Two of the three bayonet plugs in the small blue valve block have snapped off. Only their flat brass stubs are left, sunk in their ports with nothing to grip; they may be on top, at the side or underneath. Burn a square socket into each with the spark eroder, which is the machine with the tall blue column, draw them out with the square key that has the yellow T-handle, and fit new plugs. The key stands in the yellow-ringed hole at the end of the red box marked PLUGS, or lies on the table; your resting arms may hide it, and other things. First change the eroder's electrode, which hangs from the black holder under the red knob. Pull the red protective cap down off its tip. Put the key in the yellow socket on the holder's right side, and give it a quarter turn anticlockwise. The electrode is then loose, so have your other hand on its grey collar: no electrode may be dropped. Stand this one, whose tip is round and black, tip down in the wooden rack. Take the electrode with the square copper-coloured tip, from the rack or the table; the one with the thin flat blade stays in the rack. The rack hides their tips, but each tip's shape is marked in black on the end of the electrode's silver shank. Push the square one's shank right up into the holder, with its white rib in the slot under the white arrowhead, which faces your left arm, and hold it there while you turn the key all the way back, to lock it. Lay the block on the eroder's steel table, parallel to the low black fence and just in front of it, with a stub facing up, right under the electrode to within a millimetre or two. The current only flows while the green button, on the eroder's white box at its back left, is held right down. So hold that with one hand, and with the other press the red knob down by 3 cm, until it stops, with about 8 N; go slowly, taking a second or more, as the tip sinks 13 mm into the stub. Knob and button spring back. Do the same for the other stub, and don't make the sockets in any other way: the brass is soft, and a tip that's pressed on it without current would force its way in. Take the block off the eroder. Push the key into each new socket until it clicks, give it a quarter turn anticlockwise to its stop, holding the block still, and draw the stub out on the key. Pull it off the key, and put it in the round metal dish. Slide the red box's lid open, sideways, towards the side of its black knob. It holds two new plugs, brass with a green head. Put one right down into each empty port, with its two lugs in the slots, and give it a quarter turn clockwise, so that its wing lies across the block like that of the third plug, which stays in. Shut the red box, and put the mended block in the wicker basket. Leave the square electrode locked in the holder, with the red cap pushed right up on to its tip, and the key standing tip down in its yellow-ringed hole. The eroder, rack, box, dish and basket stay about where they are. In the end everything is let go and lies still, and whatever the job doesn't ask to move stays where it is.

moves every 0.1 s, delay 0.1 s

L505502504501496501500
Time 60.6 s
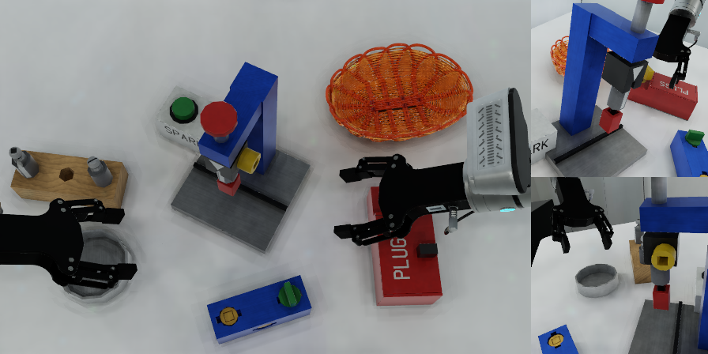C567 R520671310417556507515510598063e579609255 L462664298582556512529477407063e424608245

L509503507501493502500
L513505506501491501500
L509504504501494501500
L509504504501494501500
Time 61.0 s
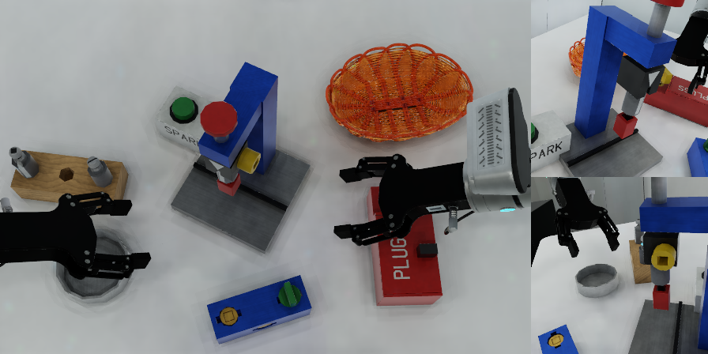C567 R520671310417556507515510598063e579609255 L465665300579557521539480410063e430612240

L510504508501493502500
L513505507501492501500e514509480
L513505507502491502500e513509477
L508504505502493501500
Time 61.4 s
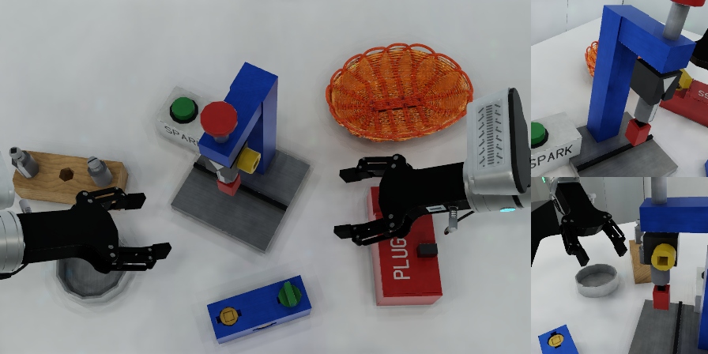C567 R520671310417556507515510598063e579609255 L469666304574560531550483415063e436616235

L509504505501493501500
L510504508501492502500
L513504507502491501500e501504474
L510504508502490501500
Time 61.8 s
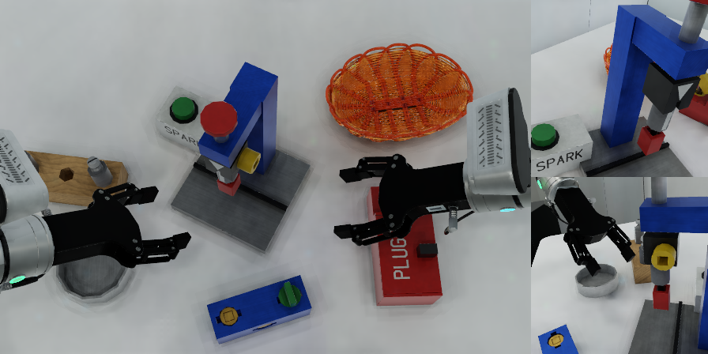C567 R520671310417556507515510598063e579609255 L474668307569560540558486420063e440618228

L503504505501493501500
L505503506501493502500
L509503508502492502500e496500481
L509505508502491502500
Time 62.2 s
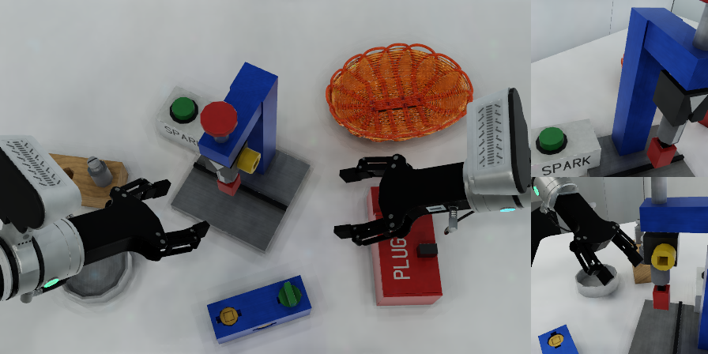C567 R520671310417556507515510598063e579609255 L478669310563561548567489426063e440618220

L505505509502490503500
L505503507501493502500
L505503506501494501500
L506503507502493502500e496499490
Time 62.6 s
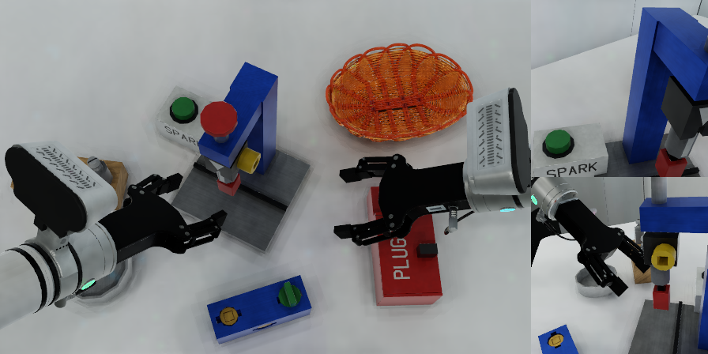C567 R520671310417556507515510598063e579609255 L480670313557562555574491433063e440618214

L507503506502493502500e496499491
L503504506502494503500
L502503506501494502500
L505501506501495501500e498500498
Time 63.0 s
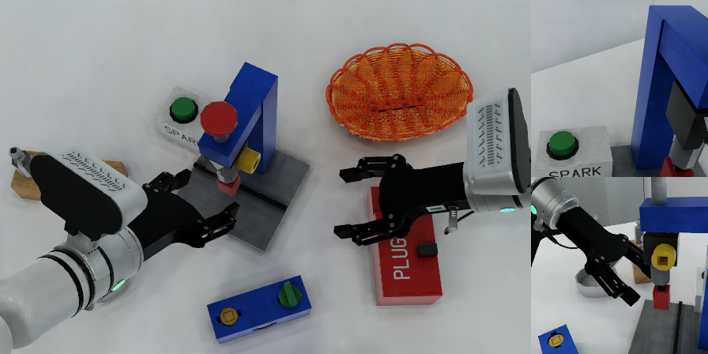C567 R520671310417556507515510598063e579609255 L483672315550562561580494440063e440618211

L504501505501496501500e495499499
L501502504502497502500
L502501504502497502500
L504501503501496501500
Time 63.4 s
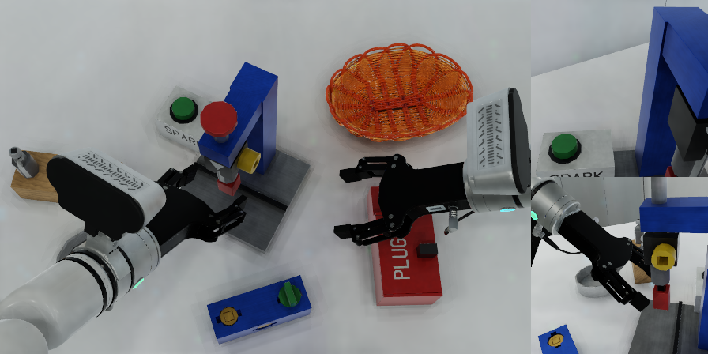C567 R520671310417556507515510598063e579609255 L485673317545562564584496446063e440618211

L504500504501497501500e497500501
L503500504501497501500e496500502
L501501504501498502500
L501502503501498502500
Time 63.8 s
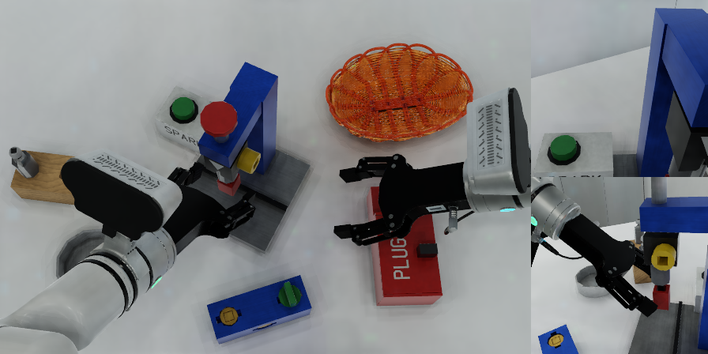C567 R520671310417556507515510598063e579609255 L487673318541562567586498449063e440618211

L504500504501497501500
L504500503501497501500
L504500504501498501500
L504501504501498501500
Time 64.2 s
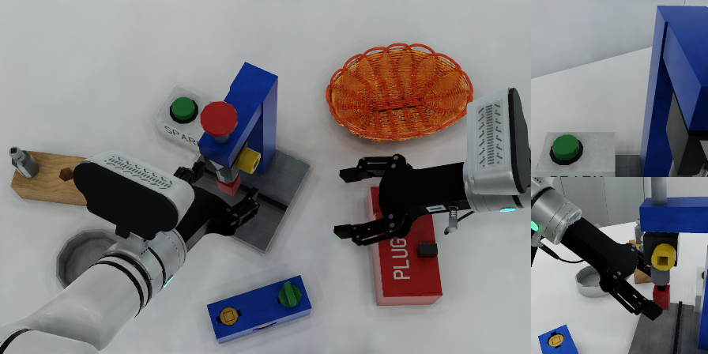C567 R520671310417556507515510598063e579609255 L488674319537562569588499453063e441618211

L504500504501497501500
L504500503
L503499503
L501499502
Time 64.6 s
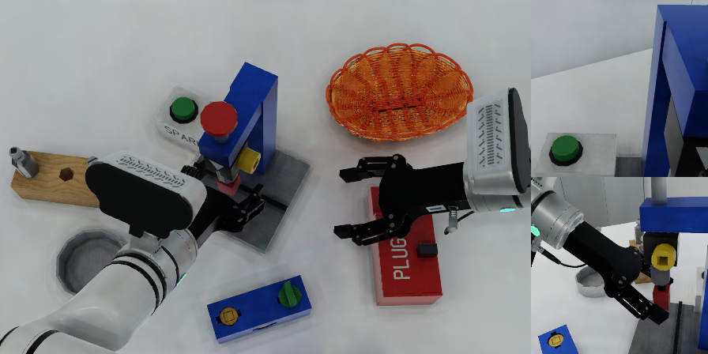C567 R520671310417556507515510598063e579609255 L489674320535562570590499456063e441618212

hold
hold
hold
L500499501501500500460
L500499500501500500460
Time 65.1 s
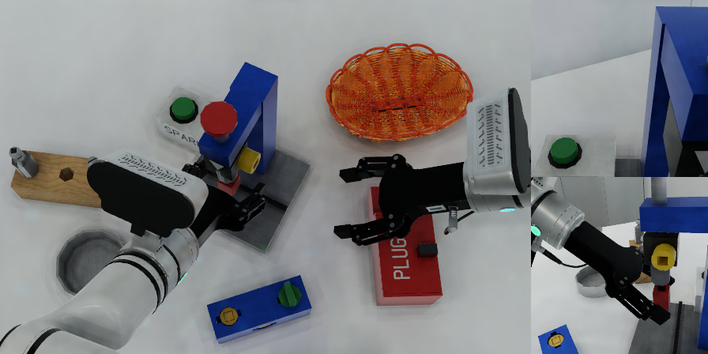C567 R520671310417556507515510598063e579609255 L489674321535562570590500455051e441618212

L500501499500500500460
L499501500500500500469
L500500500500500500480
L500500500500500500482
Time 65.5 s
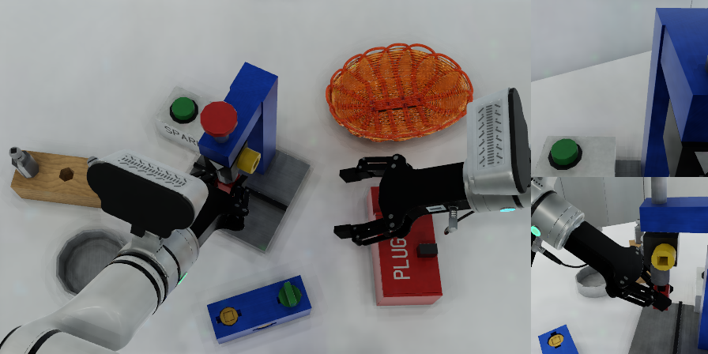C567 R520671310417556507515510598063e579609255 L489674320535562570590500455019e441618212

L500500500500500500482
L500500500500500500482
L500503500
L500506500
L500508499
L501506500
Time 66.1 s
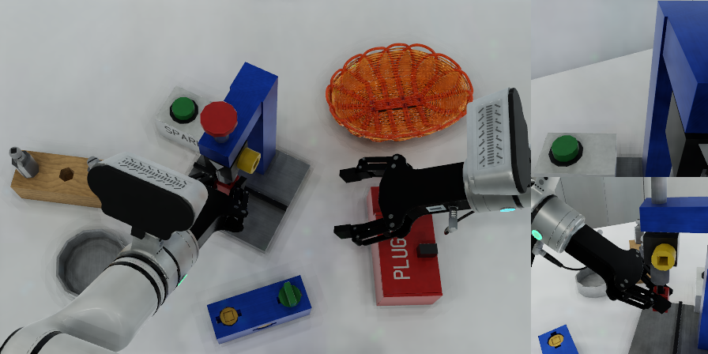C567 R520671310417556507515510598063e579609255 L489676320535562571590500456019e441618212

L501506500
L501505500
L501504500
L501503500
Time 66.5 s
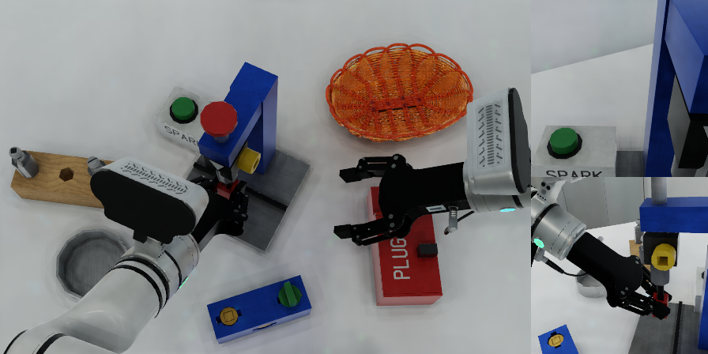C567 R520671310417556507515510598063e579609255 L489678320535562570590500456019e441618213

L501504500
L501504501
L501504501
L501504501
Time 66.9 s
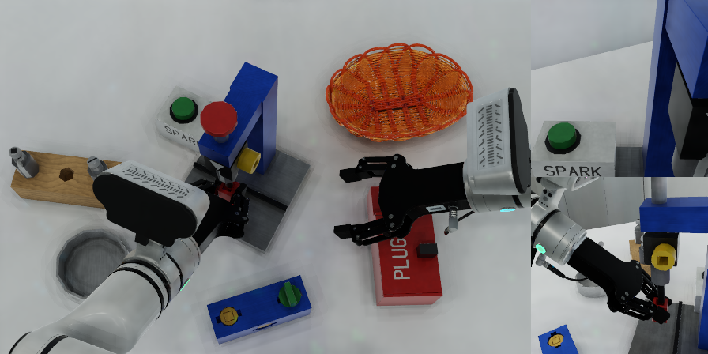C567 R520671310417556507515510598063e579609255 L489680320535562570590500456020e441618213

L501504500
L501504500
L501503501
L501502501
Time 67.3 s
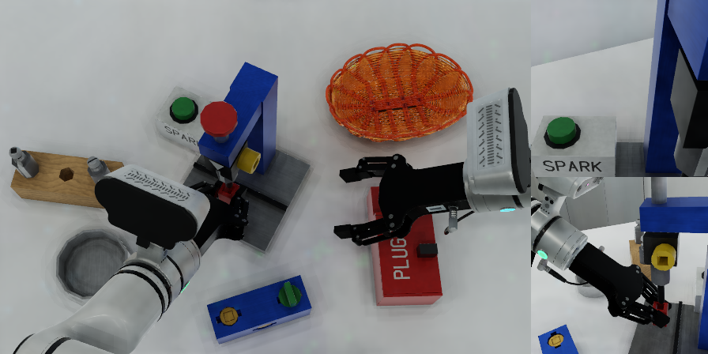C567 R520671310417556507515510598063e579609255 L489682320535562570590500456020e440618213

hold
hold
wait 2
L489502493e491498493
L468505479e473493481
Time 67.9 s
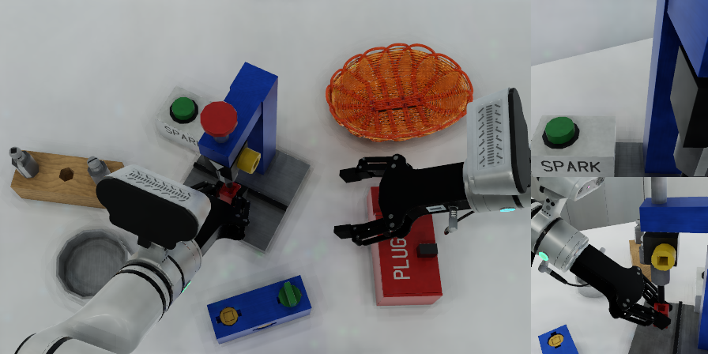C567 R520671310417556507515510598063e579609255 L489682320536561571589500455020e438617212

L460508474e468491478
L474508484e482494487
L493502496
hold
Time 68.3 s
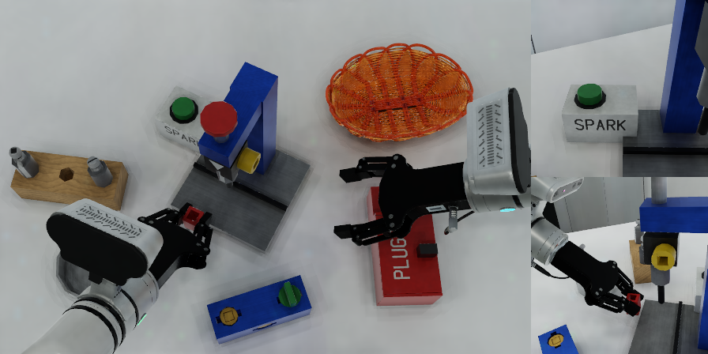C567 R520671310417556507515510598063e579609255 L478684313535562570590500456020e431616207

hold
hold
L496503499499500500490e494499502
L481511498498501500490e476494509
L463517500498501501490e461488516
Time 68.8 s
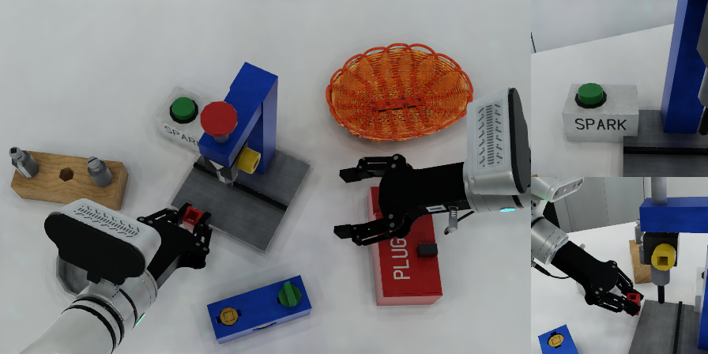C567 R520671310417556507515510598063e579609255 L476686312536562569589498455020e428615208

L461514503499499502490e466488515
L479505504e484494508
L496500502
hold
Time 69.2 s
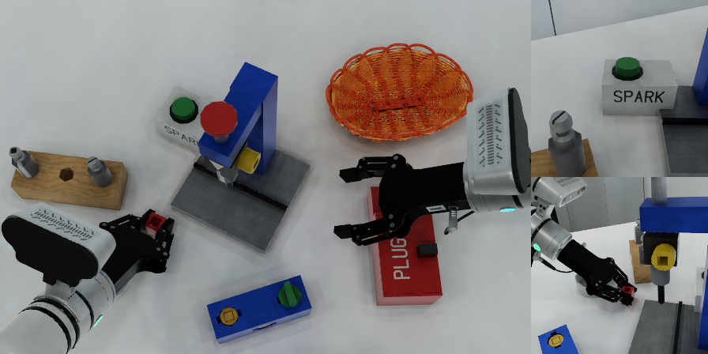C567 R520671310417556507515510598063e579609255 L466689313534564569590500456020e419612212

hold
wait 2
L501500500499500500526
L501500500500500500526
L501500500500500500521
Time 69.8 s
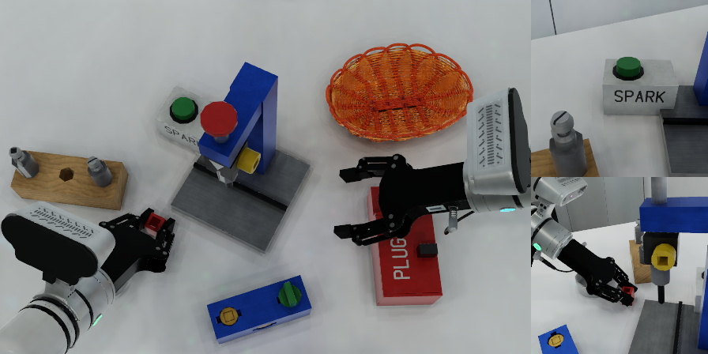C567 R520671310417556507515510598063e579609255 L466689313534564569590499456031e419612212

L500501499500500500505
hold
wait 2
L499495500
L499490500
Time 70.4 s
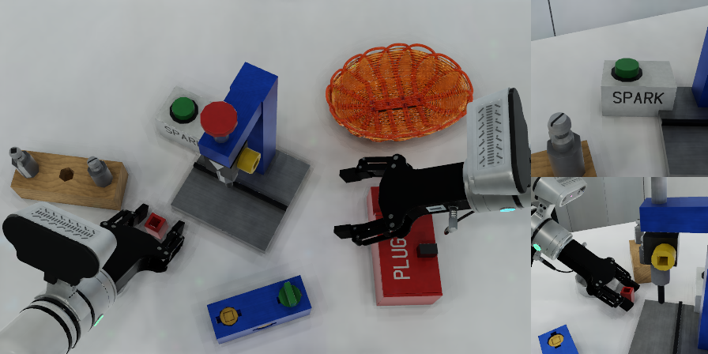C567 R520671310417556507515510598063e579609255 L467689313535564569590499456043e419612211

L499487500
L498487499
L498486499
L498491499
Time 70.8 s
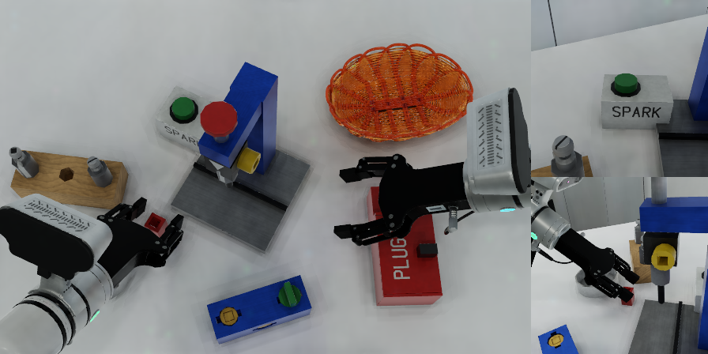C567 R520671310417556507515510598063e579609255 L467683313535563569590499456043e419612209

L498497499
hold
hold
hold
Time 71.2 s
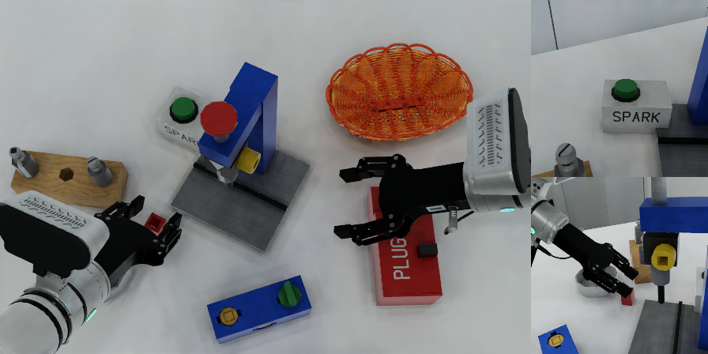C567 R520671310417556507515510598063e579609255 L467682313535564569590499456043e420612208

L518494496504501498500e510503491
L551477492512502493500e533508475
L559467494515501491500e541508472
L530478500508497493500e524504485
L506494501501498497500
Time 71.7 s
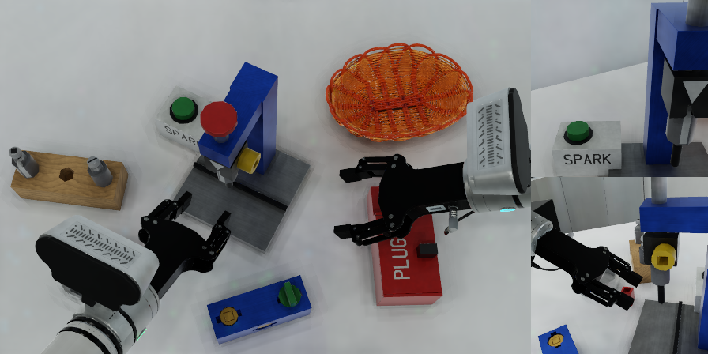C567 R520671310417556507515510598063e579609255 L482674311540551576589500454043e429614201

hold
hold
hold
L504496502502501499500e501501501
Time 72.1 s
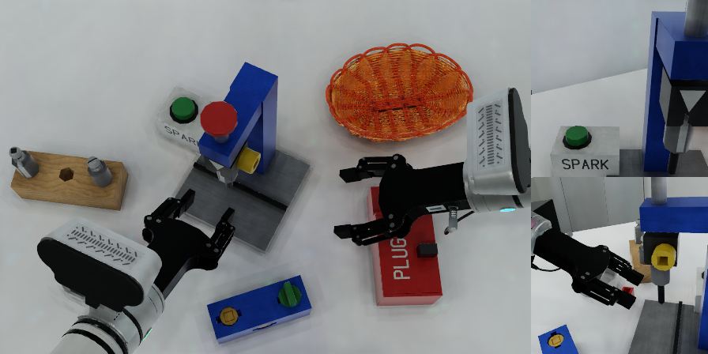C567 R520671310417556507515510598063e579609255 L483673311540550577589499455043e430614201

L511489508505502497500e499501506
L516482515508501494500e496502513
L515478519510500494500e495503516
L508481518509499496500e495502515
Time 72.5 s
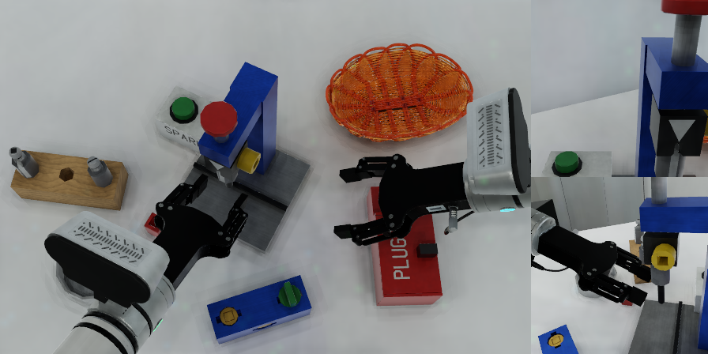C567 R520671310417556507515510598063e579609255 L487668315543541580588499453043e429614204

L503487513506500498500e496501511
L502494506e497500506
L500499502
hold
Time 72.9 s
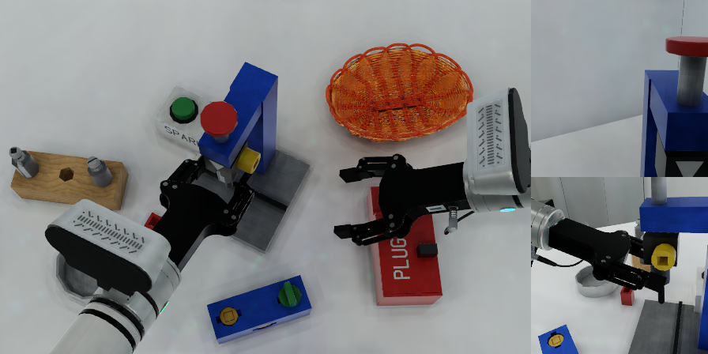C567 R520671310417556507515510598063e579609255 L489664319544534583589499454043e428615207

hold
hold
R504499502502495495478
R509499503504490489478
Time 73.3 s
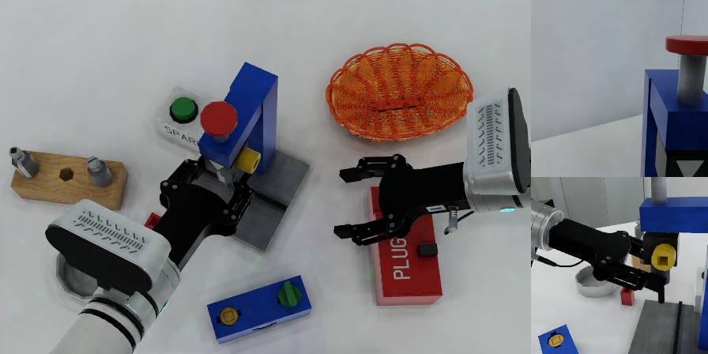C567 R521671310418557506514509599059e579609255 L489664320544534583588499453043e428615208

R511497506505488487486
R511498505505488487500
R511497505505488487500
R511497505505488487500
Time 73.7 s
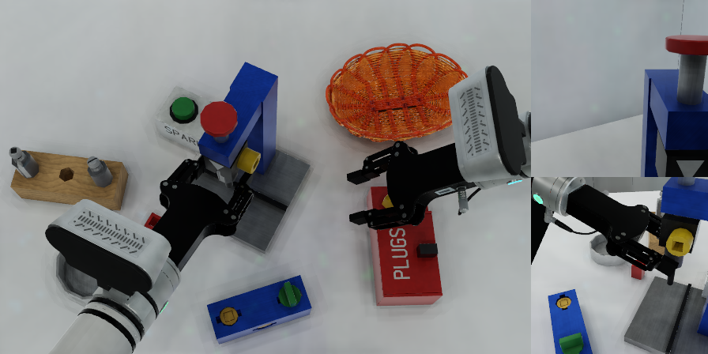C567 R525670312429570498499501600041e579605261 L489664320544534583588500453043e428615208

R512497506505488487500
R512498505505487487500
R511498505505487486500
R511497506505488486500
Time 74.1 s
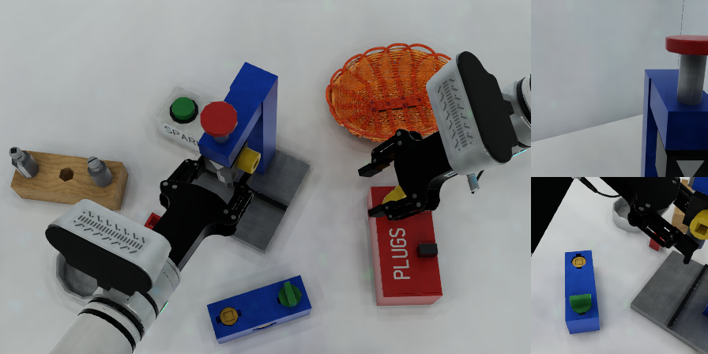C567 R530670314446584492478496598041e579600268 L489664320544534583588500453043e428615208

R511496506505488487500
R512497506505488487500
R511497506505488487500
R511497506505488487500
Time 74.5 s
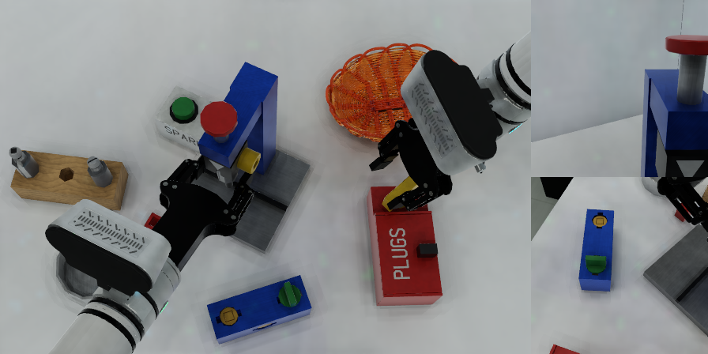C567 R534669316464593490461494592041e576596272 L489664320544534583588500453043e428615208

R511497505505488487500
R511497505505488487500
R510497505504489489500
R508497505504490490500
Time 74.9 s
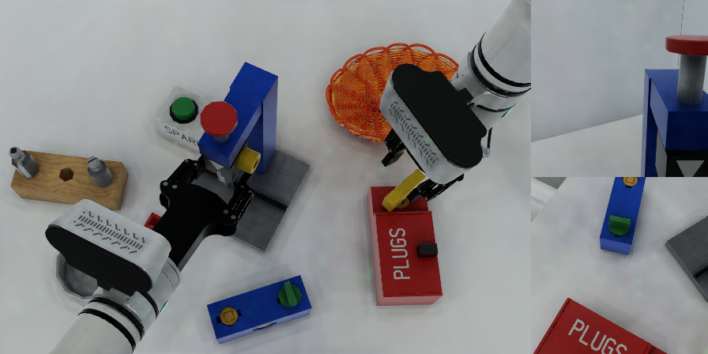C567 R538668317480598492447496585041e574594275 L489664320544534583588500453043e428615208

R507497504503492492500
R503498502502496496500
R503499502502496496500
R505500502502494494500
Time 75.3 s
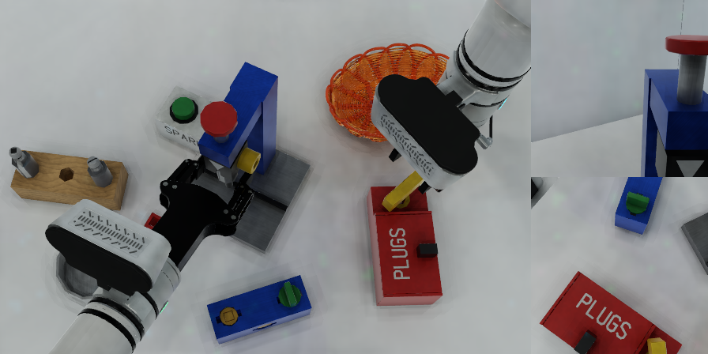C567 R540667319490599495439498579041e572592277 L489664320544534583588500453043e428615208

R505499502502493493500
R504498502502494494500
R502499501501497496500
hold
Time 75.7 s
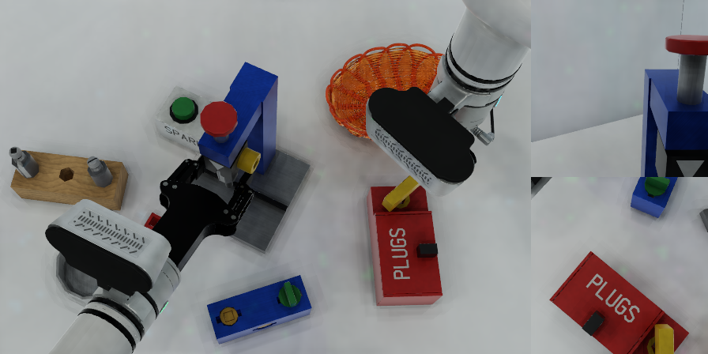C567 R543667320499600498433501574041e571591277 L489664320544534583588500453043e428615208

hold
hold
hold
R497513497501501500500e500507495
R492537492502502501500e499519485
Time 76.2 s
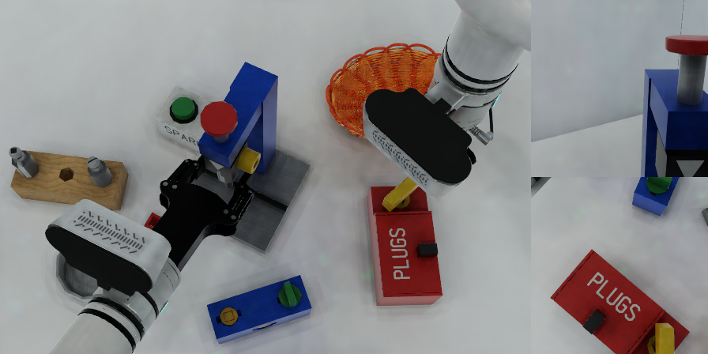C567 R542668320500600499433501575041e571593276 L489664320544534583588500453043e428615208

R489543489502502502500e498522482
R494524492e499513489
R498506498
hold
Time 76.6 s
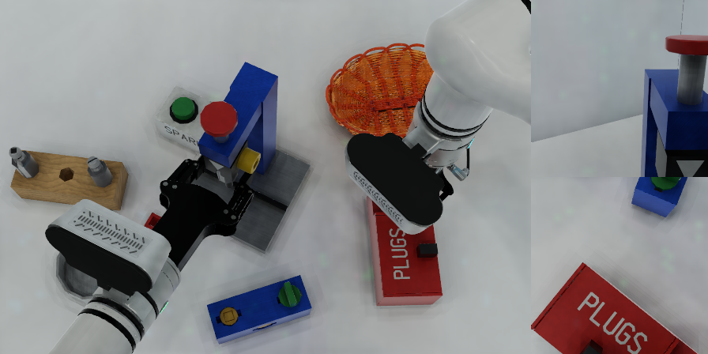C567 R540679317498600500435499576041e570597273 L489664320544534583588500453043e428615208

hold
hold
R499500500500500500460
R499500500500500500460
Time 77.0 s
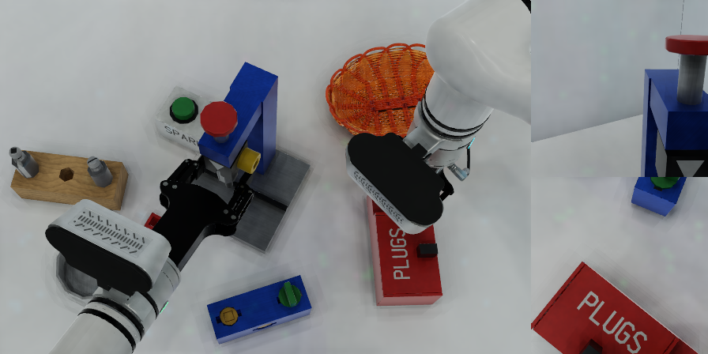C567 R540679317498600500435499576035e570598273 L489664320544534583588500453043e428615208

R500500500500500500472
R500500500500500500488
R500500500500500500488
R500500500500500500488
R500492500
R500485500
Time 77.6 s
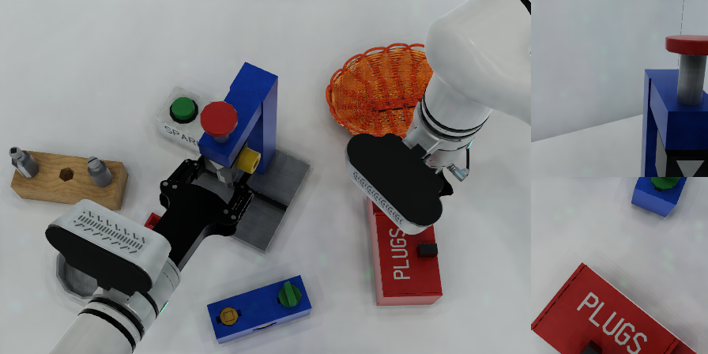C567 R539678317498600500435499576014e570597273 L489664320544534583588500453043e428615208

R500481501
R501480501
R497480499496506504490
R493481496492512507490
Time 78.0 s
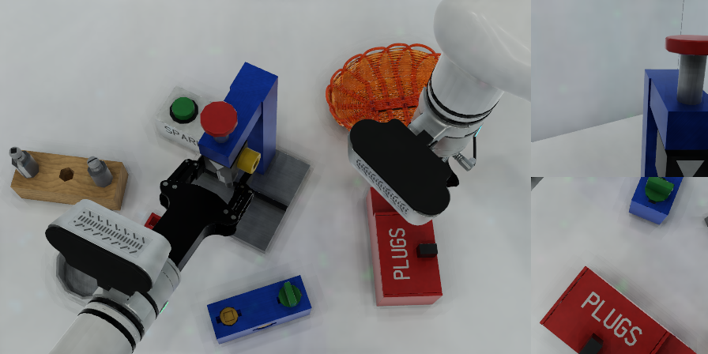C567 R539671316496600498437499578014e571595275 L489664320544534583588500453043e428615208

R491482496490513508490
R490484496489513509490
R490484496490514509490
R490484496490514509490
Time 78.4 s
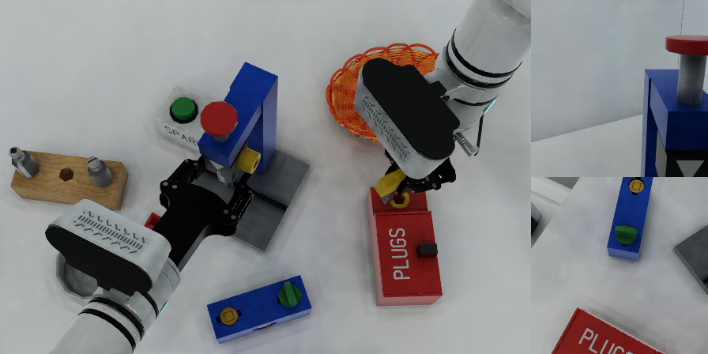C567 R535665314484598486452504588014e570590278 L489664320544534583588500453043e428615208

R490484495489513509490
R491484496489514508490
R490484496490514508490
R490484496490513509490
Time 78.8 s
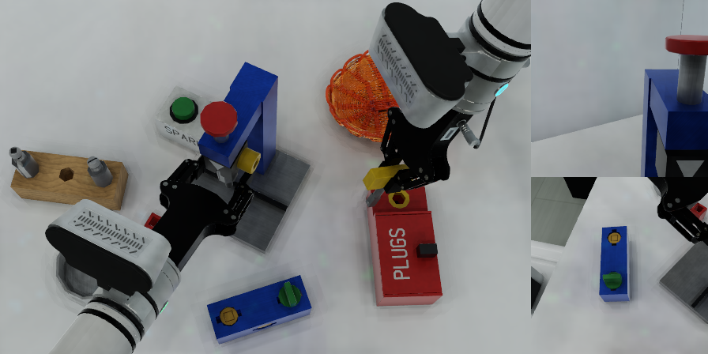C567 R530658312466591475472516595014e570586281 L489664320544534583588500453043e428615208

R490484496490513509490
R491483496490514509490
R490484496489514509490
R491485495489514509490
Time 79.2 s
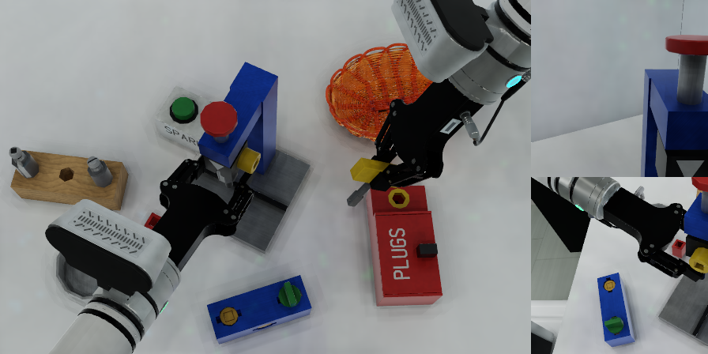C567 R526652310450581470488528595014e571583282 L489664320544534583588500453043e428615208

R490484496490514509490
R491484496490513509490
R492486496490513509490
R492487496489514509490
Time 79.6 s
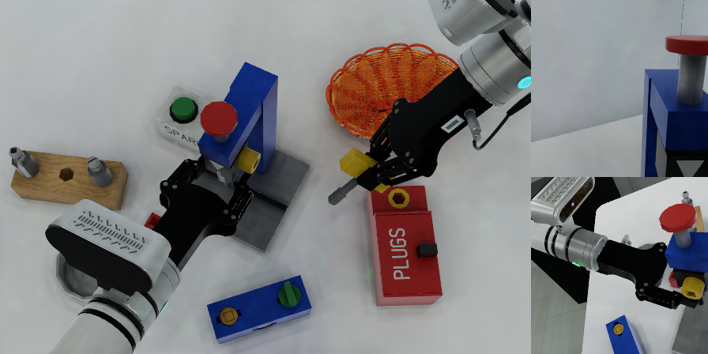C567 R522646308436571470501540592014e574584281 L489664320544534583588500453043e428615208

R492491496489514509490
R491493496489513509490
R492496497489513509490
R493498497490514510490
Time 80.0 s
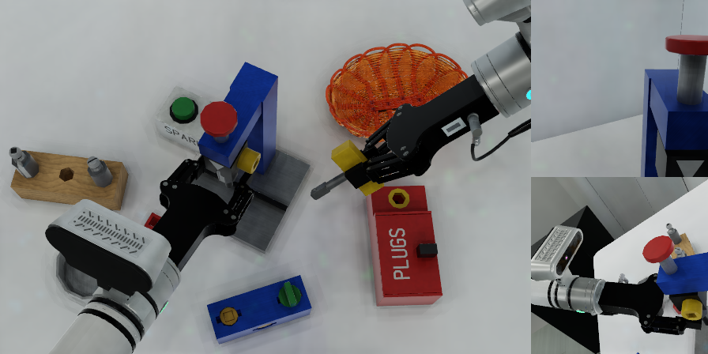C567 R519643307423558474513555582013e577589278 L489664320544534583588500453043e428615208

R494501498490514510490
R494504499489514509490
R494506501489514509490
R494507500490514509490
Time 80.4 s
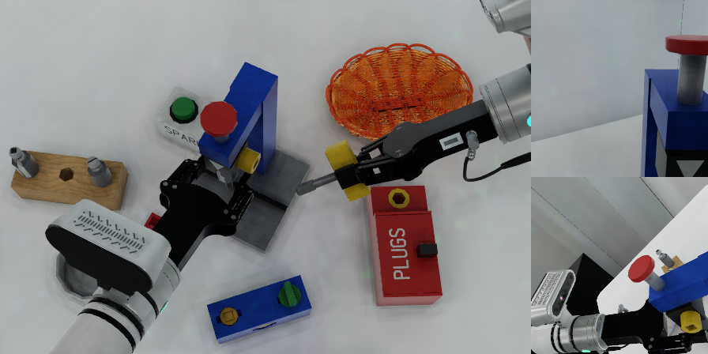C567 R516643307411542484521570568014e579597271 L489664320544534583588500453043e428615208

R495507500489514509490
R495507500489514510490
R495507501489514510490
R495507500489514509490
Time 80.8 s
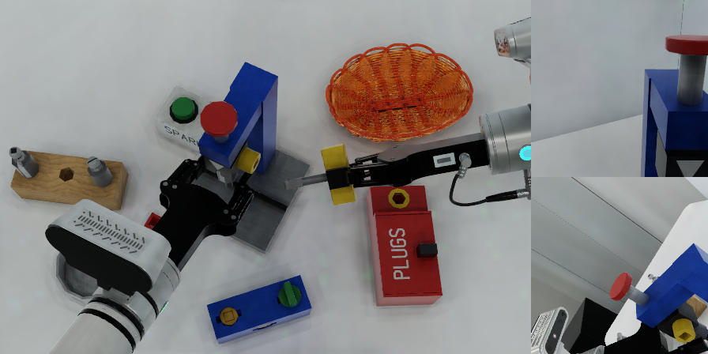C567 R514646308404529498524583551014e578603264 L489664320544534583588500453043e428615208

R495507501489514509490
R494507501489514510490
R494507501489515510490
R495507501490515509490e492516472
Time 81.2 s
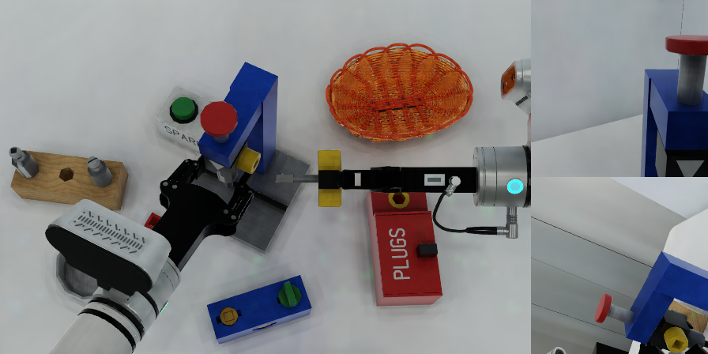C567 R512649309403519512522591534014e576609256 L489664320544534583588500453043e428615208

R495507500490514509490
R496507501489514510490
R495506501490513509490
R496505501492511507490
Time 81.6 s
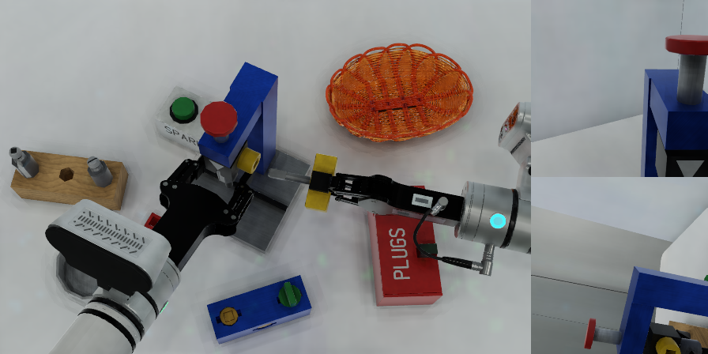C567 R510652309405510531514598513014e571615245 L489664320544534583588500453043e428615208

R497504500493509506490
R497504500493509506490
R497504501494509506490e495504480
R497504501494509506490e502503477
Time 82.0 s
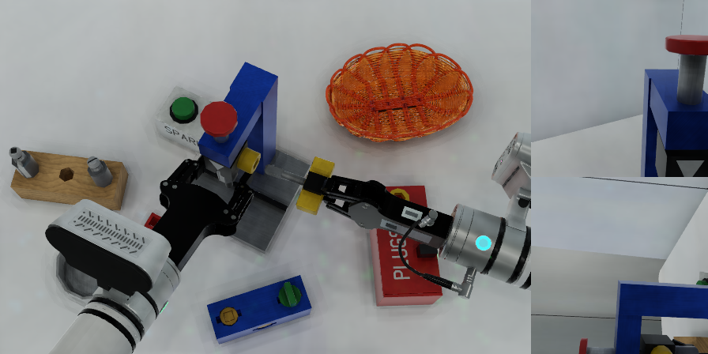C567 R508654309409506542507600502014e568617237 L489664320544534583588500453043e428615208

R500503501495507504490
R503501501498503502490
hold
hold
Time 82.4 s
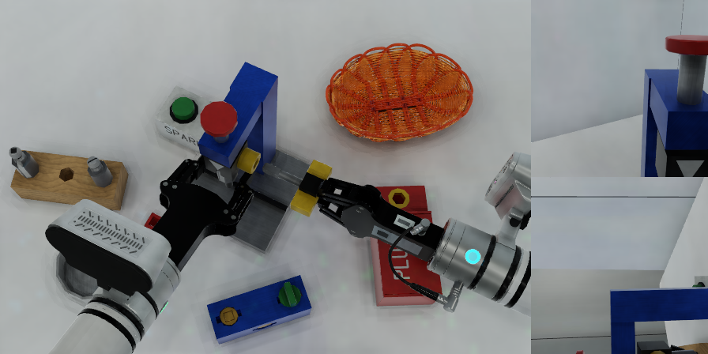C567 R508655310412505547504600498014e568618233 L489664320544534583588500453043e428615208

hold
hold
R498499500
R495500501
R494500501
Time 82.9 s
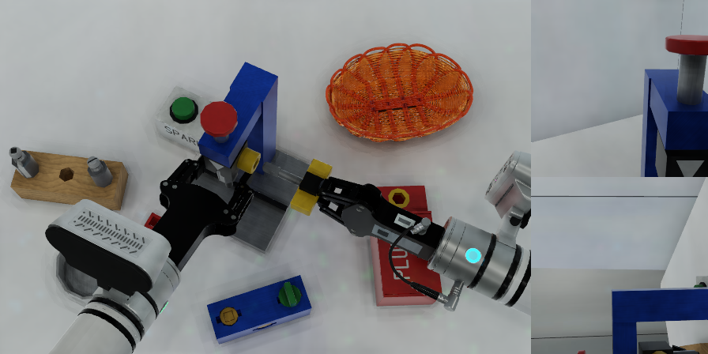C567 R508655310412504547504600498014e568618233 L489664320544534583588500453043e428615208

R495500502
R496500502
R495500502e506500497
R494500503e507499497
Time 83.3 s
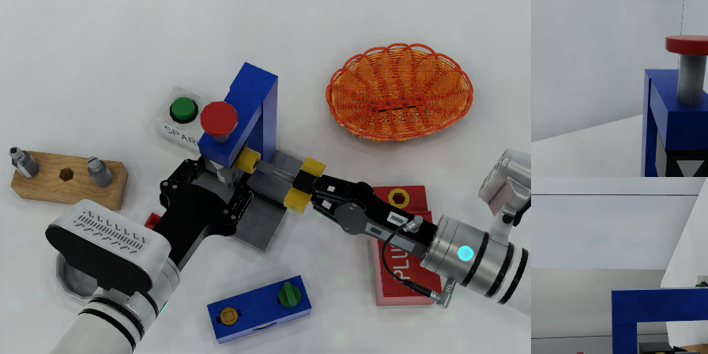C567 R506654311412504547504600498014e568618234 L489664320544534583588500453043e428615208

R497500503
R497500502
R495500503
R494500504
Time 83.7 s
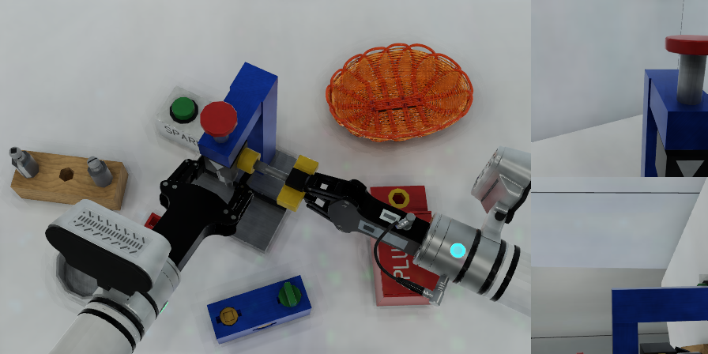C567 R505655311412504546504600498014e570618234 L489664320544534583588500453043e428615208

R495500503e506499499
R497500502e507499498
hold
hold
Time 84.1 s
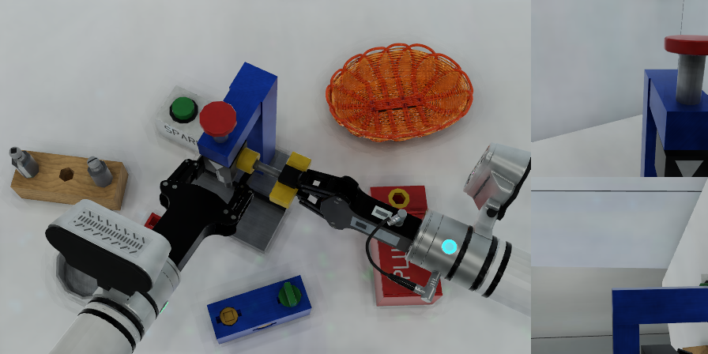C567 R503654312412504546504600498014e571617234 L489664320544534583588500453043e428615208

hold
L500500500500500500460
L500500500500500500460
L500500500500500500470
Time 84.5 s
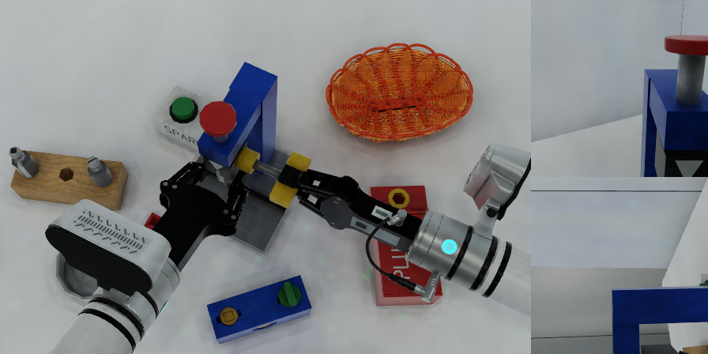C567 R503654312412504546504600498014e571617234 L489664320544534583588500453026e428615208

L500500500500500500480
L500500500500500500480
L500500500500500500480
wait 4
R500500501520500489490
R500500501540499477490
R500499501544498475490
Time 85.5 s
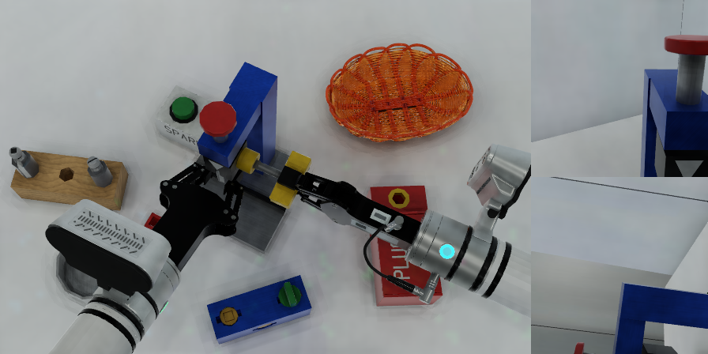C567 R503655312412504547515597520014e571618234 L489664320544534583588500453022e428615208

R500499501545498475490
R500499500545498474490
R499499500545499475490e505500495
R499499500544498475490e506499496
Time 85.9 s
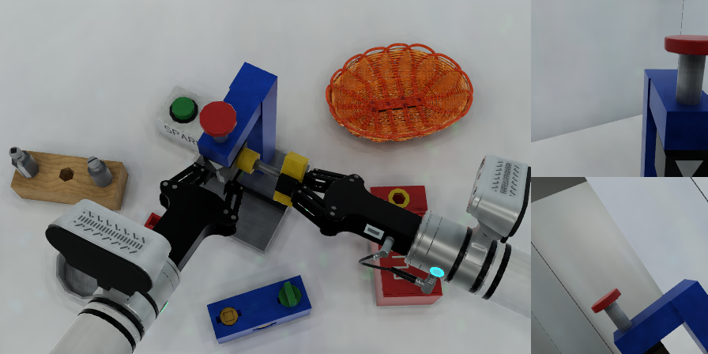C567 R503655312412505547543549576014e570618232 L489664320544534583588500453022e428615208

R500499501544498475490
R500499500525499486490
R500499500504500498490
hold
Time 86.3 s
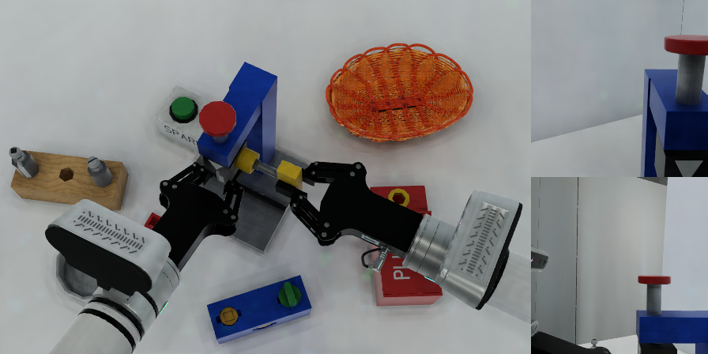C567 R503655312412505547547497588014e571618231 L489664320544534583588500453022e428615208

hold
hold
L500503500
L500506500
L500506500
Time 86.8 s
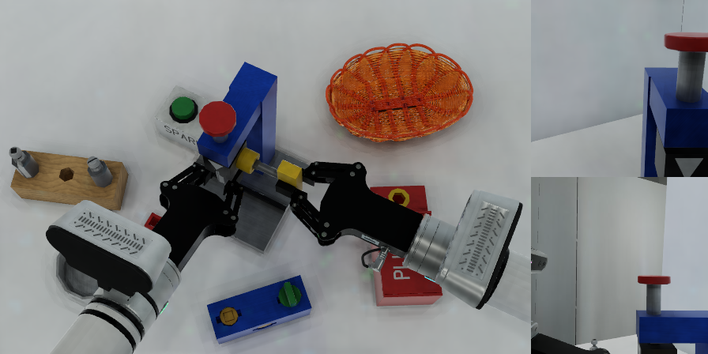C567 R503655312412505547547497588014e571618231 L489665320544534583588500453022e427615208

L500505500
L500505500
L500505500
L501505500
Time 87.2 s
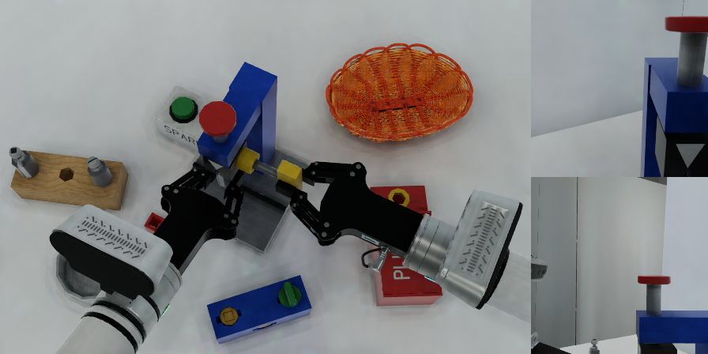C567 R503655312412505547547497588014e571618231 L489667319544534583588500453022e427615210

L500505500
L501504500
L501504500
L500504500
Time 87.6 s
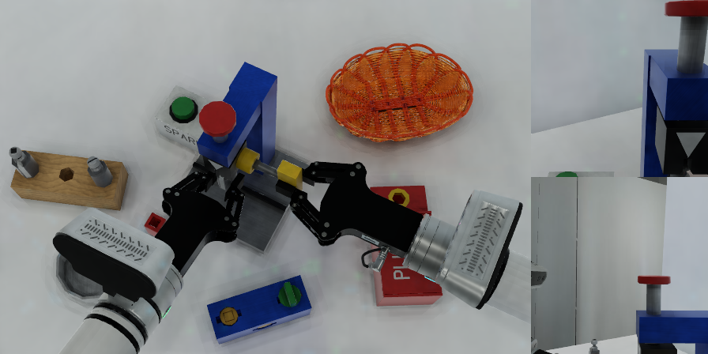C567 R503655312412505547547497588014e571618231 L489670319544535583588500453022e427615211

L500503501
L500504501
L500504501
L500503501
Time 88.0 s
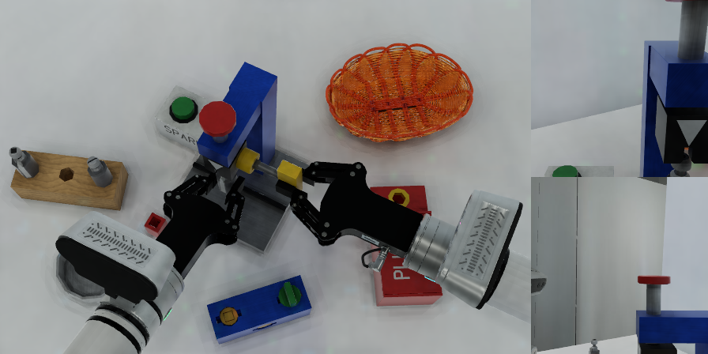C567 R503655312412505547547497588014e571618231 L489671319544535583588500453022e426615212

hold
hold
hold
hold
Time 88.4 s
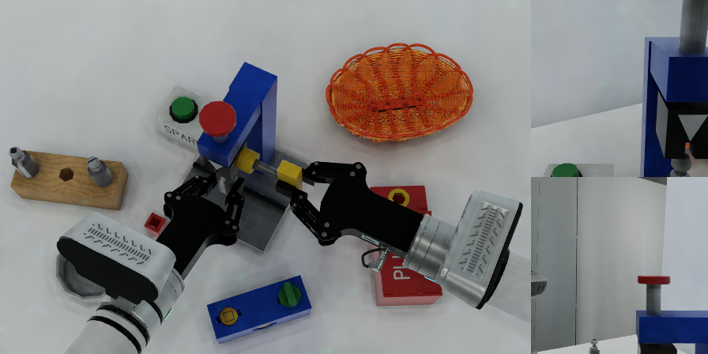C567 R503655312412505547547497588014e571618231 L489672319544535583588500453022e424614213

L477496510500496500490e494498499
L426484531499488500490e476490499
L388468545499484501490e461482499
L407467535500488502490e466483500
L459484514501496504490e484491500
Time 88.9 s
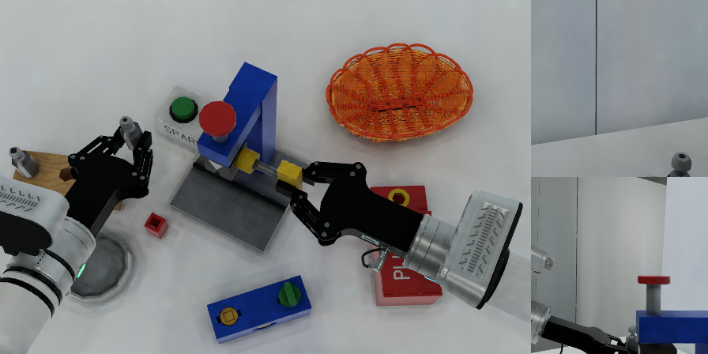C567 R503655312412505547547497588014e571618231 L458663332530535589595497469022e417611212

L493499501
hold
hold
hold
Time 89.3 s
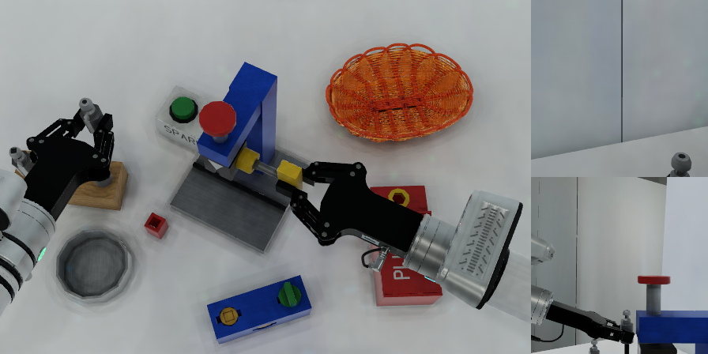C567 R503655312412505547547497588014e571618231 L452660333527535590596500471022e415609212

L487509495500495499490e505502492
L459525484499485499490e516506478
L450531478498481500490e519506475
L473519486499489499490e511503486
L495504497500496498490
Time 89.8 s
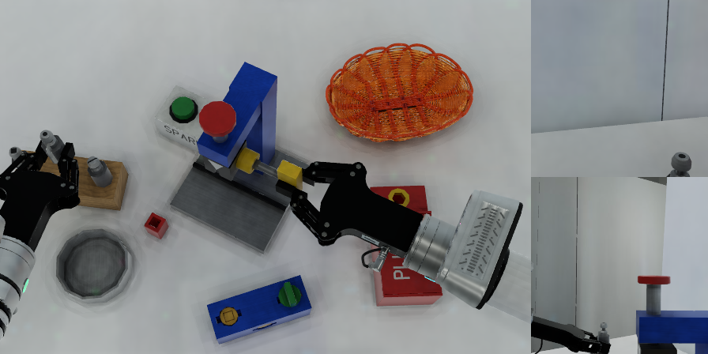C567 R503655312412505547547497588014e571618231 L438669327511536593599498489022e419611206

hold
Le498499500
Le496498501
L498499500
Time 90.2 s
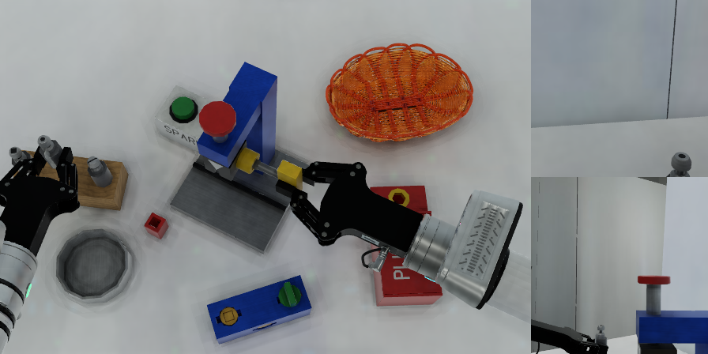C567 R503655312412505547547497588014e571618231 L439669327510536593599499489022e421611205

hold
hold
hold
hold
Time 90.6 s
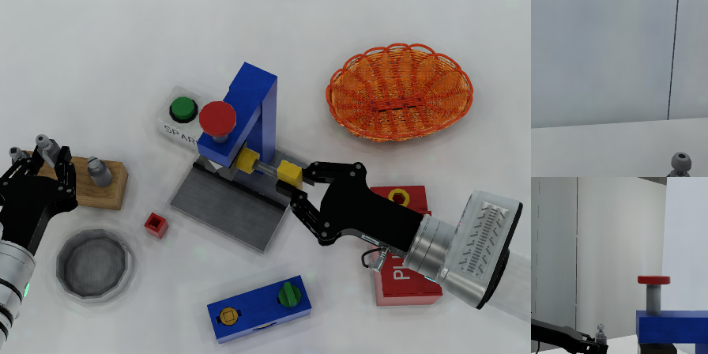C567 R503655312412505547547497588014e571618231 L438669327510536593599500489022e420611205

hold
L500504500
L500508500
L500509501
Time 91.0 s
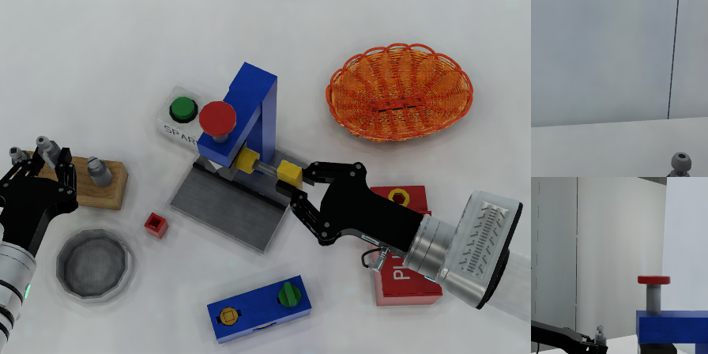C567 R503655312412505547547497588014e571618231 L438671327510536593599499490022e420611206

L500507501
L501506501
L500506500
L501506501
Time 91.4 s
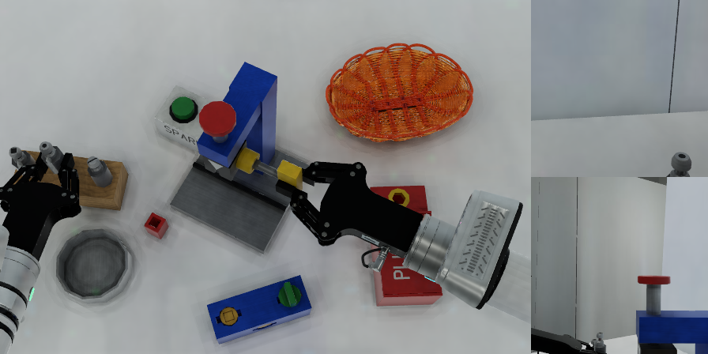C567 R503655312412505547547497588014e571618231 L438673327510536593599499490022e419611208

L501505501
L501504501
L502504500
L502505500
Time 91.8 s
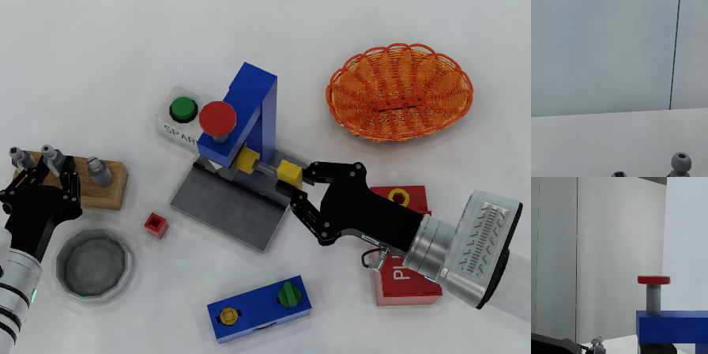C567 R503655312412505547547497588014e571618231 L438675327510536593599500490022e419611210

L502505501
L502504501
L502504501
L502505501
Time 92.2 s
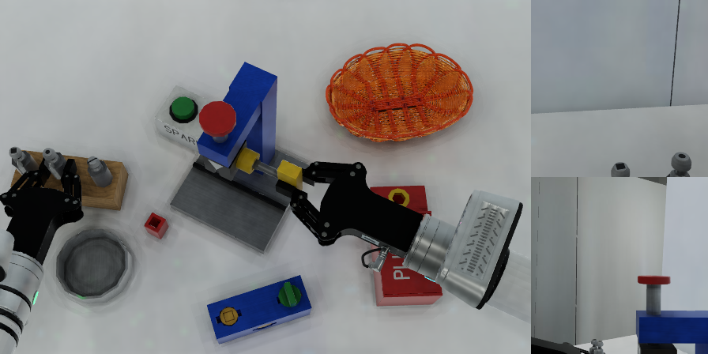C567 R503655312412505547547497588014e571618231 L438678327510536593599500490022e419612212

L503504501
L503504501
L503504500
L502502500
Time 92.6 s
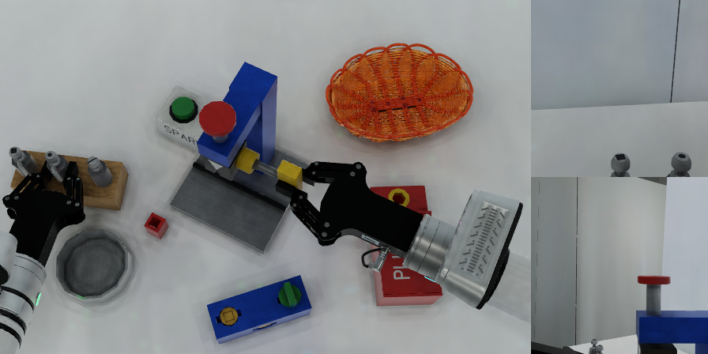C567 R503655312412505547547497588014e571618231 L438680327510536593599500490022e419612213

L503500501
L502500501
hold
hold
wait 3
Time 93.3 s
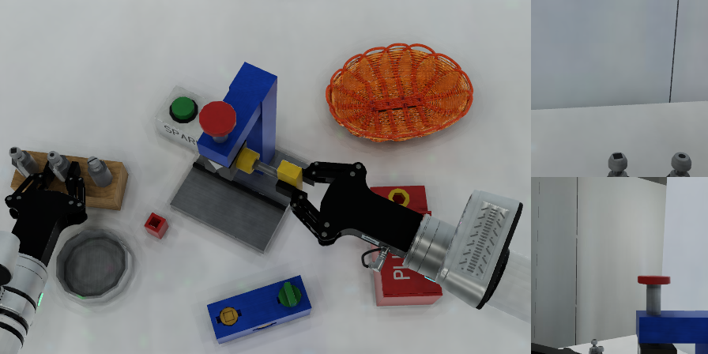C567 R503655312412505547547497588014e571618231 L438680327510536593599500489022e419612213

hold
L500500500500500500514
L500500500500500500509
L500500500500500500507
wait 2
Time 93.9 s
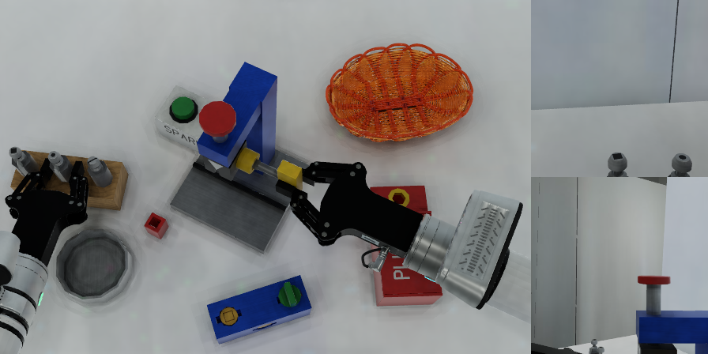C567 R503655312412505547547497588014e571618231 L438680327510536593599500489030e419612213

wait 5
L497501489501499500500e499499492
L492500469502497500500e499497477
L489501462502496500500e500495471
L490502478500497500500e500497483
L496500494
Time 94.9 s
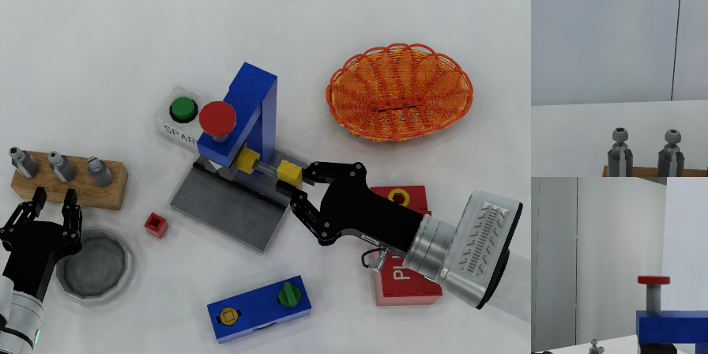C567 R503655312412505547547497588014e571618231 L436680317507534594600499493030e420611207

L498499499
L497501498
L498501499
L498501499
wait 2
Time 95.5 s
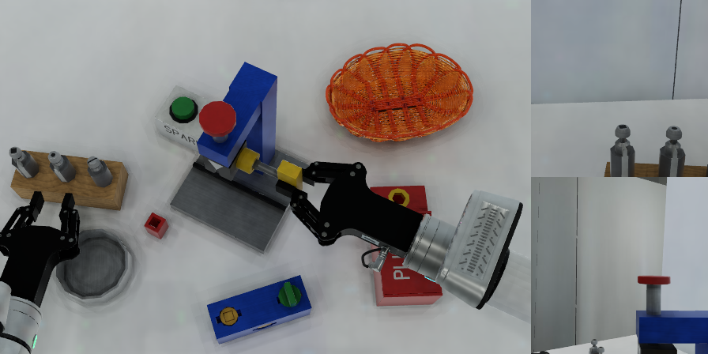C567 R503655312412505547547497588014e571618231 L436680317507534594600500493030e420611205

L489500499502496500500e505502499
L472499496506489500500e513506499
L472499494506489500500e515506499
L489498497503495499500e509504500
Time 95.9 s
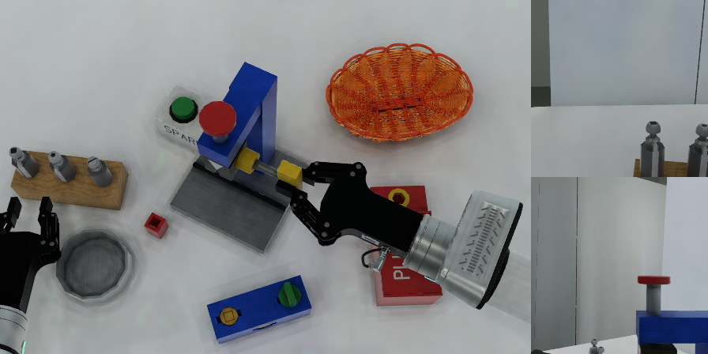C567 R503655312412505547547497588014e571618231 L428680315498529596600500502030e422612205

hold
L503499501
L502500501
L502500501
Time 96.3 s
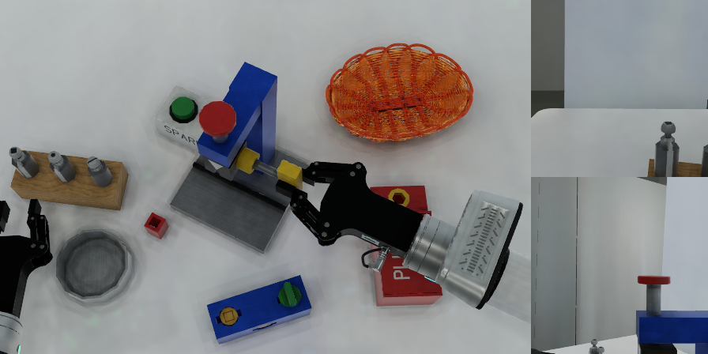C567 R503655312412505547547497588014e571618231 L427679314495528596600500505030e423613205

hold
L501499501
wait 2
L501499506501499500500
L501499510501498500500
L502500508
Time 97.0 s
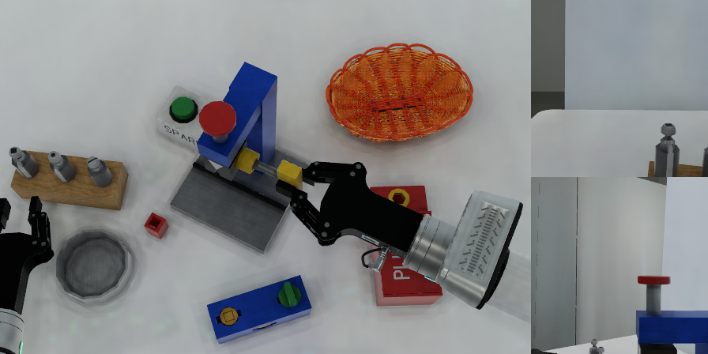C567 R503655312412505547547497588014e571618231 L427679316495527596600500506030e424613206

L501502506
L499502507
L500501508
L500501507
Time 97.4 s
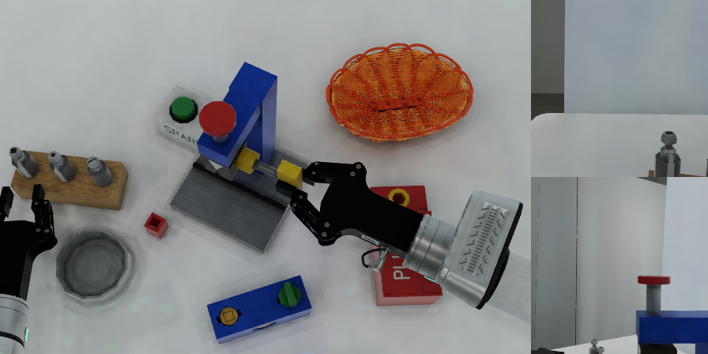C567 R503655312412505547547497588014e571618231 L427679319494527596600500506030e425614208

L500501507
L499501507
L499502505
L499502504
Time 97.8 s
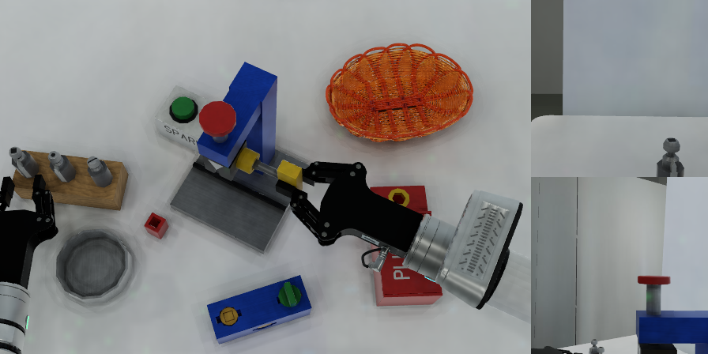C567 R503655312412505547547497588014e571618231 L427679322494527596600500506030e425614210

L499501505
L500501505e495499507
L500501504e495499508
L497500505
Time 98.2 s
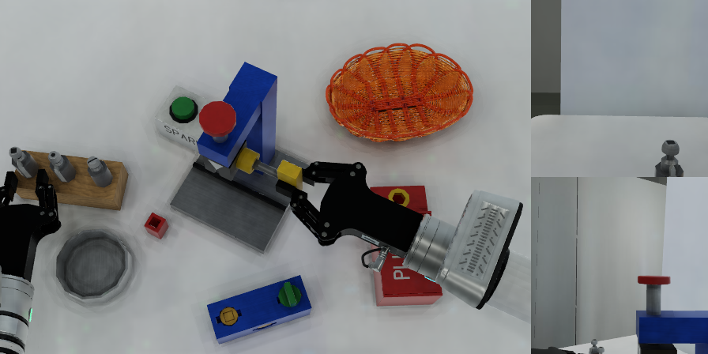C567 R503655312412505547547497588014e571618231 L428679324494527596600499506030e425614213

L496500503
L498501503
L497501504
L498501505
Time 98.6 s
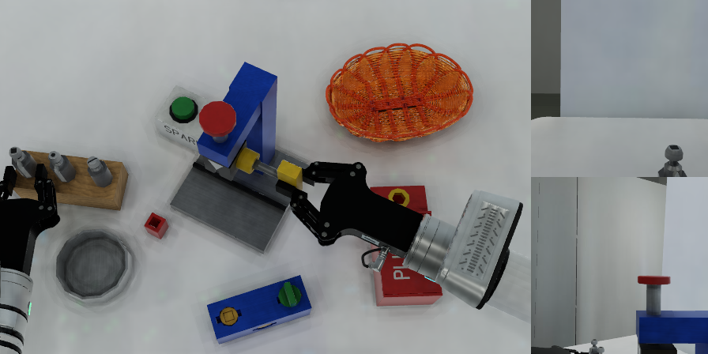C567 R503655312412505547547497588014e571618231 L427679326494527596600500506030e424614214

L499501504
L499501504
L499501503
L499502501
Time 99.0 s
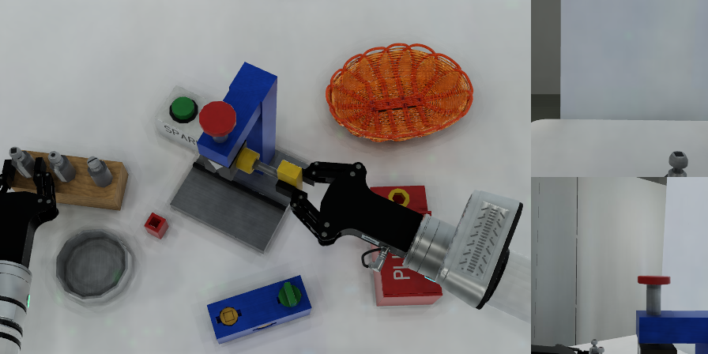C567 R503655312412505547547497588014e571618231 L427679328494527596600500506030e424614216

L499502500
hold
hold
hold
L500501500500500500470
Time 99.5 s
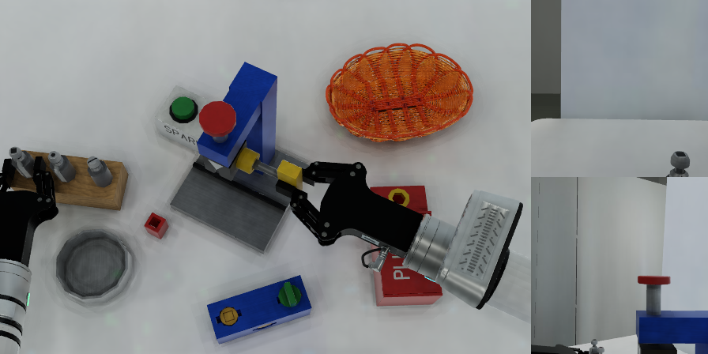C567 R503655312412505547547497588014e571618231 L426679328494527596600500506030e424614216

L500500500500500500470
L500500499500500500480
L500500499500500500480
L499501499499499501480
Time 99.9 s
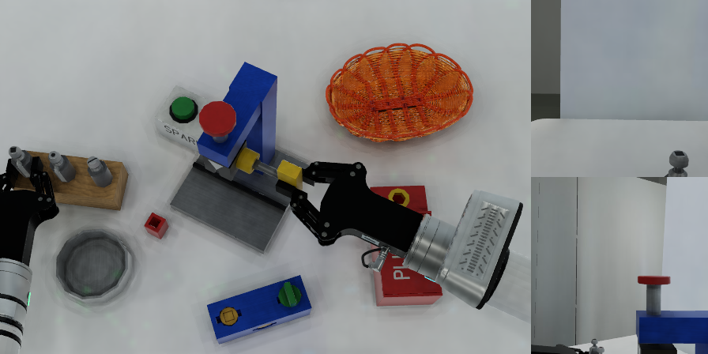C567 R503655312412505547547497588014e571618231 L427679328494527596600499506022e424614216

L500495500
L501488500
L498490499
L496491498
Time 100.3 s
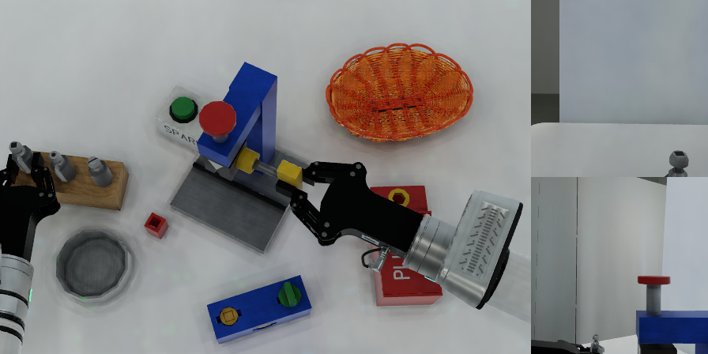C567 R503655312412505547547497588014e571618231 L427676328493527596600500507022e424614213

L497488499
L497486499
L496487498e493496491
L497489499e493496493
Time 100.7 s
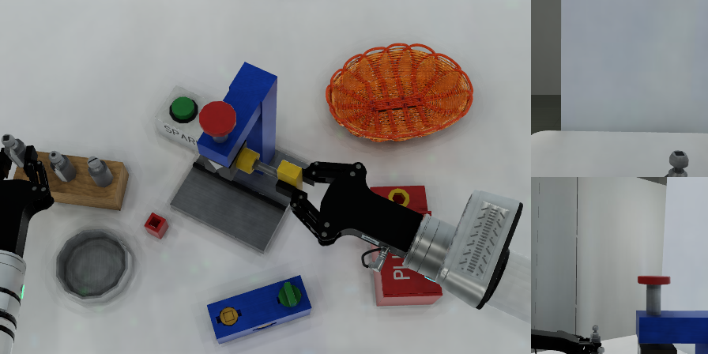C567 R503655312412505547547497588014e571618231 L427671328493527596600500507022e423613209

L497494499
L498499499
L498500499
hold
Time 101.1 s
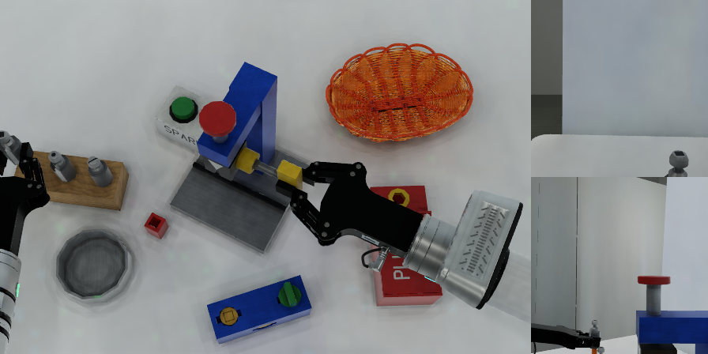C567 R503655312412505547547497588014e571618231 L427669328493527596600500507022e421612208

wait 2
L501499496501503501490e493497499
L510498482502508502490e483491495
L520499464502515504490e474483489
L527501450501519502490e470478485
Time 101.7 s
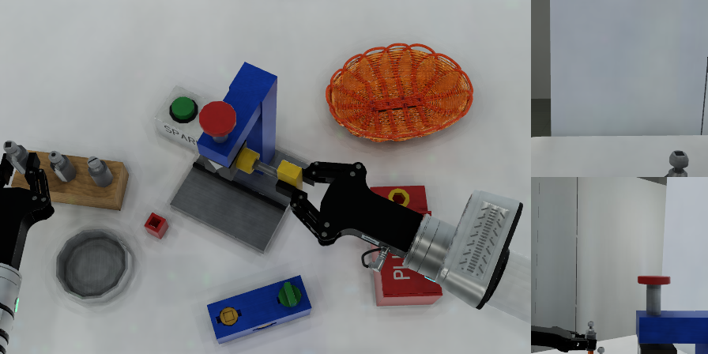C567 R503655312412505547547497588014e571618231 L433668320504526597600500496022e416609205

L526503445499519501490e473477486
L518502458498514500490e481483490
L506501482499506500490e492492496
L501499497
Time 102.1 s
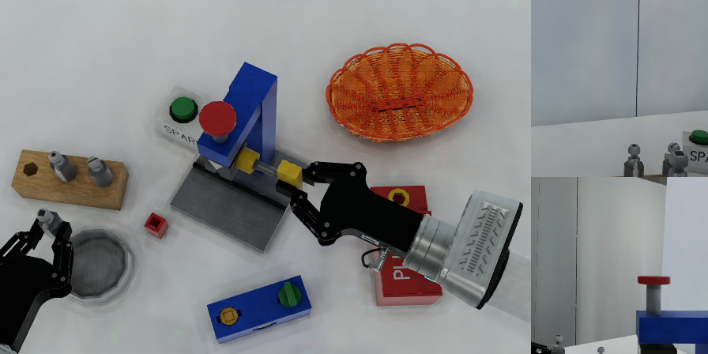C567 R503655312412505547547497588014e571618231 L441670305522527594597499477022e409603201

hold
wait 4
L529502512500505500490e507509511
L593506534500517499490e523525536
L648502543501526499490e540534556
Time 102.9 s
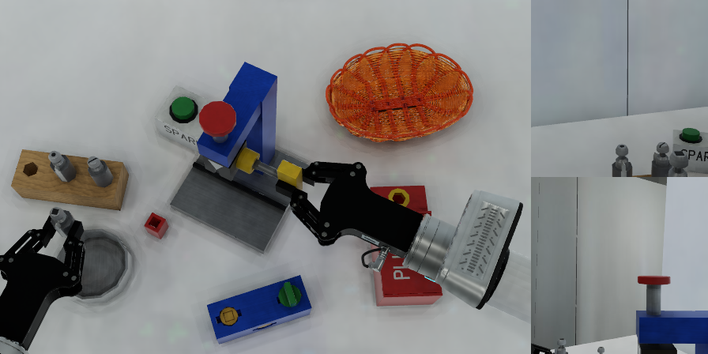C567 R503655312412505547547497588014e571618231 L449671308528528592596500471022e410604204

L603495526502518499490e529521538
L568492510501512498490e520511523
L529501504499505501490e510505511
L519496502
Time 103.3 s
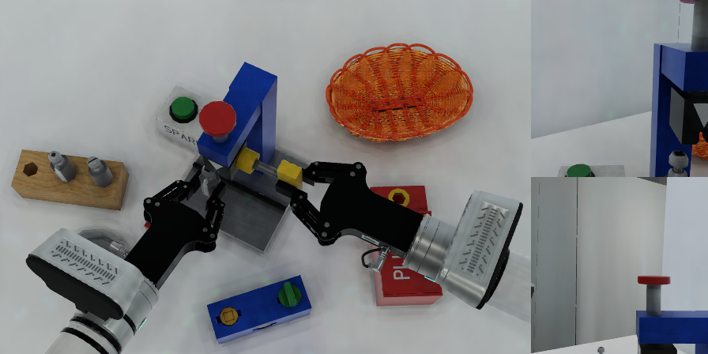C567 R503655312412505547547497588014e571618231 L486671318549527583586501449022e419612218

hold
hold
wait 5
L500499500
L499498501
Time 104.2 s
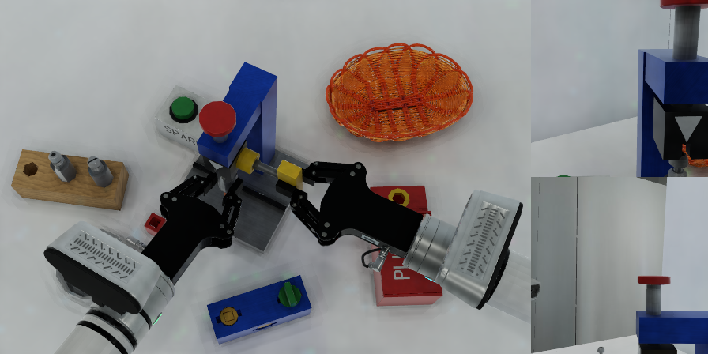C567 R503655312412505547547497588014e571618231 L488670319549527583586500449022e421613219

L499496501
L499497501
L498497500
L498496500
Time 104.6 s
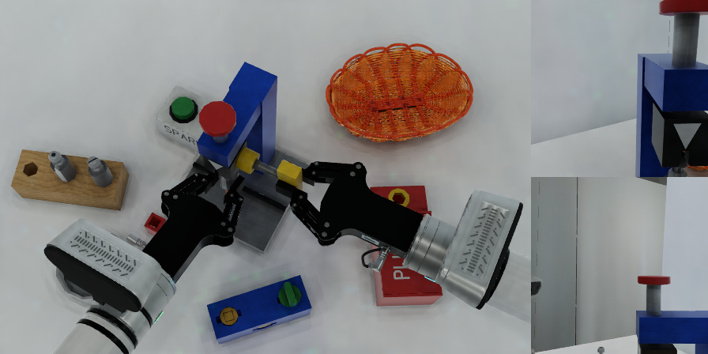C567 R503655312412505547547497588014e571618231 L489669319549527583586500449022e420613219

L498491500
L499487500
L500484500
L500484501e494497496
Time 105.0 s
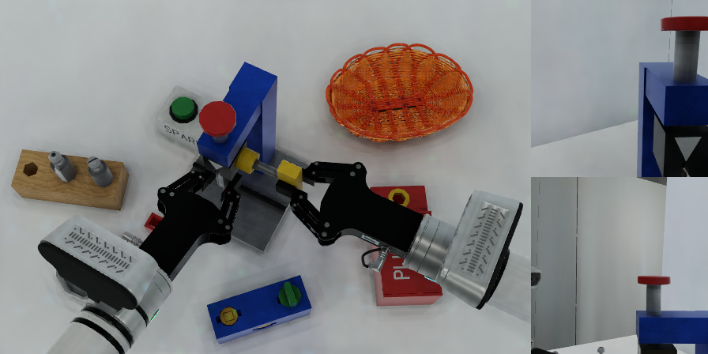C567 R503655312412505547547497588014e571618231 L488666319549528583586500449022e419612217

L500490501e495497500
L500496500
hold
L500498501
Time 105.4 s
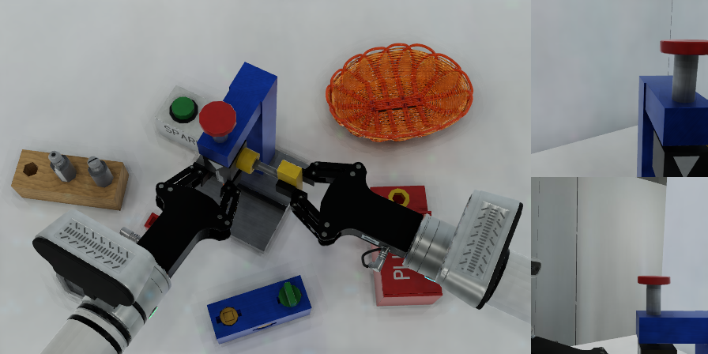C567 R503655312412505547547497588014e571618231 L488663319549528583586500449022e418612216

L500498501
L500498501
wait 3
R500500500484501510490
R500500500467502519490
R500500500462501521490
R500500500462502522490
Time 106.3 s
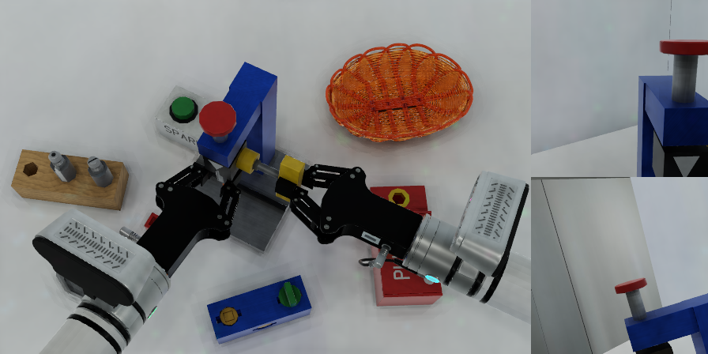C567 R503655312412504547546534582014e571618232 L488663319549528583586500449022e418612216

R500500501463502522490
R500500501463502521490e514497504
R500500501462501521490e515496504
R501500501462502521490
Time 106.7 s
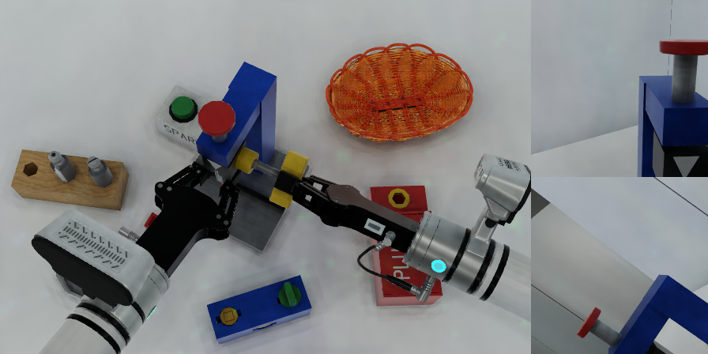C567 R503655312412504547528586544014e574617233 L488663319549528583586500449022e418612216

R501501500463502521490
R501501500463502522490
R501501500479501512490
R501500500496500502490
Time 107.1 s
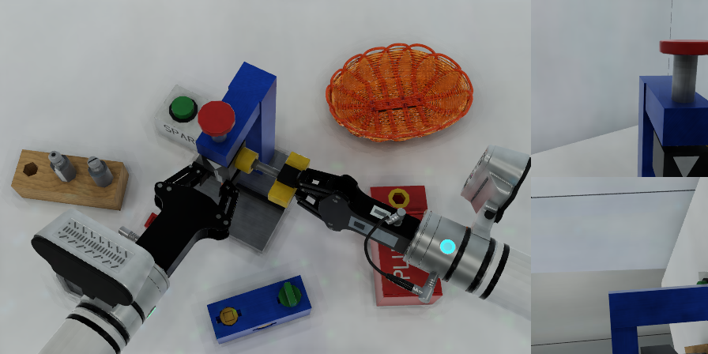C567 R503655312412504547500600492014e576616234 L488663319549528583586500449022e418612216

hold
hold
hold
R501501500500500500528 L501499500501501499536
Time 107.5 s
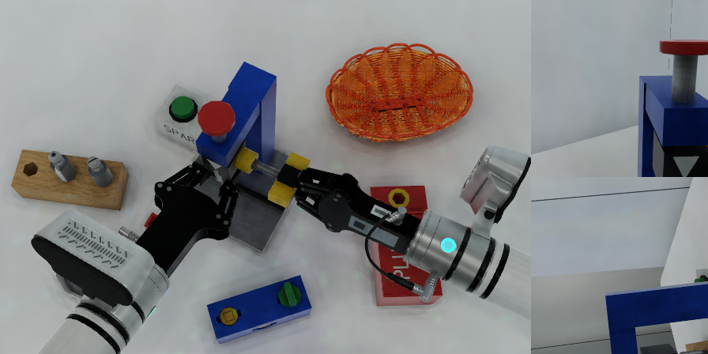C567 R503655312412504547499600490014e576616234 L488663319549528583586500449022e418612216

R501501500500500500528 L501499500501501499536
R501503500500500499522 L499502499500501501529
R500505499499499498505 L496507498498500502510
R500505499 L496508497
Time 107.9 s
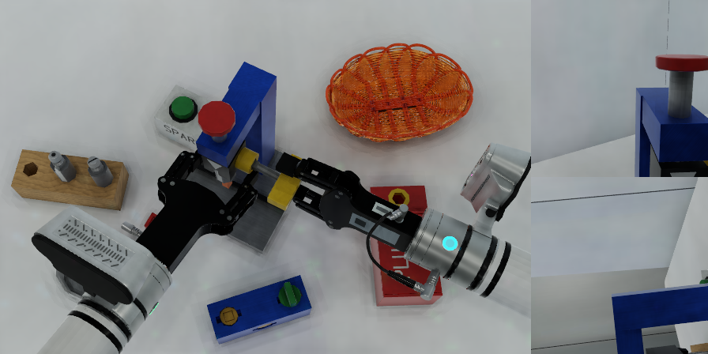C567 R503654312412504547499600490040e576616234 L489662319550526583585501448055e417611217

R500502499 L498504499
R500502499 L498503499
hold
hold
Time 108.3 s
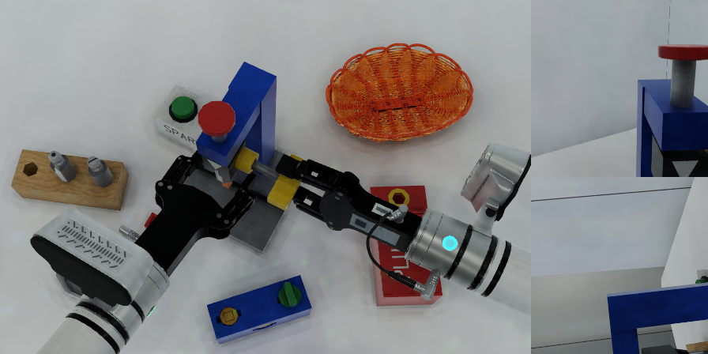C567 R503654312412504547500600490040e577616234 L488662319550527582586500448055e416611215

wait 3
L493497490e493496492
L480490471e480486476
L475491465e478483471
L483498480e488490483
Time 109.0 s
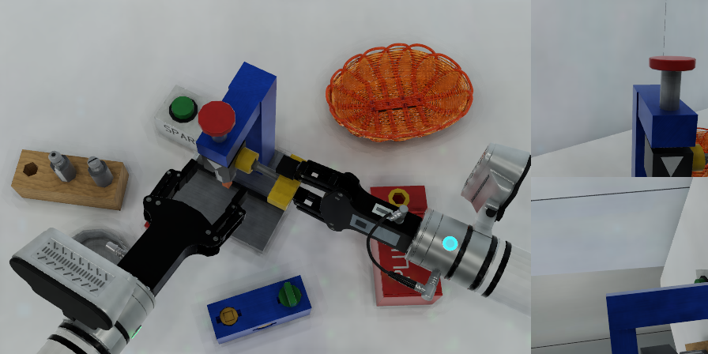C567 R503654312412504547500600490040e577616234 L485660312551526582585500448055e413609212

L495500494
hold
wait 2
L501500501e500500502
L501505503498502500500e497499506
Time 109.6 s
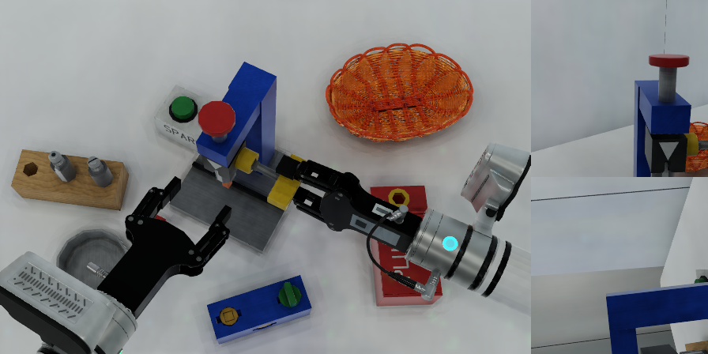C567 R503654312412504547500600490040e577616234 L482659309550527582585500448055e410606209

L500510507494504501500e494497513
L497515510492506504500e490495519
L494516513490506505500e488493524
L489517516489505508500e487491528
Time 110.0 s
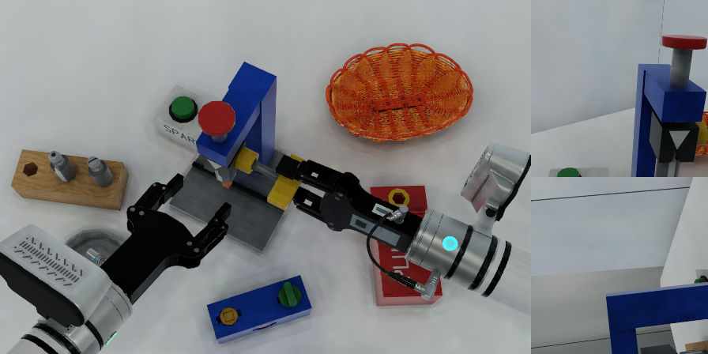C567 R503654312412504547500600490040e577616234 L481664311554536576583496444055e408605214

L484514520488504509500e488489531
L479511524487501508500e489487533
L475506527488498508500e491486532
L472501528492498511500e492484532
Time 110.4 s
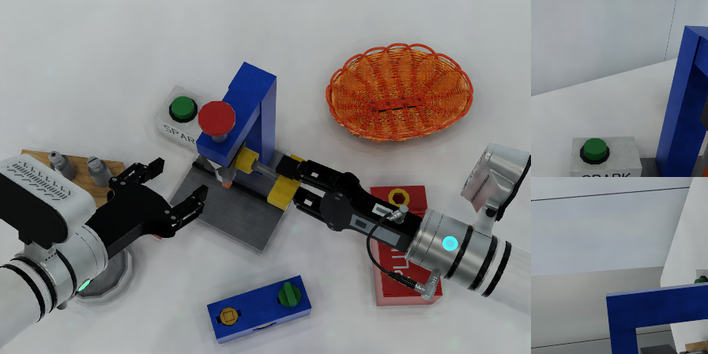C567 R503654312412504547500600490040e577616234 L472670321550557566582493444055e402600227

L470495529493497511500e493484530
L471491528494495510500e495485526
L476489524495494507500e497486522
L481490518497496506500e498489516
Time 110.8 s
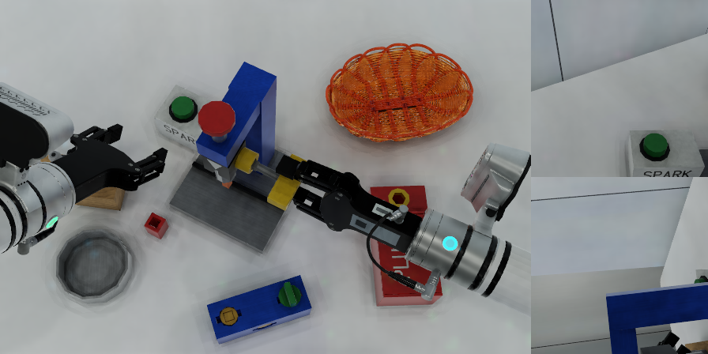C567 R503654312412504547500600490040e577616234 L461668330539568563586497450055e400595236

L488493512499497503500e499493509
L496497504e499497504
hold
hold
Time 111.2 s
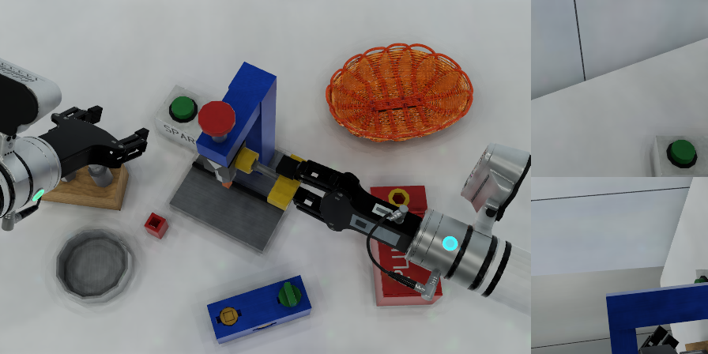C567 R503654312412504547500600490040e577616234 L457666334534570563588500453055e400592240

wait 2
L502502504e503500506
L508508514e510501516
L516513526499501499500e520503528
L526514533e528504535
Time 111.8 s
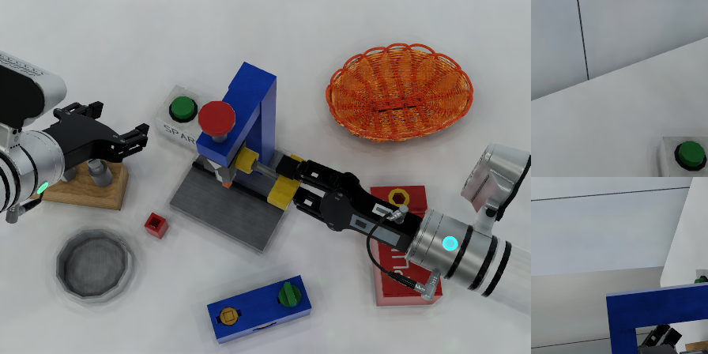C567 R503654312412504547500600490040e577616234 L458670339533571562588501452055e403592246

L528511534e531502535
L526507529501500499500e528500529
L519502520e520500519
L511500508e510500508
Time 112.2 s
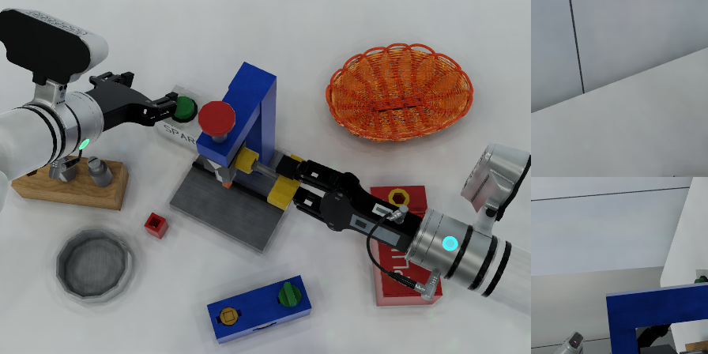C567 R503654312412504547500600490040e577616234 L466673351533571563588500453055e411592257

L504500501
L502501499
hold
hold
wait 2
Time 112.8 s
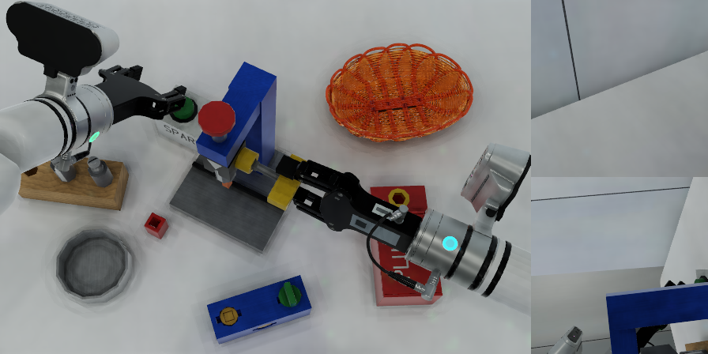C567 R503654312412504547500600490040e577616234 L467673352534570562588500453055e413592258

hold
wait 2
R506500496500500500516
R513500493500500500516
R516500490503498499511
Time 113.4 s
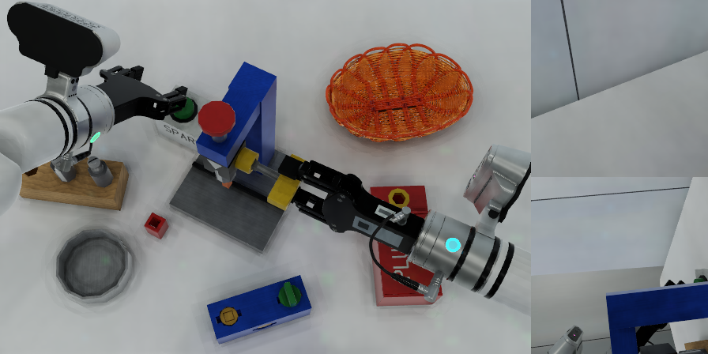C567 R505655311412505547500599490054e578616235 L467673352534570562588500453055e413592258

R516499490505496498500
R510499492509492495500
R505498494513489493500
R501497495513488492500
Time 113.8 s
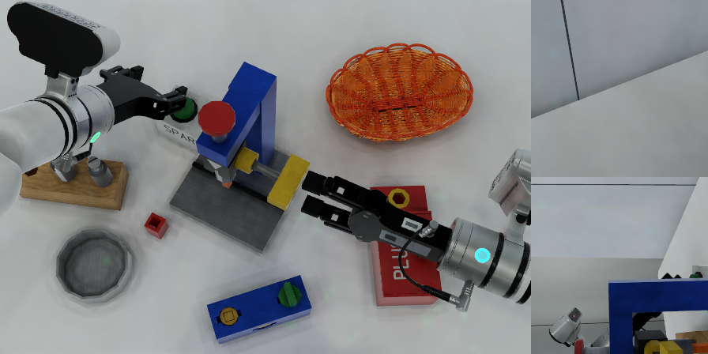C567 R510655307408505540506600500056e581614238 L467673352534570562588500453055e413592258

R501498495513488492500
R501499494514487492500
R501499494513487492500
R501498494513487492500
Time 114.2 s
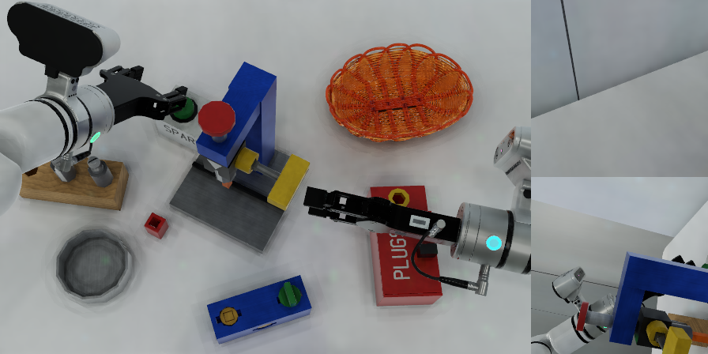C567 R510655305404509525515596522056e583610248 L467673352534570562588500453055e413592258

R502500494514487492500
R502499494514488492500
R501498494513488492500
R502500494513488492500e505489515
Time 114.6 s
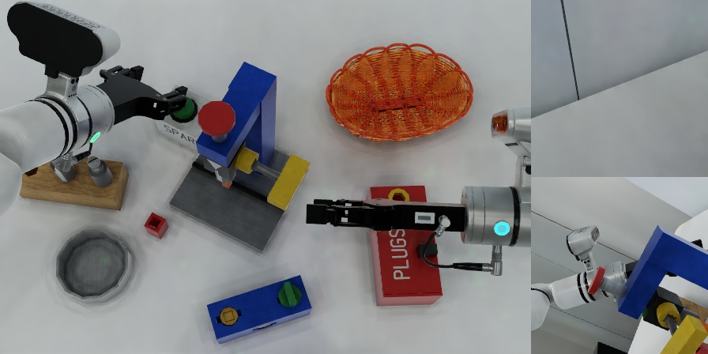C567 R511655302402517510519588544056e584606256 L467673352534570562588500453055e413592258

R502501494513487492500
R502501496514488492500
R502503495514488492500
R502507494514487492500
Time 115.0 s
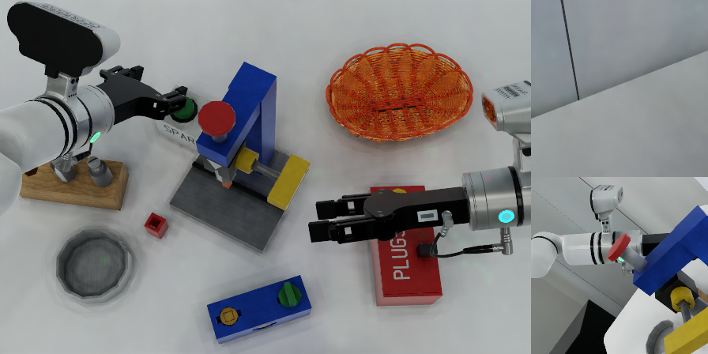C567 R512656299404529495519573566056e586602261 L467673352534570562588500453055e413592258

R502508495513487492500
R502510494513488492500
R502512494514488492500
R503514494513488492500
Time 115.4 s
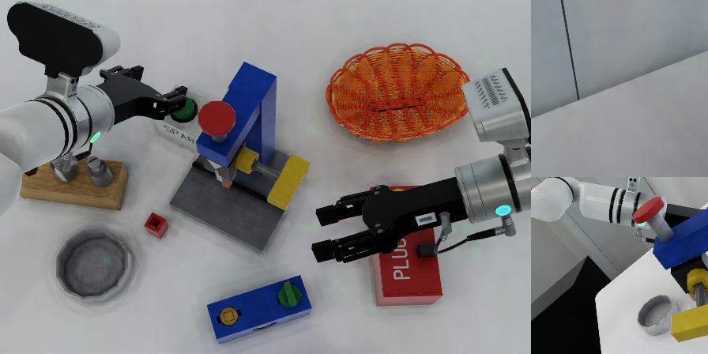C567 R513660297409540486513558580056e587599264 L467673352534570562588500453055e413592258

R502515495513488492500
R502516495514488492500
R502516494514487492500
R503516494513488492500
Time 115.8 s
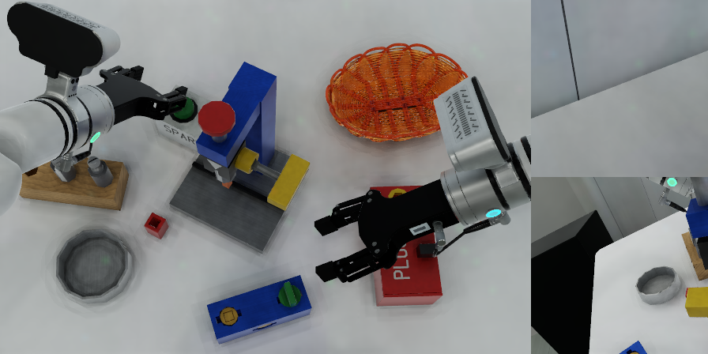C567 R514667295419554479502538593056e587598265 L467673352534570562588500453055e413592258

R503516495513488492500
R503516495514488492500
R503517494514488492500
R503515494512489493500
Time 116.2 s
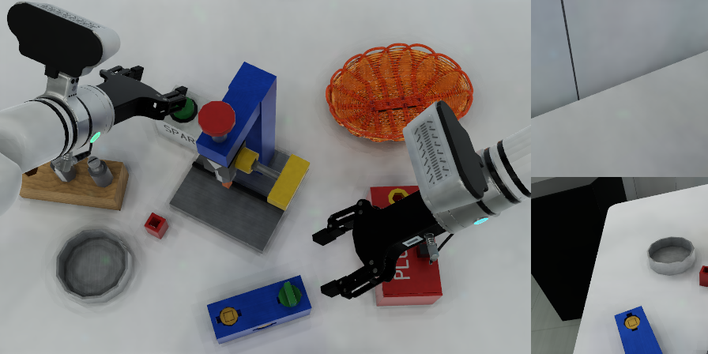C567 R515674293429567478488519597056e589598264 L467674352534570562588500453055e413592258

R503513496510491494500
R502510497508493495500
R501506498505496497500
R501504498504497498500
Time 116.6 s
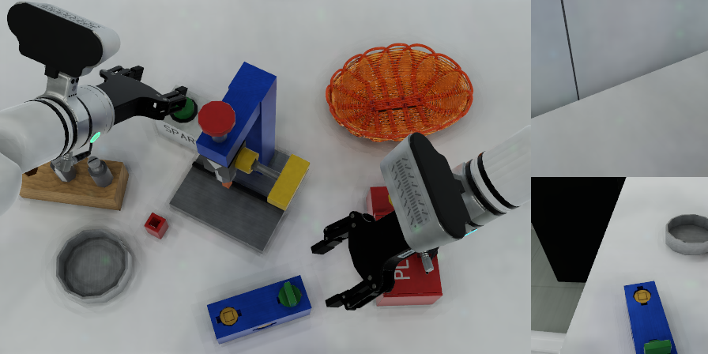C567 R515678291436574479479509597056e590598264 L467674352534570562588500453056e413592258

R501505498504496497500
R501506497504495497500
R501505498505495497500
R500505498505496497500
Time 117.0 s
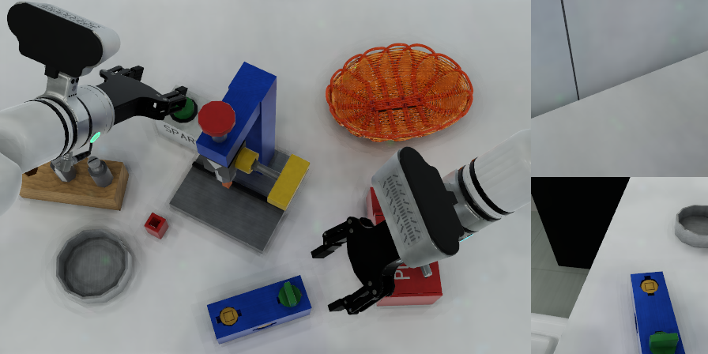C567 R516680290441578481473503596056e590598263 L467674352534570562588500453056e413592258

R500505498504497498500
R501503499
hold
hold
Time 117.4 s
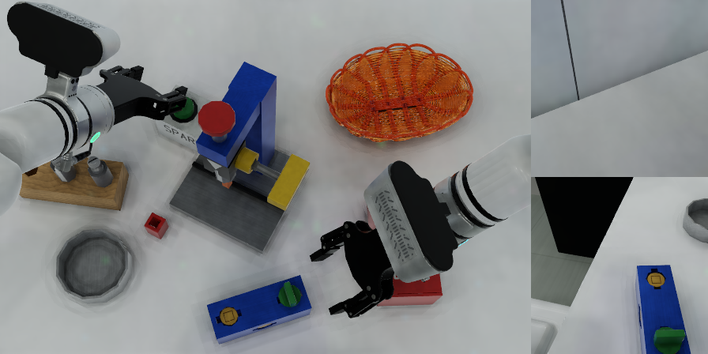C567 R516681290443580482470500596056e590599263 L467674352534570562588500453056e413592258

hold
R489508497e492505500
R470523492e477514500
R463526488e472516500
R476512491e484509500
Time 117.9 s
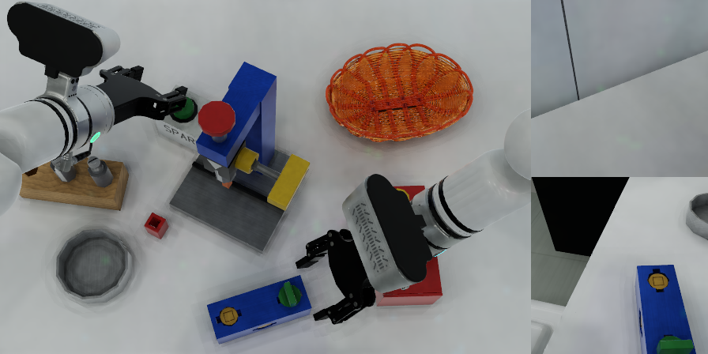C567 R508689288443580482471500596056e586601263 L467674352534570562588500453056e413592258

R492502497
hold
hold
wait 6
R500500500500500500460
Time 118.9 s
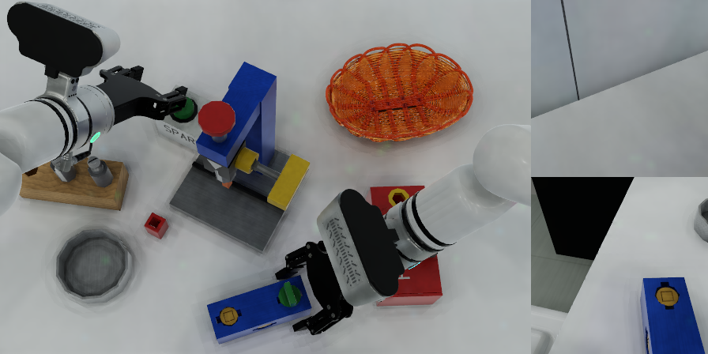C567 R506689287442580482470500596056e583603263 L467674352534570562588500453056e413592258

R500500500500500500460
R500500500500500500460
R500500500500500500462
R500500500500500500462
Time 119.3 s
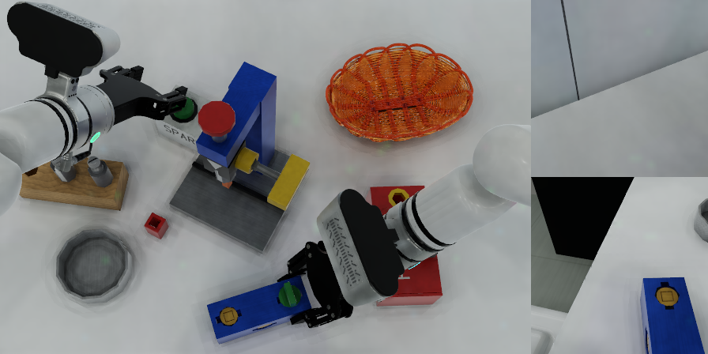C567 R506689287442580482470500596040e583602263 L467674352534570562588500453056e413592258

R500500500500500500462
R500491501
R499482501500502500490
R497484507500509500490
R496493511500516500490
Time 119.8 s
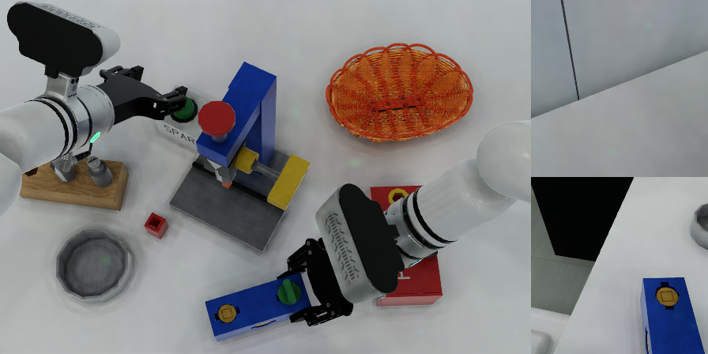C567 R506685287443580484474501597040e585602262 L467674352534570562588500453056e413592258

R497498513501518501490
R495498512501518501490
R495499513501519501490
R494498513501518501490
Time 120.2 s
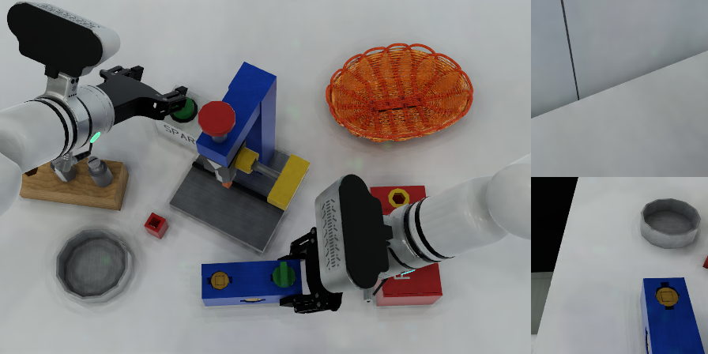C567 R505685292441581499500501600040e589604257 L467674352534570562588500453056e413592258

R493497512501518501490
R493497513501518501490
R492497513501518501490
R492497513501518501490
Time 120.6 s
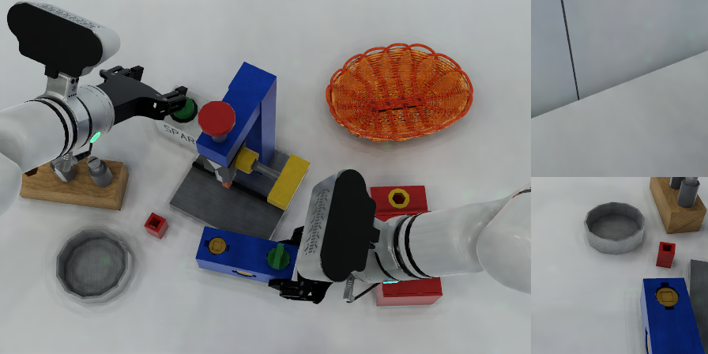C567 R503685297444581515527501596040e588607250 L467674352534570562588500453056e413592258

R493497514502516502490
R497498516502514501490
R501498515501508501490
R502498512e504495510
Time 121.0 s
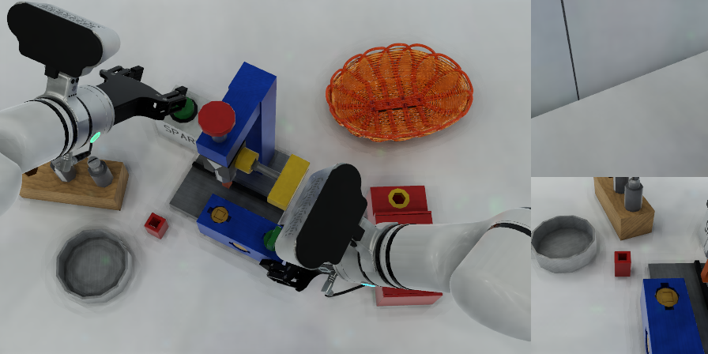C567 R502685302448581528547500588040e584612245 L467674352534570562588500453056e413592258

R502498510e508492514
R503498509
R502498508
R501498507
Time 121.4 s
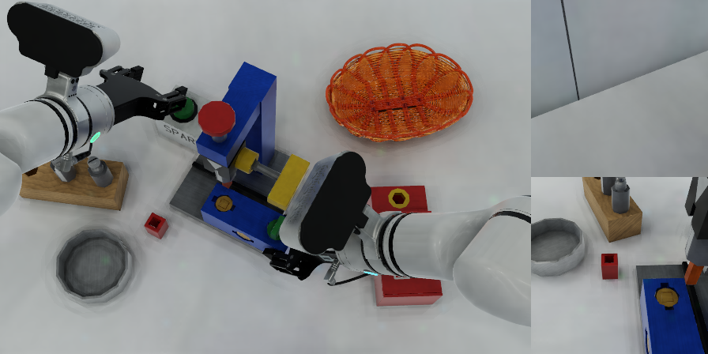C567 R503686305448581528548500588040e585610248 L467674352534570562588500453056e413592258

R503498508
R503498508
R503499508
R502499507
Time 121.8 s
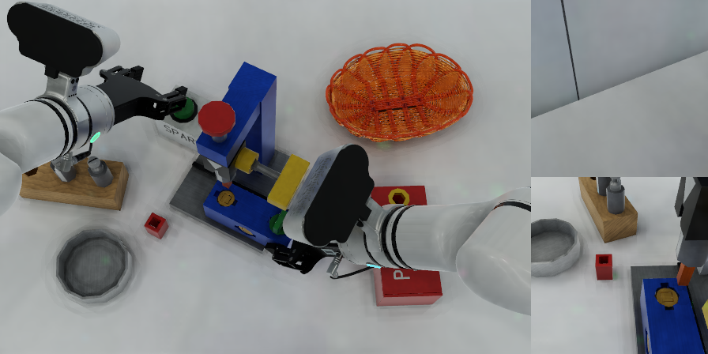C567 R504686307448580528548500588040e585609249 L467674352534570562588500453056e413592258

R502498505
R502498504e503497504
R501498503
R501498503
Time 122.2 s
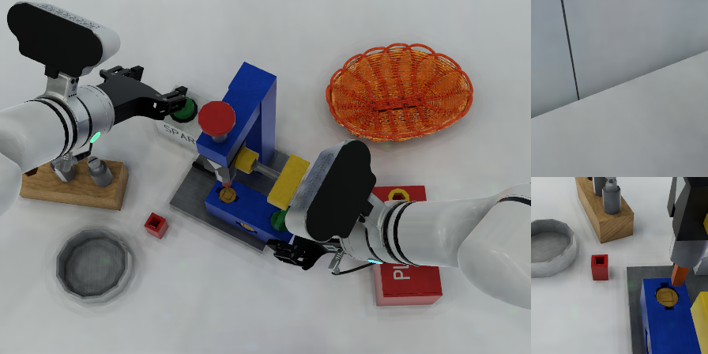C567 R504686308448580528548500588040e586609250 L467674352534570562588500453056e413592258

R500498502
R500498502
R500499502
R499499502
R499499501
hold
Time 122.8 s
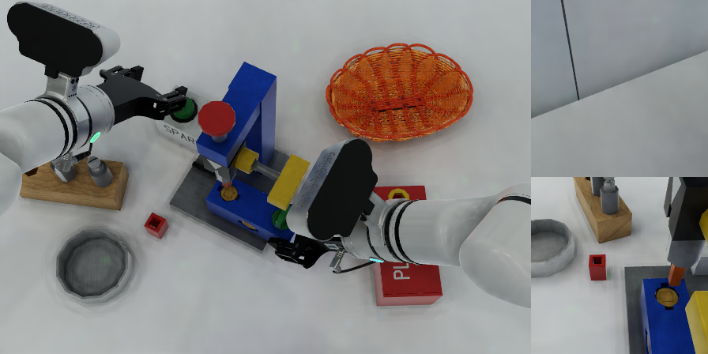C567 R505686308448580529548500588040e586608251 L467674352534570562588500453056e413592258

hold
R499500502
R499500503500499501490
R500500503
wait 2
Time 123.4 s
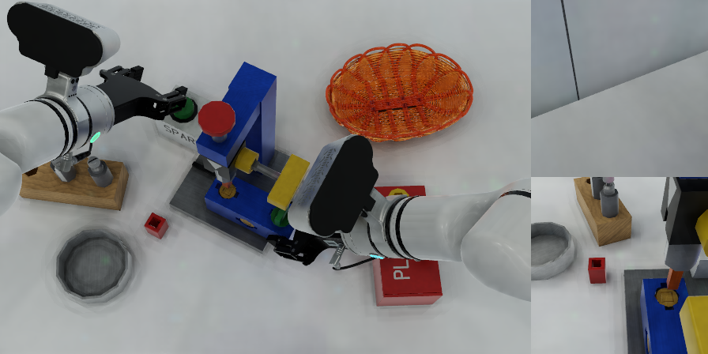C567 R504685309447580528547501588040e586608251 L467674352534570562588500453056e413592258

hold
hold
R500501500501500500515
R500501500500500500515
R501501499500500499513
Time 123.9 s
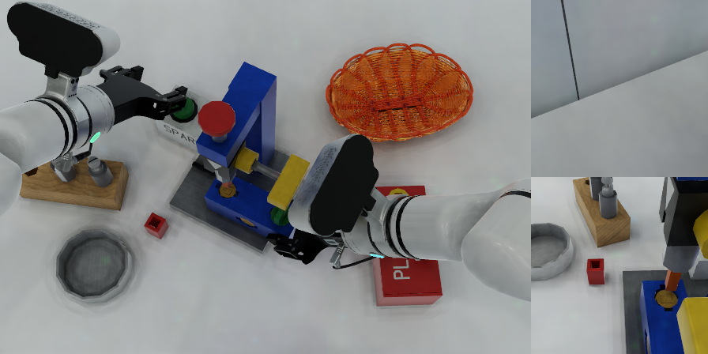C567 R504685310446579529548500588050e586608251 L467674352534570562588500453056e413592258

R502503497
R501503497
R501502498
R501501499
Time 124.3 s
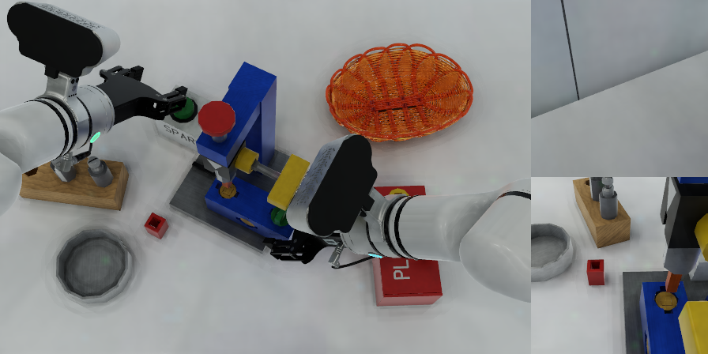C567 R504685310447580529547500588053e586608251 L467674352534570562588500453056e413592258

R503497498
R506493497
R509491497
R510491497
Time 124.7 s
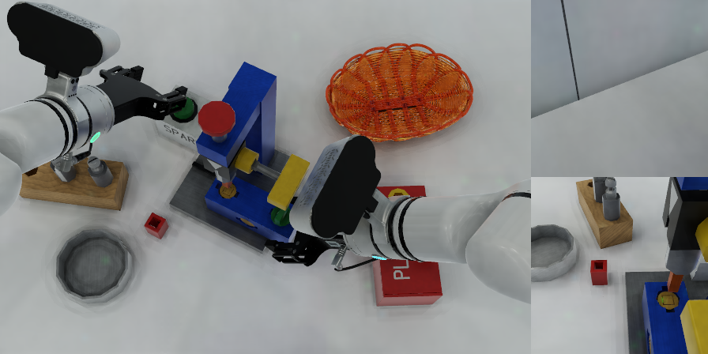C567 R505683308447580529547500588053e588607250 L467674352534570562588500453056e413592258

R509490497
R509490497
R510483497
R512477496
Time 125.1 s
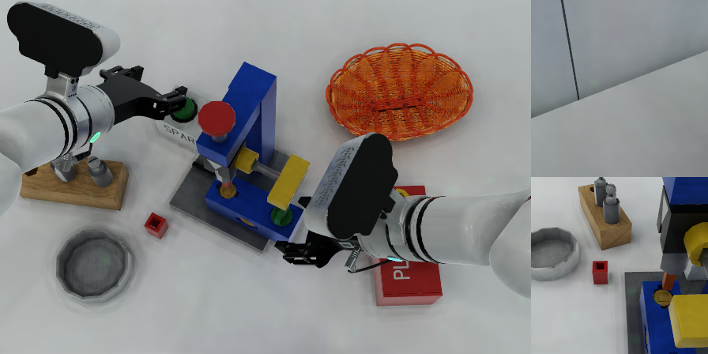C567 R508679307447580529547500588053e591606249 L467674352534570562588500453056e413592258

R513465495
R515457493500500500500
R507451495502500503500
R501451495504500505500
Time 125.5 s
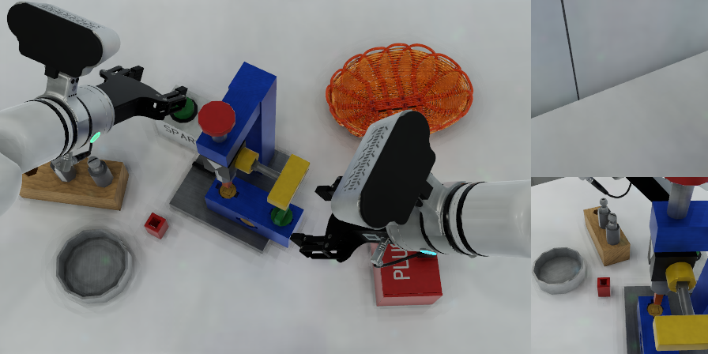C567 R511663305445579529548501588053e598602249 L467674352534570562588500453056e413592258

R491451496505500508500
R486452497505500509500
R481453499506500510500
R479453500506500510500e495505500
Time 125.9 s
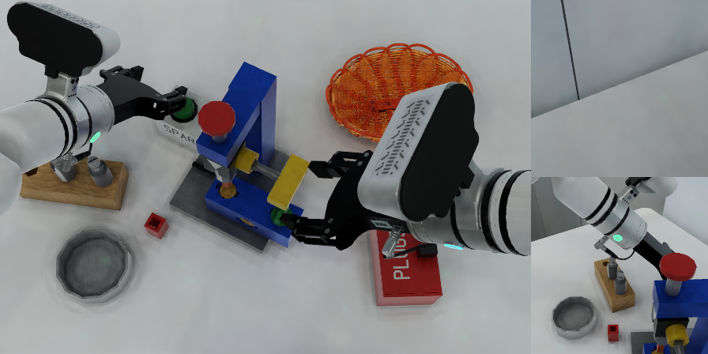C567 R506640303435568535547500588053e601599249 L467674352534570562588500453056e413592258

R475466505504501507500
R471480509503500504500
R471485511503499503500
R482491507
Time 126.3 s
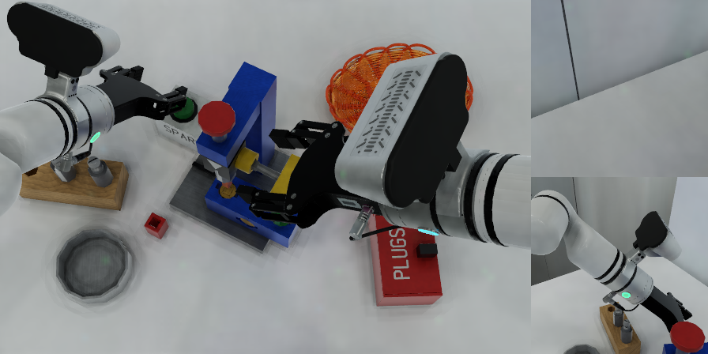C567 R495629306430561538548500588053e596602253 L467674352534570562588500453056e413592258

R485496507
R486500509
R485499508
R487499506
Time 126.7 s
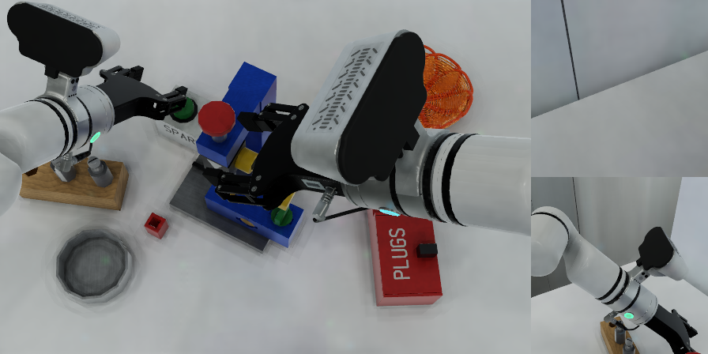C567 R490628308430560538548500588053e591602257 L467674352534570562588500453056e413592258

R490499505
R492500504
R494500503
R494499503
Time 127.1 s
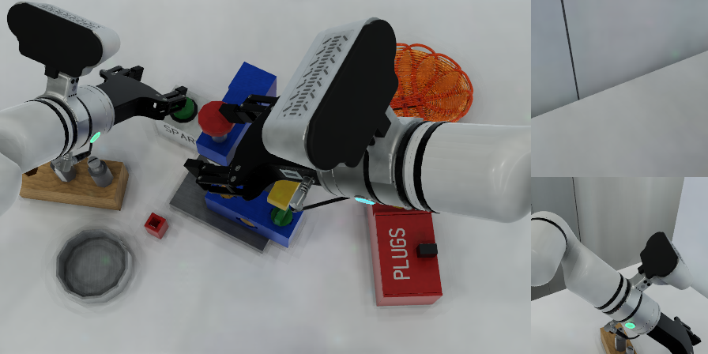C567 R487628310430560538548500588053e587602260 L467674352534570562588500453056e413592258

R494499503
R494500503
R495500503
R497500502
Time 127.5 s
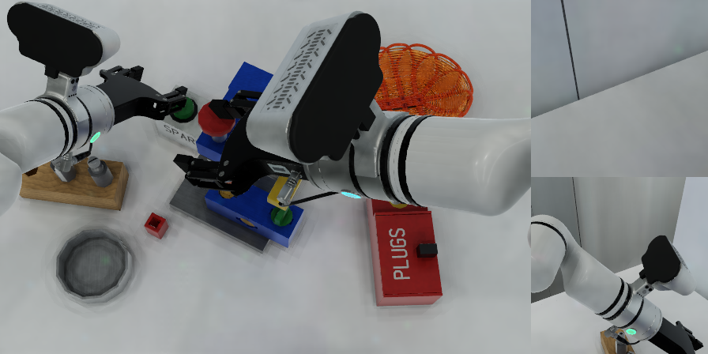C567 R484629311430560538548500588053e585602261 L467674352534570562588500453056e413592258

hold
hold
hold
R499501501 L500505500
R500504500 L500510500
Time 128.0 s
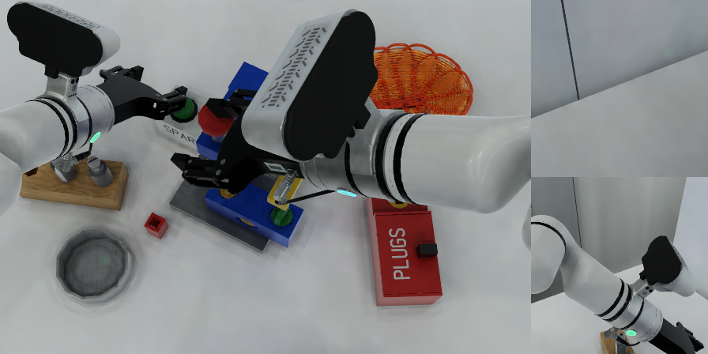C567 R484629312430560538548500588053e585603261 L466674352534570562588500453056e413593258

R500505500 L502509500
R501506500 L503507500
R500506500 L502507500
R500505500 L501506499
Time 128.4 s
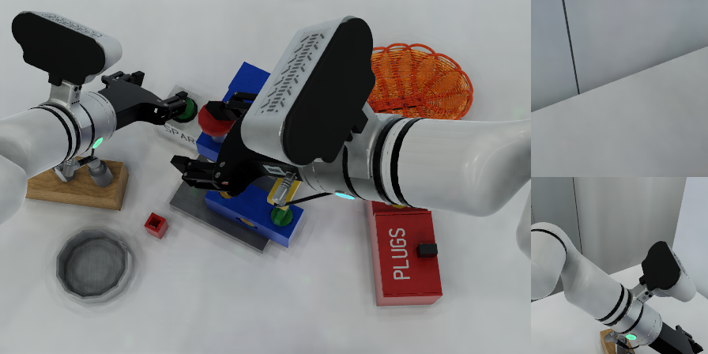C567 R484630312429560538548500588053e585603261 L466677352534570563588500453056e415593259

R501506500 L501503499
R502508499 L501503499
R502509499 L501503498
R502509499 L500502498
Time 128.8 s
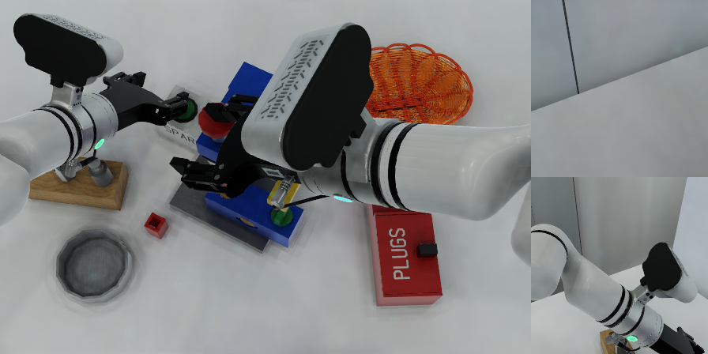C567 R483632312429559538548500588053e585604259 L467678352534570563588500453056e416593259

R502508499 L500502498
R502507499 L500502498
R502507499 L500502498
R502507499 L500502498
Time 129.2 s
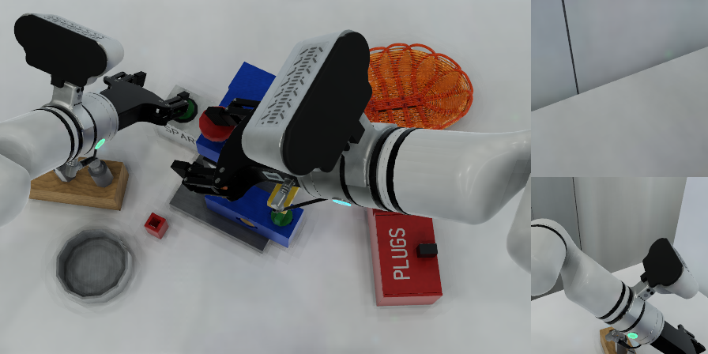C567 R483633312429559538548500588053e585605258 L467678352534570563588500453056e416593259

R502507499 L500502498
R502506499 L499502498
R502506499 L499502499
R502507499 L499502499
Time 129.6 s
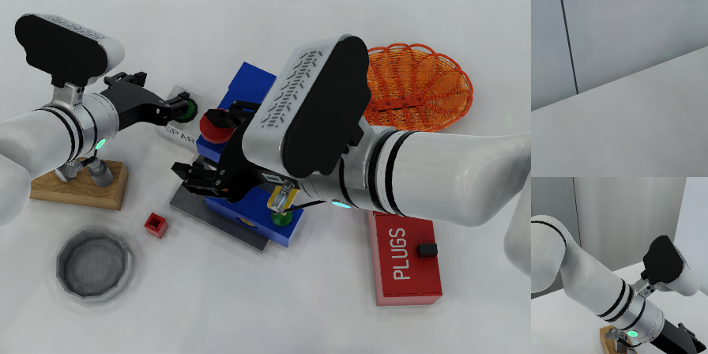C567 R483634312429559538548500588053e585605258 L467678352534570563588500453056e416593259

R502507499 L499502499
R502507499 L499502499
R502507499 L499502499
R502507499 L499502499
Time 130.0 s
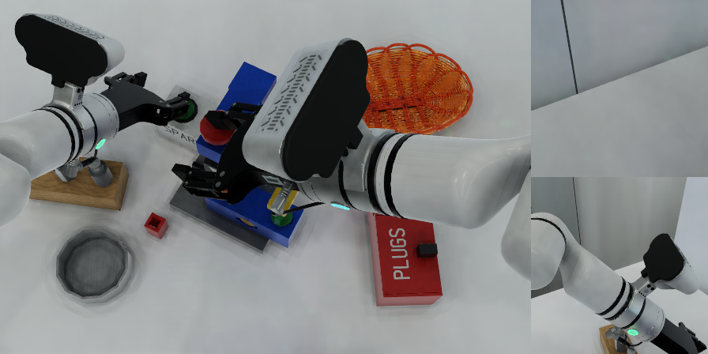C567 R483635312429559539548500588053e585605257 L467678352534570563588499453056e416593259

R502507499 L499502499
R502508499 L499502499
R502508499 L499502499
R502507499 L499502499
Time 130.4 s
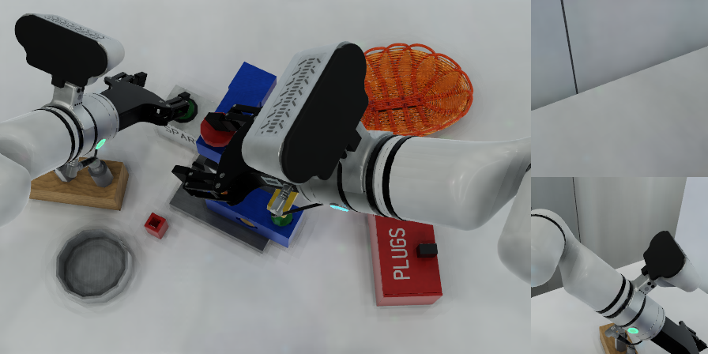C567 R483636312429559539548500588053e585606257 L467678352534570563588499453056e416593259

R502507499 L499502499
R502508499 L499502499
R503507499 L499502499
R503505498 L499502499
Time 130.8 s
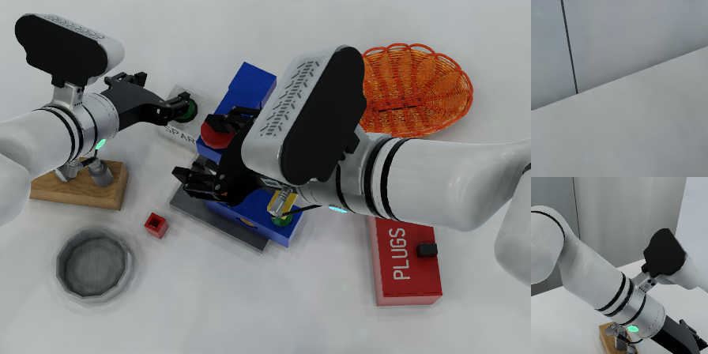C567 R483637312429559539548500588053e585606256 L467678352534570563588499453056e416593259

R503505498 L499502499
R503505499 L499502499
R502505499 L499502499
R502505499 L499502499
R502503499 L499502499
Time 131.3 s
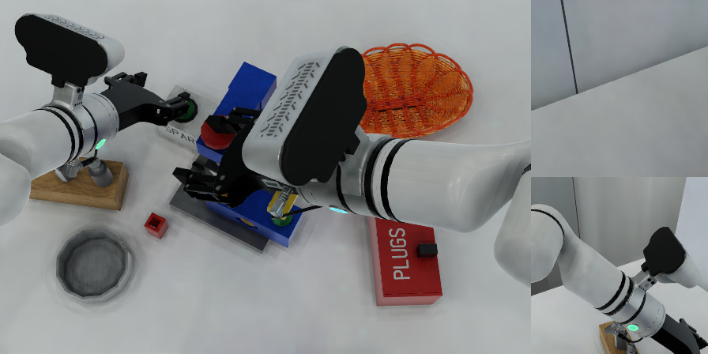C567 R483638312429559539548500588053e585606256 L467678352534570563588499453056e416593259

R502503499 L499502499
R501502499 L499502499
L499502499
L499502499
L499502499
L499502499
R501497500 L499502499
R501493500 L499502499
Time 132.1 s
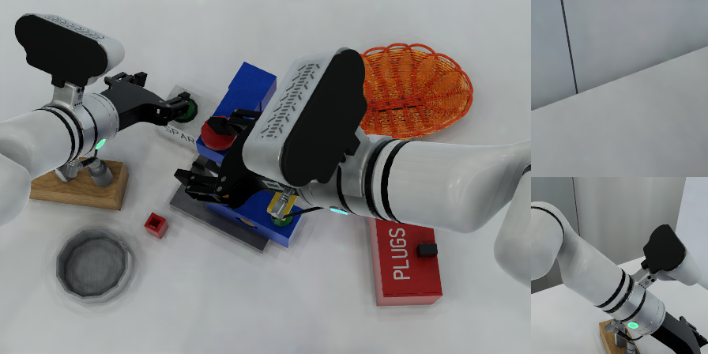C567 R484638312429560538548500588053e585606256 L467678352534570563588499453056e416593259

R500490500 L499502499
R499489501 L499502499
R499490501 L499502499
R499492501 L499502499
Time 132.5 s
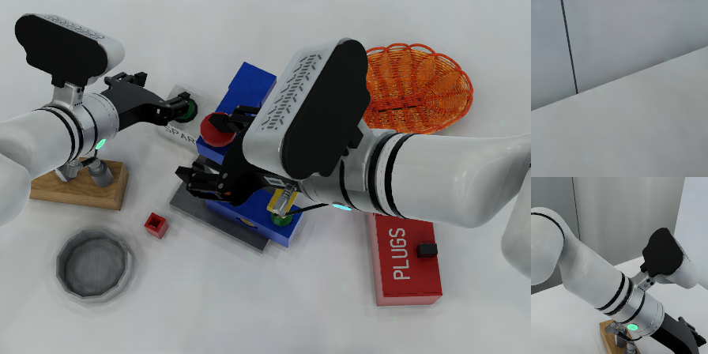C567 R484635312430560538548501588053e585605258 L467678352534570563588499453056e416593259

R499488501 L499497499
R499484501 L499493499
R498482501 L497489501
R498481501 L496487503
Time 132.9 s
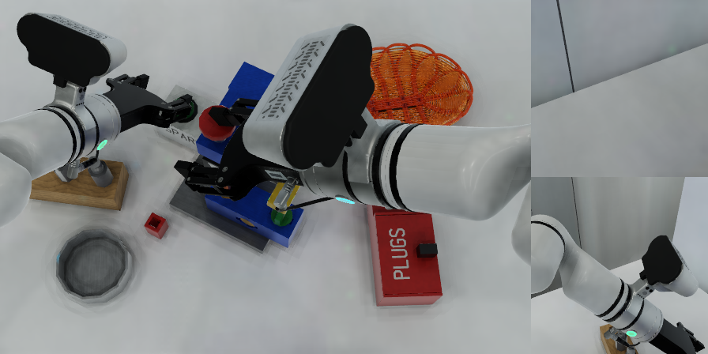C567 R484632311430561538548501588053e585604260 L468677351534571562588499452056e415593259

R498487501 L496490504
R497492501 L498493505
R497493501 L498495504
R496493501 L499495504
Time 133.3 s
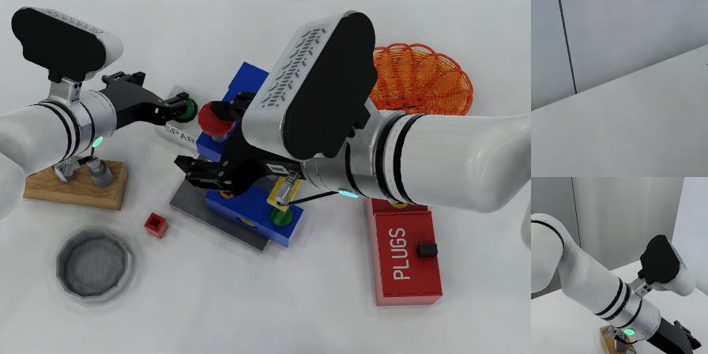C567 R485630311431561538548501588053e585602262 L467675350534571561588499452056e414593258

R496493501 L499496504
R496493501 L499495505
R498495502 L499496504
R499497501 L499498503
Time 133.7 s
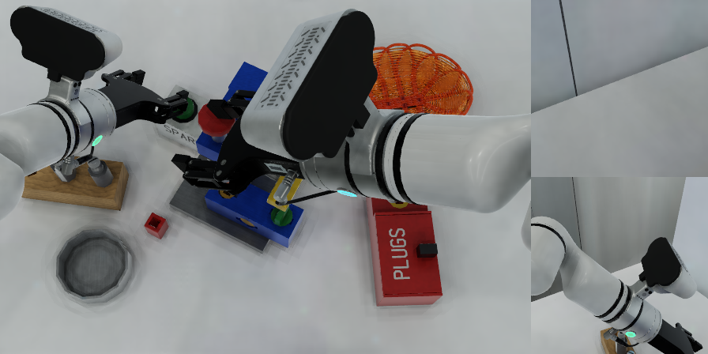C567 R484628312430560538548500588053e584602262 L467675351534571562588499453056e414593258

L500498502
hold
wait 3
R507500496
R514500492
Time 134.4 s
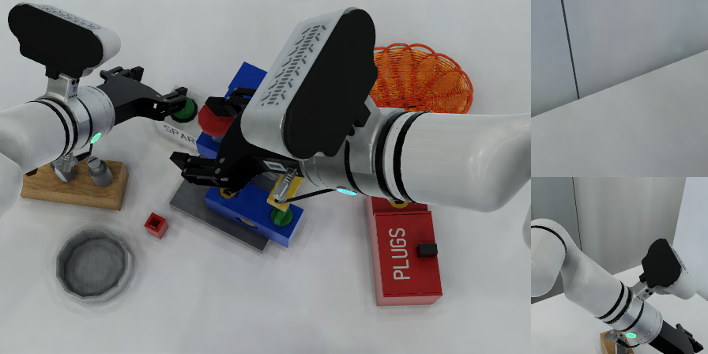C567 R484628311430560538548500588053e585602261 L467674352534570562588500453056e413593258

R523510490498500498500
R528518490497500496500
R521515493498501497500
R517518495498501496500
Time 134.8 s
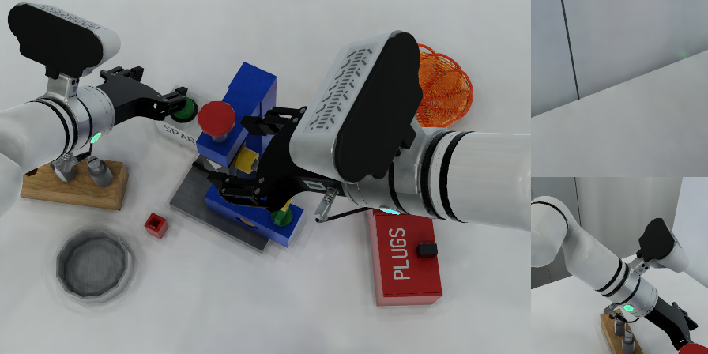C567 R493631308431563537547500588053e592602257 L467674352534570562588500453056e413592258

R519525495497500495500
R523529496496500494500
R523529496496500494500
R523530495496500494500
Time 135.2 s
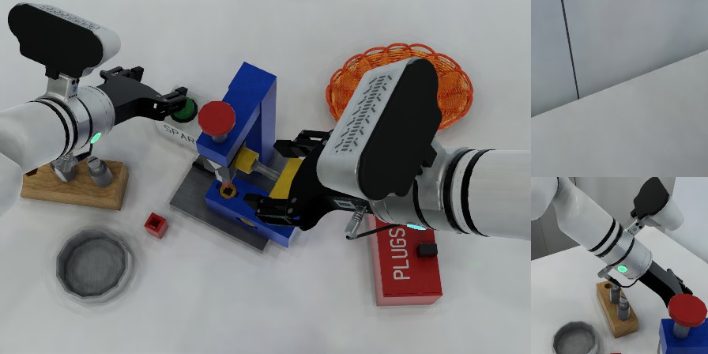C567 R501642306436569534547500588053e596601252 L467674352534570562588500453056e413592258

R523529495496501494500
R522529495496501494500
R521531495497500495500
R520530495497500495500
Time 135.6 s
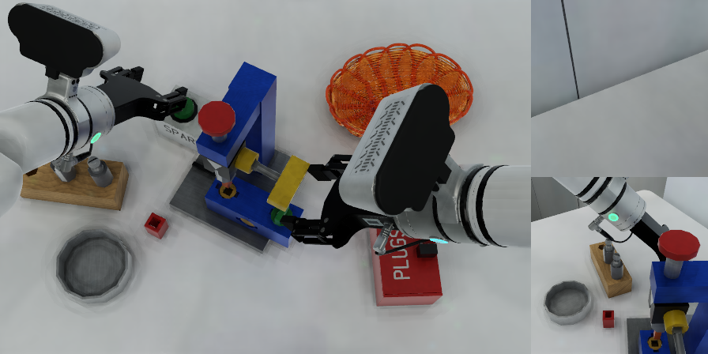C567 R509653305442575531547500588053e599601250 L467674352534570562588500453056e413592258

R513533498497501496500
R506534501498501497500
R502532500498500498500
R500519500
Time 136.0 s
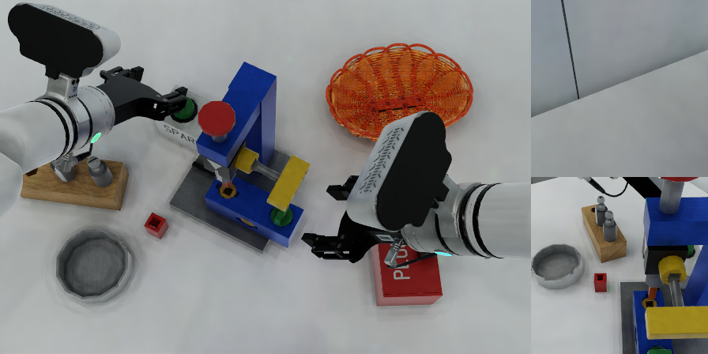C567 R514667305447580529547499588053e598603247 L467674352534570562588500453056e413592258

R497515501
R494516501e489509497
R494516500e489509497
R494512501
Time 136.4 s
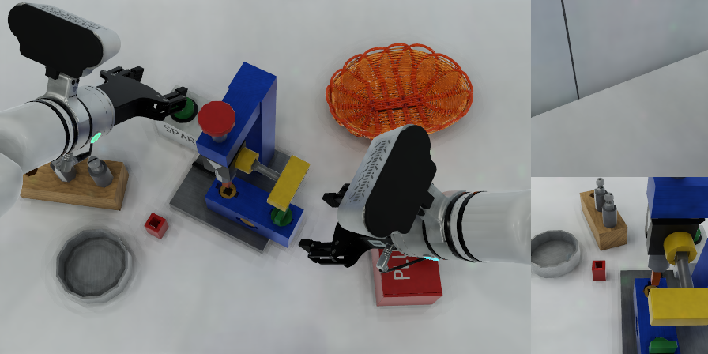C567 R513673305447580528547500588053e596604246 L467674352534570562588500453056e413592258

R496510501
R497509500
R497507500
R497506500
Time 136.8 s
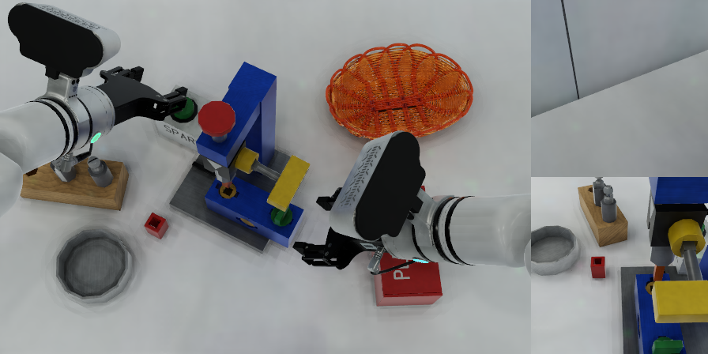C567 R512677306447580528547500588053e594606246 L467674352534570562588500453056e413592258

R497506500
R497506500
R497505500
R498503500
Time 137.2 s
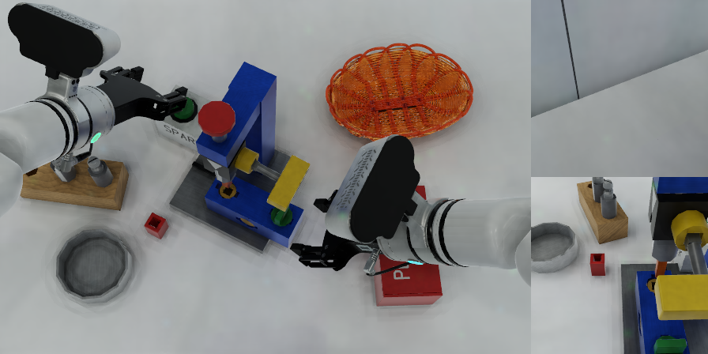C567 R512679306447580528547500588053e593607246 L467674352534570562588500453056e413592258

R498501500
hold
hold
hold
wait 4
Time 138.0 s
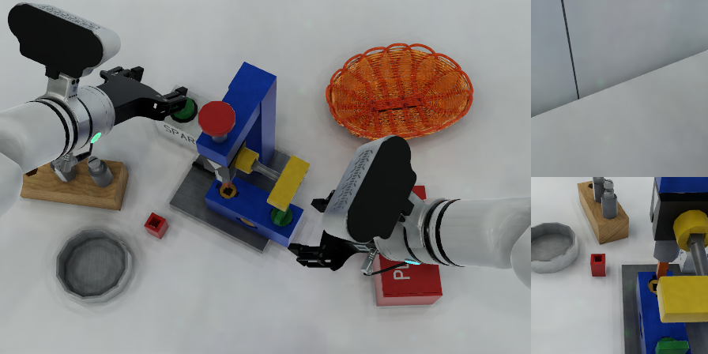C567 R511679306446580528547500588053e592607246 L467674352534570562588500453056e413592258

R496505503e495502503
R487514508e485505509
R478519512500500500500e477506514
R479515509e480505512
R488506504e490502506
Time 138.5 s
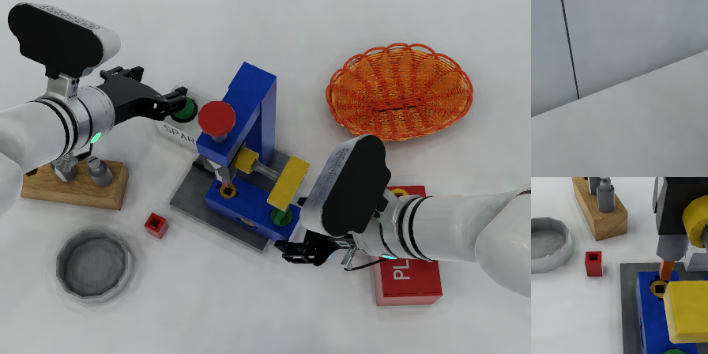C567 R506685309447580528548500588053e587609249 L467674352534570562588500453056e413592258

R496501501
hold
hold
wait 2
R500499500500500500460
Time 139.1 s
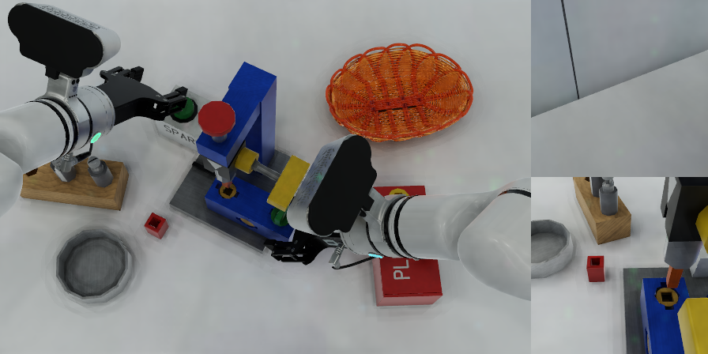C567 R504686310447580528547500588053e585609250 L467674352534570562588500453056e413592258

R500500500500500500460
R500500500500500500460
R500500500500500500462
R500500500500500500462
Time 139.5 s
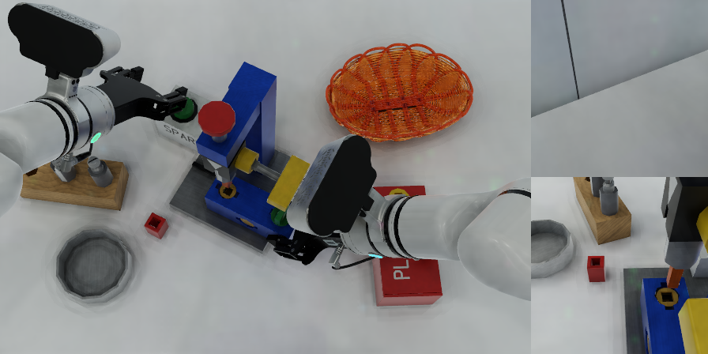C567 R504686310447580528547500588040e585609250 L467674352534570562588500453056e413592258

R500500500500500500462
R498497494
R496494487
R495491476498500501490
R494488469497499503490
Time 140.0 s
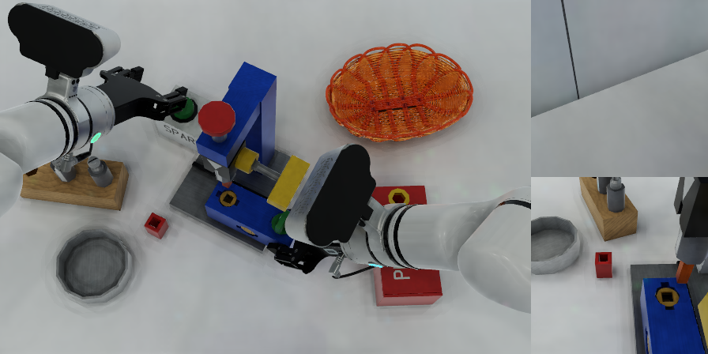C567 R504685304448581527547501588040e587609248 L467674352534570562588500453056e413592258

R499480468491497505490
R505474470485497507490
R507468486484496508490
R505467496484495508490
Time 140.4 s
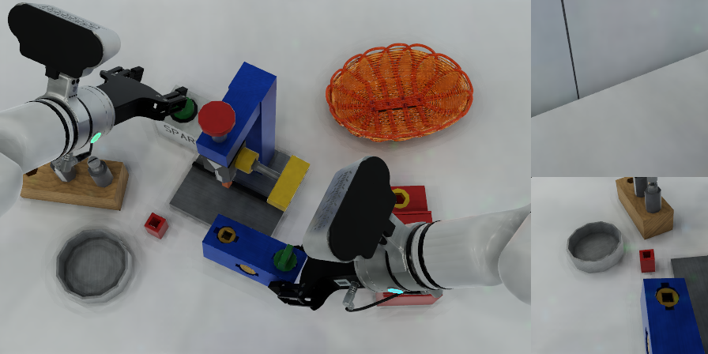C567 R505678292441580512543518588040e591606248 L467674352534570562588500453056e413592258

R504466503483496508490
R503466502483496509490
R500478502490498506490
R497490502497500503490
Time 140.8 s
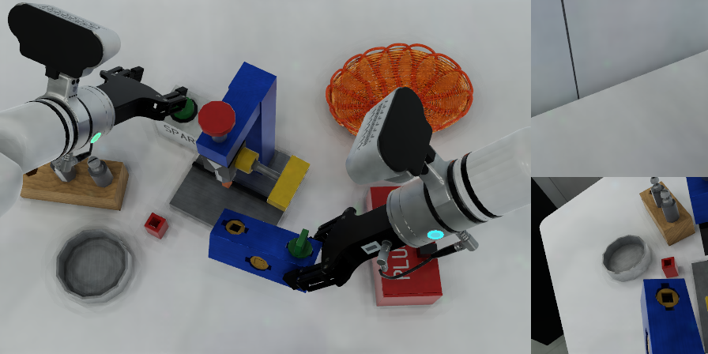C567 R507667292434575490535542584040e593599259 L467674352534570562588500453056e413592258

R497496499
R497496500
R497496499
R497496500
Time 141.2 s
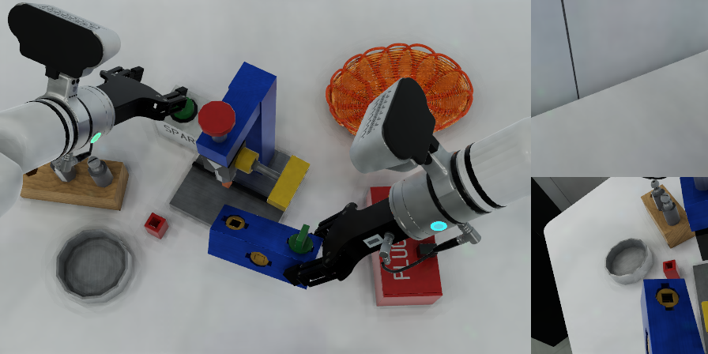C567 R507666293433574489534543583040e593599260 L467674352534570562588500453056e413592258

R498497500
hold
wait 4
L500500498502503502500e498502497
L502498494508509505500e494505490
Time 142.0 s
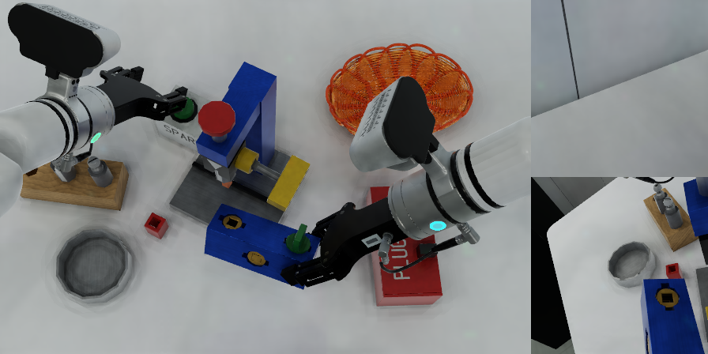C567 R507665292433573489534544583040e593599260 L467674352534570562588500452056e413593257

L503496489513515508500e489508482
L503494484516517509500e487509477
L502493484515514507500e487508477
L501496488510510506500e491505484
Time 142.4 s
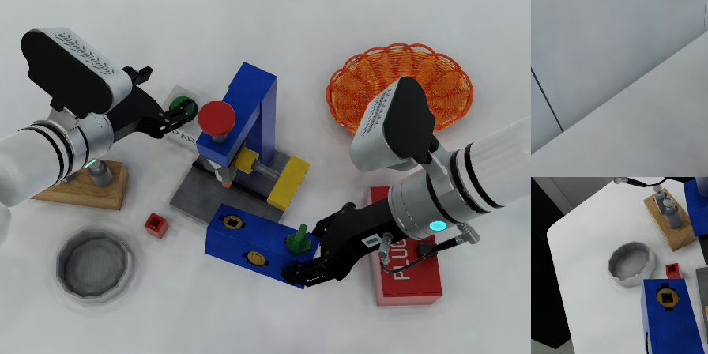C567 R507665292433573489534544583040e593599260 L469671347540562567574521436056e410595252

L499499494504504502500e496502493
hold
hold
hold
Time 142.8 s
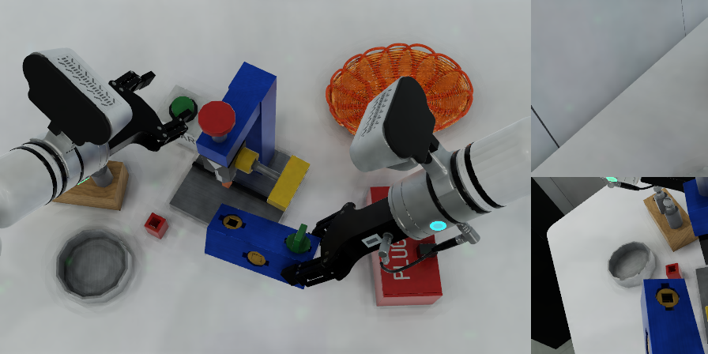C567 R507665292433573489534544583040e593599260 L470670345543559568569527433056e408596248

hold
L498500499502501502500e499502497
L497498495506506505500e496501493
L497495489512512510500e490499489
L495494481516516512500e485496484
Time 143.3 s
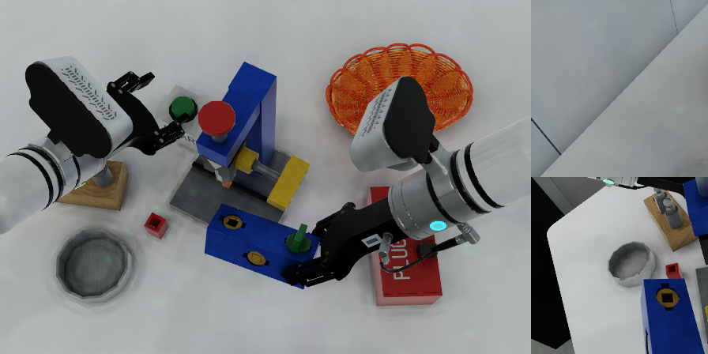C567 R507665292433573489534544583040e593599260 L469670344544557569563536431056e407596246

L497493471521522516500e482494480
L500492461522524517500e481493476
L506491449522526516500e481492473
L510491441521526513500e482490474
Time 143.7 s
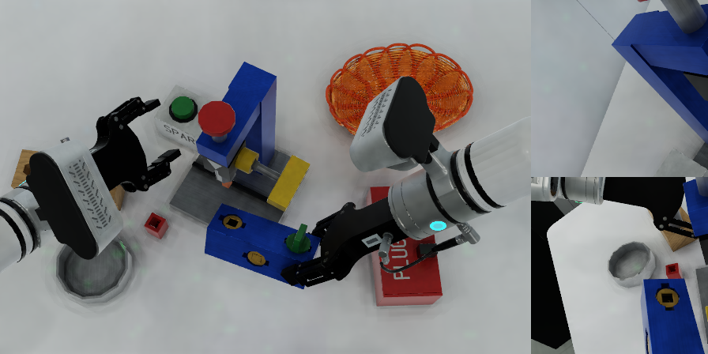C567 R507665292433573489534544583040e593599260 L471666327556547568522571433056e400593237

L512490436521526511500e484489475
L514488437518523508500e486489476
L512488443515519505500e489490480
L510489454511514503500e492492484
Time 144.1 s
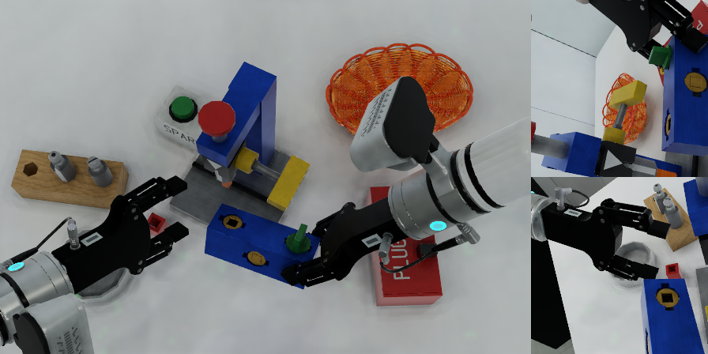C567 R507665292433573489534544583040e593599260 L477662305571539559492587451056e395590228

L505493472506508502500e495495490
L502497489502503500500e498498496
L500500498
hold
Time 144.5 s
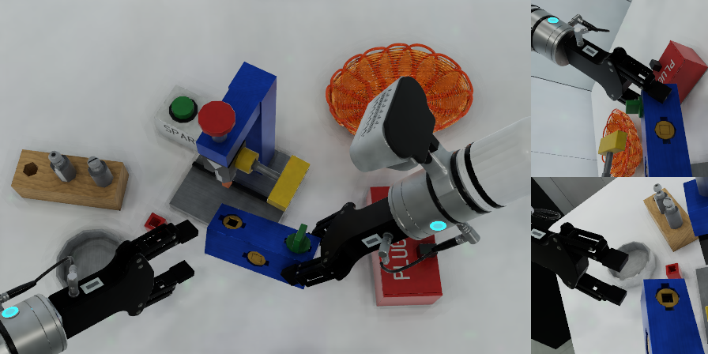C567 R507665292433573489534544583040e593599260 L479660295576537554486590459056e393588225

hold
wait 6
L510505507e506508507
L529515519e518521521
L537516520e523523525
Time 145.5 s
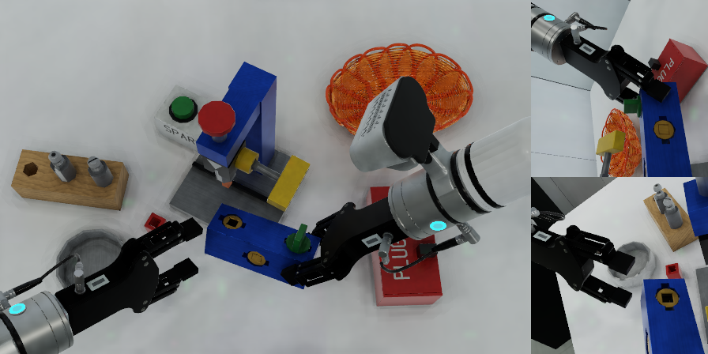C567 R507665292433573489534544583040e593599260 L482662297575537554485590459056e394590226

L524506510e514513514
L507501502
L498502501
hold
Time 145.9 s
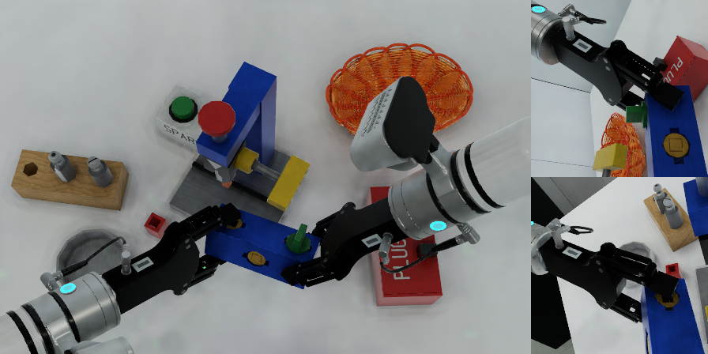C567 R507665292433573489534544583040e593599260 L489665301576536554486590459056e399595232

hold
hold
hold
L501499500499500499460
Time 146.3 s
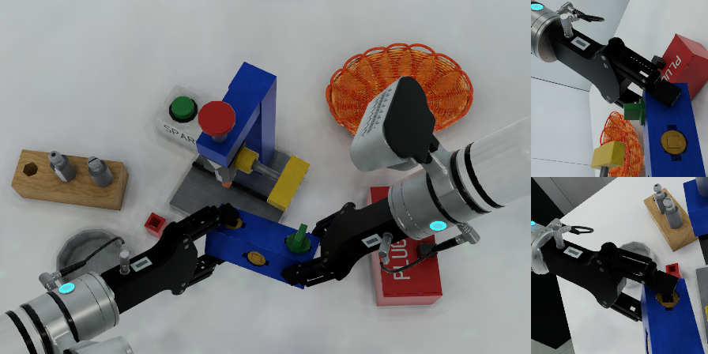C567 R507665292433573489534544583040e593599260 L489665301576537554486590459056e399595232

L501499500499500499460
L500500500500500500460
L499500500500500500461
L499500500500500500461
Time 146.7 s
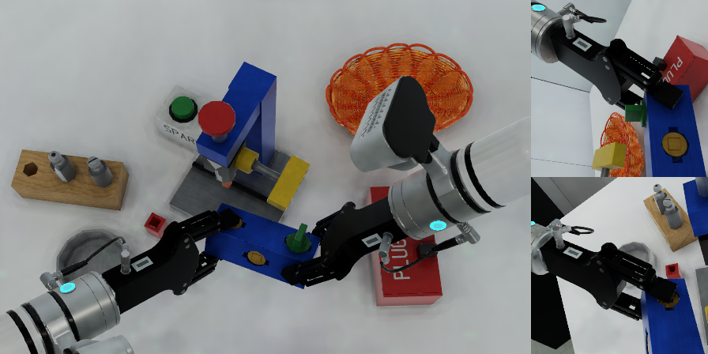C567 R507665292433573489534544583040e593599260 L489665301576536554486590458040e399595232

L499500500500500500461
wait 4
R500500500500500500518
R500500500500500500518
R501500500500500499515
R503503500 L503496501
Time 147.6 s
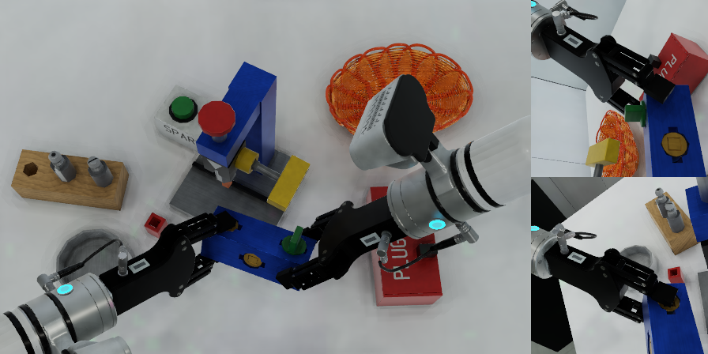C567 R506664293432573489534544583056e593599260 L488666301575538554485589458040e399595232

R502503500 L504495501
R502502500 L503496501
L503498500
R505496500
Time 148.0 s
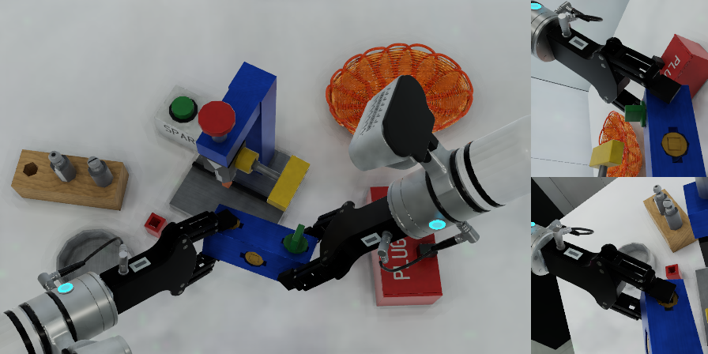C567 R506664293433573489534544583056e593598260 L489665301576537554486590458040e399595232

R510491501
R512486502501499500500
R514485502
R513485500507495499500
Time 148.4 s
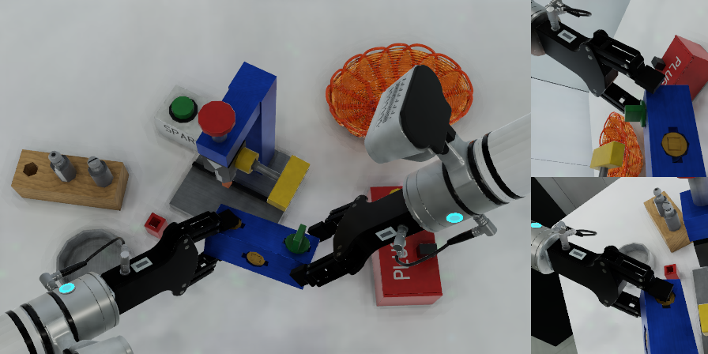C567 R510660293433574489533543584056e596596260 L489665301576537554486590458040e399595232

R513486499512490498500
R509489498514489498500
R507491500514490498500
R501493499514489498500
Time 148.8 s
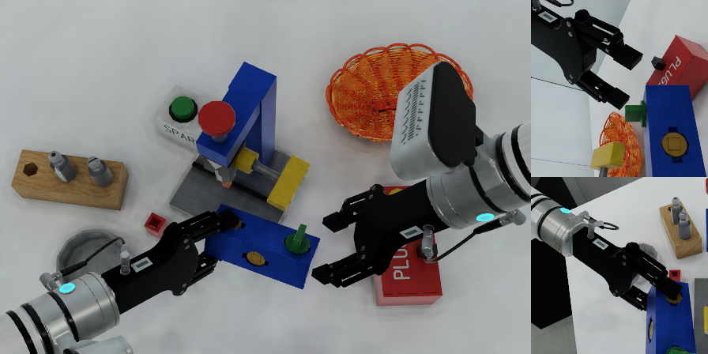C567 R514655292436576493520525595056e600593259 L489665301576537554486590458040e399595232

R498495500514489498500
R494496499514489498500
R494497500514489498500
R493497500514489498500
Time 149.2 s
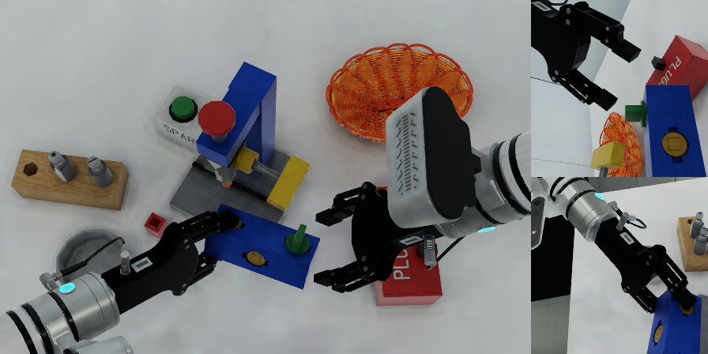C567 R512653292438579498505507600056e602592258 L489665301576537554486590458040e399595232

R493497501514489498500
R492496500515489498500
R493496500515489498500
R493497500514489498500
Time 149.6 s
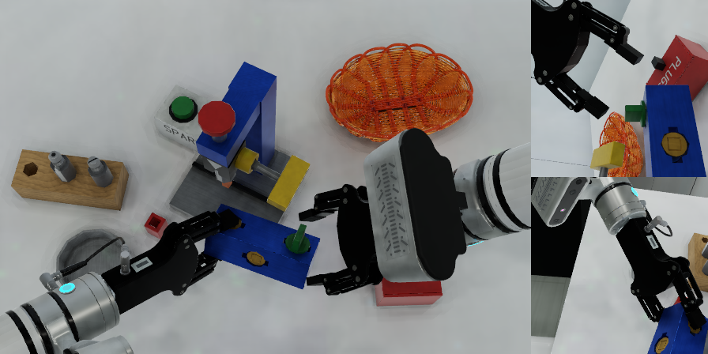C567 R509651292440580505489486598056e602592258 L489665301576537554486590458040e399595232

R493497500514489498500
R493496500513490498500
R493496500511491499500
R494497500509493499500
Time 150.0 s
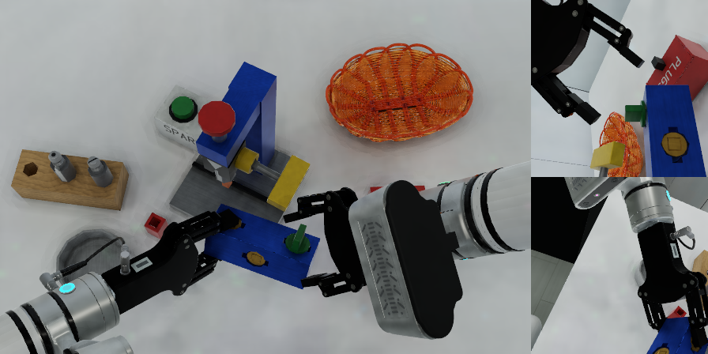C567 R507650292441580511473468591056e602592258 L489665301576537554486590458040e399595232

R494498499509493499500
R493497499509492499500
R494497499509493500500
R496498500505496500500
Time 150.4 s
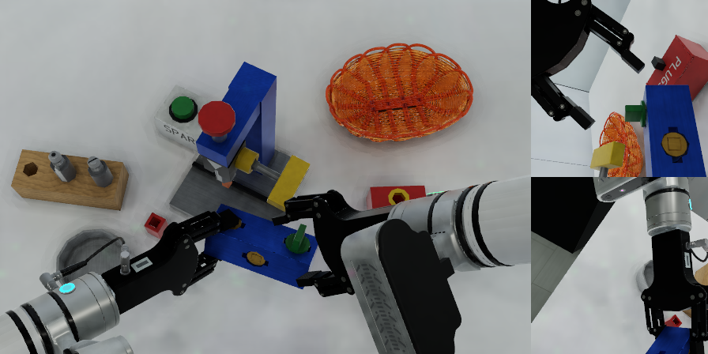C567 R505649292440579516462455581056e602592258 L489665301576537554486590458040e399595232

hold
hold
hold
hold
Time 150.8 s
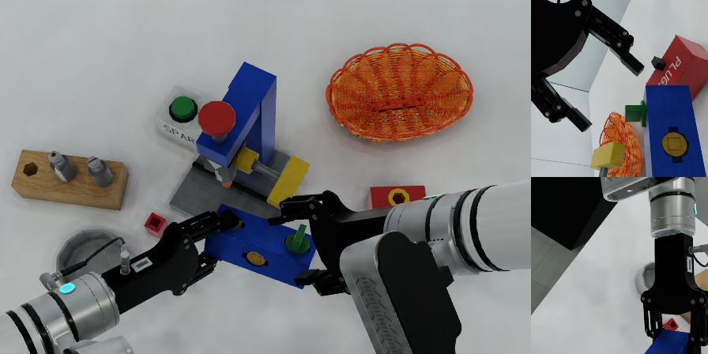C567 R504649291440579516461454580056e602592258 L489665301576537554486590458040e399595230

L496505495490492496490e499503489
L491518479469477487490e499507465
L492527459452467479490e501509447
L497523457459474482490e503506454
L500510477481488492490e502502477
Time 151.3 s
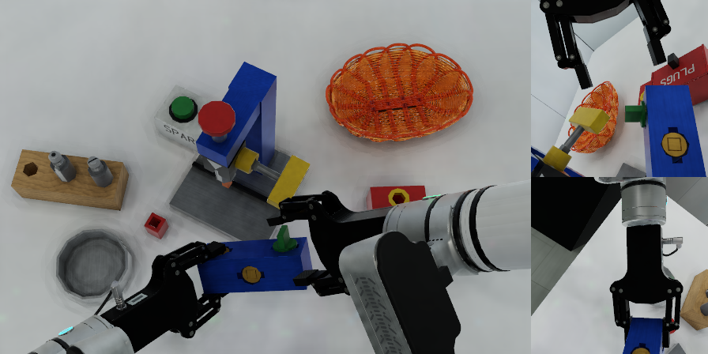C567 R504649291440579516461455580056e602593258 L487671291567547558522562425040e399597219

L499502495496497499490
hold
L501500498
L501500498
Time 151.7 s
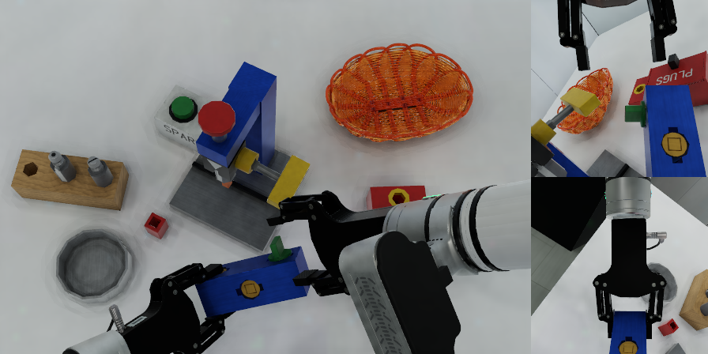C567 R504649291440579516461455580056e602593258 L487673288565549558530553421040e400598214

hold
hold
hold
L497501501496498498490e498498502
L492501504488492494490e497497501
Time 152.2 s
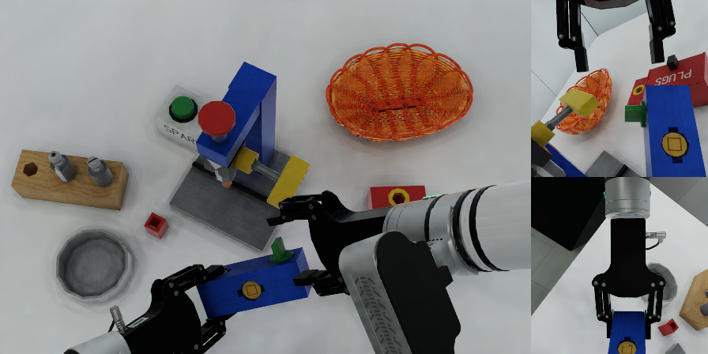C567 R504649291440579516461455580056e602593258 L487673287565550558531551420040e400598214

L491500506488492495490e497496500
L495500503494496498490e498498500
L498502499
hold
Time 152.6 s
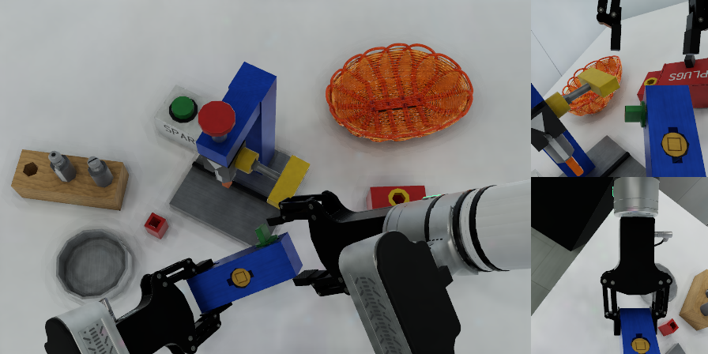C567 R504649291440579516461455580056e601593258 L485673289563553557541540418040e399597214

hold
hold
R488509495498500501500e492507502
R467527483495498501500e476517507
R461530477494497501500e471519508
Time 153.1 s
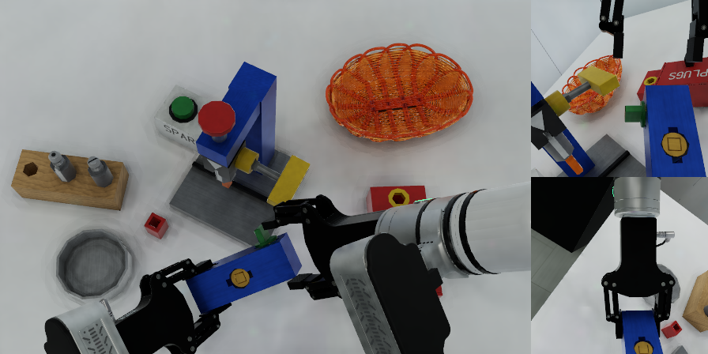C567 R499655289440579513461458582056e599595259 L485673289563553557541540418040e399597214

R476514486497497501500e484510504
R492502497
hold
hold
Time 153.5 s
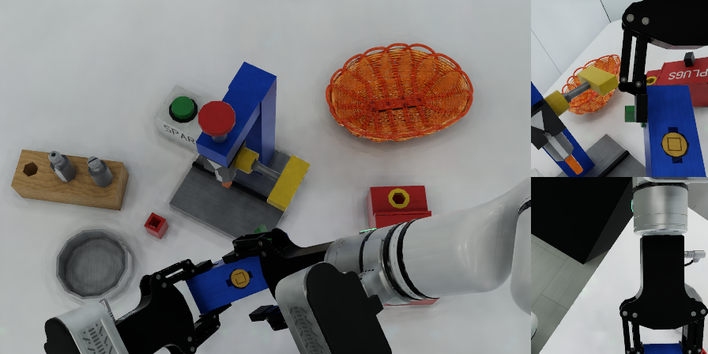C567 R493658285440579509459460582056e593598260 L485673289563553557541540418040e399597214

hold
R499505503e499502498
R497518510499500501500e495506497
R497528514e491508497
R498524510e492507498
R498510503e496504499
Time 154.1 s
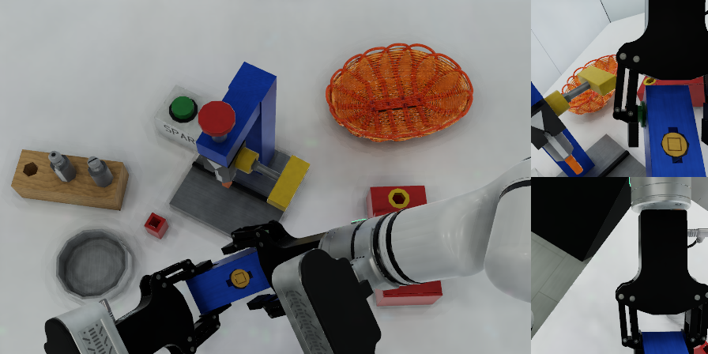C567 R493667290439579508459460582056e591600260 L485673289563553557541540418040e399597214

R499502500
hold
hold
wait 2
R500500500499500500460
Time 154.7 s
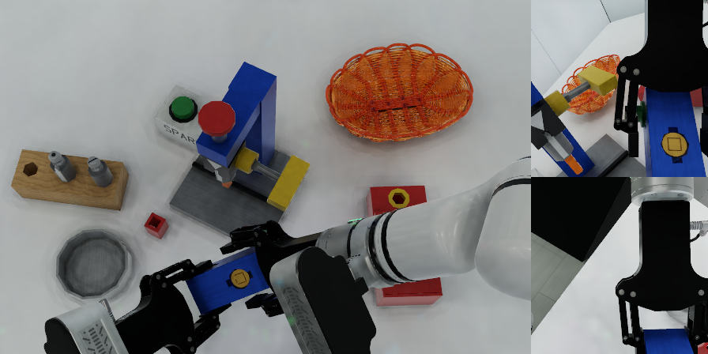C567 R492667290439579508460460582056e590601259 L485673289563553557541540418040e399597214

R500500500499500500460
R500500500500500500460
R500500500501500500462
R500500500501500500461
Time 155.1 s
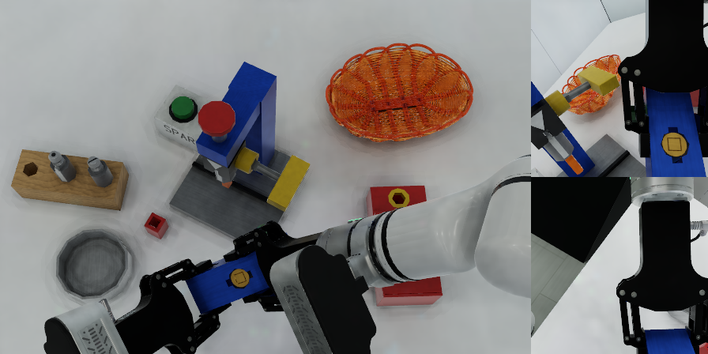C567 R492668289439579508460461583040e590601260 L485673289563553557541540418040e399597214

R500500500500500500462
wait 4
L500500500500500500517
L500500500500500500517
L500500500500500500515
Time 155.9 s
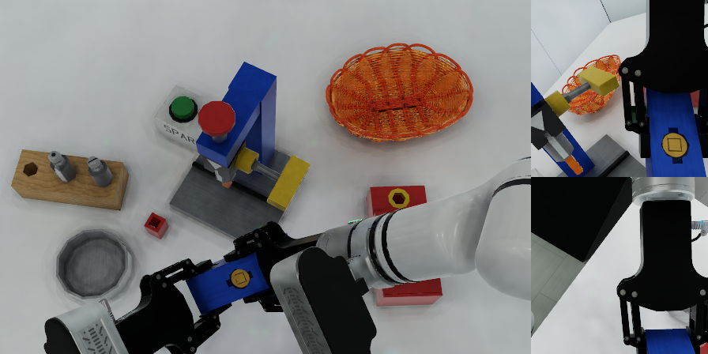C567 R493668289439579508460461583040e590601259 L485672289564552557541540418052e399597214

R499498500 L498504499
R499498500 L498503499
R499498500 L499502499
hold
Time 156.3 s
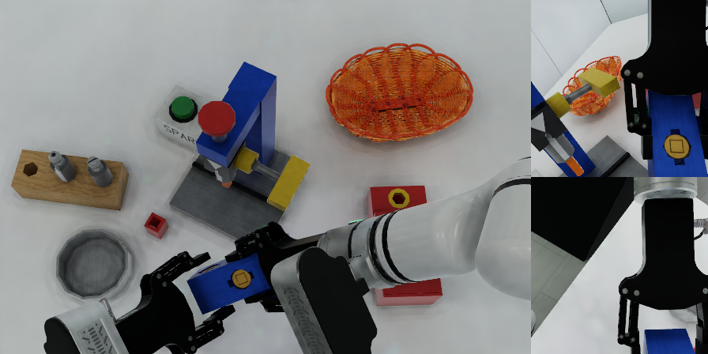C567 R493668289439579508460461583040e590601259 L485672289563552557541540418056e399596214

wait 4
L494499497e497496498
L481494489501500501500e488484493
L468488478e480471488
L462485471e477463486
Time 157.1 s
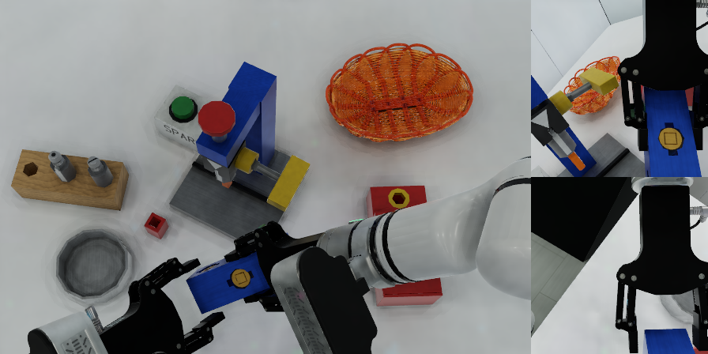C567 R493668289439579508460461583040e590601259 L479670284563552557541540418056e395591212

L466484471e480463488
L478488480499500500500e488474492
L489495492e495488497
L497498498
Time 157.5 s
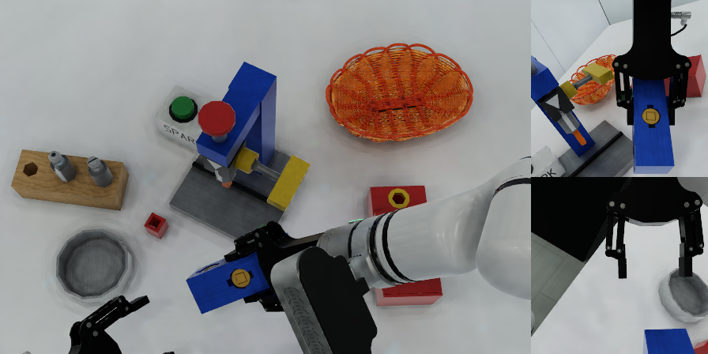C567 R493668289439579508460461583040e590601259 L470665275563553557541540418056e390581209

hold
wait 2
L499501504e501502500
L496506517500498502500e502506505
L493512536500497504500e504513514
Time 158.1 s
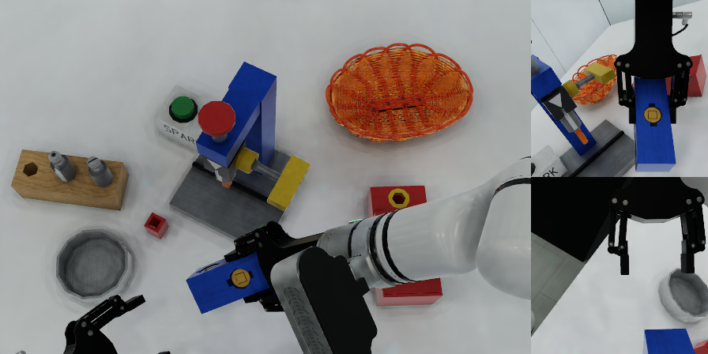C567 R493668289439579508460461583040e590601259 L469666277563553557541540418056e390581209

L491513555499494503500e507518523
L489511570500492505500e510521529
L490506579498489503500e514523534
L493499584495485500500e518523538
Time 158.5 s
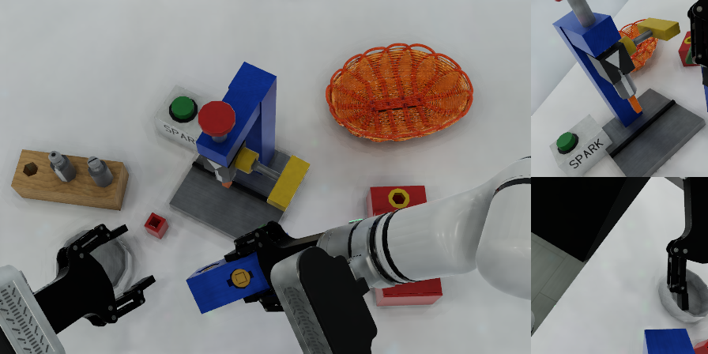C567 R493668289439579508460461583040e590601259 L461672305550559563548541423056e394589220

L496493584494483498500e522523540
L501488578494483496500e526520542
L507487567491482492500e529516542
L515486553489482489500e530513539
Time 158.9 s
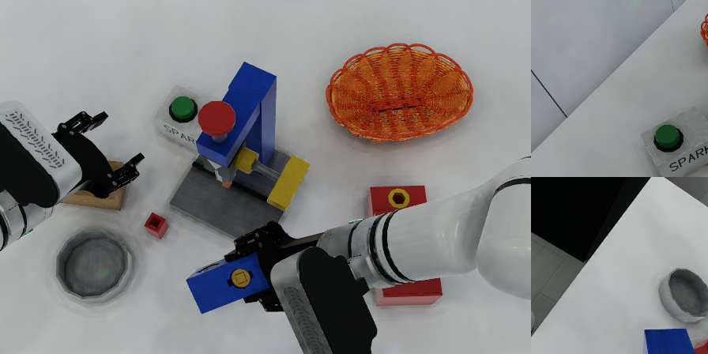C567 R493668289439579508460461583040e590601259 L457669334537563568568532434056e401596234

L522488540488484488500e531510535
L525491527488487488500e530507529
L526494515488490489500e526505523
L523496507490493492500e520503517
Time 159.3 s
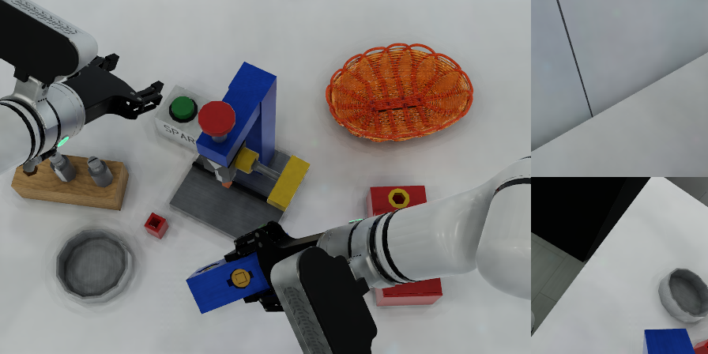C567 R493668289439579508460461583040e590601259 L462664350532568566585509449056e411599247

L517498503494497495500e513502510
L509500501498499498500e505501504
L503501499
L502500499
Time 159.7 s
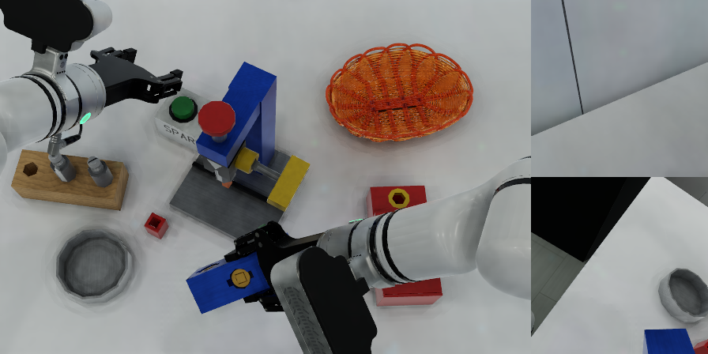C567 R493668289439579508460461583040e590601259 L467664351533571562588500453056e416600252

hold
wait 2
L501510500e503502500
L501529500e509506499
L502535498e512508499
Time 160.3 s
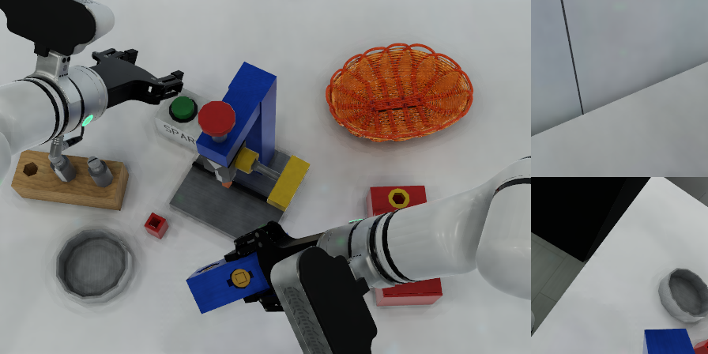C567 R493668289439579508460461583040e590601259 L466669352532571563588502453056e417601252

L503518498e507505500
L504503500
L502500500
hold
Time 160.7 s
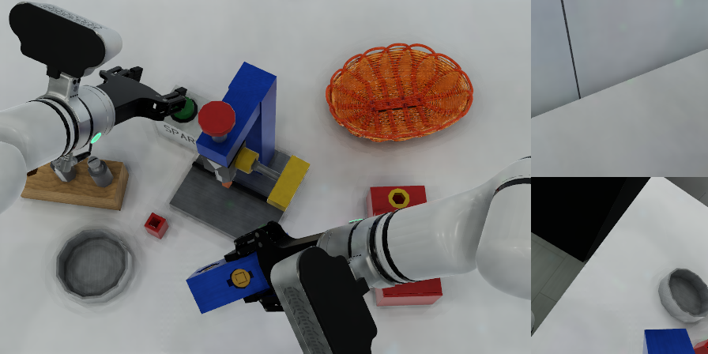C567 R493668289439579508460461583040e590601259 L467674351533571562588501453056e419602251

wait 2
R493504500497506503490
R486507499494512506490
R482509497493514508490
R482510496493515509490
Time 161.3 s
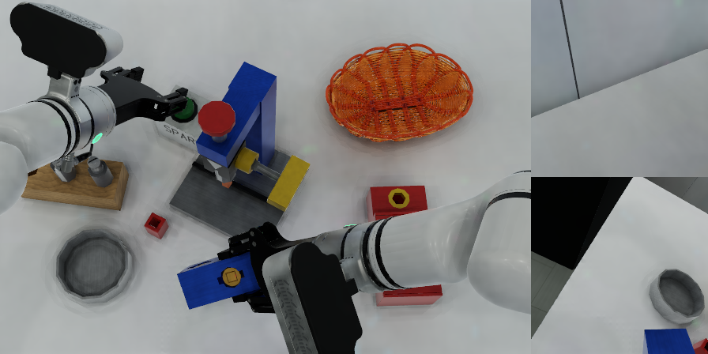C567 R489669290436576511471463589040e589604255 L467674351533571562588500453056e419602251

R483510498493515509490
R485510499492515509490
R488509504492515509490
R491509507492516509490
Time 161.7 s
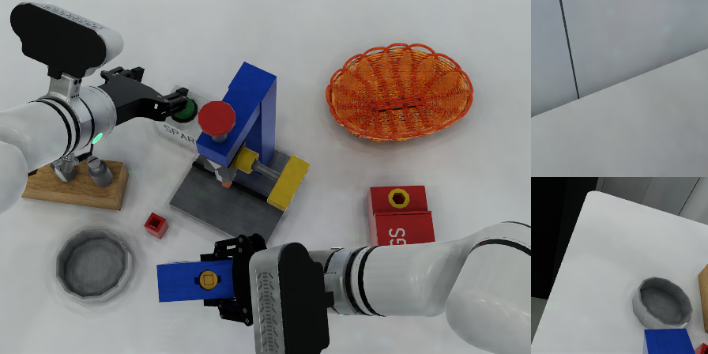C567 R483673290430569518496471596040e585611246 L467674351533571562588500453056e419602251

R495509513493516509490
R498509516493516509490e497502495
R503509520492516509490e501499502
R506508523493514508490
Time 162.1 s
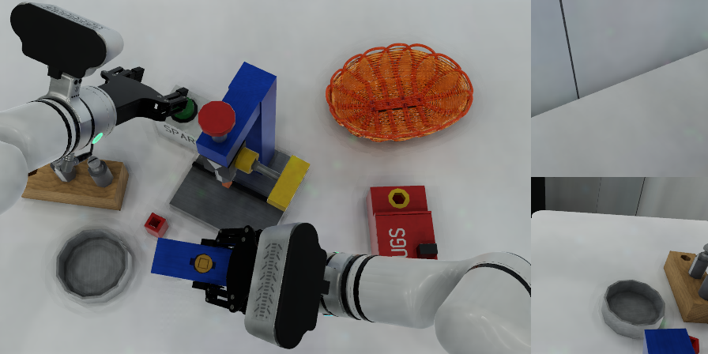C567 R482677297427562528524485596040e582613241 L467674351533571562588500453056e419602251

R509509526493515508490
R507507526493515509490
R503504514496509505490
R501502513497506503490
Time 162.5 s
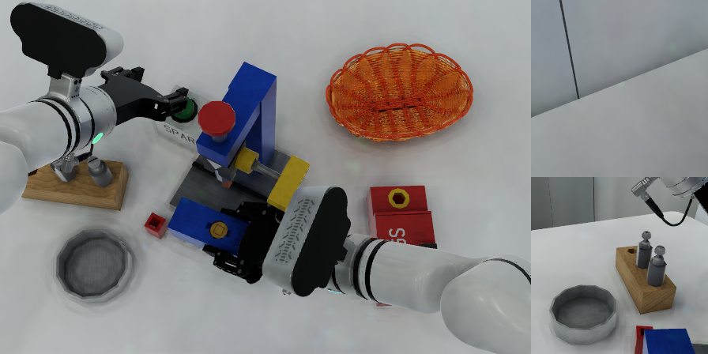C567 R486680306427558536542495591040e582613242 L467674351533571562588500453056e419602251

R501503514497505504490e503493519
R502503514498504503490e505492520
R503502512
R502502510
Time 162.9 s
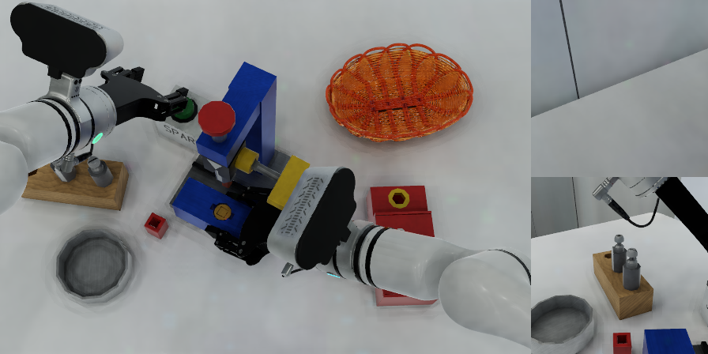C567 R486681312428557539548500588040e582611247 L467674351533571562588500453056e419602251

R501501509
R501501505
R500501503
R500502503e500497508
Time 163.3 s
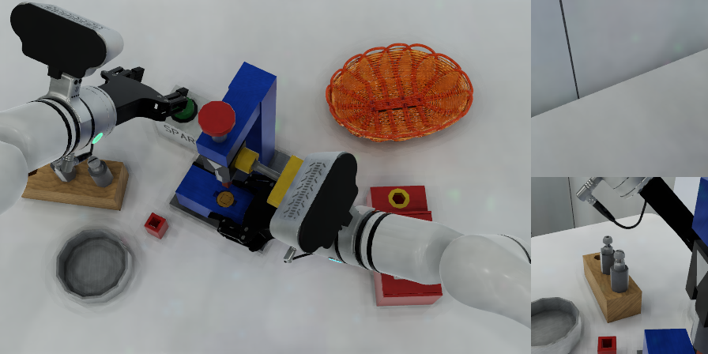C567 R487682315428557540548500588040e581611250 L467674351533571562588500453056e419602251

R499501504e500497508
R500501504
R501502505
R500501503
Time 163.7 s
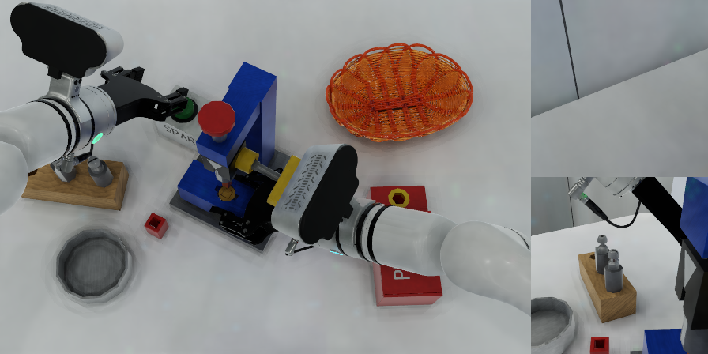C567 R488682318428557540548499588040e581610252 L467674351533571562588500453056e419602251

R497500499
R497500498
R498501497
R498501497
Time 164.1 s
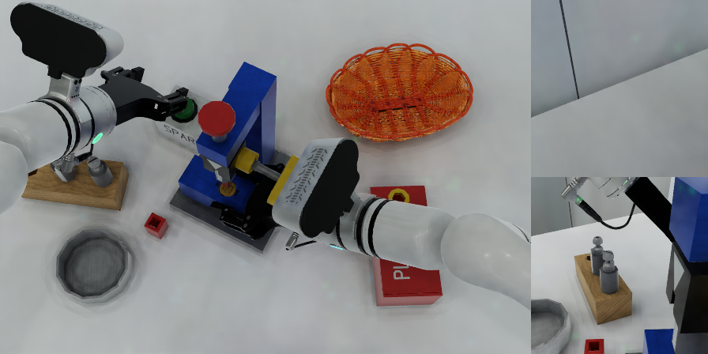C567 R487682319428556540548500588040e580610252 L467674351533571562588500453056e419602251

R499501497
R499501498
hold
hold
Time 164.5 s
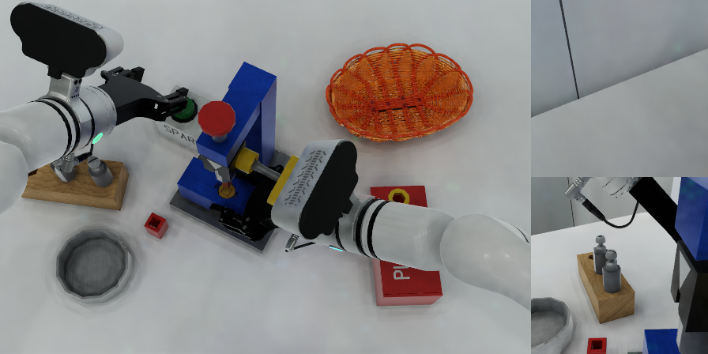C567 R487682318427557539547500588040e580610252 L467674351533571562588500453056e419602251

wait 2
R501502501
R502504502
R501504501
hold
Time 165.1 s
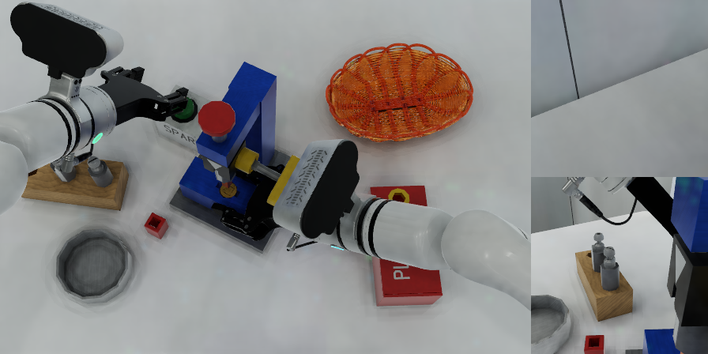C567 R488683318428557539547500588040e579610252 L467674351533571562588500453056e419602251

hold
hold
hold
R500500500500500500514
R500500500501500500515
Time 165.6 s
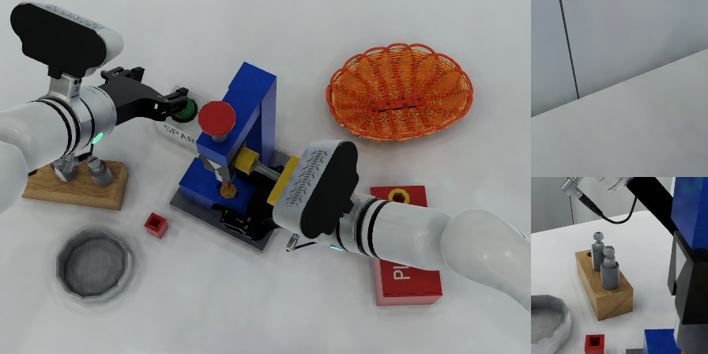C567 R487683318427557539548500588040e579611251 L467674351533571562588500453056e419602251

R500500500501500500513
R502503498
R502502499
R501502499
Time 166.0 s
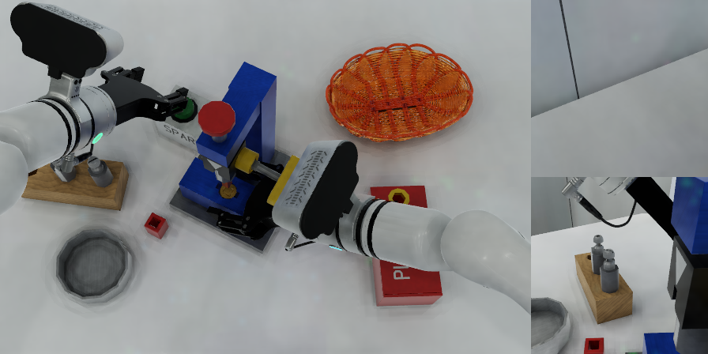C567 R487683319427556540548500588053e579611251 L467674351533571562588500453056e419602251

hold
R504498498
R507494496
R511493497
R512494497
R512494496e517492502
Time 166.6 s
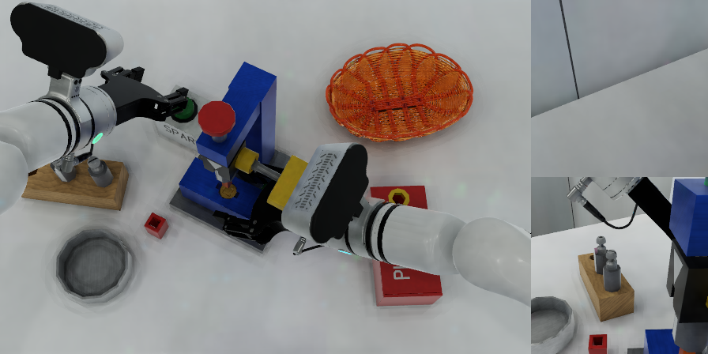C567 R490681317427556539548500588053e583609251 L467674351533571562588500453056e419602251

R512493496e517491502
R518490494
R523489490
R530490486
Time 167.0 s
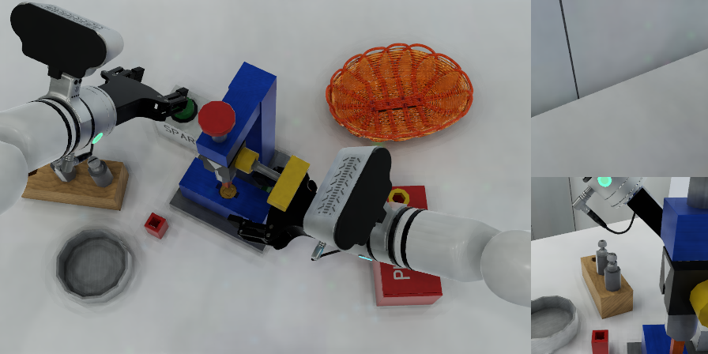C567 R495677314427556539547500588053e591606250 L467674351533571562588500453056e419602251

R533489484
R531491485
R533484483
R535474479
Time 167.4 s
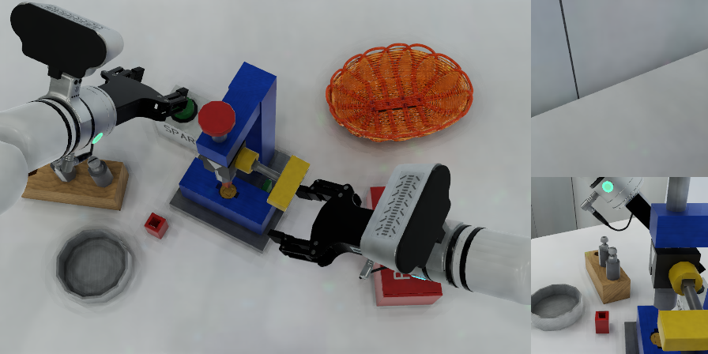C567 R506672307427556539547500588053e601601243 L467674351533571562588500453056e419602251

R520465486499501498500
R506477496
R494467501503497497500
R485459502
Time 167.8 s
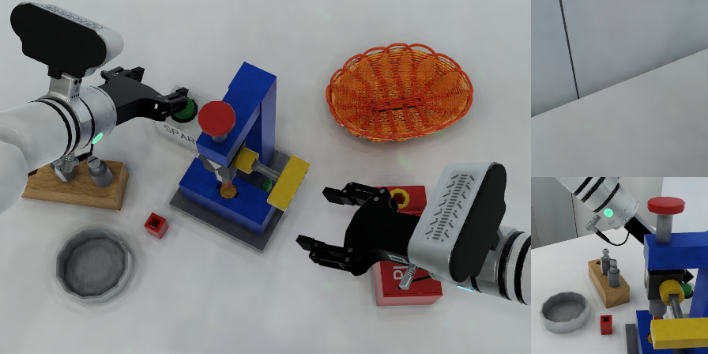C567 R511658303428558539549502587053e609595240 L467674351533571562588500453056e419602251

R477454505502499498500
R473455505501499497500
R471454505
R469456507
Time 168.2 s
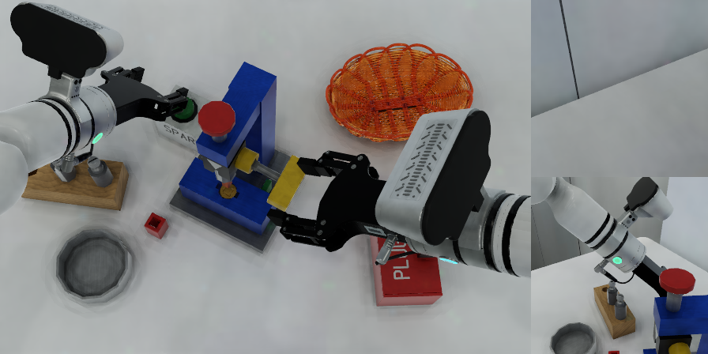C567 R503642304430559539549501587053e605598244 L467674351533571562588500453056e419602251

R467458509501498499500
R471474510
R477488508
R484498507
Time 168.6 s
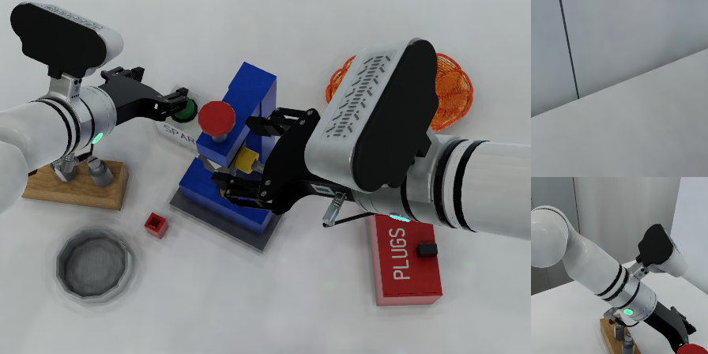C567 R492629308430560538548500588053e595598258 L467674351533571562588500453056e419602251

R487498506
R489498505
R491499503
R493498503
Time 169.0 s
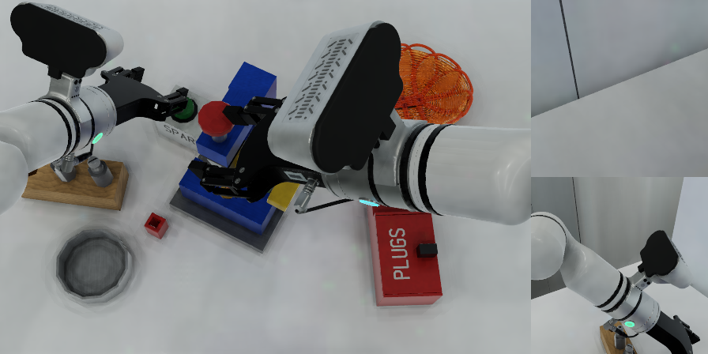C567 R487629310430560538548500588053e591599262 L467674351533571562588500453056e419602251

R494499503
R494499503
R494499502
R495499502
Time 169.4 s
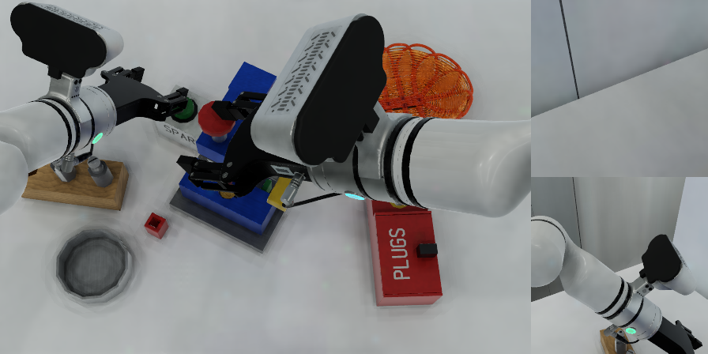C567 R485629311430560538548500588053e589599263 L467674351533571562588500453056e419602251

R497499501
R498499501
hold
hold
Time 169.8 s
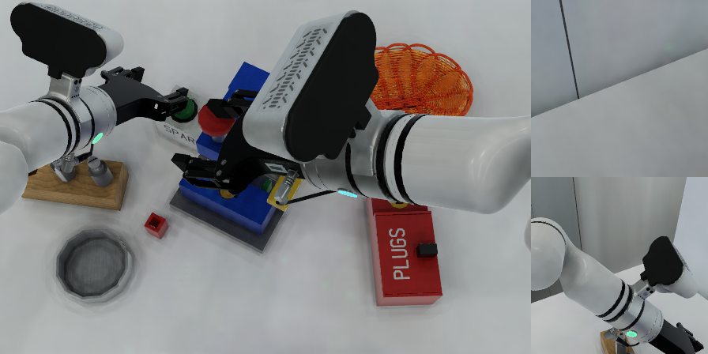C567 R484629312430560538548500588053e588599264 L467674351533571562588500453056e419602251

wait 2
R500502500 L500505500
R500504500 L500509500
R500505500 L501509500
R500506500 L502507501
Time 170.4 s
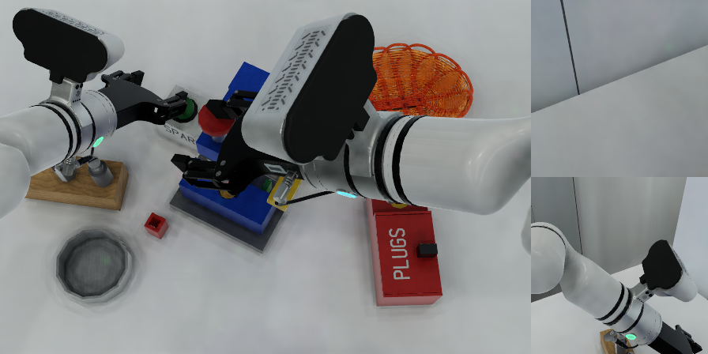C567 R484629312430560538548500588053e588599264 L467676351533571562588501453056e420603252

R500506500 L501507500
R500505499 L501507499
R501506499 L501504499
R501508499 L500503498
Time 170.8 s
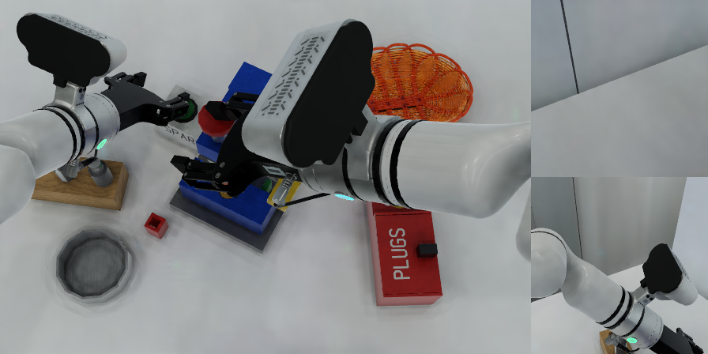C567 R484631312429559538547500588053e588600262 L467678352533570563588501453056e421603252

R501509499 L500503497
R501508499 L500503497
R501507499 L500503497
R501507499 L499503497
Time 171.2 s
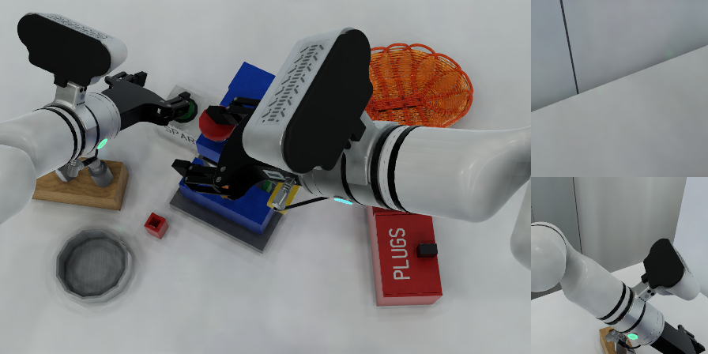C567 R484633312429559538547500588053e588601261 L467678352533570563588501453056e421603252

R501506499 L499503498
R501506499 L499503498
R501506499 L499502498
R501506499 L499502498
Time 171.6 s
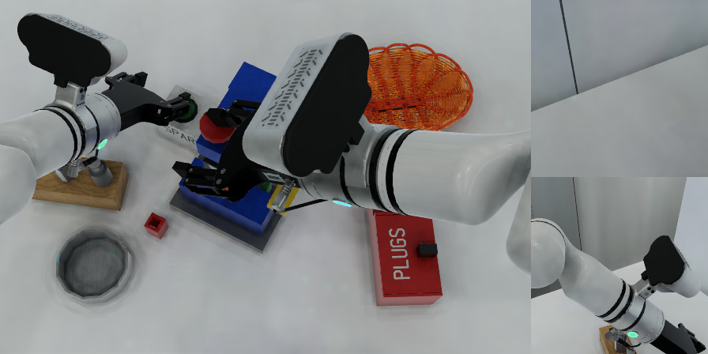C567 R484634312429559538547500588053e588601261 L467678352533570563588500453056e421603252

R501505499 L499502498
R501506498 L499502498
R501506498 L499502498
R502507498 L499502498
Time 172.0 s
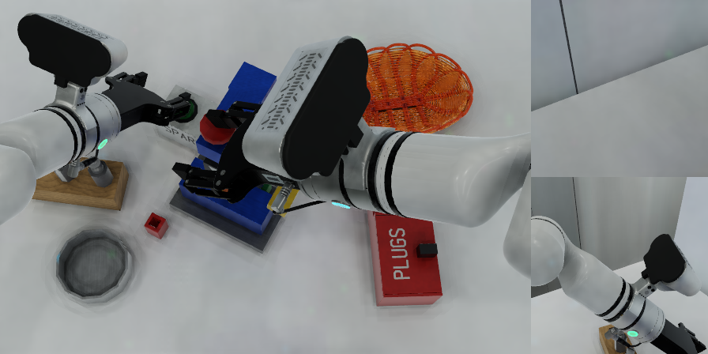C567 R483635312429559539548499588053e588602260 L467678352533570563588500453056e421603252

R502507498 L499502498
R502507498 L499502499
R502508498 L499502499
R501508498 L499502499
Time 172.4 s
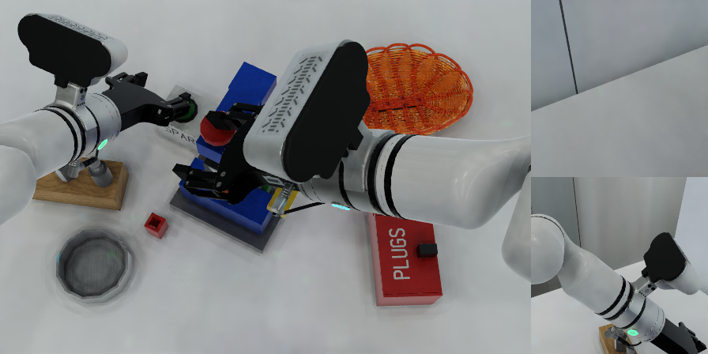C567 R483636312429559539547499588053e588602259 L467678352533570563588500453056e421603252

R501508498 L499502499
R502507498 L499502499
R502507498 L499502499
R502508498 L499502499
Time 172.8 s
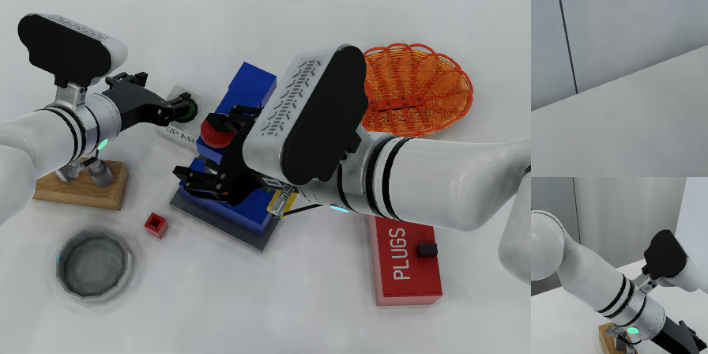C567 R483637312429559539547499588053e588603259 L467678352533570563588500453056e421603252

R502507498 L499502499
R502506498 L499502499
R502505498 L499502499
R502505498 L499502499
R502505498 L499502499
R502505498 L499502499
R502505498 L499502499
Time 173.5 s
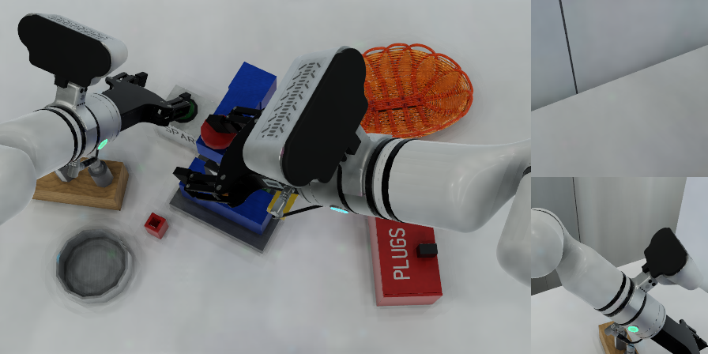C567 R483638312429559539547500588053e588603259 L467678352533570563588500453056e421603252

R501504499 L499502499
R501502499 L499502499
R501502499 L499502499
R501502499 L499502499
R501502499 L499502499
R501502499 L499502499
R501502499 L499502499
R501502499 L499502499
R501502499 L499502499
R501502499 L499502499
R501502499 L499502499
R501498499 L499502499
R501494499 L499502499
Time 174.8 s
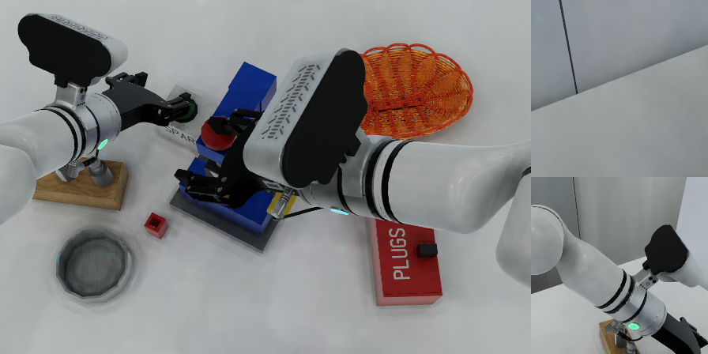C567 R484638312429559538548500588053e588603259 L467678352533570563588500453056e421603252

R500491500 L499502499
R500489501 L499502499
R500490501 L499502499
R500492501 L499502499
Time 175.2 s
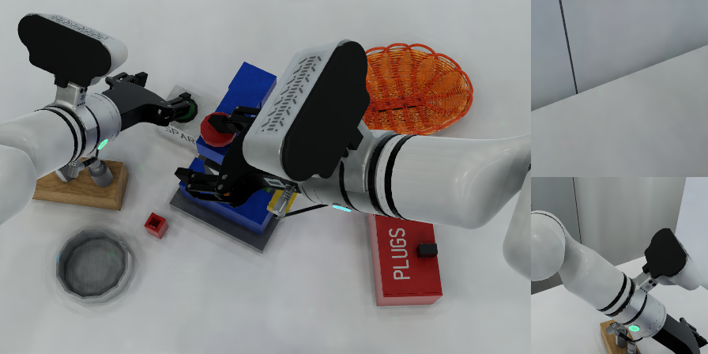C567 R484635311430560538548500588053e588602260 L467678352533570563588500453056e421603252

R500489501 L499498499
R499485501 L499493498
R499482501 L498489500
R499482501 L496486504
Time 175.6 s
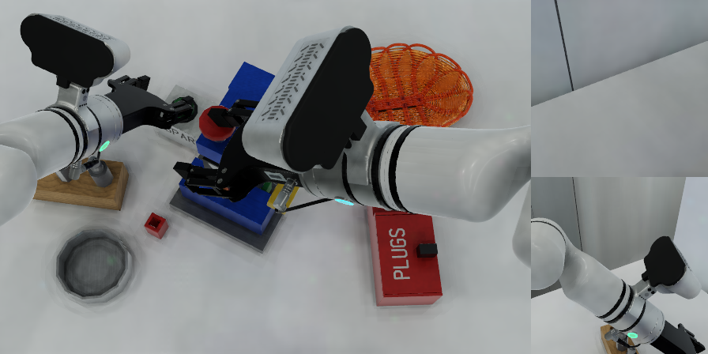C567 R484631311430560538548501588053e587600262 L468677350534571561588500452056e420603252

R499488501 L496490504
R498492502 L498492505
R498493502 L498494505
R498493502 L499494506
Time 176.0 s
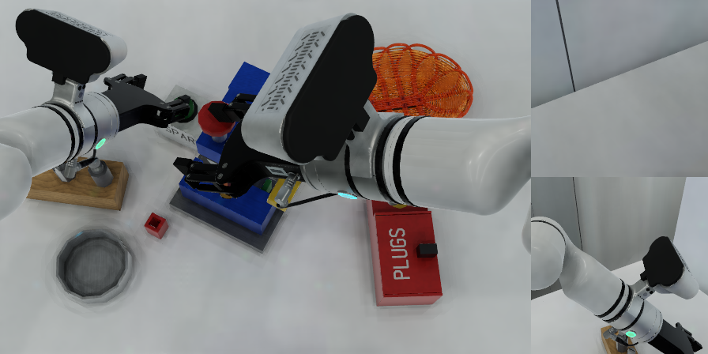C567 R485630311430561537548501588053e587599264 L467676350533572561588500452056e420602251

R498494502 L499494506
R497494502 L499494506
R498495502 L500495505
R499496501 L500496503
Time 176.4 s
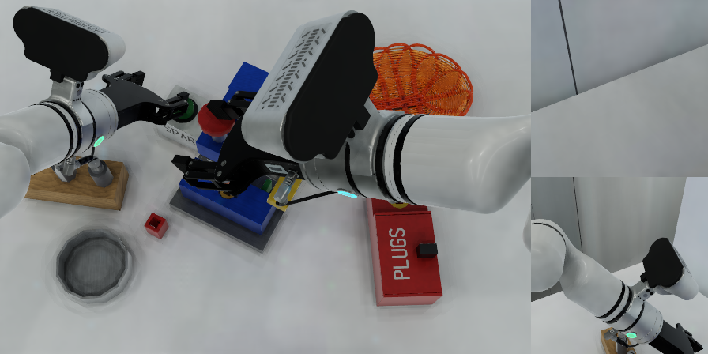C567 R484629311430560538548500588053e587599264 L467675351533571562588500453056e419602252

L500498501
hold
hold
hold
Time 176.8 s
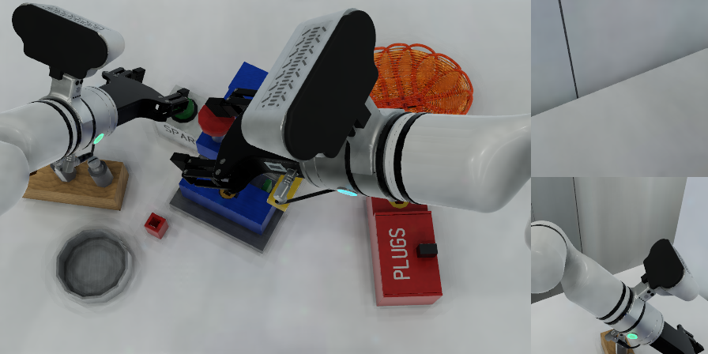C567 R484628311430560538547500588053e588599264 L467674351533571562588500453056e419602252

R507500496
R514500492
R524505488
R531507485
R523507489
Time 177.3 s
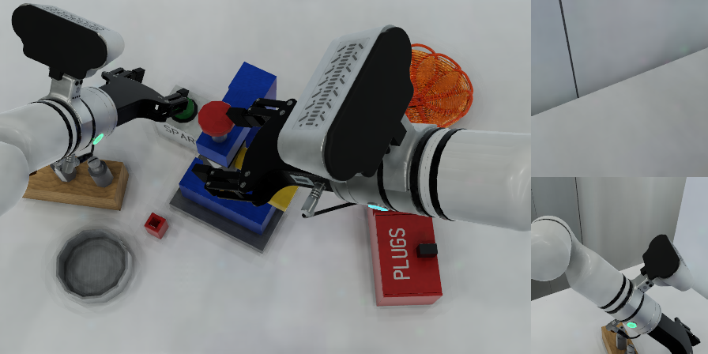C567 R490628308429559538547499588053e593599259 L467674351533571562588500453056e419602252

R520516494
R520524495
R524529495498502501500
R522528495
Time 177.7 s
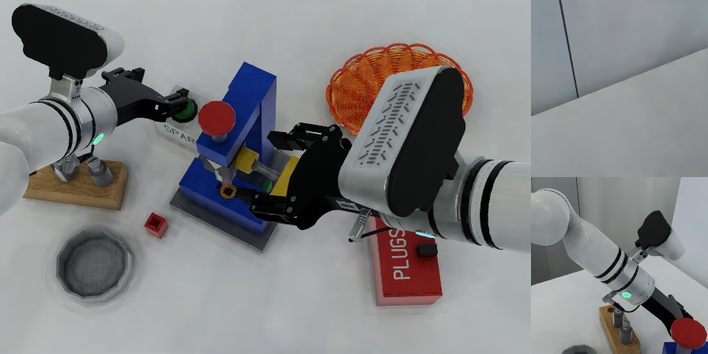C567 R500636305429559538547499588053e602599248 L467674351533571562588500453056e419602252

R522531496500501501500
R520530497
R519531497499501502500
R518531498
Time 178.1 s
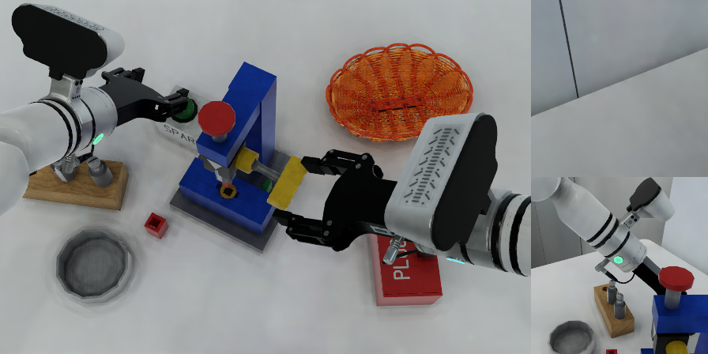C567 R507648304427557539546499589053e607597239 L467674351533571562588500453056e419602252

R519531498
R506530503499502501500
R496533508
R490528508500500502500
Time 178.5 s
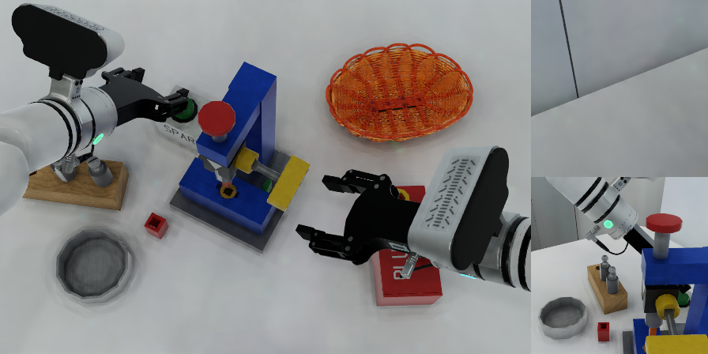C567 R512660305428557539548499588053e608596238 L467674351533571562588500453056e419602252

R482522510
R476520513
R473515511
R482509506
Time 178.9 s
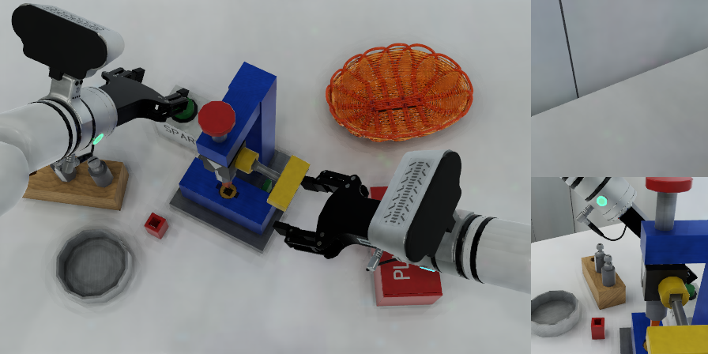C567 R504670310428556540548500588053e600602244 L467674351533571562588500453056e419602252

R485508505
R486509506
R485508505
R488506504
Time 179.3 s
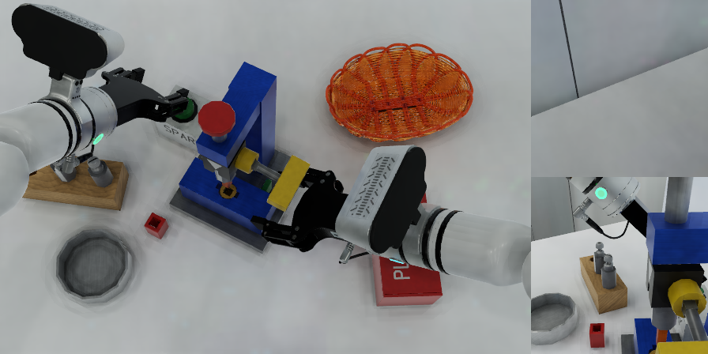C567 R500673313427556540548500588053e595605247 L467674351533571562588500453056e419602252

R490505502
R492504502
R493504502
R494503502
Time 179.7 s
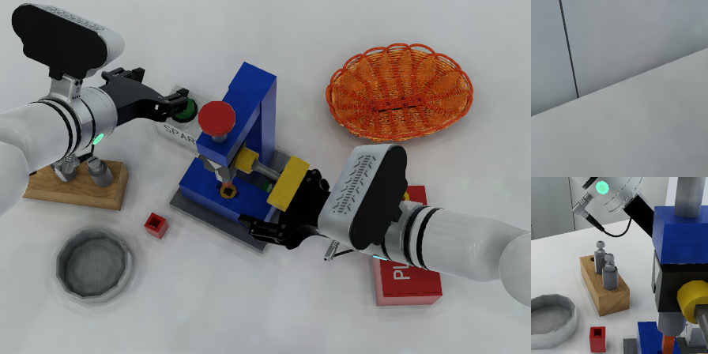C567 R496675314427556539548500588053e592606249 L467674351533571562588500453056e419602252

R494503502
R494503502
R495502501
R496501500
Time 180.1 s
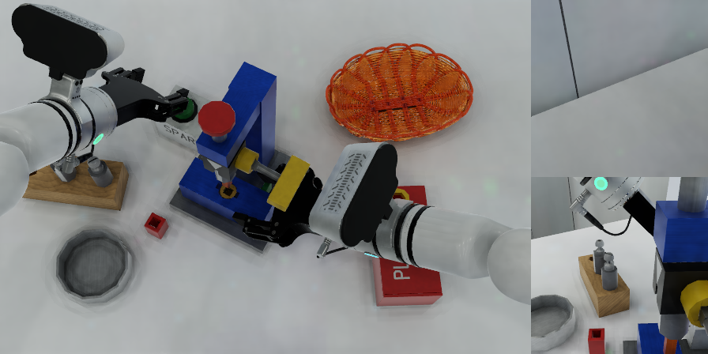C567 R495677315427556539548500588053e590607249 L467674351533571562588500453056e419602252

hold
hold
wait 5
R497503502
R494506504
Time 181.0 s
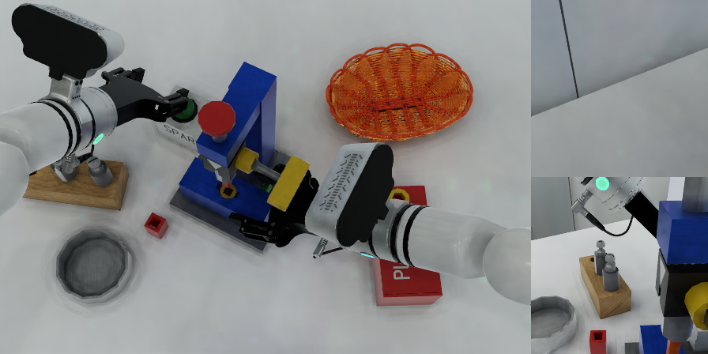C567 R494677315427556539548500588053e589607250 L467674351533571562588500453056e419602252

R491507503
R490507503
R491507503
R492505502
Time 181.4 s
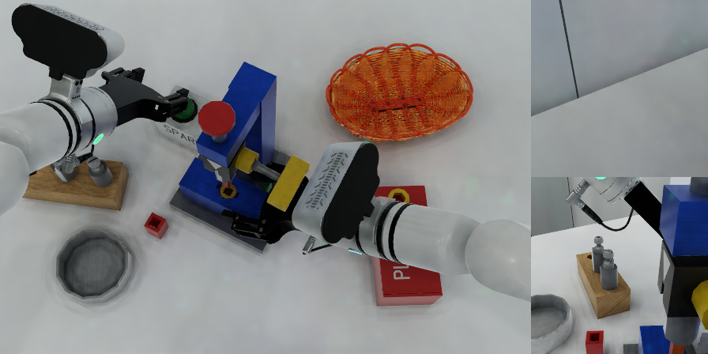C567 R491680317427556540548500588053e584609250 L467674351533571562588500453056e419602252

R493504501
R496502501
R497502501
R496503501
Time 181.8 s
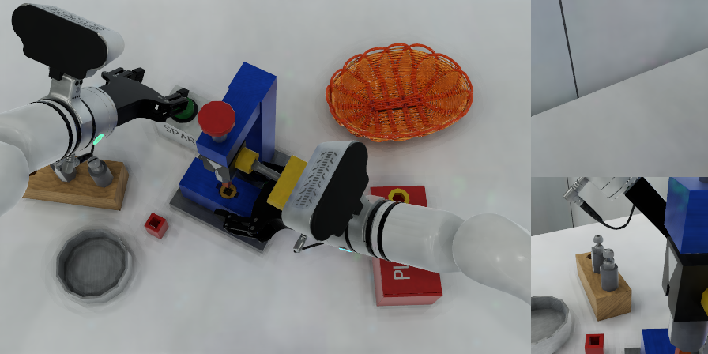C567 R489682318427556540548500588053e581610251 L467674351533571562588500453056e419602252

R495504501
R495504501
R496502500e499498505
R497500499e502497505
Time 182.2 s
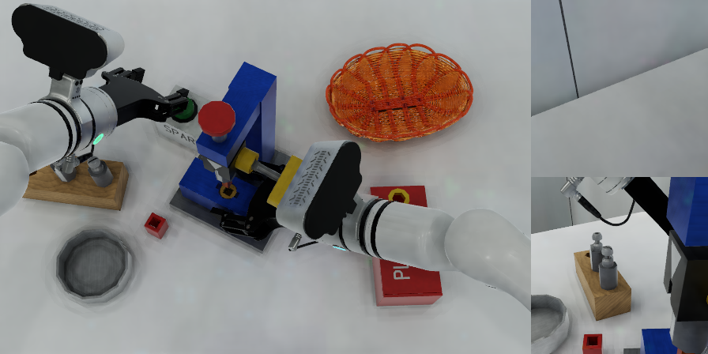C567 R488683318427556539548500588053e579611251 L467674351533571562588500453056e419602252

hold
R502500501
hold
hold
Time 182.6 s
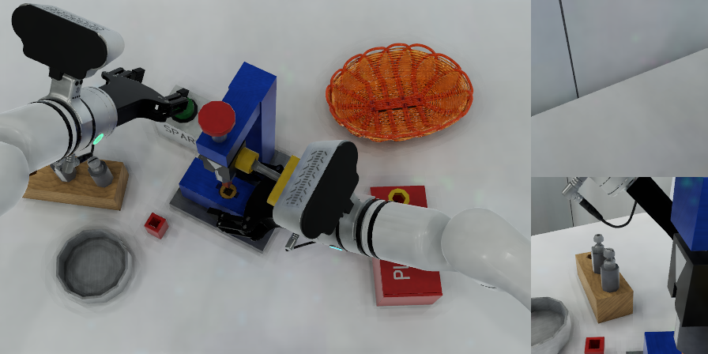C567 R487683319427556539548500588053e579610252 L467674351533571562588500453056e419602252

hold
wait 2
R500500500500500500460
R500500500500500500460
R500500500500500500460
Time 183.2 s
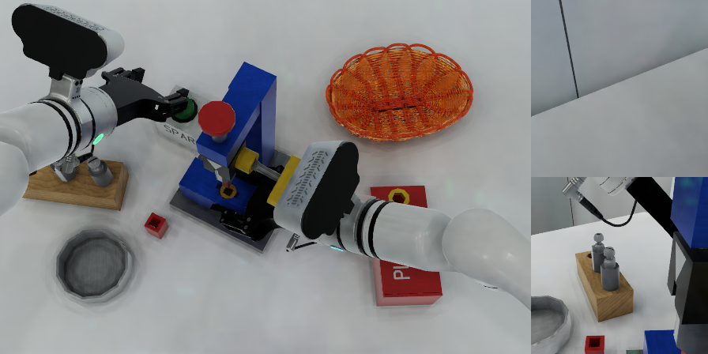C567 R487683318427556539548500588041e579610252 L467674351533571562588500453056e419602252

R500500500500500500462
R500500500500500500462
R500500500500500500462
R498497494
R496494489
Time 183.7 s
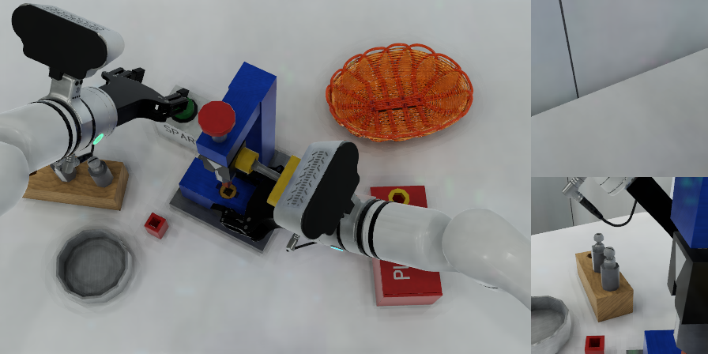C567 R487683317427556539548501588040e581610252 L467674351533571562588500453056e419602252

R496493480501497500490
R497492476502495500490
R500492472501489500490
R503491472501484500490
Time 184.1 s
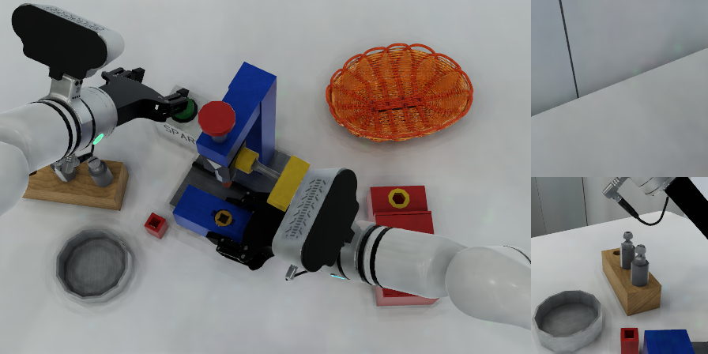C567 R486681306424557532538499593040e585608251 L467674351533571562588500453056e419602252

R504492473499484502490
R502496471499483502490
R502500473498485501490
R501502477499487501490
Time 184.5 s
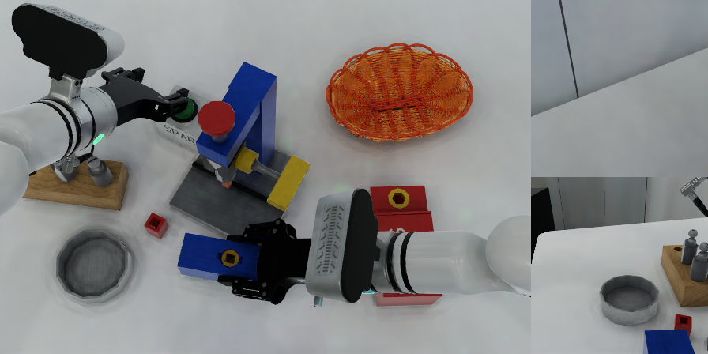C567 R489681295419557514517500599040e588608250 L467674351533571562588500453056e419602252

R500501483500489501490
R498502488499492502490
R495502491499494502490
R495502493499496502490
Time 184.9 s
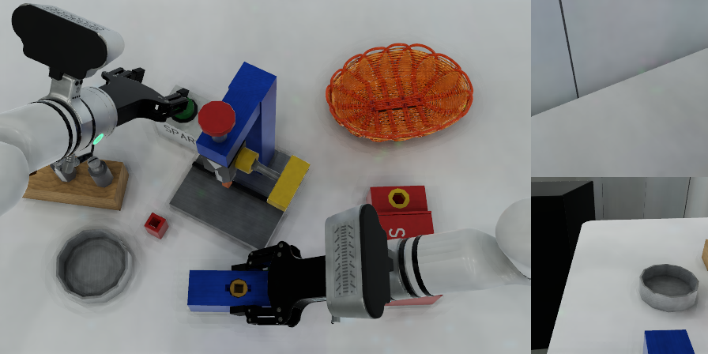C567 R491684288418557501501500600040e586608251 L467674351533571562588500453056e419602252

R495500494500497502490
R496500496500497501490
R496499496
R495499497499498502490
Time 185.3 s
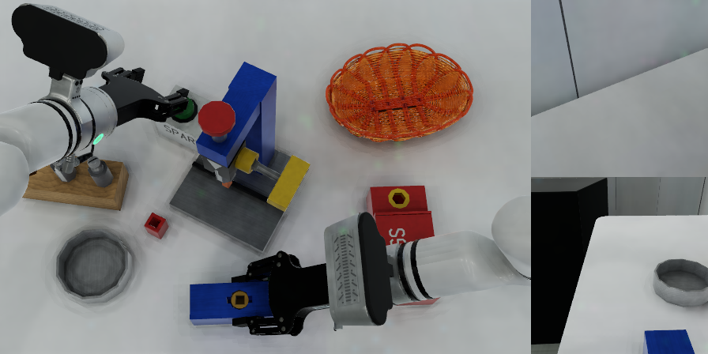C567 R491686286418557498497500600040e584608252 L467674351533571562588500453056e419602252

R495500496499497502490
R496500495
R497500496
R498500497
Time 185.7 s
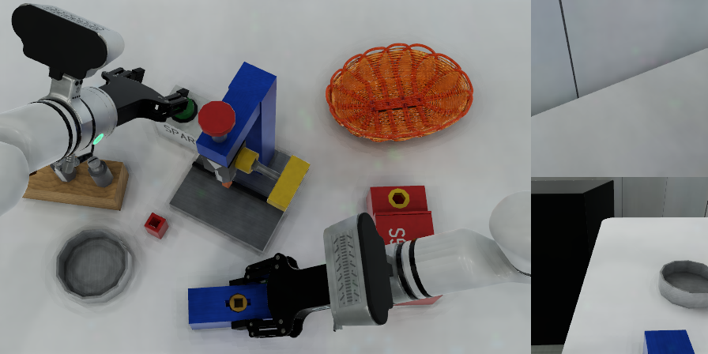C567 R490686285417556496495500600040e583609253 L467674351533571562588500453056e419602252

R498500497
R498500497
R498500497
R498499498
hold
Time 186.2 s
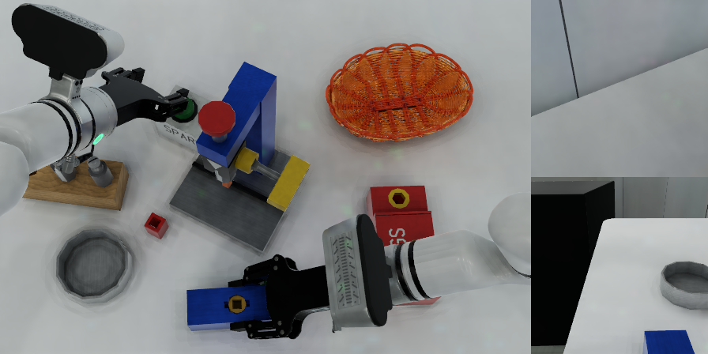C567 R490686285417556495494500600040e583609253 L467674351533571562588500453056e419602252

hold
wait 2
R500500500500499500514
R500500500500499500514
R500500501500500500512
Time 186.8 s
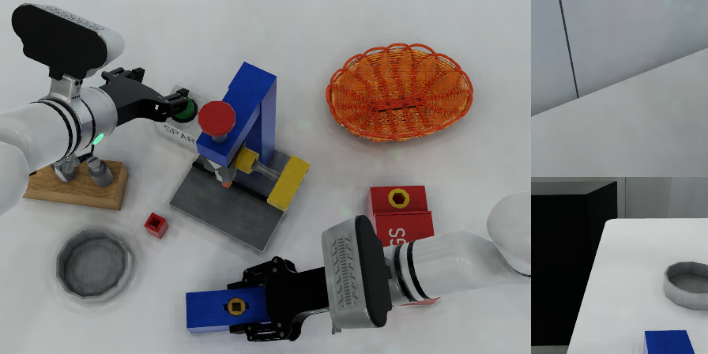C567 R490686284417556494493501600050e583609253 L467674351533571562588500453056e419602252

R501500503
R501500502
R501501501
R501501501
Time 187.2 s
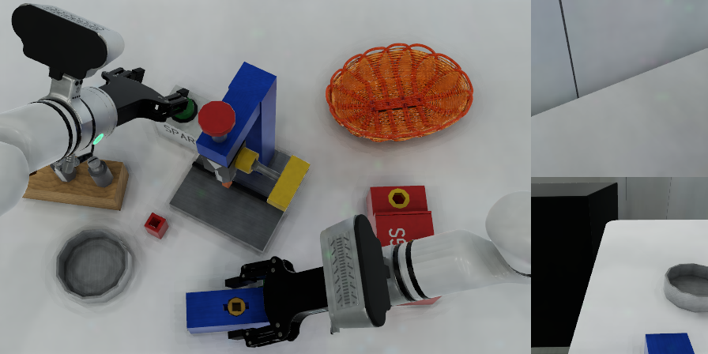C567 R490686284417556494493501600052e583608253 L467674351533571562588500453056e419602252

R507498501
R511494501
R514492501
R514491501
R513485500
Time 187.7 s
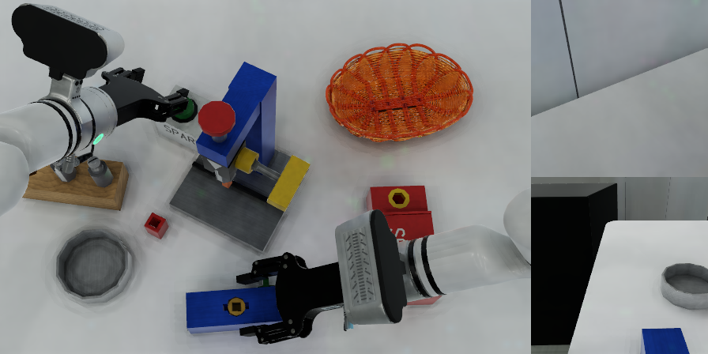C567 R493683285417556494493500600052e586607252 L467674351533571562588500453056e419602252

R511479500
R507488500
R504498501
hold
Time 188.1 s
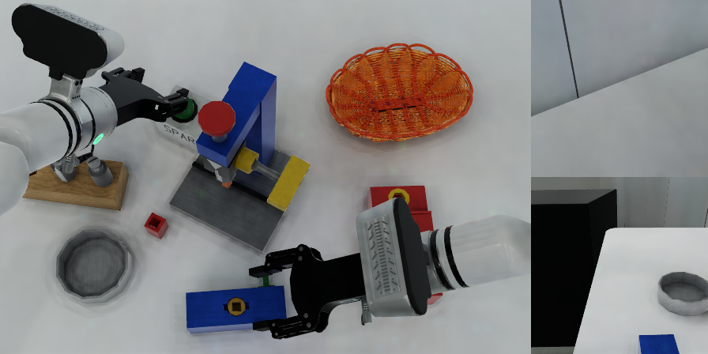C567 R496677285417556494493501600052e592605252 L467674351533571562588500453056e419602252

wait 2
R500499499497502501500e501501498
R496495500489509504500e499502496
R492489503479517509500e498505492
R489482506470523513500e495508490
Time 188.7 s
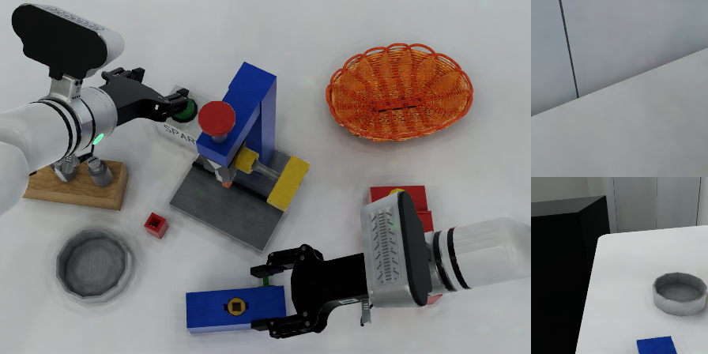C567 R496676285415552496502512599052e592605251 L467674351533571562588500453056e419602252

R489477512462528517500e494509488
R492473519459530521500e492510487
R498471527457531524500e491510486
R505471534457531527500e491510486
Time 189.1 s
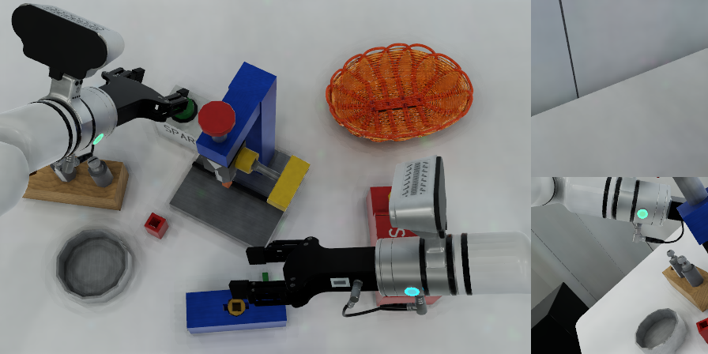C567 R493665293405528513530573561052e589609245 L467674351533571562588500453056e419602252

R513474537460530528500e491509486
R519479536465527526500e492508486
R522484532472522523500e492506488
R520489525480517519500e493505492
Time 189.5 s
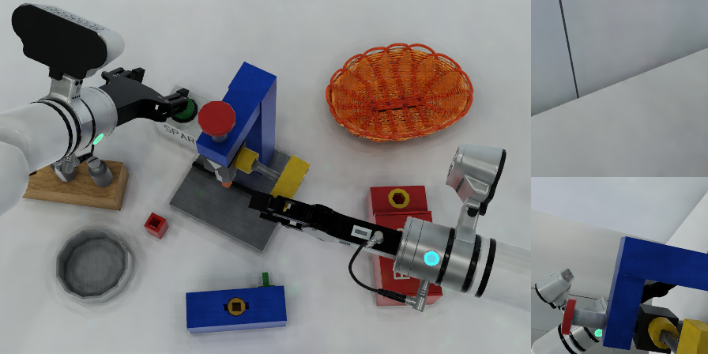C567 R500656309409508540511599505052e586612240 L467674351533571562588500453056e419602252

R513494515489510512500e495503496
R504497505496504505500e498501498
hold
hold
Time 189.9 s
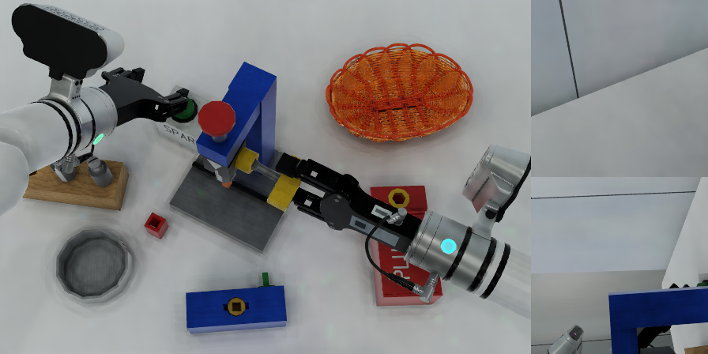C567 R503654312412504547501600494052e585613239 L467674351533571562588500453056e419602251

hold
hold
L494496500502501498500e493500495
L482488499507500496500e482500483
L473487498507498495500e478499479
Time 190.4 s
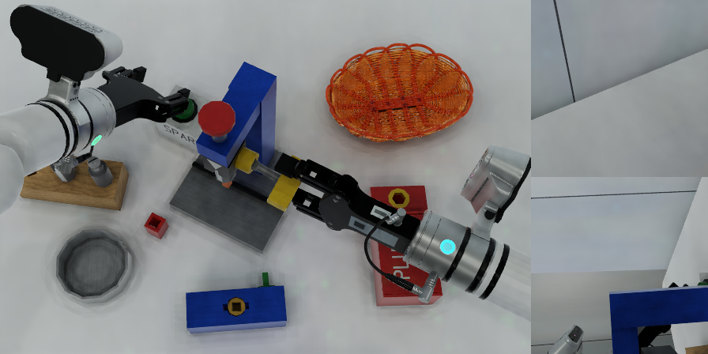C567 R503654312412504548501600494052e585613239 L467672351536568564587500451056e418602250

L481496497503498498500e487499488
L493499499
hold
L498500501
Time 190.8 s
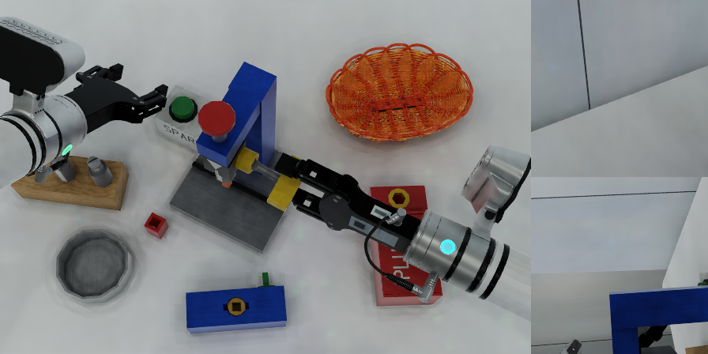C567 R503654312412504548501600494052e585613239 L461670350537564568588500453056e413602246

L498500501
L498500501
hold
L501499499501501500500e499499500
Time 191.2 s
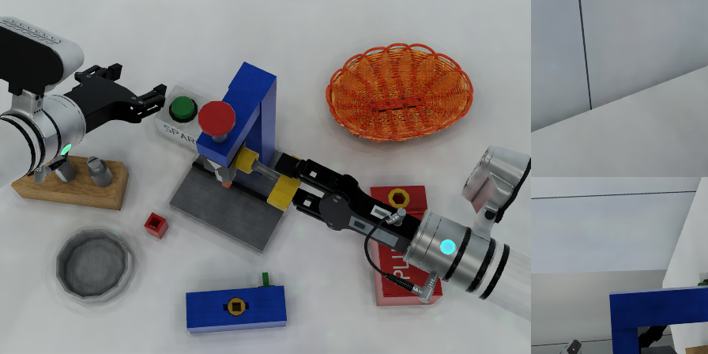C567 R503654312412504548501600494052e585613239 L461670351536564568588500453056e413602245

L505499495502503499500e497500497
L509498490503504498500e495500493
L512498485503504497500e492500489
L513497481504505497500e490500486
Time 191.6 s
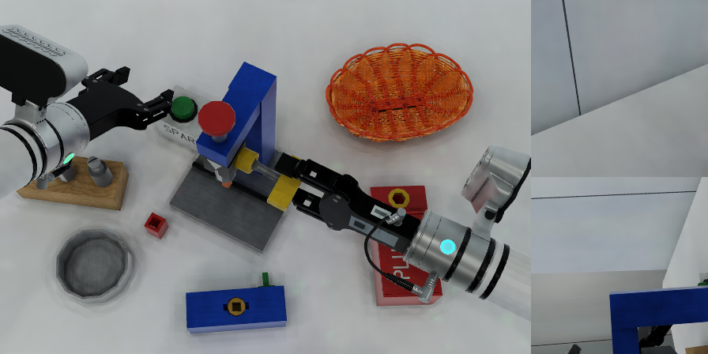C567 R503654312412504548501600494052e585613239 L464669348541561568586501448056e412602244

L512497477505505496500e489500483
L509498473505504496500e487499480
L505500470504501496500e487498478
L501503468503499497500e487498477
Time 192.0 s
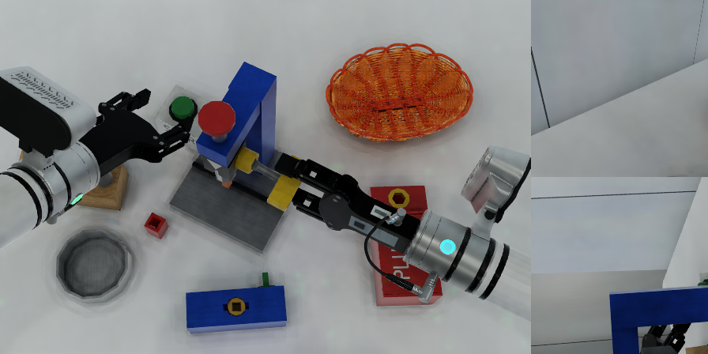C567 R503654312412504548501600494052e585613239 L471668338548554569581501442056e408602237

L496507466502498498500e488497476
L490511466500497499500e489496476
L486514465498496501500e490496476
L484518463495493501500e491495477
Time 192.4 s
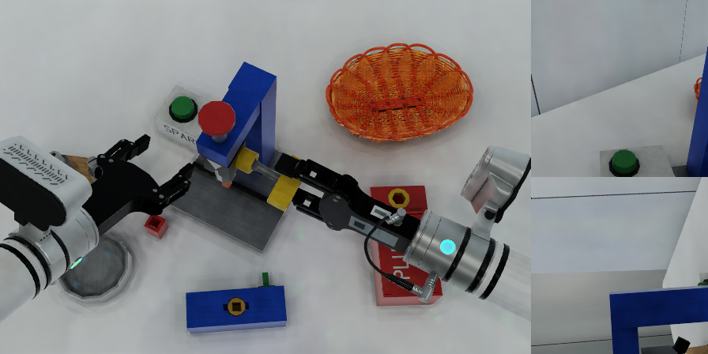C567 R503654312412504548501600494052e585613239 L470672322548551571582502443056e403600227

L482521464494492502500e492495479
L480520468493492503500e497499476
L485519468492493501500e497499481
L490515474494496501500e497497489
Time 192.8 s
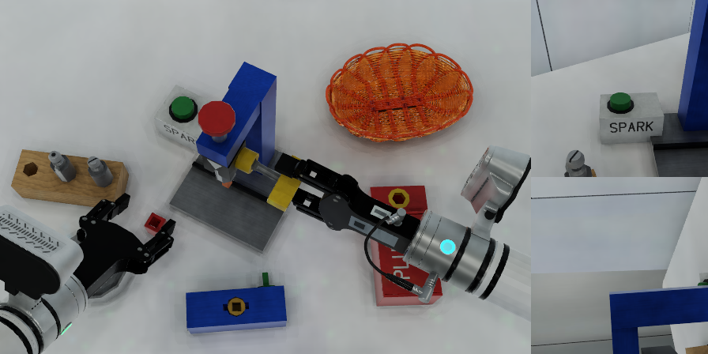C567 R503654312412504548501600494052e585613239 L464680307540559570587500451056e400599220

L491509486497498502500e498498493
L497504495e499499497
L499501499
hold
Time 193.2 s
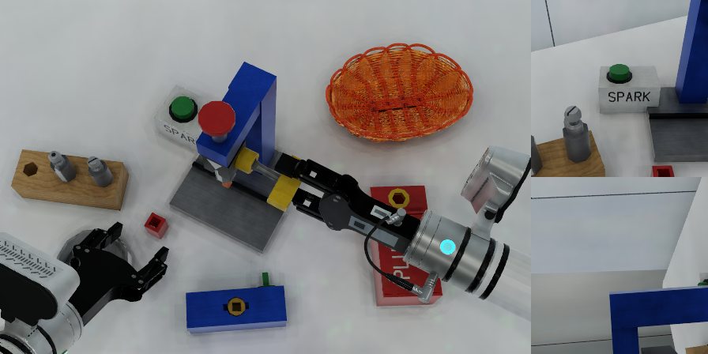C567 R503654312412504548501600494052e585613239 L462682304538562569588500452056e400598218

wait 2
L501503504
L503505507
L507504507
L508504506
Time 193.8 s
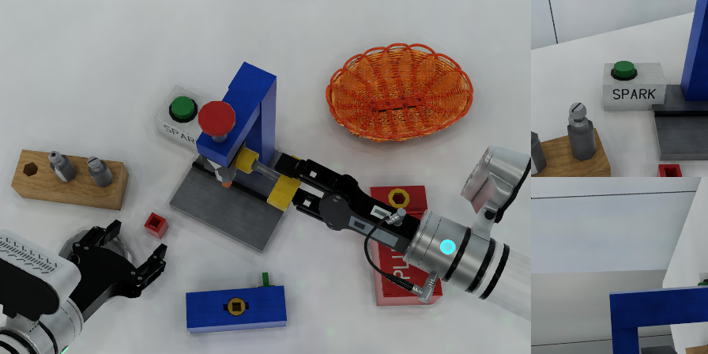C567 R503654312412504548501600494052e585613239 L462684305537562569588501452056e401599219

L506505506
L506504506
L506503505
L506502505
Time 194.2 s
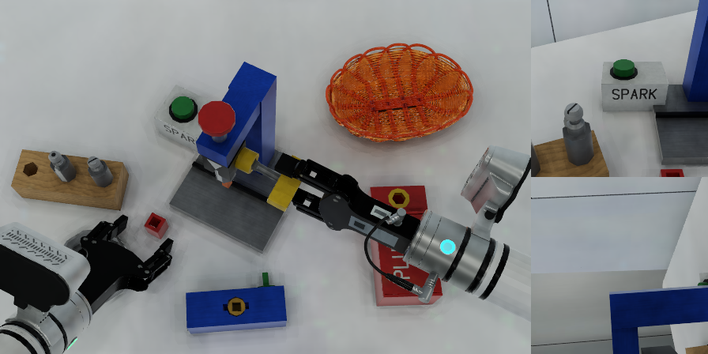C567 R503654312412504548501600494052e585613239 L463686308537562569588500453056e403601220

L506502504
L505502504
L505503504
L505503504
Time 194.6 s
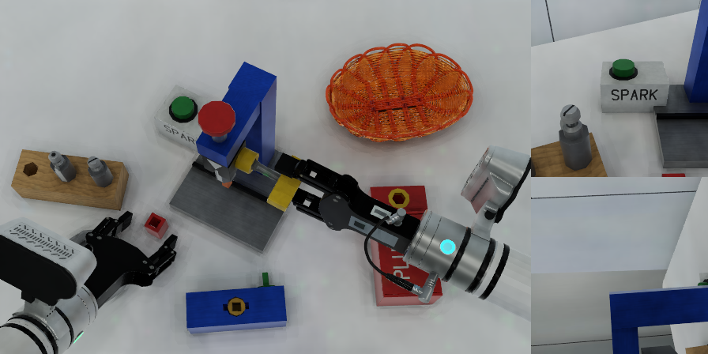C567 R503654312412504548501600494052e585613239 L464687309537562569588500453056e404602221

L505502503
L505502503
L505502504
L505502504
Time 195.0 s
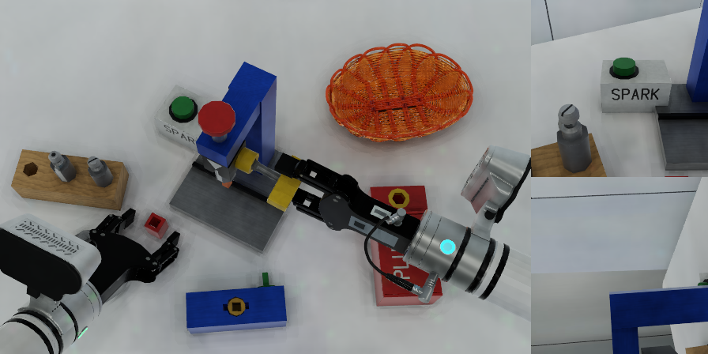C567 R503654312412504548501600494052e585613239 L465689310537562569588500453056e406604222

L505502504
L505502503
L505502503
L504501503
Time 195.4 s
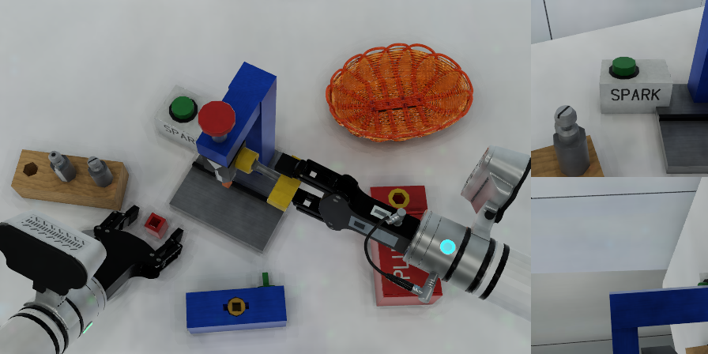C567 R503654312412504548501600494052e585613239 L465690312537562569588500453056e407604223

L504500501
L504500501
L503500500
L503499500
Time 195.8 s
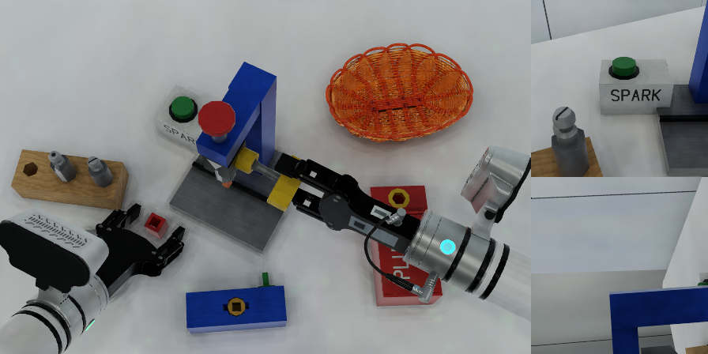C567 R503654312412504548501600494052e585613239 L466690312537562569588501453056e408605223

L502499500
hold
hold
R500500500500500500460 L501500500500499500460
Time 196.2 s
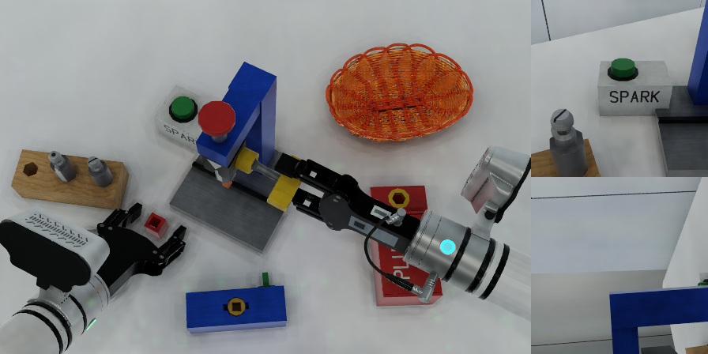C567 R503654312412504548501600494052e585613239 L466690312537562569588500452056e408605223

R500500500500500500460 L501500500500499500460
R500500500500500500461 L501499500500500500460
R500500500500500500479 L501500500500500500475
R500500500500500500488 L500500500500500500482
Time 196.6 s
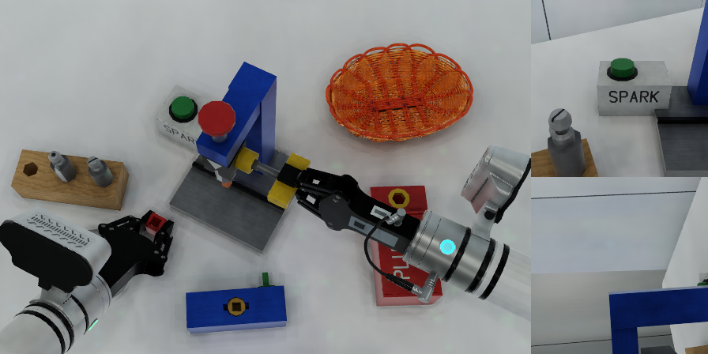C567 R503655312412504548501600494013e585613239 L466690312537562569588500453020e408605223

R500500500500500500488 L499501500500500500482
R500500500500500500488 L499501500500500500482
L500499499
L501496499
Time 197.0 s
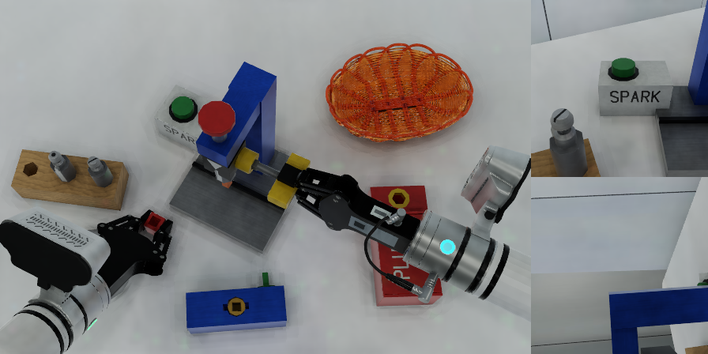C567 R503655312412504548501600494013e585613239 L466690312537562569588500453020e408605223

L499494501
L497495502
L497495502
L498495501
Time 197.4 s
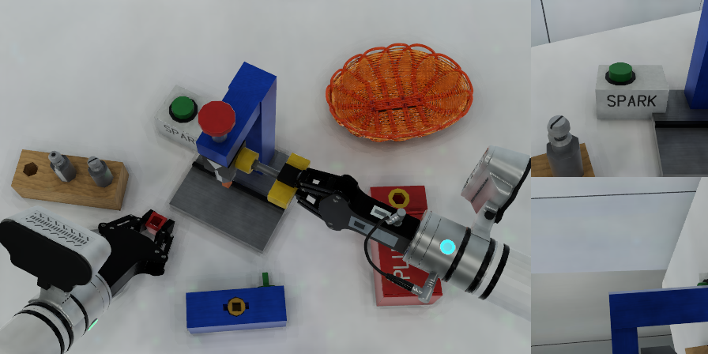C567 R503655312412504548501600494014e585613239 L467688312537562569588500453020e406603225

L498495501
L498495501
L498496502
L498498502
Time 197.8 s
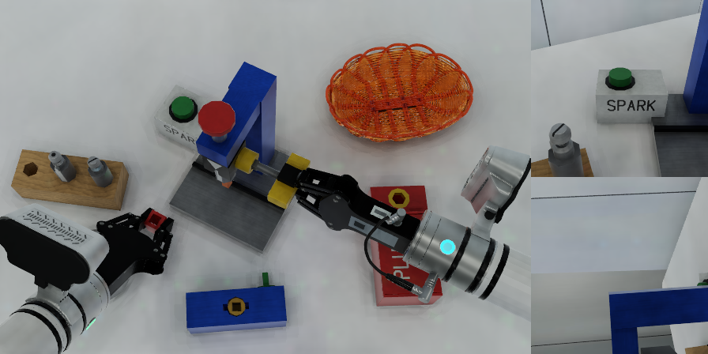C567 R503655312412504548501600494014e585613239 L467686312537562569588500453020e404602226

L498499501
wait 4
L504498504501499500490e503502501
L517494512502499499490e509506509
L535489519502499498490e517510518
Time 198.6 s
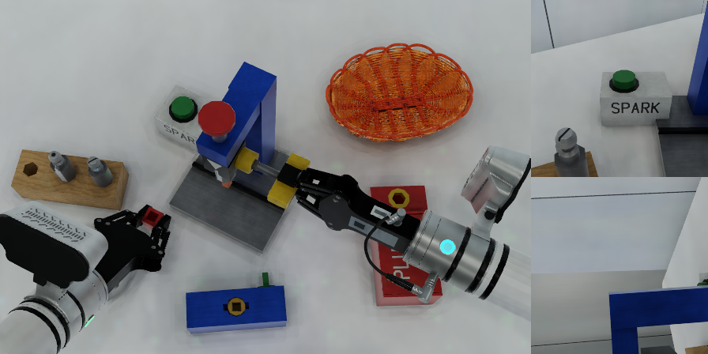C567 R503655312412504548501600494014e585613239 L468685314536561571589501454020e406603229

L546488519e523512524
L550491512499501498490e525511524
L545495505498502500490e523508521
L531498500e517505514
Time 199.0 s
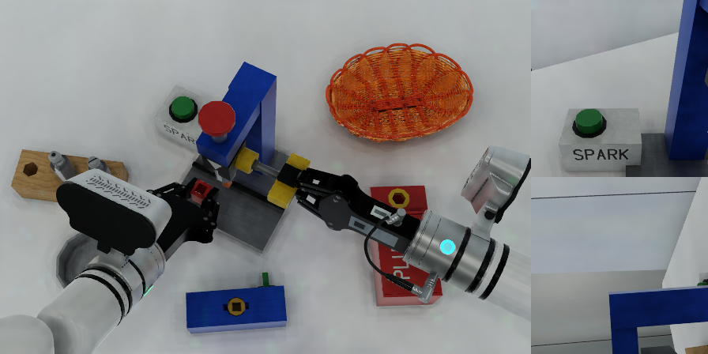C567 R503655312412504548501600494014e585613239 L483682320536561571588502453020e412606235

L516499499e508502506
L505500500
hold
hold
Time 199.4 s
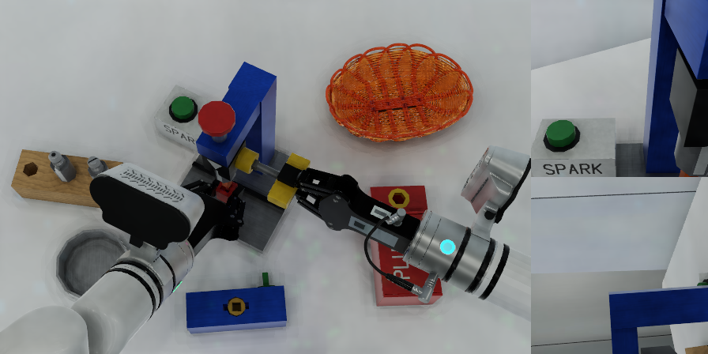C567 R503655312412504548501600494014e585613239 L488682320537561570588501452020e416607239

hold
hold
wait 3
L500498500499500500490
L499496500
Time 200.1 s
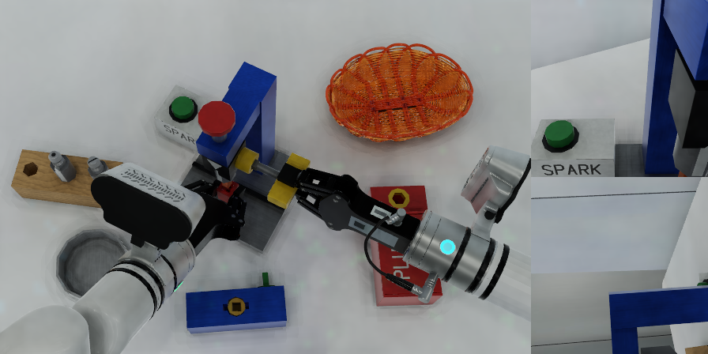C567 R503655312412504548501600494014e585613239 L489682320537562569588500453020e416607239

L498495501
L497497500
L499496500
L499495500
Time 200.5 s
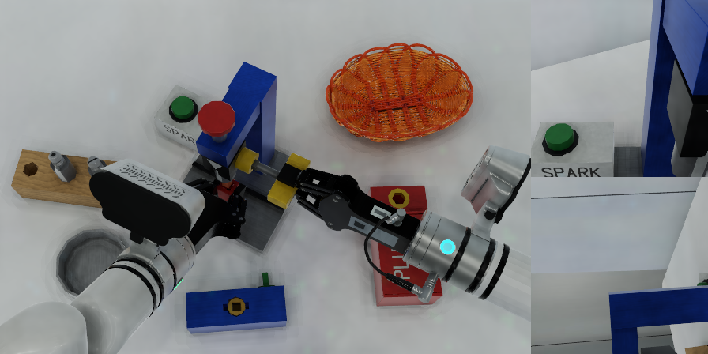C567 R503655312412504548501600494014e585613239 L489680320537562569588500452020e415606240

L498491501
L498488501
L498486501
L498486500
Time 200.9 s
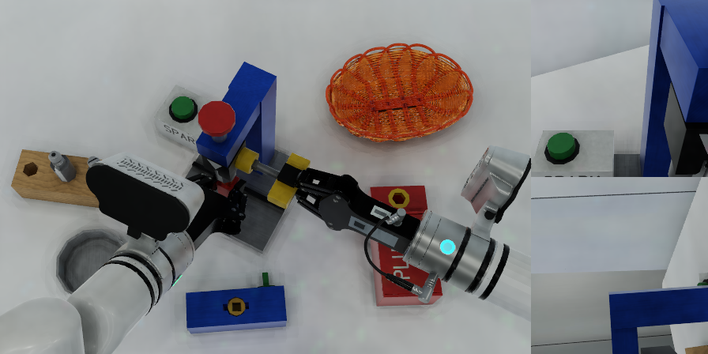C567 R503655312412504548501600494014e585613239 L489676320537562569588500453020e413604242

L498491501
L498497501
L500498502
L500498502
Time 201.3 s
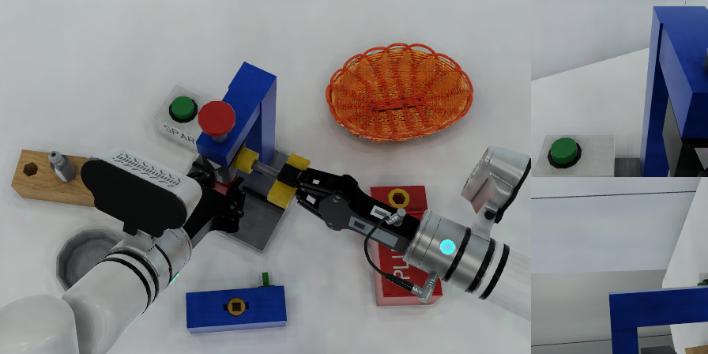C567 R503655312412504548501600494014e585613239 L488674320537562569588500453020e412603243

L500498501
L500498501
L500498501
L500498501
L500498501
L500498501
L500498501
L500499501
hold
L500499501500500500536
L500499501500500500536
L500502499499500500529
L498506496498500500510
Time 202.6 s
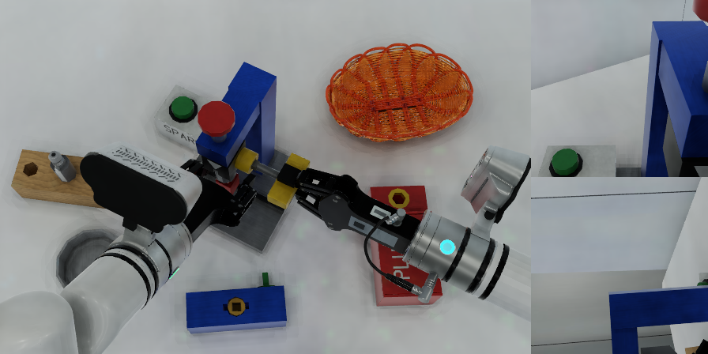C567 R503655312412504548501600494014e585613239 L489672321537561570588501452048e412602243

L498505497
L499503498
L500502499
hold
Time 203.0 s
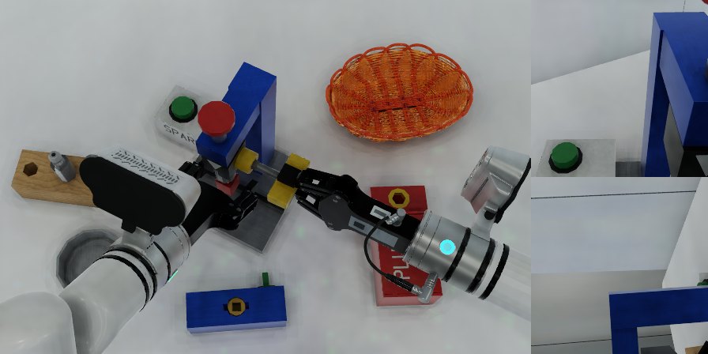C567 R503655312412504548501600494014e585613239 L488673320537562569588500452054e412602243

hold
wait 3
Le500500501
L501501500500502500500e499499501
L501503501501505501500e498498500
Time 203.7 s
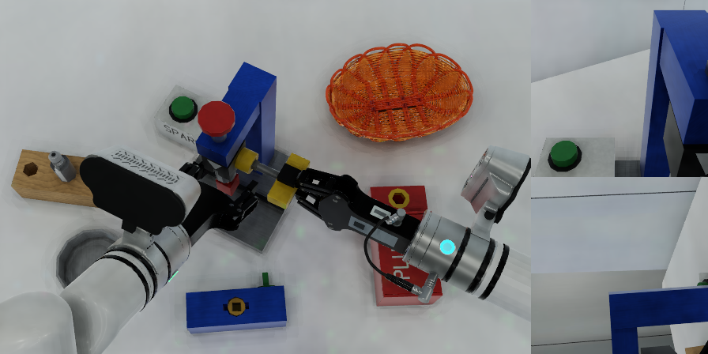C567 R503655312412504548501600494014e585613239 L489674320538562568587500451054e411602243

L499505503502506501500e496497500
L499506501502508501500e495496500
L499507500502510501500e494495500
L498508499502512501500e493495499
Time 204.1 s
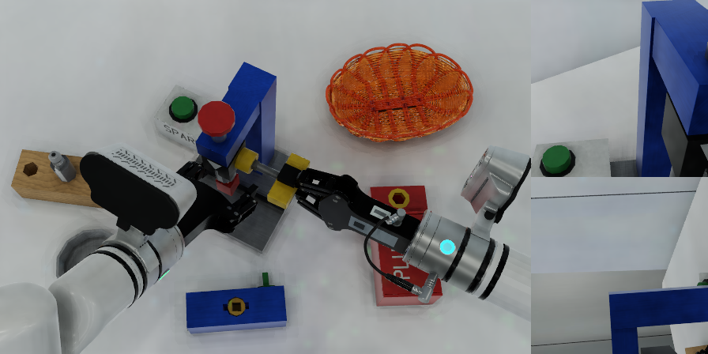C567 R503655312412504548501600494014e585613239 L489676321545561565581502442054e410601243

L495508497502513501500e492494499
L493509493501513500500e491493499
L490509490501514501500e491493499
L488508487501515502500e491492499
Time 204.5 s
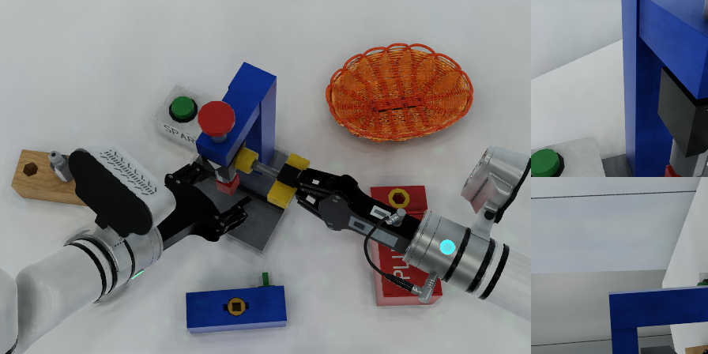C567 R503655312412504548501600494014e585613239 L487679319555560558570504429054e407599243

L486507485500515501500e491492499
L483507483499514500500e492492500
L482504481498513499500e492492500
L482501480498512499500e492492499
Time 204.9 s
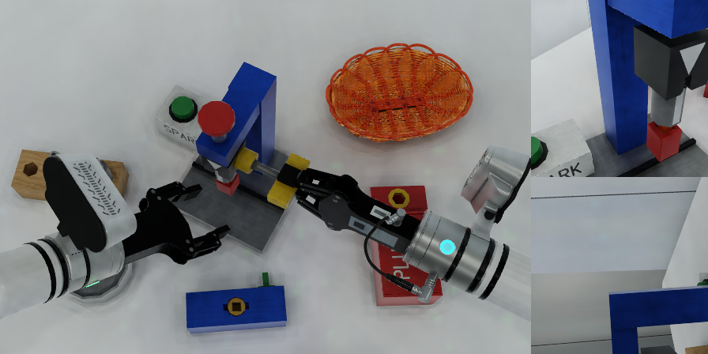C567 R503655312412504548501600494014e585613239 L481683311566561543552504415054e403595242

L481500479499512500500e493493499
L481499479499511500500e494493499
L481498480498510499500e494494499
L483497483498508499500e496495499
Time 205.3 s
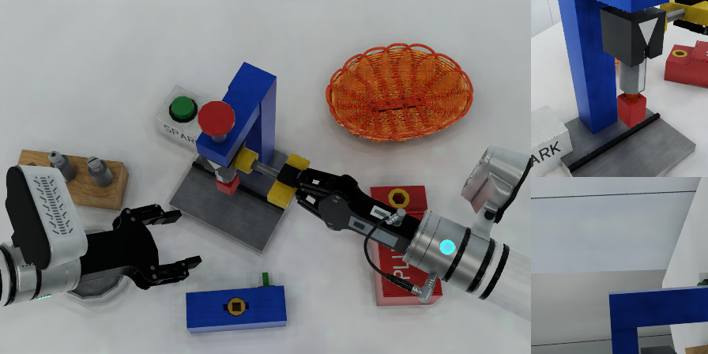C567 R503655312412504548501600494014e585613239 L474682303572561532540502408054e401593242

L487497485499506499500e496496499
L490497488499505499500e497497499
L493499493e498498500
L497500497e499499500
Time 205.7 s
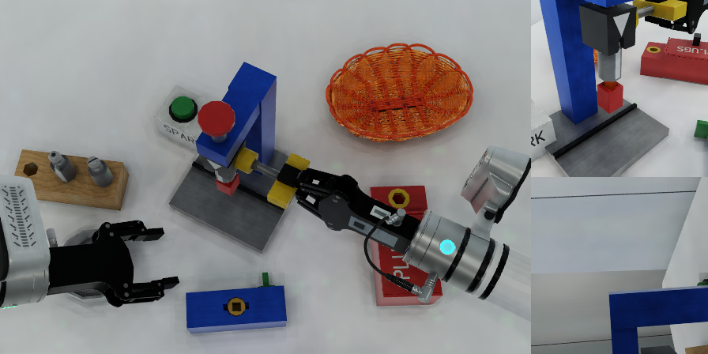C567 R503655312412504548501600494014e585613239 L469681298575561525532500405054e400591242

hold
hold
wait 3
L501501492500505500500e502501502
L503505473501515500500e506504505
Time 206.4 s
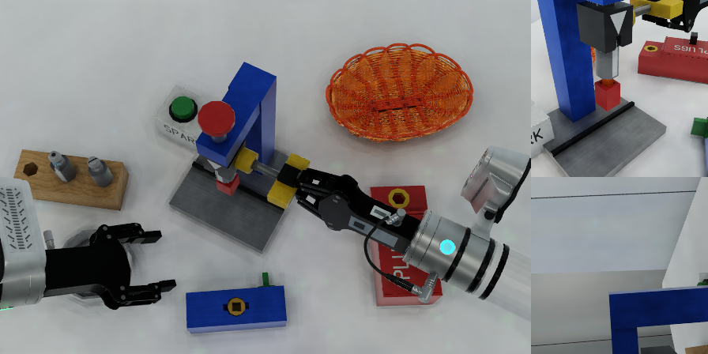C567 R503655312412504548501600494014e585613239 L469681297576561524531500405054e400591242

L505508456500522500500e510507507
L505506460499518499500e509507506
L503502481499509499500e505504503
L502500495
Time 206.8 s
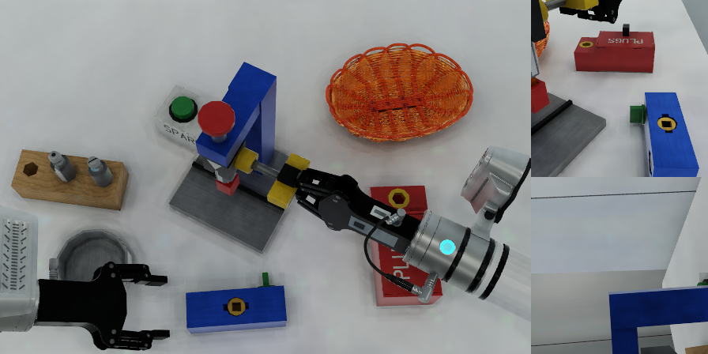C567 R503655312412504548501600494014e585613239 L469684283579561506507500400054e402593244

L503500499
L502501499
L502500499
L502500499
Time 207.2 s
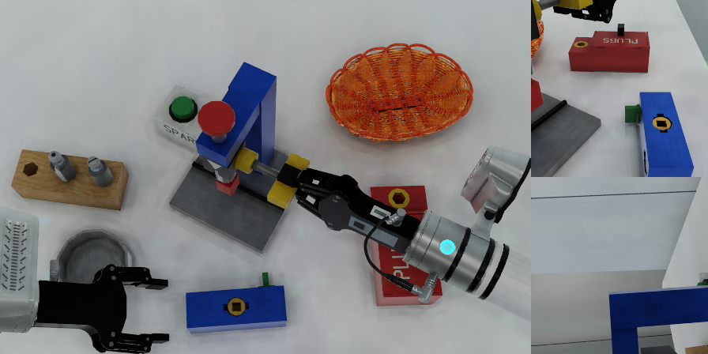C567 R503655312412504548501600494014e585613239 L470684283579561505507500400054e403593244

hold
hold
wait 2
L511505501e505505501
L532515501e515513505
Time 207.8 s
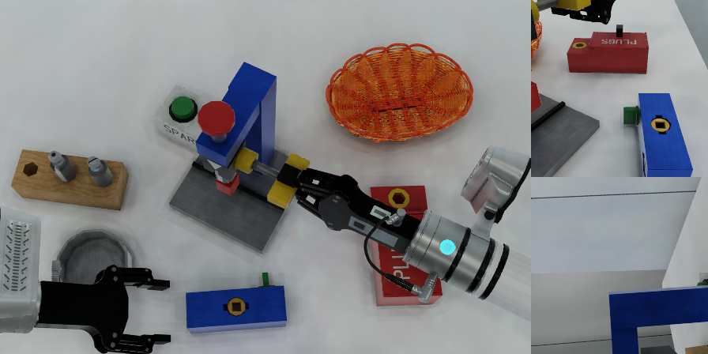C567 R503655312412504548501600494014e585613239 L471684284579561505507500400054e404594245

L539516500e518514506
L524507499e510508503
L505501500
L499501500
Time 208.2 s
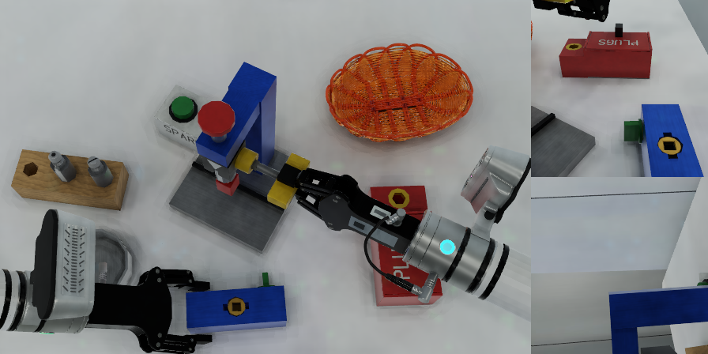C567 R503655312412504548501600494014e585613239 L481688284580560505506500400054e408598246

hold
hold
hold
L500499499500500500460
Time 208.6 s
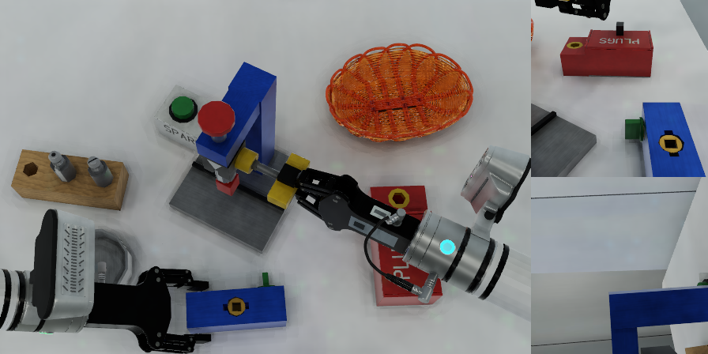C567 R503655312412504548501600494014e585613239 L481689284579561505507500400054e408598246

L500499499500500500460
L498501501500499500460
L498501501500500500461
L499501501500500500461
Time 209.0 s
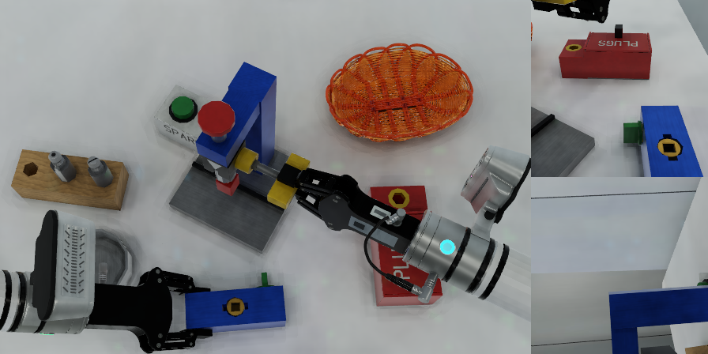C567 R503655312412504548501600494014e585613239 L481688284580560505506499400040e408598246

L499501501500500501461
hold
hold
hold
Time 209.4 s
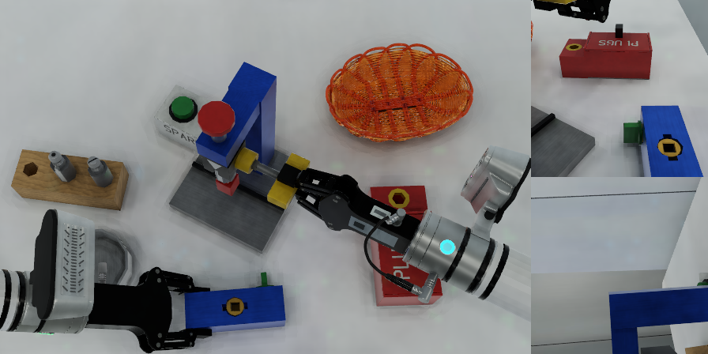C567 R503655312412504548501600494014e585613239 L481688284580560505506499400040e408598246

hold
R505500497
R510500494
R513500493
R513500492
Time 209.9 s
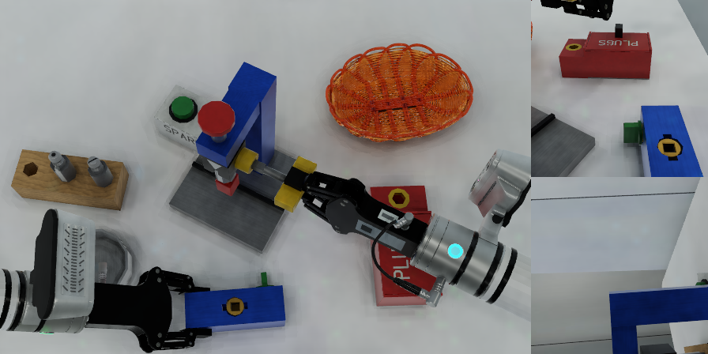C567 R506655311412504548501600494014e588612236 L481688284580560505506499400040e408598246

R512502492493504496490
R512505492487507492490
R514508491485509489490
R513511492485509488490
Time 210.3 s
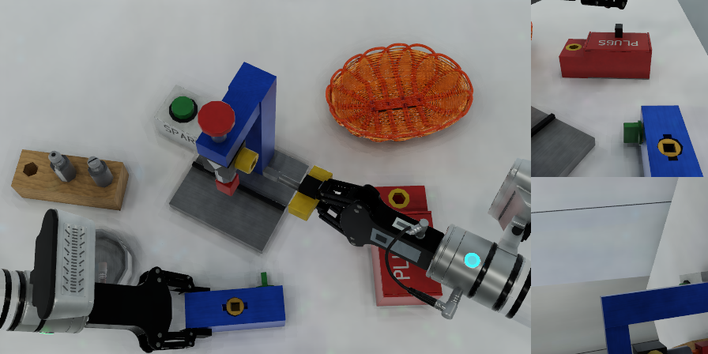C567 R510655308417519553508597479014e596608229 L481688284580560505506499400040e408598246

R508509491485508488490
R505509491485509489490
R501508490486508489490
R497509490486508489490
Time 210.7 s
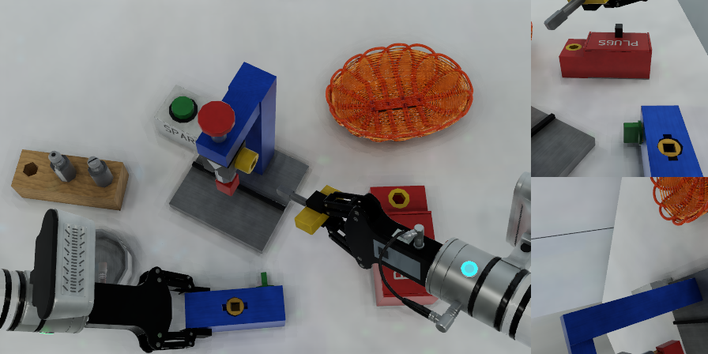C567 R511658304429543556518588456014e605600229 L481688284580560505506499400040e408598246

R495507491486508489490
R493506491486508489490
R492506491486508489490
R489506489485508490490
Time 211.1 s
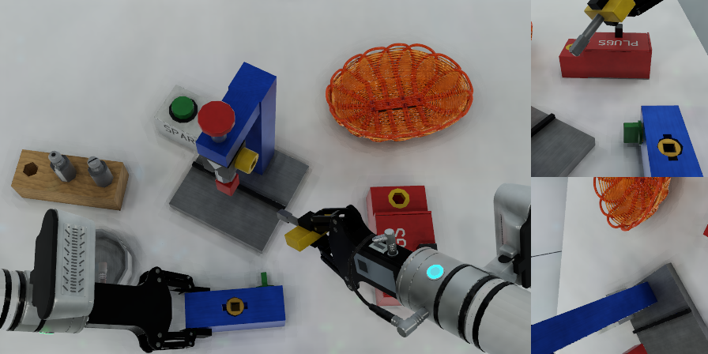C567 R509662300443562554524575438014e606597242 L481688284580560505506499400040e408598246

R487505488485507491490
R487504488486507491490
R487504488486508491490
R485504487485508491490
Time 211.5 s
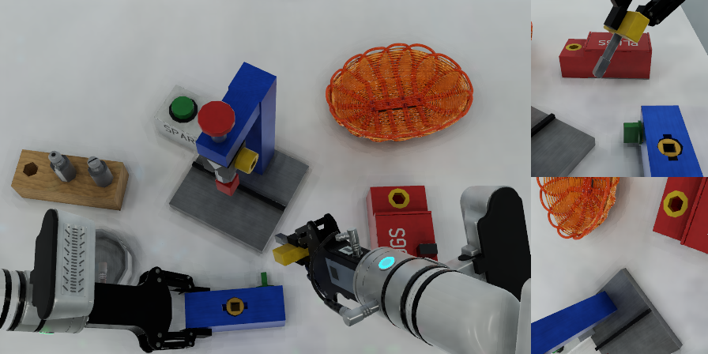C567 R506665295462582543524553419014e591600258 L481688284580560505506499400040e408598246

R485504487485507491490
R485504487485507491490
R484504487485507491490
R482504487485507491490
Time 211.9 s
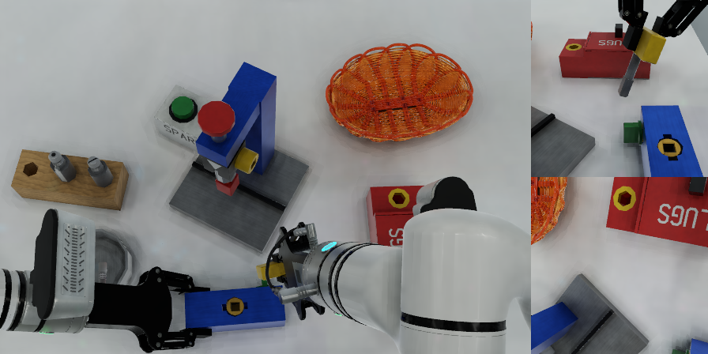C567 R503667291478593529520534408013e574601267 L481688284580560505506499400040e408598246

R480503488486507492490
R481502490488506493490e461482518
R484501491491504494490e470479518
R488500496494503495490
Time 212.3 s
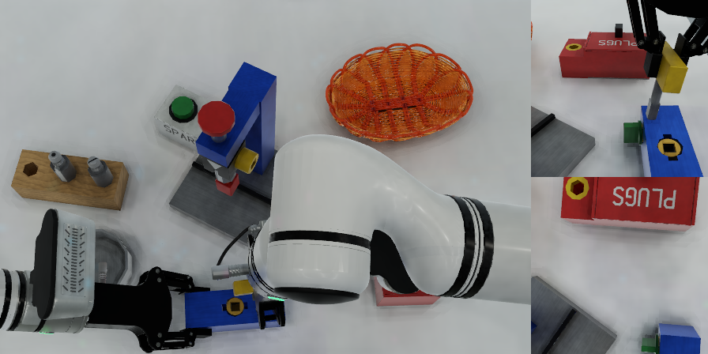C567 R497669287492599512513513402013e556598273 L481688284580560505506499400040e408598246

R490500497495502497490
R492500497495502498490
R493501497496502497490e488483510
R493501497497502497490e488481511
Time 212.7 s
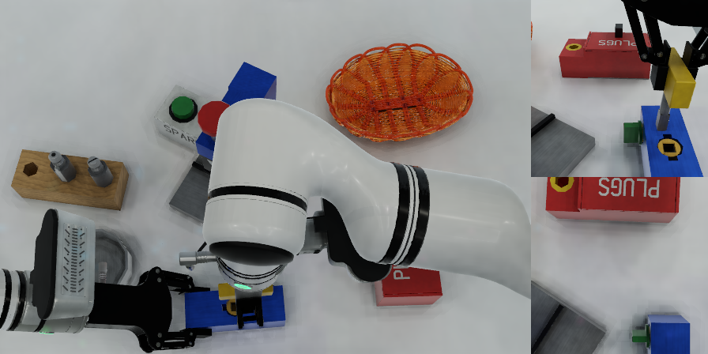C567 R493670284498600504509504400014e548592276 L481688284580560505506499400040e408598246

R494499500497501498490
R495500500497502498490
R496500499
R497500498e496491504
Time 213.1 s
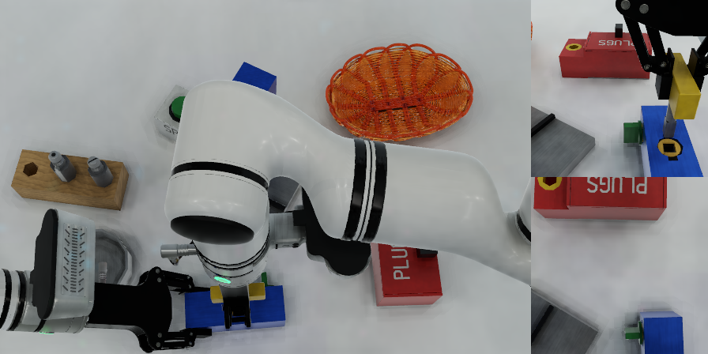C567 R491670284500600500506500400014e544588278 L481688284580560505506499400040e408598246

Re499492505
R500499503
R500499502
hold
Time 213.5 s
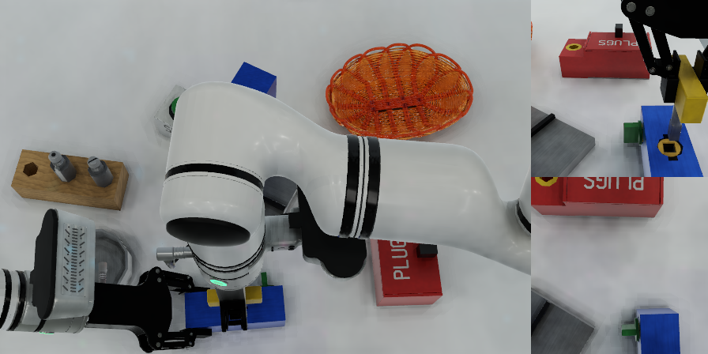C567 R491670284500600500506500400014e544586279 L481688284580560505506499400040e408598246

hold
hold
R500503500
R499505500
R499505499
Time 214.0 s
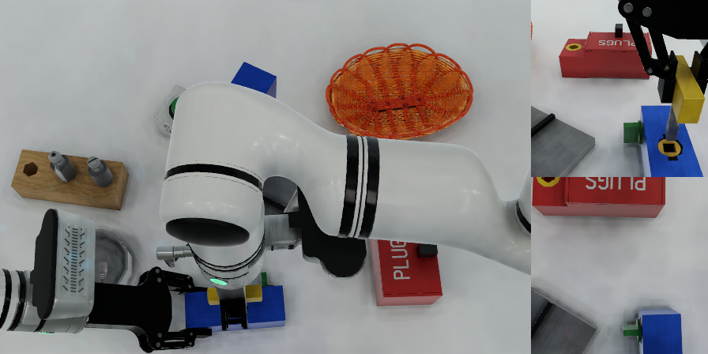C567 R491670284501600500506500400014e544586279 L481688284580560505506499400040e408598246

R500504499e498492504
R500505500e498490505
R500504503
R500502502
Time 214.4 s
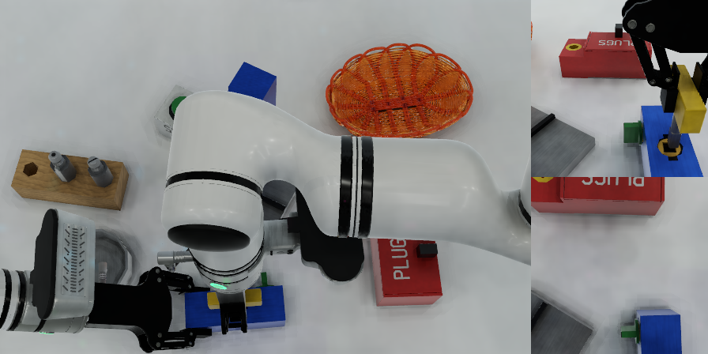C567 R491672284501600500507500400014e543584280 L481688284580560505506499400040e408598246

R500502502
R500502502
R500502502
R500502502
R500502502
R500502502
R500502502
R500502502
R500502502
R500502502
R500502502
R500502502
R500507502
R500513502
R500512502
R500512502e496500499
R500512502501477499490e495495501
R500500500500500500490
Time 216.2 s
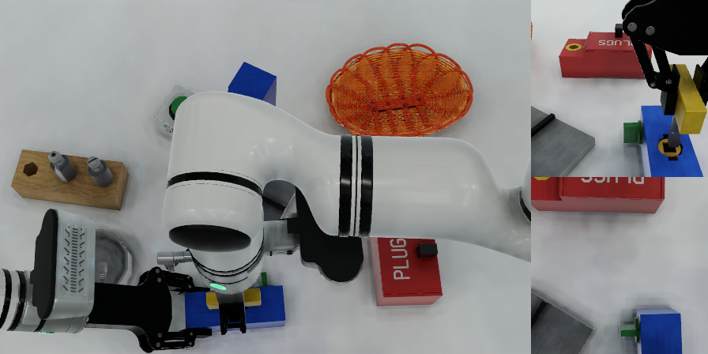C567 R490672283501600500519500402014e543584280 L481688284580560505506499400040e408598246

R500500500500500500490
R501504500500488499490
R498500498500496500490
R499500499
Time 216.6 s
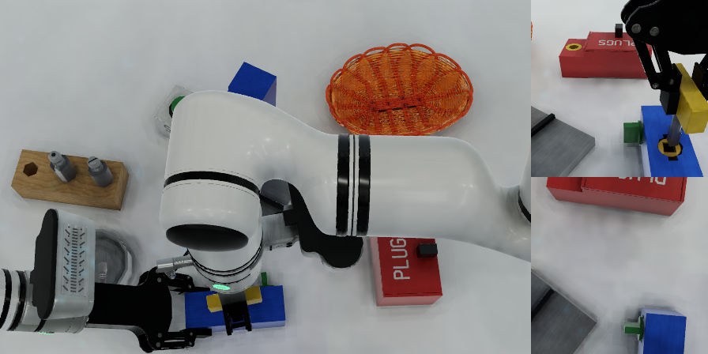C567 R491672283501600500518500402013e543584280 L481688284580560505506499400040e408597246

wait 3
R499498500500503501490
R499495501500505501490
R500495503500508502490
R500496504500511503490
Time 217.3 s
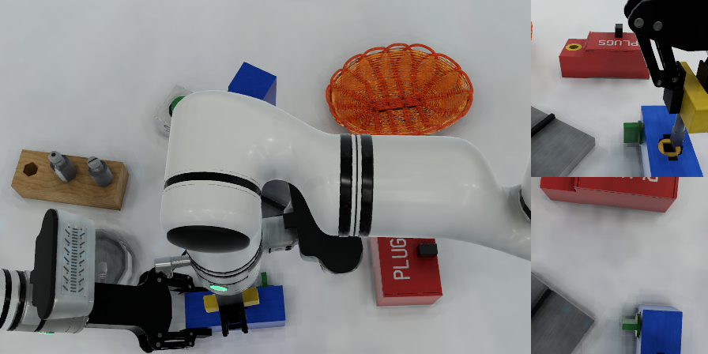C567 R490671283499600500513500401014e544583280 L481688284580560505506499400040e408597246

R500498503500507502490e506494504
R501499503e502493504
R500499502
hold
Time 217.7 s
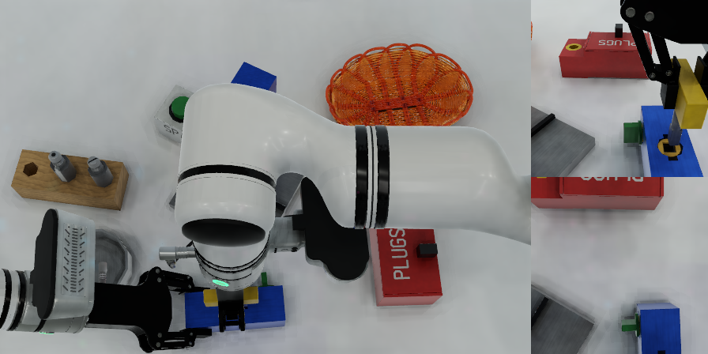C567 R490670284497600500506500400014e545582281 L481688284580560505506499400040e408597246

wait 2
R500502501
R500504502500501500490
R500504501
R500504499
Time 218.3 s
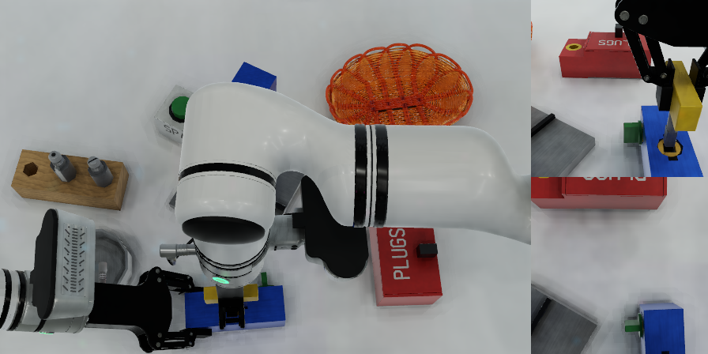C567 R490671285497600500505500400014e545582282 L481688284580560505506499400040e408597246

R500505499e500495502
R500506500e500494503
R500502502
hold
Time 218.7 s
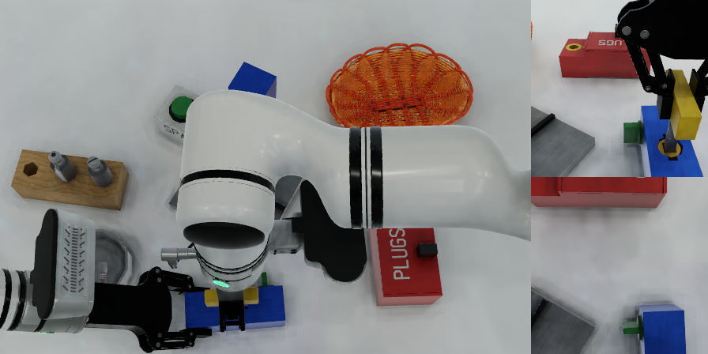C567 R490673284497600500505500400014e545581282 L481688284580560505506499400040e408597246

hold
hold
R500505500
R500511500
R500509500
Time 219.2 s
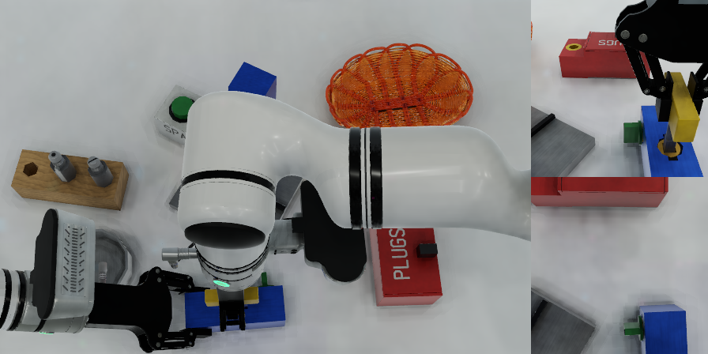C567 R490675284497600500505500400014e545582282 L481688284580560505506499400040e408597246

R500503500
R500501500500491500490
R500501500500483500490
R500501500500482500490
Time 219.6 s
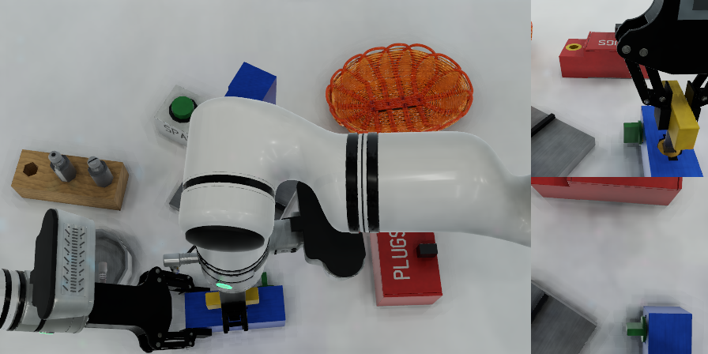C567 R490675284497600499518500402014e544581282 L481688284580560505506499400040e408597246

R500501500500481501490e498490504
R499501500500481501490e498489504
R499500500500481500490
R500500500500481500490
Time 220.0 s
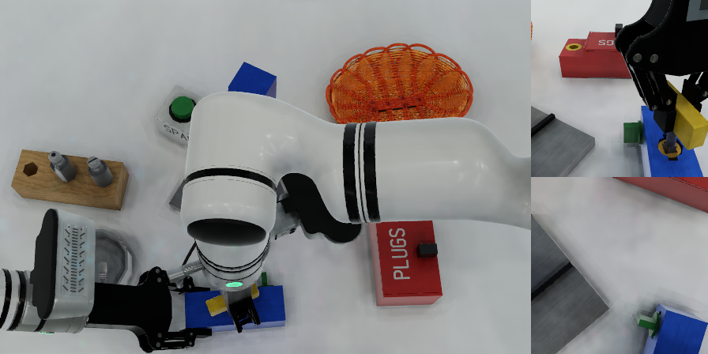C567 R490675284497600498542500409014e544579283 L481688284580560505506499400040e408597246

R500501500500481500490
R500501500500481500490
R500501500500481500490
R499501500500481500490
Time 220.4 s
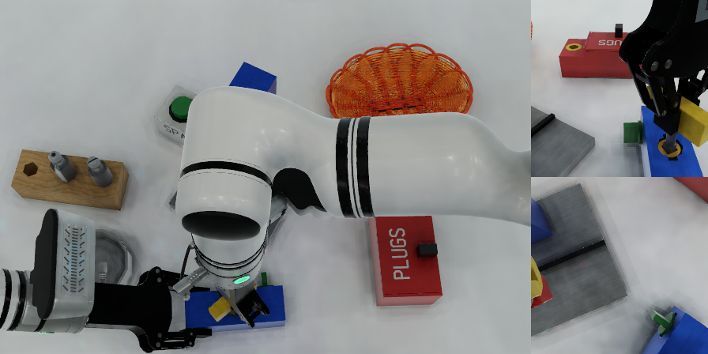C567 R490675284498600498567500426014e543578283 L481688284580560505506499400040e408597246

R499501500500481500490
R499501500500481500490
R500501500500481500490e496493501
R500501500500481500490e496493501
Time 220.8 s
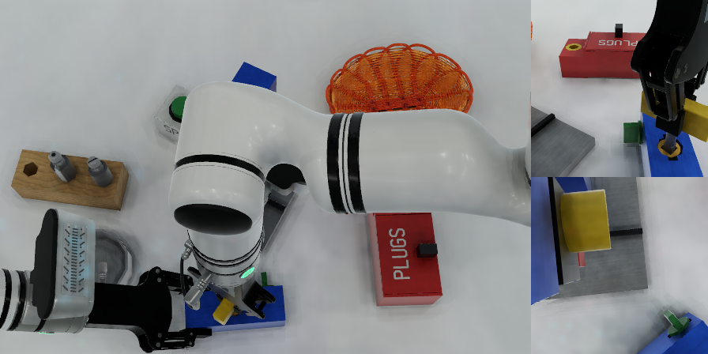C567 R490675284499600497586500448014e542577283 L481688284580560505506499400040e408597246

R500500500500481500490
R500501500500481500490
R500501500500481500490
R500501500500481500490
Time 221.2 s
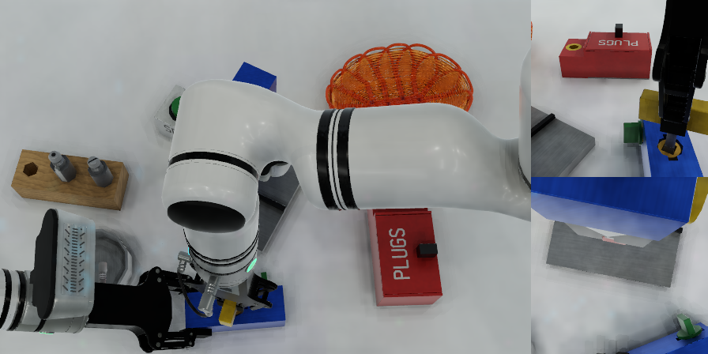C567 R490675284499600496597500475014e540575283 L481688284580560505506499400040e408597246

R500501500500481500490
R500501500500481500490
R500501500500481500490
R500501499500490500490
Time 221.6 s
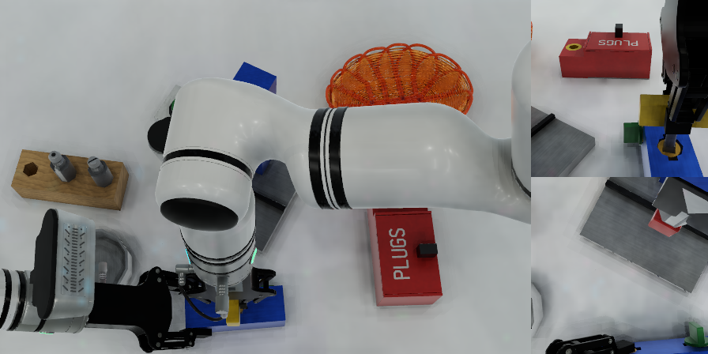C567 R490675284500600496600500508014e539575283 L481688284580560505506499400040e408597246

R500501499
R500497500
R500493500
R500488500e500487504
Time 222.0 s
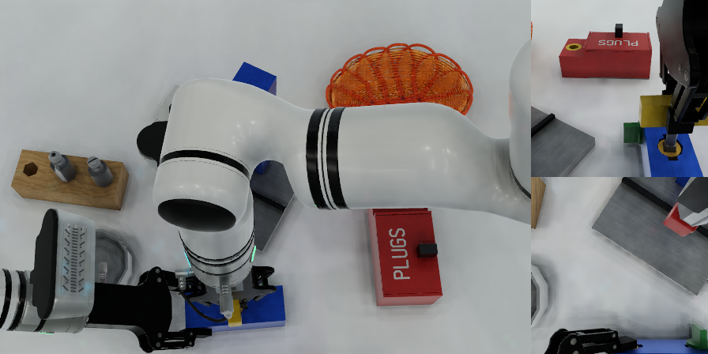C567 R490674284500600496600500510014e539573283 L481688284580560505506499400040e408597246

R500486500e500485504
R500484501
R501484501
R500483501
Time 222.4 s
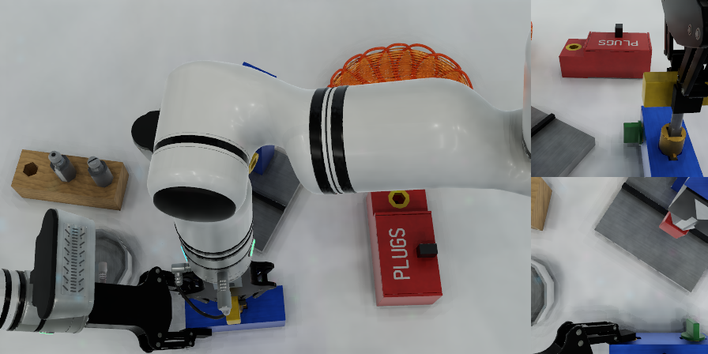C567 R490669284500600496600500510014e539569284 L481688284580560505506499400040e408597246

R500482500
R500489500
R501496501
hold
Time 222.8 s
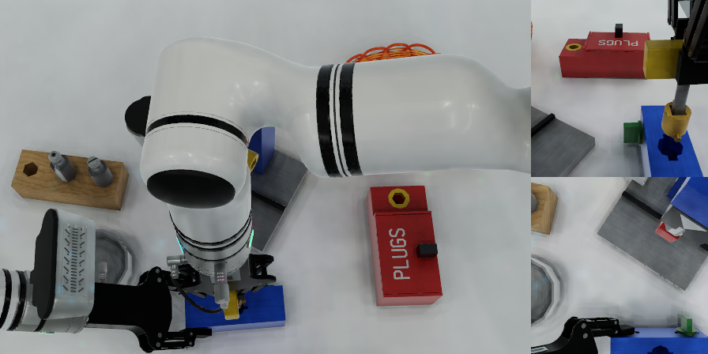C567 R490664284500600496600500510014e540566285 L481688284580560505506499400040e408598246

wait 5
L500501500500500500514
L500501500500500500513
L500500500500500500511
L505495497
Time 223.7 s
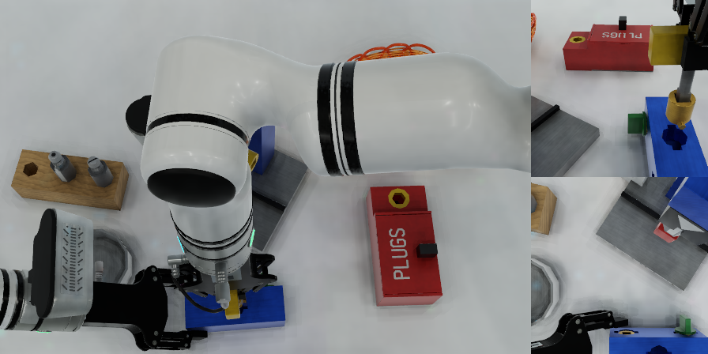C567 R490664284500600496600500510014e540566285 L480689285579562505507500400050e408598246

L503497498
L501498499
hold
L505495500
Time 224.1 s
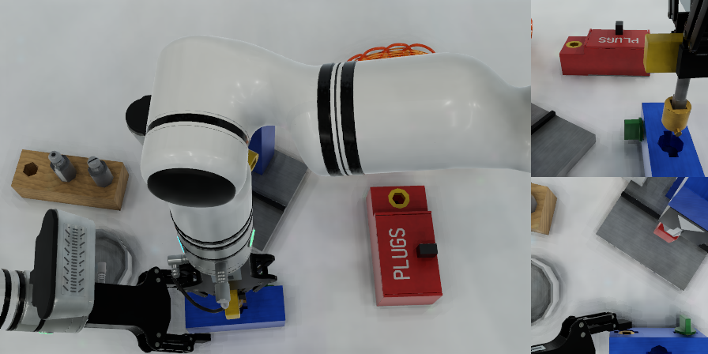C567 R490664284500600496600500510014e540566285 L481689284579561505506500400051e408597246

L507492501
L508490501
L507490501
L507490501
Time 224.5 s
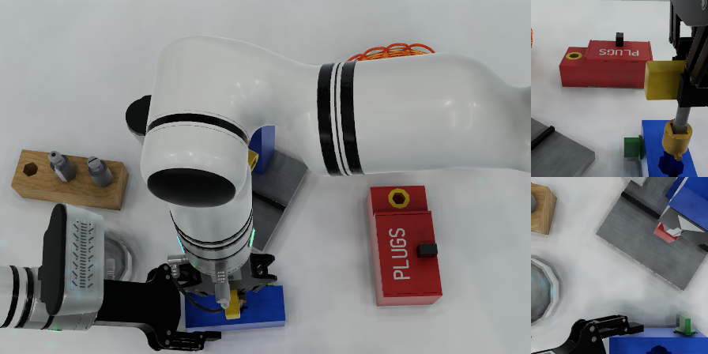C567 R490664284500600496600500510014e540566285 L484685284580560505507499400051e406596246

L506492501
L506491501501500502500
L507490501
L507489503
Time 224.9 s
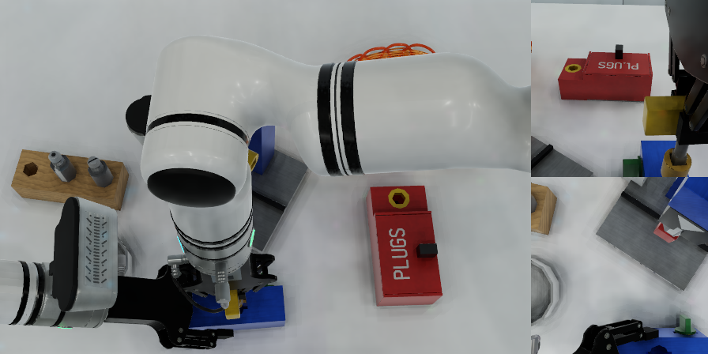C567 R490664284500600496600500510014e540566285 L488681284579561505507499400051e404593247

L508490502
L508490501
L505493501
L501497502
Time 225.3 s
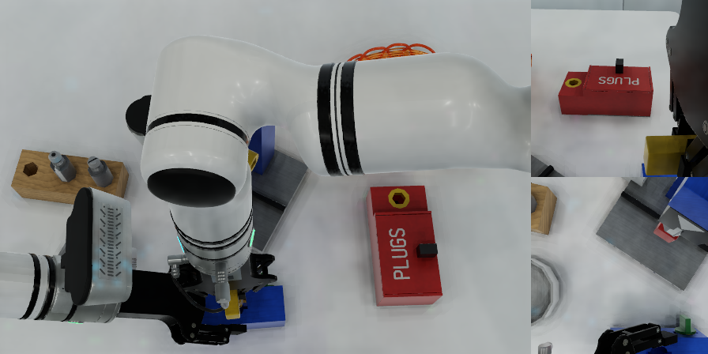C567 R490664284500600496600500510014e540566285 L491676284579561505507499400051e402590249

hold
hold
hold
L500500500500500501460
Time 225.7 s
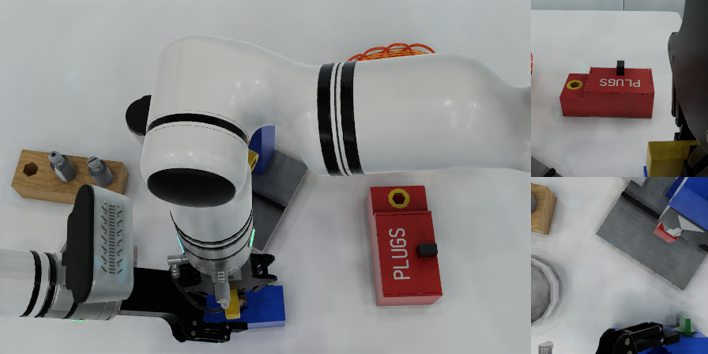C567 R490664284500600496600500510014e540566285 L491676285579561505507500400051e402589249

L500500500500500500460
L500500500500500500461
L501500499499500500479
L501500500500500500481
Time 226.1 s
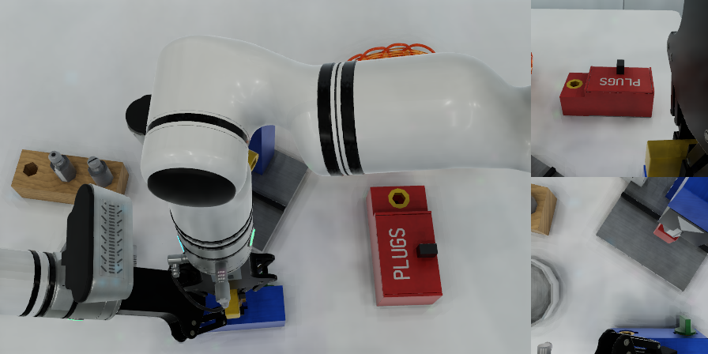C567 R490664284500600496600500510014e540566285 L491676285579562505507500400020e402589249

L501500500500500500481
L501500500500500500481
R500498500
R500496500
R499495500
R499494500
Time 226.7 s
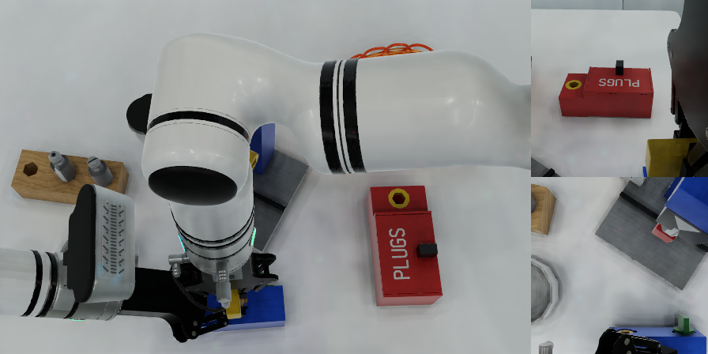C567 R490663284500600496600500510014e540565285 L492676285579562505507500400020e402589249

R500494500
R500495500
R500495500
R500495500
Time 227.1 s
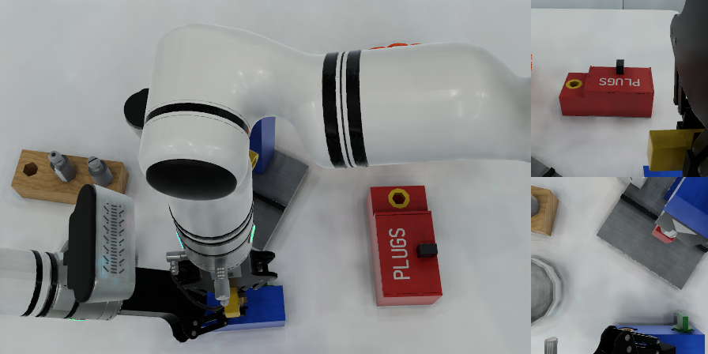C567 R490661284500600496600500510014e540564286 L491676285578562505507500400020e402589249

R500495501
R500495501
R500494501
R501496501
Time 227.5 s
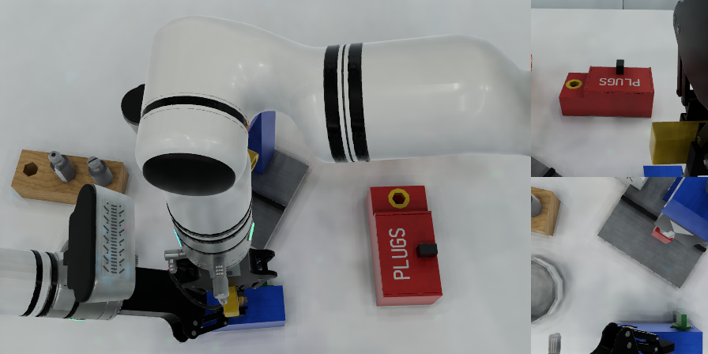C567 R490659284500600496600500510014e540563286 L491676285578562505507500400020e402589249

R501498501
hold
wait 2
L465507513499494506490e490493494
L398515533497483516490e474477482
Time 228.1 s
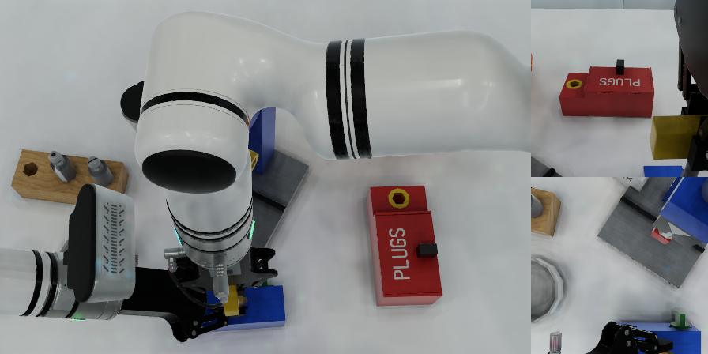C567 R490658284500600496600500510014e541563286 L490676285578562505508499400020e401588249

L374516535498481520490e470471479
L426508516499490512490e483482488
L483501500499498503490
hold
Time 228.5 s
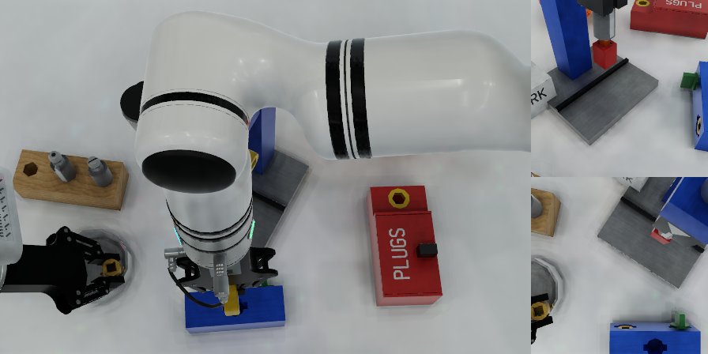C567 R490658284500600496600500510014e541563286 L457681294563576516526499403020e394581243

hold
L498500501
L498500500
hold
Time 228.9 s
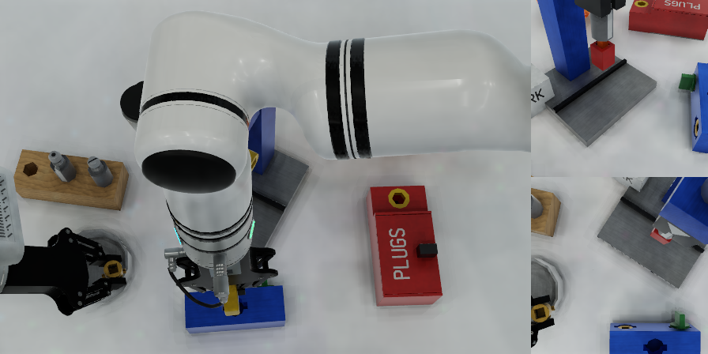C567 R490658284500600496600500510014e540563286 L457680294563576516526499403020e394581243

L487507504500498502490e501503500
L465520511499494505490e504506501
L462522511499493506490e505508502
L484511503499497502490e503505501
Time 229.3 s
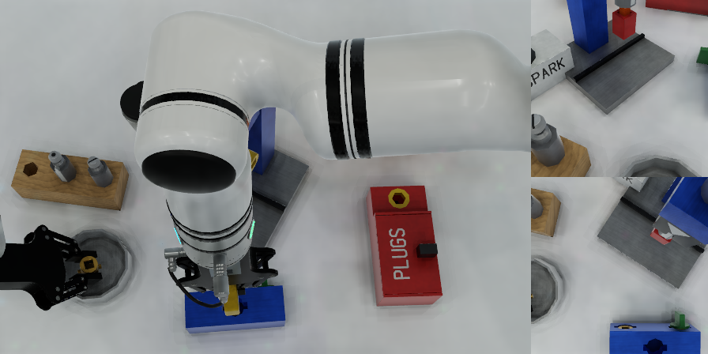C567 R490658284500600496600500510014e540563286 L447685297558579519531500405020e394581244

L501502499
L504499499
L503499500
L502499500
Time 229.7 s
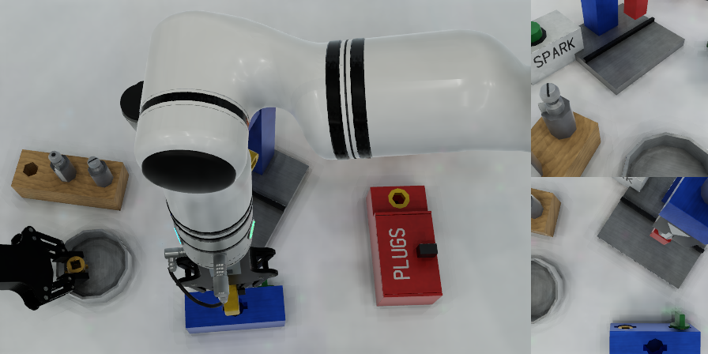C567 R490658284500600496600500510014e540563286 L444687297557580519532500405020e395582244

L502500500
hold
hold
hold
L501500500500500500514
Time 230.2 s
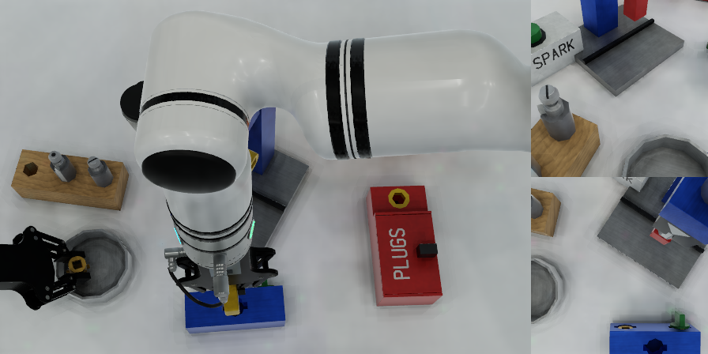C567 R490658284500600496600500510014e540563286 L445687297557580519532500405020e395583244

L500500500500500500512
L500500500500500500510
hold
hold
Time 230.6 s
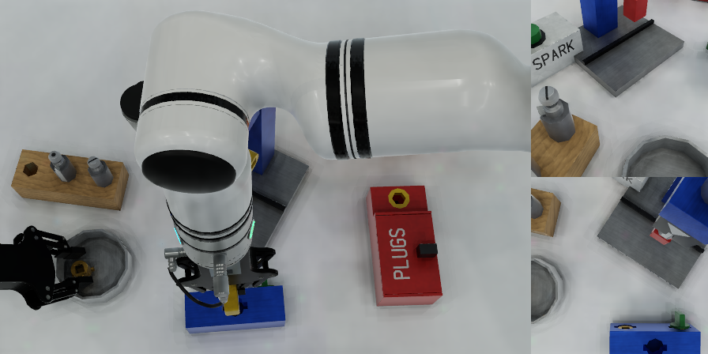C567 R490658284500600496600500510014e540563286 L445687297557580519532500405030e395582244

hold
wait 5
L500494500500500500524
L500488500500500500524
L496486501500500501515
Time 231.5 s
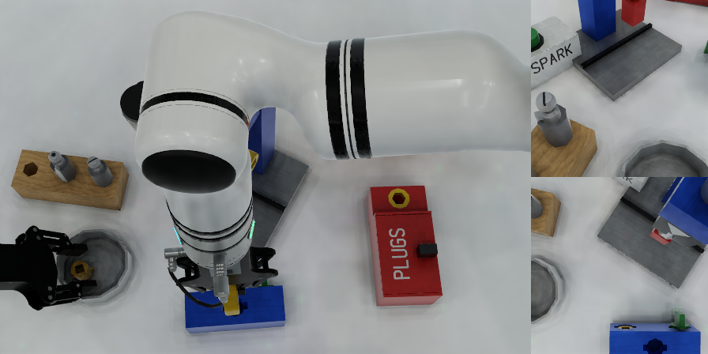C567 R490658284500600496600500510014e540563286 L446685297558579519532499405051e394581244

L495486502
L496485501
L497487501
L496493501
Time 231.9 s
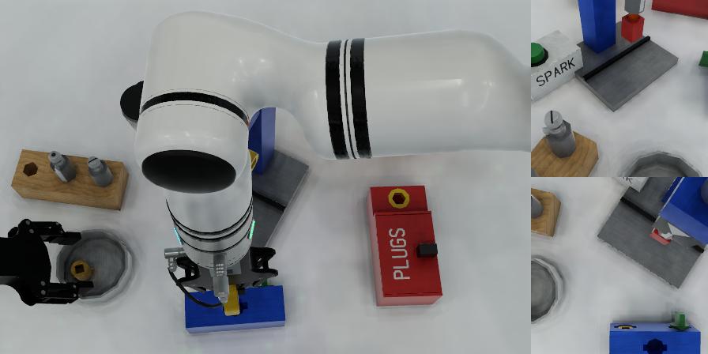C567 R490658284500600496600500510014e540563286 L446680297558580519532499405053e392577243

L496498501
L497500501
L498500501
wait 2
L503501500501502499500e501504499
L514502498502506497500e505515497
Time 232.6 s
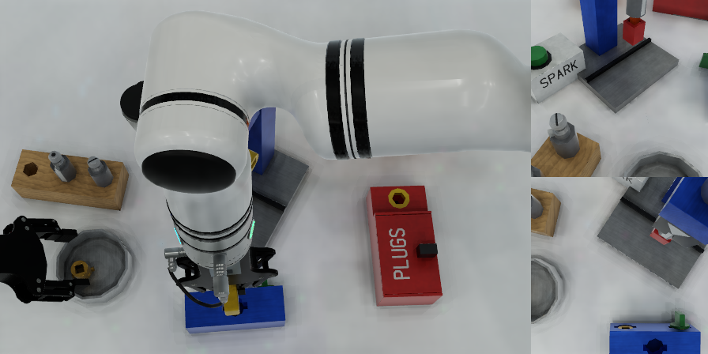C567 R490658284500600496600500510014e540563286 L445678297557580519532500405053e392576243

L529505492503510493500e511529495
L538509484503513490500e517539492
L540512477501512488500e523544490
L541512470500510487500e526543488
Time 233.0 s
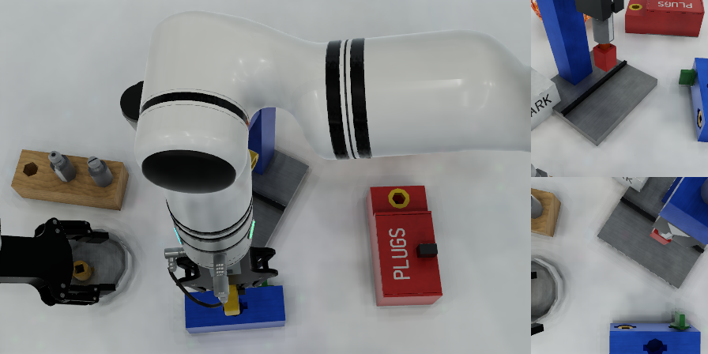C567 R490658284500600496600500510014e540563286 L455680296567573515518504402053e397587241

L539510465498508487500e526538486
L532507468497506489500e524530488
L522504478497503493500e516518492
L512502489498501496500e507508496
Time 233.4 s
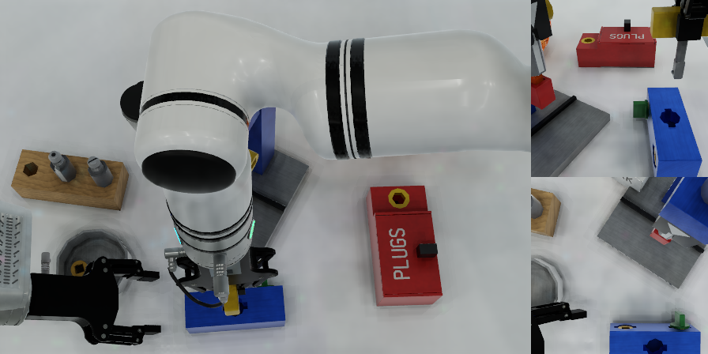C567 R490658284500600496600500510014e540563286 L468683285578562506507501400053e406600237

L504501497
L502500500
L503498500
L502499500
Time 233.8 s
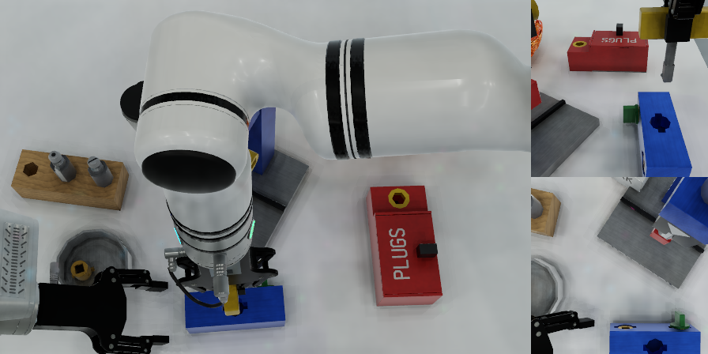C567 R490658284500600496600500510014e540563286 L470684283580560505507500400053e407602237

hold
hold
L502499500
hold
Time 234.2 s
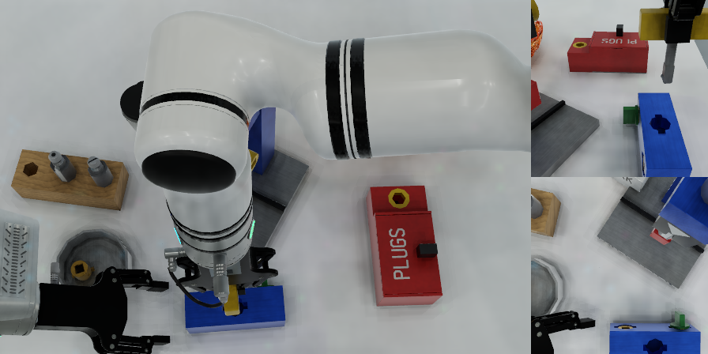C567 R490658284500600496600500510014e540563286 L470684283580560505507500400053e408602237

hold
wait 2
L511505501e504503500
L531513502e515510503
L538514501e518512504
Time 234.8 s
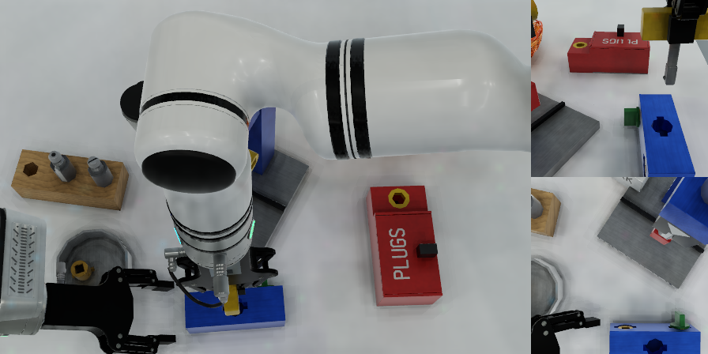C567 R490658284500600496600500510014e540563286 L473685284580560506508500400053e409603237

L522508500e510506502
L505503500
hold
hold
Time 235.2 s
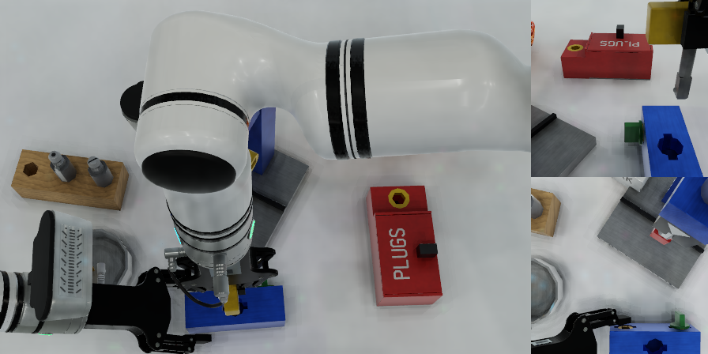C567 R490658284500600496600500510014e540563286 L481688284580560505507500400053e413605238

hold
hold
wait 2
L499500500500500501460
L499500500500500501460
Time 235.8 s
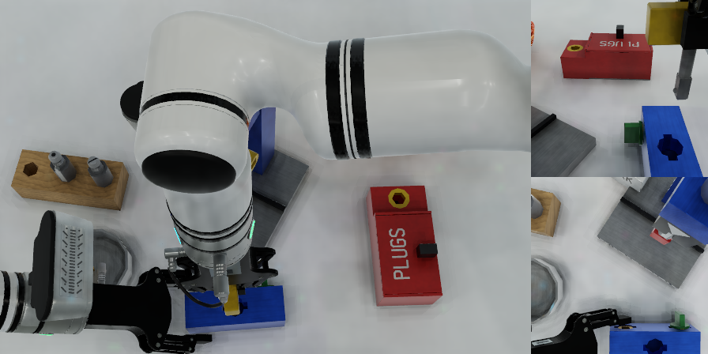C567 R490658284500600496600500510014e540563286 L481688284580560505507500400042e413605238

L498501500500500500460
L498501500500500500461
L500501500500500501461
L500501500500500501461
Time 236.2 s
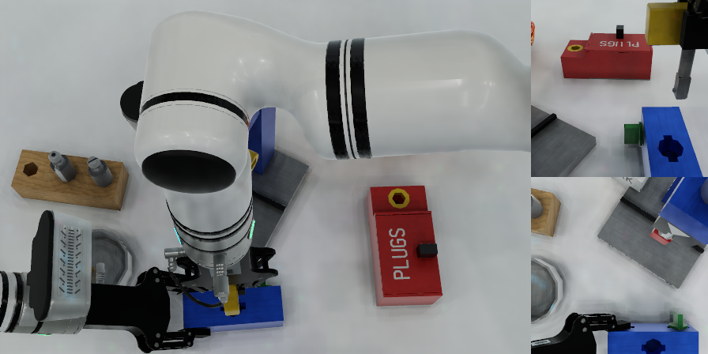C567 R490658284500600496600500510014e540563286 L481688284580560505507500400040e412605238

hold
hold
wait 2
R503501506500504500490e504501501
R514504521500515501490e518502505
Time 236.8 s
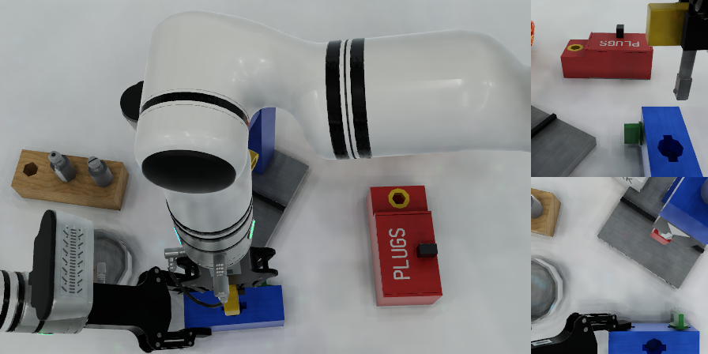C567 R490658284500600496600500509014e542563286 L481688284580560505507500400040e412605238

R532508540499529502490e537505508
R553513553499540502490e553507507
R572518556499546501490e563509503
R586521550500546500490e564509497
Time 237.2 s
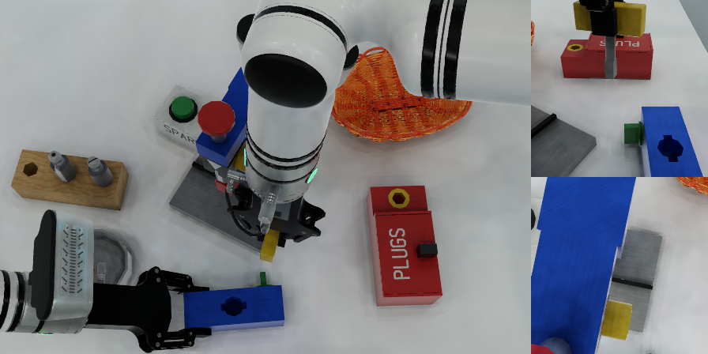C567 R504662301496600496594502465014e556565288 L481688284580560505507500400040e412605238

R590521539500542498490e559507492
R579518524499534497490e546506490
R552512512500522498490e528504492
R521505504500509500490e513501496
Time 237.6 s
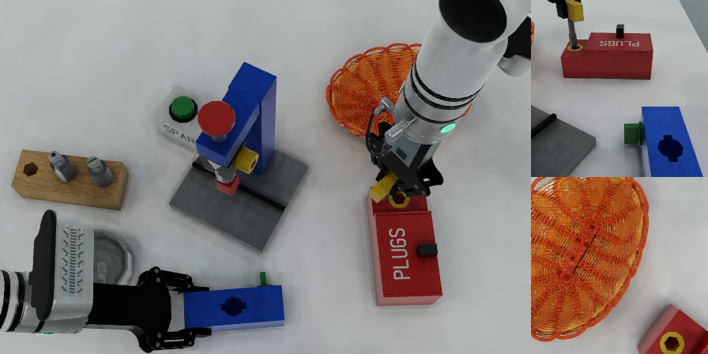C567 R538670316497600498560500420014e576567287 L481688284580560505507500400040e412605238

R504501501
hold
hold
hold
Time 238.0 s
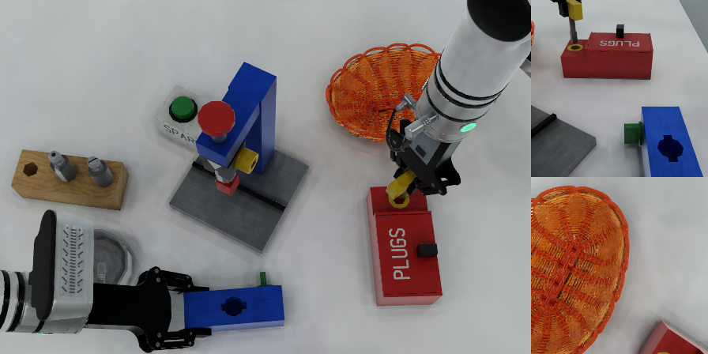C567 R539670316497600498559500419014e579568286 L481688284580560505507500400040e412605238

R500503500
R501505499
R500506498
R500506499
R499506499
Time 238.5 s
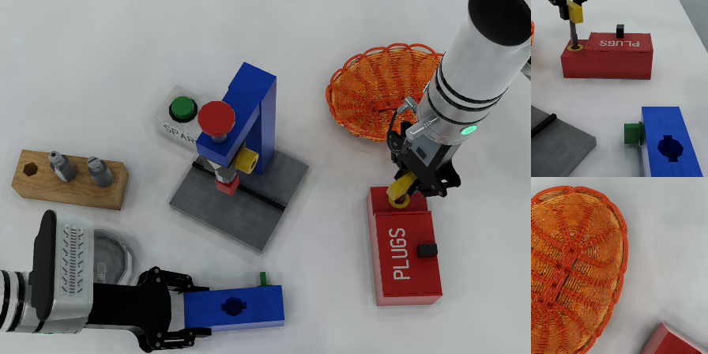C567 R540672317497600498559500419014e579569286 L481688284580560505507500400040e412605238

R500506499
R499509499
R500511499
R500510498
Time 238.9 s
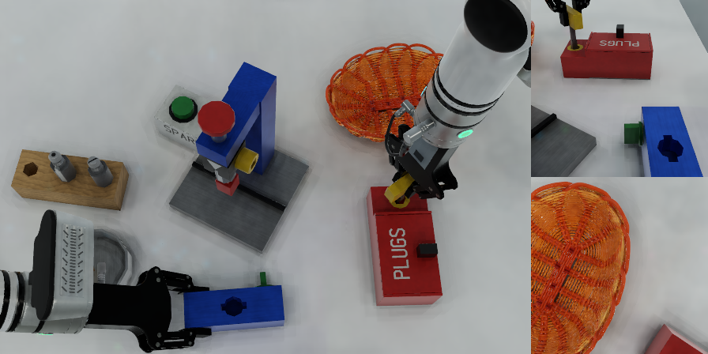C567 R540674317497600498558501419014e578570286 L481688284580560505507500400040e412605238

R499506499
R499505500
R499506499
R500507499
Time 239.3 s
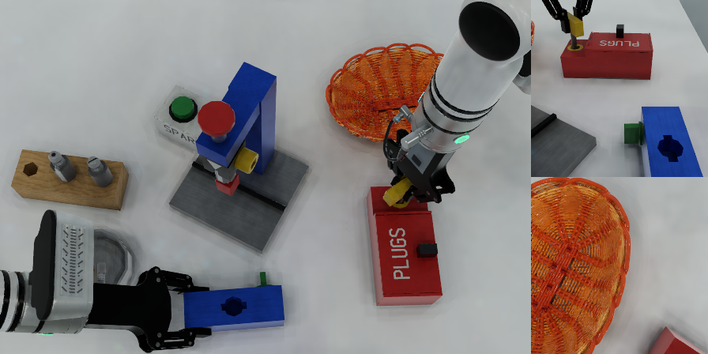C567 R540677317497600498558500419014e577572285 L481688284580560505507500400040e412605238

R500507499
R499507499
R499504499
R500502499
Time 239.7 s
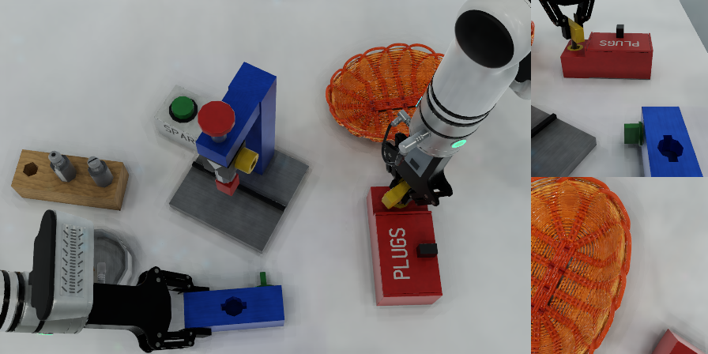C567 R540679317497600498558500419014e577573285 L481688284580560505507500400040e412605238

hold
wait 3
R499501499500500499516
R499500499500500499516
R499500499500499500513
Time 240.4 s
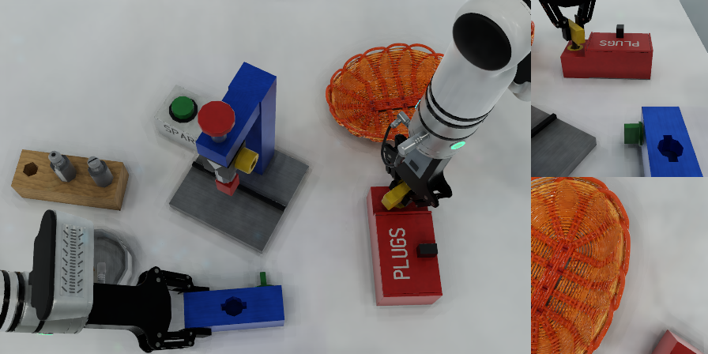C567 R540679316497600498558500419020e576573285 L481688284580560505507500400040e412605238

hold
hold
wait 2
R500492501
R500485501
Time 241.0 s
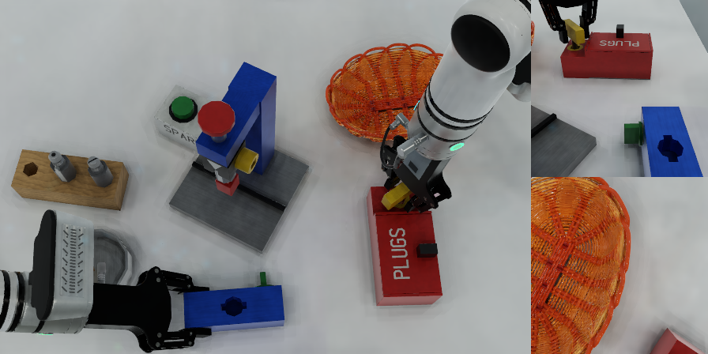C567 R539679316497600498559500419028e577572285 L481688284580560505507500400040e412605238

R500481499500497500500
R499480496500494500500
R498484493501487499500
R497489490501482499500
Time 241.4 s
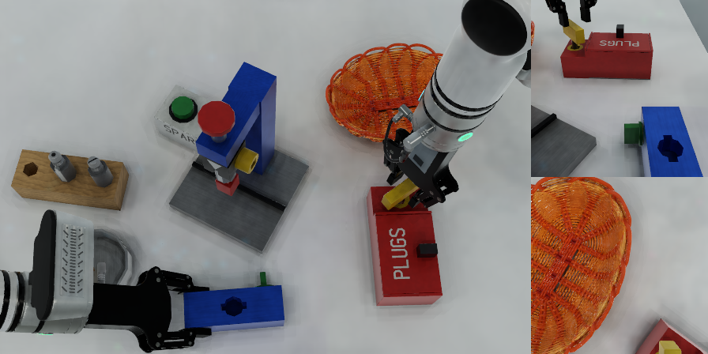C567 R539672315497600498565500424028e579569286 L481688284580560505507500400040e412605238

R497495487501481499500
R498498488501481499500
R498502488500480500500
R497504488500481500500
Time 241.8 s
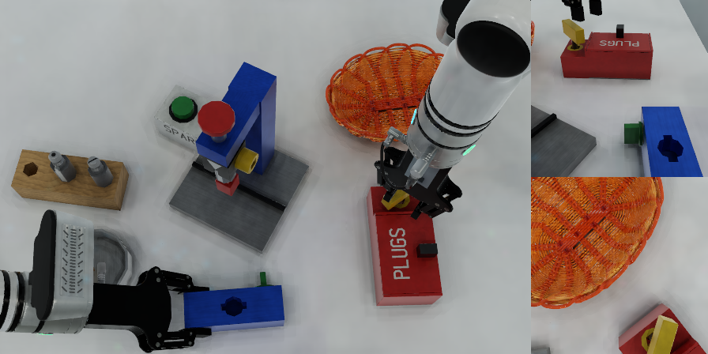C567 R537670310499600498583500445028e580566286 L481688284580560505507500400040e412605238

R497505487501482499500
R496506487501481499500
R496506487500480500500
R495506486500480500500
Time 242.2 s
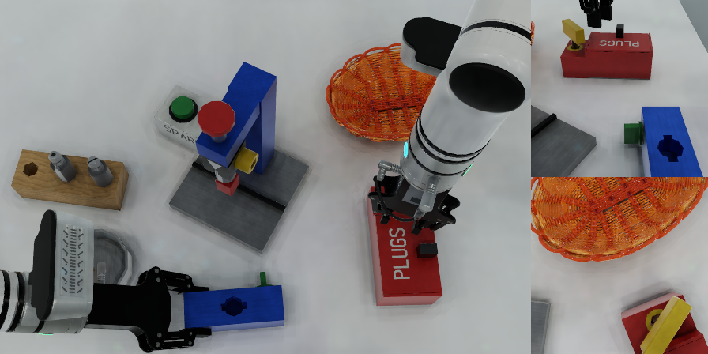C567 R537672305500600499595500470028e580567286 L481688284580560505507500400040e412605238

R496506485501481500500
R495506485501481500500
R504513490500486500500
R511521494500492500500
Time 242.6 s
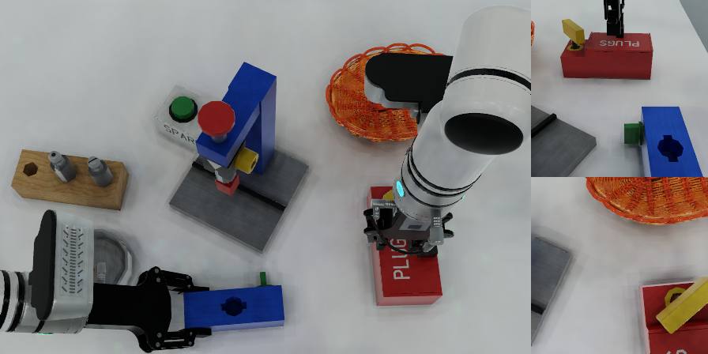C567 R535675299500600500600500500028e581568285 L481688284580560505507500400040e412605238

R522515497
R523505498
R524501500
R515501499e512504493
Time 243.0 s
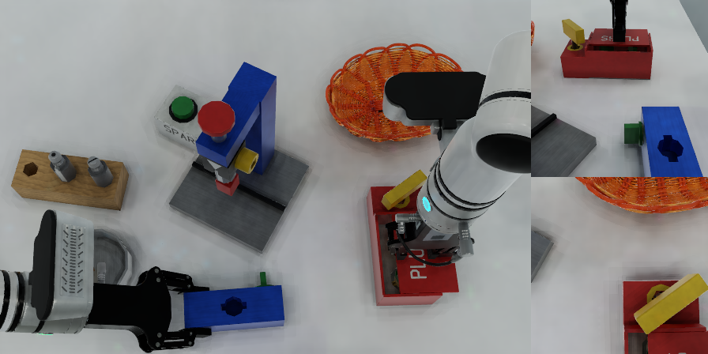C567 R544679299500600500600500502028e586569283 L481688284580560505507500400040e412605238

R512500500e510505493
R512500499
R513501499
R511501500
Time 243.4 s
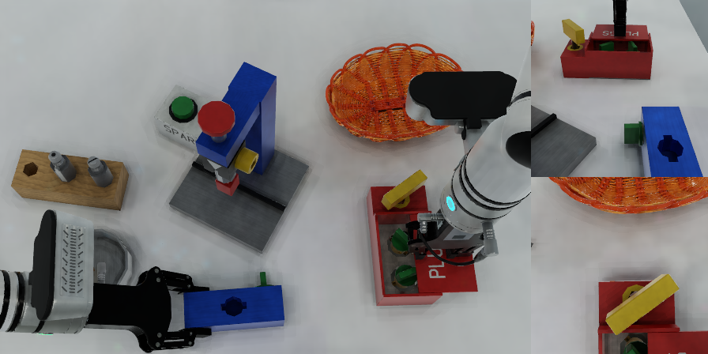C567 R548679299500600500600500502028e590570281 L481688284580560505507500400040e412605238

R508500500
R507500499
R507500499
R507501499
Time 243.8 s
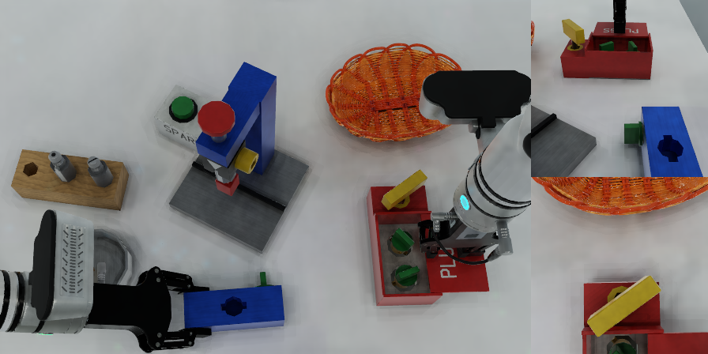C567 R551679299500600501600500502028e592569280 L481688284580560505507500400040e412605238

R507501499
R505500499
R503500499
hold
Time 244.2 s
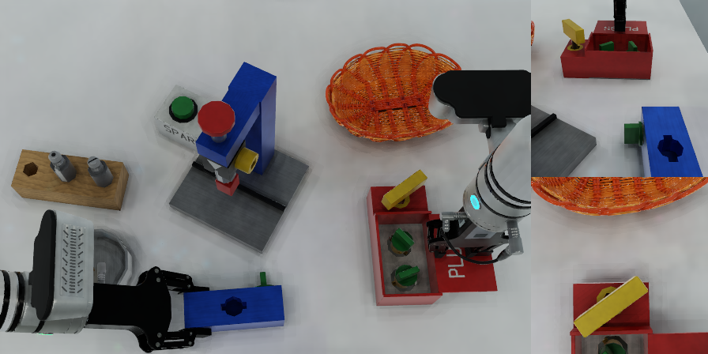C567 R553679299500600501600500502028e593569279 L481688284580560505507500400040e412605238

hold
hold
R498492499499501500488
R495484499499502500488
R492487501501509500492
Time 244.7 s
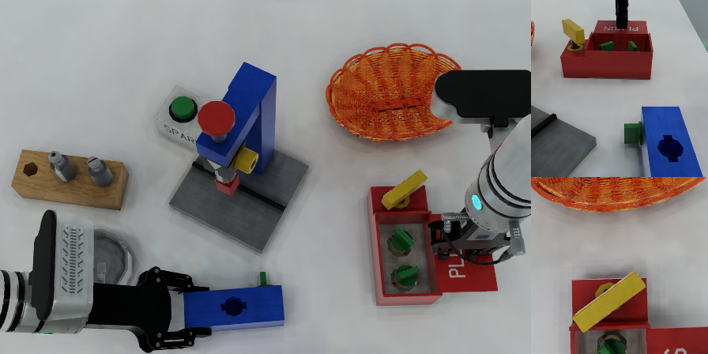C567 R552676298500600499600500500018e593568280 L481688284580560505507500400040e412605238

R493495499501515500500
R494499498500517499500
R492501498500517500500
R492501498500517500500
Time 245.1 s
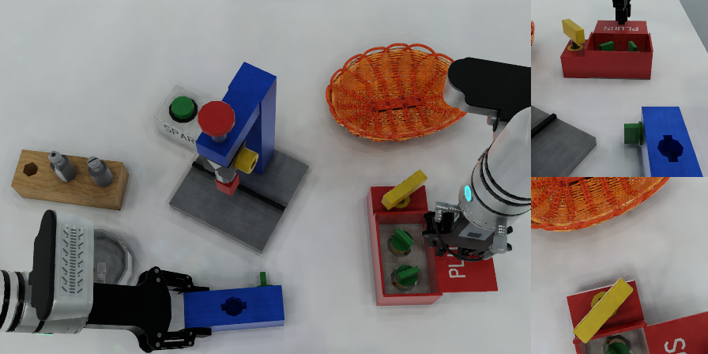C567 R550675298501600500597499478017e593567280 L481688284580560505507500400040e412605238

R493501497500517500500
R492501497500517500500
R492501497500517500500
R492501497500517500500
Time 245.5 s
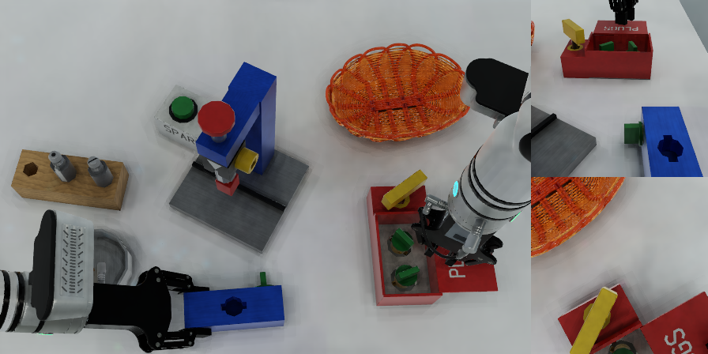C567 R547675296501600500586499449017e591569281 L481688284580560505507500400040e412605238

R492501497500517501500
R492501496500517501500
R493502496500517500500
R492502497500517500500
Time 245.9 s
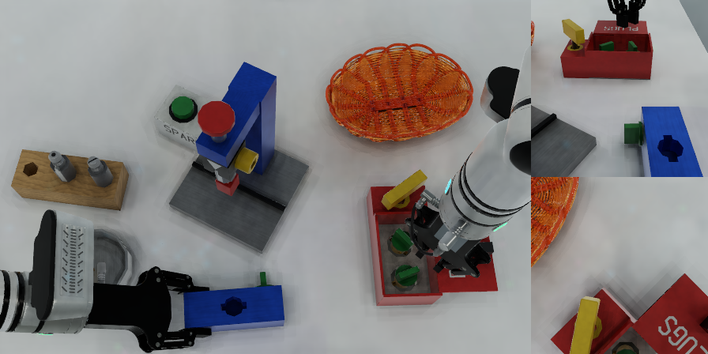C567 R545675295500600500572500431017e591571280 L481688284580560505507500400040e412605238

R492501497500517500500
R495500497500510500500
R496501497500509500500
R495501498500513500500
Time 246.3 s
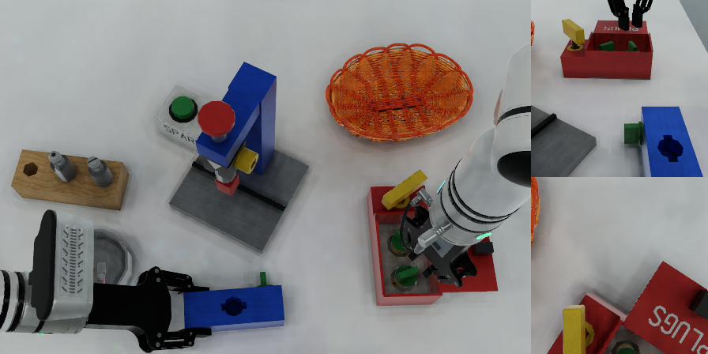C567 R543676294500600500554500416017e589573281 L481688284580560505507500400040e412605238

R495501498500510500500
R494501498500510500500
R494501497500514500500
R495501497500510501500
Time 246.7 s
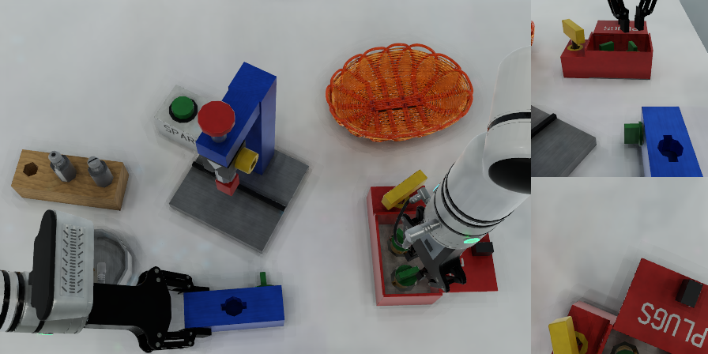C567 R541676294501600500539500408017e589574281 L481688284580560505507500400040e412605238

R497500499500503500500
hold
R498500501
hold
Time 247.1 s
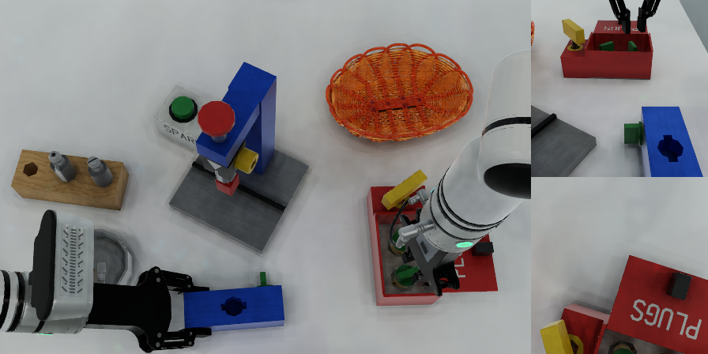C567 R540676293501600500534500406017e588575280 L481688284580560505507500400040e412605238

hold
R499509500e498505499
R498525500e494514497
R499529498e494516496
R498516497e497509497
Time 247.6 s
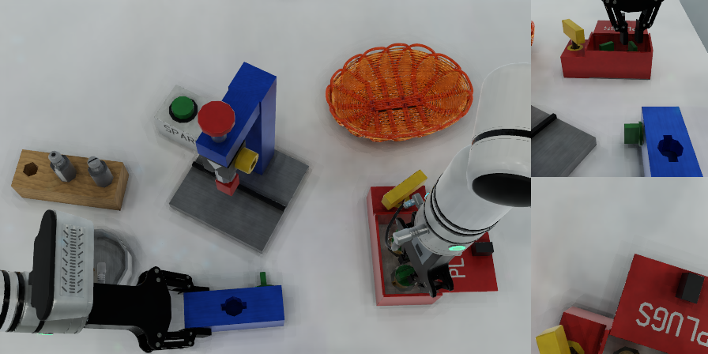C567 R540684293501600500534500406017e587578280 L481688284580560505507500400040e412605238

R499504499
hold
hold
hold
R500501500500500501484
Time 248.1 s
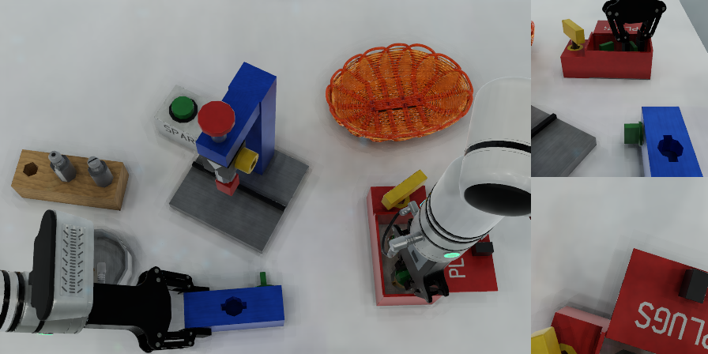C567 R540685293501600500534500406017e586579280 L481688284580560505507500400040e412605238

R500501500500500501484
R501500500500500500493
R500500500500500500495
R500500500500500500495
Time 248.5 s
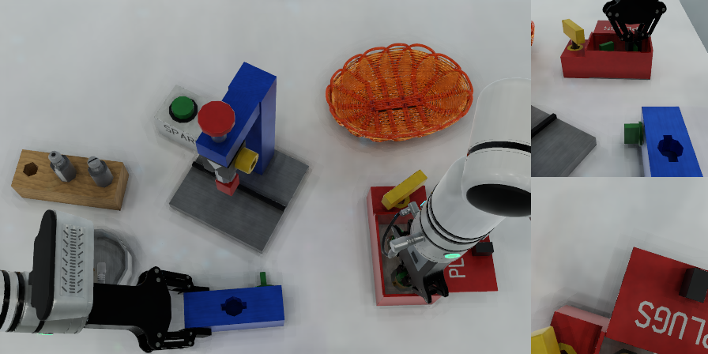C567 R540685293500600500534500406007e587579279 L481688284580560505507500400040e412605238

R500500500500500500495
R500495500
R500491500
R500489501
R500489501
R500484500
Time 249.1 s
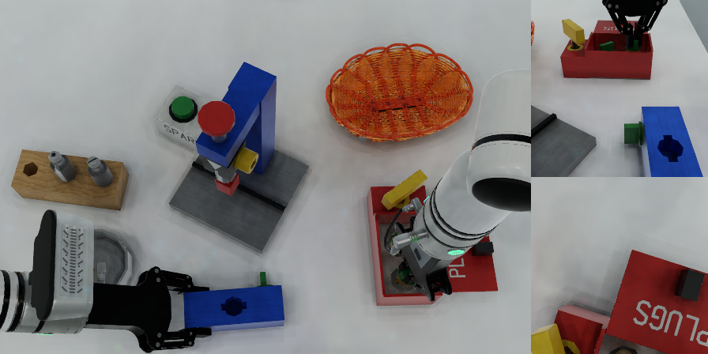C567 R540682293500600500534500406007e587577280 L481688284580560505507500400040e412605238

R499479500
R500475501
R500473501
R501484501
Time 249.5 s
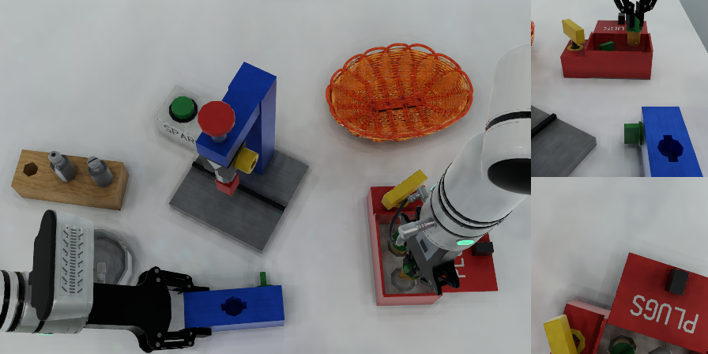C567 R540673293500600500534500406007e589573281 L481688284580560505507500400040e412605238

R501495501
hold
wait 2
R493500500e494500503
R475501501499503501495e479501510
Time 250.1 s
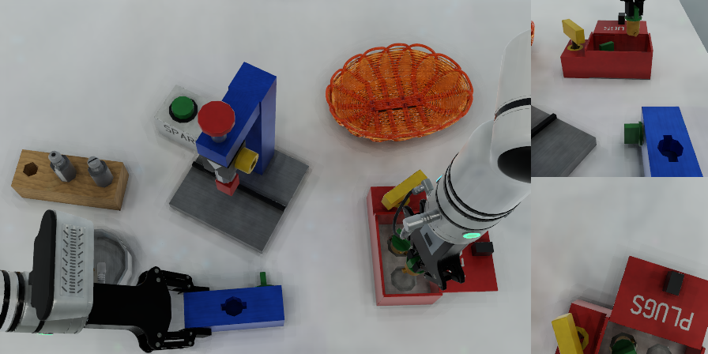C567 R540670293500600500534500406007e587570282 L481688284580560505507500400040e412605238

R450502502498507502495e460501517
R431503498498508503495e442500519
R421503492499508502495e430498516
R422504485499508500495e424497508
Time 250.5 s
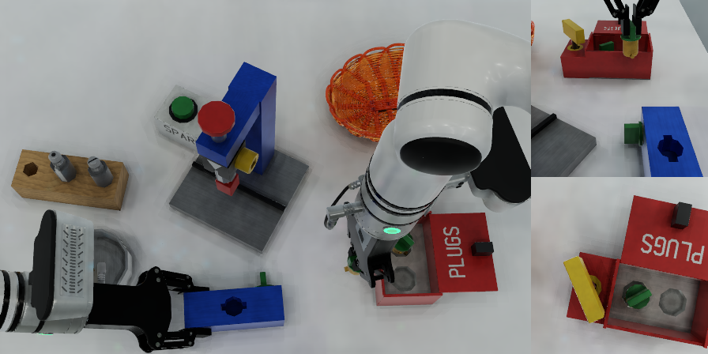C567 R520671293498600498522498402007e571570286 L481688284580560505507500400040e412605238

R428504481500508499495e425496500
R440505479501507498495e434495492
R456506481502505498495e448497489
R474505487501503499495e469498491
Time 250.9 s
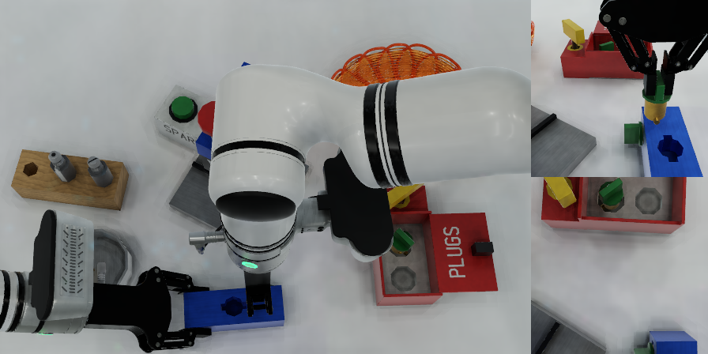C567 R494673287500600499508499400007e545569286 L481688284580560505507500400040e412605238

R490502494e487499496
R498500499
hold
hold
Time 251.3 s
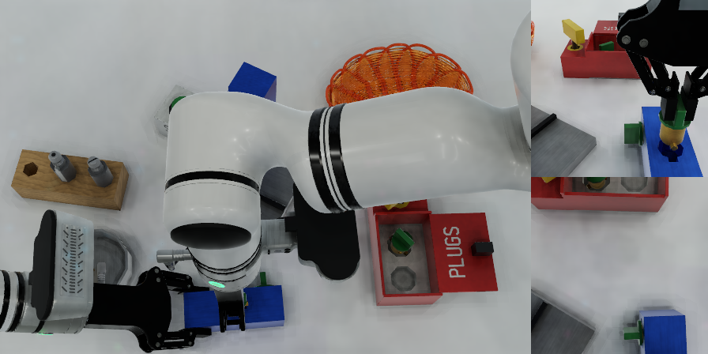C567 R490674284501600500506500400007e538568284 L481688284580560505507500400040e412605238

hold
R498503499
R498505499
R498504499
R499504500
R500504500
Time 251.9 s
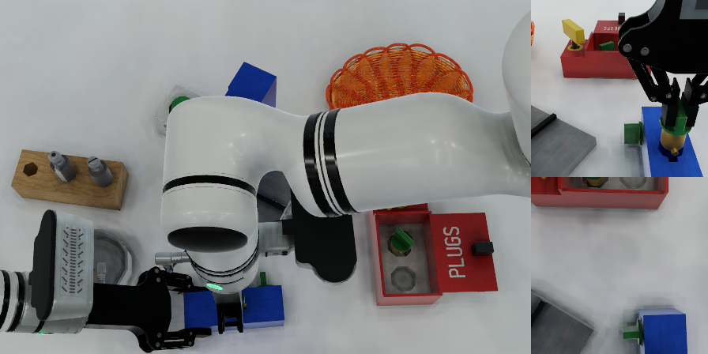C567 R490675284501600500506500400007e538569284 L481688284580560505507500400040e412605238

R500505499
R500506500
R500504500
hold
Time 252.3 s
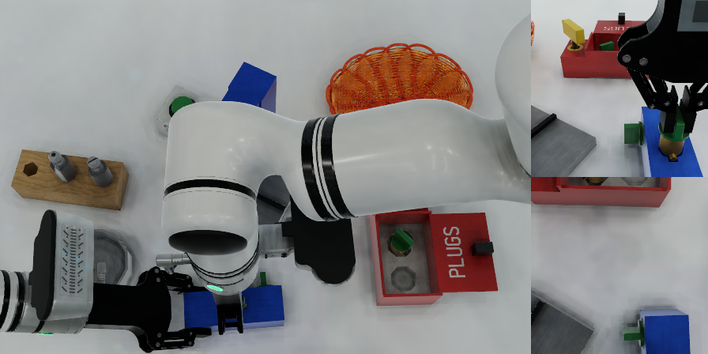C567 R490677284501600500506500400007e537570283 L481688284580560505507500400040e412605238

hold
hold
R500505499
R500509499
R500509499
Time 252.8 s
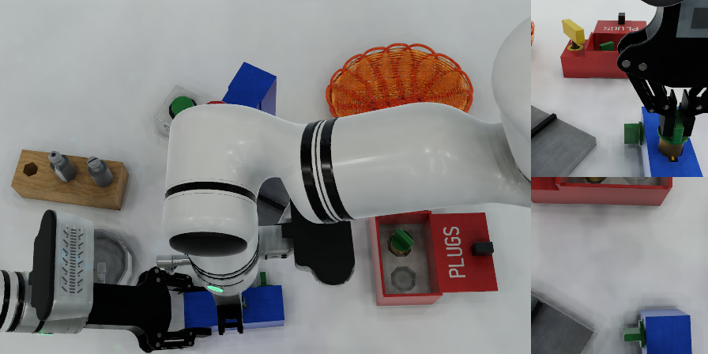C567 R490678284500600500506500400007e537571283 L481688284580560505507500400040e412605238

R501505499
R501504499
R500505500
R501507499
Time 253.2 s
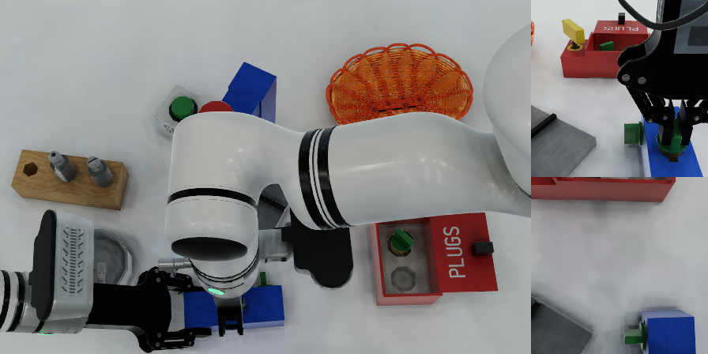C567 R489680284500600500506500400007e537572282 L481688284580560505507500400040e412605238

R501506499
R501503499
hold
R501501499500522500495
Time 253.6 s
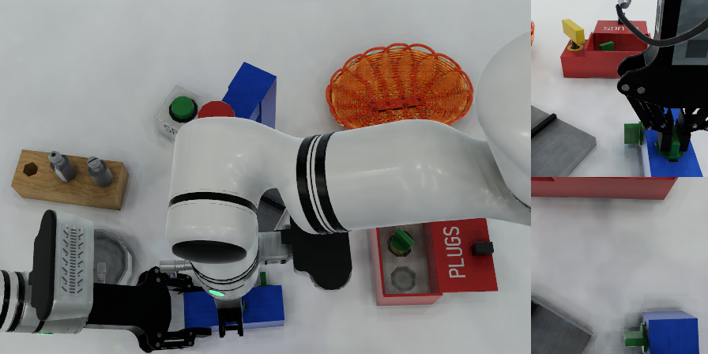C567 R489682284500600500506500400007e537573282 L481688284580560505507500400040e412605238

R501501499500545500495
R501501500500552500495
R501501500500552500495e503507499
R501501499500551499495e502507498
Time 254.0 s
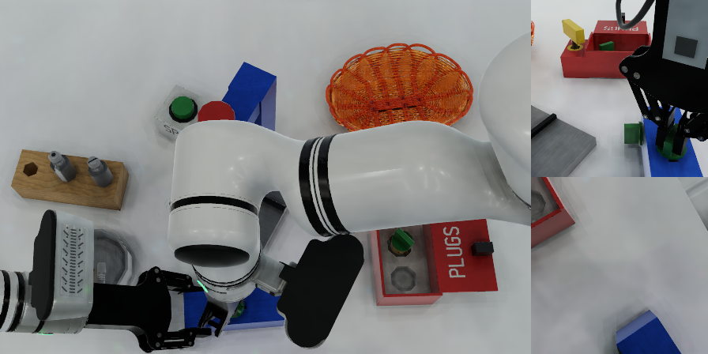C567 R489682285500600500436500423007e537574282 L481688284580560505507500400040e412605238

R501501498500551499495
R501501499500552500495
R501501499500551500495
R500500499500528500495
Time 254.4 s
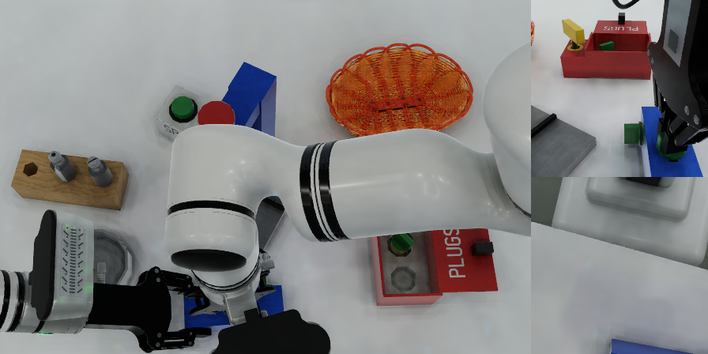C567 R490682284500600500402500482007e537576282 L481688284580560505507500400040e412605238

R500499498499505500495
hold
hold
hold
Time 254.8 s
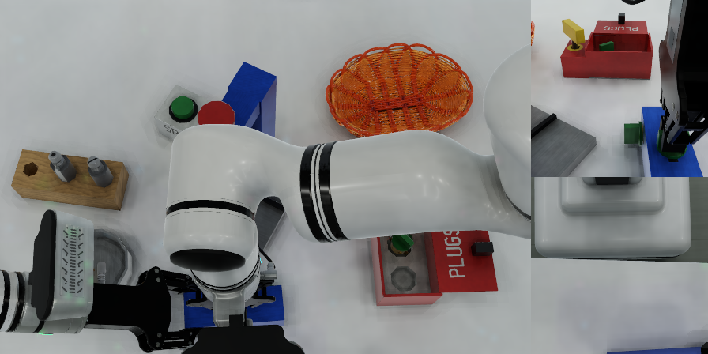C567 R490682284500600500400500496007e538576281 L481688284580560505507500400040e412605238

hold
R500500499500501500514
R500500499500500500511
R500500500500500500508
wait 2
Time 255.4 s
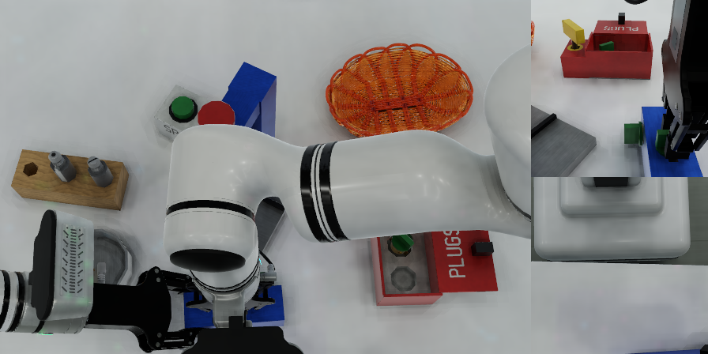C567 R490682284500600499400500497016e538576282 L481688284580560505507500400040e412605238

hold
R500494501
R500489501
R500486501
R500486501
R500491501
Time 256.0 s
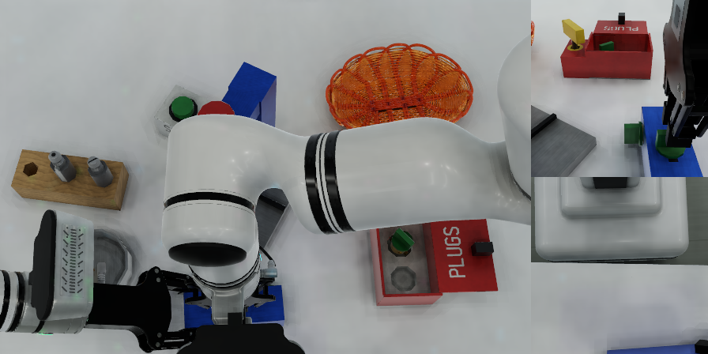C567 R490678284500600499400500497016e538574283 L481688284580560505507500400040e412605238

R500497501
hold
hold
R502498498495506501540
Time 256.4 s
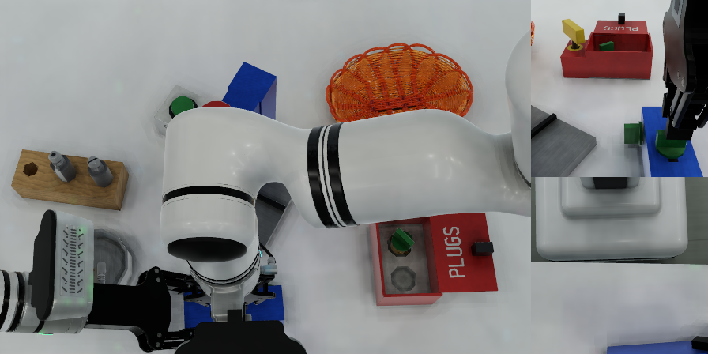C567 R490676284500600500400500497016e540573283 L481688284580560505507500400040e412605238

R505497497490513502540
R508498499489517502528
R508498497488517502509
R508498496488516503500
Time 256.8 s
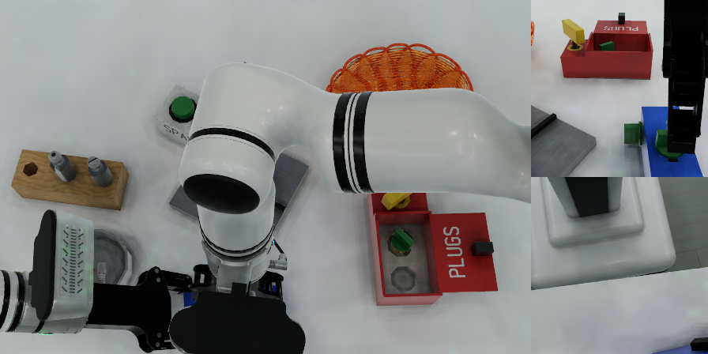C567 R491675283496599487401498515055e543574284 L481688284580560505507500400040e412605238

R508498497488517503500
R508497498488517502500
R507497498488516502500
R507498497489516502500
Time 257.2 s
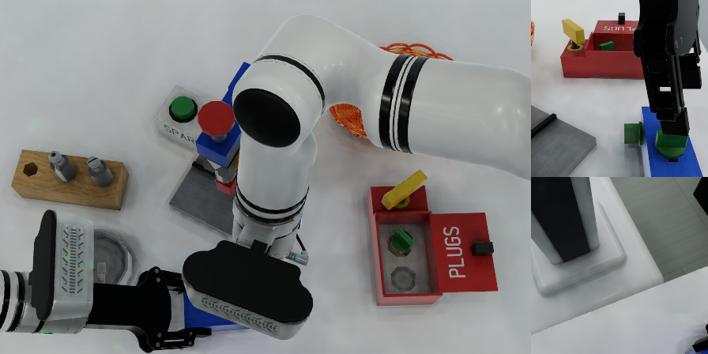C567 R494674282487594470409500540056e550578285 L481688284580560505507500400040e412605238

R508498497489517502500
R508497497488517503500
R508497498488517503500
R507497497488516503500
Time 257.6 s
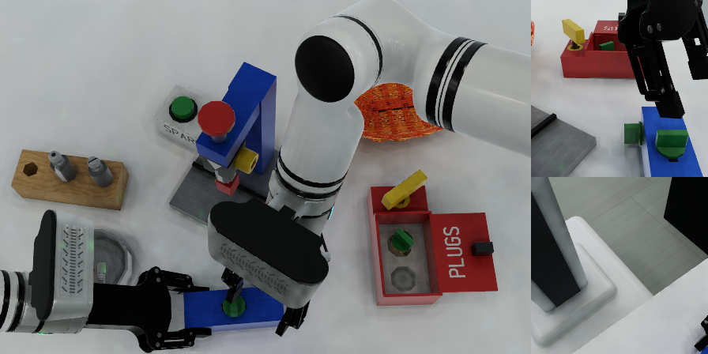C567 R497673281475588459421506561056e557581284 L481688284580560505507500400040e412605238

R507497497488516502500
R507498497488517502500
R507498498488517503500
R507497498488516503500
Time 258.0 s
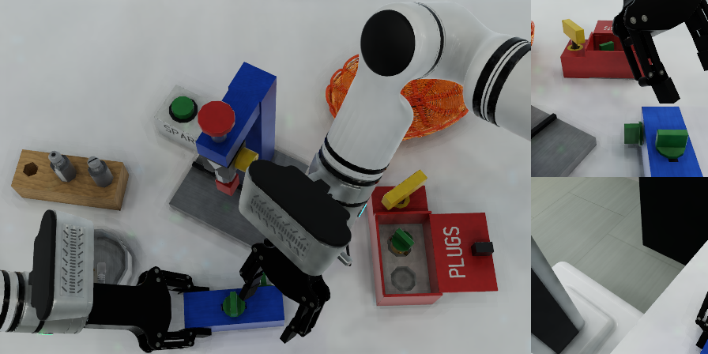C567 R499672280464580453434514574056e562584283 L481688284580560505507500400040e412605238

R507497497488516502500
R507497497488517502500
R507498498488517503500
R507498498489516503500
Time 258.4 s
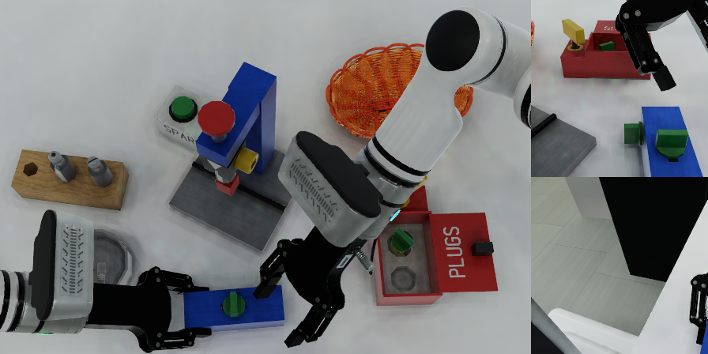C567 R502670279450571450452526584056e568588280 L481688284580560505507500400040e412605238

R507497497488516502500
R507496498488516503500
R508497499488517503500
R508498498488517502500
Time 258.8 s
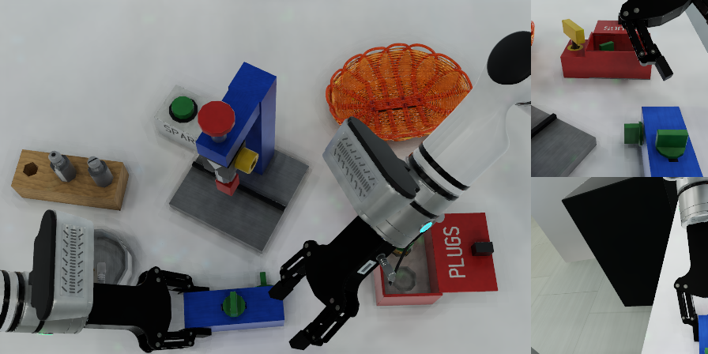C567 R504669278436560452471540587056e575592276 L481688284580560505507500400040e412605238

R508498498489516502500
R507497498489516503500
R507497499488517503500
R507498499488517503500
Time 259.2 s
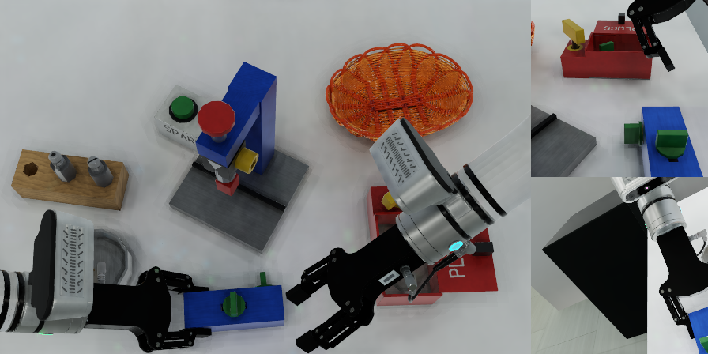C567 R507668277424550459490554584056e583596270 L481688284580560505507500400040e412605238

R507498499489517503500
R507498498490515502500
R507498499491513502500
R505499500493511502500
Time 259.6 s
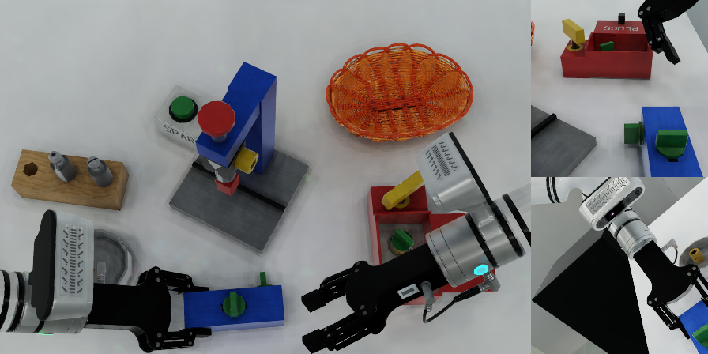C567 R510666277415542470506566574056e590599261 L481688284580560505507500400040e412605238

R505499499493511501500
R505498499492511501500
R506499500493510502500
R504500500496506501500
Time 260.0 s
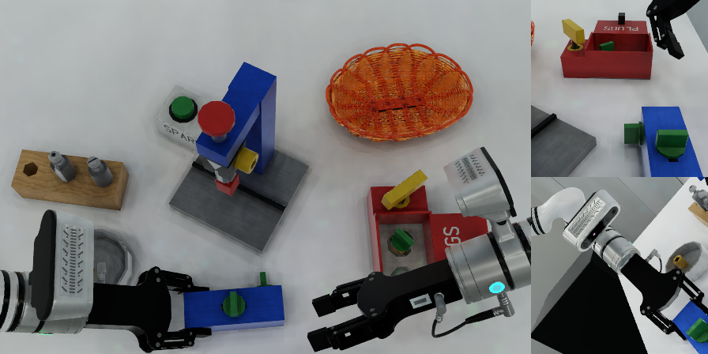C567 R512666276410538479516574565056e595601255 L481688284580560505507500400040e412605238

hold
hold
hold
hold
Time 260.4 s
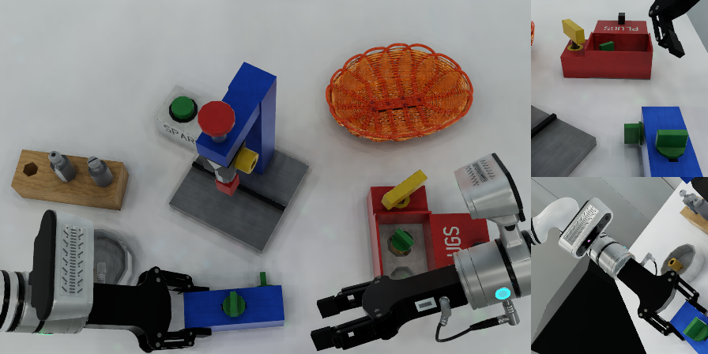C567 R512666276409537481518576563056e596601253 L481688284580560505507500400040e412605238

L500494500
L500488500
L500489501
L504491502
L507492502500500497490
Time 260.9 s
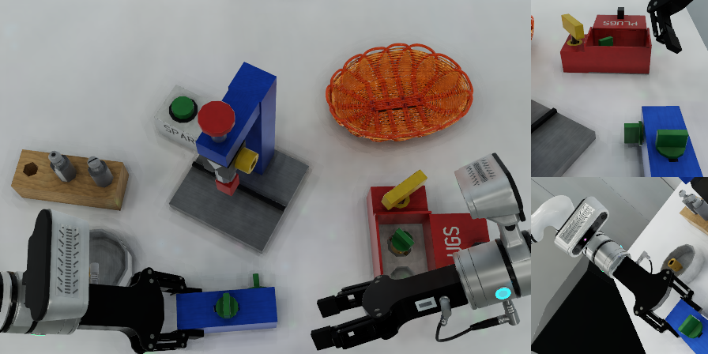C567 R512666276409537481518576563056e596601253 L479687283578563505507500400040e410604237

L508492502500500497490
L508491502500500497490
L507492502500500497490
L504495501
L502498500
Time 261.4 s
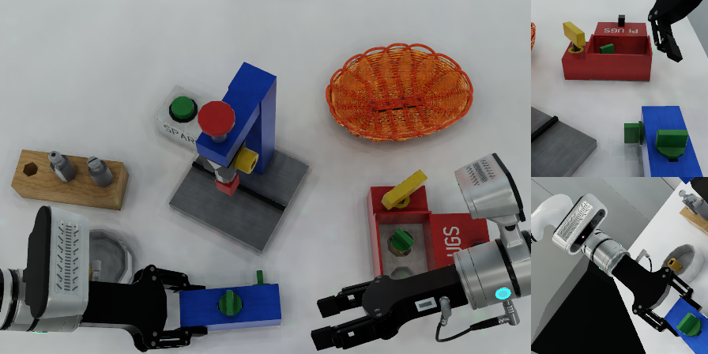C567 R512666276409537481518576563056e596601253 L480686284579561505507500400040e410604237

L502498500
L502499500
hold
hold
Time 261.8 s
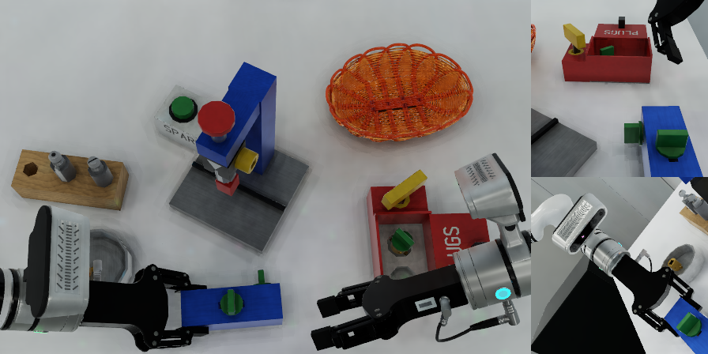C567 R512666276409537481518576563056e596601253 L480685284579561505507499400040e410604237

L501497500503503500490e499499500
L502490501511509500490e497498499
L504481502520516500490e493496497
L502476501526521500490e490494496
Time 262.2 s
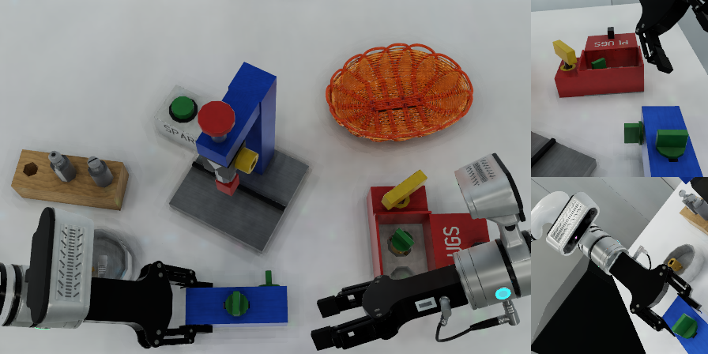C567 R512666276409537481518576563056e596601253 L482682284580559505497511401040e409603236

L502474498530524501490e488492495
L501474497531524501490e488492494
L500477497528521501490e489492494
L498483497522517502490e491493496
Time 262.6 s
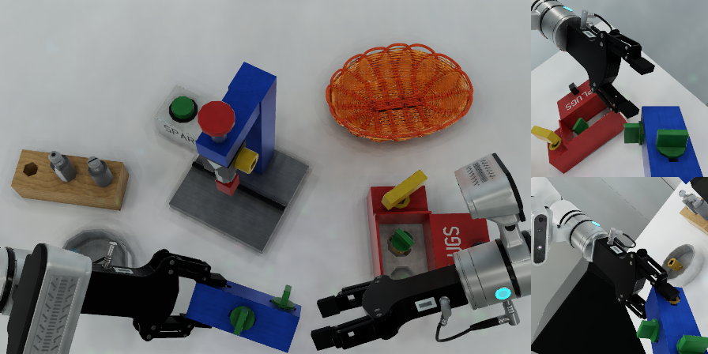C567 R512666276409537481518576563056e596601253 L485669284581558502462555426040e405601235

L497491498514511502490e494496497
L496498500506504501490e497498498
L497501501
L498501501
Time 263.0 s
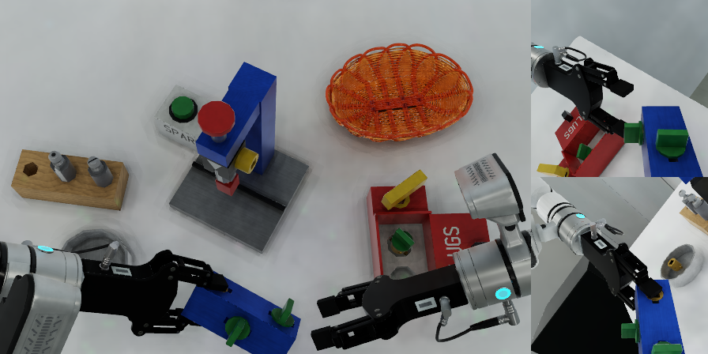C567 R512666276409537481518576563056e596601253 L485666283581559501455563437040e404599234

hold
hold
L499501501
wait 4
R487505498e494505498
R464514493e483514495
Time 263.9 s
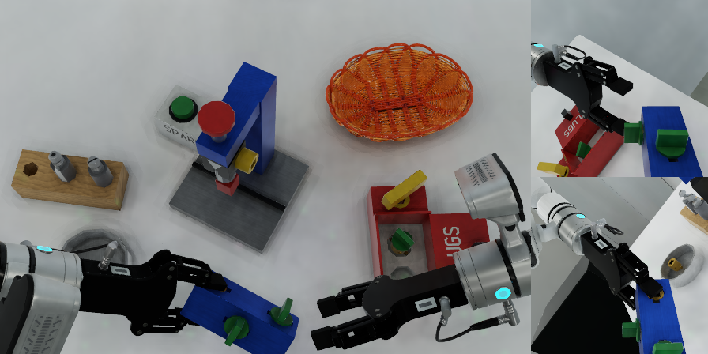C567 R512666276409537481518576563056e595602252 L485666283580559502455563437040e404599234

R456514491500501500500e480517493
R473506494e489509495
R493502498
hold
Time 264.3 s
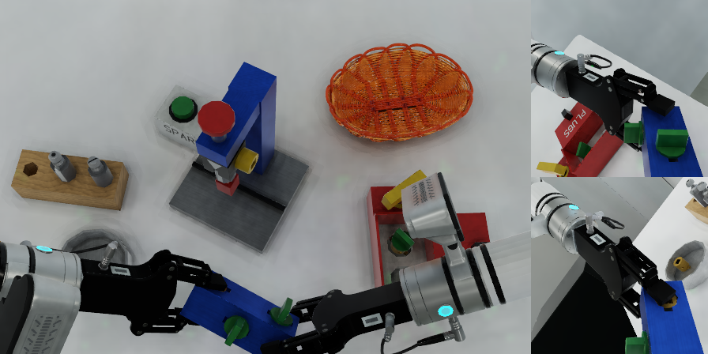C567 R500670274409538482519576562056e591606251 L485667283580559502455563437040e404599234

hold
hold
R499500500500500500460
R499500500500499500460
R499499500500499501460
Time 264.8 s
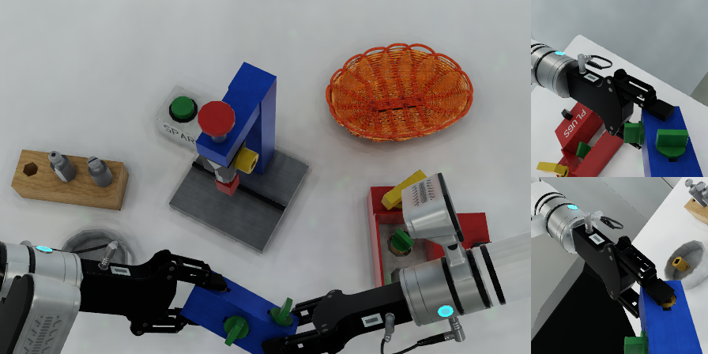C567 R500670274409538482519576562042e591606251 L485667283580559502455563437040e404599234

R500499500500500500461
R500499500500500500461
R500500500500500500461
hold
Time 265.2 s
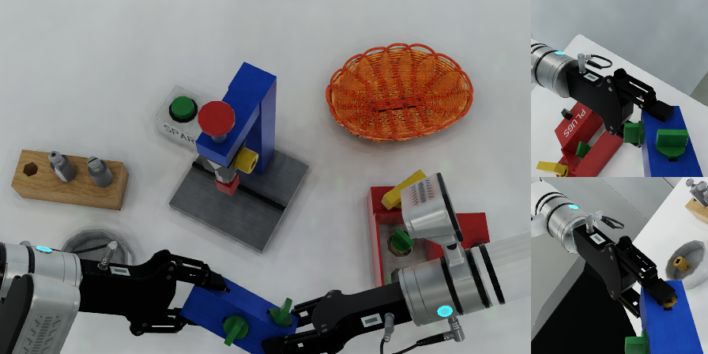C567 R500670274409537482519576562040e590606251 L484667283580559502455563437040e404599234

hold
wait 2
L500500500500500500515
L500500500500500500515
L500500500500500500513
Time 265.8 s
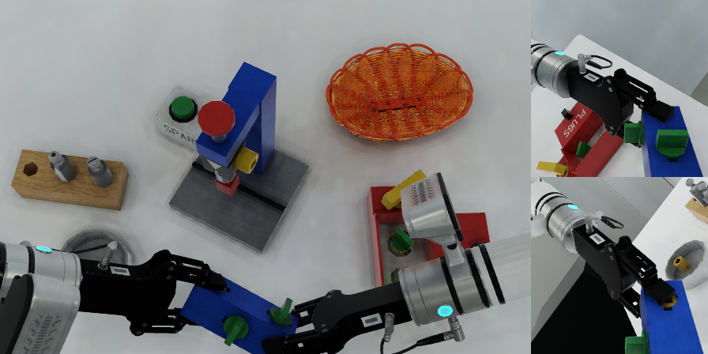C567 R501671274409539482520576562040e590606251 L485666283581559502455563437050e404599234

R498496500 L499502499
R498496500 L498502499
R498496500 L498502500
R499497500 L499502500
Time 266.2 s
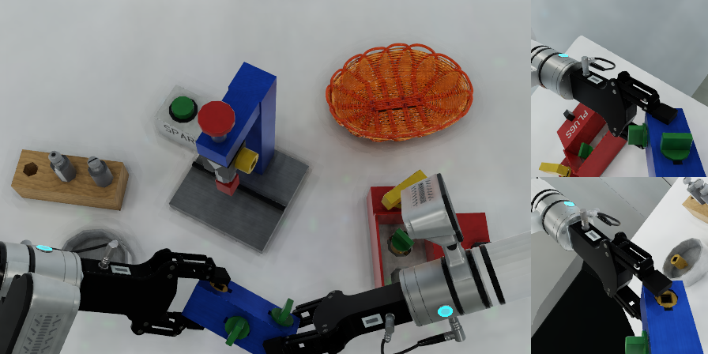C567 R500671274409538482519576562040e590606251 L485666283581559502455563437053e404599234

hold
hold
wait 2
L493496500499498500500e495495498
L477485500496495500500e483484494
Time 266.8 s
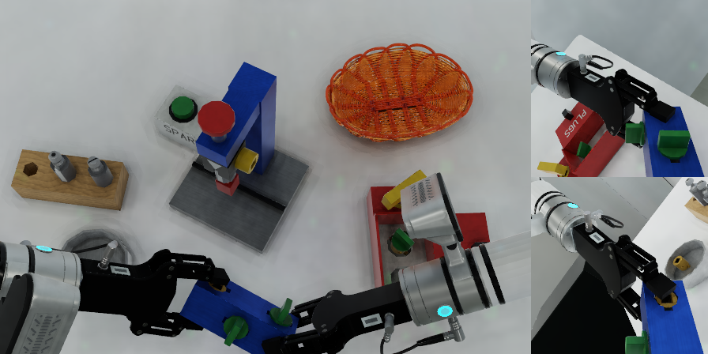C567 R500670274409538482519576562040e590606251 L484666283581559502455563437053e402598233

L459472499492492500500e471470490
L452464497491491500500e468461488
L457464495491491500500e472461487
L471475495494494501500e482472491
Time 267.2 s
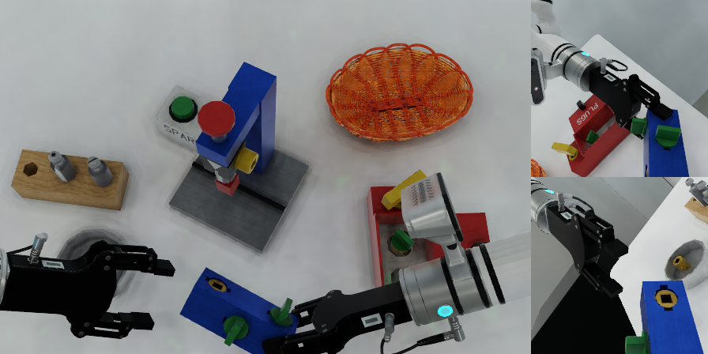C567 R500670274409538482519576562040e590606251 L471654282581558504464556426053e394589230

L487490498498498501500e492487496
L496497499
hold
hold
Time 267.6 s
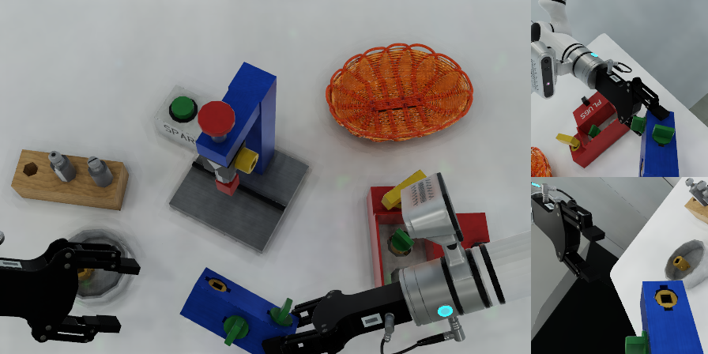C567 R500670274409538482519576562040e590606251 L466650281581559505466553423053e390583228

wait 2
L503505501496496499500e501502501
L512518505487486497500e505508502
L522536507476476495500e509516504
L526549505470470495500e513520506
L523555500469470498500e514520506
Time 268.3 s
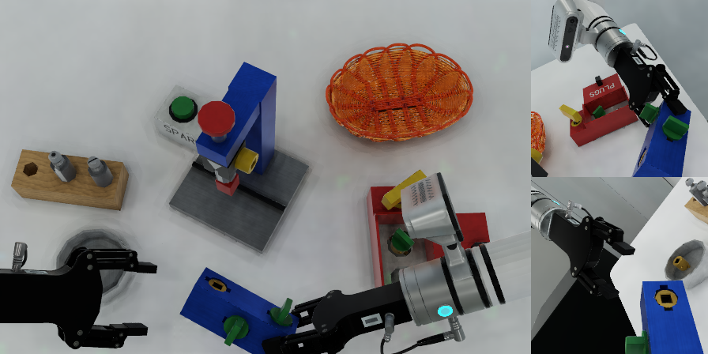C567 R500670274409538482519576562040e590606251 L472664282581557512496526404053e393587229

L516551496473475500500e513518505
L510534496483484500500e509512504
L505513499494493500500e504505502
L502502502
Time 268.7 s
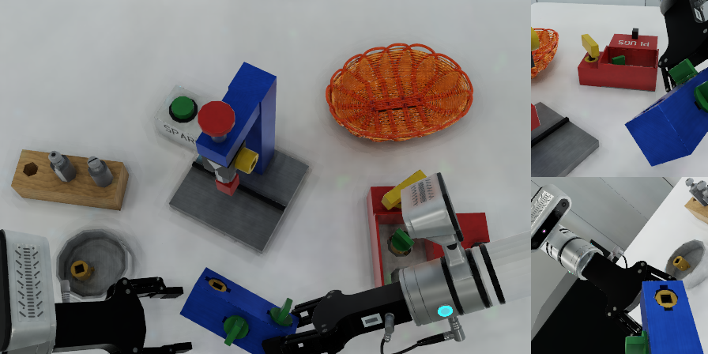C567 R500670274409538482519576562040e590606251 L476678280578560516520500402053e396592231

hold
hold
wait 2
R504504507506496499490
R507508513511493497490
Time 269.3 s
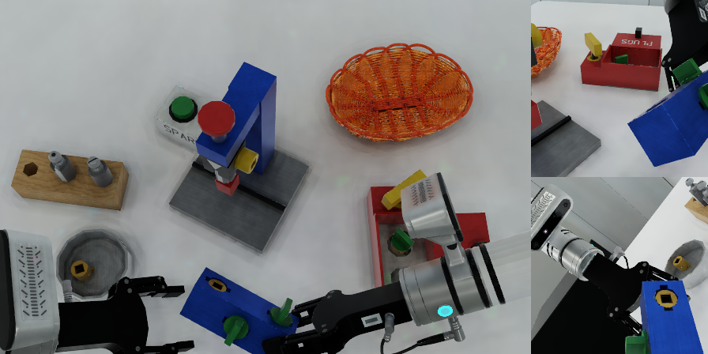C567 R501671274409538482518575564040e590606252 L476678281578560516521500402053e396592231

R507511516513491495490
R508511514514490494490
R506511511515490494490
R505511509516490494490
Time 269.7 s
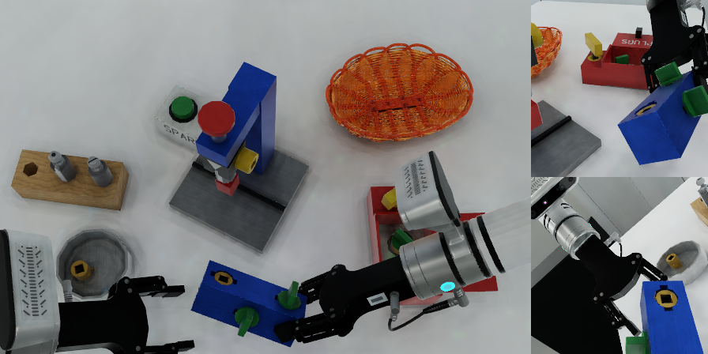C567 R504675280415548479513558581040e588603258 L476678281578560516521500402053e396592231

R504511506516489494490
R504511507516489494490
R505511507516490493490
R505511507516490493490
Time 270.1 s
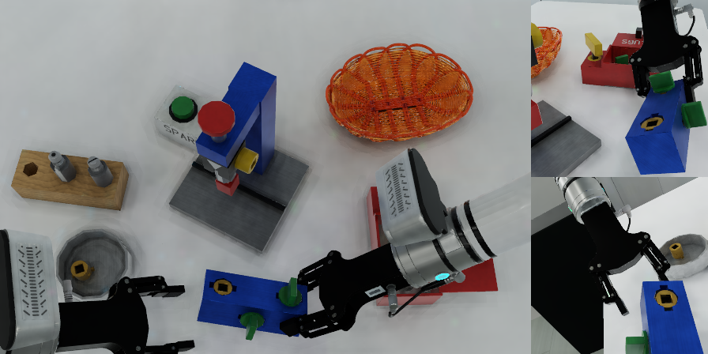C567 R505678282421557478504540591040e588601261 L476678281578560516521500402054e396592231

R505511507515490494490
R505511508516490494490
R504511508516490494490
R505511508516490494490
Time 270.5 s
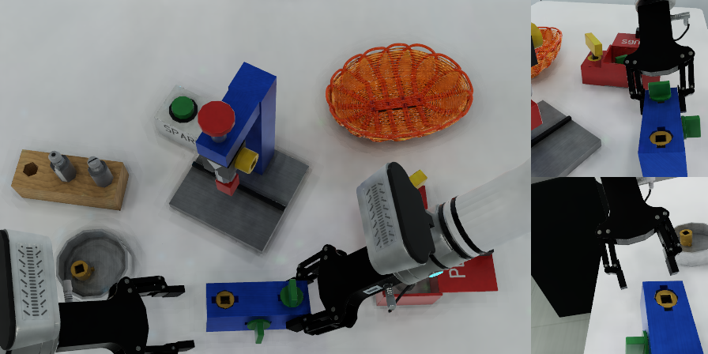C567 R506683284430569481490517598040e590599262 L476678281578560516521500402054e396592231

R504511507512493495490
R503509506507496497490
R502508505505497498490
R500507504505498499490
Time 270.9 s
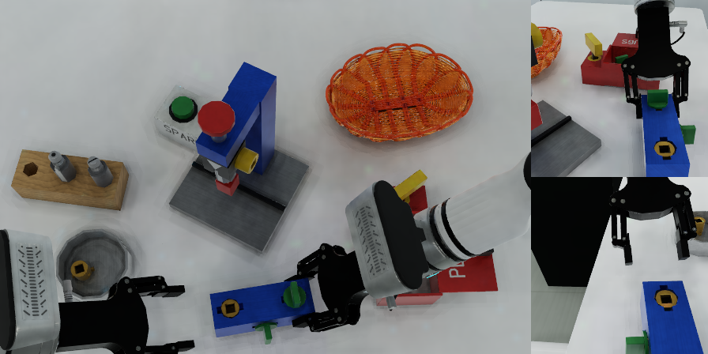C567 R507686286434574484483506598040e590599262 L476678281578560516521500402054e396592231

R500507503505498499490
R501508503504498499490
R501507503504498498490
R500505503
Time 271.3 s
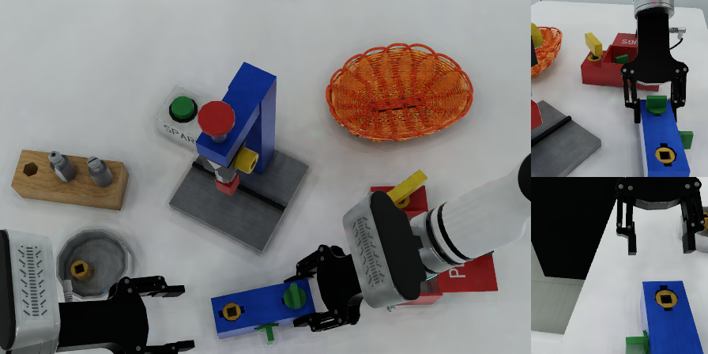C567 R508688286435575486480502598040e590599262 L476678281578560516521500402054e396592231

R499502503
R500501503
R500501503
R500501503
R500502503
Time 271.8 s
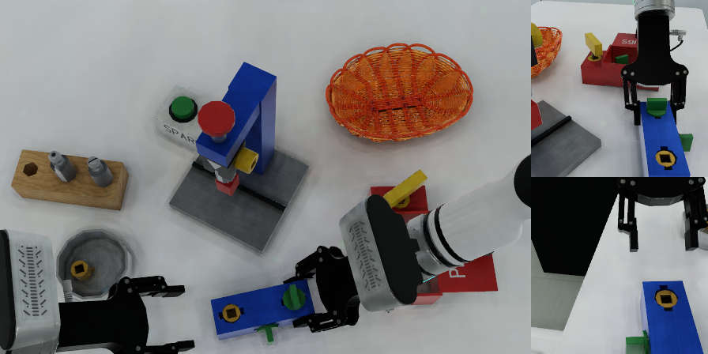C567 R507688286436576486479501598040e590599262 L476678281578560516521500402054e396592231

R500501502
hold
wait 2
R500500500500500500514
R500500500500500500514
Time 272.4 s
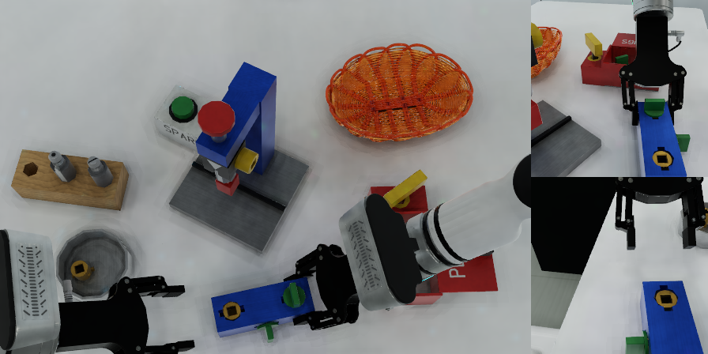C567 R507689287436576487480500598040e589599262 L476678281578560516521500402054e396592231

R500500500500500500512
R503502500
R503502500
R502502500
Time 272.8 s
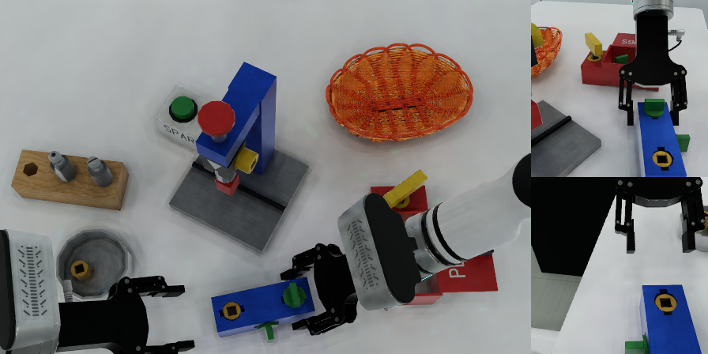C567 R507688287436575487480500598052e589599262 L476678281578560516521500402054e396592231

R502502500
R505497500
R507492501
R510489503
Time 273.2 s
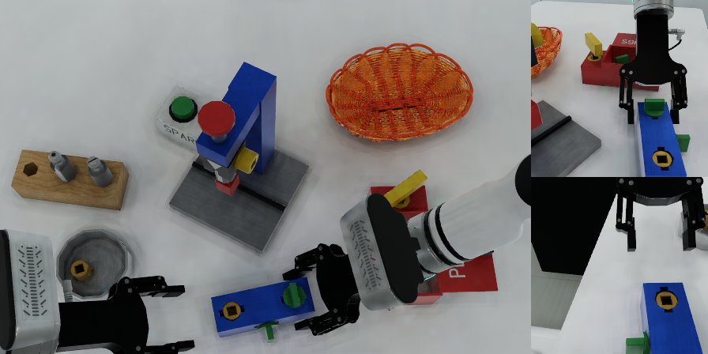C567 R508687287436576487479500598052e591598262 L476678281578560516521500402054e396592231

R511489502
R513487504
R514485505500499498500
R518478513503496493500
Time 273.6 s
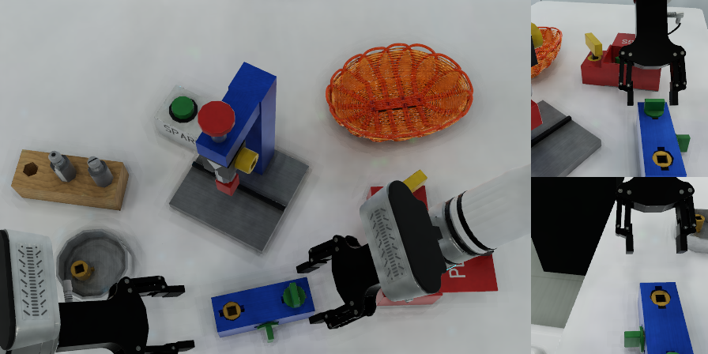C567 R512683288436576486479500598052e594595263 L476678281578560516521500402054e396592231

R521472520505493489500
R525474526507491486500
R527478526507490485500
R526485526507490485500
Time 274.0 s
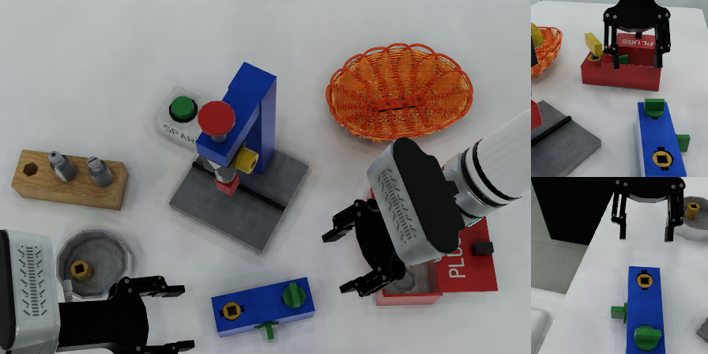C567 R520673295450586486470498595052e596584271 L476678281578560516521500402054e396592231

R526490526507490485500
R526493526507490485500
R525494526507491485500
R515496516504495491500
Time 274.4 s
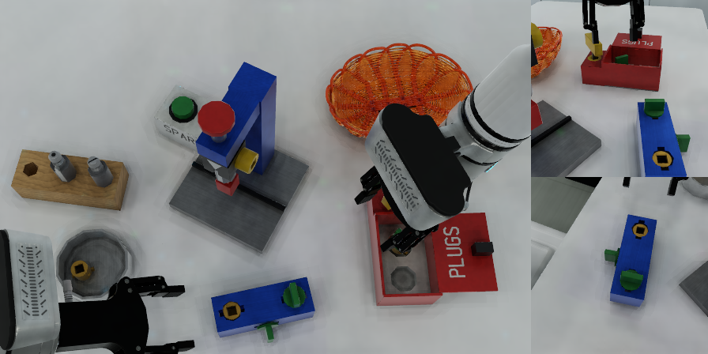C567 R530669306471595490457496590052e591575279 L476678281578560516521500402054e396592231

R513496514504495493500
R516497515504494491500
R516496517504495491500
R508497509502497495500
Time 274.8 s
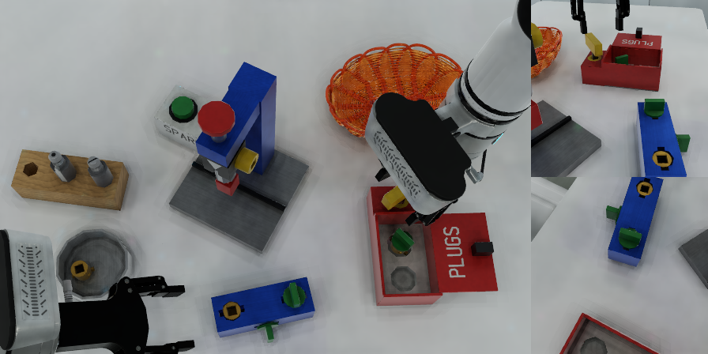C567 R537668313485599495449497586052e587570283 L476678281578560516521500402054e396592231

R506498506502497496500
R507498507502497495500
R507498508502497495500
R506499507501497496500
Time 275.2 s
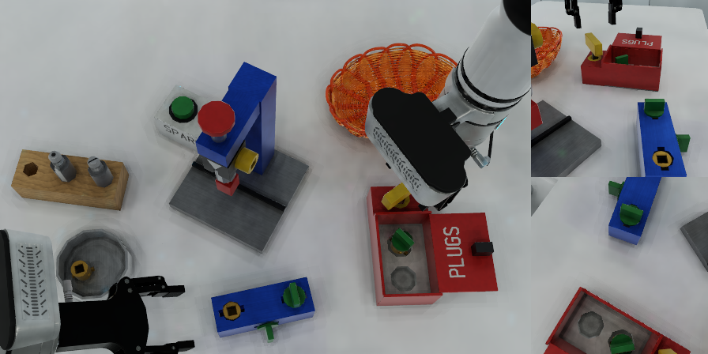C567 R540667316491600497446497584052e584569284 L476678281578560516521500402054e396592231

R505499505501498497500
R504499504501499497500
R504499503501498497500
R504499504501498498500
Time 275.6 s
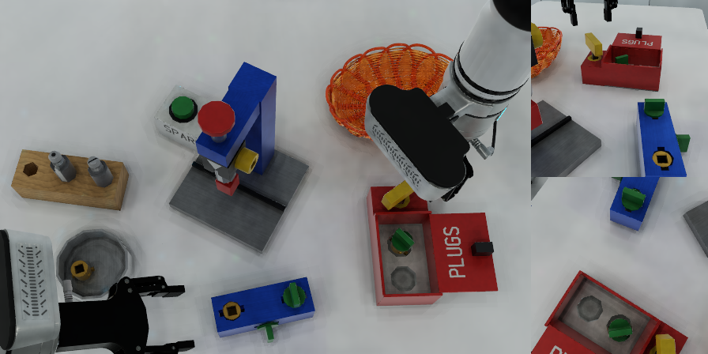C567 R542667318495600498444498583052e583568285 L476678281578560516521500402054e396592231

R504499504501498498500
R503499503
hold
hold
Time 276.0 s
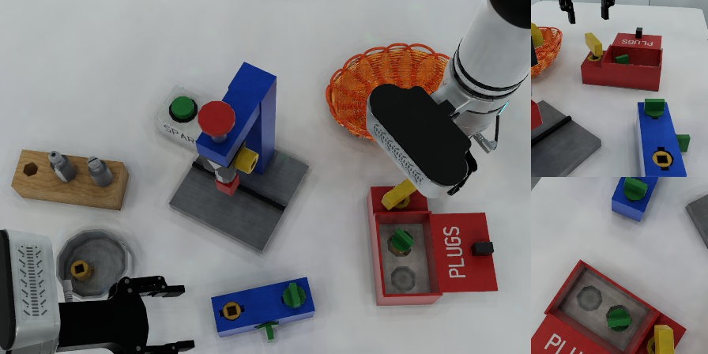C567 R543667319497600499442499582052e582568285 L476678281578560516521500402054e396592231

hold
R496513498e495507500
R490538494e486521499
R487544491e484525498
R492524492e491515498
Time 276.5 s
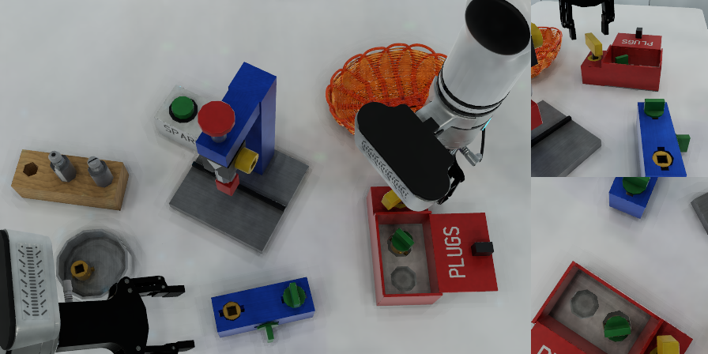C567 R540678317497600499442499581052e579572285 L476678281578560516521500402054e396592231

R497506497
hold
hold
hold
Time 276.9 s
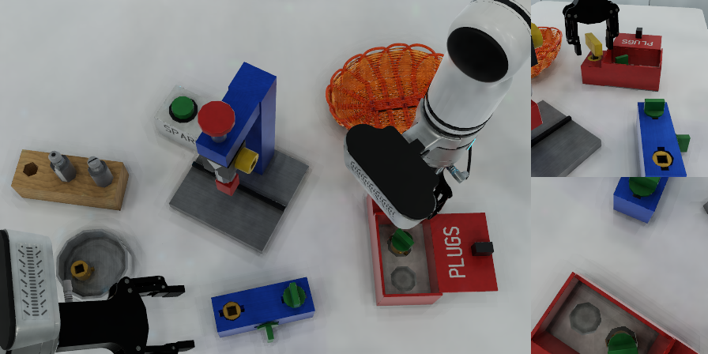C567 R540679316497600499442499581052e577575285 L476678281578560516521500402054e397592231

hold
L503505501e504504502
L507514501e510511504
L510516500e512513505
L508508499e507507503
L503501501
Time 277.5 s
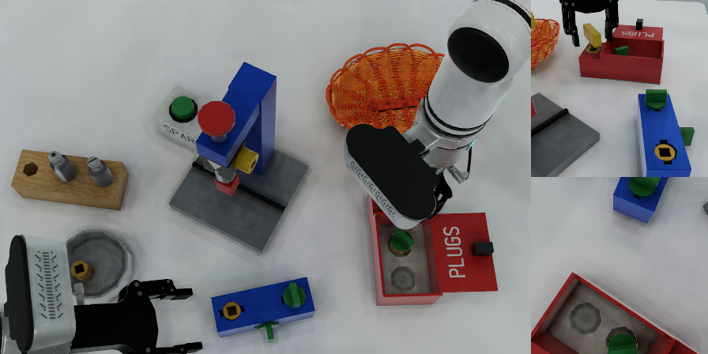C567 R540679316497600499442499581052e577575285 L478683281578560516521500402054e399595232

hold
hold
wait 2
L511505502e507506504
L531515506e519516511
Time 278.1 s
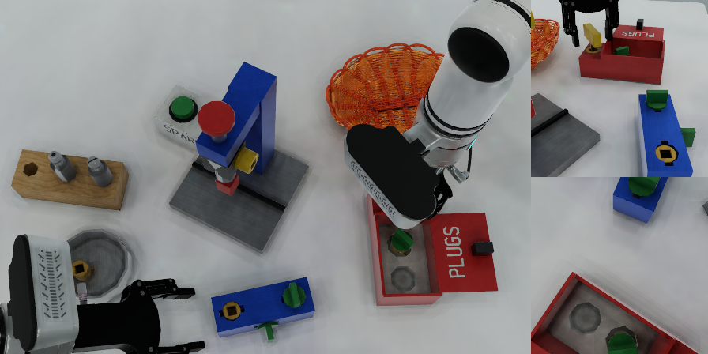C567 R540679317497600499442499581052e577575285 L479684281578560517521500402054e400596233

L537516505e523518512
L523507502e513510507
L505503500
L499502500
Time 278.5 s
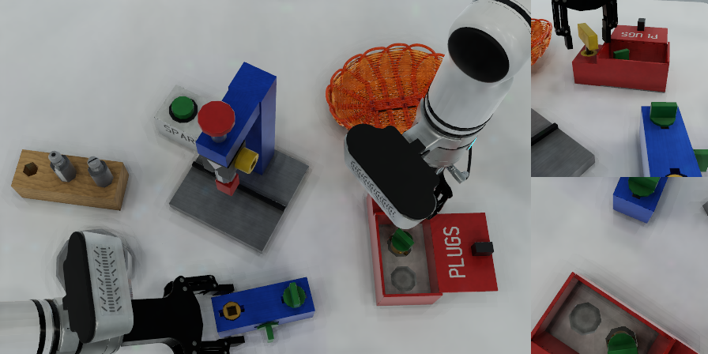C567 R540679317497600499442499581052e577575285 L489688283578560516521500402054e406601236

hold
hold
hold
L500500500500500500460
L500500500500500500460
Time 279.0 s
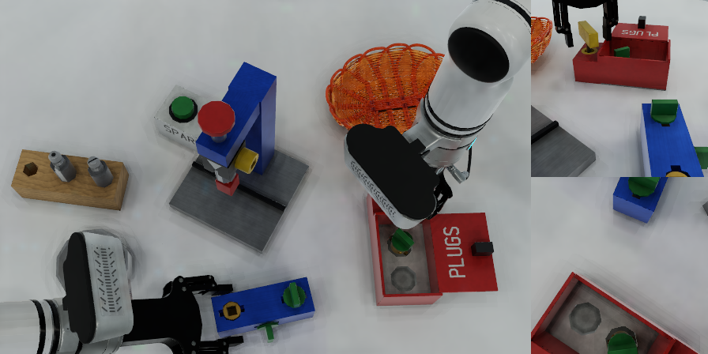C567 R540679317497600499442499581052e577575285 L489688283578560516521500402048e406601236

L500500500500500500460
L500500500500500500461
L500500500500500500461
L500500500500500500461
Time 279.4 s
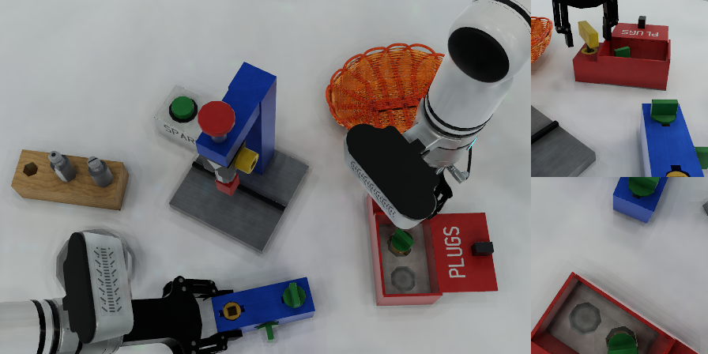C567 R540679317497600499442499581052e577575285 L489688283578560516521500402040e406601236

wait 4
R500500500500500499460
R500500500500500499460
R499500500500500500460
R500500500500500500479
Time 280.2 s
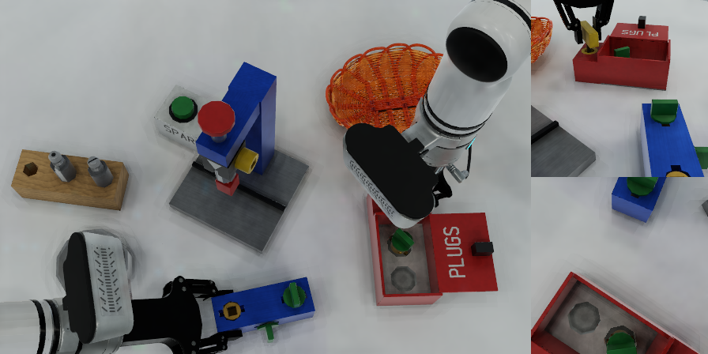C567 R540679317497600500442499582014e577574285 L489688283578560516521500402040e406601236

R500500500500500500488
R500500500500500500488
R500500500500500500488
R500494500
R500488500
R500483501
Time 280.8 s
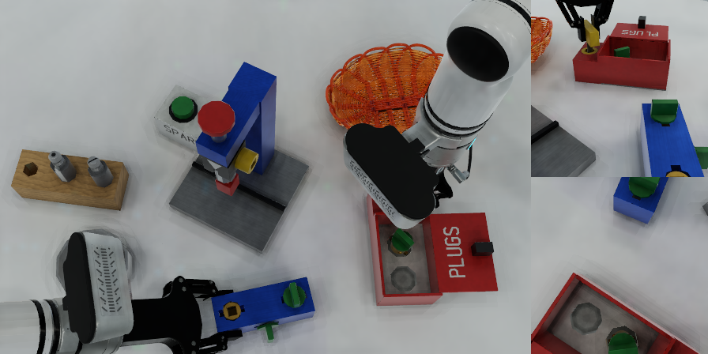C567 R540678316497600499442499581014e578574285 L489688283578560516521500402040e406601236

R500482501
R500477502
R501473502
R501482502
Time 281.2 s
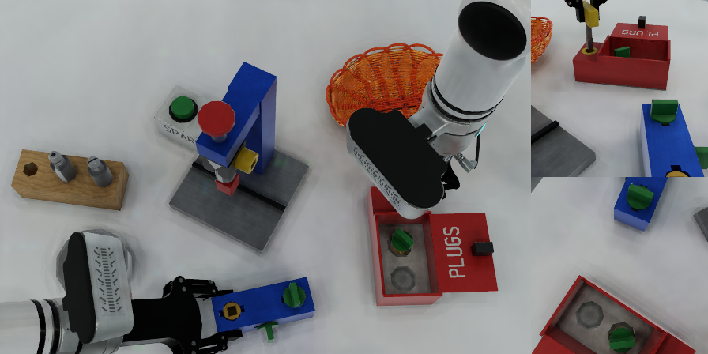C567 R539669316497600499442499581014e580569286 L489688283578560516521500402040e406601236

R501494502
hold
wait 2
R490499498500496500490e494499502
R464499492500484501490e479499507
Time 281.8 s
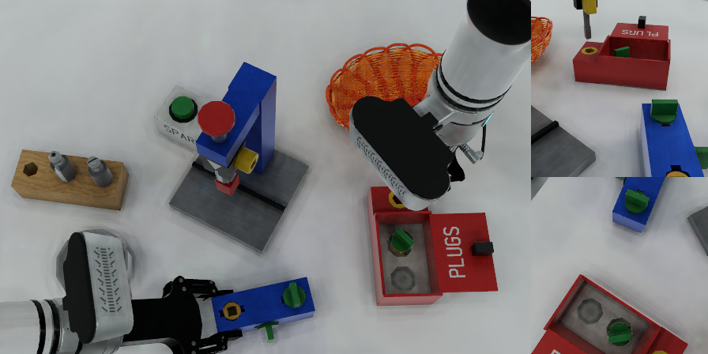C567 R539667317498600500441499580014e577567286 L489688283578560516521500402040e406601236

R431500480501468503490e459499510
R409500466501456503490e442498510
R406502451501449501490e431497505
R417504442501448499490e429496498
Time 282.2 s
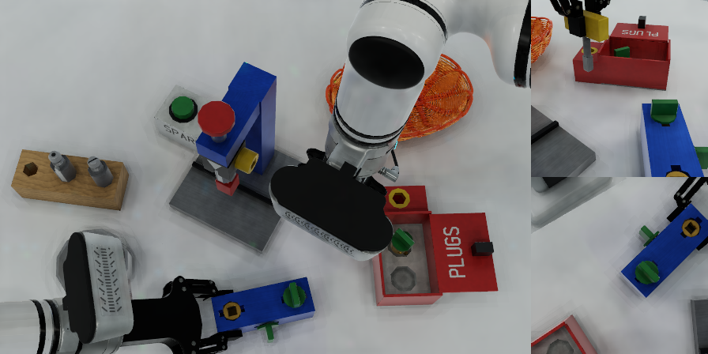C567 R513667306496600499410497543014e563566288 L489688283578560516521500402040e406601236

R436507440501452498490e436496492
R457508449501462497490e450496489
R477506467501476498490e469498491
R491503486501490499490e488499496
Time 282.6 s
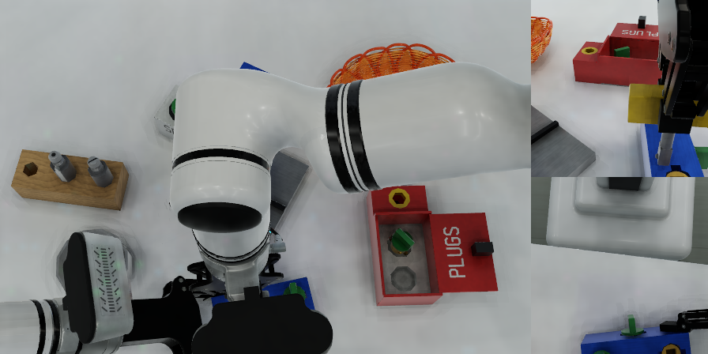C567 R490670283500600499402499481014e540565285 L489688283578560516521500402040e406601236

R499501497
hold
hold
hold
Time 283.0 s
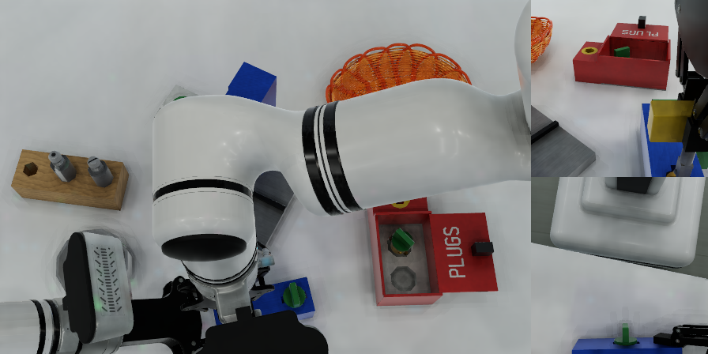C567 R489670283500600500402500479014e537565284 L489688283578560516521500402040e406601236

hold
R500502500499500500490
R499505501
R499504500
R499504499
R500504499
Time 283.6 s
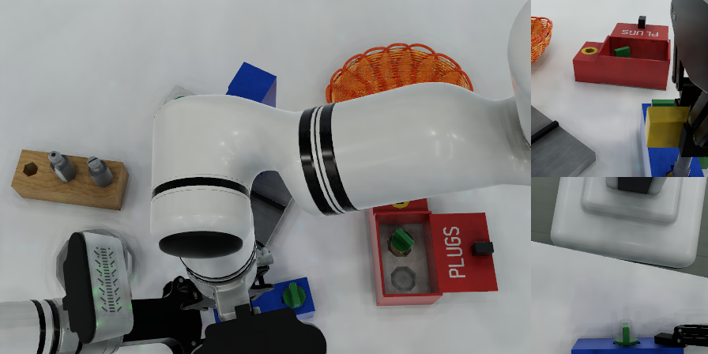C567 R489671283500600499402500479014e537566284 L489688283578560516521500402040e406601236

R500505500
R500505500
R499503500
hold
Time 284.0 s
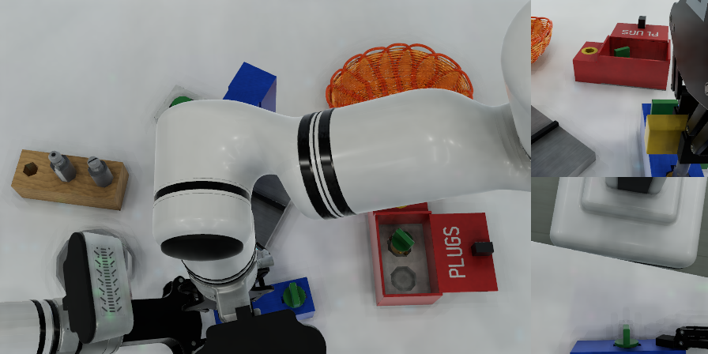C567 R489673283500600499402500479014e537567284 L489688283578560516521500402040e406601236

hold
hold
R499506500
R500511500
R500508500
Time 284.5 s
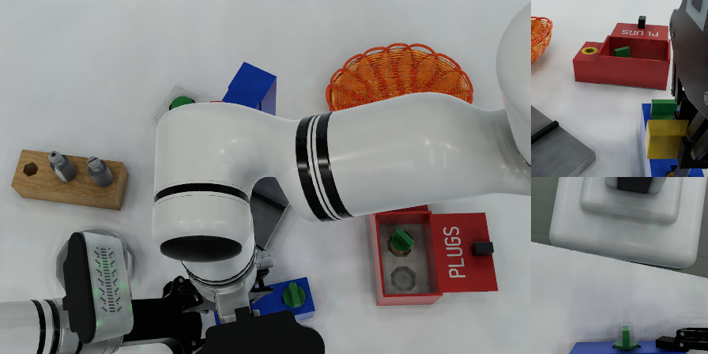C567 R489675283500600499402500479014e537568284 L489688283578560516521500402040e406601236

R500503500
R500502500499477501490
R500501500499454501490
R500501500500449501490
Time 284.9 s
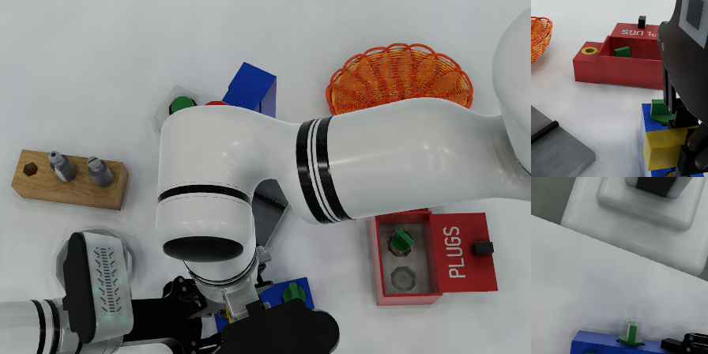C567 R489675283500600498416499446014e537569283 L489688283578560516521500402040e406601236

R500502500500449501490
R500502500500448501490
R500502500500448501490
R499501500500448501490
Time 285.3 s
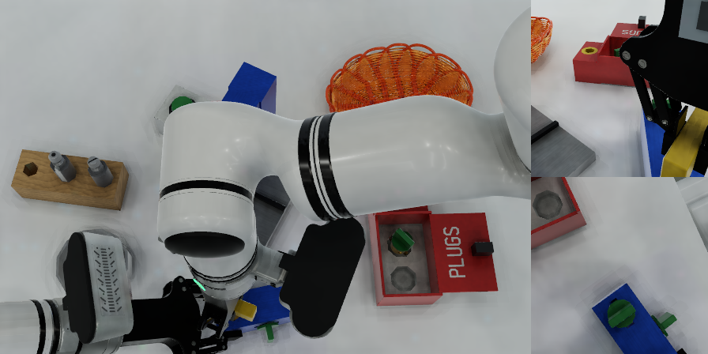C567 R489675283501600498471499404014e537569284 L489688283578560516521500402040e406601236

R499501500500448501490
R499502500500471501490e502505500
R499502500500495501490e503505500
R500498500
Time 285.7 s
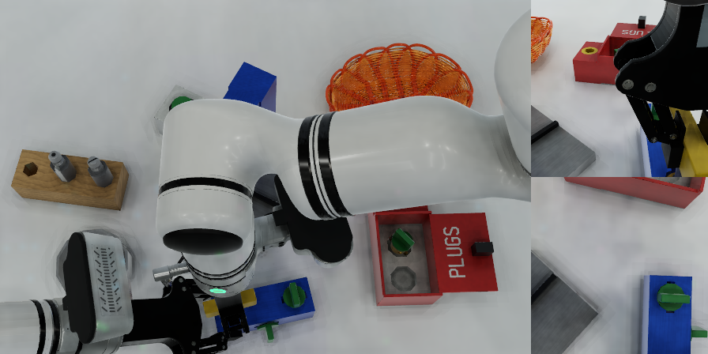C567 R489675283500600499526499403014e537569284 L489688283578560516521500402040e406601236

R500493500
R500489500
R499486500
R499484500
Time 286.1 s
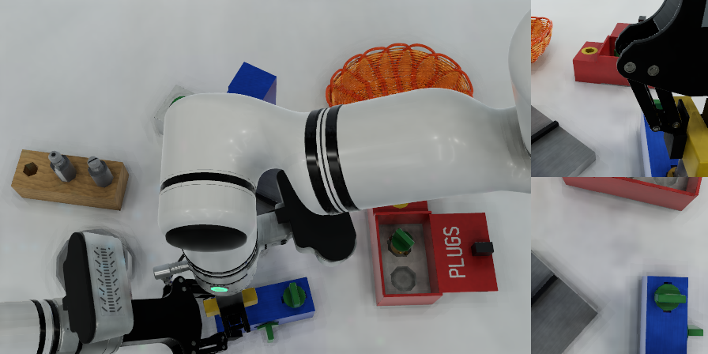C567 R489672283500600499526499403014e538567284 L489688283578560516521500402040e406601236

R499483500
R499482501
R500481502
R501488502
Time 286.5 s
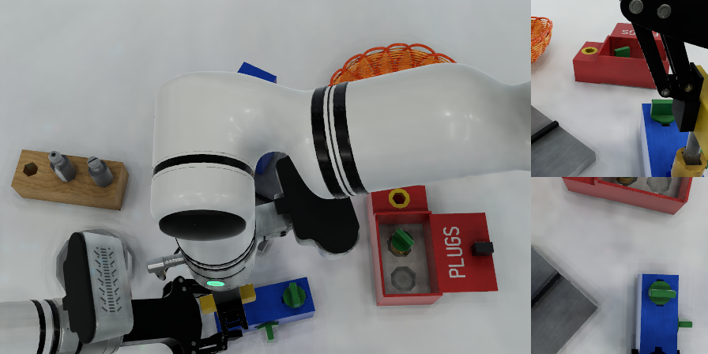C567 R489665283500600498526498403014e539564285 L489688283578560516521500402040e406601236

R501496502
R501499501
hold
L500500500500500500514
L500500500500500500513
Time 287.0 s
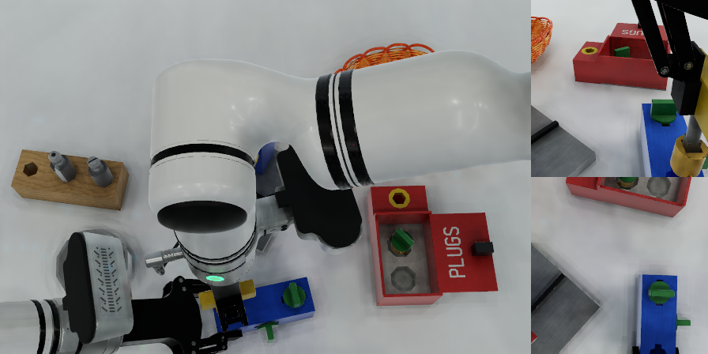C567 R489664283500600499526499403014e539562286 L489688283578560516521500402040e406601236

L500500500500500500511
hold
hold
hold
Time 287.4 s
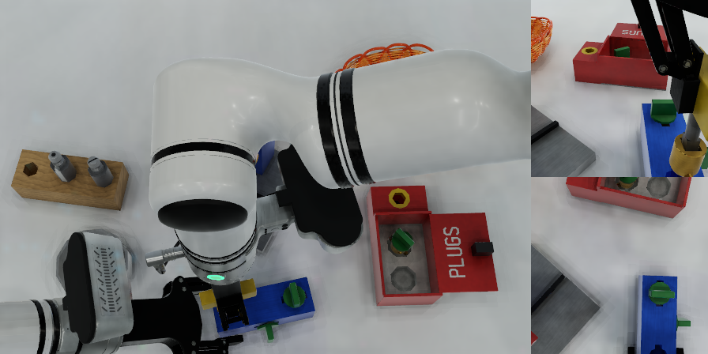C567 R489664283500600499526499403014e539562286 L489688283578560516521500402051e405600236

hold
L501494500
L501488500500500499500
L498489501
L497489502
L499487501500500499500
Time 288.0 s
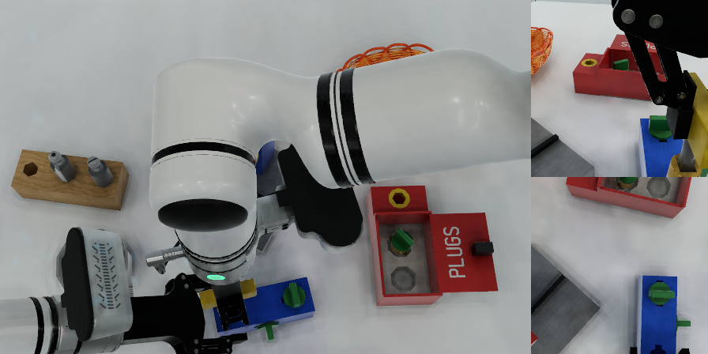C567 R489664283500600499526499403014e539562286 L490684283579559516521499402051e404599236

L498487502
L499486501
L499487501501500500500
L498490501
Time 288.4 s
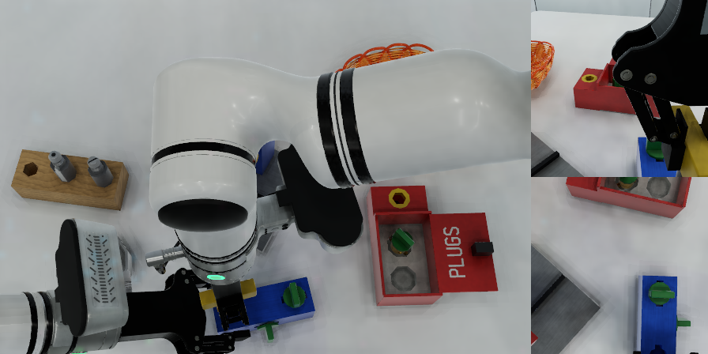C567 R489664283500600499526499403014e539562286 L491678283580558516521499402051e401596236

L497496501
L496500501
L497501501
L498501501
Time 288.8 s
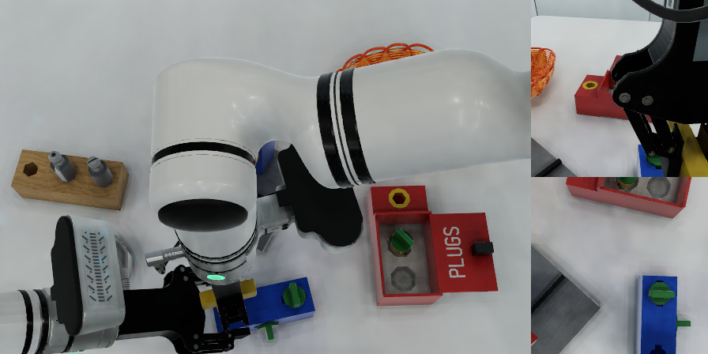C567 R489664283500600499526499403014e539562286 L491676283580557517521500402051e400594236

L498501501
L498501500
L498501500
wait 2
L499500500500500499460
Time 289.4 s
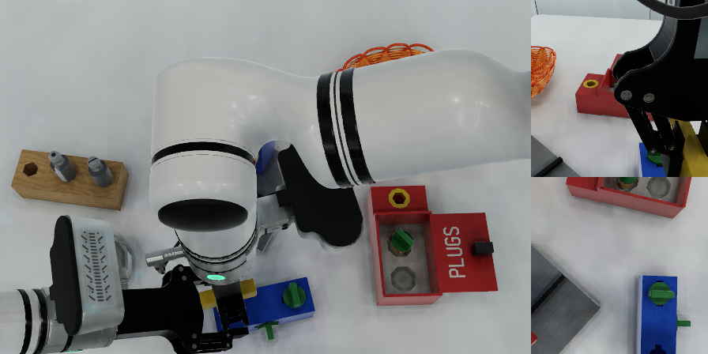C567 R489664283500600499526499403014e539562286 L491676283580558517521500402051e400594236

L500500500500500499460
L502500500500500499461
L502499499500500500479
L501499500500500500481
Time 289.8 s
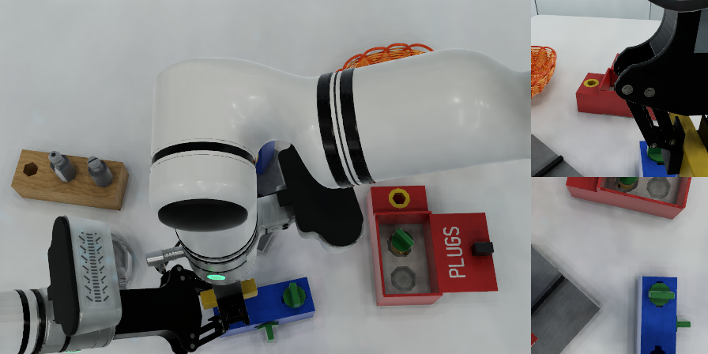C567 R489664283500600499526499403014e539562286 L490676283580558517521500402020e400594236

L500500500500500500481
L500500500500500500481
R499498500
R499496500
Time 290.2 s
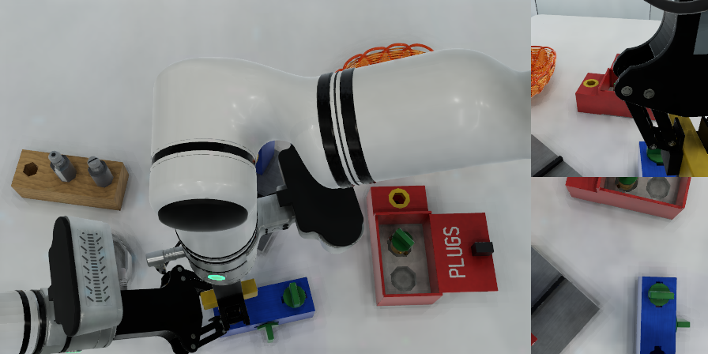C567 R490664283500600499526498403014e539562286 L490676283580558517521500402020e400594236

R499495500
R498494500
R499494499
R499495499
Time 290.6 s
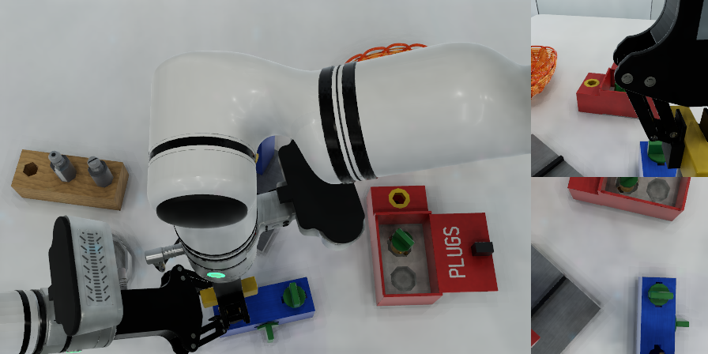C567 R489662283500600499526499403014e540561286 L490676283580558517521500402020e400594236

R499495500
R499495500
R500495499
R502495500
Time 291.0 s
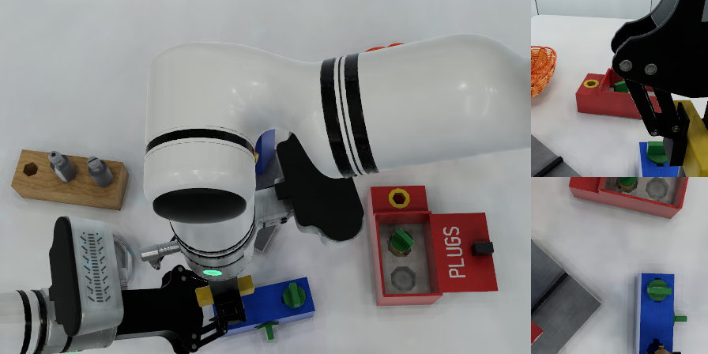C567 R489660283499600499526499403014e540559286 L491676283580558517521500402020e400594236

R502495500
R502497500
R502499500
hold
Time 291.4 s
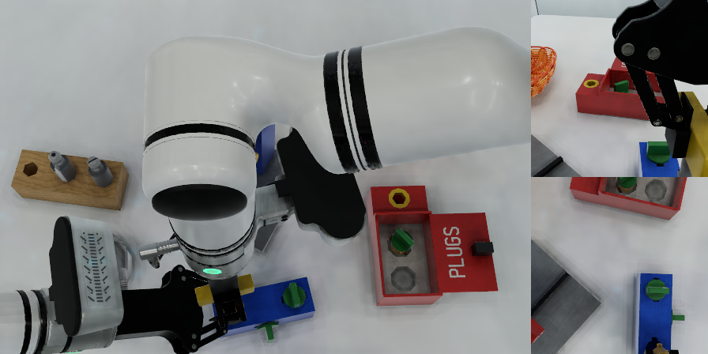C567 R489659283499600499526499403014e540559286 L491676283580558517521500402020e400594236

hold
hold
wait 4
L478509509497497505490e495490506
L426522531493488518490e484467519
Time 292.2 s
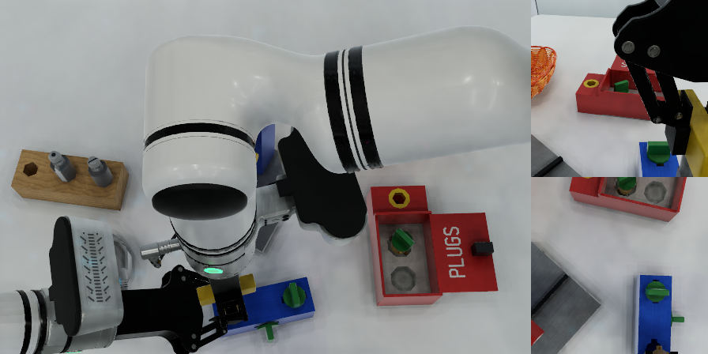C567 R489659283500600499526499403014e540559286 L488677283579559516522498402020e398590238

L380522557493478527490e477445527
L390507558498480523490e483450522
L446496533501490511490e493475510
L490497508
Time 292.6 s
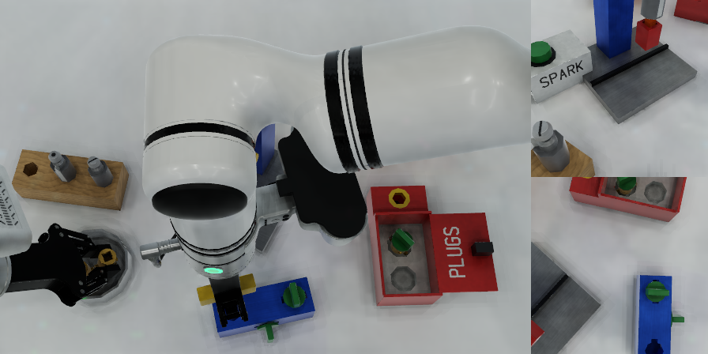C567 R489659283500600499526499403014e540559286 L452683299555579527545499411020e393578244

hold
hold
hold
L500506501e503507499
L500518501e507520496
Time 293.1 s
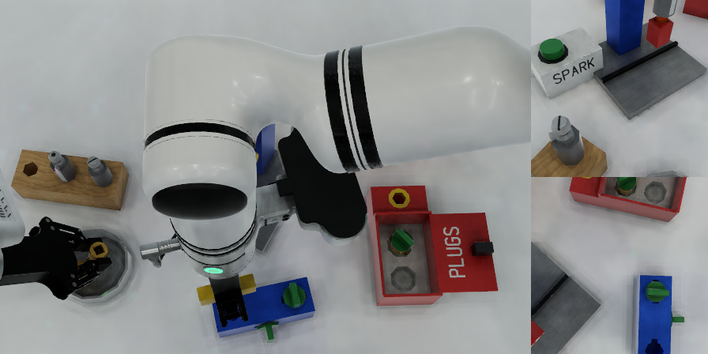C567 R489659283500600499526499403014e540559286 L451683300554580527546500411020e393578244

L502522498e509524495
L504513495e506514497
L503503497
hold
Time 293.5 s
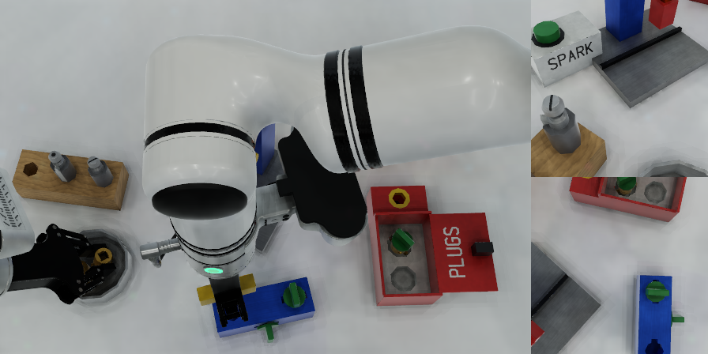C567 R489659283500600499526499403014e540559286 L451689300554580527545500411020e395583243

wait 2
L500500500500500500514
L500500500500500500512
L500500500500500500510
hold
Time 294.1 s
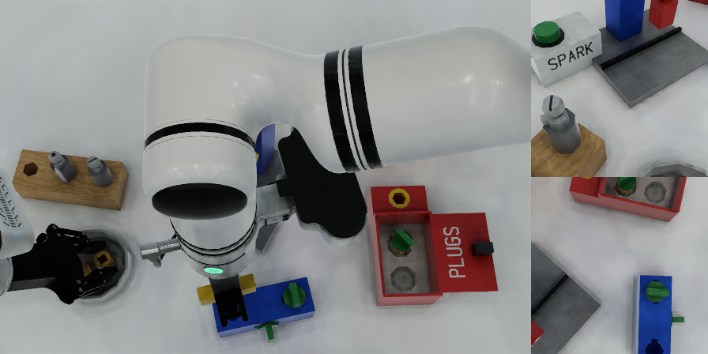C567 R489659283500600499526499403014e540559286 L451689300554580527545500411030e395583243

hold
hold
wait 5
L500494500500500500524
L500488500500500500524
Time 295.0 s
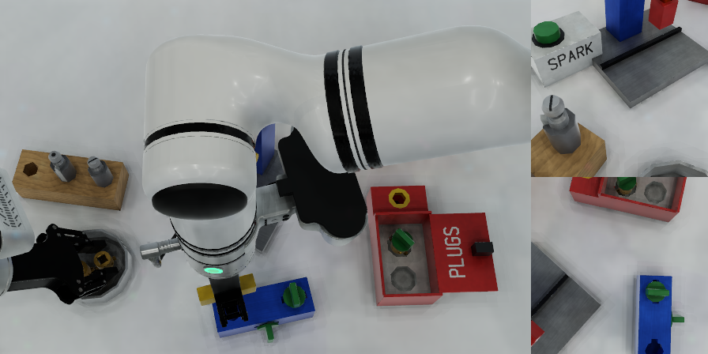C567 R489659283500600499526499403014e540559286 L452688300554580527546499411039e394582243

L498486502500501501515
L497485502
L498485502
L497487502
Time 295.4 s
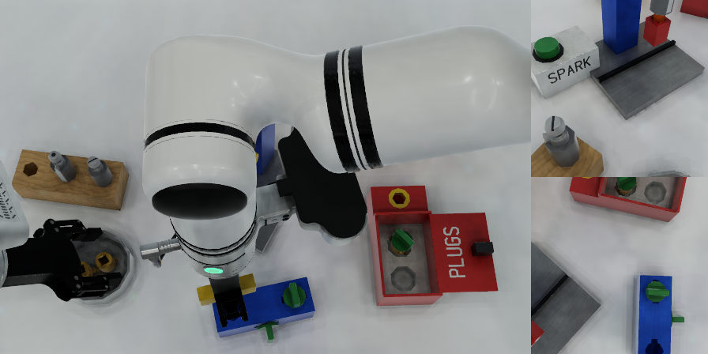C567 R489659283500600499526499403014e540559286 L452682300554580526545499411053e393578244

L497493502
L497498502
hold
hold
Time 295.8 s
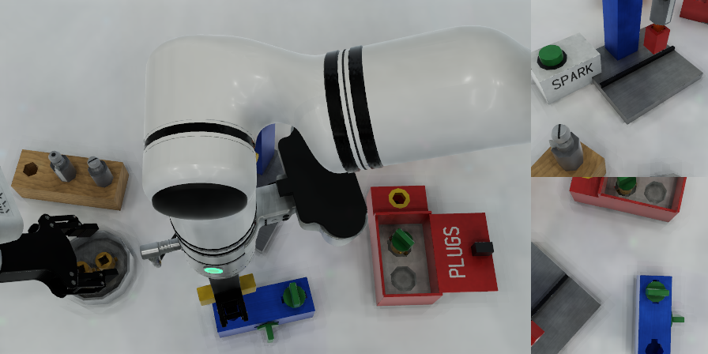C567 R489659283500600499526499403014e540559286 L451681300554580526545499411053e392576243

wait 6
L505500497501501498500e500505497
L520501491501505495500e503516492
L537503481501510491500e507530485
L548504472502513489500e513541479
L547505468502512488500e518545472
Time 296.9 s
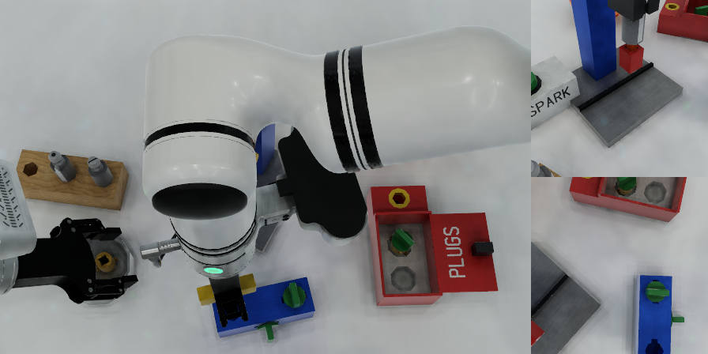C567 R489659283500600499526499403014e540559286 L463680296564573523533501406053e395586238

L542506467502511488500e523546469
L533507467501508489500e526542467
L526507470500504491500e526534469
L519506475499502493500e523525474
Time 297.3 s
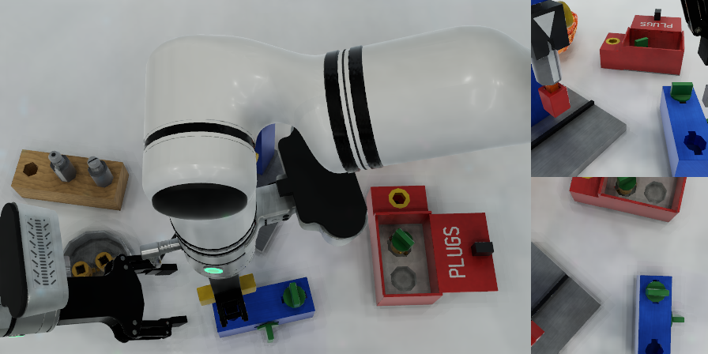C567 R489659283500600499526499403014e540559286 L474682286575564517522501402053e403600229

L512504483499501495500e516515483
L507501492e507507492
L504500497
L502499499
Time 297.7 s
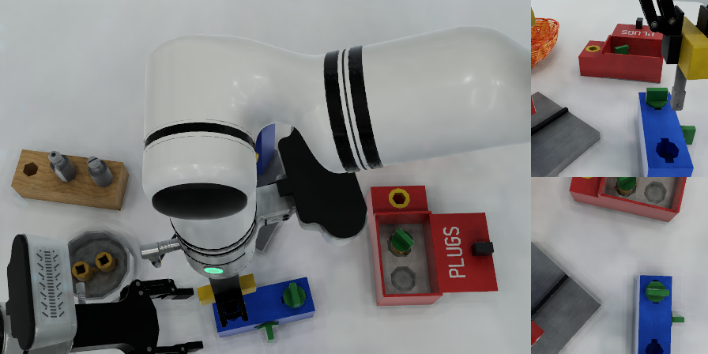C567 R489659283500600499526499403014e540559286 L478684281578560516520500402053e408606223

L502499499
L502499499
L502499499
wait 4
L510505503e506504503
L530514506e517511509
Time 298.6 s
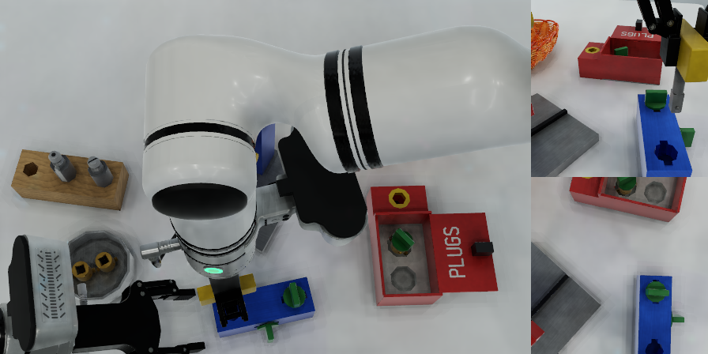C567 R489659283500600499526499403014e540559286 L479684281578560516521499402053e410607224

L537516507e520512511
L523507504e511506506
L505502503
L499501501
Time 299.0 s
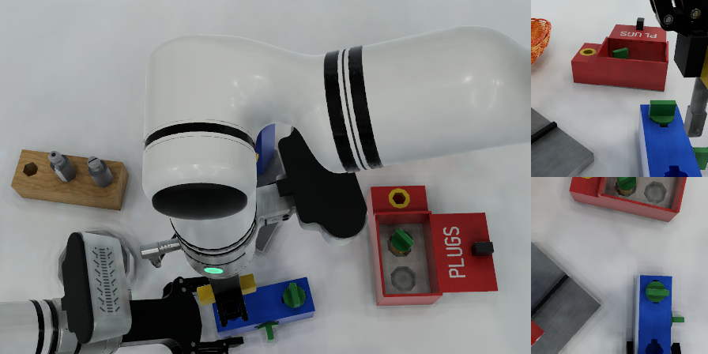C567 R489659283500600499526499403014e540559286 L489688283579560516520499402053e414609226

hold
hold
L500500501500500501460
L500500501500500501460
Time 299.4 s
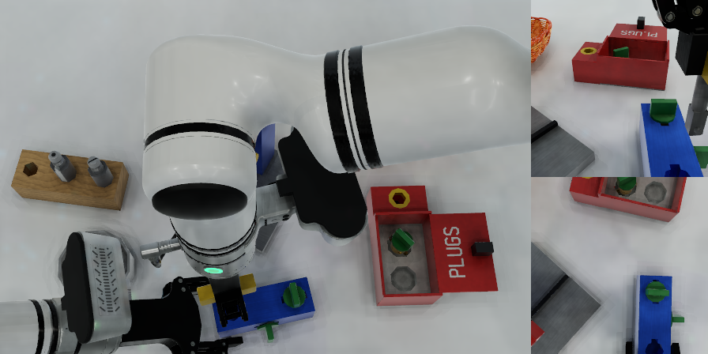C567 R489659283500600499526499403014e540559286 L489688283578560516520499402047e414609226

L498500500501500501460
L498500500500500500461
L499501500500500500461
L500500500500500500461
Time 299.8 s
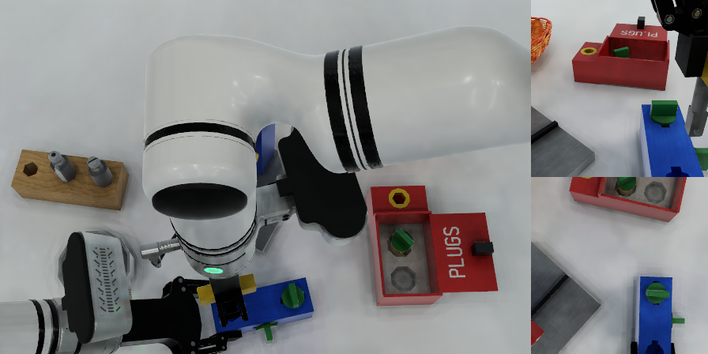C567 R489659283500600499526499403014e540559286 L489688283578560516520500402040e414609226

hold
hold
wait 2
R503500506500503500490e504501501
R513502522499512501490e518505505
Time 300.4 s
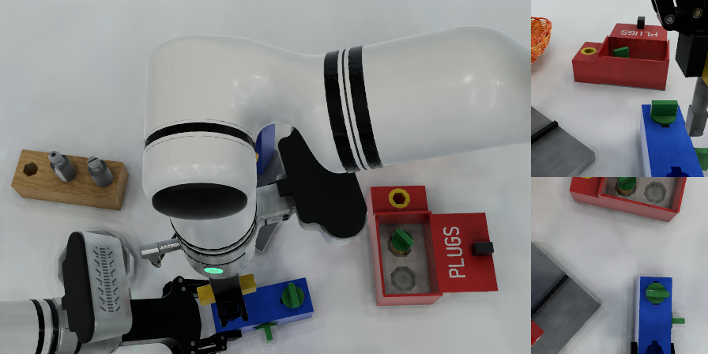C567 R489659283500600498525499403014e542559287 L489688283578560516520500402040e414609226

R531507542499524502490e536509508
R553512556500533502490e552512507
R572517559500537500490e560514503
R587521552500538498490e561515497
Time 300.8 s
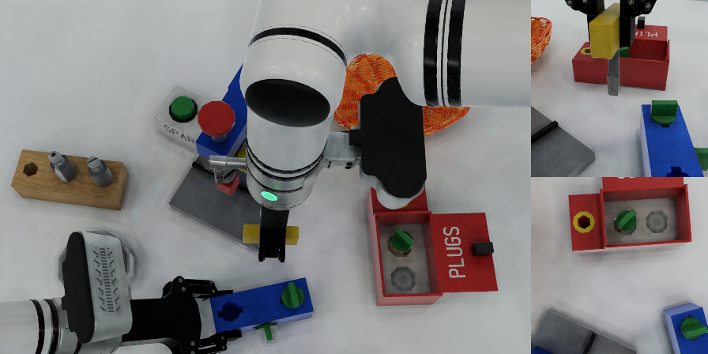C567 R504662301497600498490498401014e555562289 L489688283578560516520500402040e414609226

R591522538500536497490e557513492
R581519524499529497490e547510490
R553512512500518498490e529506492
R521505504500507499490e512503496
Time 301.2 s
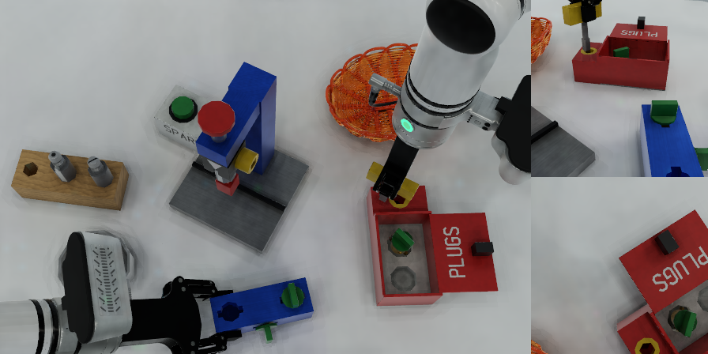C567 R536670316501600499447499415014e575567287 L489688283578560516520500402040e414609226

R502501500
hold
hold
hold
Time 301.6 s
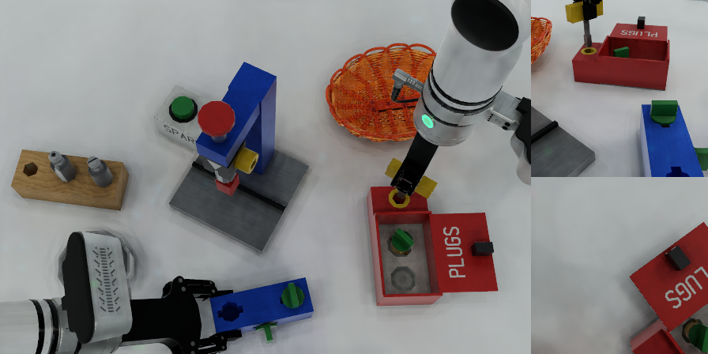C567 R540670317501600499444499417014e577568287 L489688283578560516520500402040e414609226

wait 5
R500502500
R500505500
R500506500
R501505499
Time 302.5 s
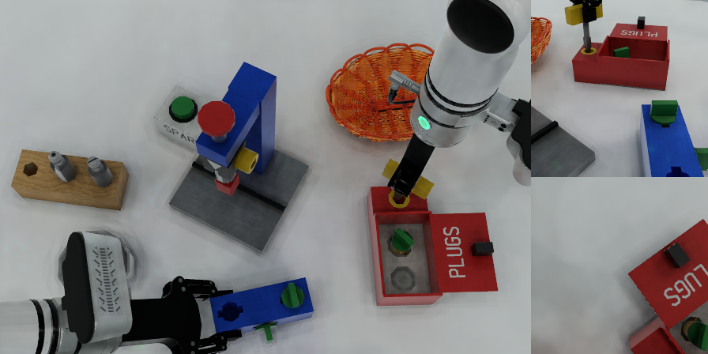C567 R539671317501600499444499417014e577568287 L489688283578560516520500402040e414609226

R501505500
R501507500
R501510500
R501511499
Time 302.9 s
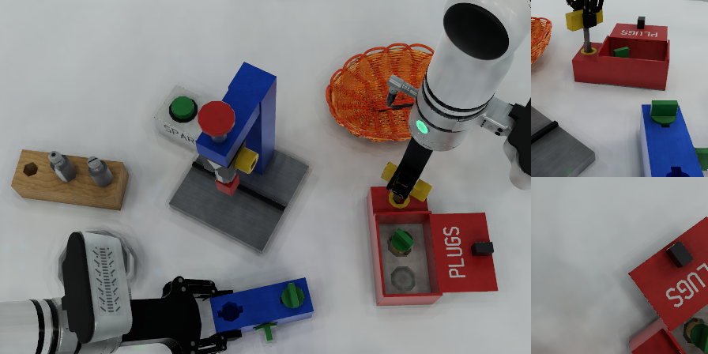C567 R539673317501600499444500417014e576570286 L489688283578560516520500402040e414609226

R500510499
R501506499
R501505500
R501506500
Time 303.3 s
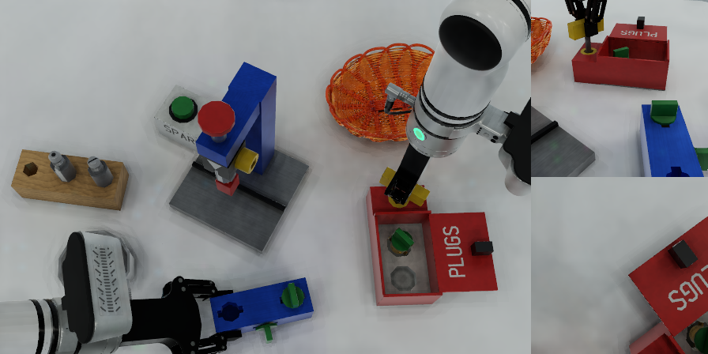C567 R539676316501600499444499417014e576572286 L489688283578560516520500402040e414609226

R501507500
R501507500
R501506500
R500504499
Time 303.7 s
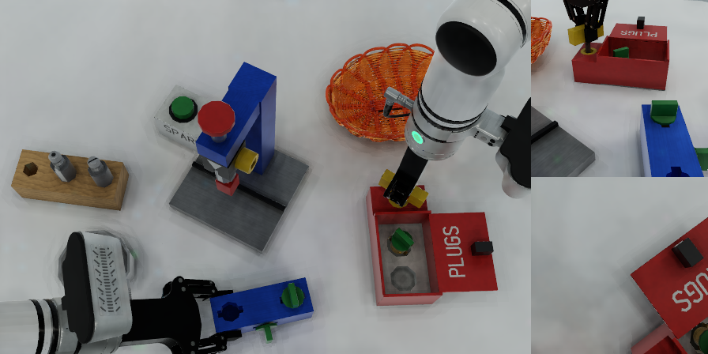C567 R539679317501600499444499417014e575573286 L489688283578560516520500402040e414609226

R500502499
hold
hold
R501501500500500500516
R501501500500500500516
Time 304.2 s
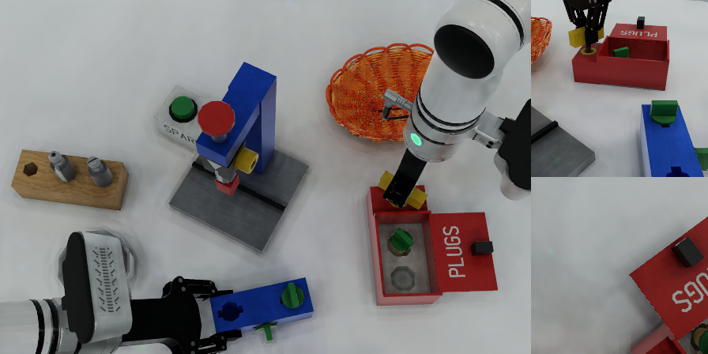C567 R539679316501600499444499417014e575573286 L489688283578560516520500402040e414609226

R501501500500500500513
hold
hold
hold
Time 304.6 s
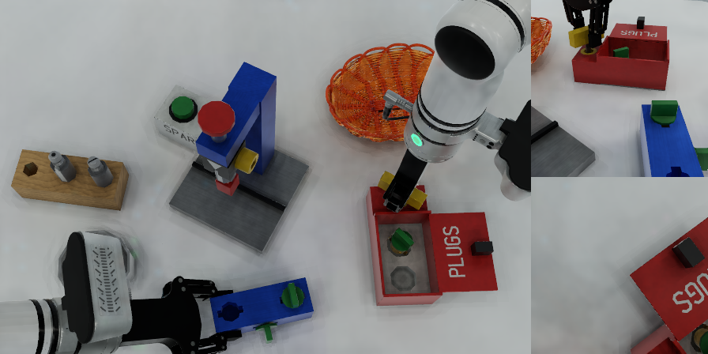C567 R539679316501600499444499417028e575573286 L489688283578560516520500402040e414609226

hold
R500493500
R500486500
R500482501
R500481502
R500488502
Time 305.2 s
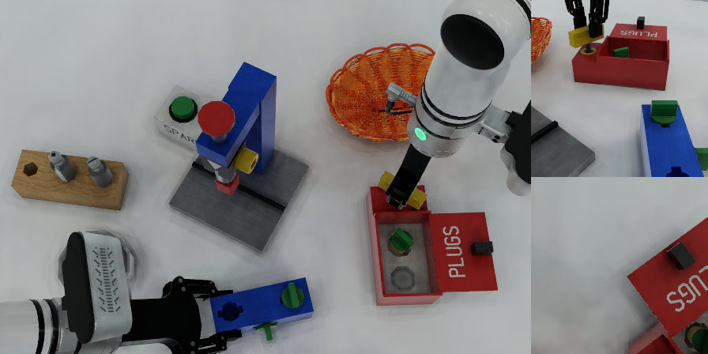C567 R539675316501600498445499417028e576571286 L489688283578560516520500402040e414609226

R501494502
R500498500
hold
hold
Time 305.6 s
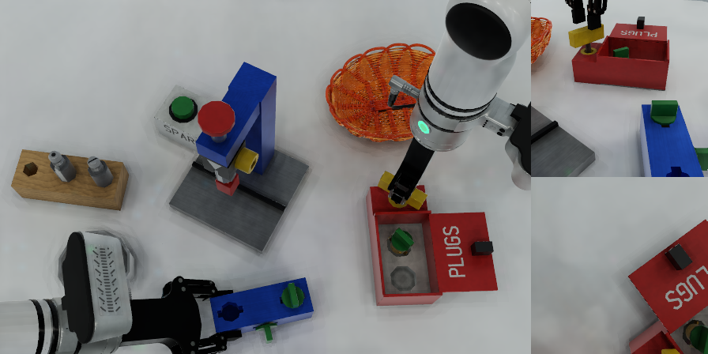C567 R539673316501600499445499417028e577569286 L489688283578560516520500402040e414609226

hold
R501495495500503500485
R501491489501506500485
R504491481501510500490
R506493477501511500500
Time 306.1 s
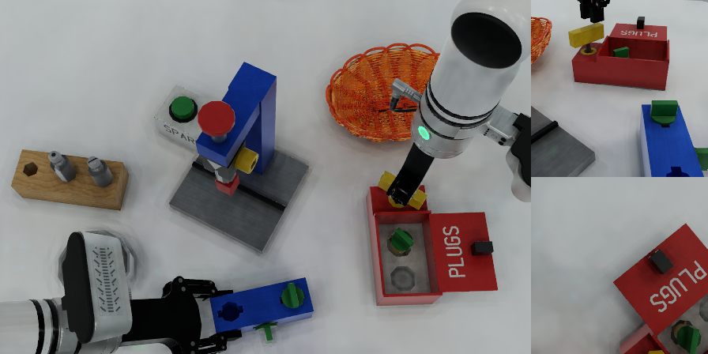C567 R539670311500600499437500423014e580567286 L489688283578560516520500402040e414609226

R506497485500507500500
R505505490500505500500
R503510491501505500500
R502512490500504500500
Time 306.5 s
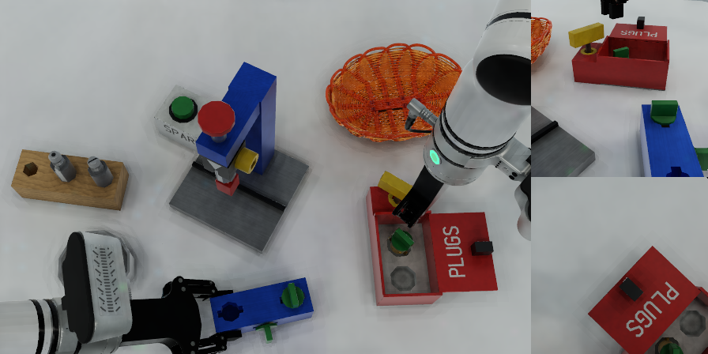C567 R541670306500600499430500429013e584566285 L489688283578560516520500402040e414609226

R501510493500503500500
R500508493500503500500
R500506494
R500506495500501501500
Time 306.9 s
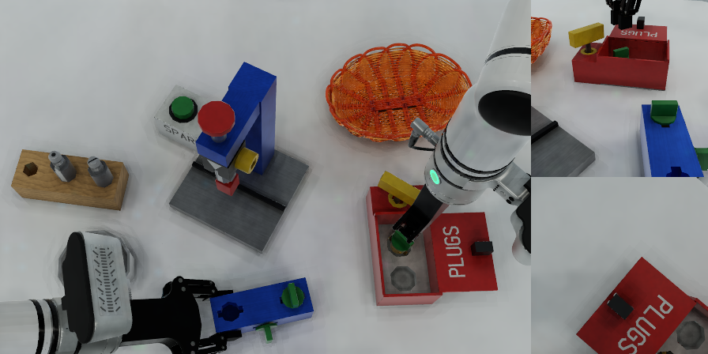C567 R541673304501600500427500432013e585568284 L489688283578560516520500402040e414609226

R500506495500502501500
R500505495
R500505495500502500500
R500504496
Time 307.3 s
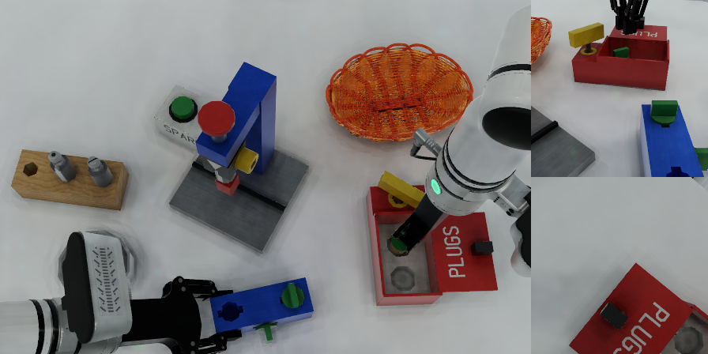C567 R541675302500600500425500434013e586569283 L489688283578560516520500402040e414609226

R500503498
hold
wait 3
R499506501
R497511503
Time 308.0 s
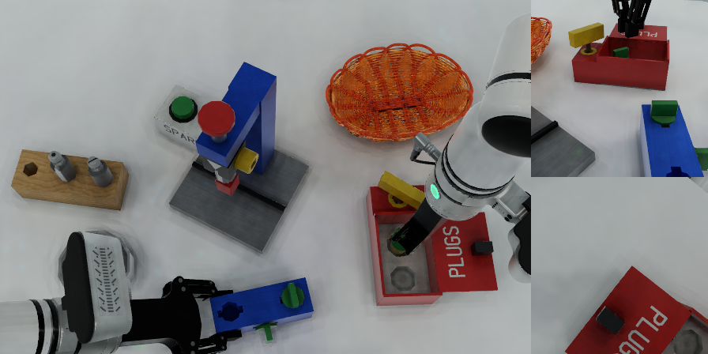C567 R541676302500600500424500435013e586570283 L489688283578560516520500402040e414609226

R497513502
R497511502
R498509501
R498505501
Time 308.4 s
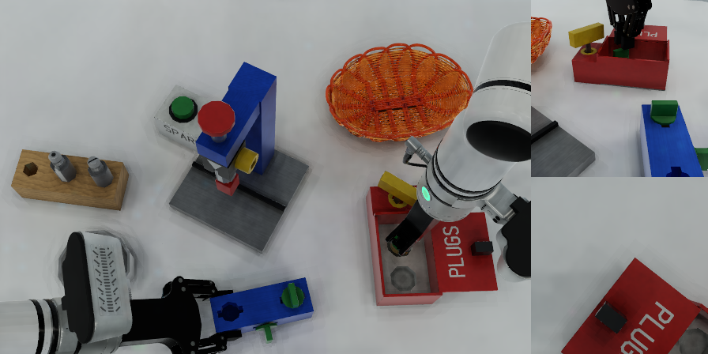C567 R540681303500600500424500435013e584573283 L489688283578560516520500402040e414609226

R498504500
R498505501
R498506501
R499506501
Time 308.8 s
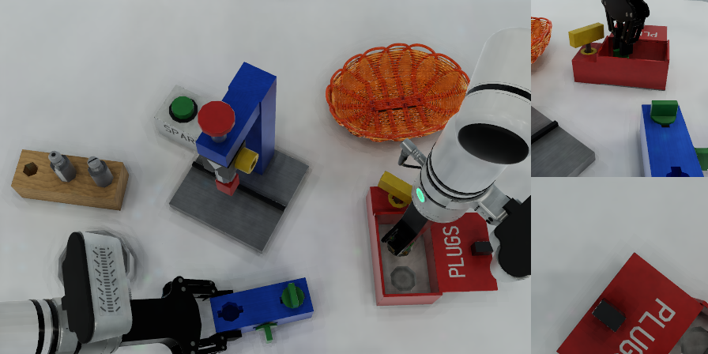C567 R540683303500600500424500435013e583575283 L489688283578560516520500402040e414609226

R499506501
R499504501
hold
hold
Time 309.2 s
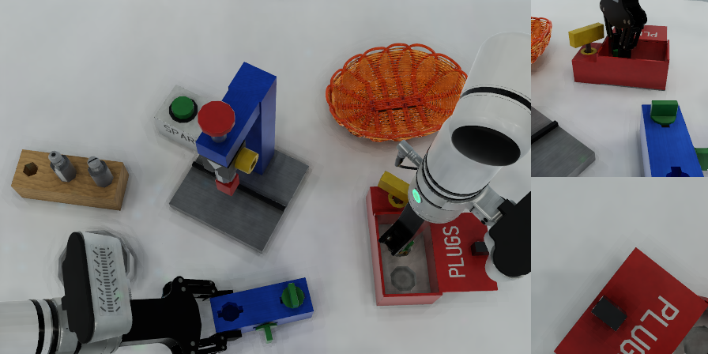C567 R540685304500600500424500435013e582576283 L489688283578560516520500402040e414609226

hold
hold
R500500500500500500487
R500500500500500500487
R500500500500500500495
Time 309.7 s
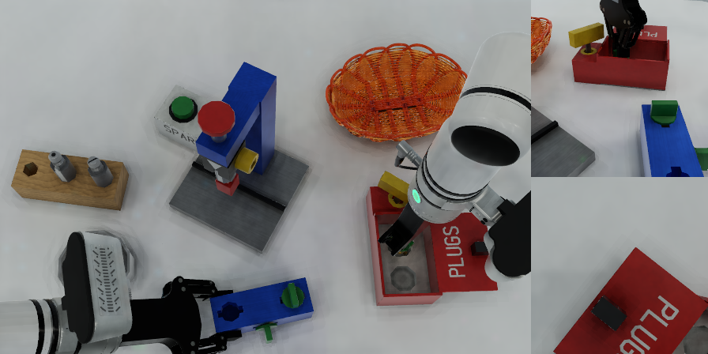C567 R540685304500600500424500435006e582576283 L489688283578560516520500402040e414609226

R500500500500500500495
R500500500500500500495
R500496500
R500491500
R500488501
R501487502
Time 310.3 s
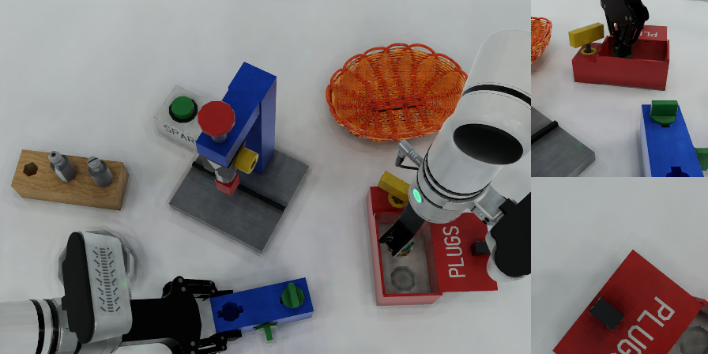C567 R539683303500600500424499435007e582575283 L489688283578560516520500402040e414609226

R501483501
R501478502
R501474502
R501473502
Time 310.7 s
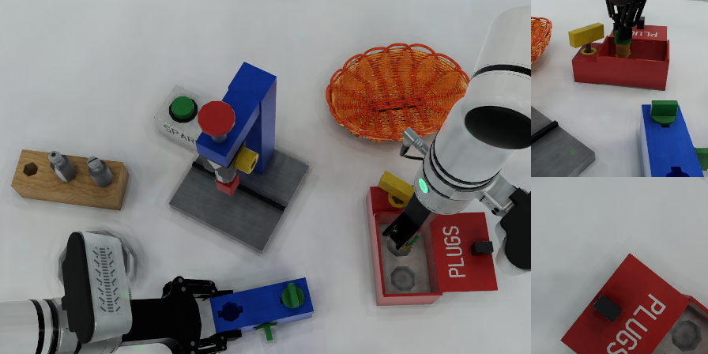C567 R539675303500600499424499435007e584570284 L489688283578560516520500402040e414609226

R501483502
R501493502
hold
hold
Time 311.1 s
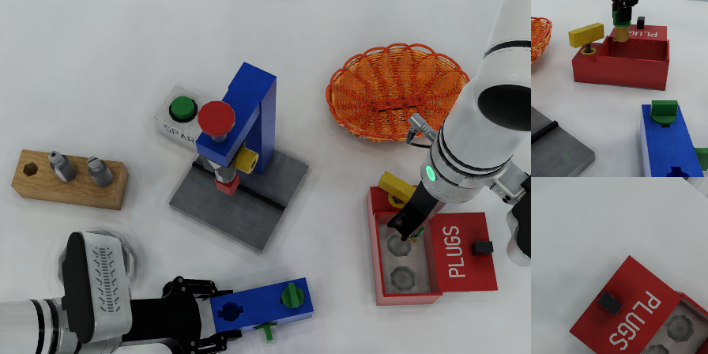C567 R539671303500600500424500435007e585567284 L489688283578560516520500402040e414609226

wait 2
R493500501500497500495e495501502
R474501501500487501495e481505506
R449502498501475502495e464510510
R429502491501467503495e449513511
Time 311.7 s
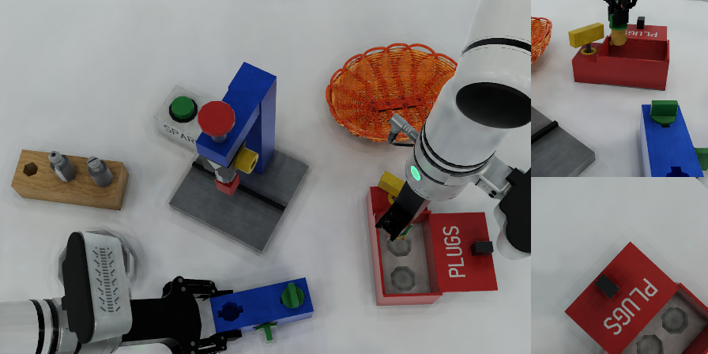C567 R530671304499600501438500422007e576569286 L489688283578560516520500402040e414609226

R420503480500461502495e438514507
R420505470500458501495e433514501
R427507461500458500495e434513495
R442507459500463498495e442511489
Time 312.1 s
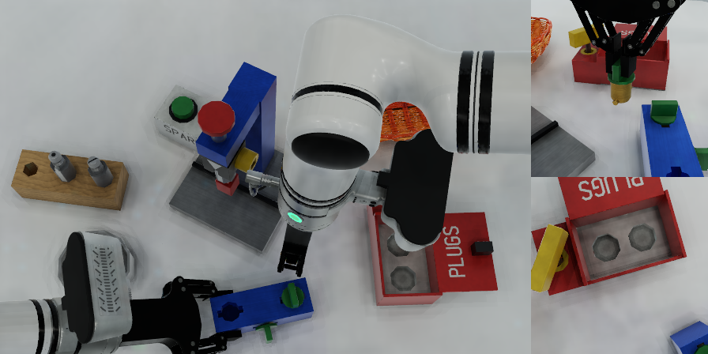C567 R503672295497600500484500401007e557573287 L489688283578560516520500402040e414609226

R459507464500471498495e454508488
R476505475500482498495e473505491
R491503490500493499495e488503495
R498501498
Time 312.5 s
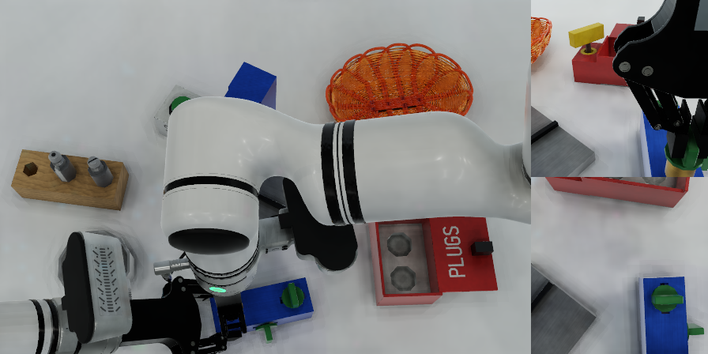C567 R489674283500600499519499402007e541576283 L489688283578560516520500402040e414609226

hold
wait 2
R501503500
R501505500
R500505499
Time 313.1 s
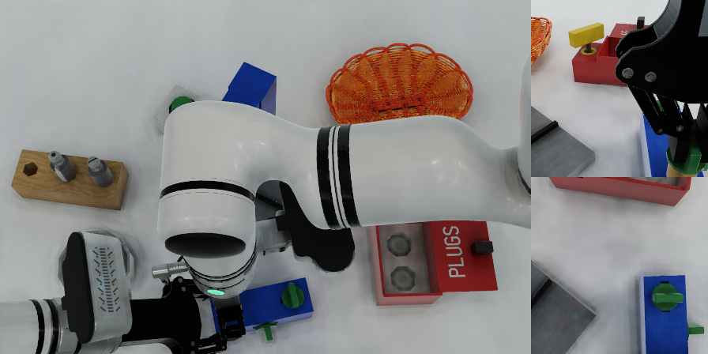C567 R489675283500600500520500402007e540576283 L489688283578560516520500402040e414609226

R499504499
R500504499
R500505499
R500506499e497496501
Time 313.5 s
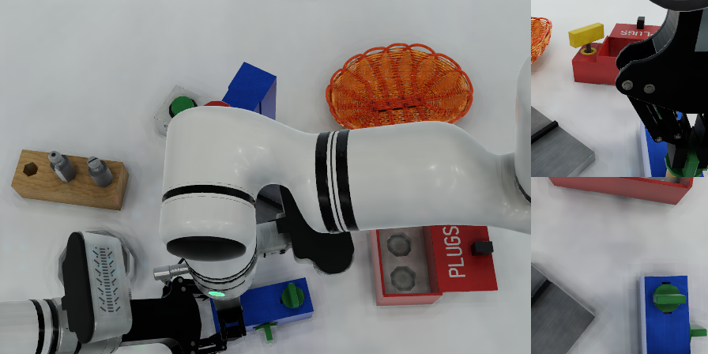C567 R489676283500600500520500402007e540577282 L489688283578560516520500402040e414609226

R499504499e498495501
hold
hold
hold
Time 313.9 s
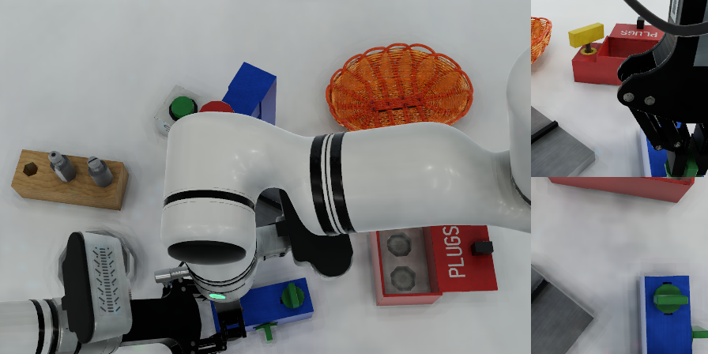C567 R489678283500600499520499402007e539576282 L489688283578560516520500402040e414609226

hold
R500503500
R500507500
R500509499
R500506499
R500505499
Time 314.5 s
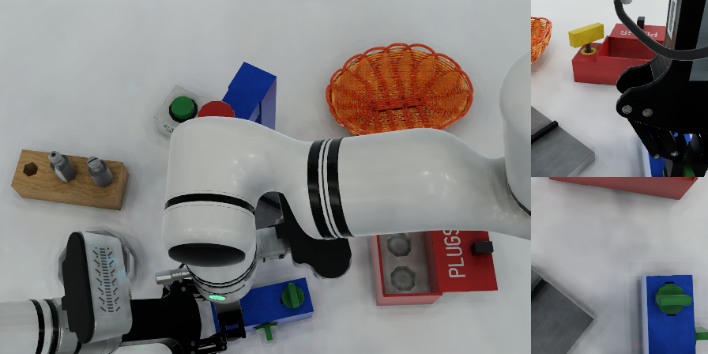C567 R489680283500600499520500402007e539577282 L489688283578560516520500402040e414609226

R500506500
R500507500e497497500
R500506499e497496500
R500502500
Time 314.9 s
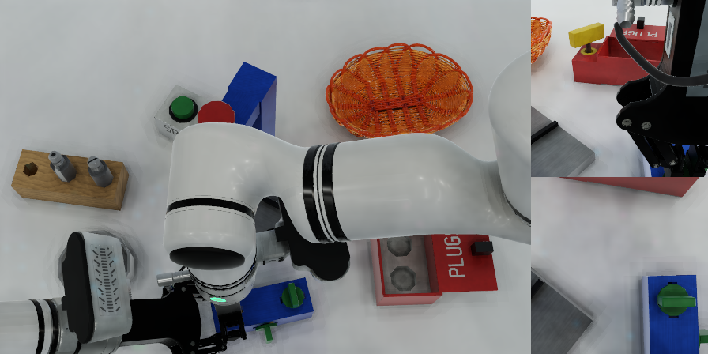C567 R489682283500600499520499402007e538577281 L489688283578560516520500402040e414609226

R500502500
R500502500500523500495
R500502500500546500495
R501502500500551500495
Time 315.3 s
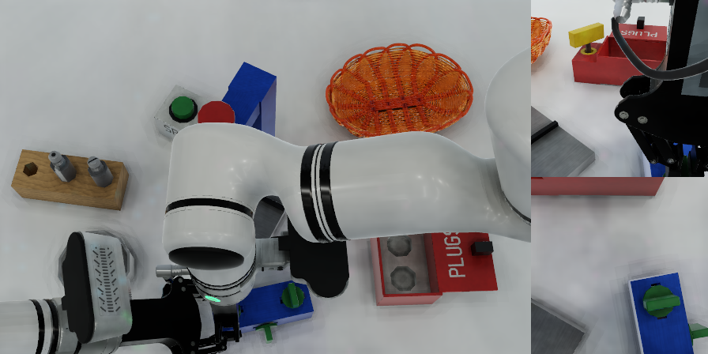C567 R489682283500600499485499401007e538577281 L489688283578560516520500402040e414609226

R501502500500551500495
R500502500500551500495
R500502499500551499495
R500502499500551499495e497499499
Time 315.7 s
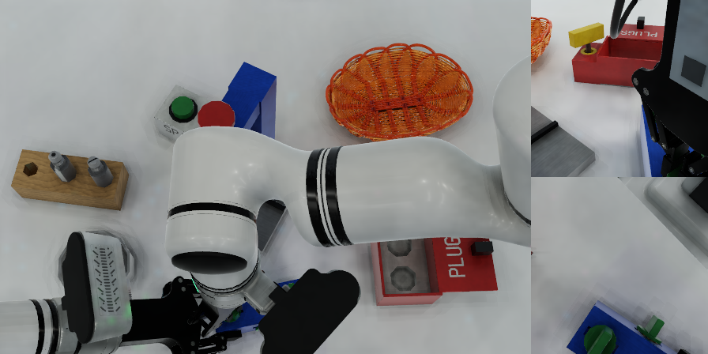C567 R489682283500600499419499442007e539578281 L489688283578560516520500402040e414609226

R500502499500551500495e498498500
R500501500500529500495
R500500500500506500495
R500501500
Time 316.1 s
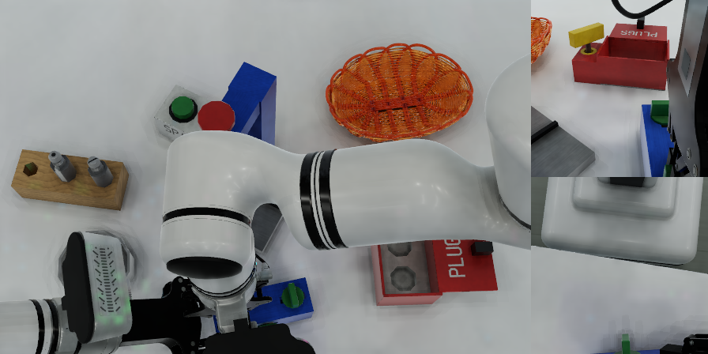C567 R489682283500600499401500483007e538578281 L489688283578560516520500402040e414609226

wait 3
R500501500500500500514
R500501500500500500511
R500500499500499500508
hold
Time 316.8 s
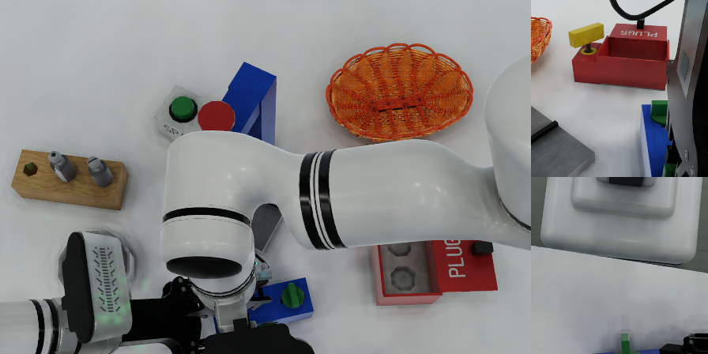C567 R489682283500600500401499483016e538578281 L489688283578560516520500402040e414609226

hold
hold
R501494500
R501489500
R500486501
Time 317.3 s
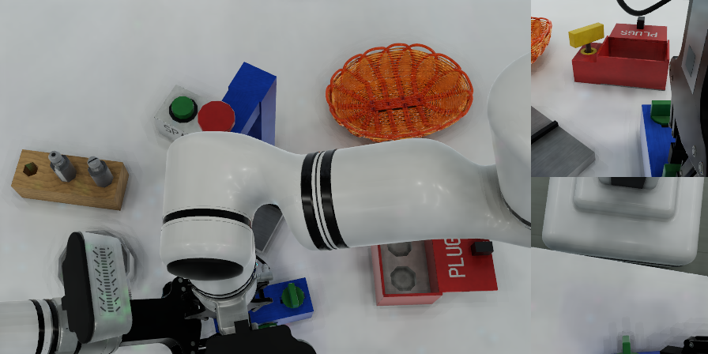C567 R489680282500600499402500483016e538577281 L489688283578560516520500402040e414609226

R500486501
R499491501
R499496502
hold
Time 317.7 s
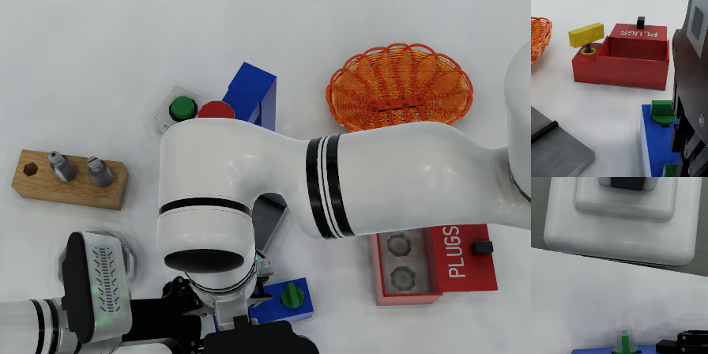C567 R489677282500600499402500483016e539575282 L489688283578560516520500402040e414609226

hold
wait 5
R508498500497506502538
R516496501495513504538
R522496503494516505526
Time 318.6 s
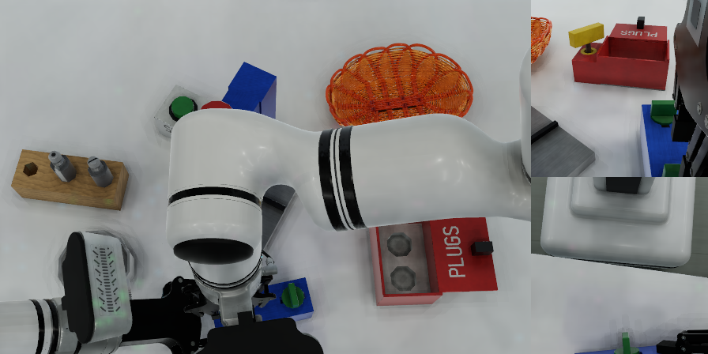C567 R492675283497600496400497491047e544575284 L489688283578560516520500402040e414609226

R523495503493517505508
R524495503492518505500
R523494503492518505500
R524495503493518505500
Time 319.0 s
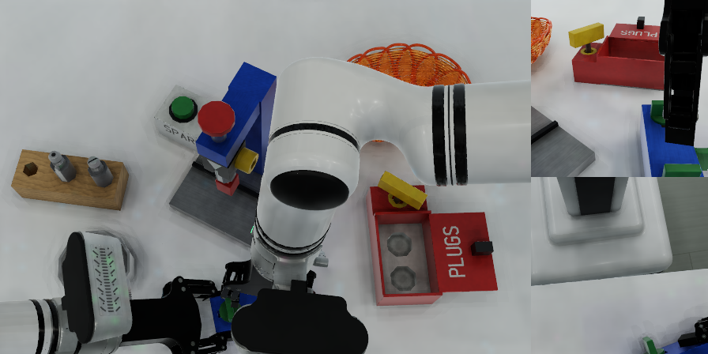C567 R499673284489599488401491513054e558575286 L489688283578560516520500402040e414609226

R524495503493517505500
R523496502493517505500
R521496503493518505500
R518498502492518506500
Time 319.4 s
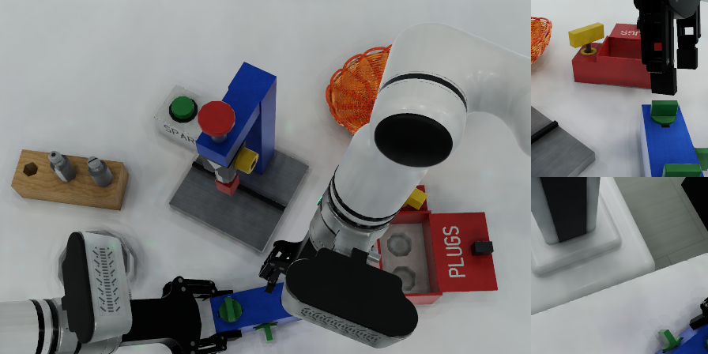C567 R508671285479596482408487538054e574576285 L489688283578560516520500402040e414609226

R516500502492518506500
R512503501493518505500
R510504502493517505500
R506506501492517505500
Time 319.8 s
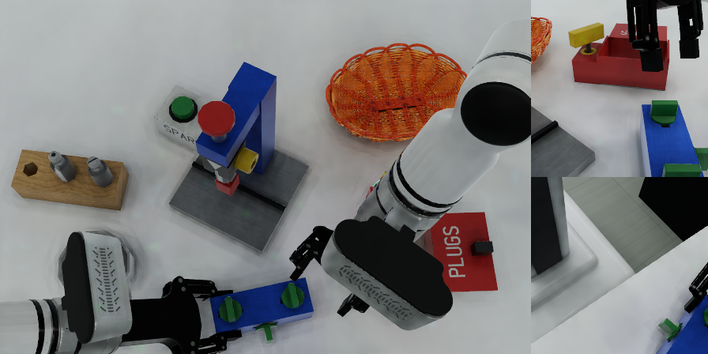C567 R514671286466592479422486561054e586579280 L489688283578560516520500402040e414609226

R504508501492518505500
R500509500493518505500
R499511501493517505500
R497511501492517505500
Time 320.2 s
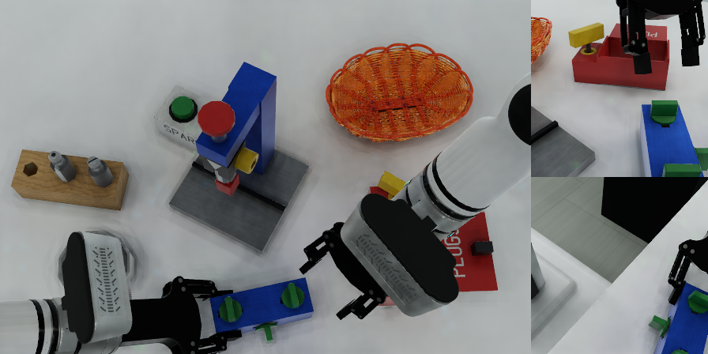C567 R515675287454586479443489581054e592584274 L489688283578560516520500402040e414609226

R496511499492517506500
R496510499493516506500
R498509499494514504500
R497507500495511503500
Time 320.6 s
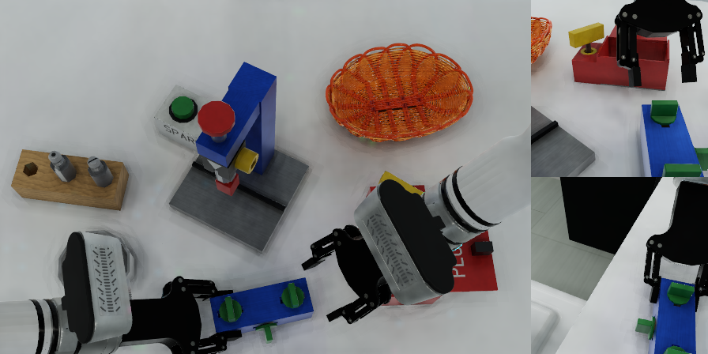C567 R514679288444581483463494593054e594589268 L489688283578560516520500402040e414609226

R498504499497506502500
R498504499497506502500
R497504500497508503500
R497506500496509503500
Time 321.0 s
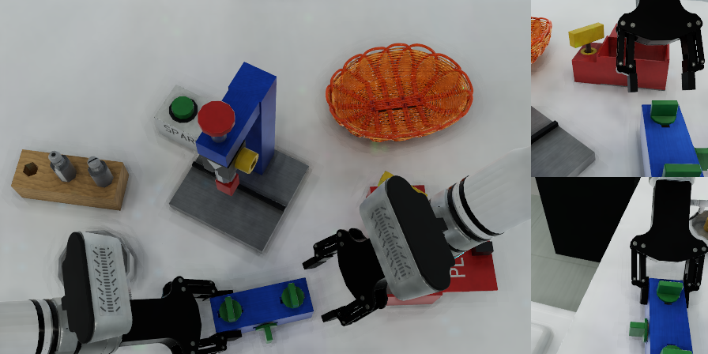C567 R514680288440579485473497596054e595592266 L489688283578560516520500402040e414609226

R498506499496508503500
R498503499498505502500
R498501499
R498500499
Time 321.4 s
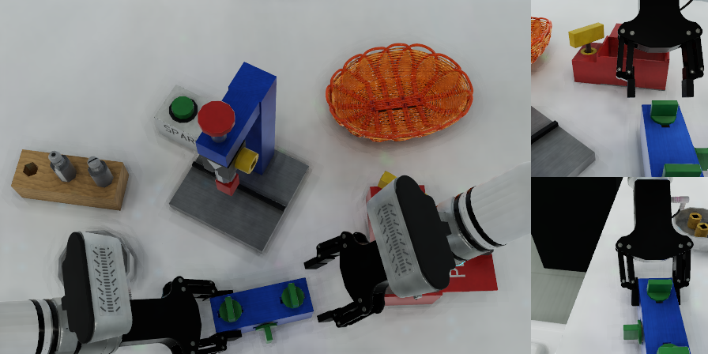C567 R513682288437577487480500598054e596593263 L489688283578560516520500402040e414609226

hold
hold
L500500500500500500514
L500500500500500500513
L500500500500500500511
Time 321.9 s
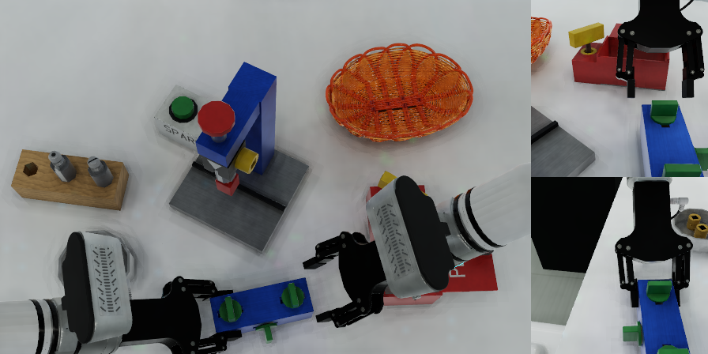C567 R513682288437577487480500598054e596594263 L489688283578560516520500402049e414609226

hold
hold
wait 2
L500495500
L500490500
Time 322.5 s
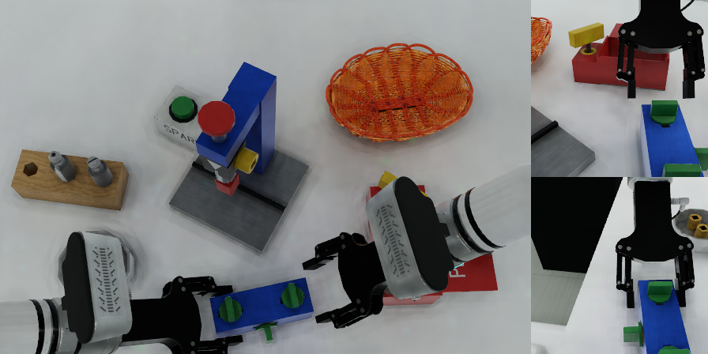C567 R513682288437577487480500598054e596594263 L489687283579560516520499402051e414609226

L498488501
L497488500
L497487500
L497492500
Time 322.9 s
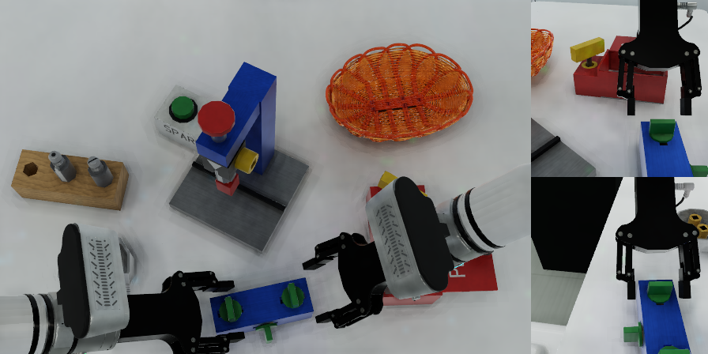C567 R513682288437577487480500598054e596594263 L489682283579560516520499402051e411608225

L497497500
L498500500
hold
hold
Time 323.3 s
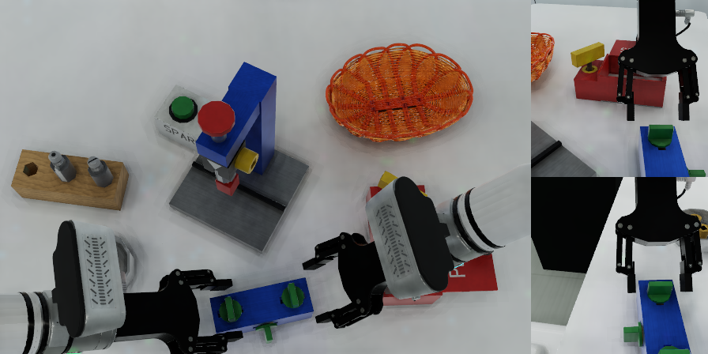C567 R513682288437577487480500598054e596594263 L489681283579560516520500402051e408605223

L489497500499499501500e495496497
L464485500499497500500e483488490
L436468497499497500500e470476482
L421454490e463465477
L425446483500501501500e465460476
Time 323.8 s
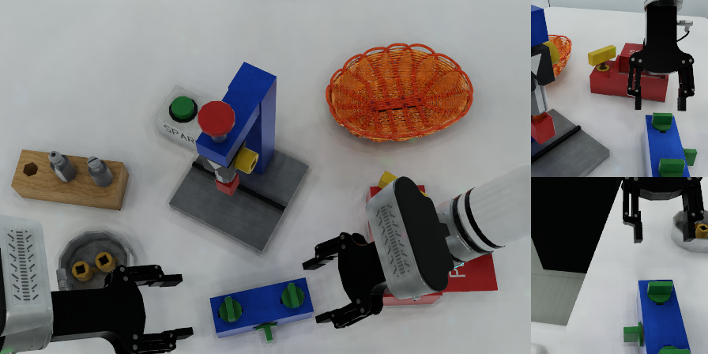C567 R513682288437577487480500598054e596594263 L472671282578559518523499403051e402600219

L440450479501502501500e473463479
L464466483500502501500e483474486
L485486491e493489495
L497496498
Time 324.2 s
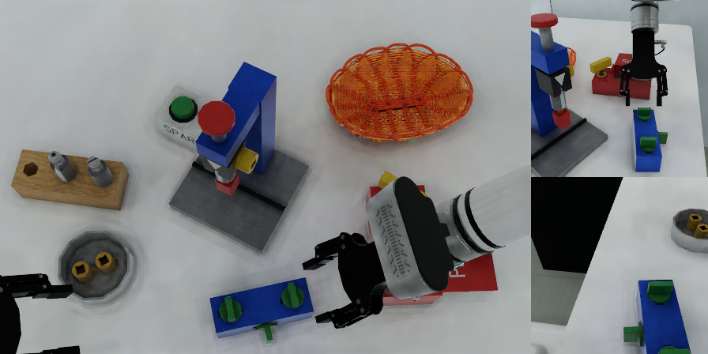C567 R513682288437577487480500598054e596594263 L452654275578560517521500402051e393588212

hold
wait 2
R491507499e492505503
R474521496e477513506
R468523494e472515507
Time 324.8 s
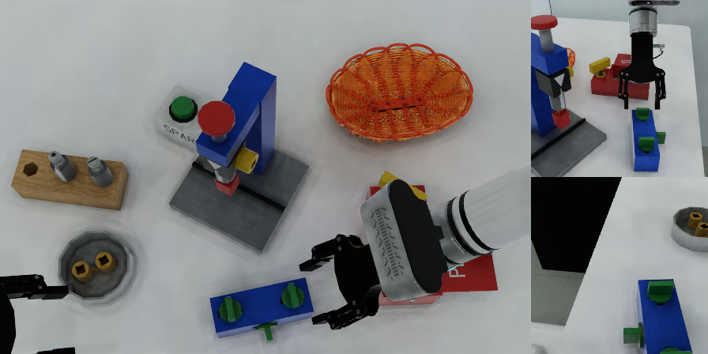C567 R511684287437577487481500598054e594595263 L452654275578560516521499402051e393588212

R479511496e483508504
R494502500
hold
hold
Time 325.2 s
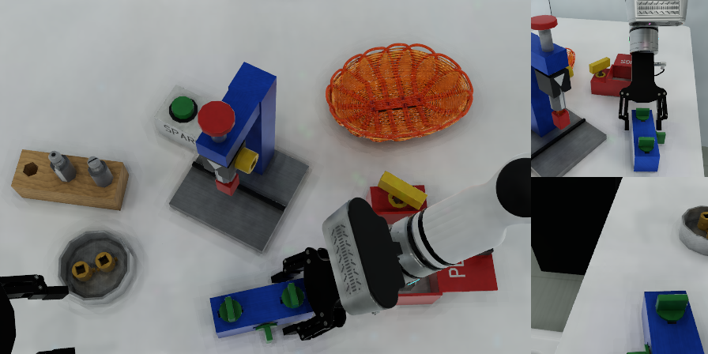C567 R504689286437577487480500598054e589598264 L452654275578560516521499402051e393588212

hold
R500499501500500500460
R500499501500500500460
R501500501500500500460
R501500501499500500462
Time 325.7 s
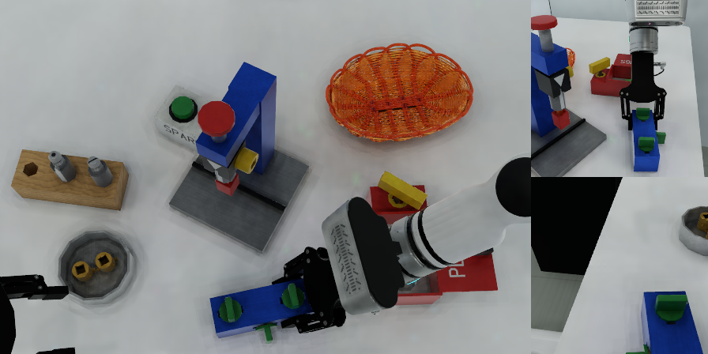C567 R504689286437576487480500598040e588598264 L452654275578560516521499402051e393588212

R500500501500500500462
R500500500500500500462
R500491501
R501482501
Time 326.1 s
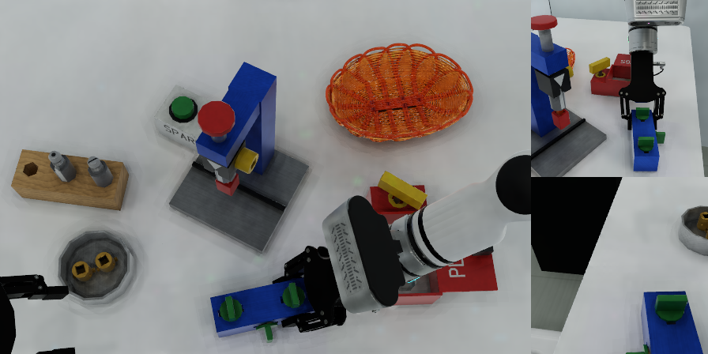C567 R505688286437577487480501598040e590597265 L452654275578560516521499402051e393588212

R510474514500502500490
R520472526501505500490
R528470537501508500490
R528469537500508501490
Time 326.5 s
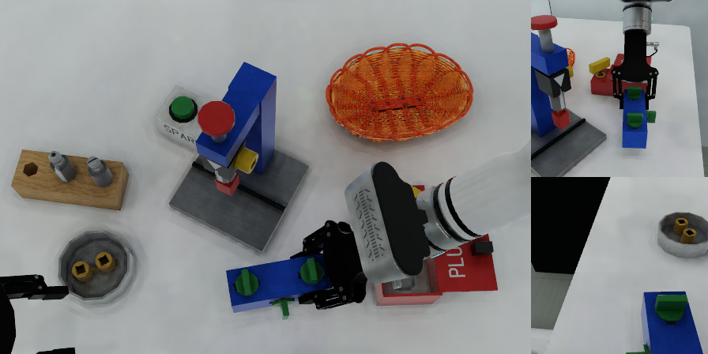C567 R510679293437577490485501599040e594592266 L452654275578560516521499402051e393588212

R530469539500508501490
R530468540500508501490
R525473534500507501490
R519477529501507501490
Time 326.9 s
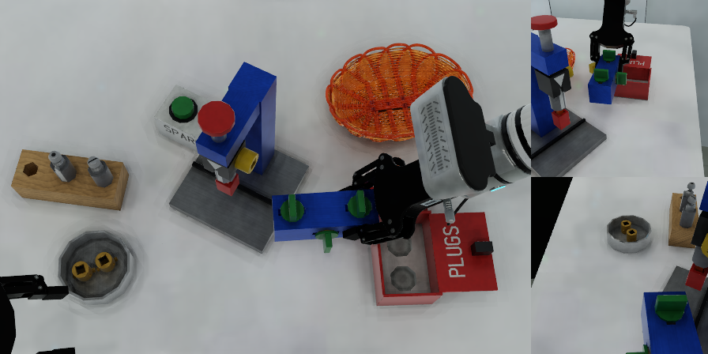C567 R523668308437577497496501600040e599584268 L452654275578560516521499402051e393588212

R517480525500507501490
R510486517500505501490
R511491520500508501490
R514493526500513502490
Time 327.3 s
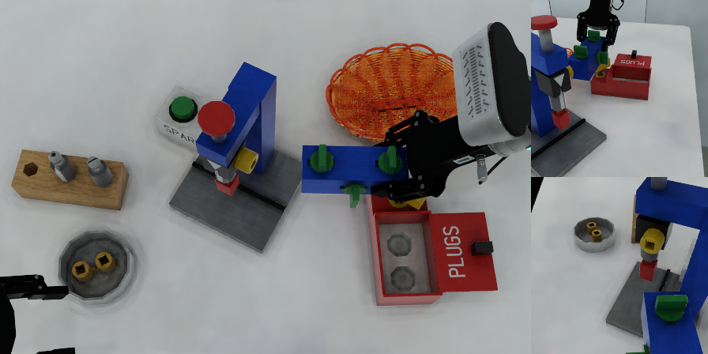C567 R530663318437578503507501600040e601581269 L452654275578560516521499402051e393588212

R515494527501513501490
R513500524501514501490
R513504525501517501490
R515508528501519501490
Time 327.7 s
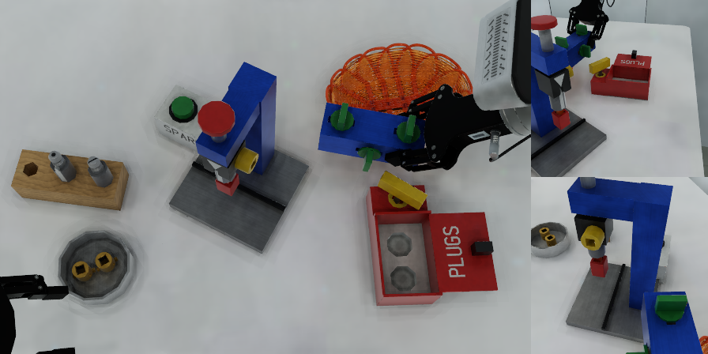C567 R536663327439577516526501597040e602580268 L452654275578560516521499402051e393588212

R513509526501519501490
R513510525500519500490
R512510525501518500490
R512509526502519501490
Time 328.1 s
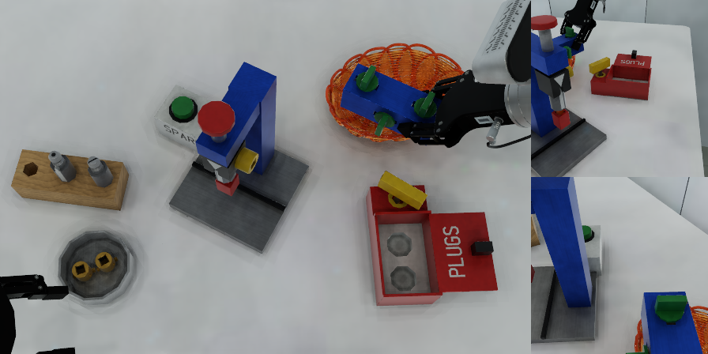C567 R543668338446578532552501585040e603582266 L452654275578560516521499402051e393588212

R511508524501518501490
R506505516501510500490
R500507510502504500490
R498511507
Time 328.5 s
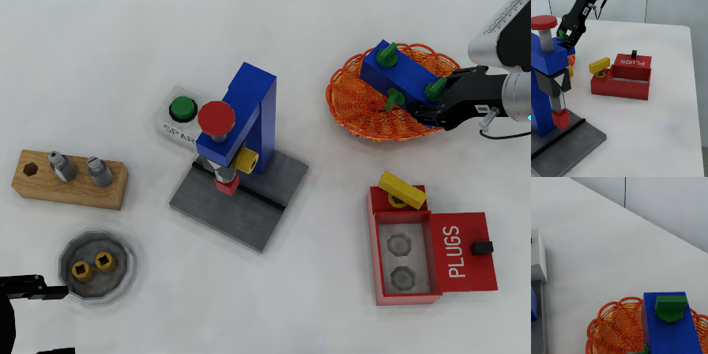C567 R547672345454578543568500573040e602583266 L452654275578560516521499402051e393588212

R498512504500502501490
R498509504500503502490
R497506504
R498505504
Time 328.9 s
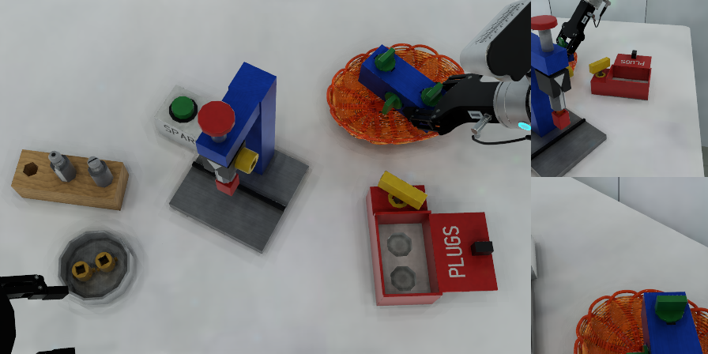C567 R548677346455578544570500572040e599587266 L452654275578560516521499402051e393588212

R498504504
R498505502500501500490
R499506500
R499507499
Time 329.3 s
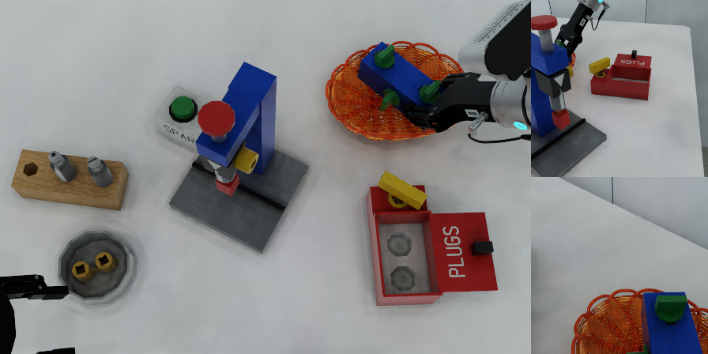C567 R547679348455577546571500570040e598589266 L452654275578560516521499402051e393588212

R500507498499501500490
R500506497
R500506496
R500506496
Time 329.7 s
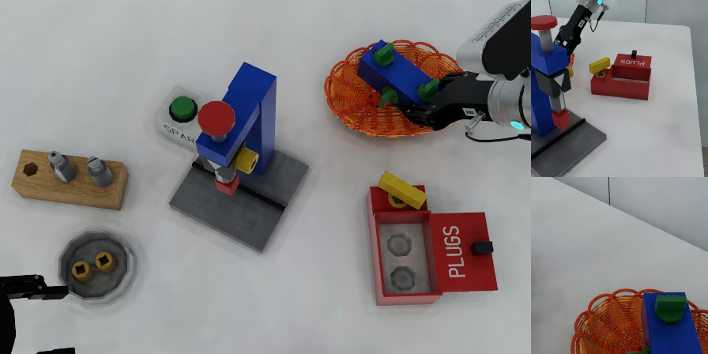C567 R547679349455576547572500569040e597589266 L452654275578560516521499402051e393588212

R500505496
R500505496
R500505495
R500505495
R500505495
R500505495
R500505495
R500505495
R500505495
R500505495
R501502498501493496490
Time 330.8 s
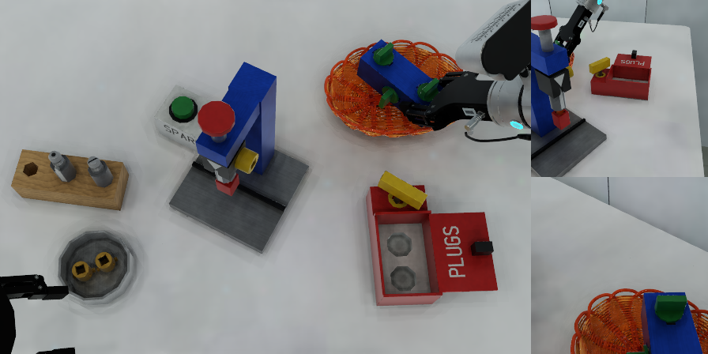C567 R547679349455576547572500569040e597589266 L452654275578560516521499402051e393588212

R501500501503487493490
R500497503503486493490
R498496505504486493490
R496496505504486494490
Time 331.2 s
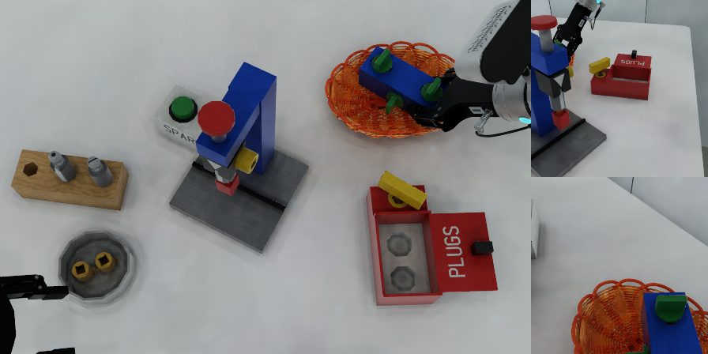C567 R549680349455579542558490581040e595589268 L452654275578560516521499402051e393588212

R496497506504487494490
R496498506504487494490
R495498505504486494490
R495498505504486494490
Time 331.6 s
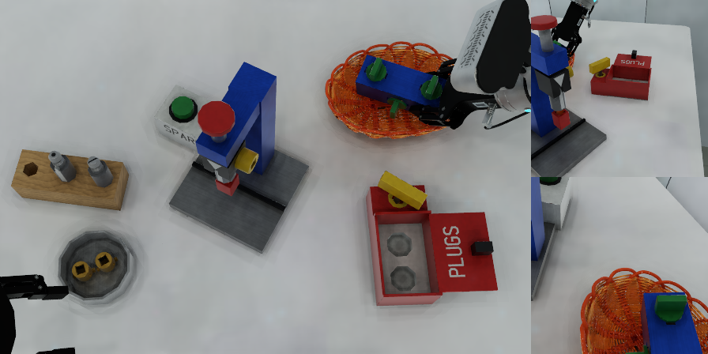C567 R549680351456582538536478591040e590588272 L452654275578560516521499402051e393588212

R496500503504486494490
R496501500502492497490
R497501498
R498502497
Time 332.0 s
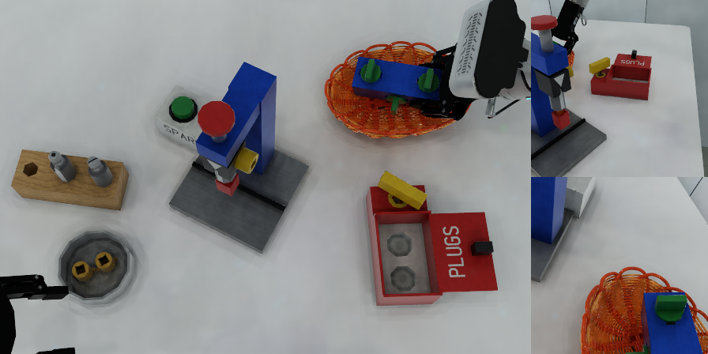C567 R548679352456582536525472593040e587587275 L452654275578560516521499402051e393588212

R498502497
R498501497
R498501497
R499501498
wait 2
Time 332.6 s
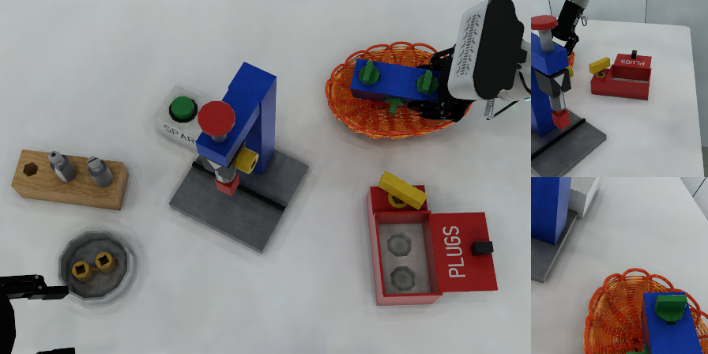C567 R548679352456582535524473593040e587587275 L452654275578560516521499402051e393588212

R500501499499500500514
R500501499499500500514
R500500500500500500512
R499498502
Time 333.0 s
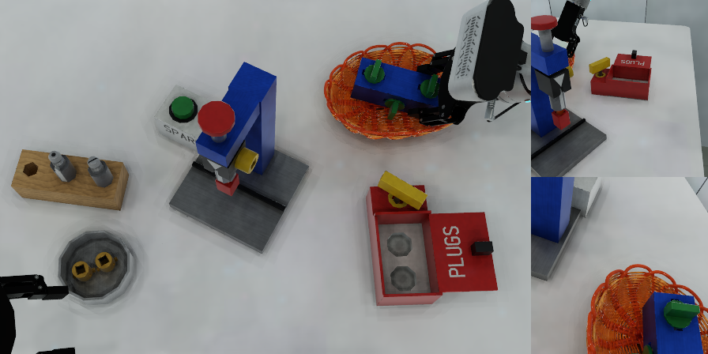C567 R548680351456583534523474594051e586587275 L452654275578560516521499402051e393588212

R501499502
R503500501
hold
R501494500
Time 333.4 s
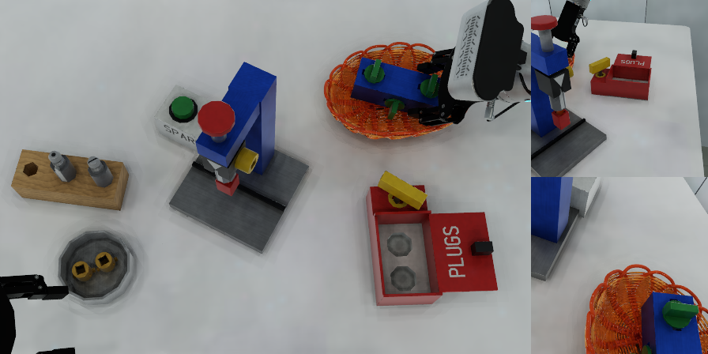C567 R548680351456583535524473593052e587587275 L452654275578560516521499402051e393588212

R503489498
R507486497
R509485496
R510481496
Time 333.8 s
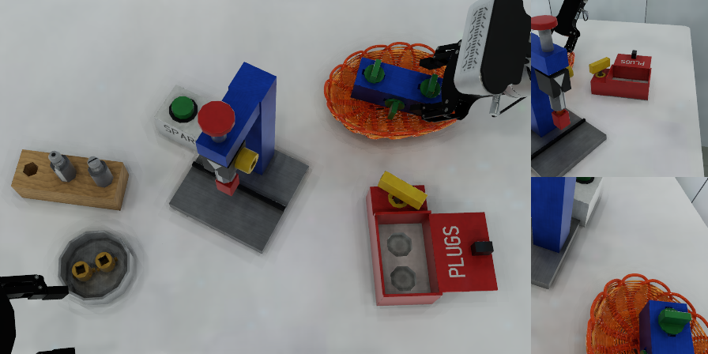C567 R548675350455582535524474593052e592584274 L452654275578560516521499402051e393588212

R510479495
R512483488502494495500
R514488480503488492500
R514496477503485491500
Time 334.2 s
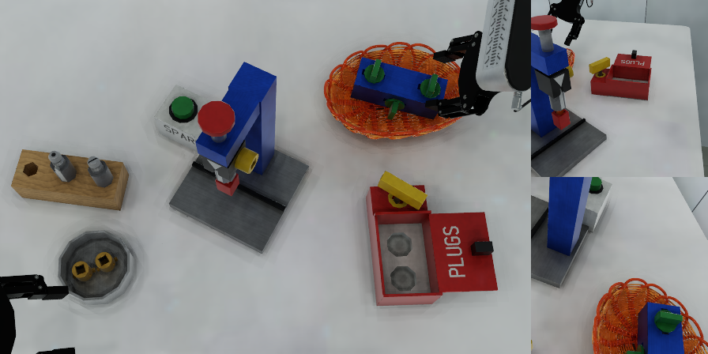C567 R551667346456583533517471594052e599579271 L452654275578560516521499402051e393588212

R513502476503484490500
R511505475502484490500
R511504476502484491500
R511503476503484491500
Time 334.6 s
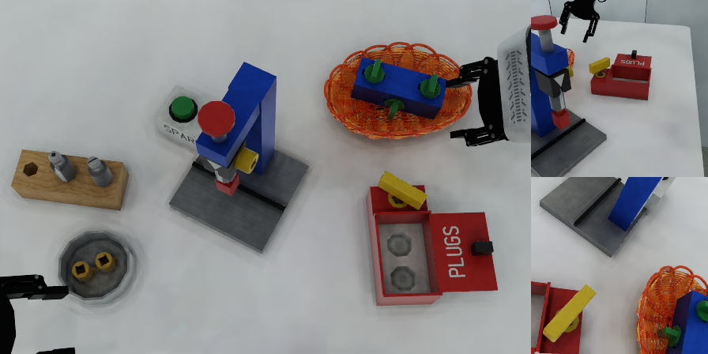C567 R555667337460587527490466594052e605575268 L452654275578560516521499402051e393588212

R510504475503484490500
R511504476503484490500
R511503477503483490500
R511503477503483490500
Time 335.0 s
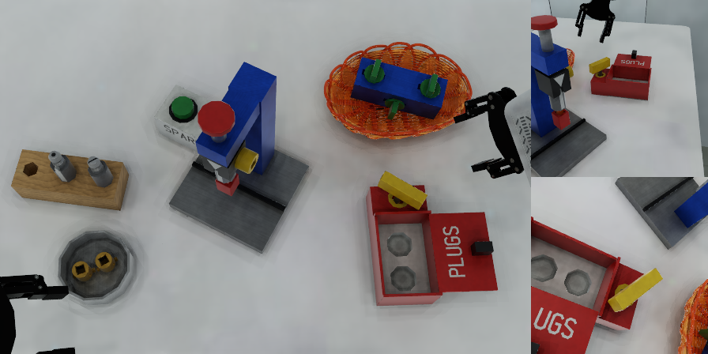C567 R559669327466591522463465586052e609572265 L452653275578560516521499402051e393588212

R510503478504484491500
R510503480504484491500
R510504481503483490500
R509503484503483490500
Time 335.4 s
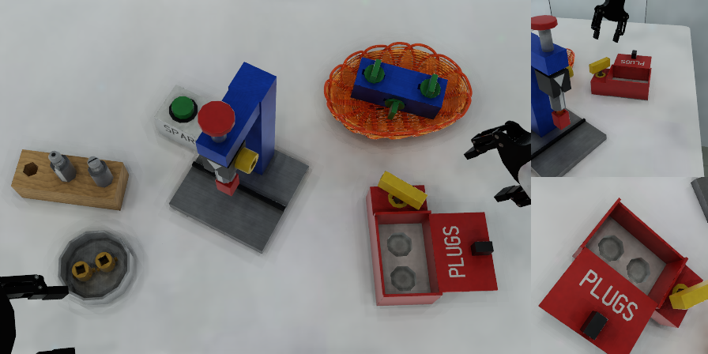C567 R563670317474595520436468570052e612568262 L452653275578560516521499402051e393588212

R509502485503483490500
R509502486504483491500
R509503487504483491500
R509503487503484490500
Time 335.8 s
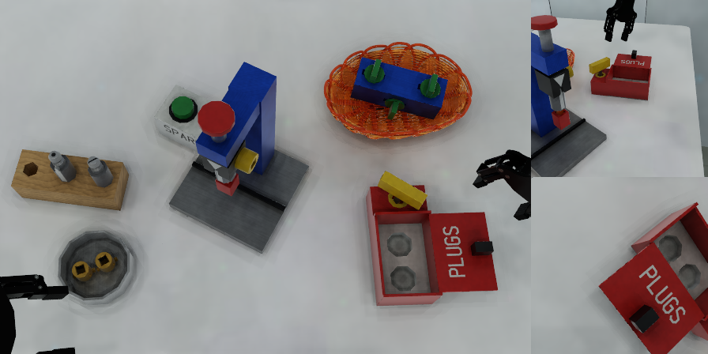C567 R566671312481596519419473553052e613565262 L452653275578560516521499402051e393588212

R508502487503484490500
R508502488503483491500
R509503488503483491500
R509503488504483490500
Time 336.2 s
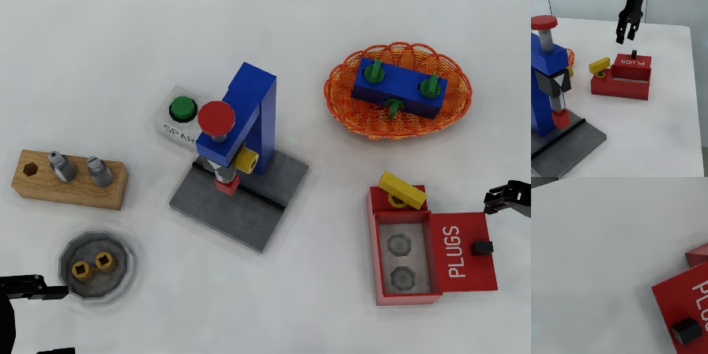C567 R570672306490597521405485528052e614564261 L452653275578560516521499402051e393588212

R508503487503483490500
R509503487503483490500
R508503488503483491500
R498511492502489494500
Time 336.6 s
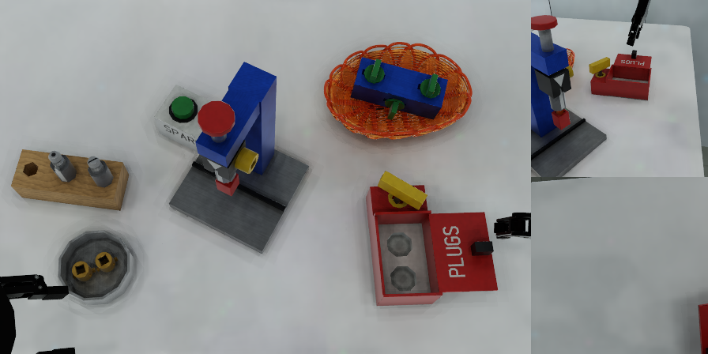C567 R573674301498597524400497503052e613565261 L452653275578560516521499402051e393588212

R488519496501495497500
R475514497
R473505498
R474500500
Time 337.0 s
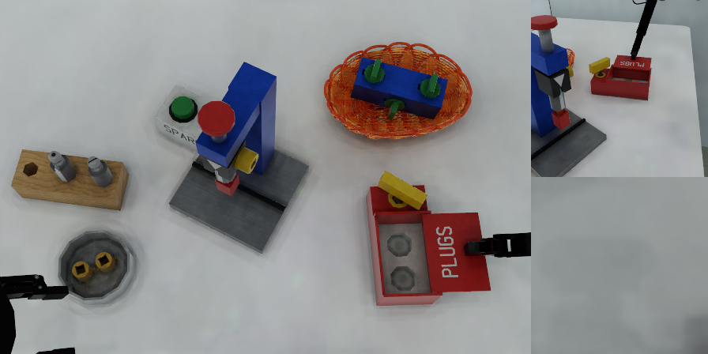C567 R568678299500597525400501499052e611571263 L452653275578560516521499402051e393588212

R484500500
R487500500
R487500500
R485500500
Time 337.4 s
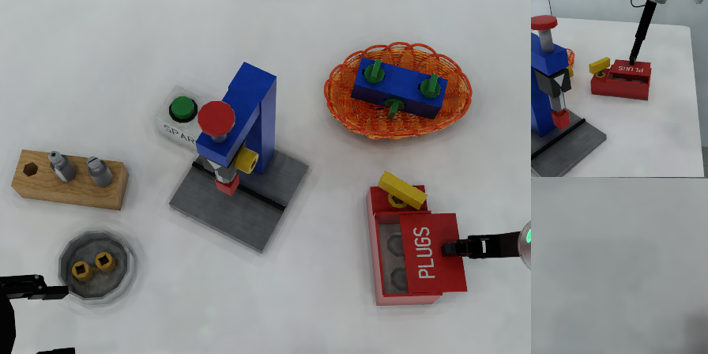C567 R562678299500597525400501499052e607574266 L452653275578560516521499402051e393588212

R488500500
R490500500
R491500500
R491500500
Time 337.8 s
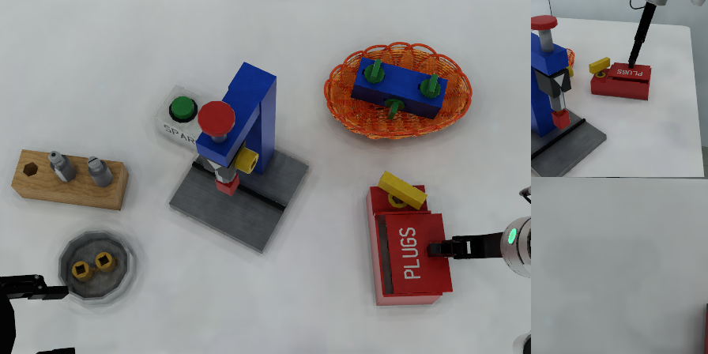C567 R558678299500597525400500498052e605575268 L452653275578560516521499402051e393588212

R492500501
R492500501
R494500500
R496500500
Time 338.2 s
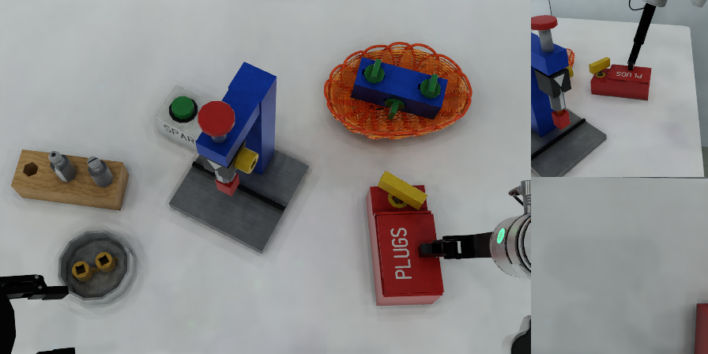C567 R556678299500597525400500498052e604576269 L452653275578560516521499402051e393588212

hold
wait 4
R501494500
R502488500
R505479500
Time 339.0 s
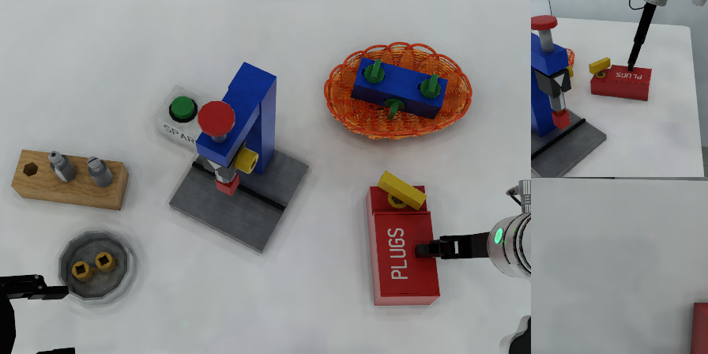C567 R555676299499597525400499498052e604574269 L452653275578560516521499402051e393588212

R508473501
R511465501
R513460501
R510475502
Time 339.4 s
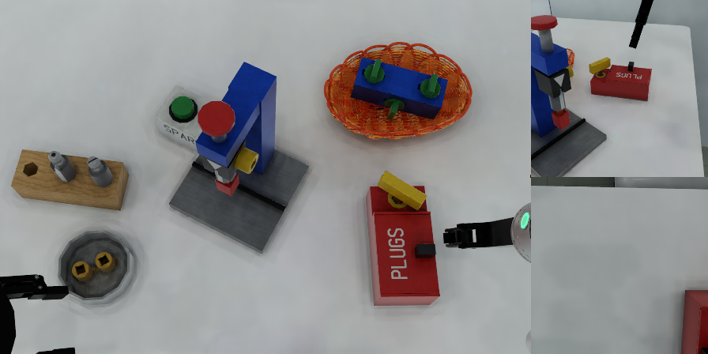C567 R557665299498597525400499498052e607567269 L452653275578560516521499402051e393588212

R506493502
R502500499
R502500499
hold
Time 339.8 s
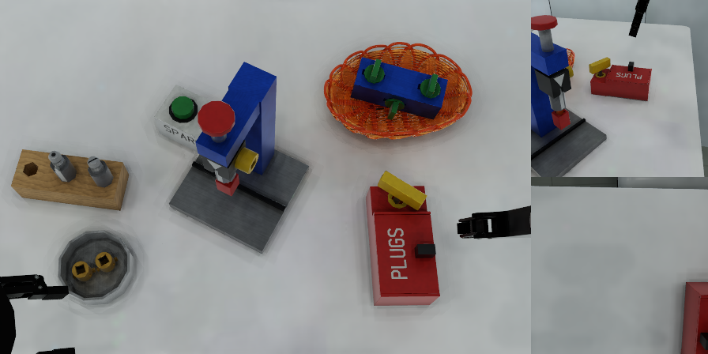C567 R559661299499597525400500498052e608562269 L452653275578560516521499402051e393588212

hold
hold
hold
hold
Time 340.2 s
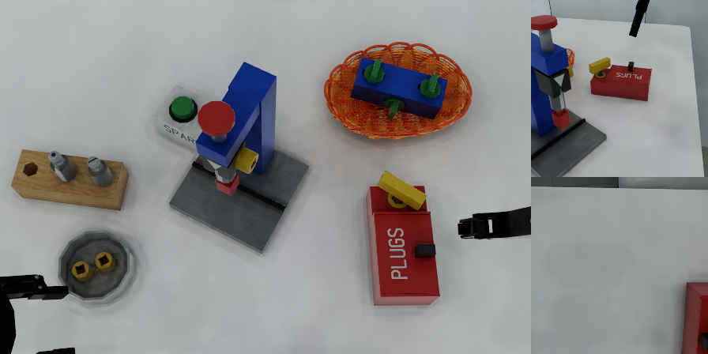C567 R559661299499597525400500498052e608562269 L452653275578560516521499402051e393588212

hold
hold
hold
hold
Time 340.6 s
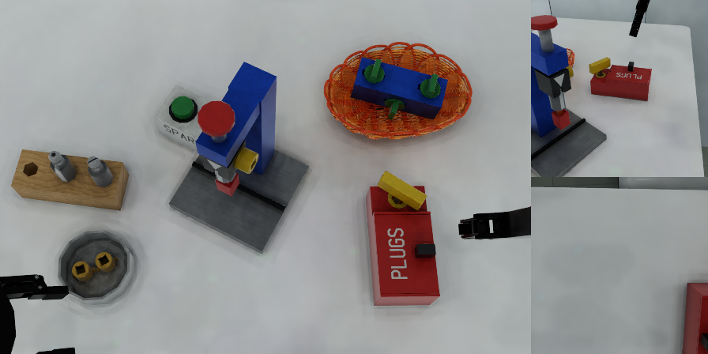C567 R559661299499597525400500498052e608562269 L452653275578560516521499402051e393588212

hold
hold
hold
hold
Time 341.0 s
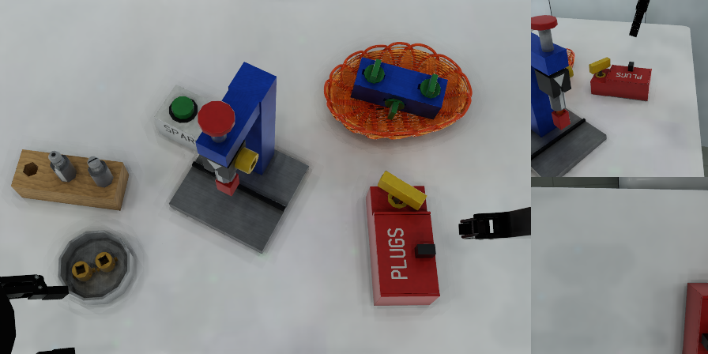C567 R559661299499597525400500498052e608562269 L452653275578560516521499402051e393588212

done
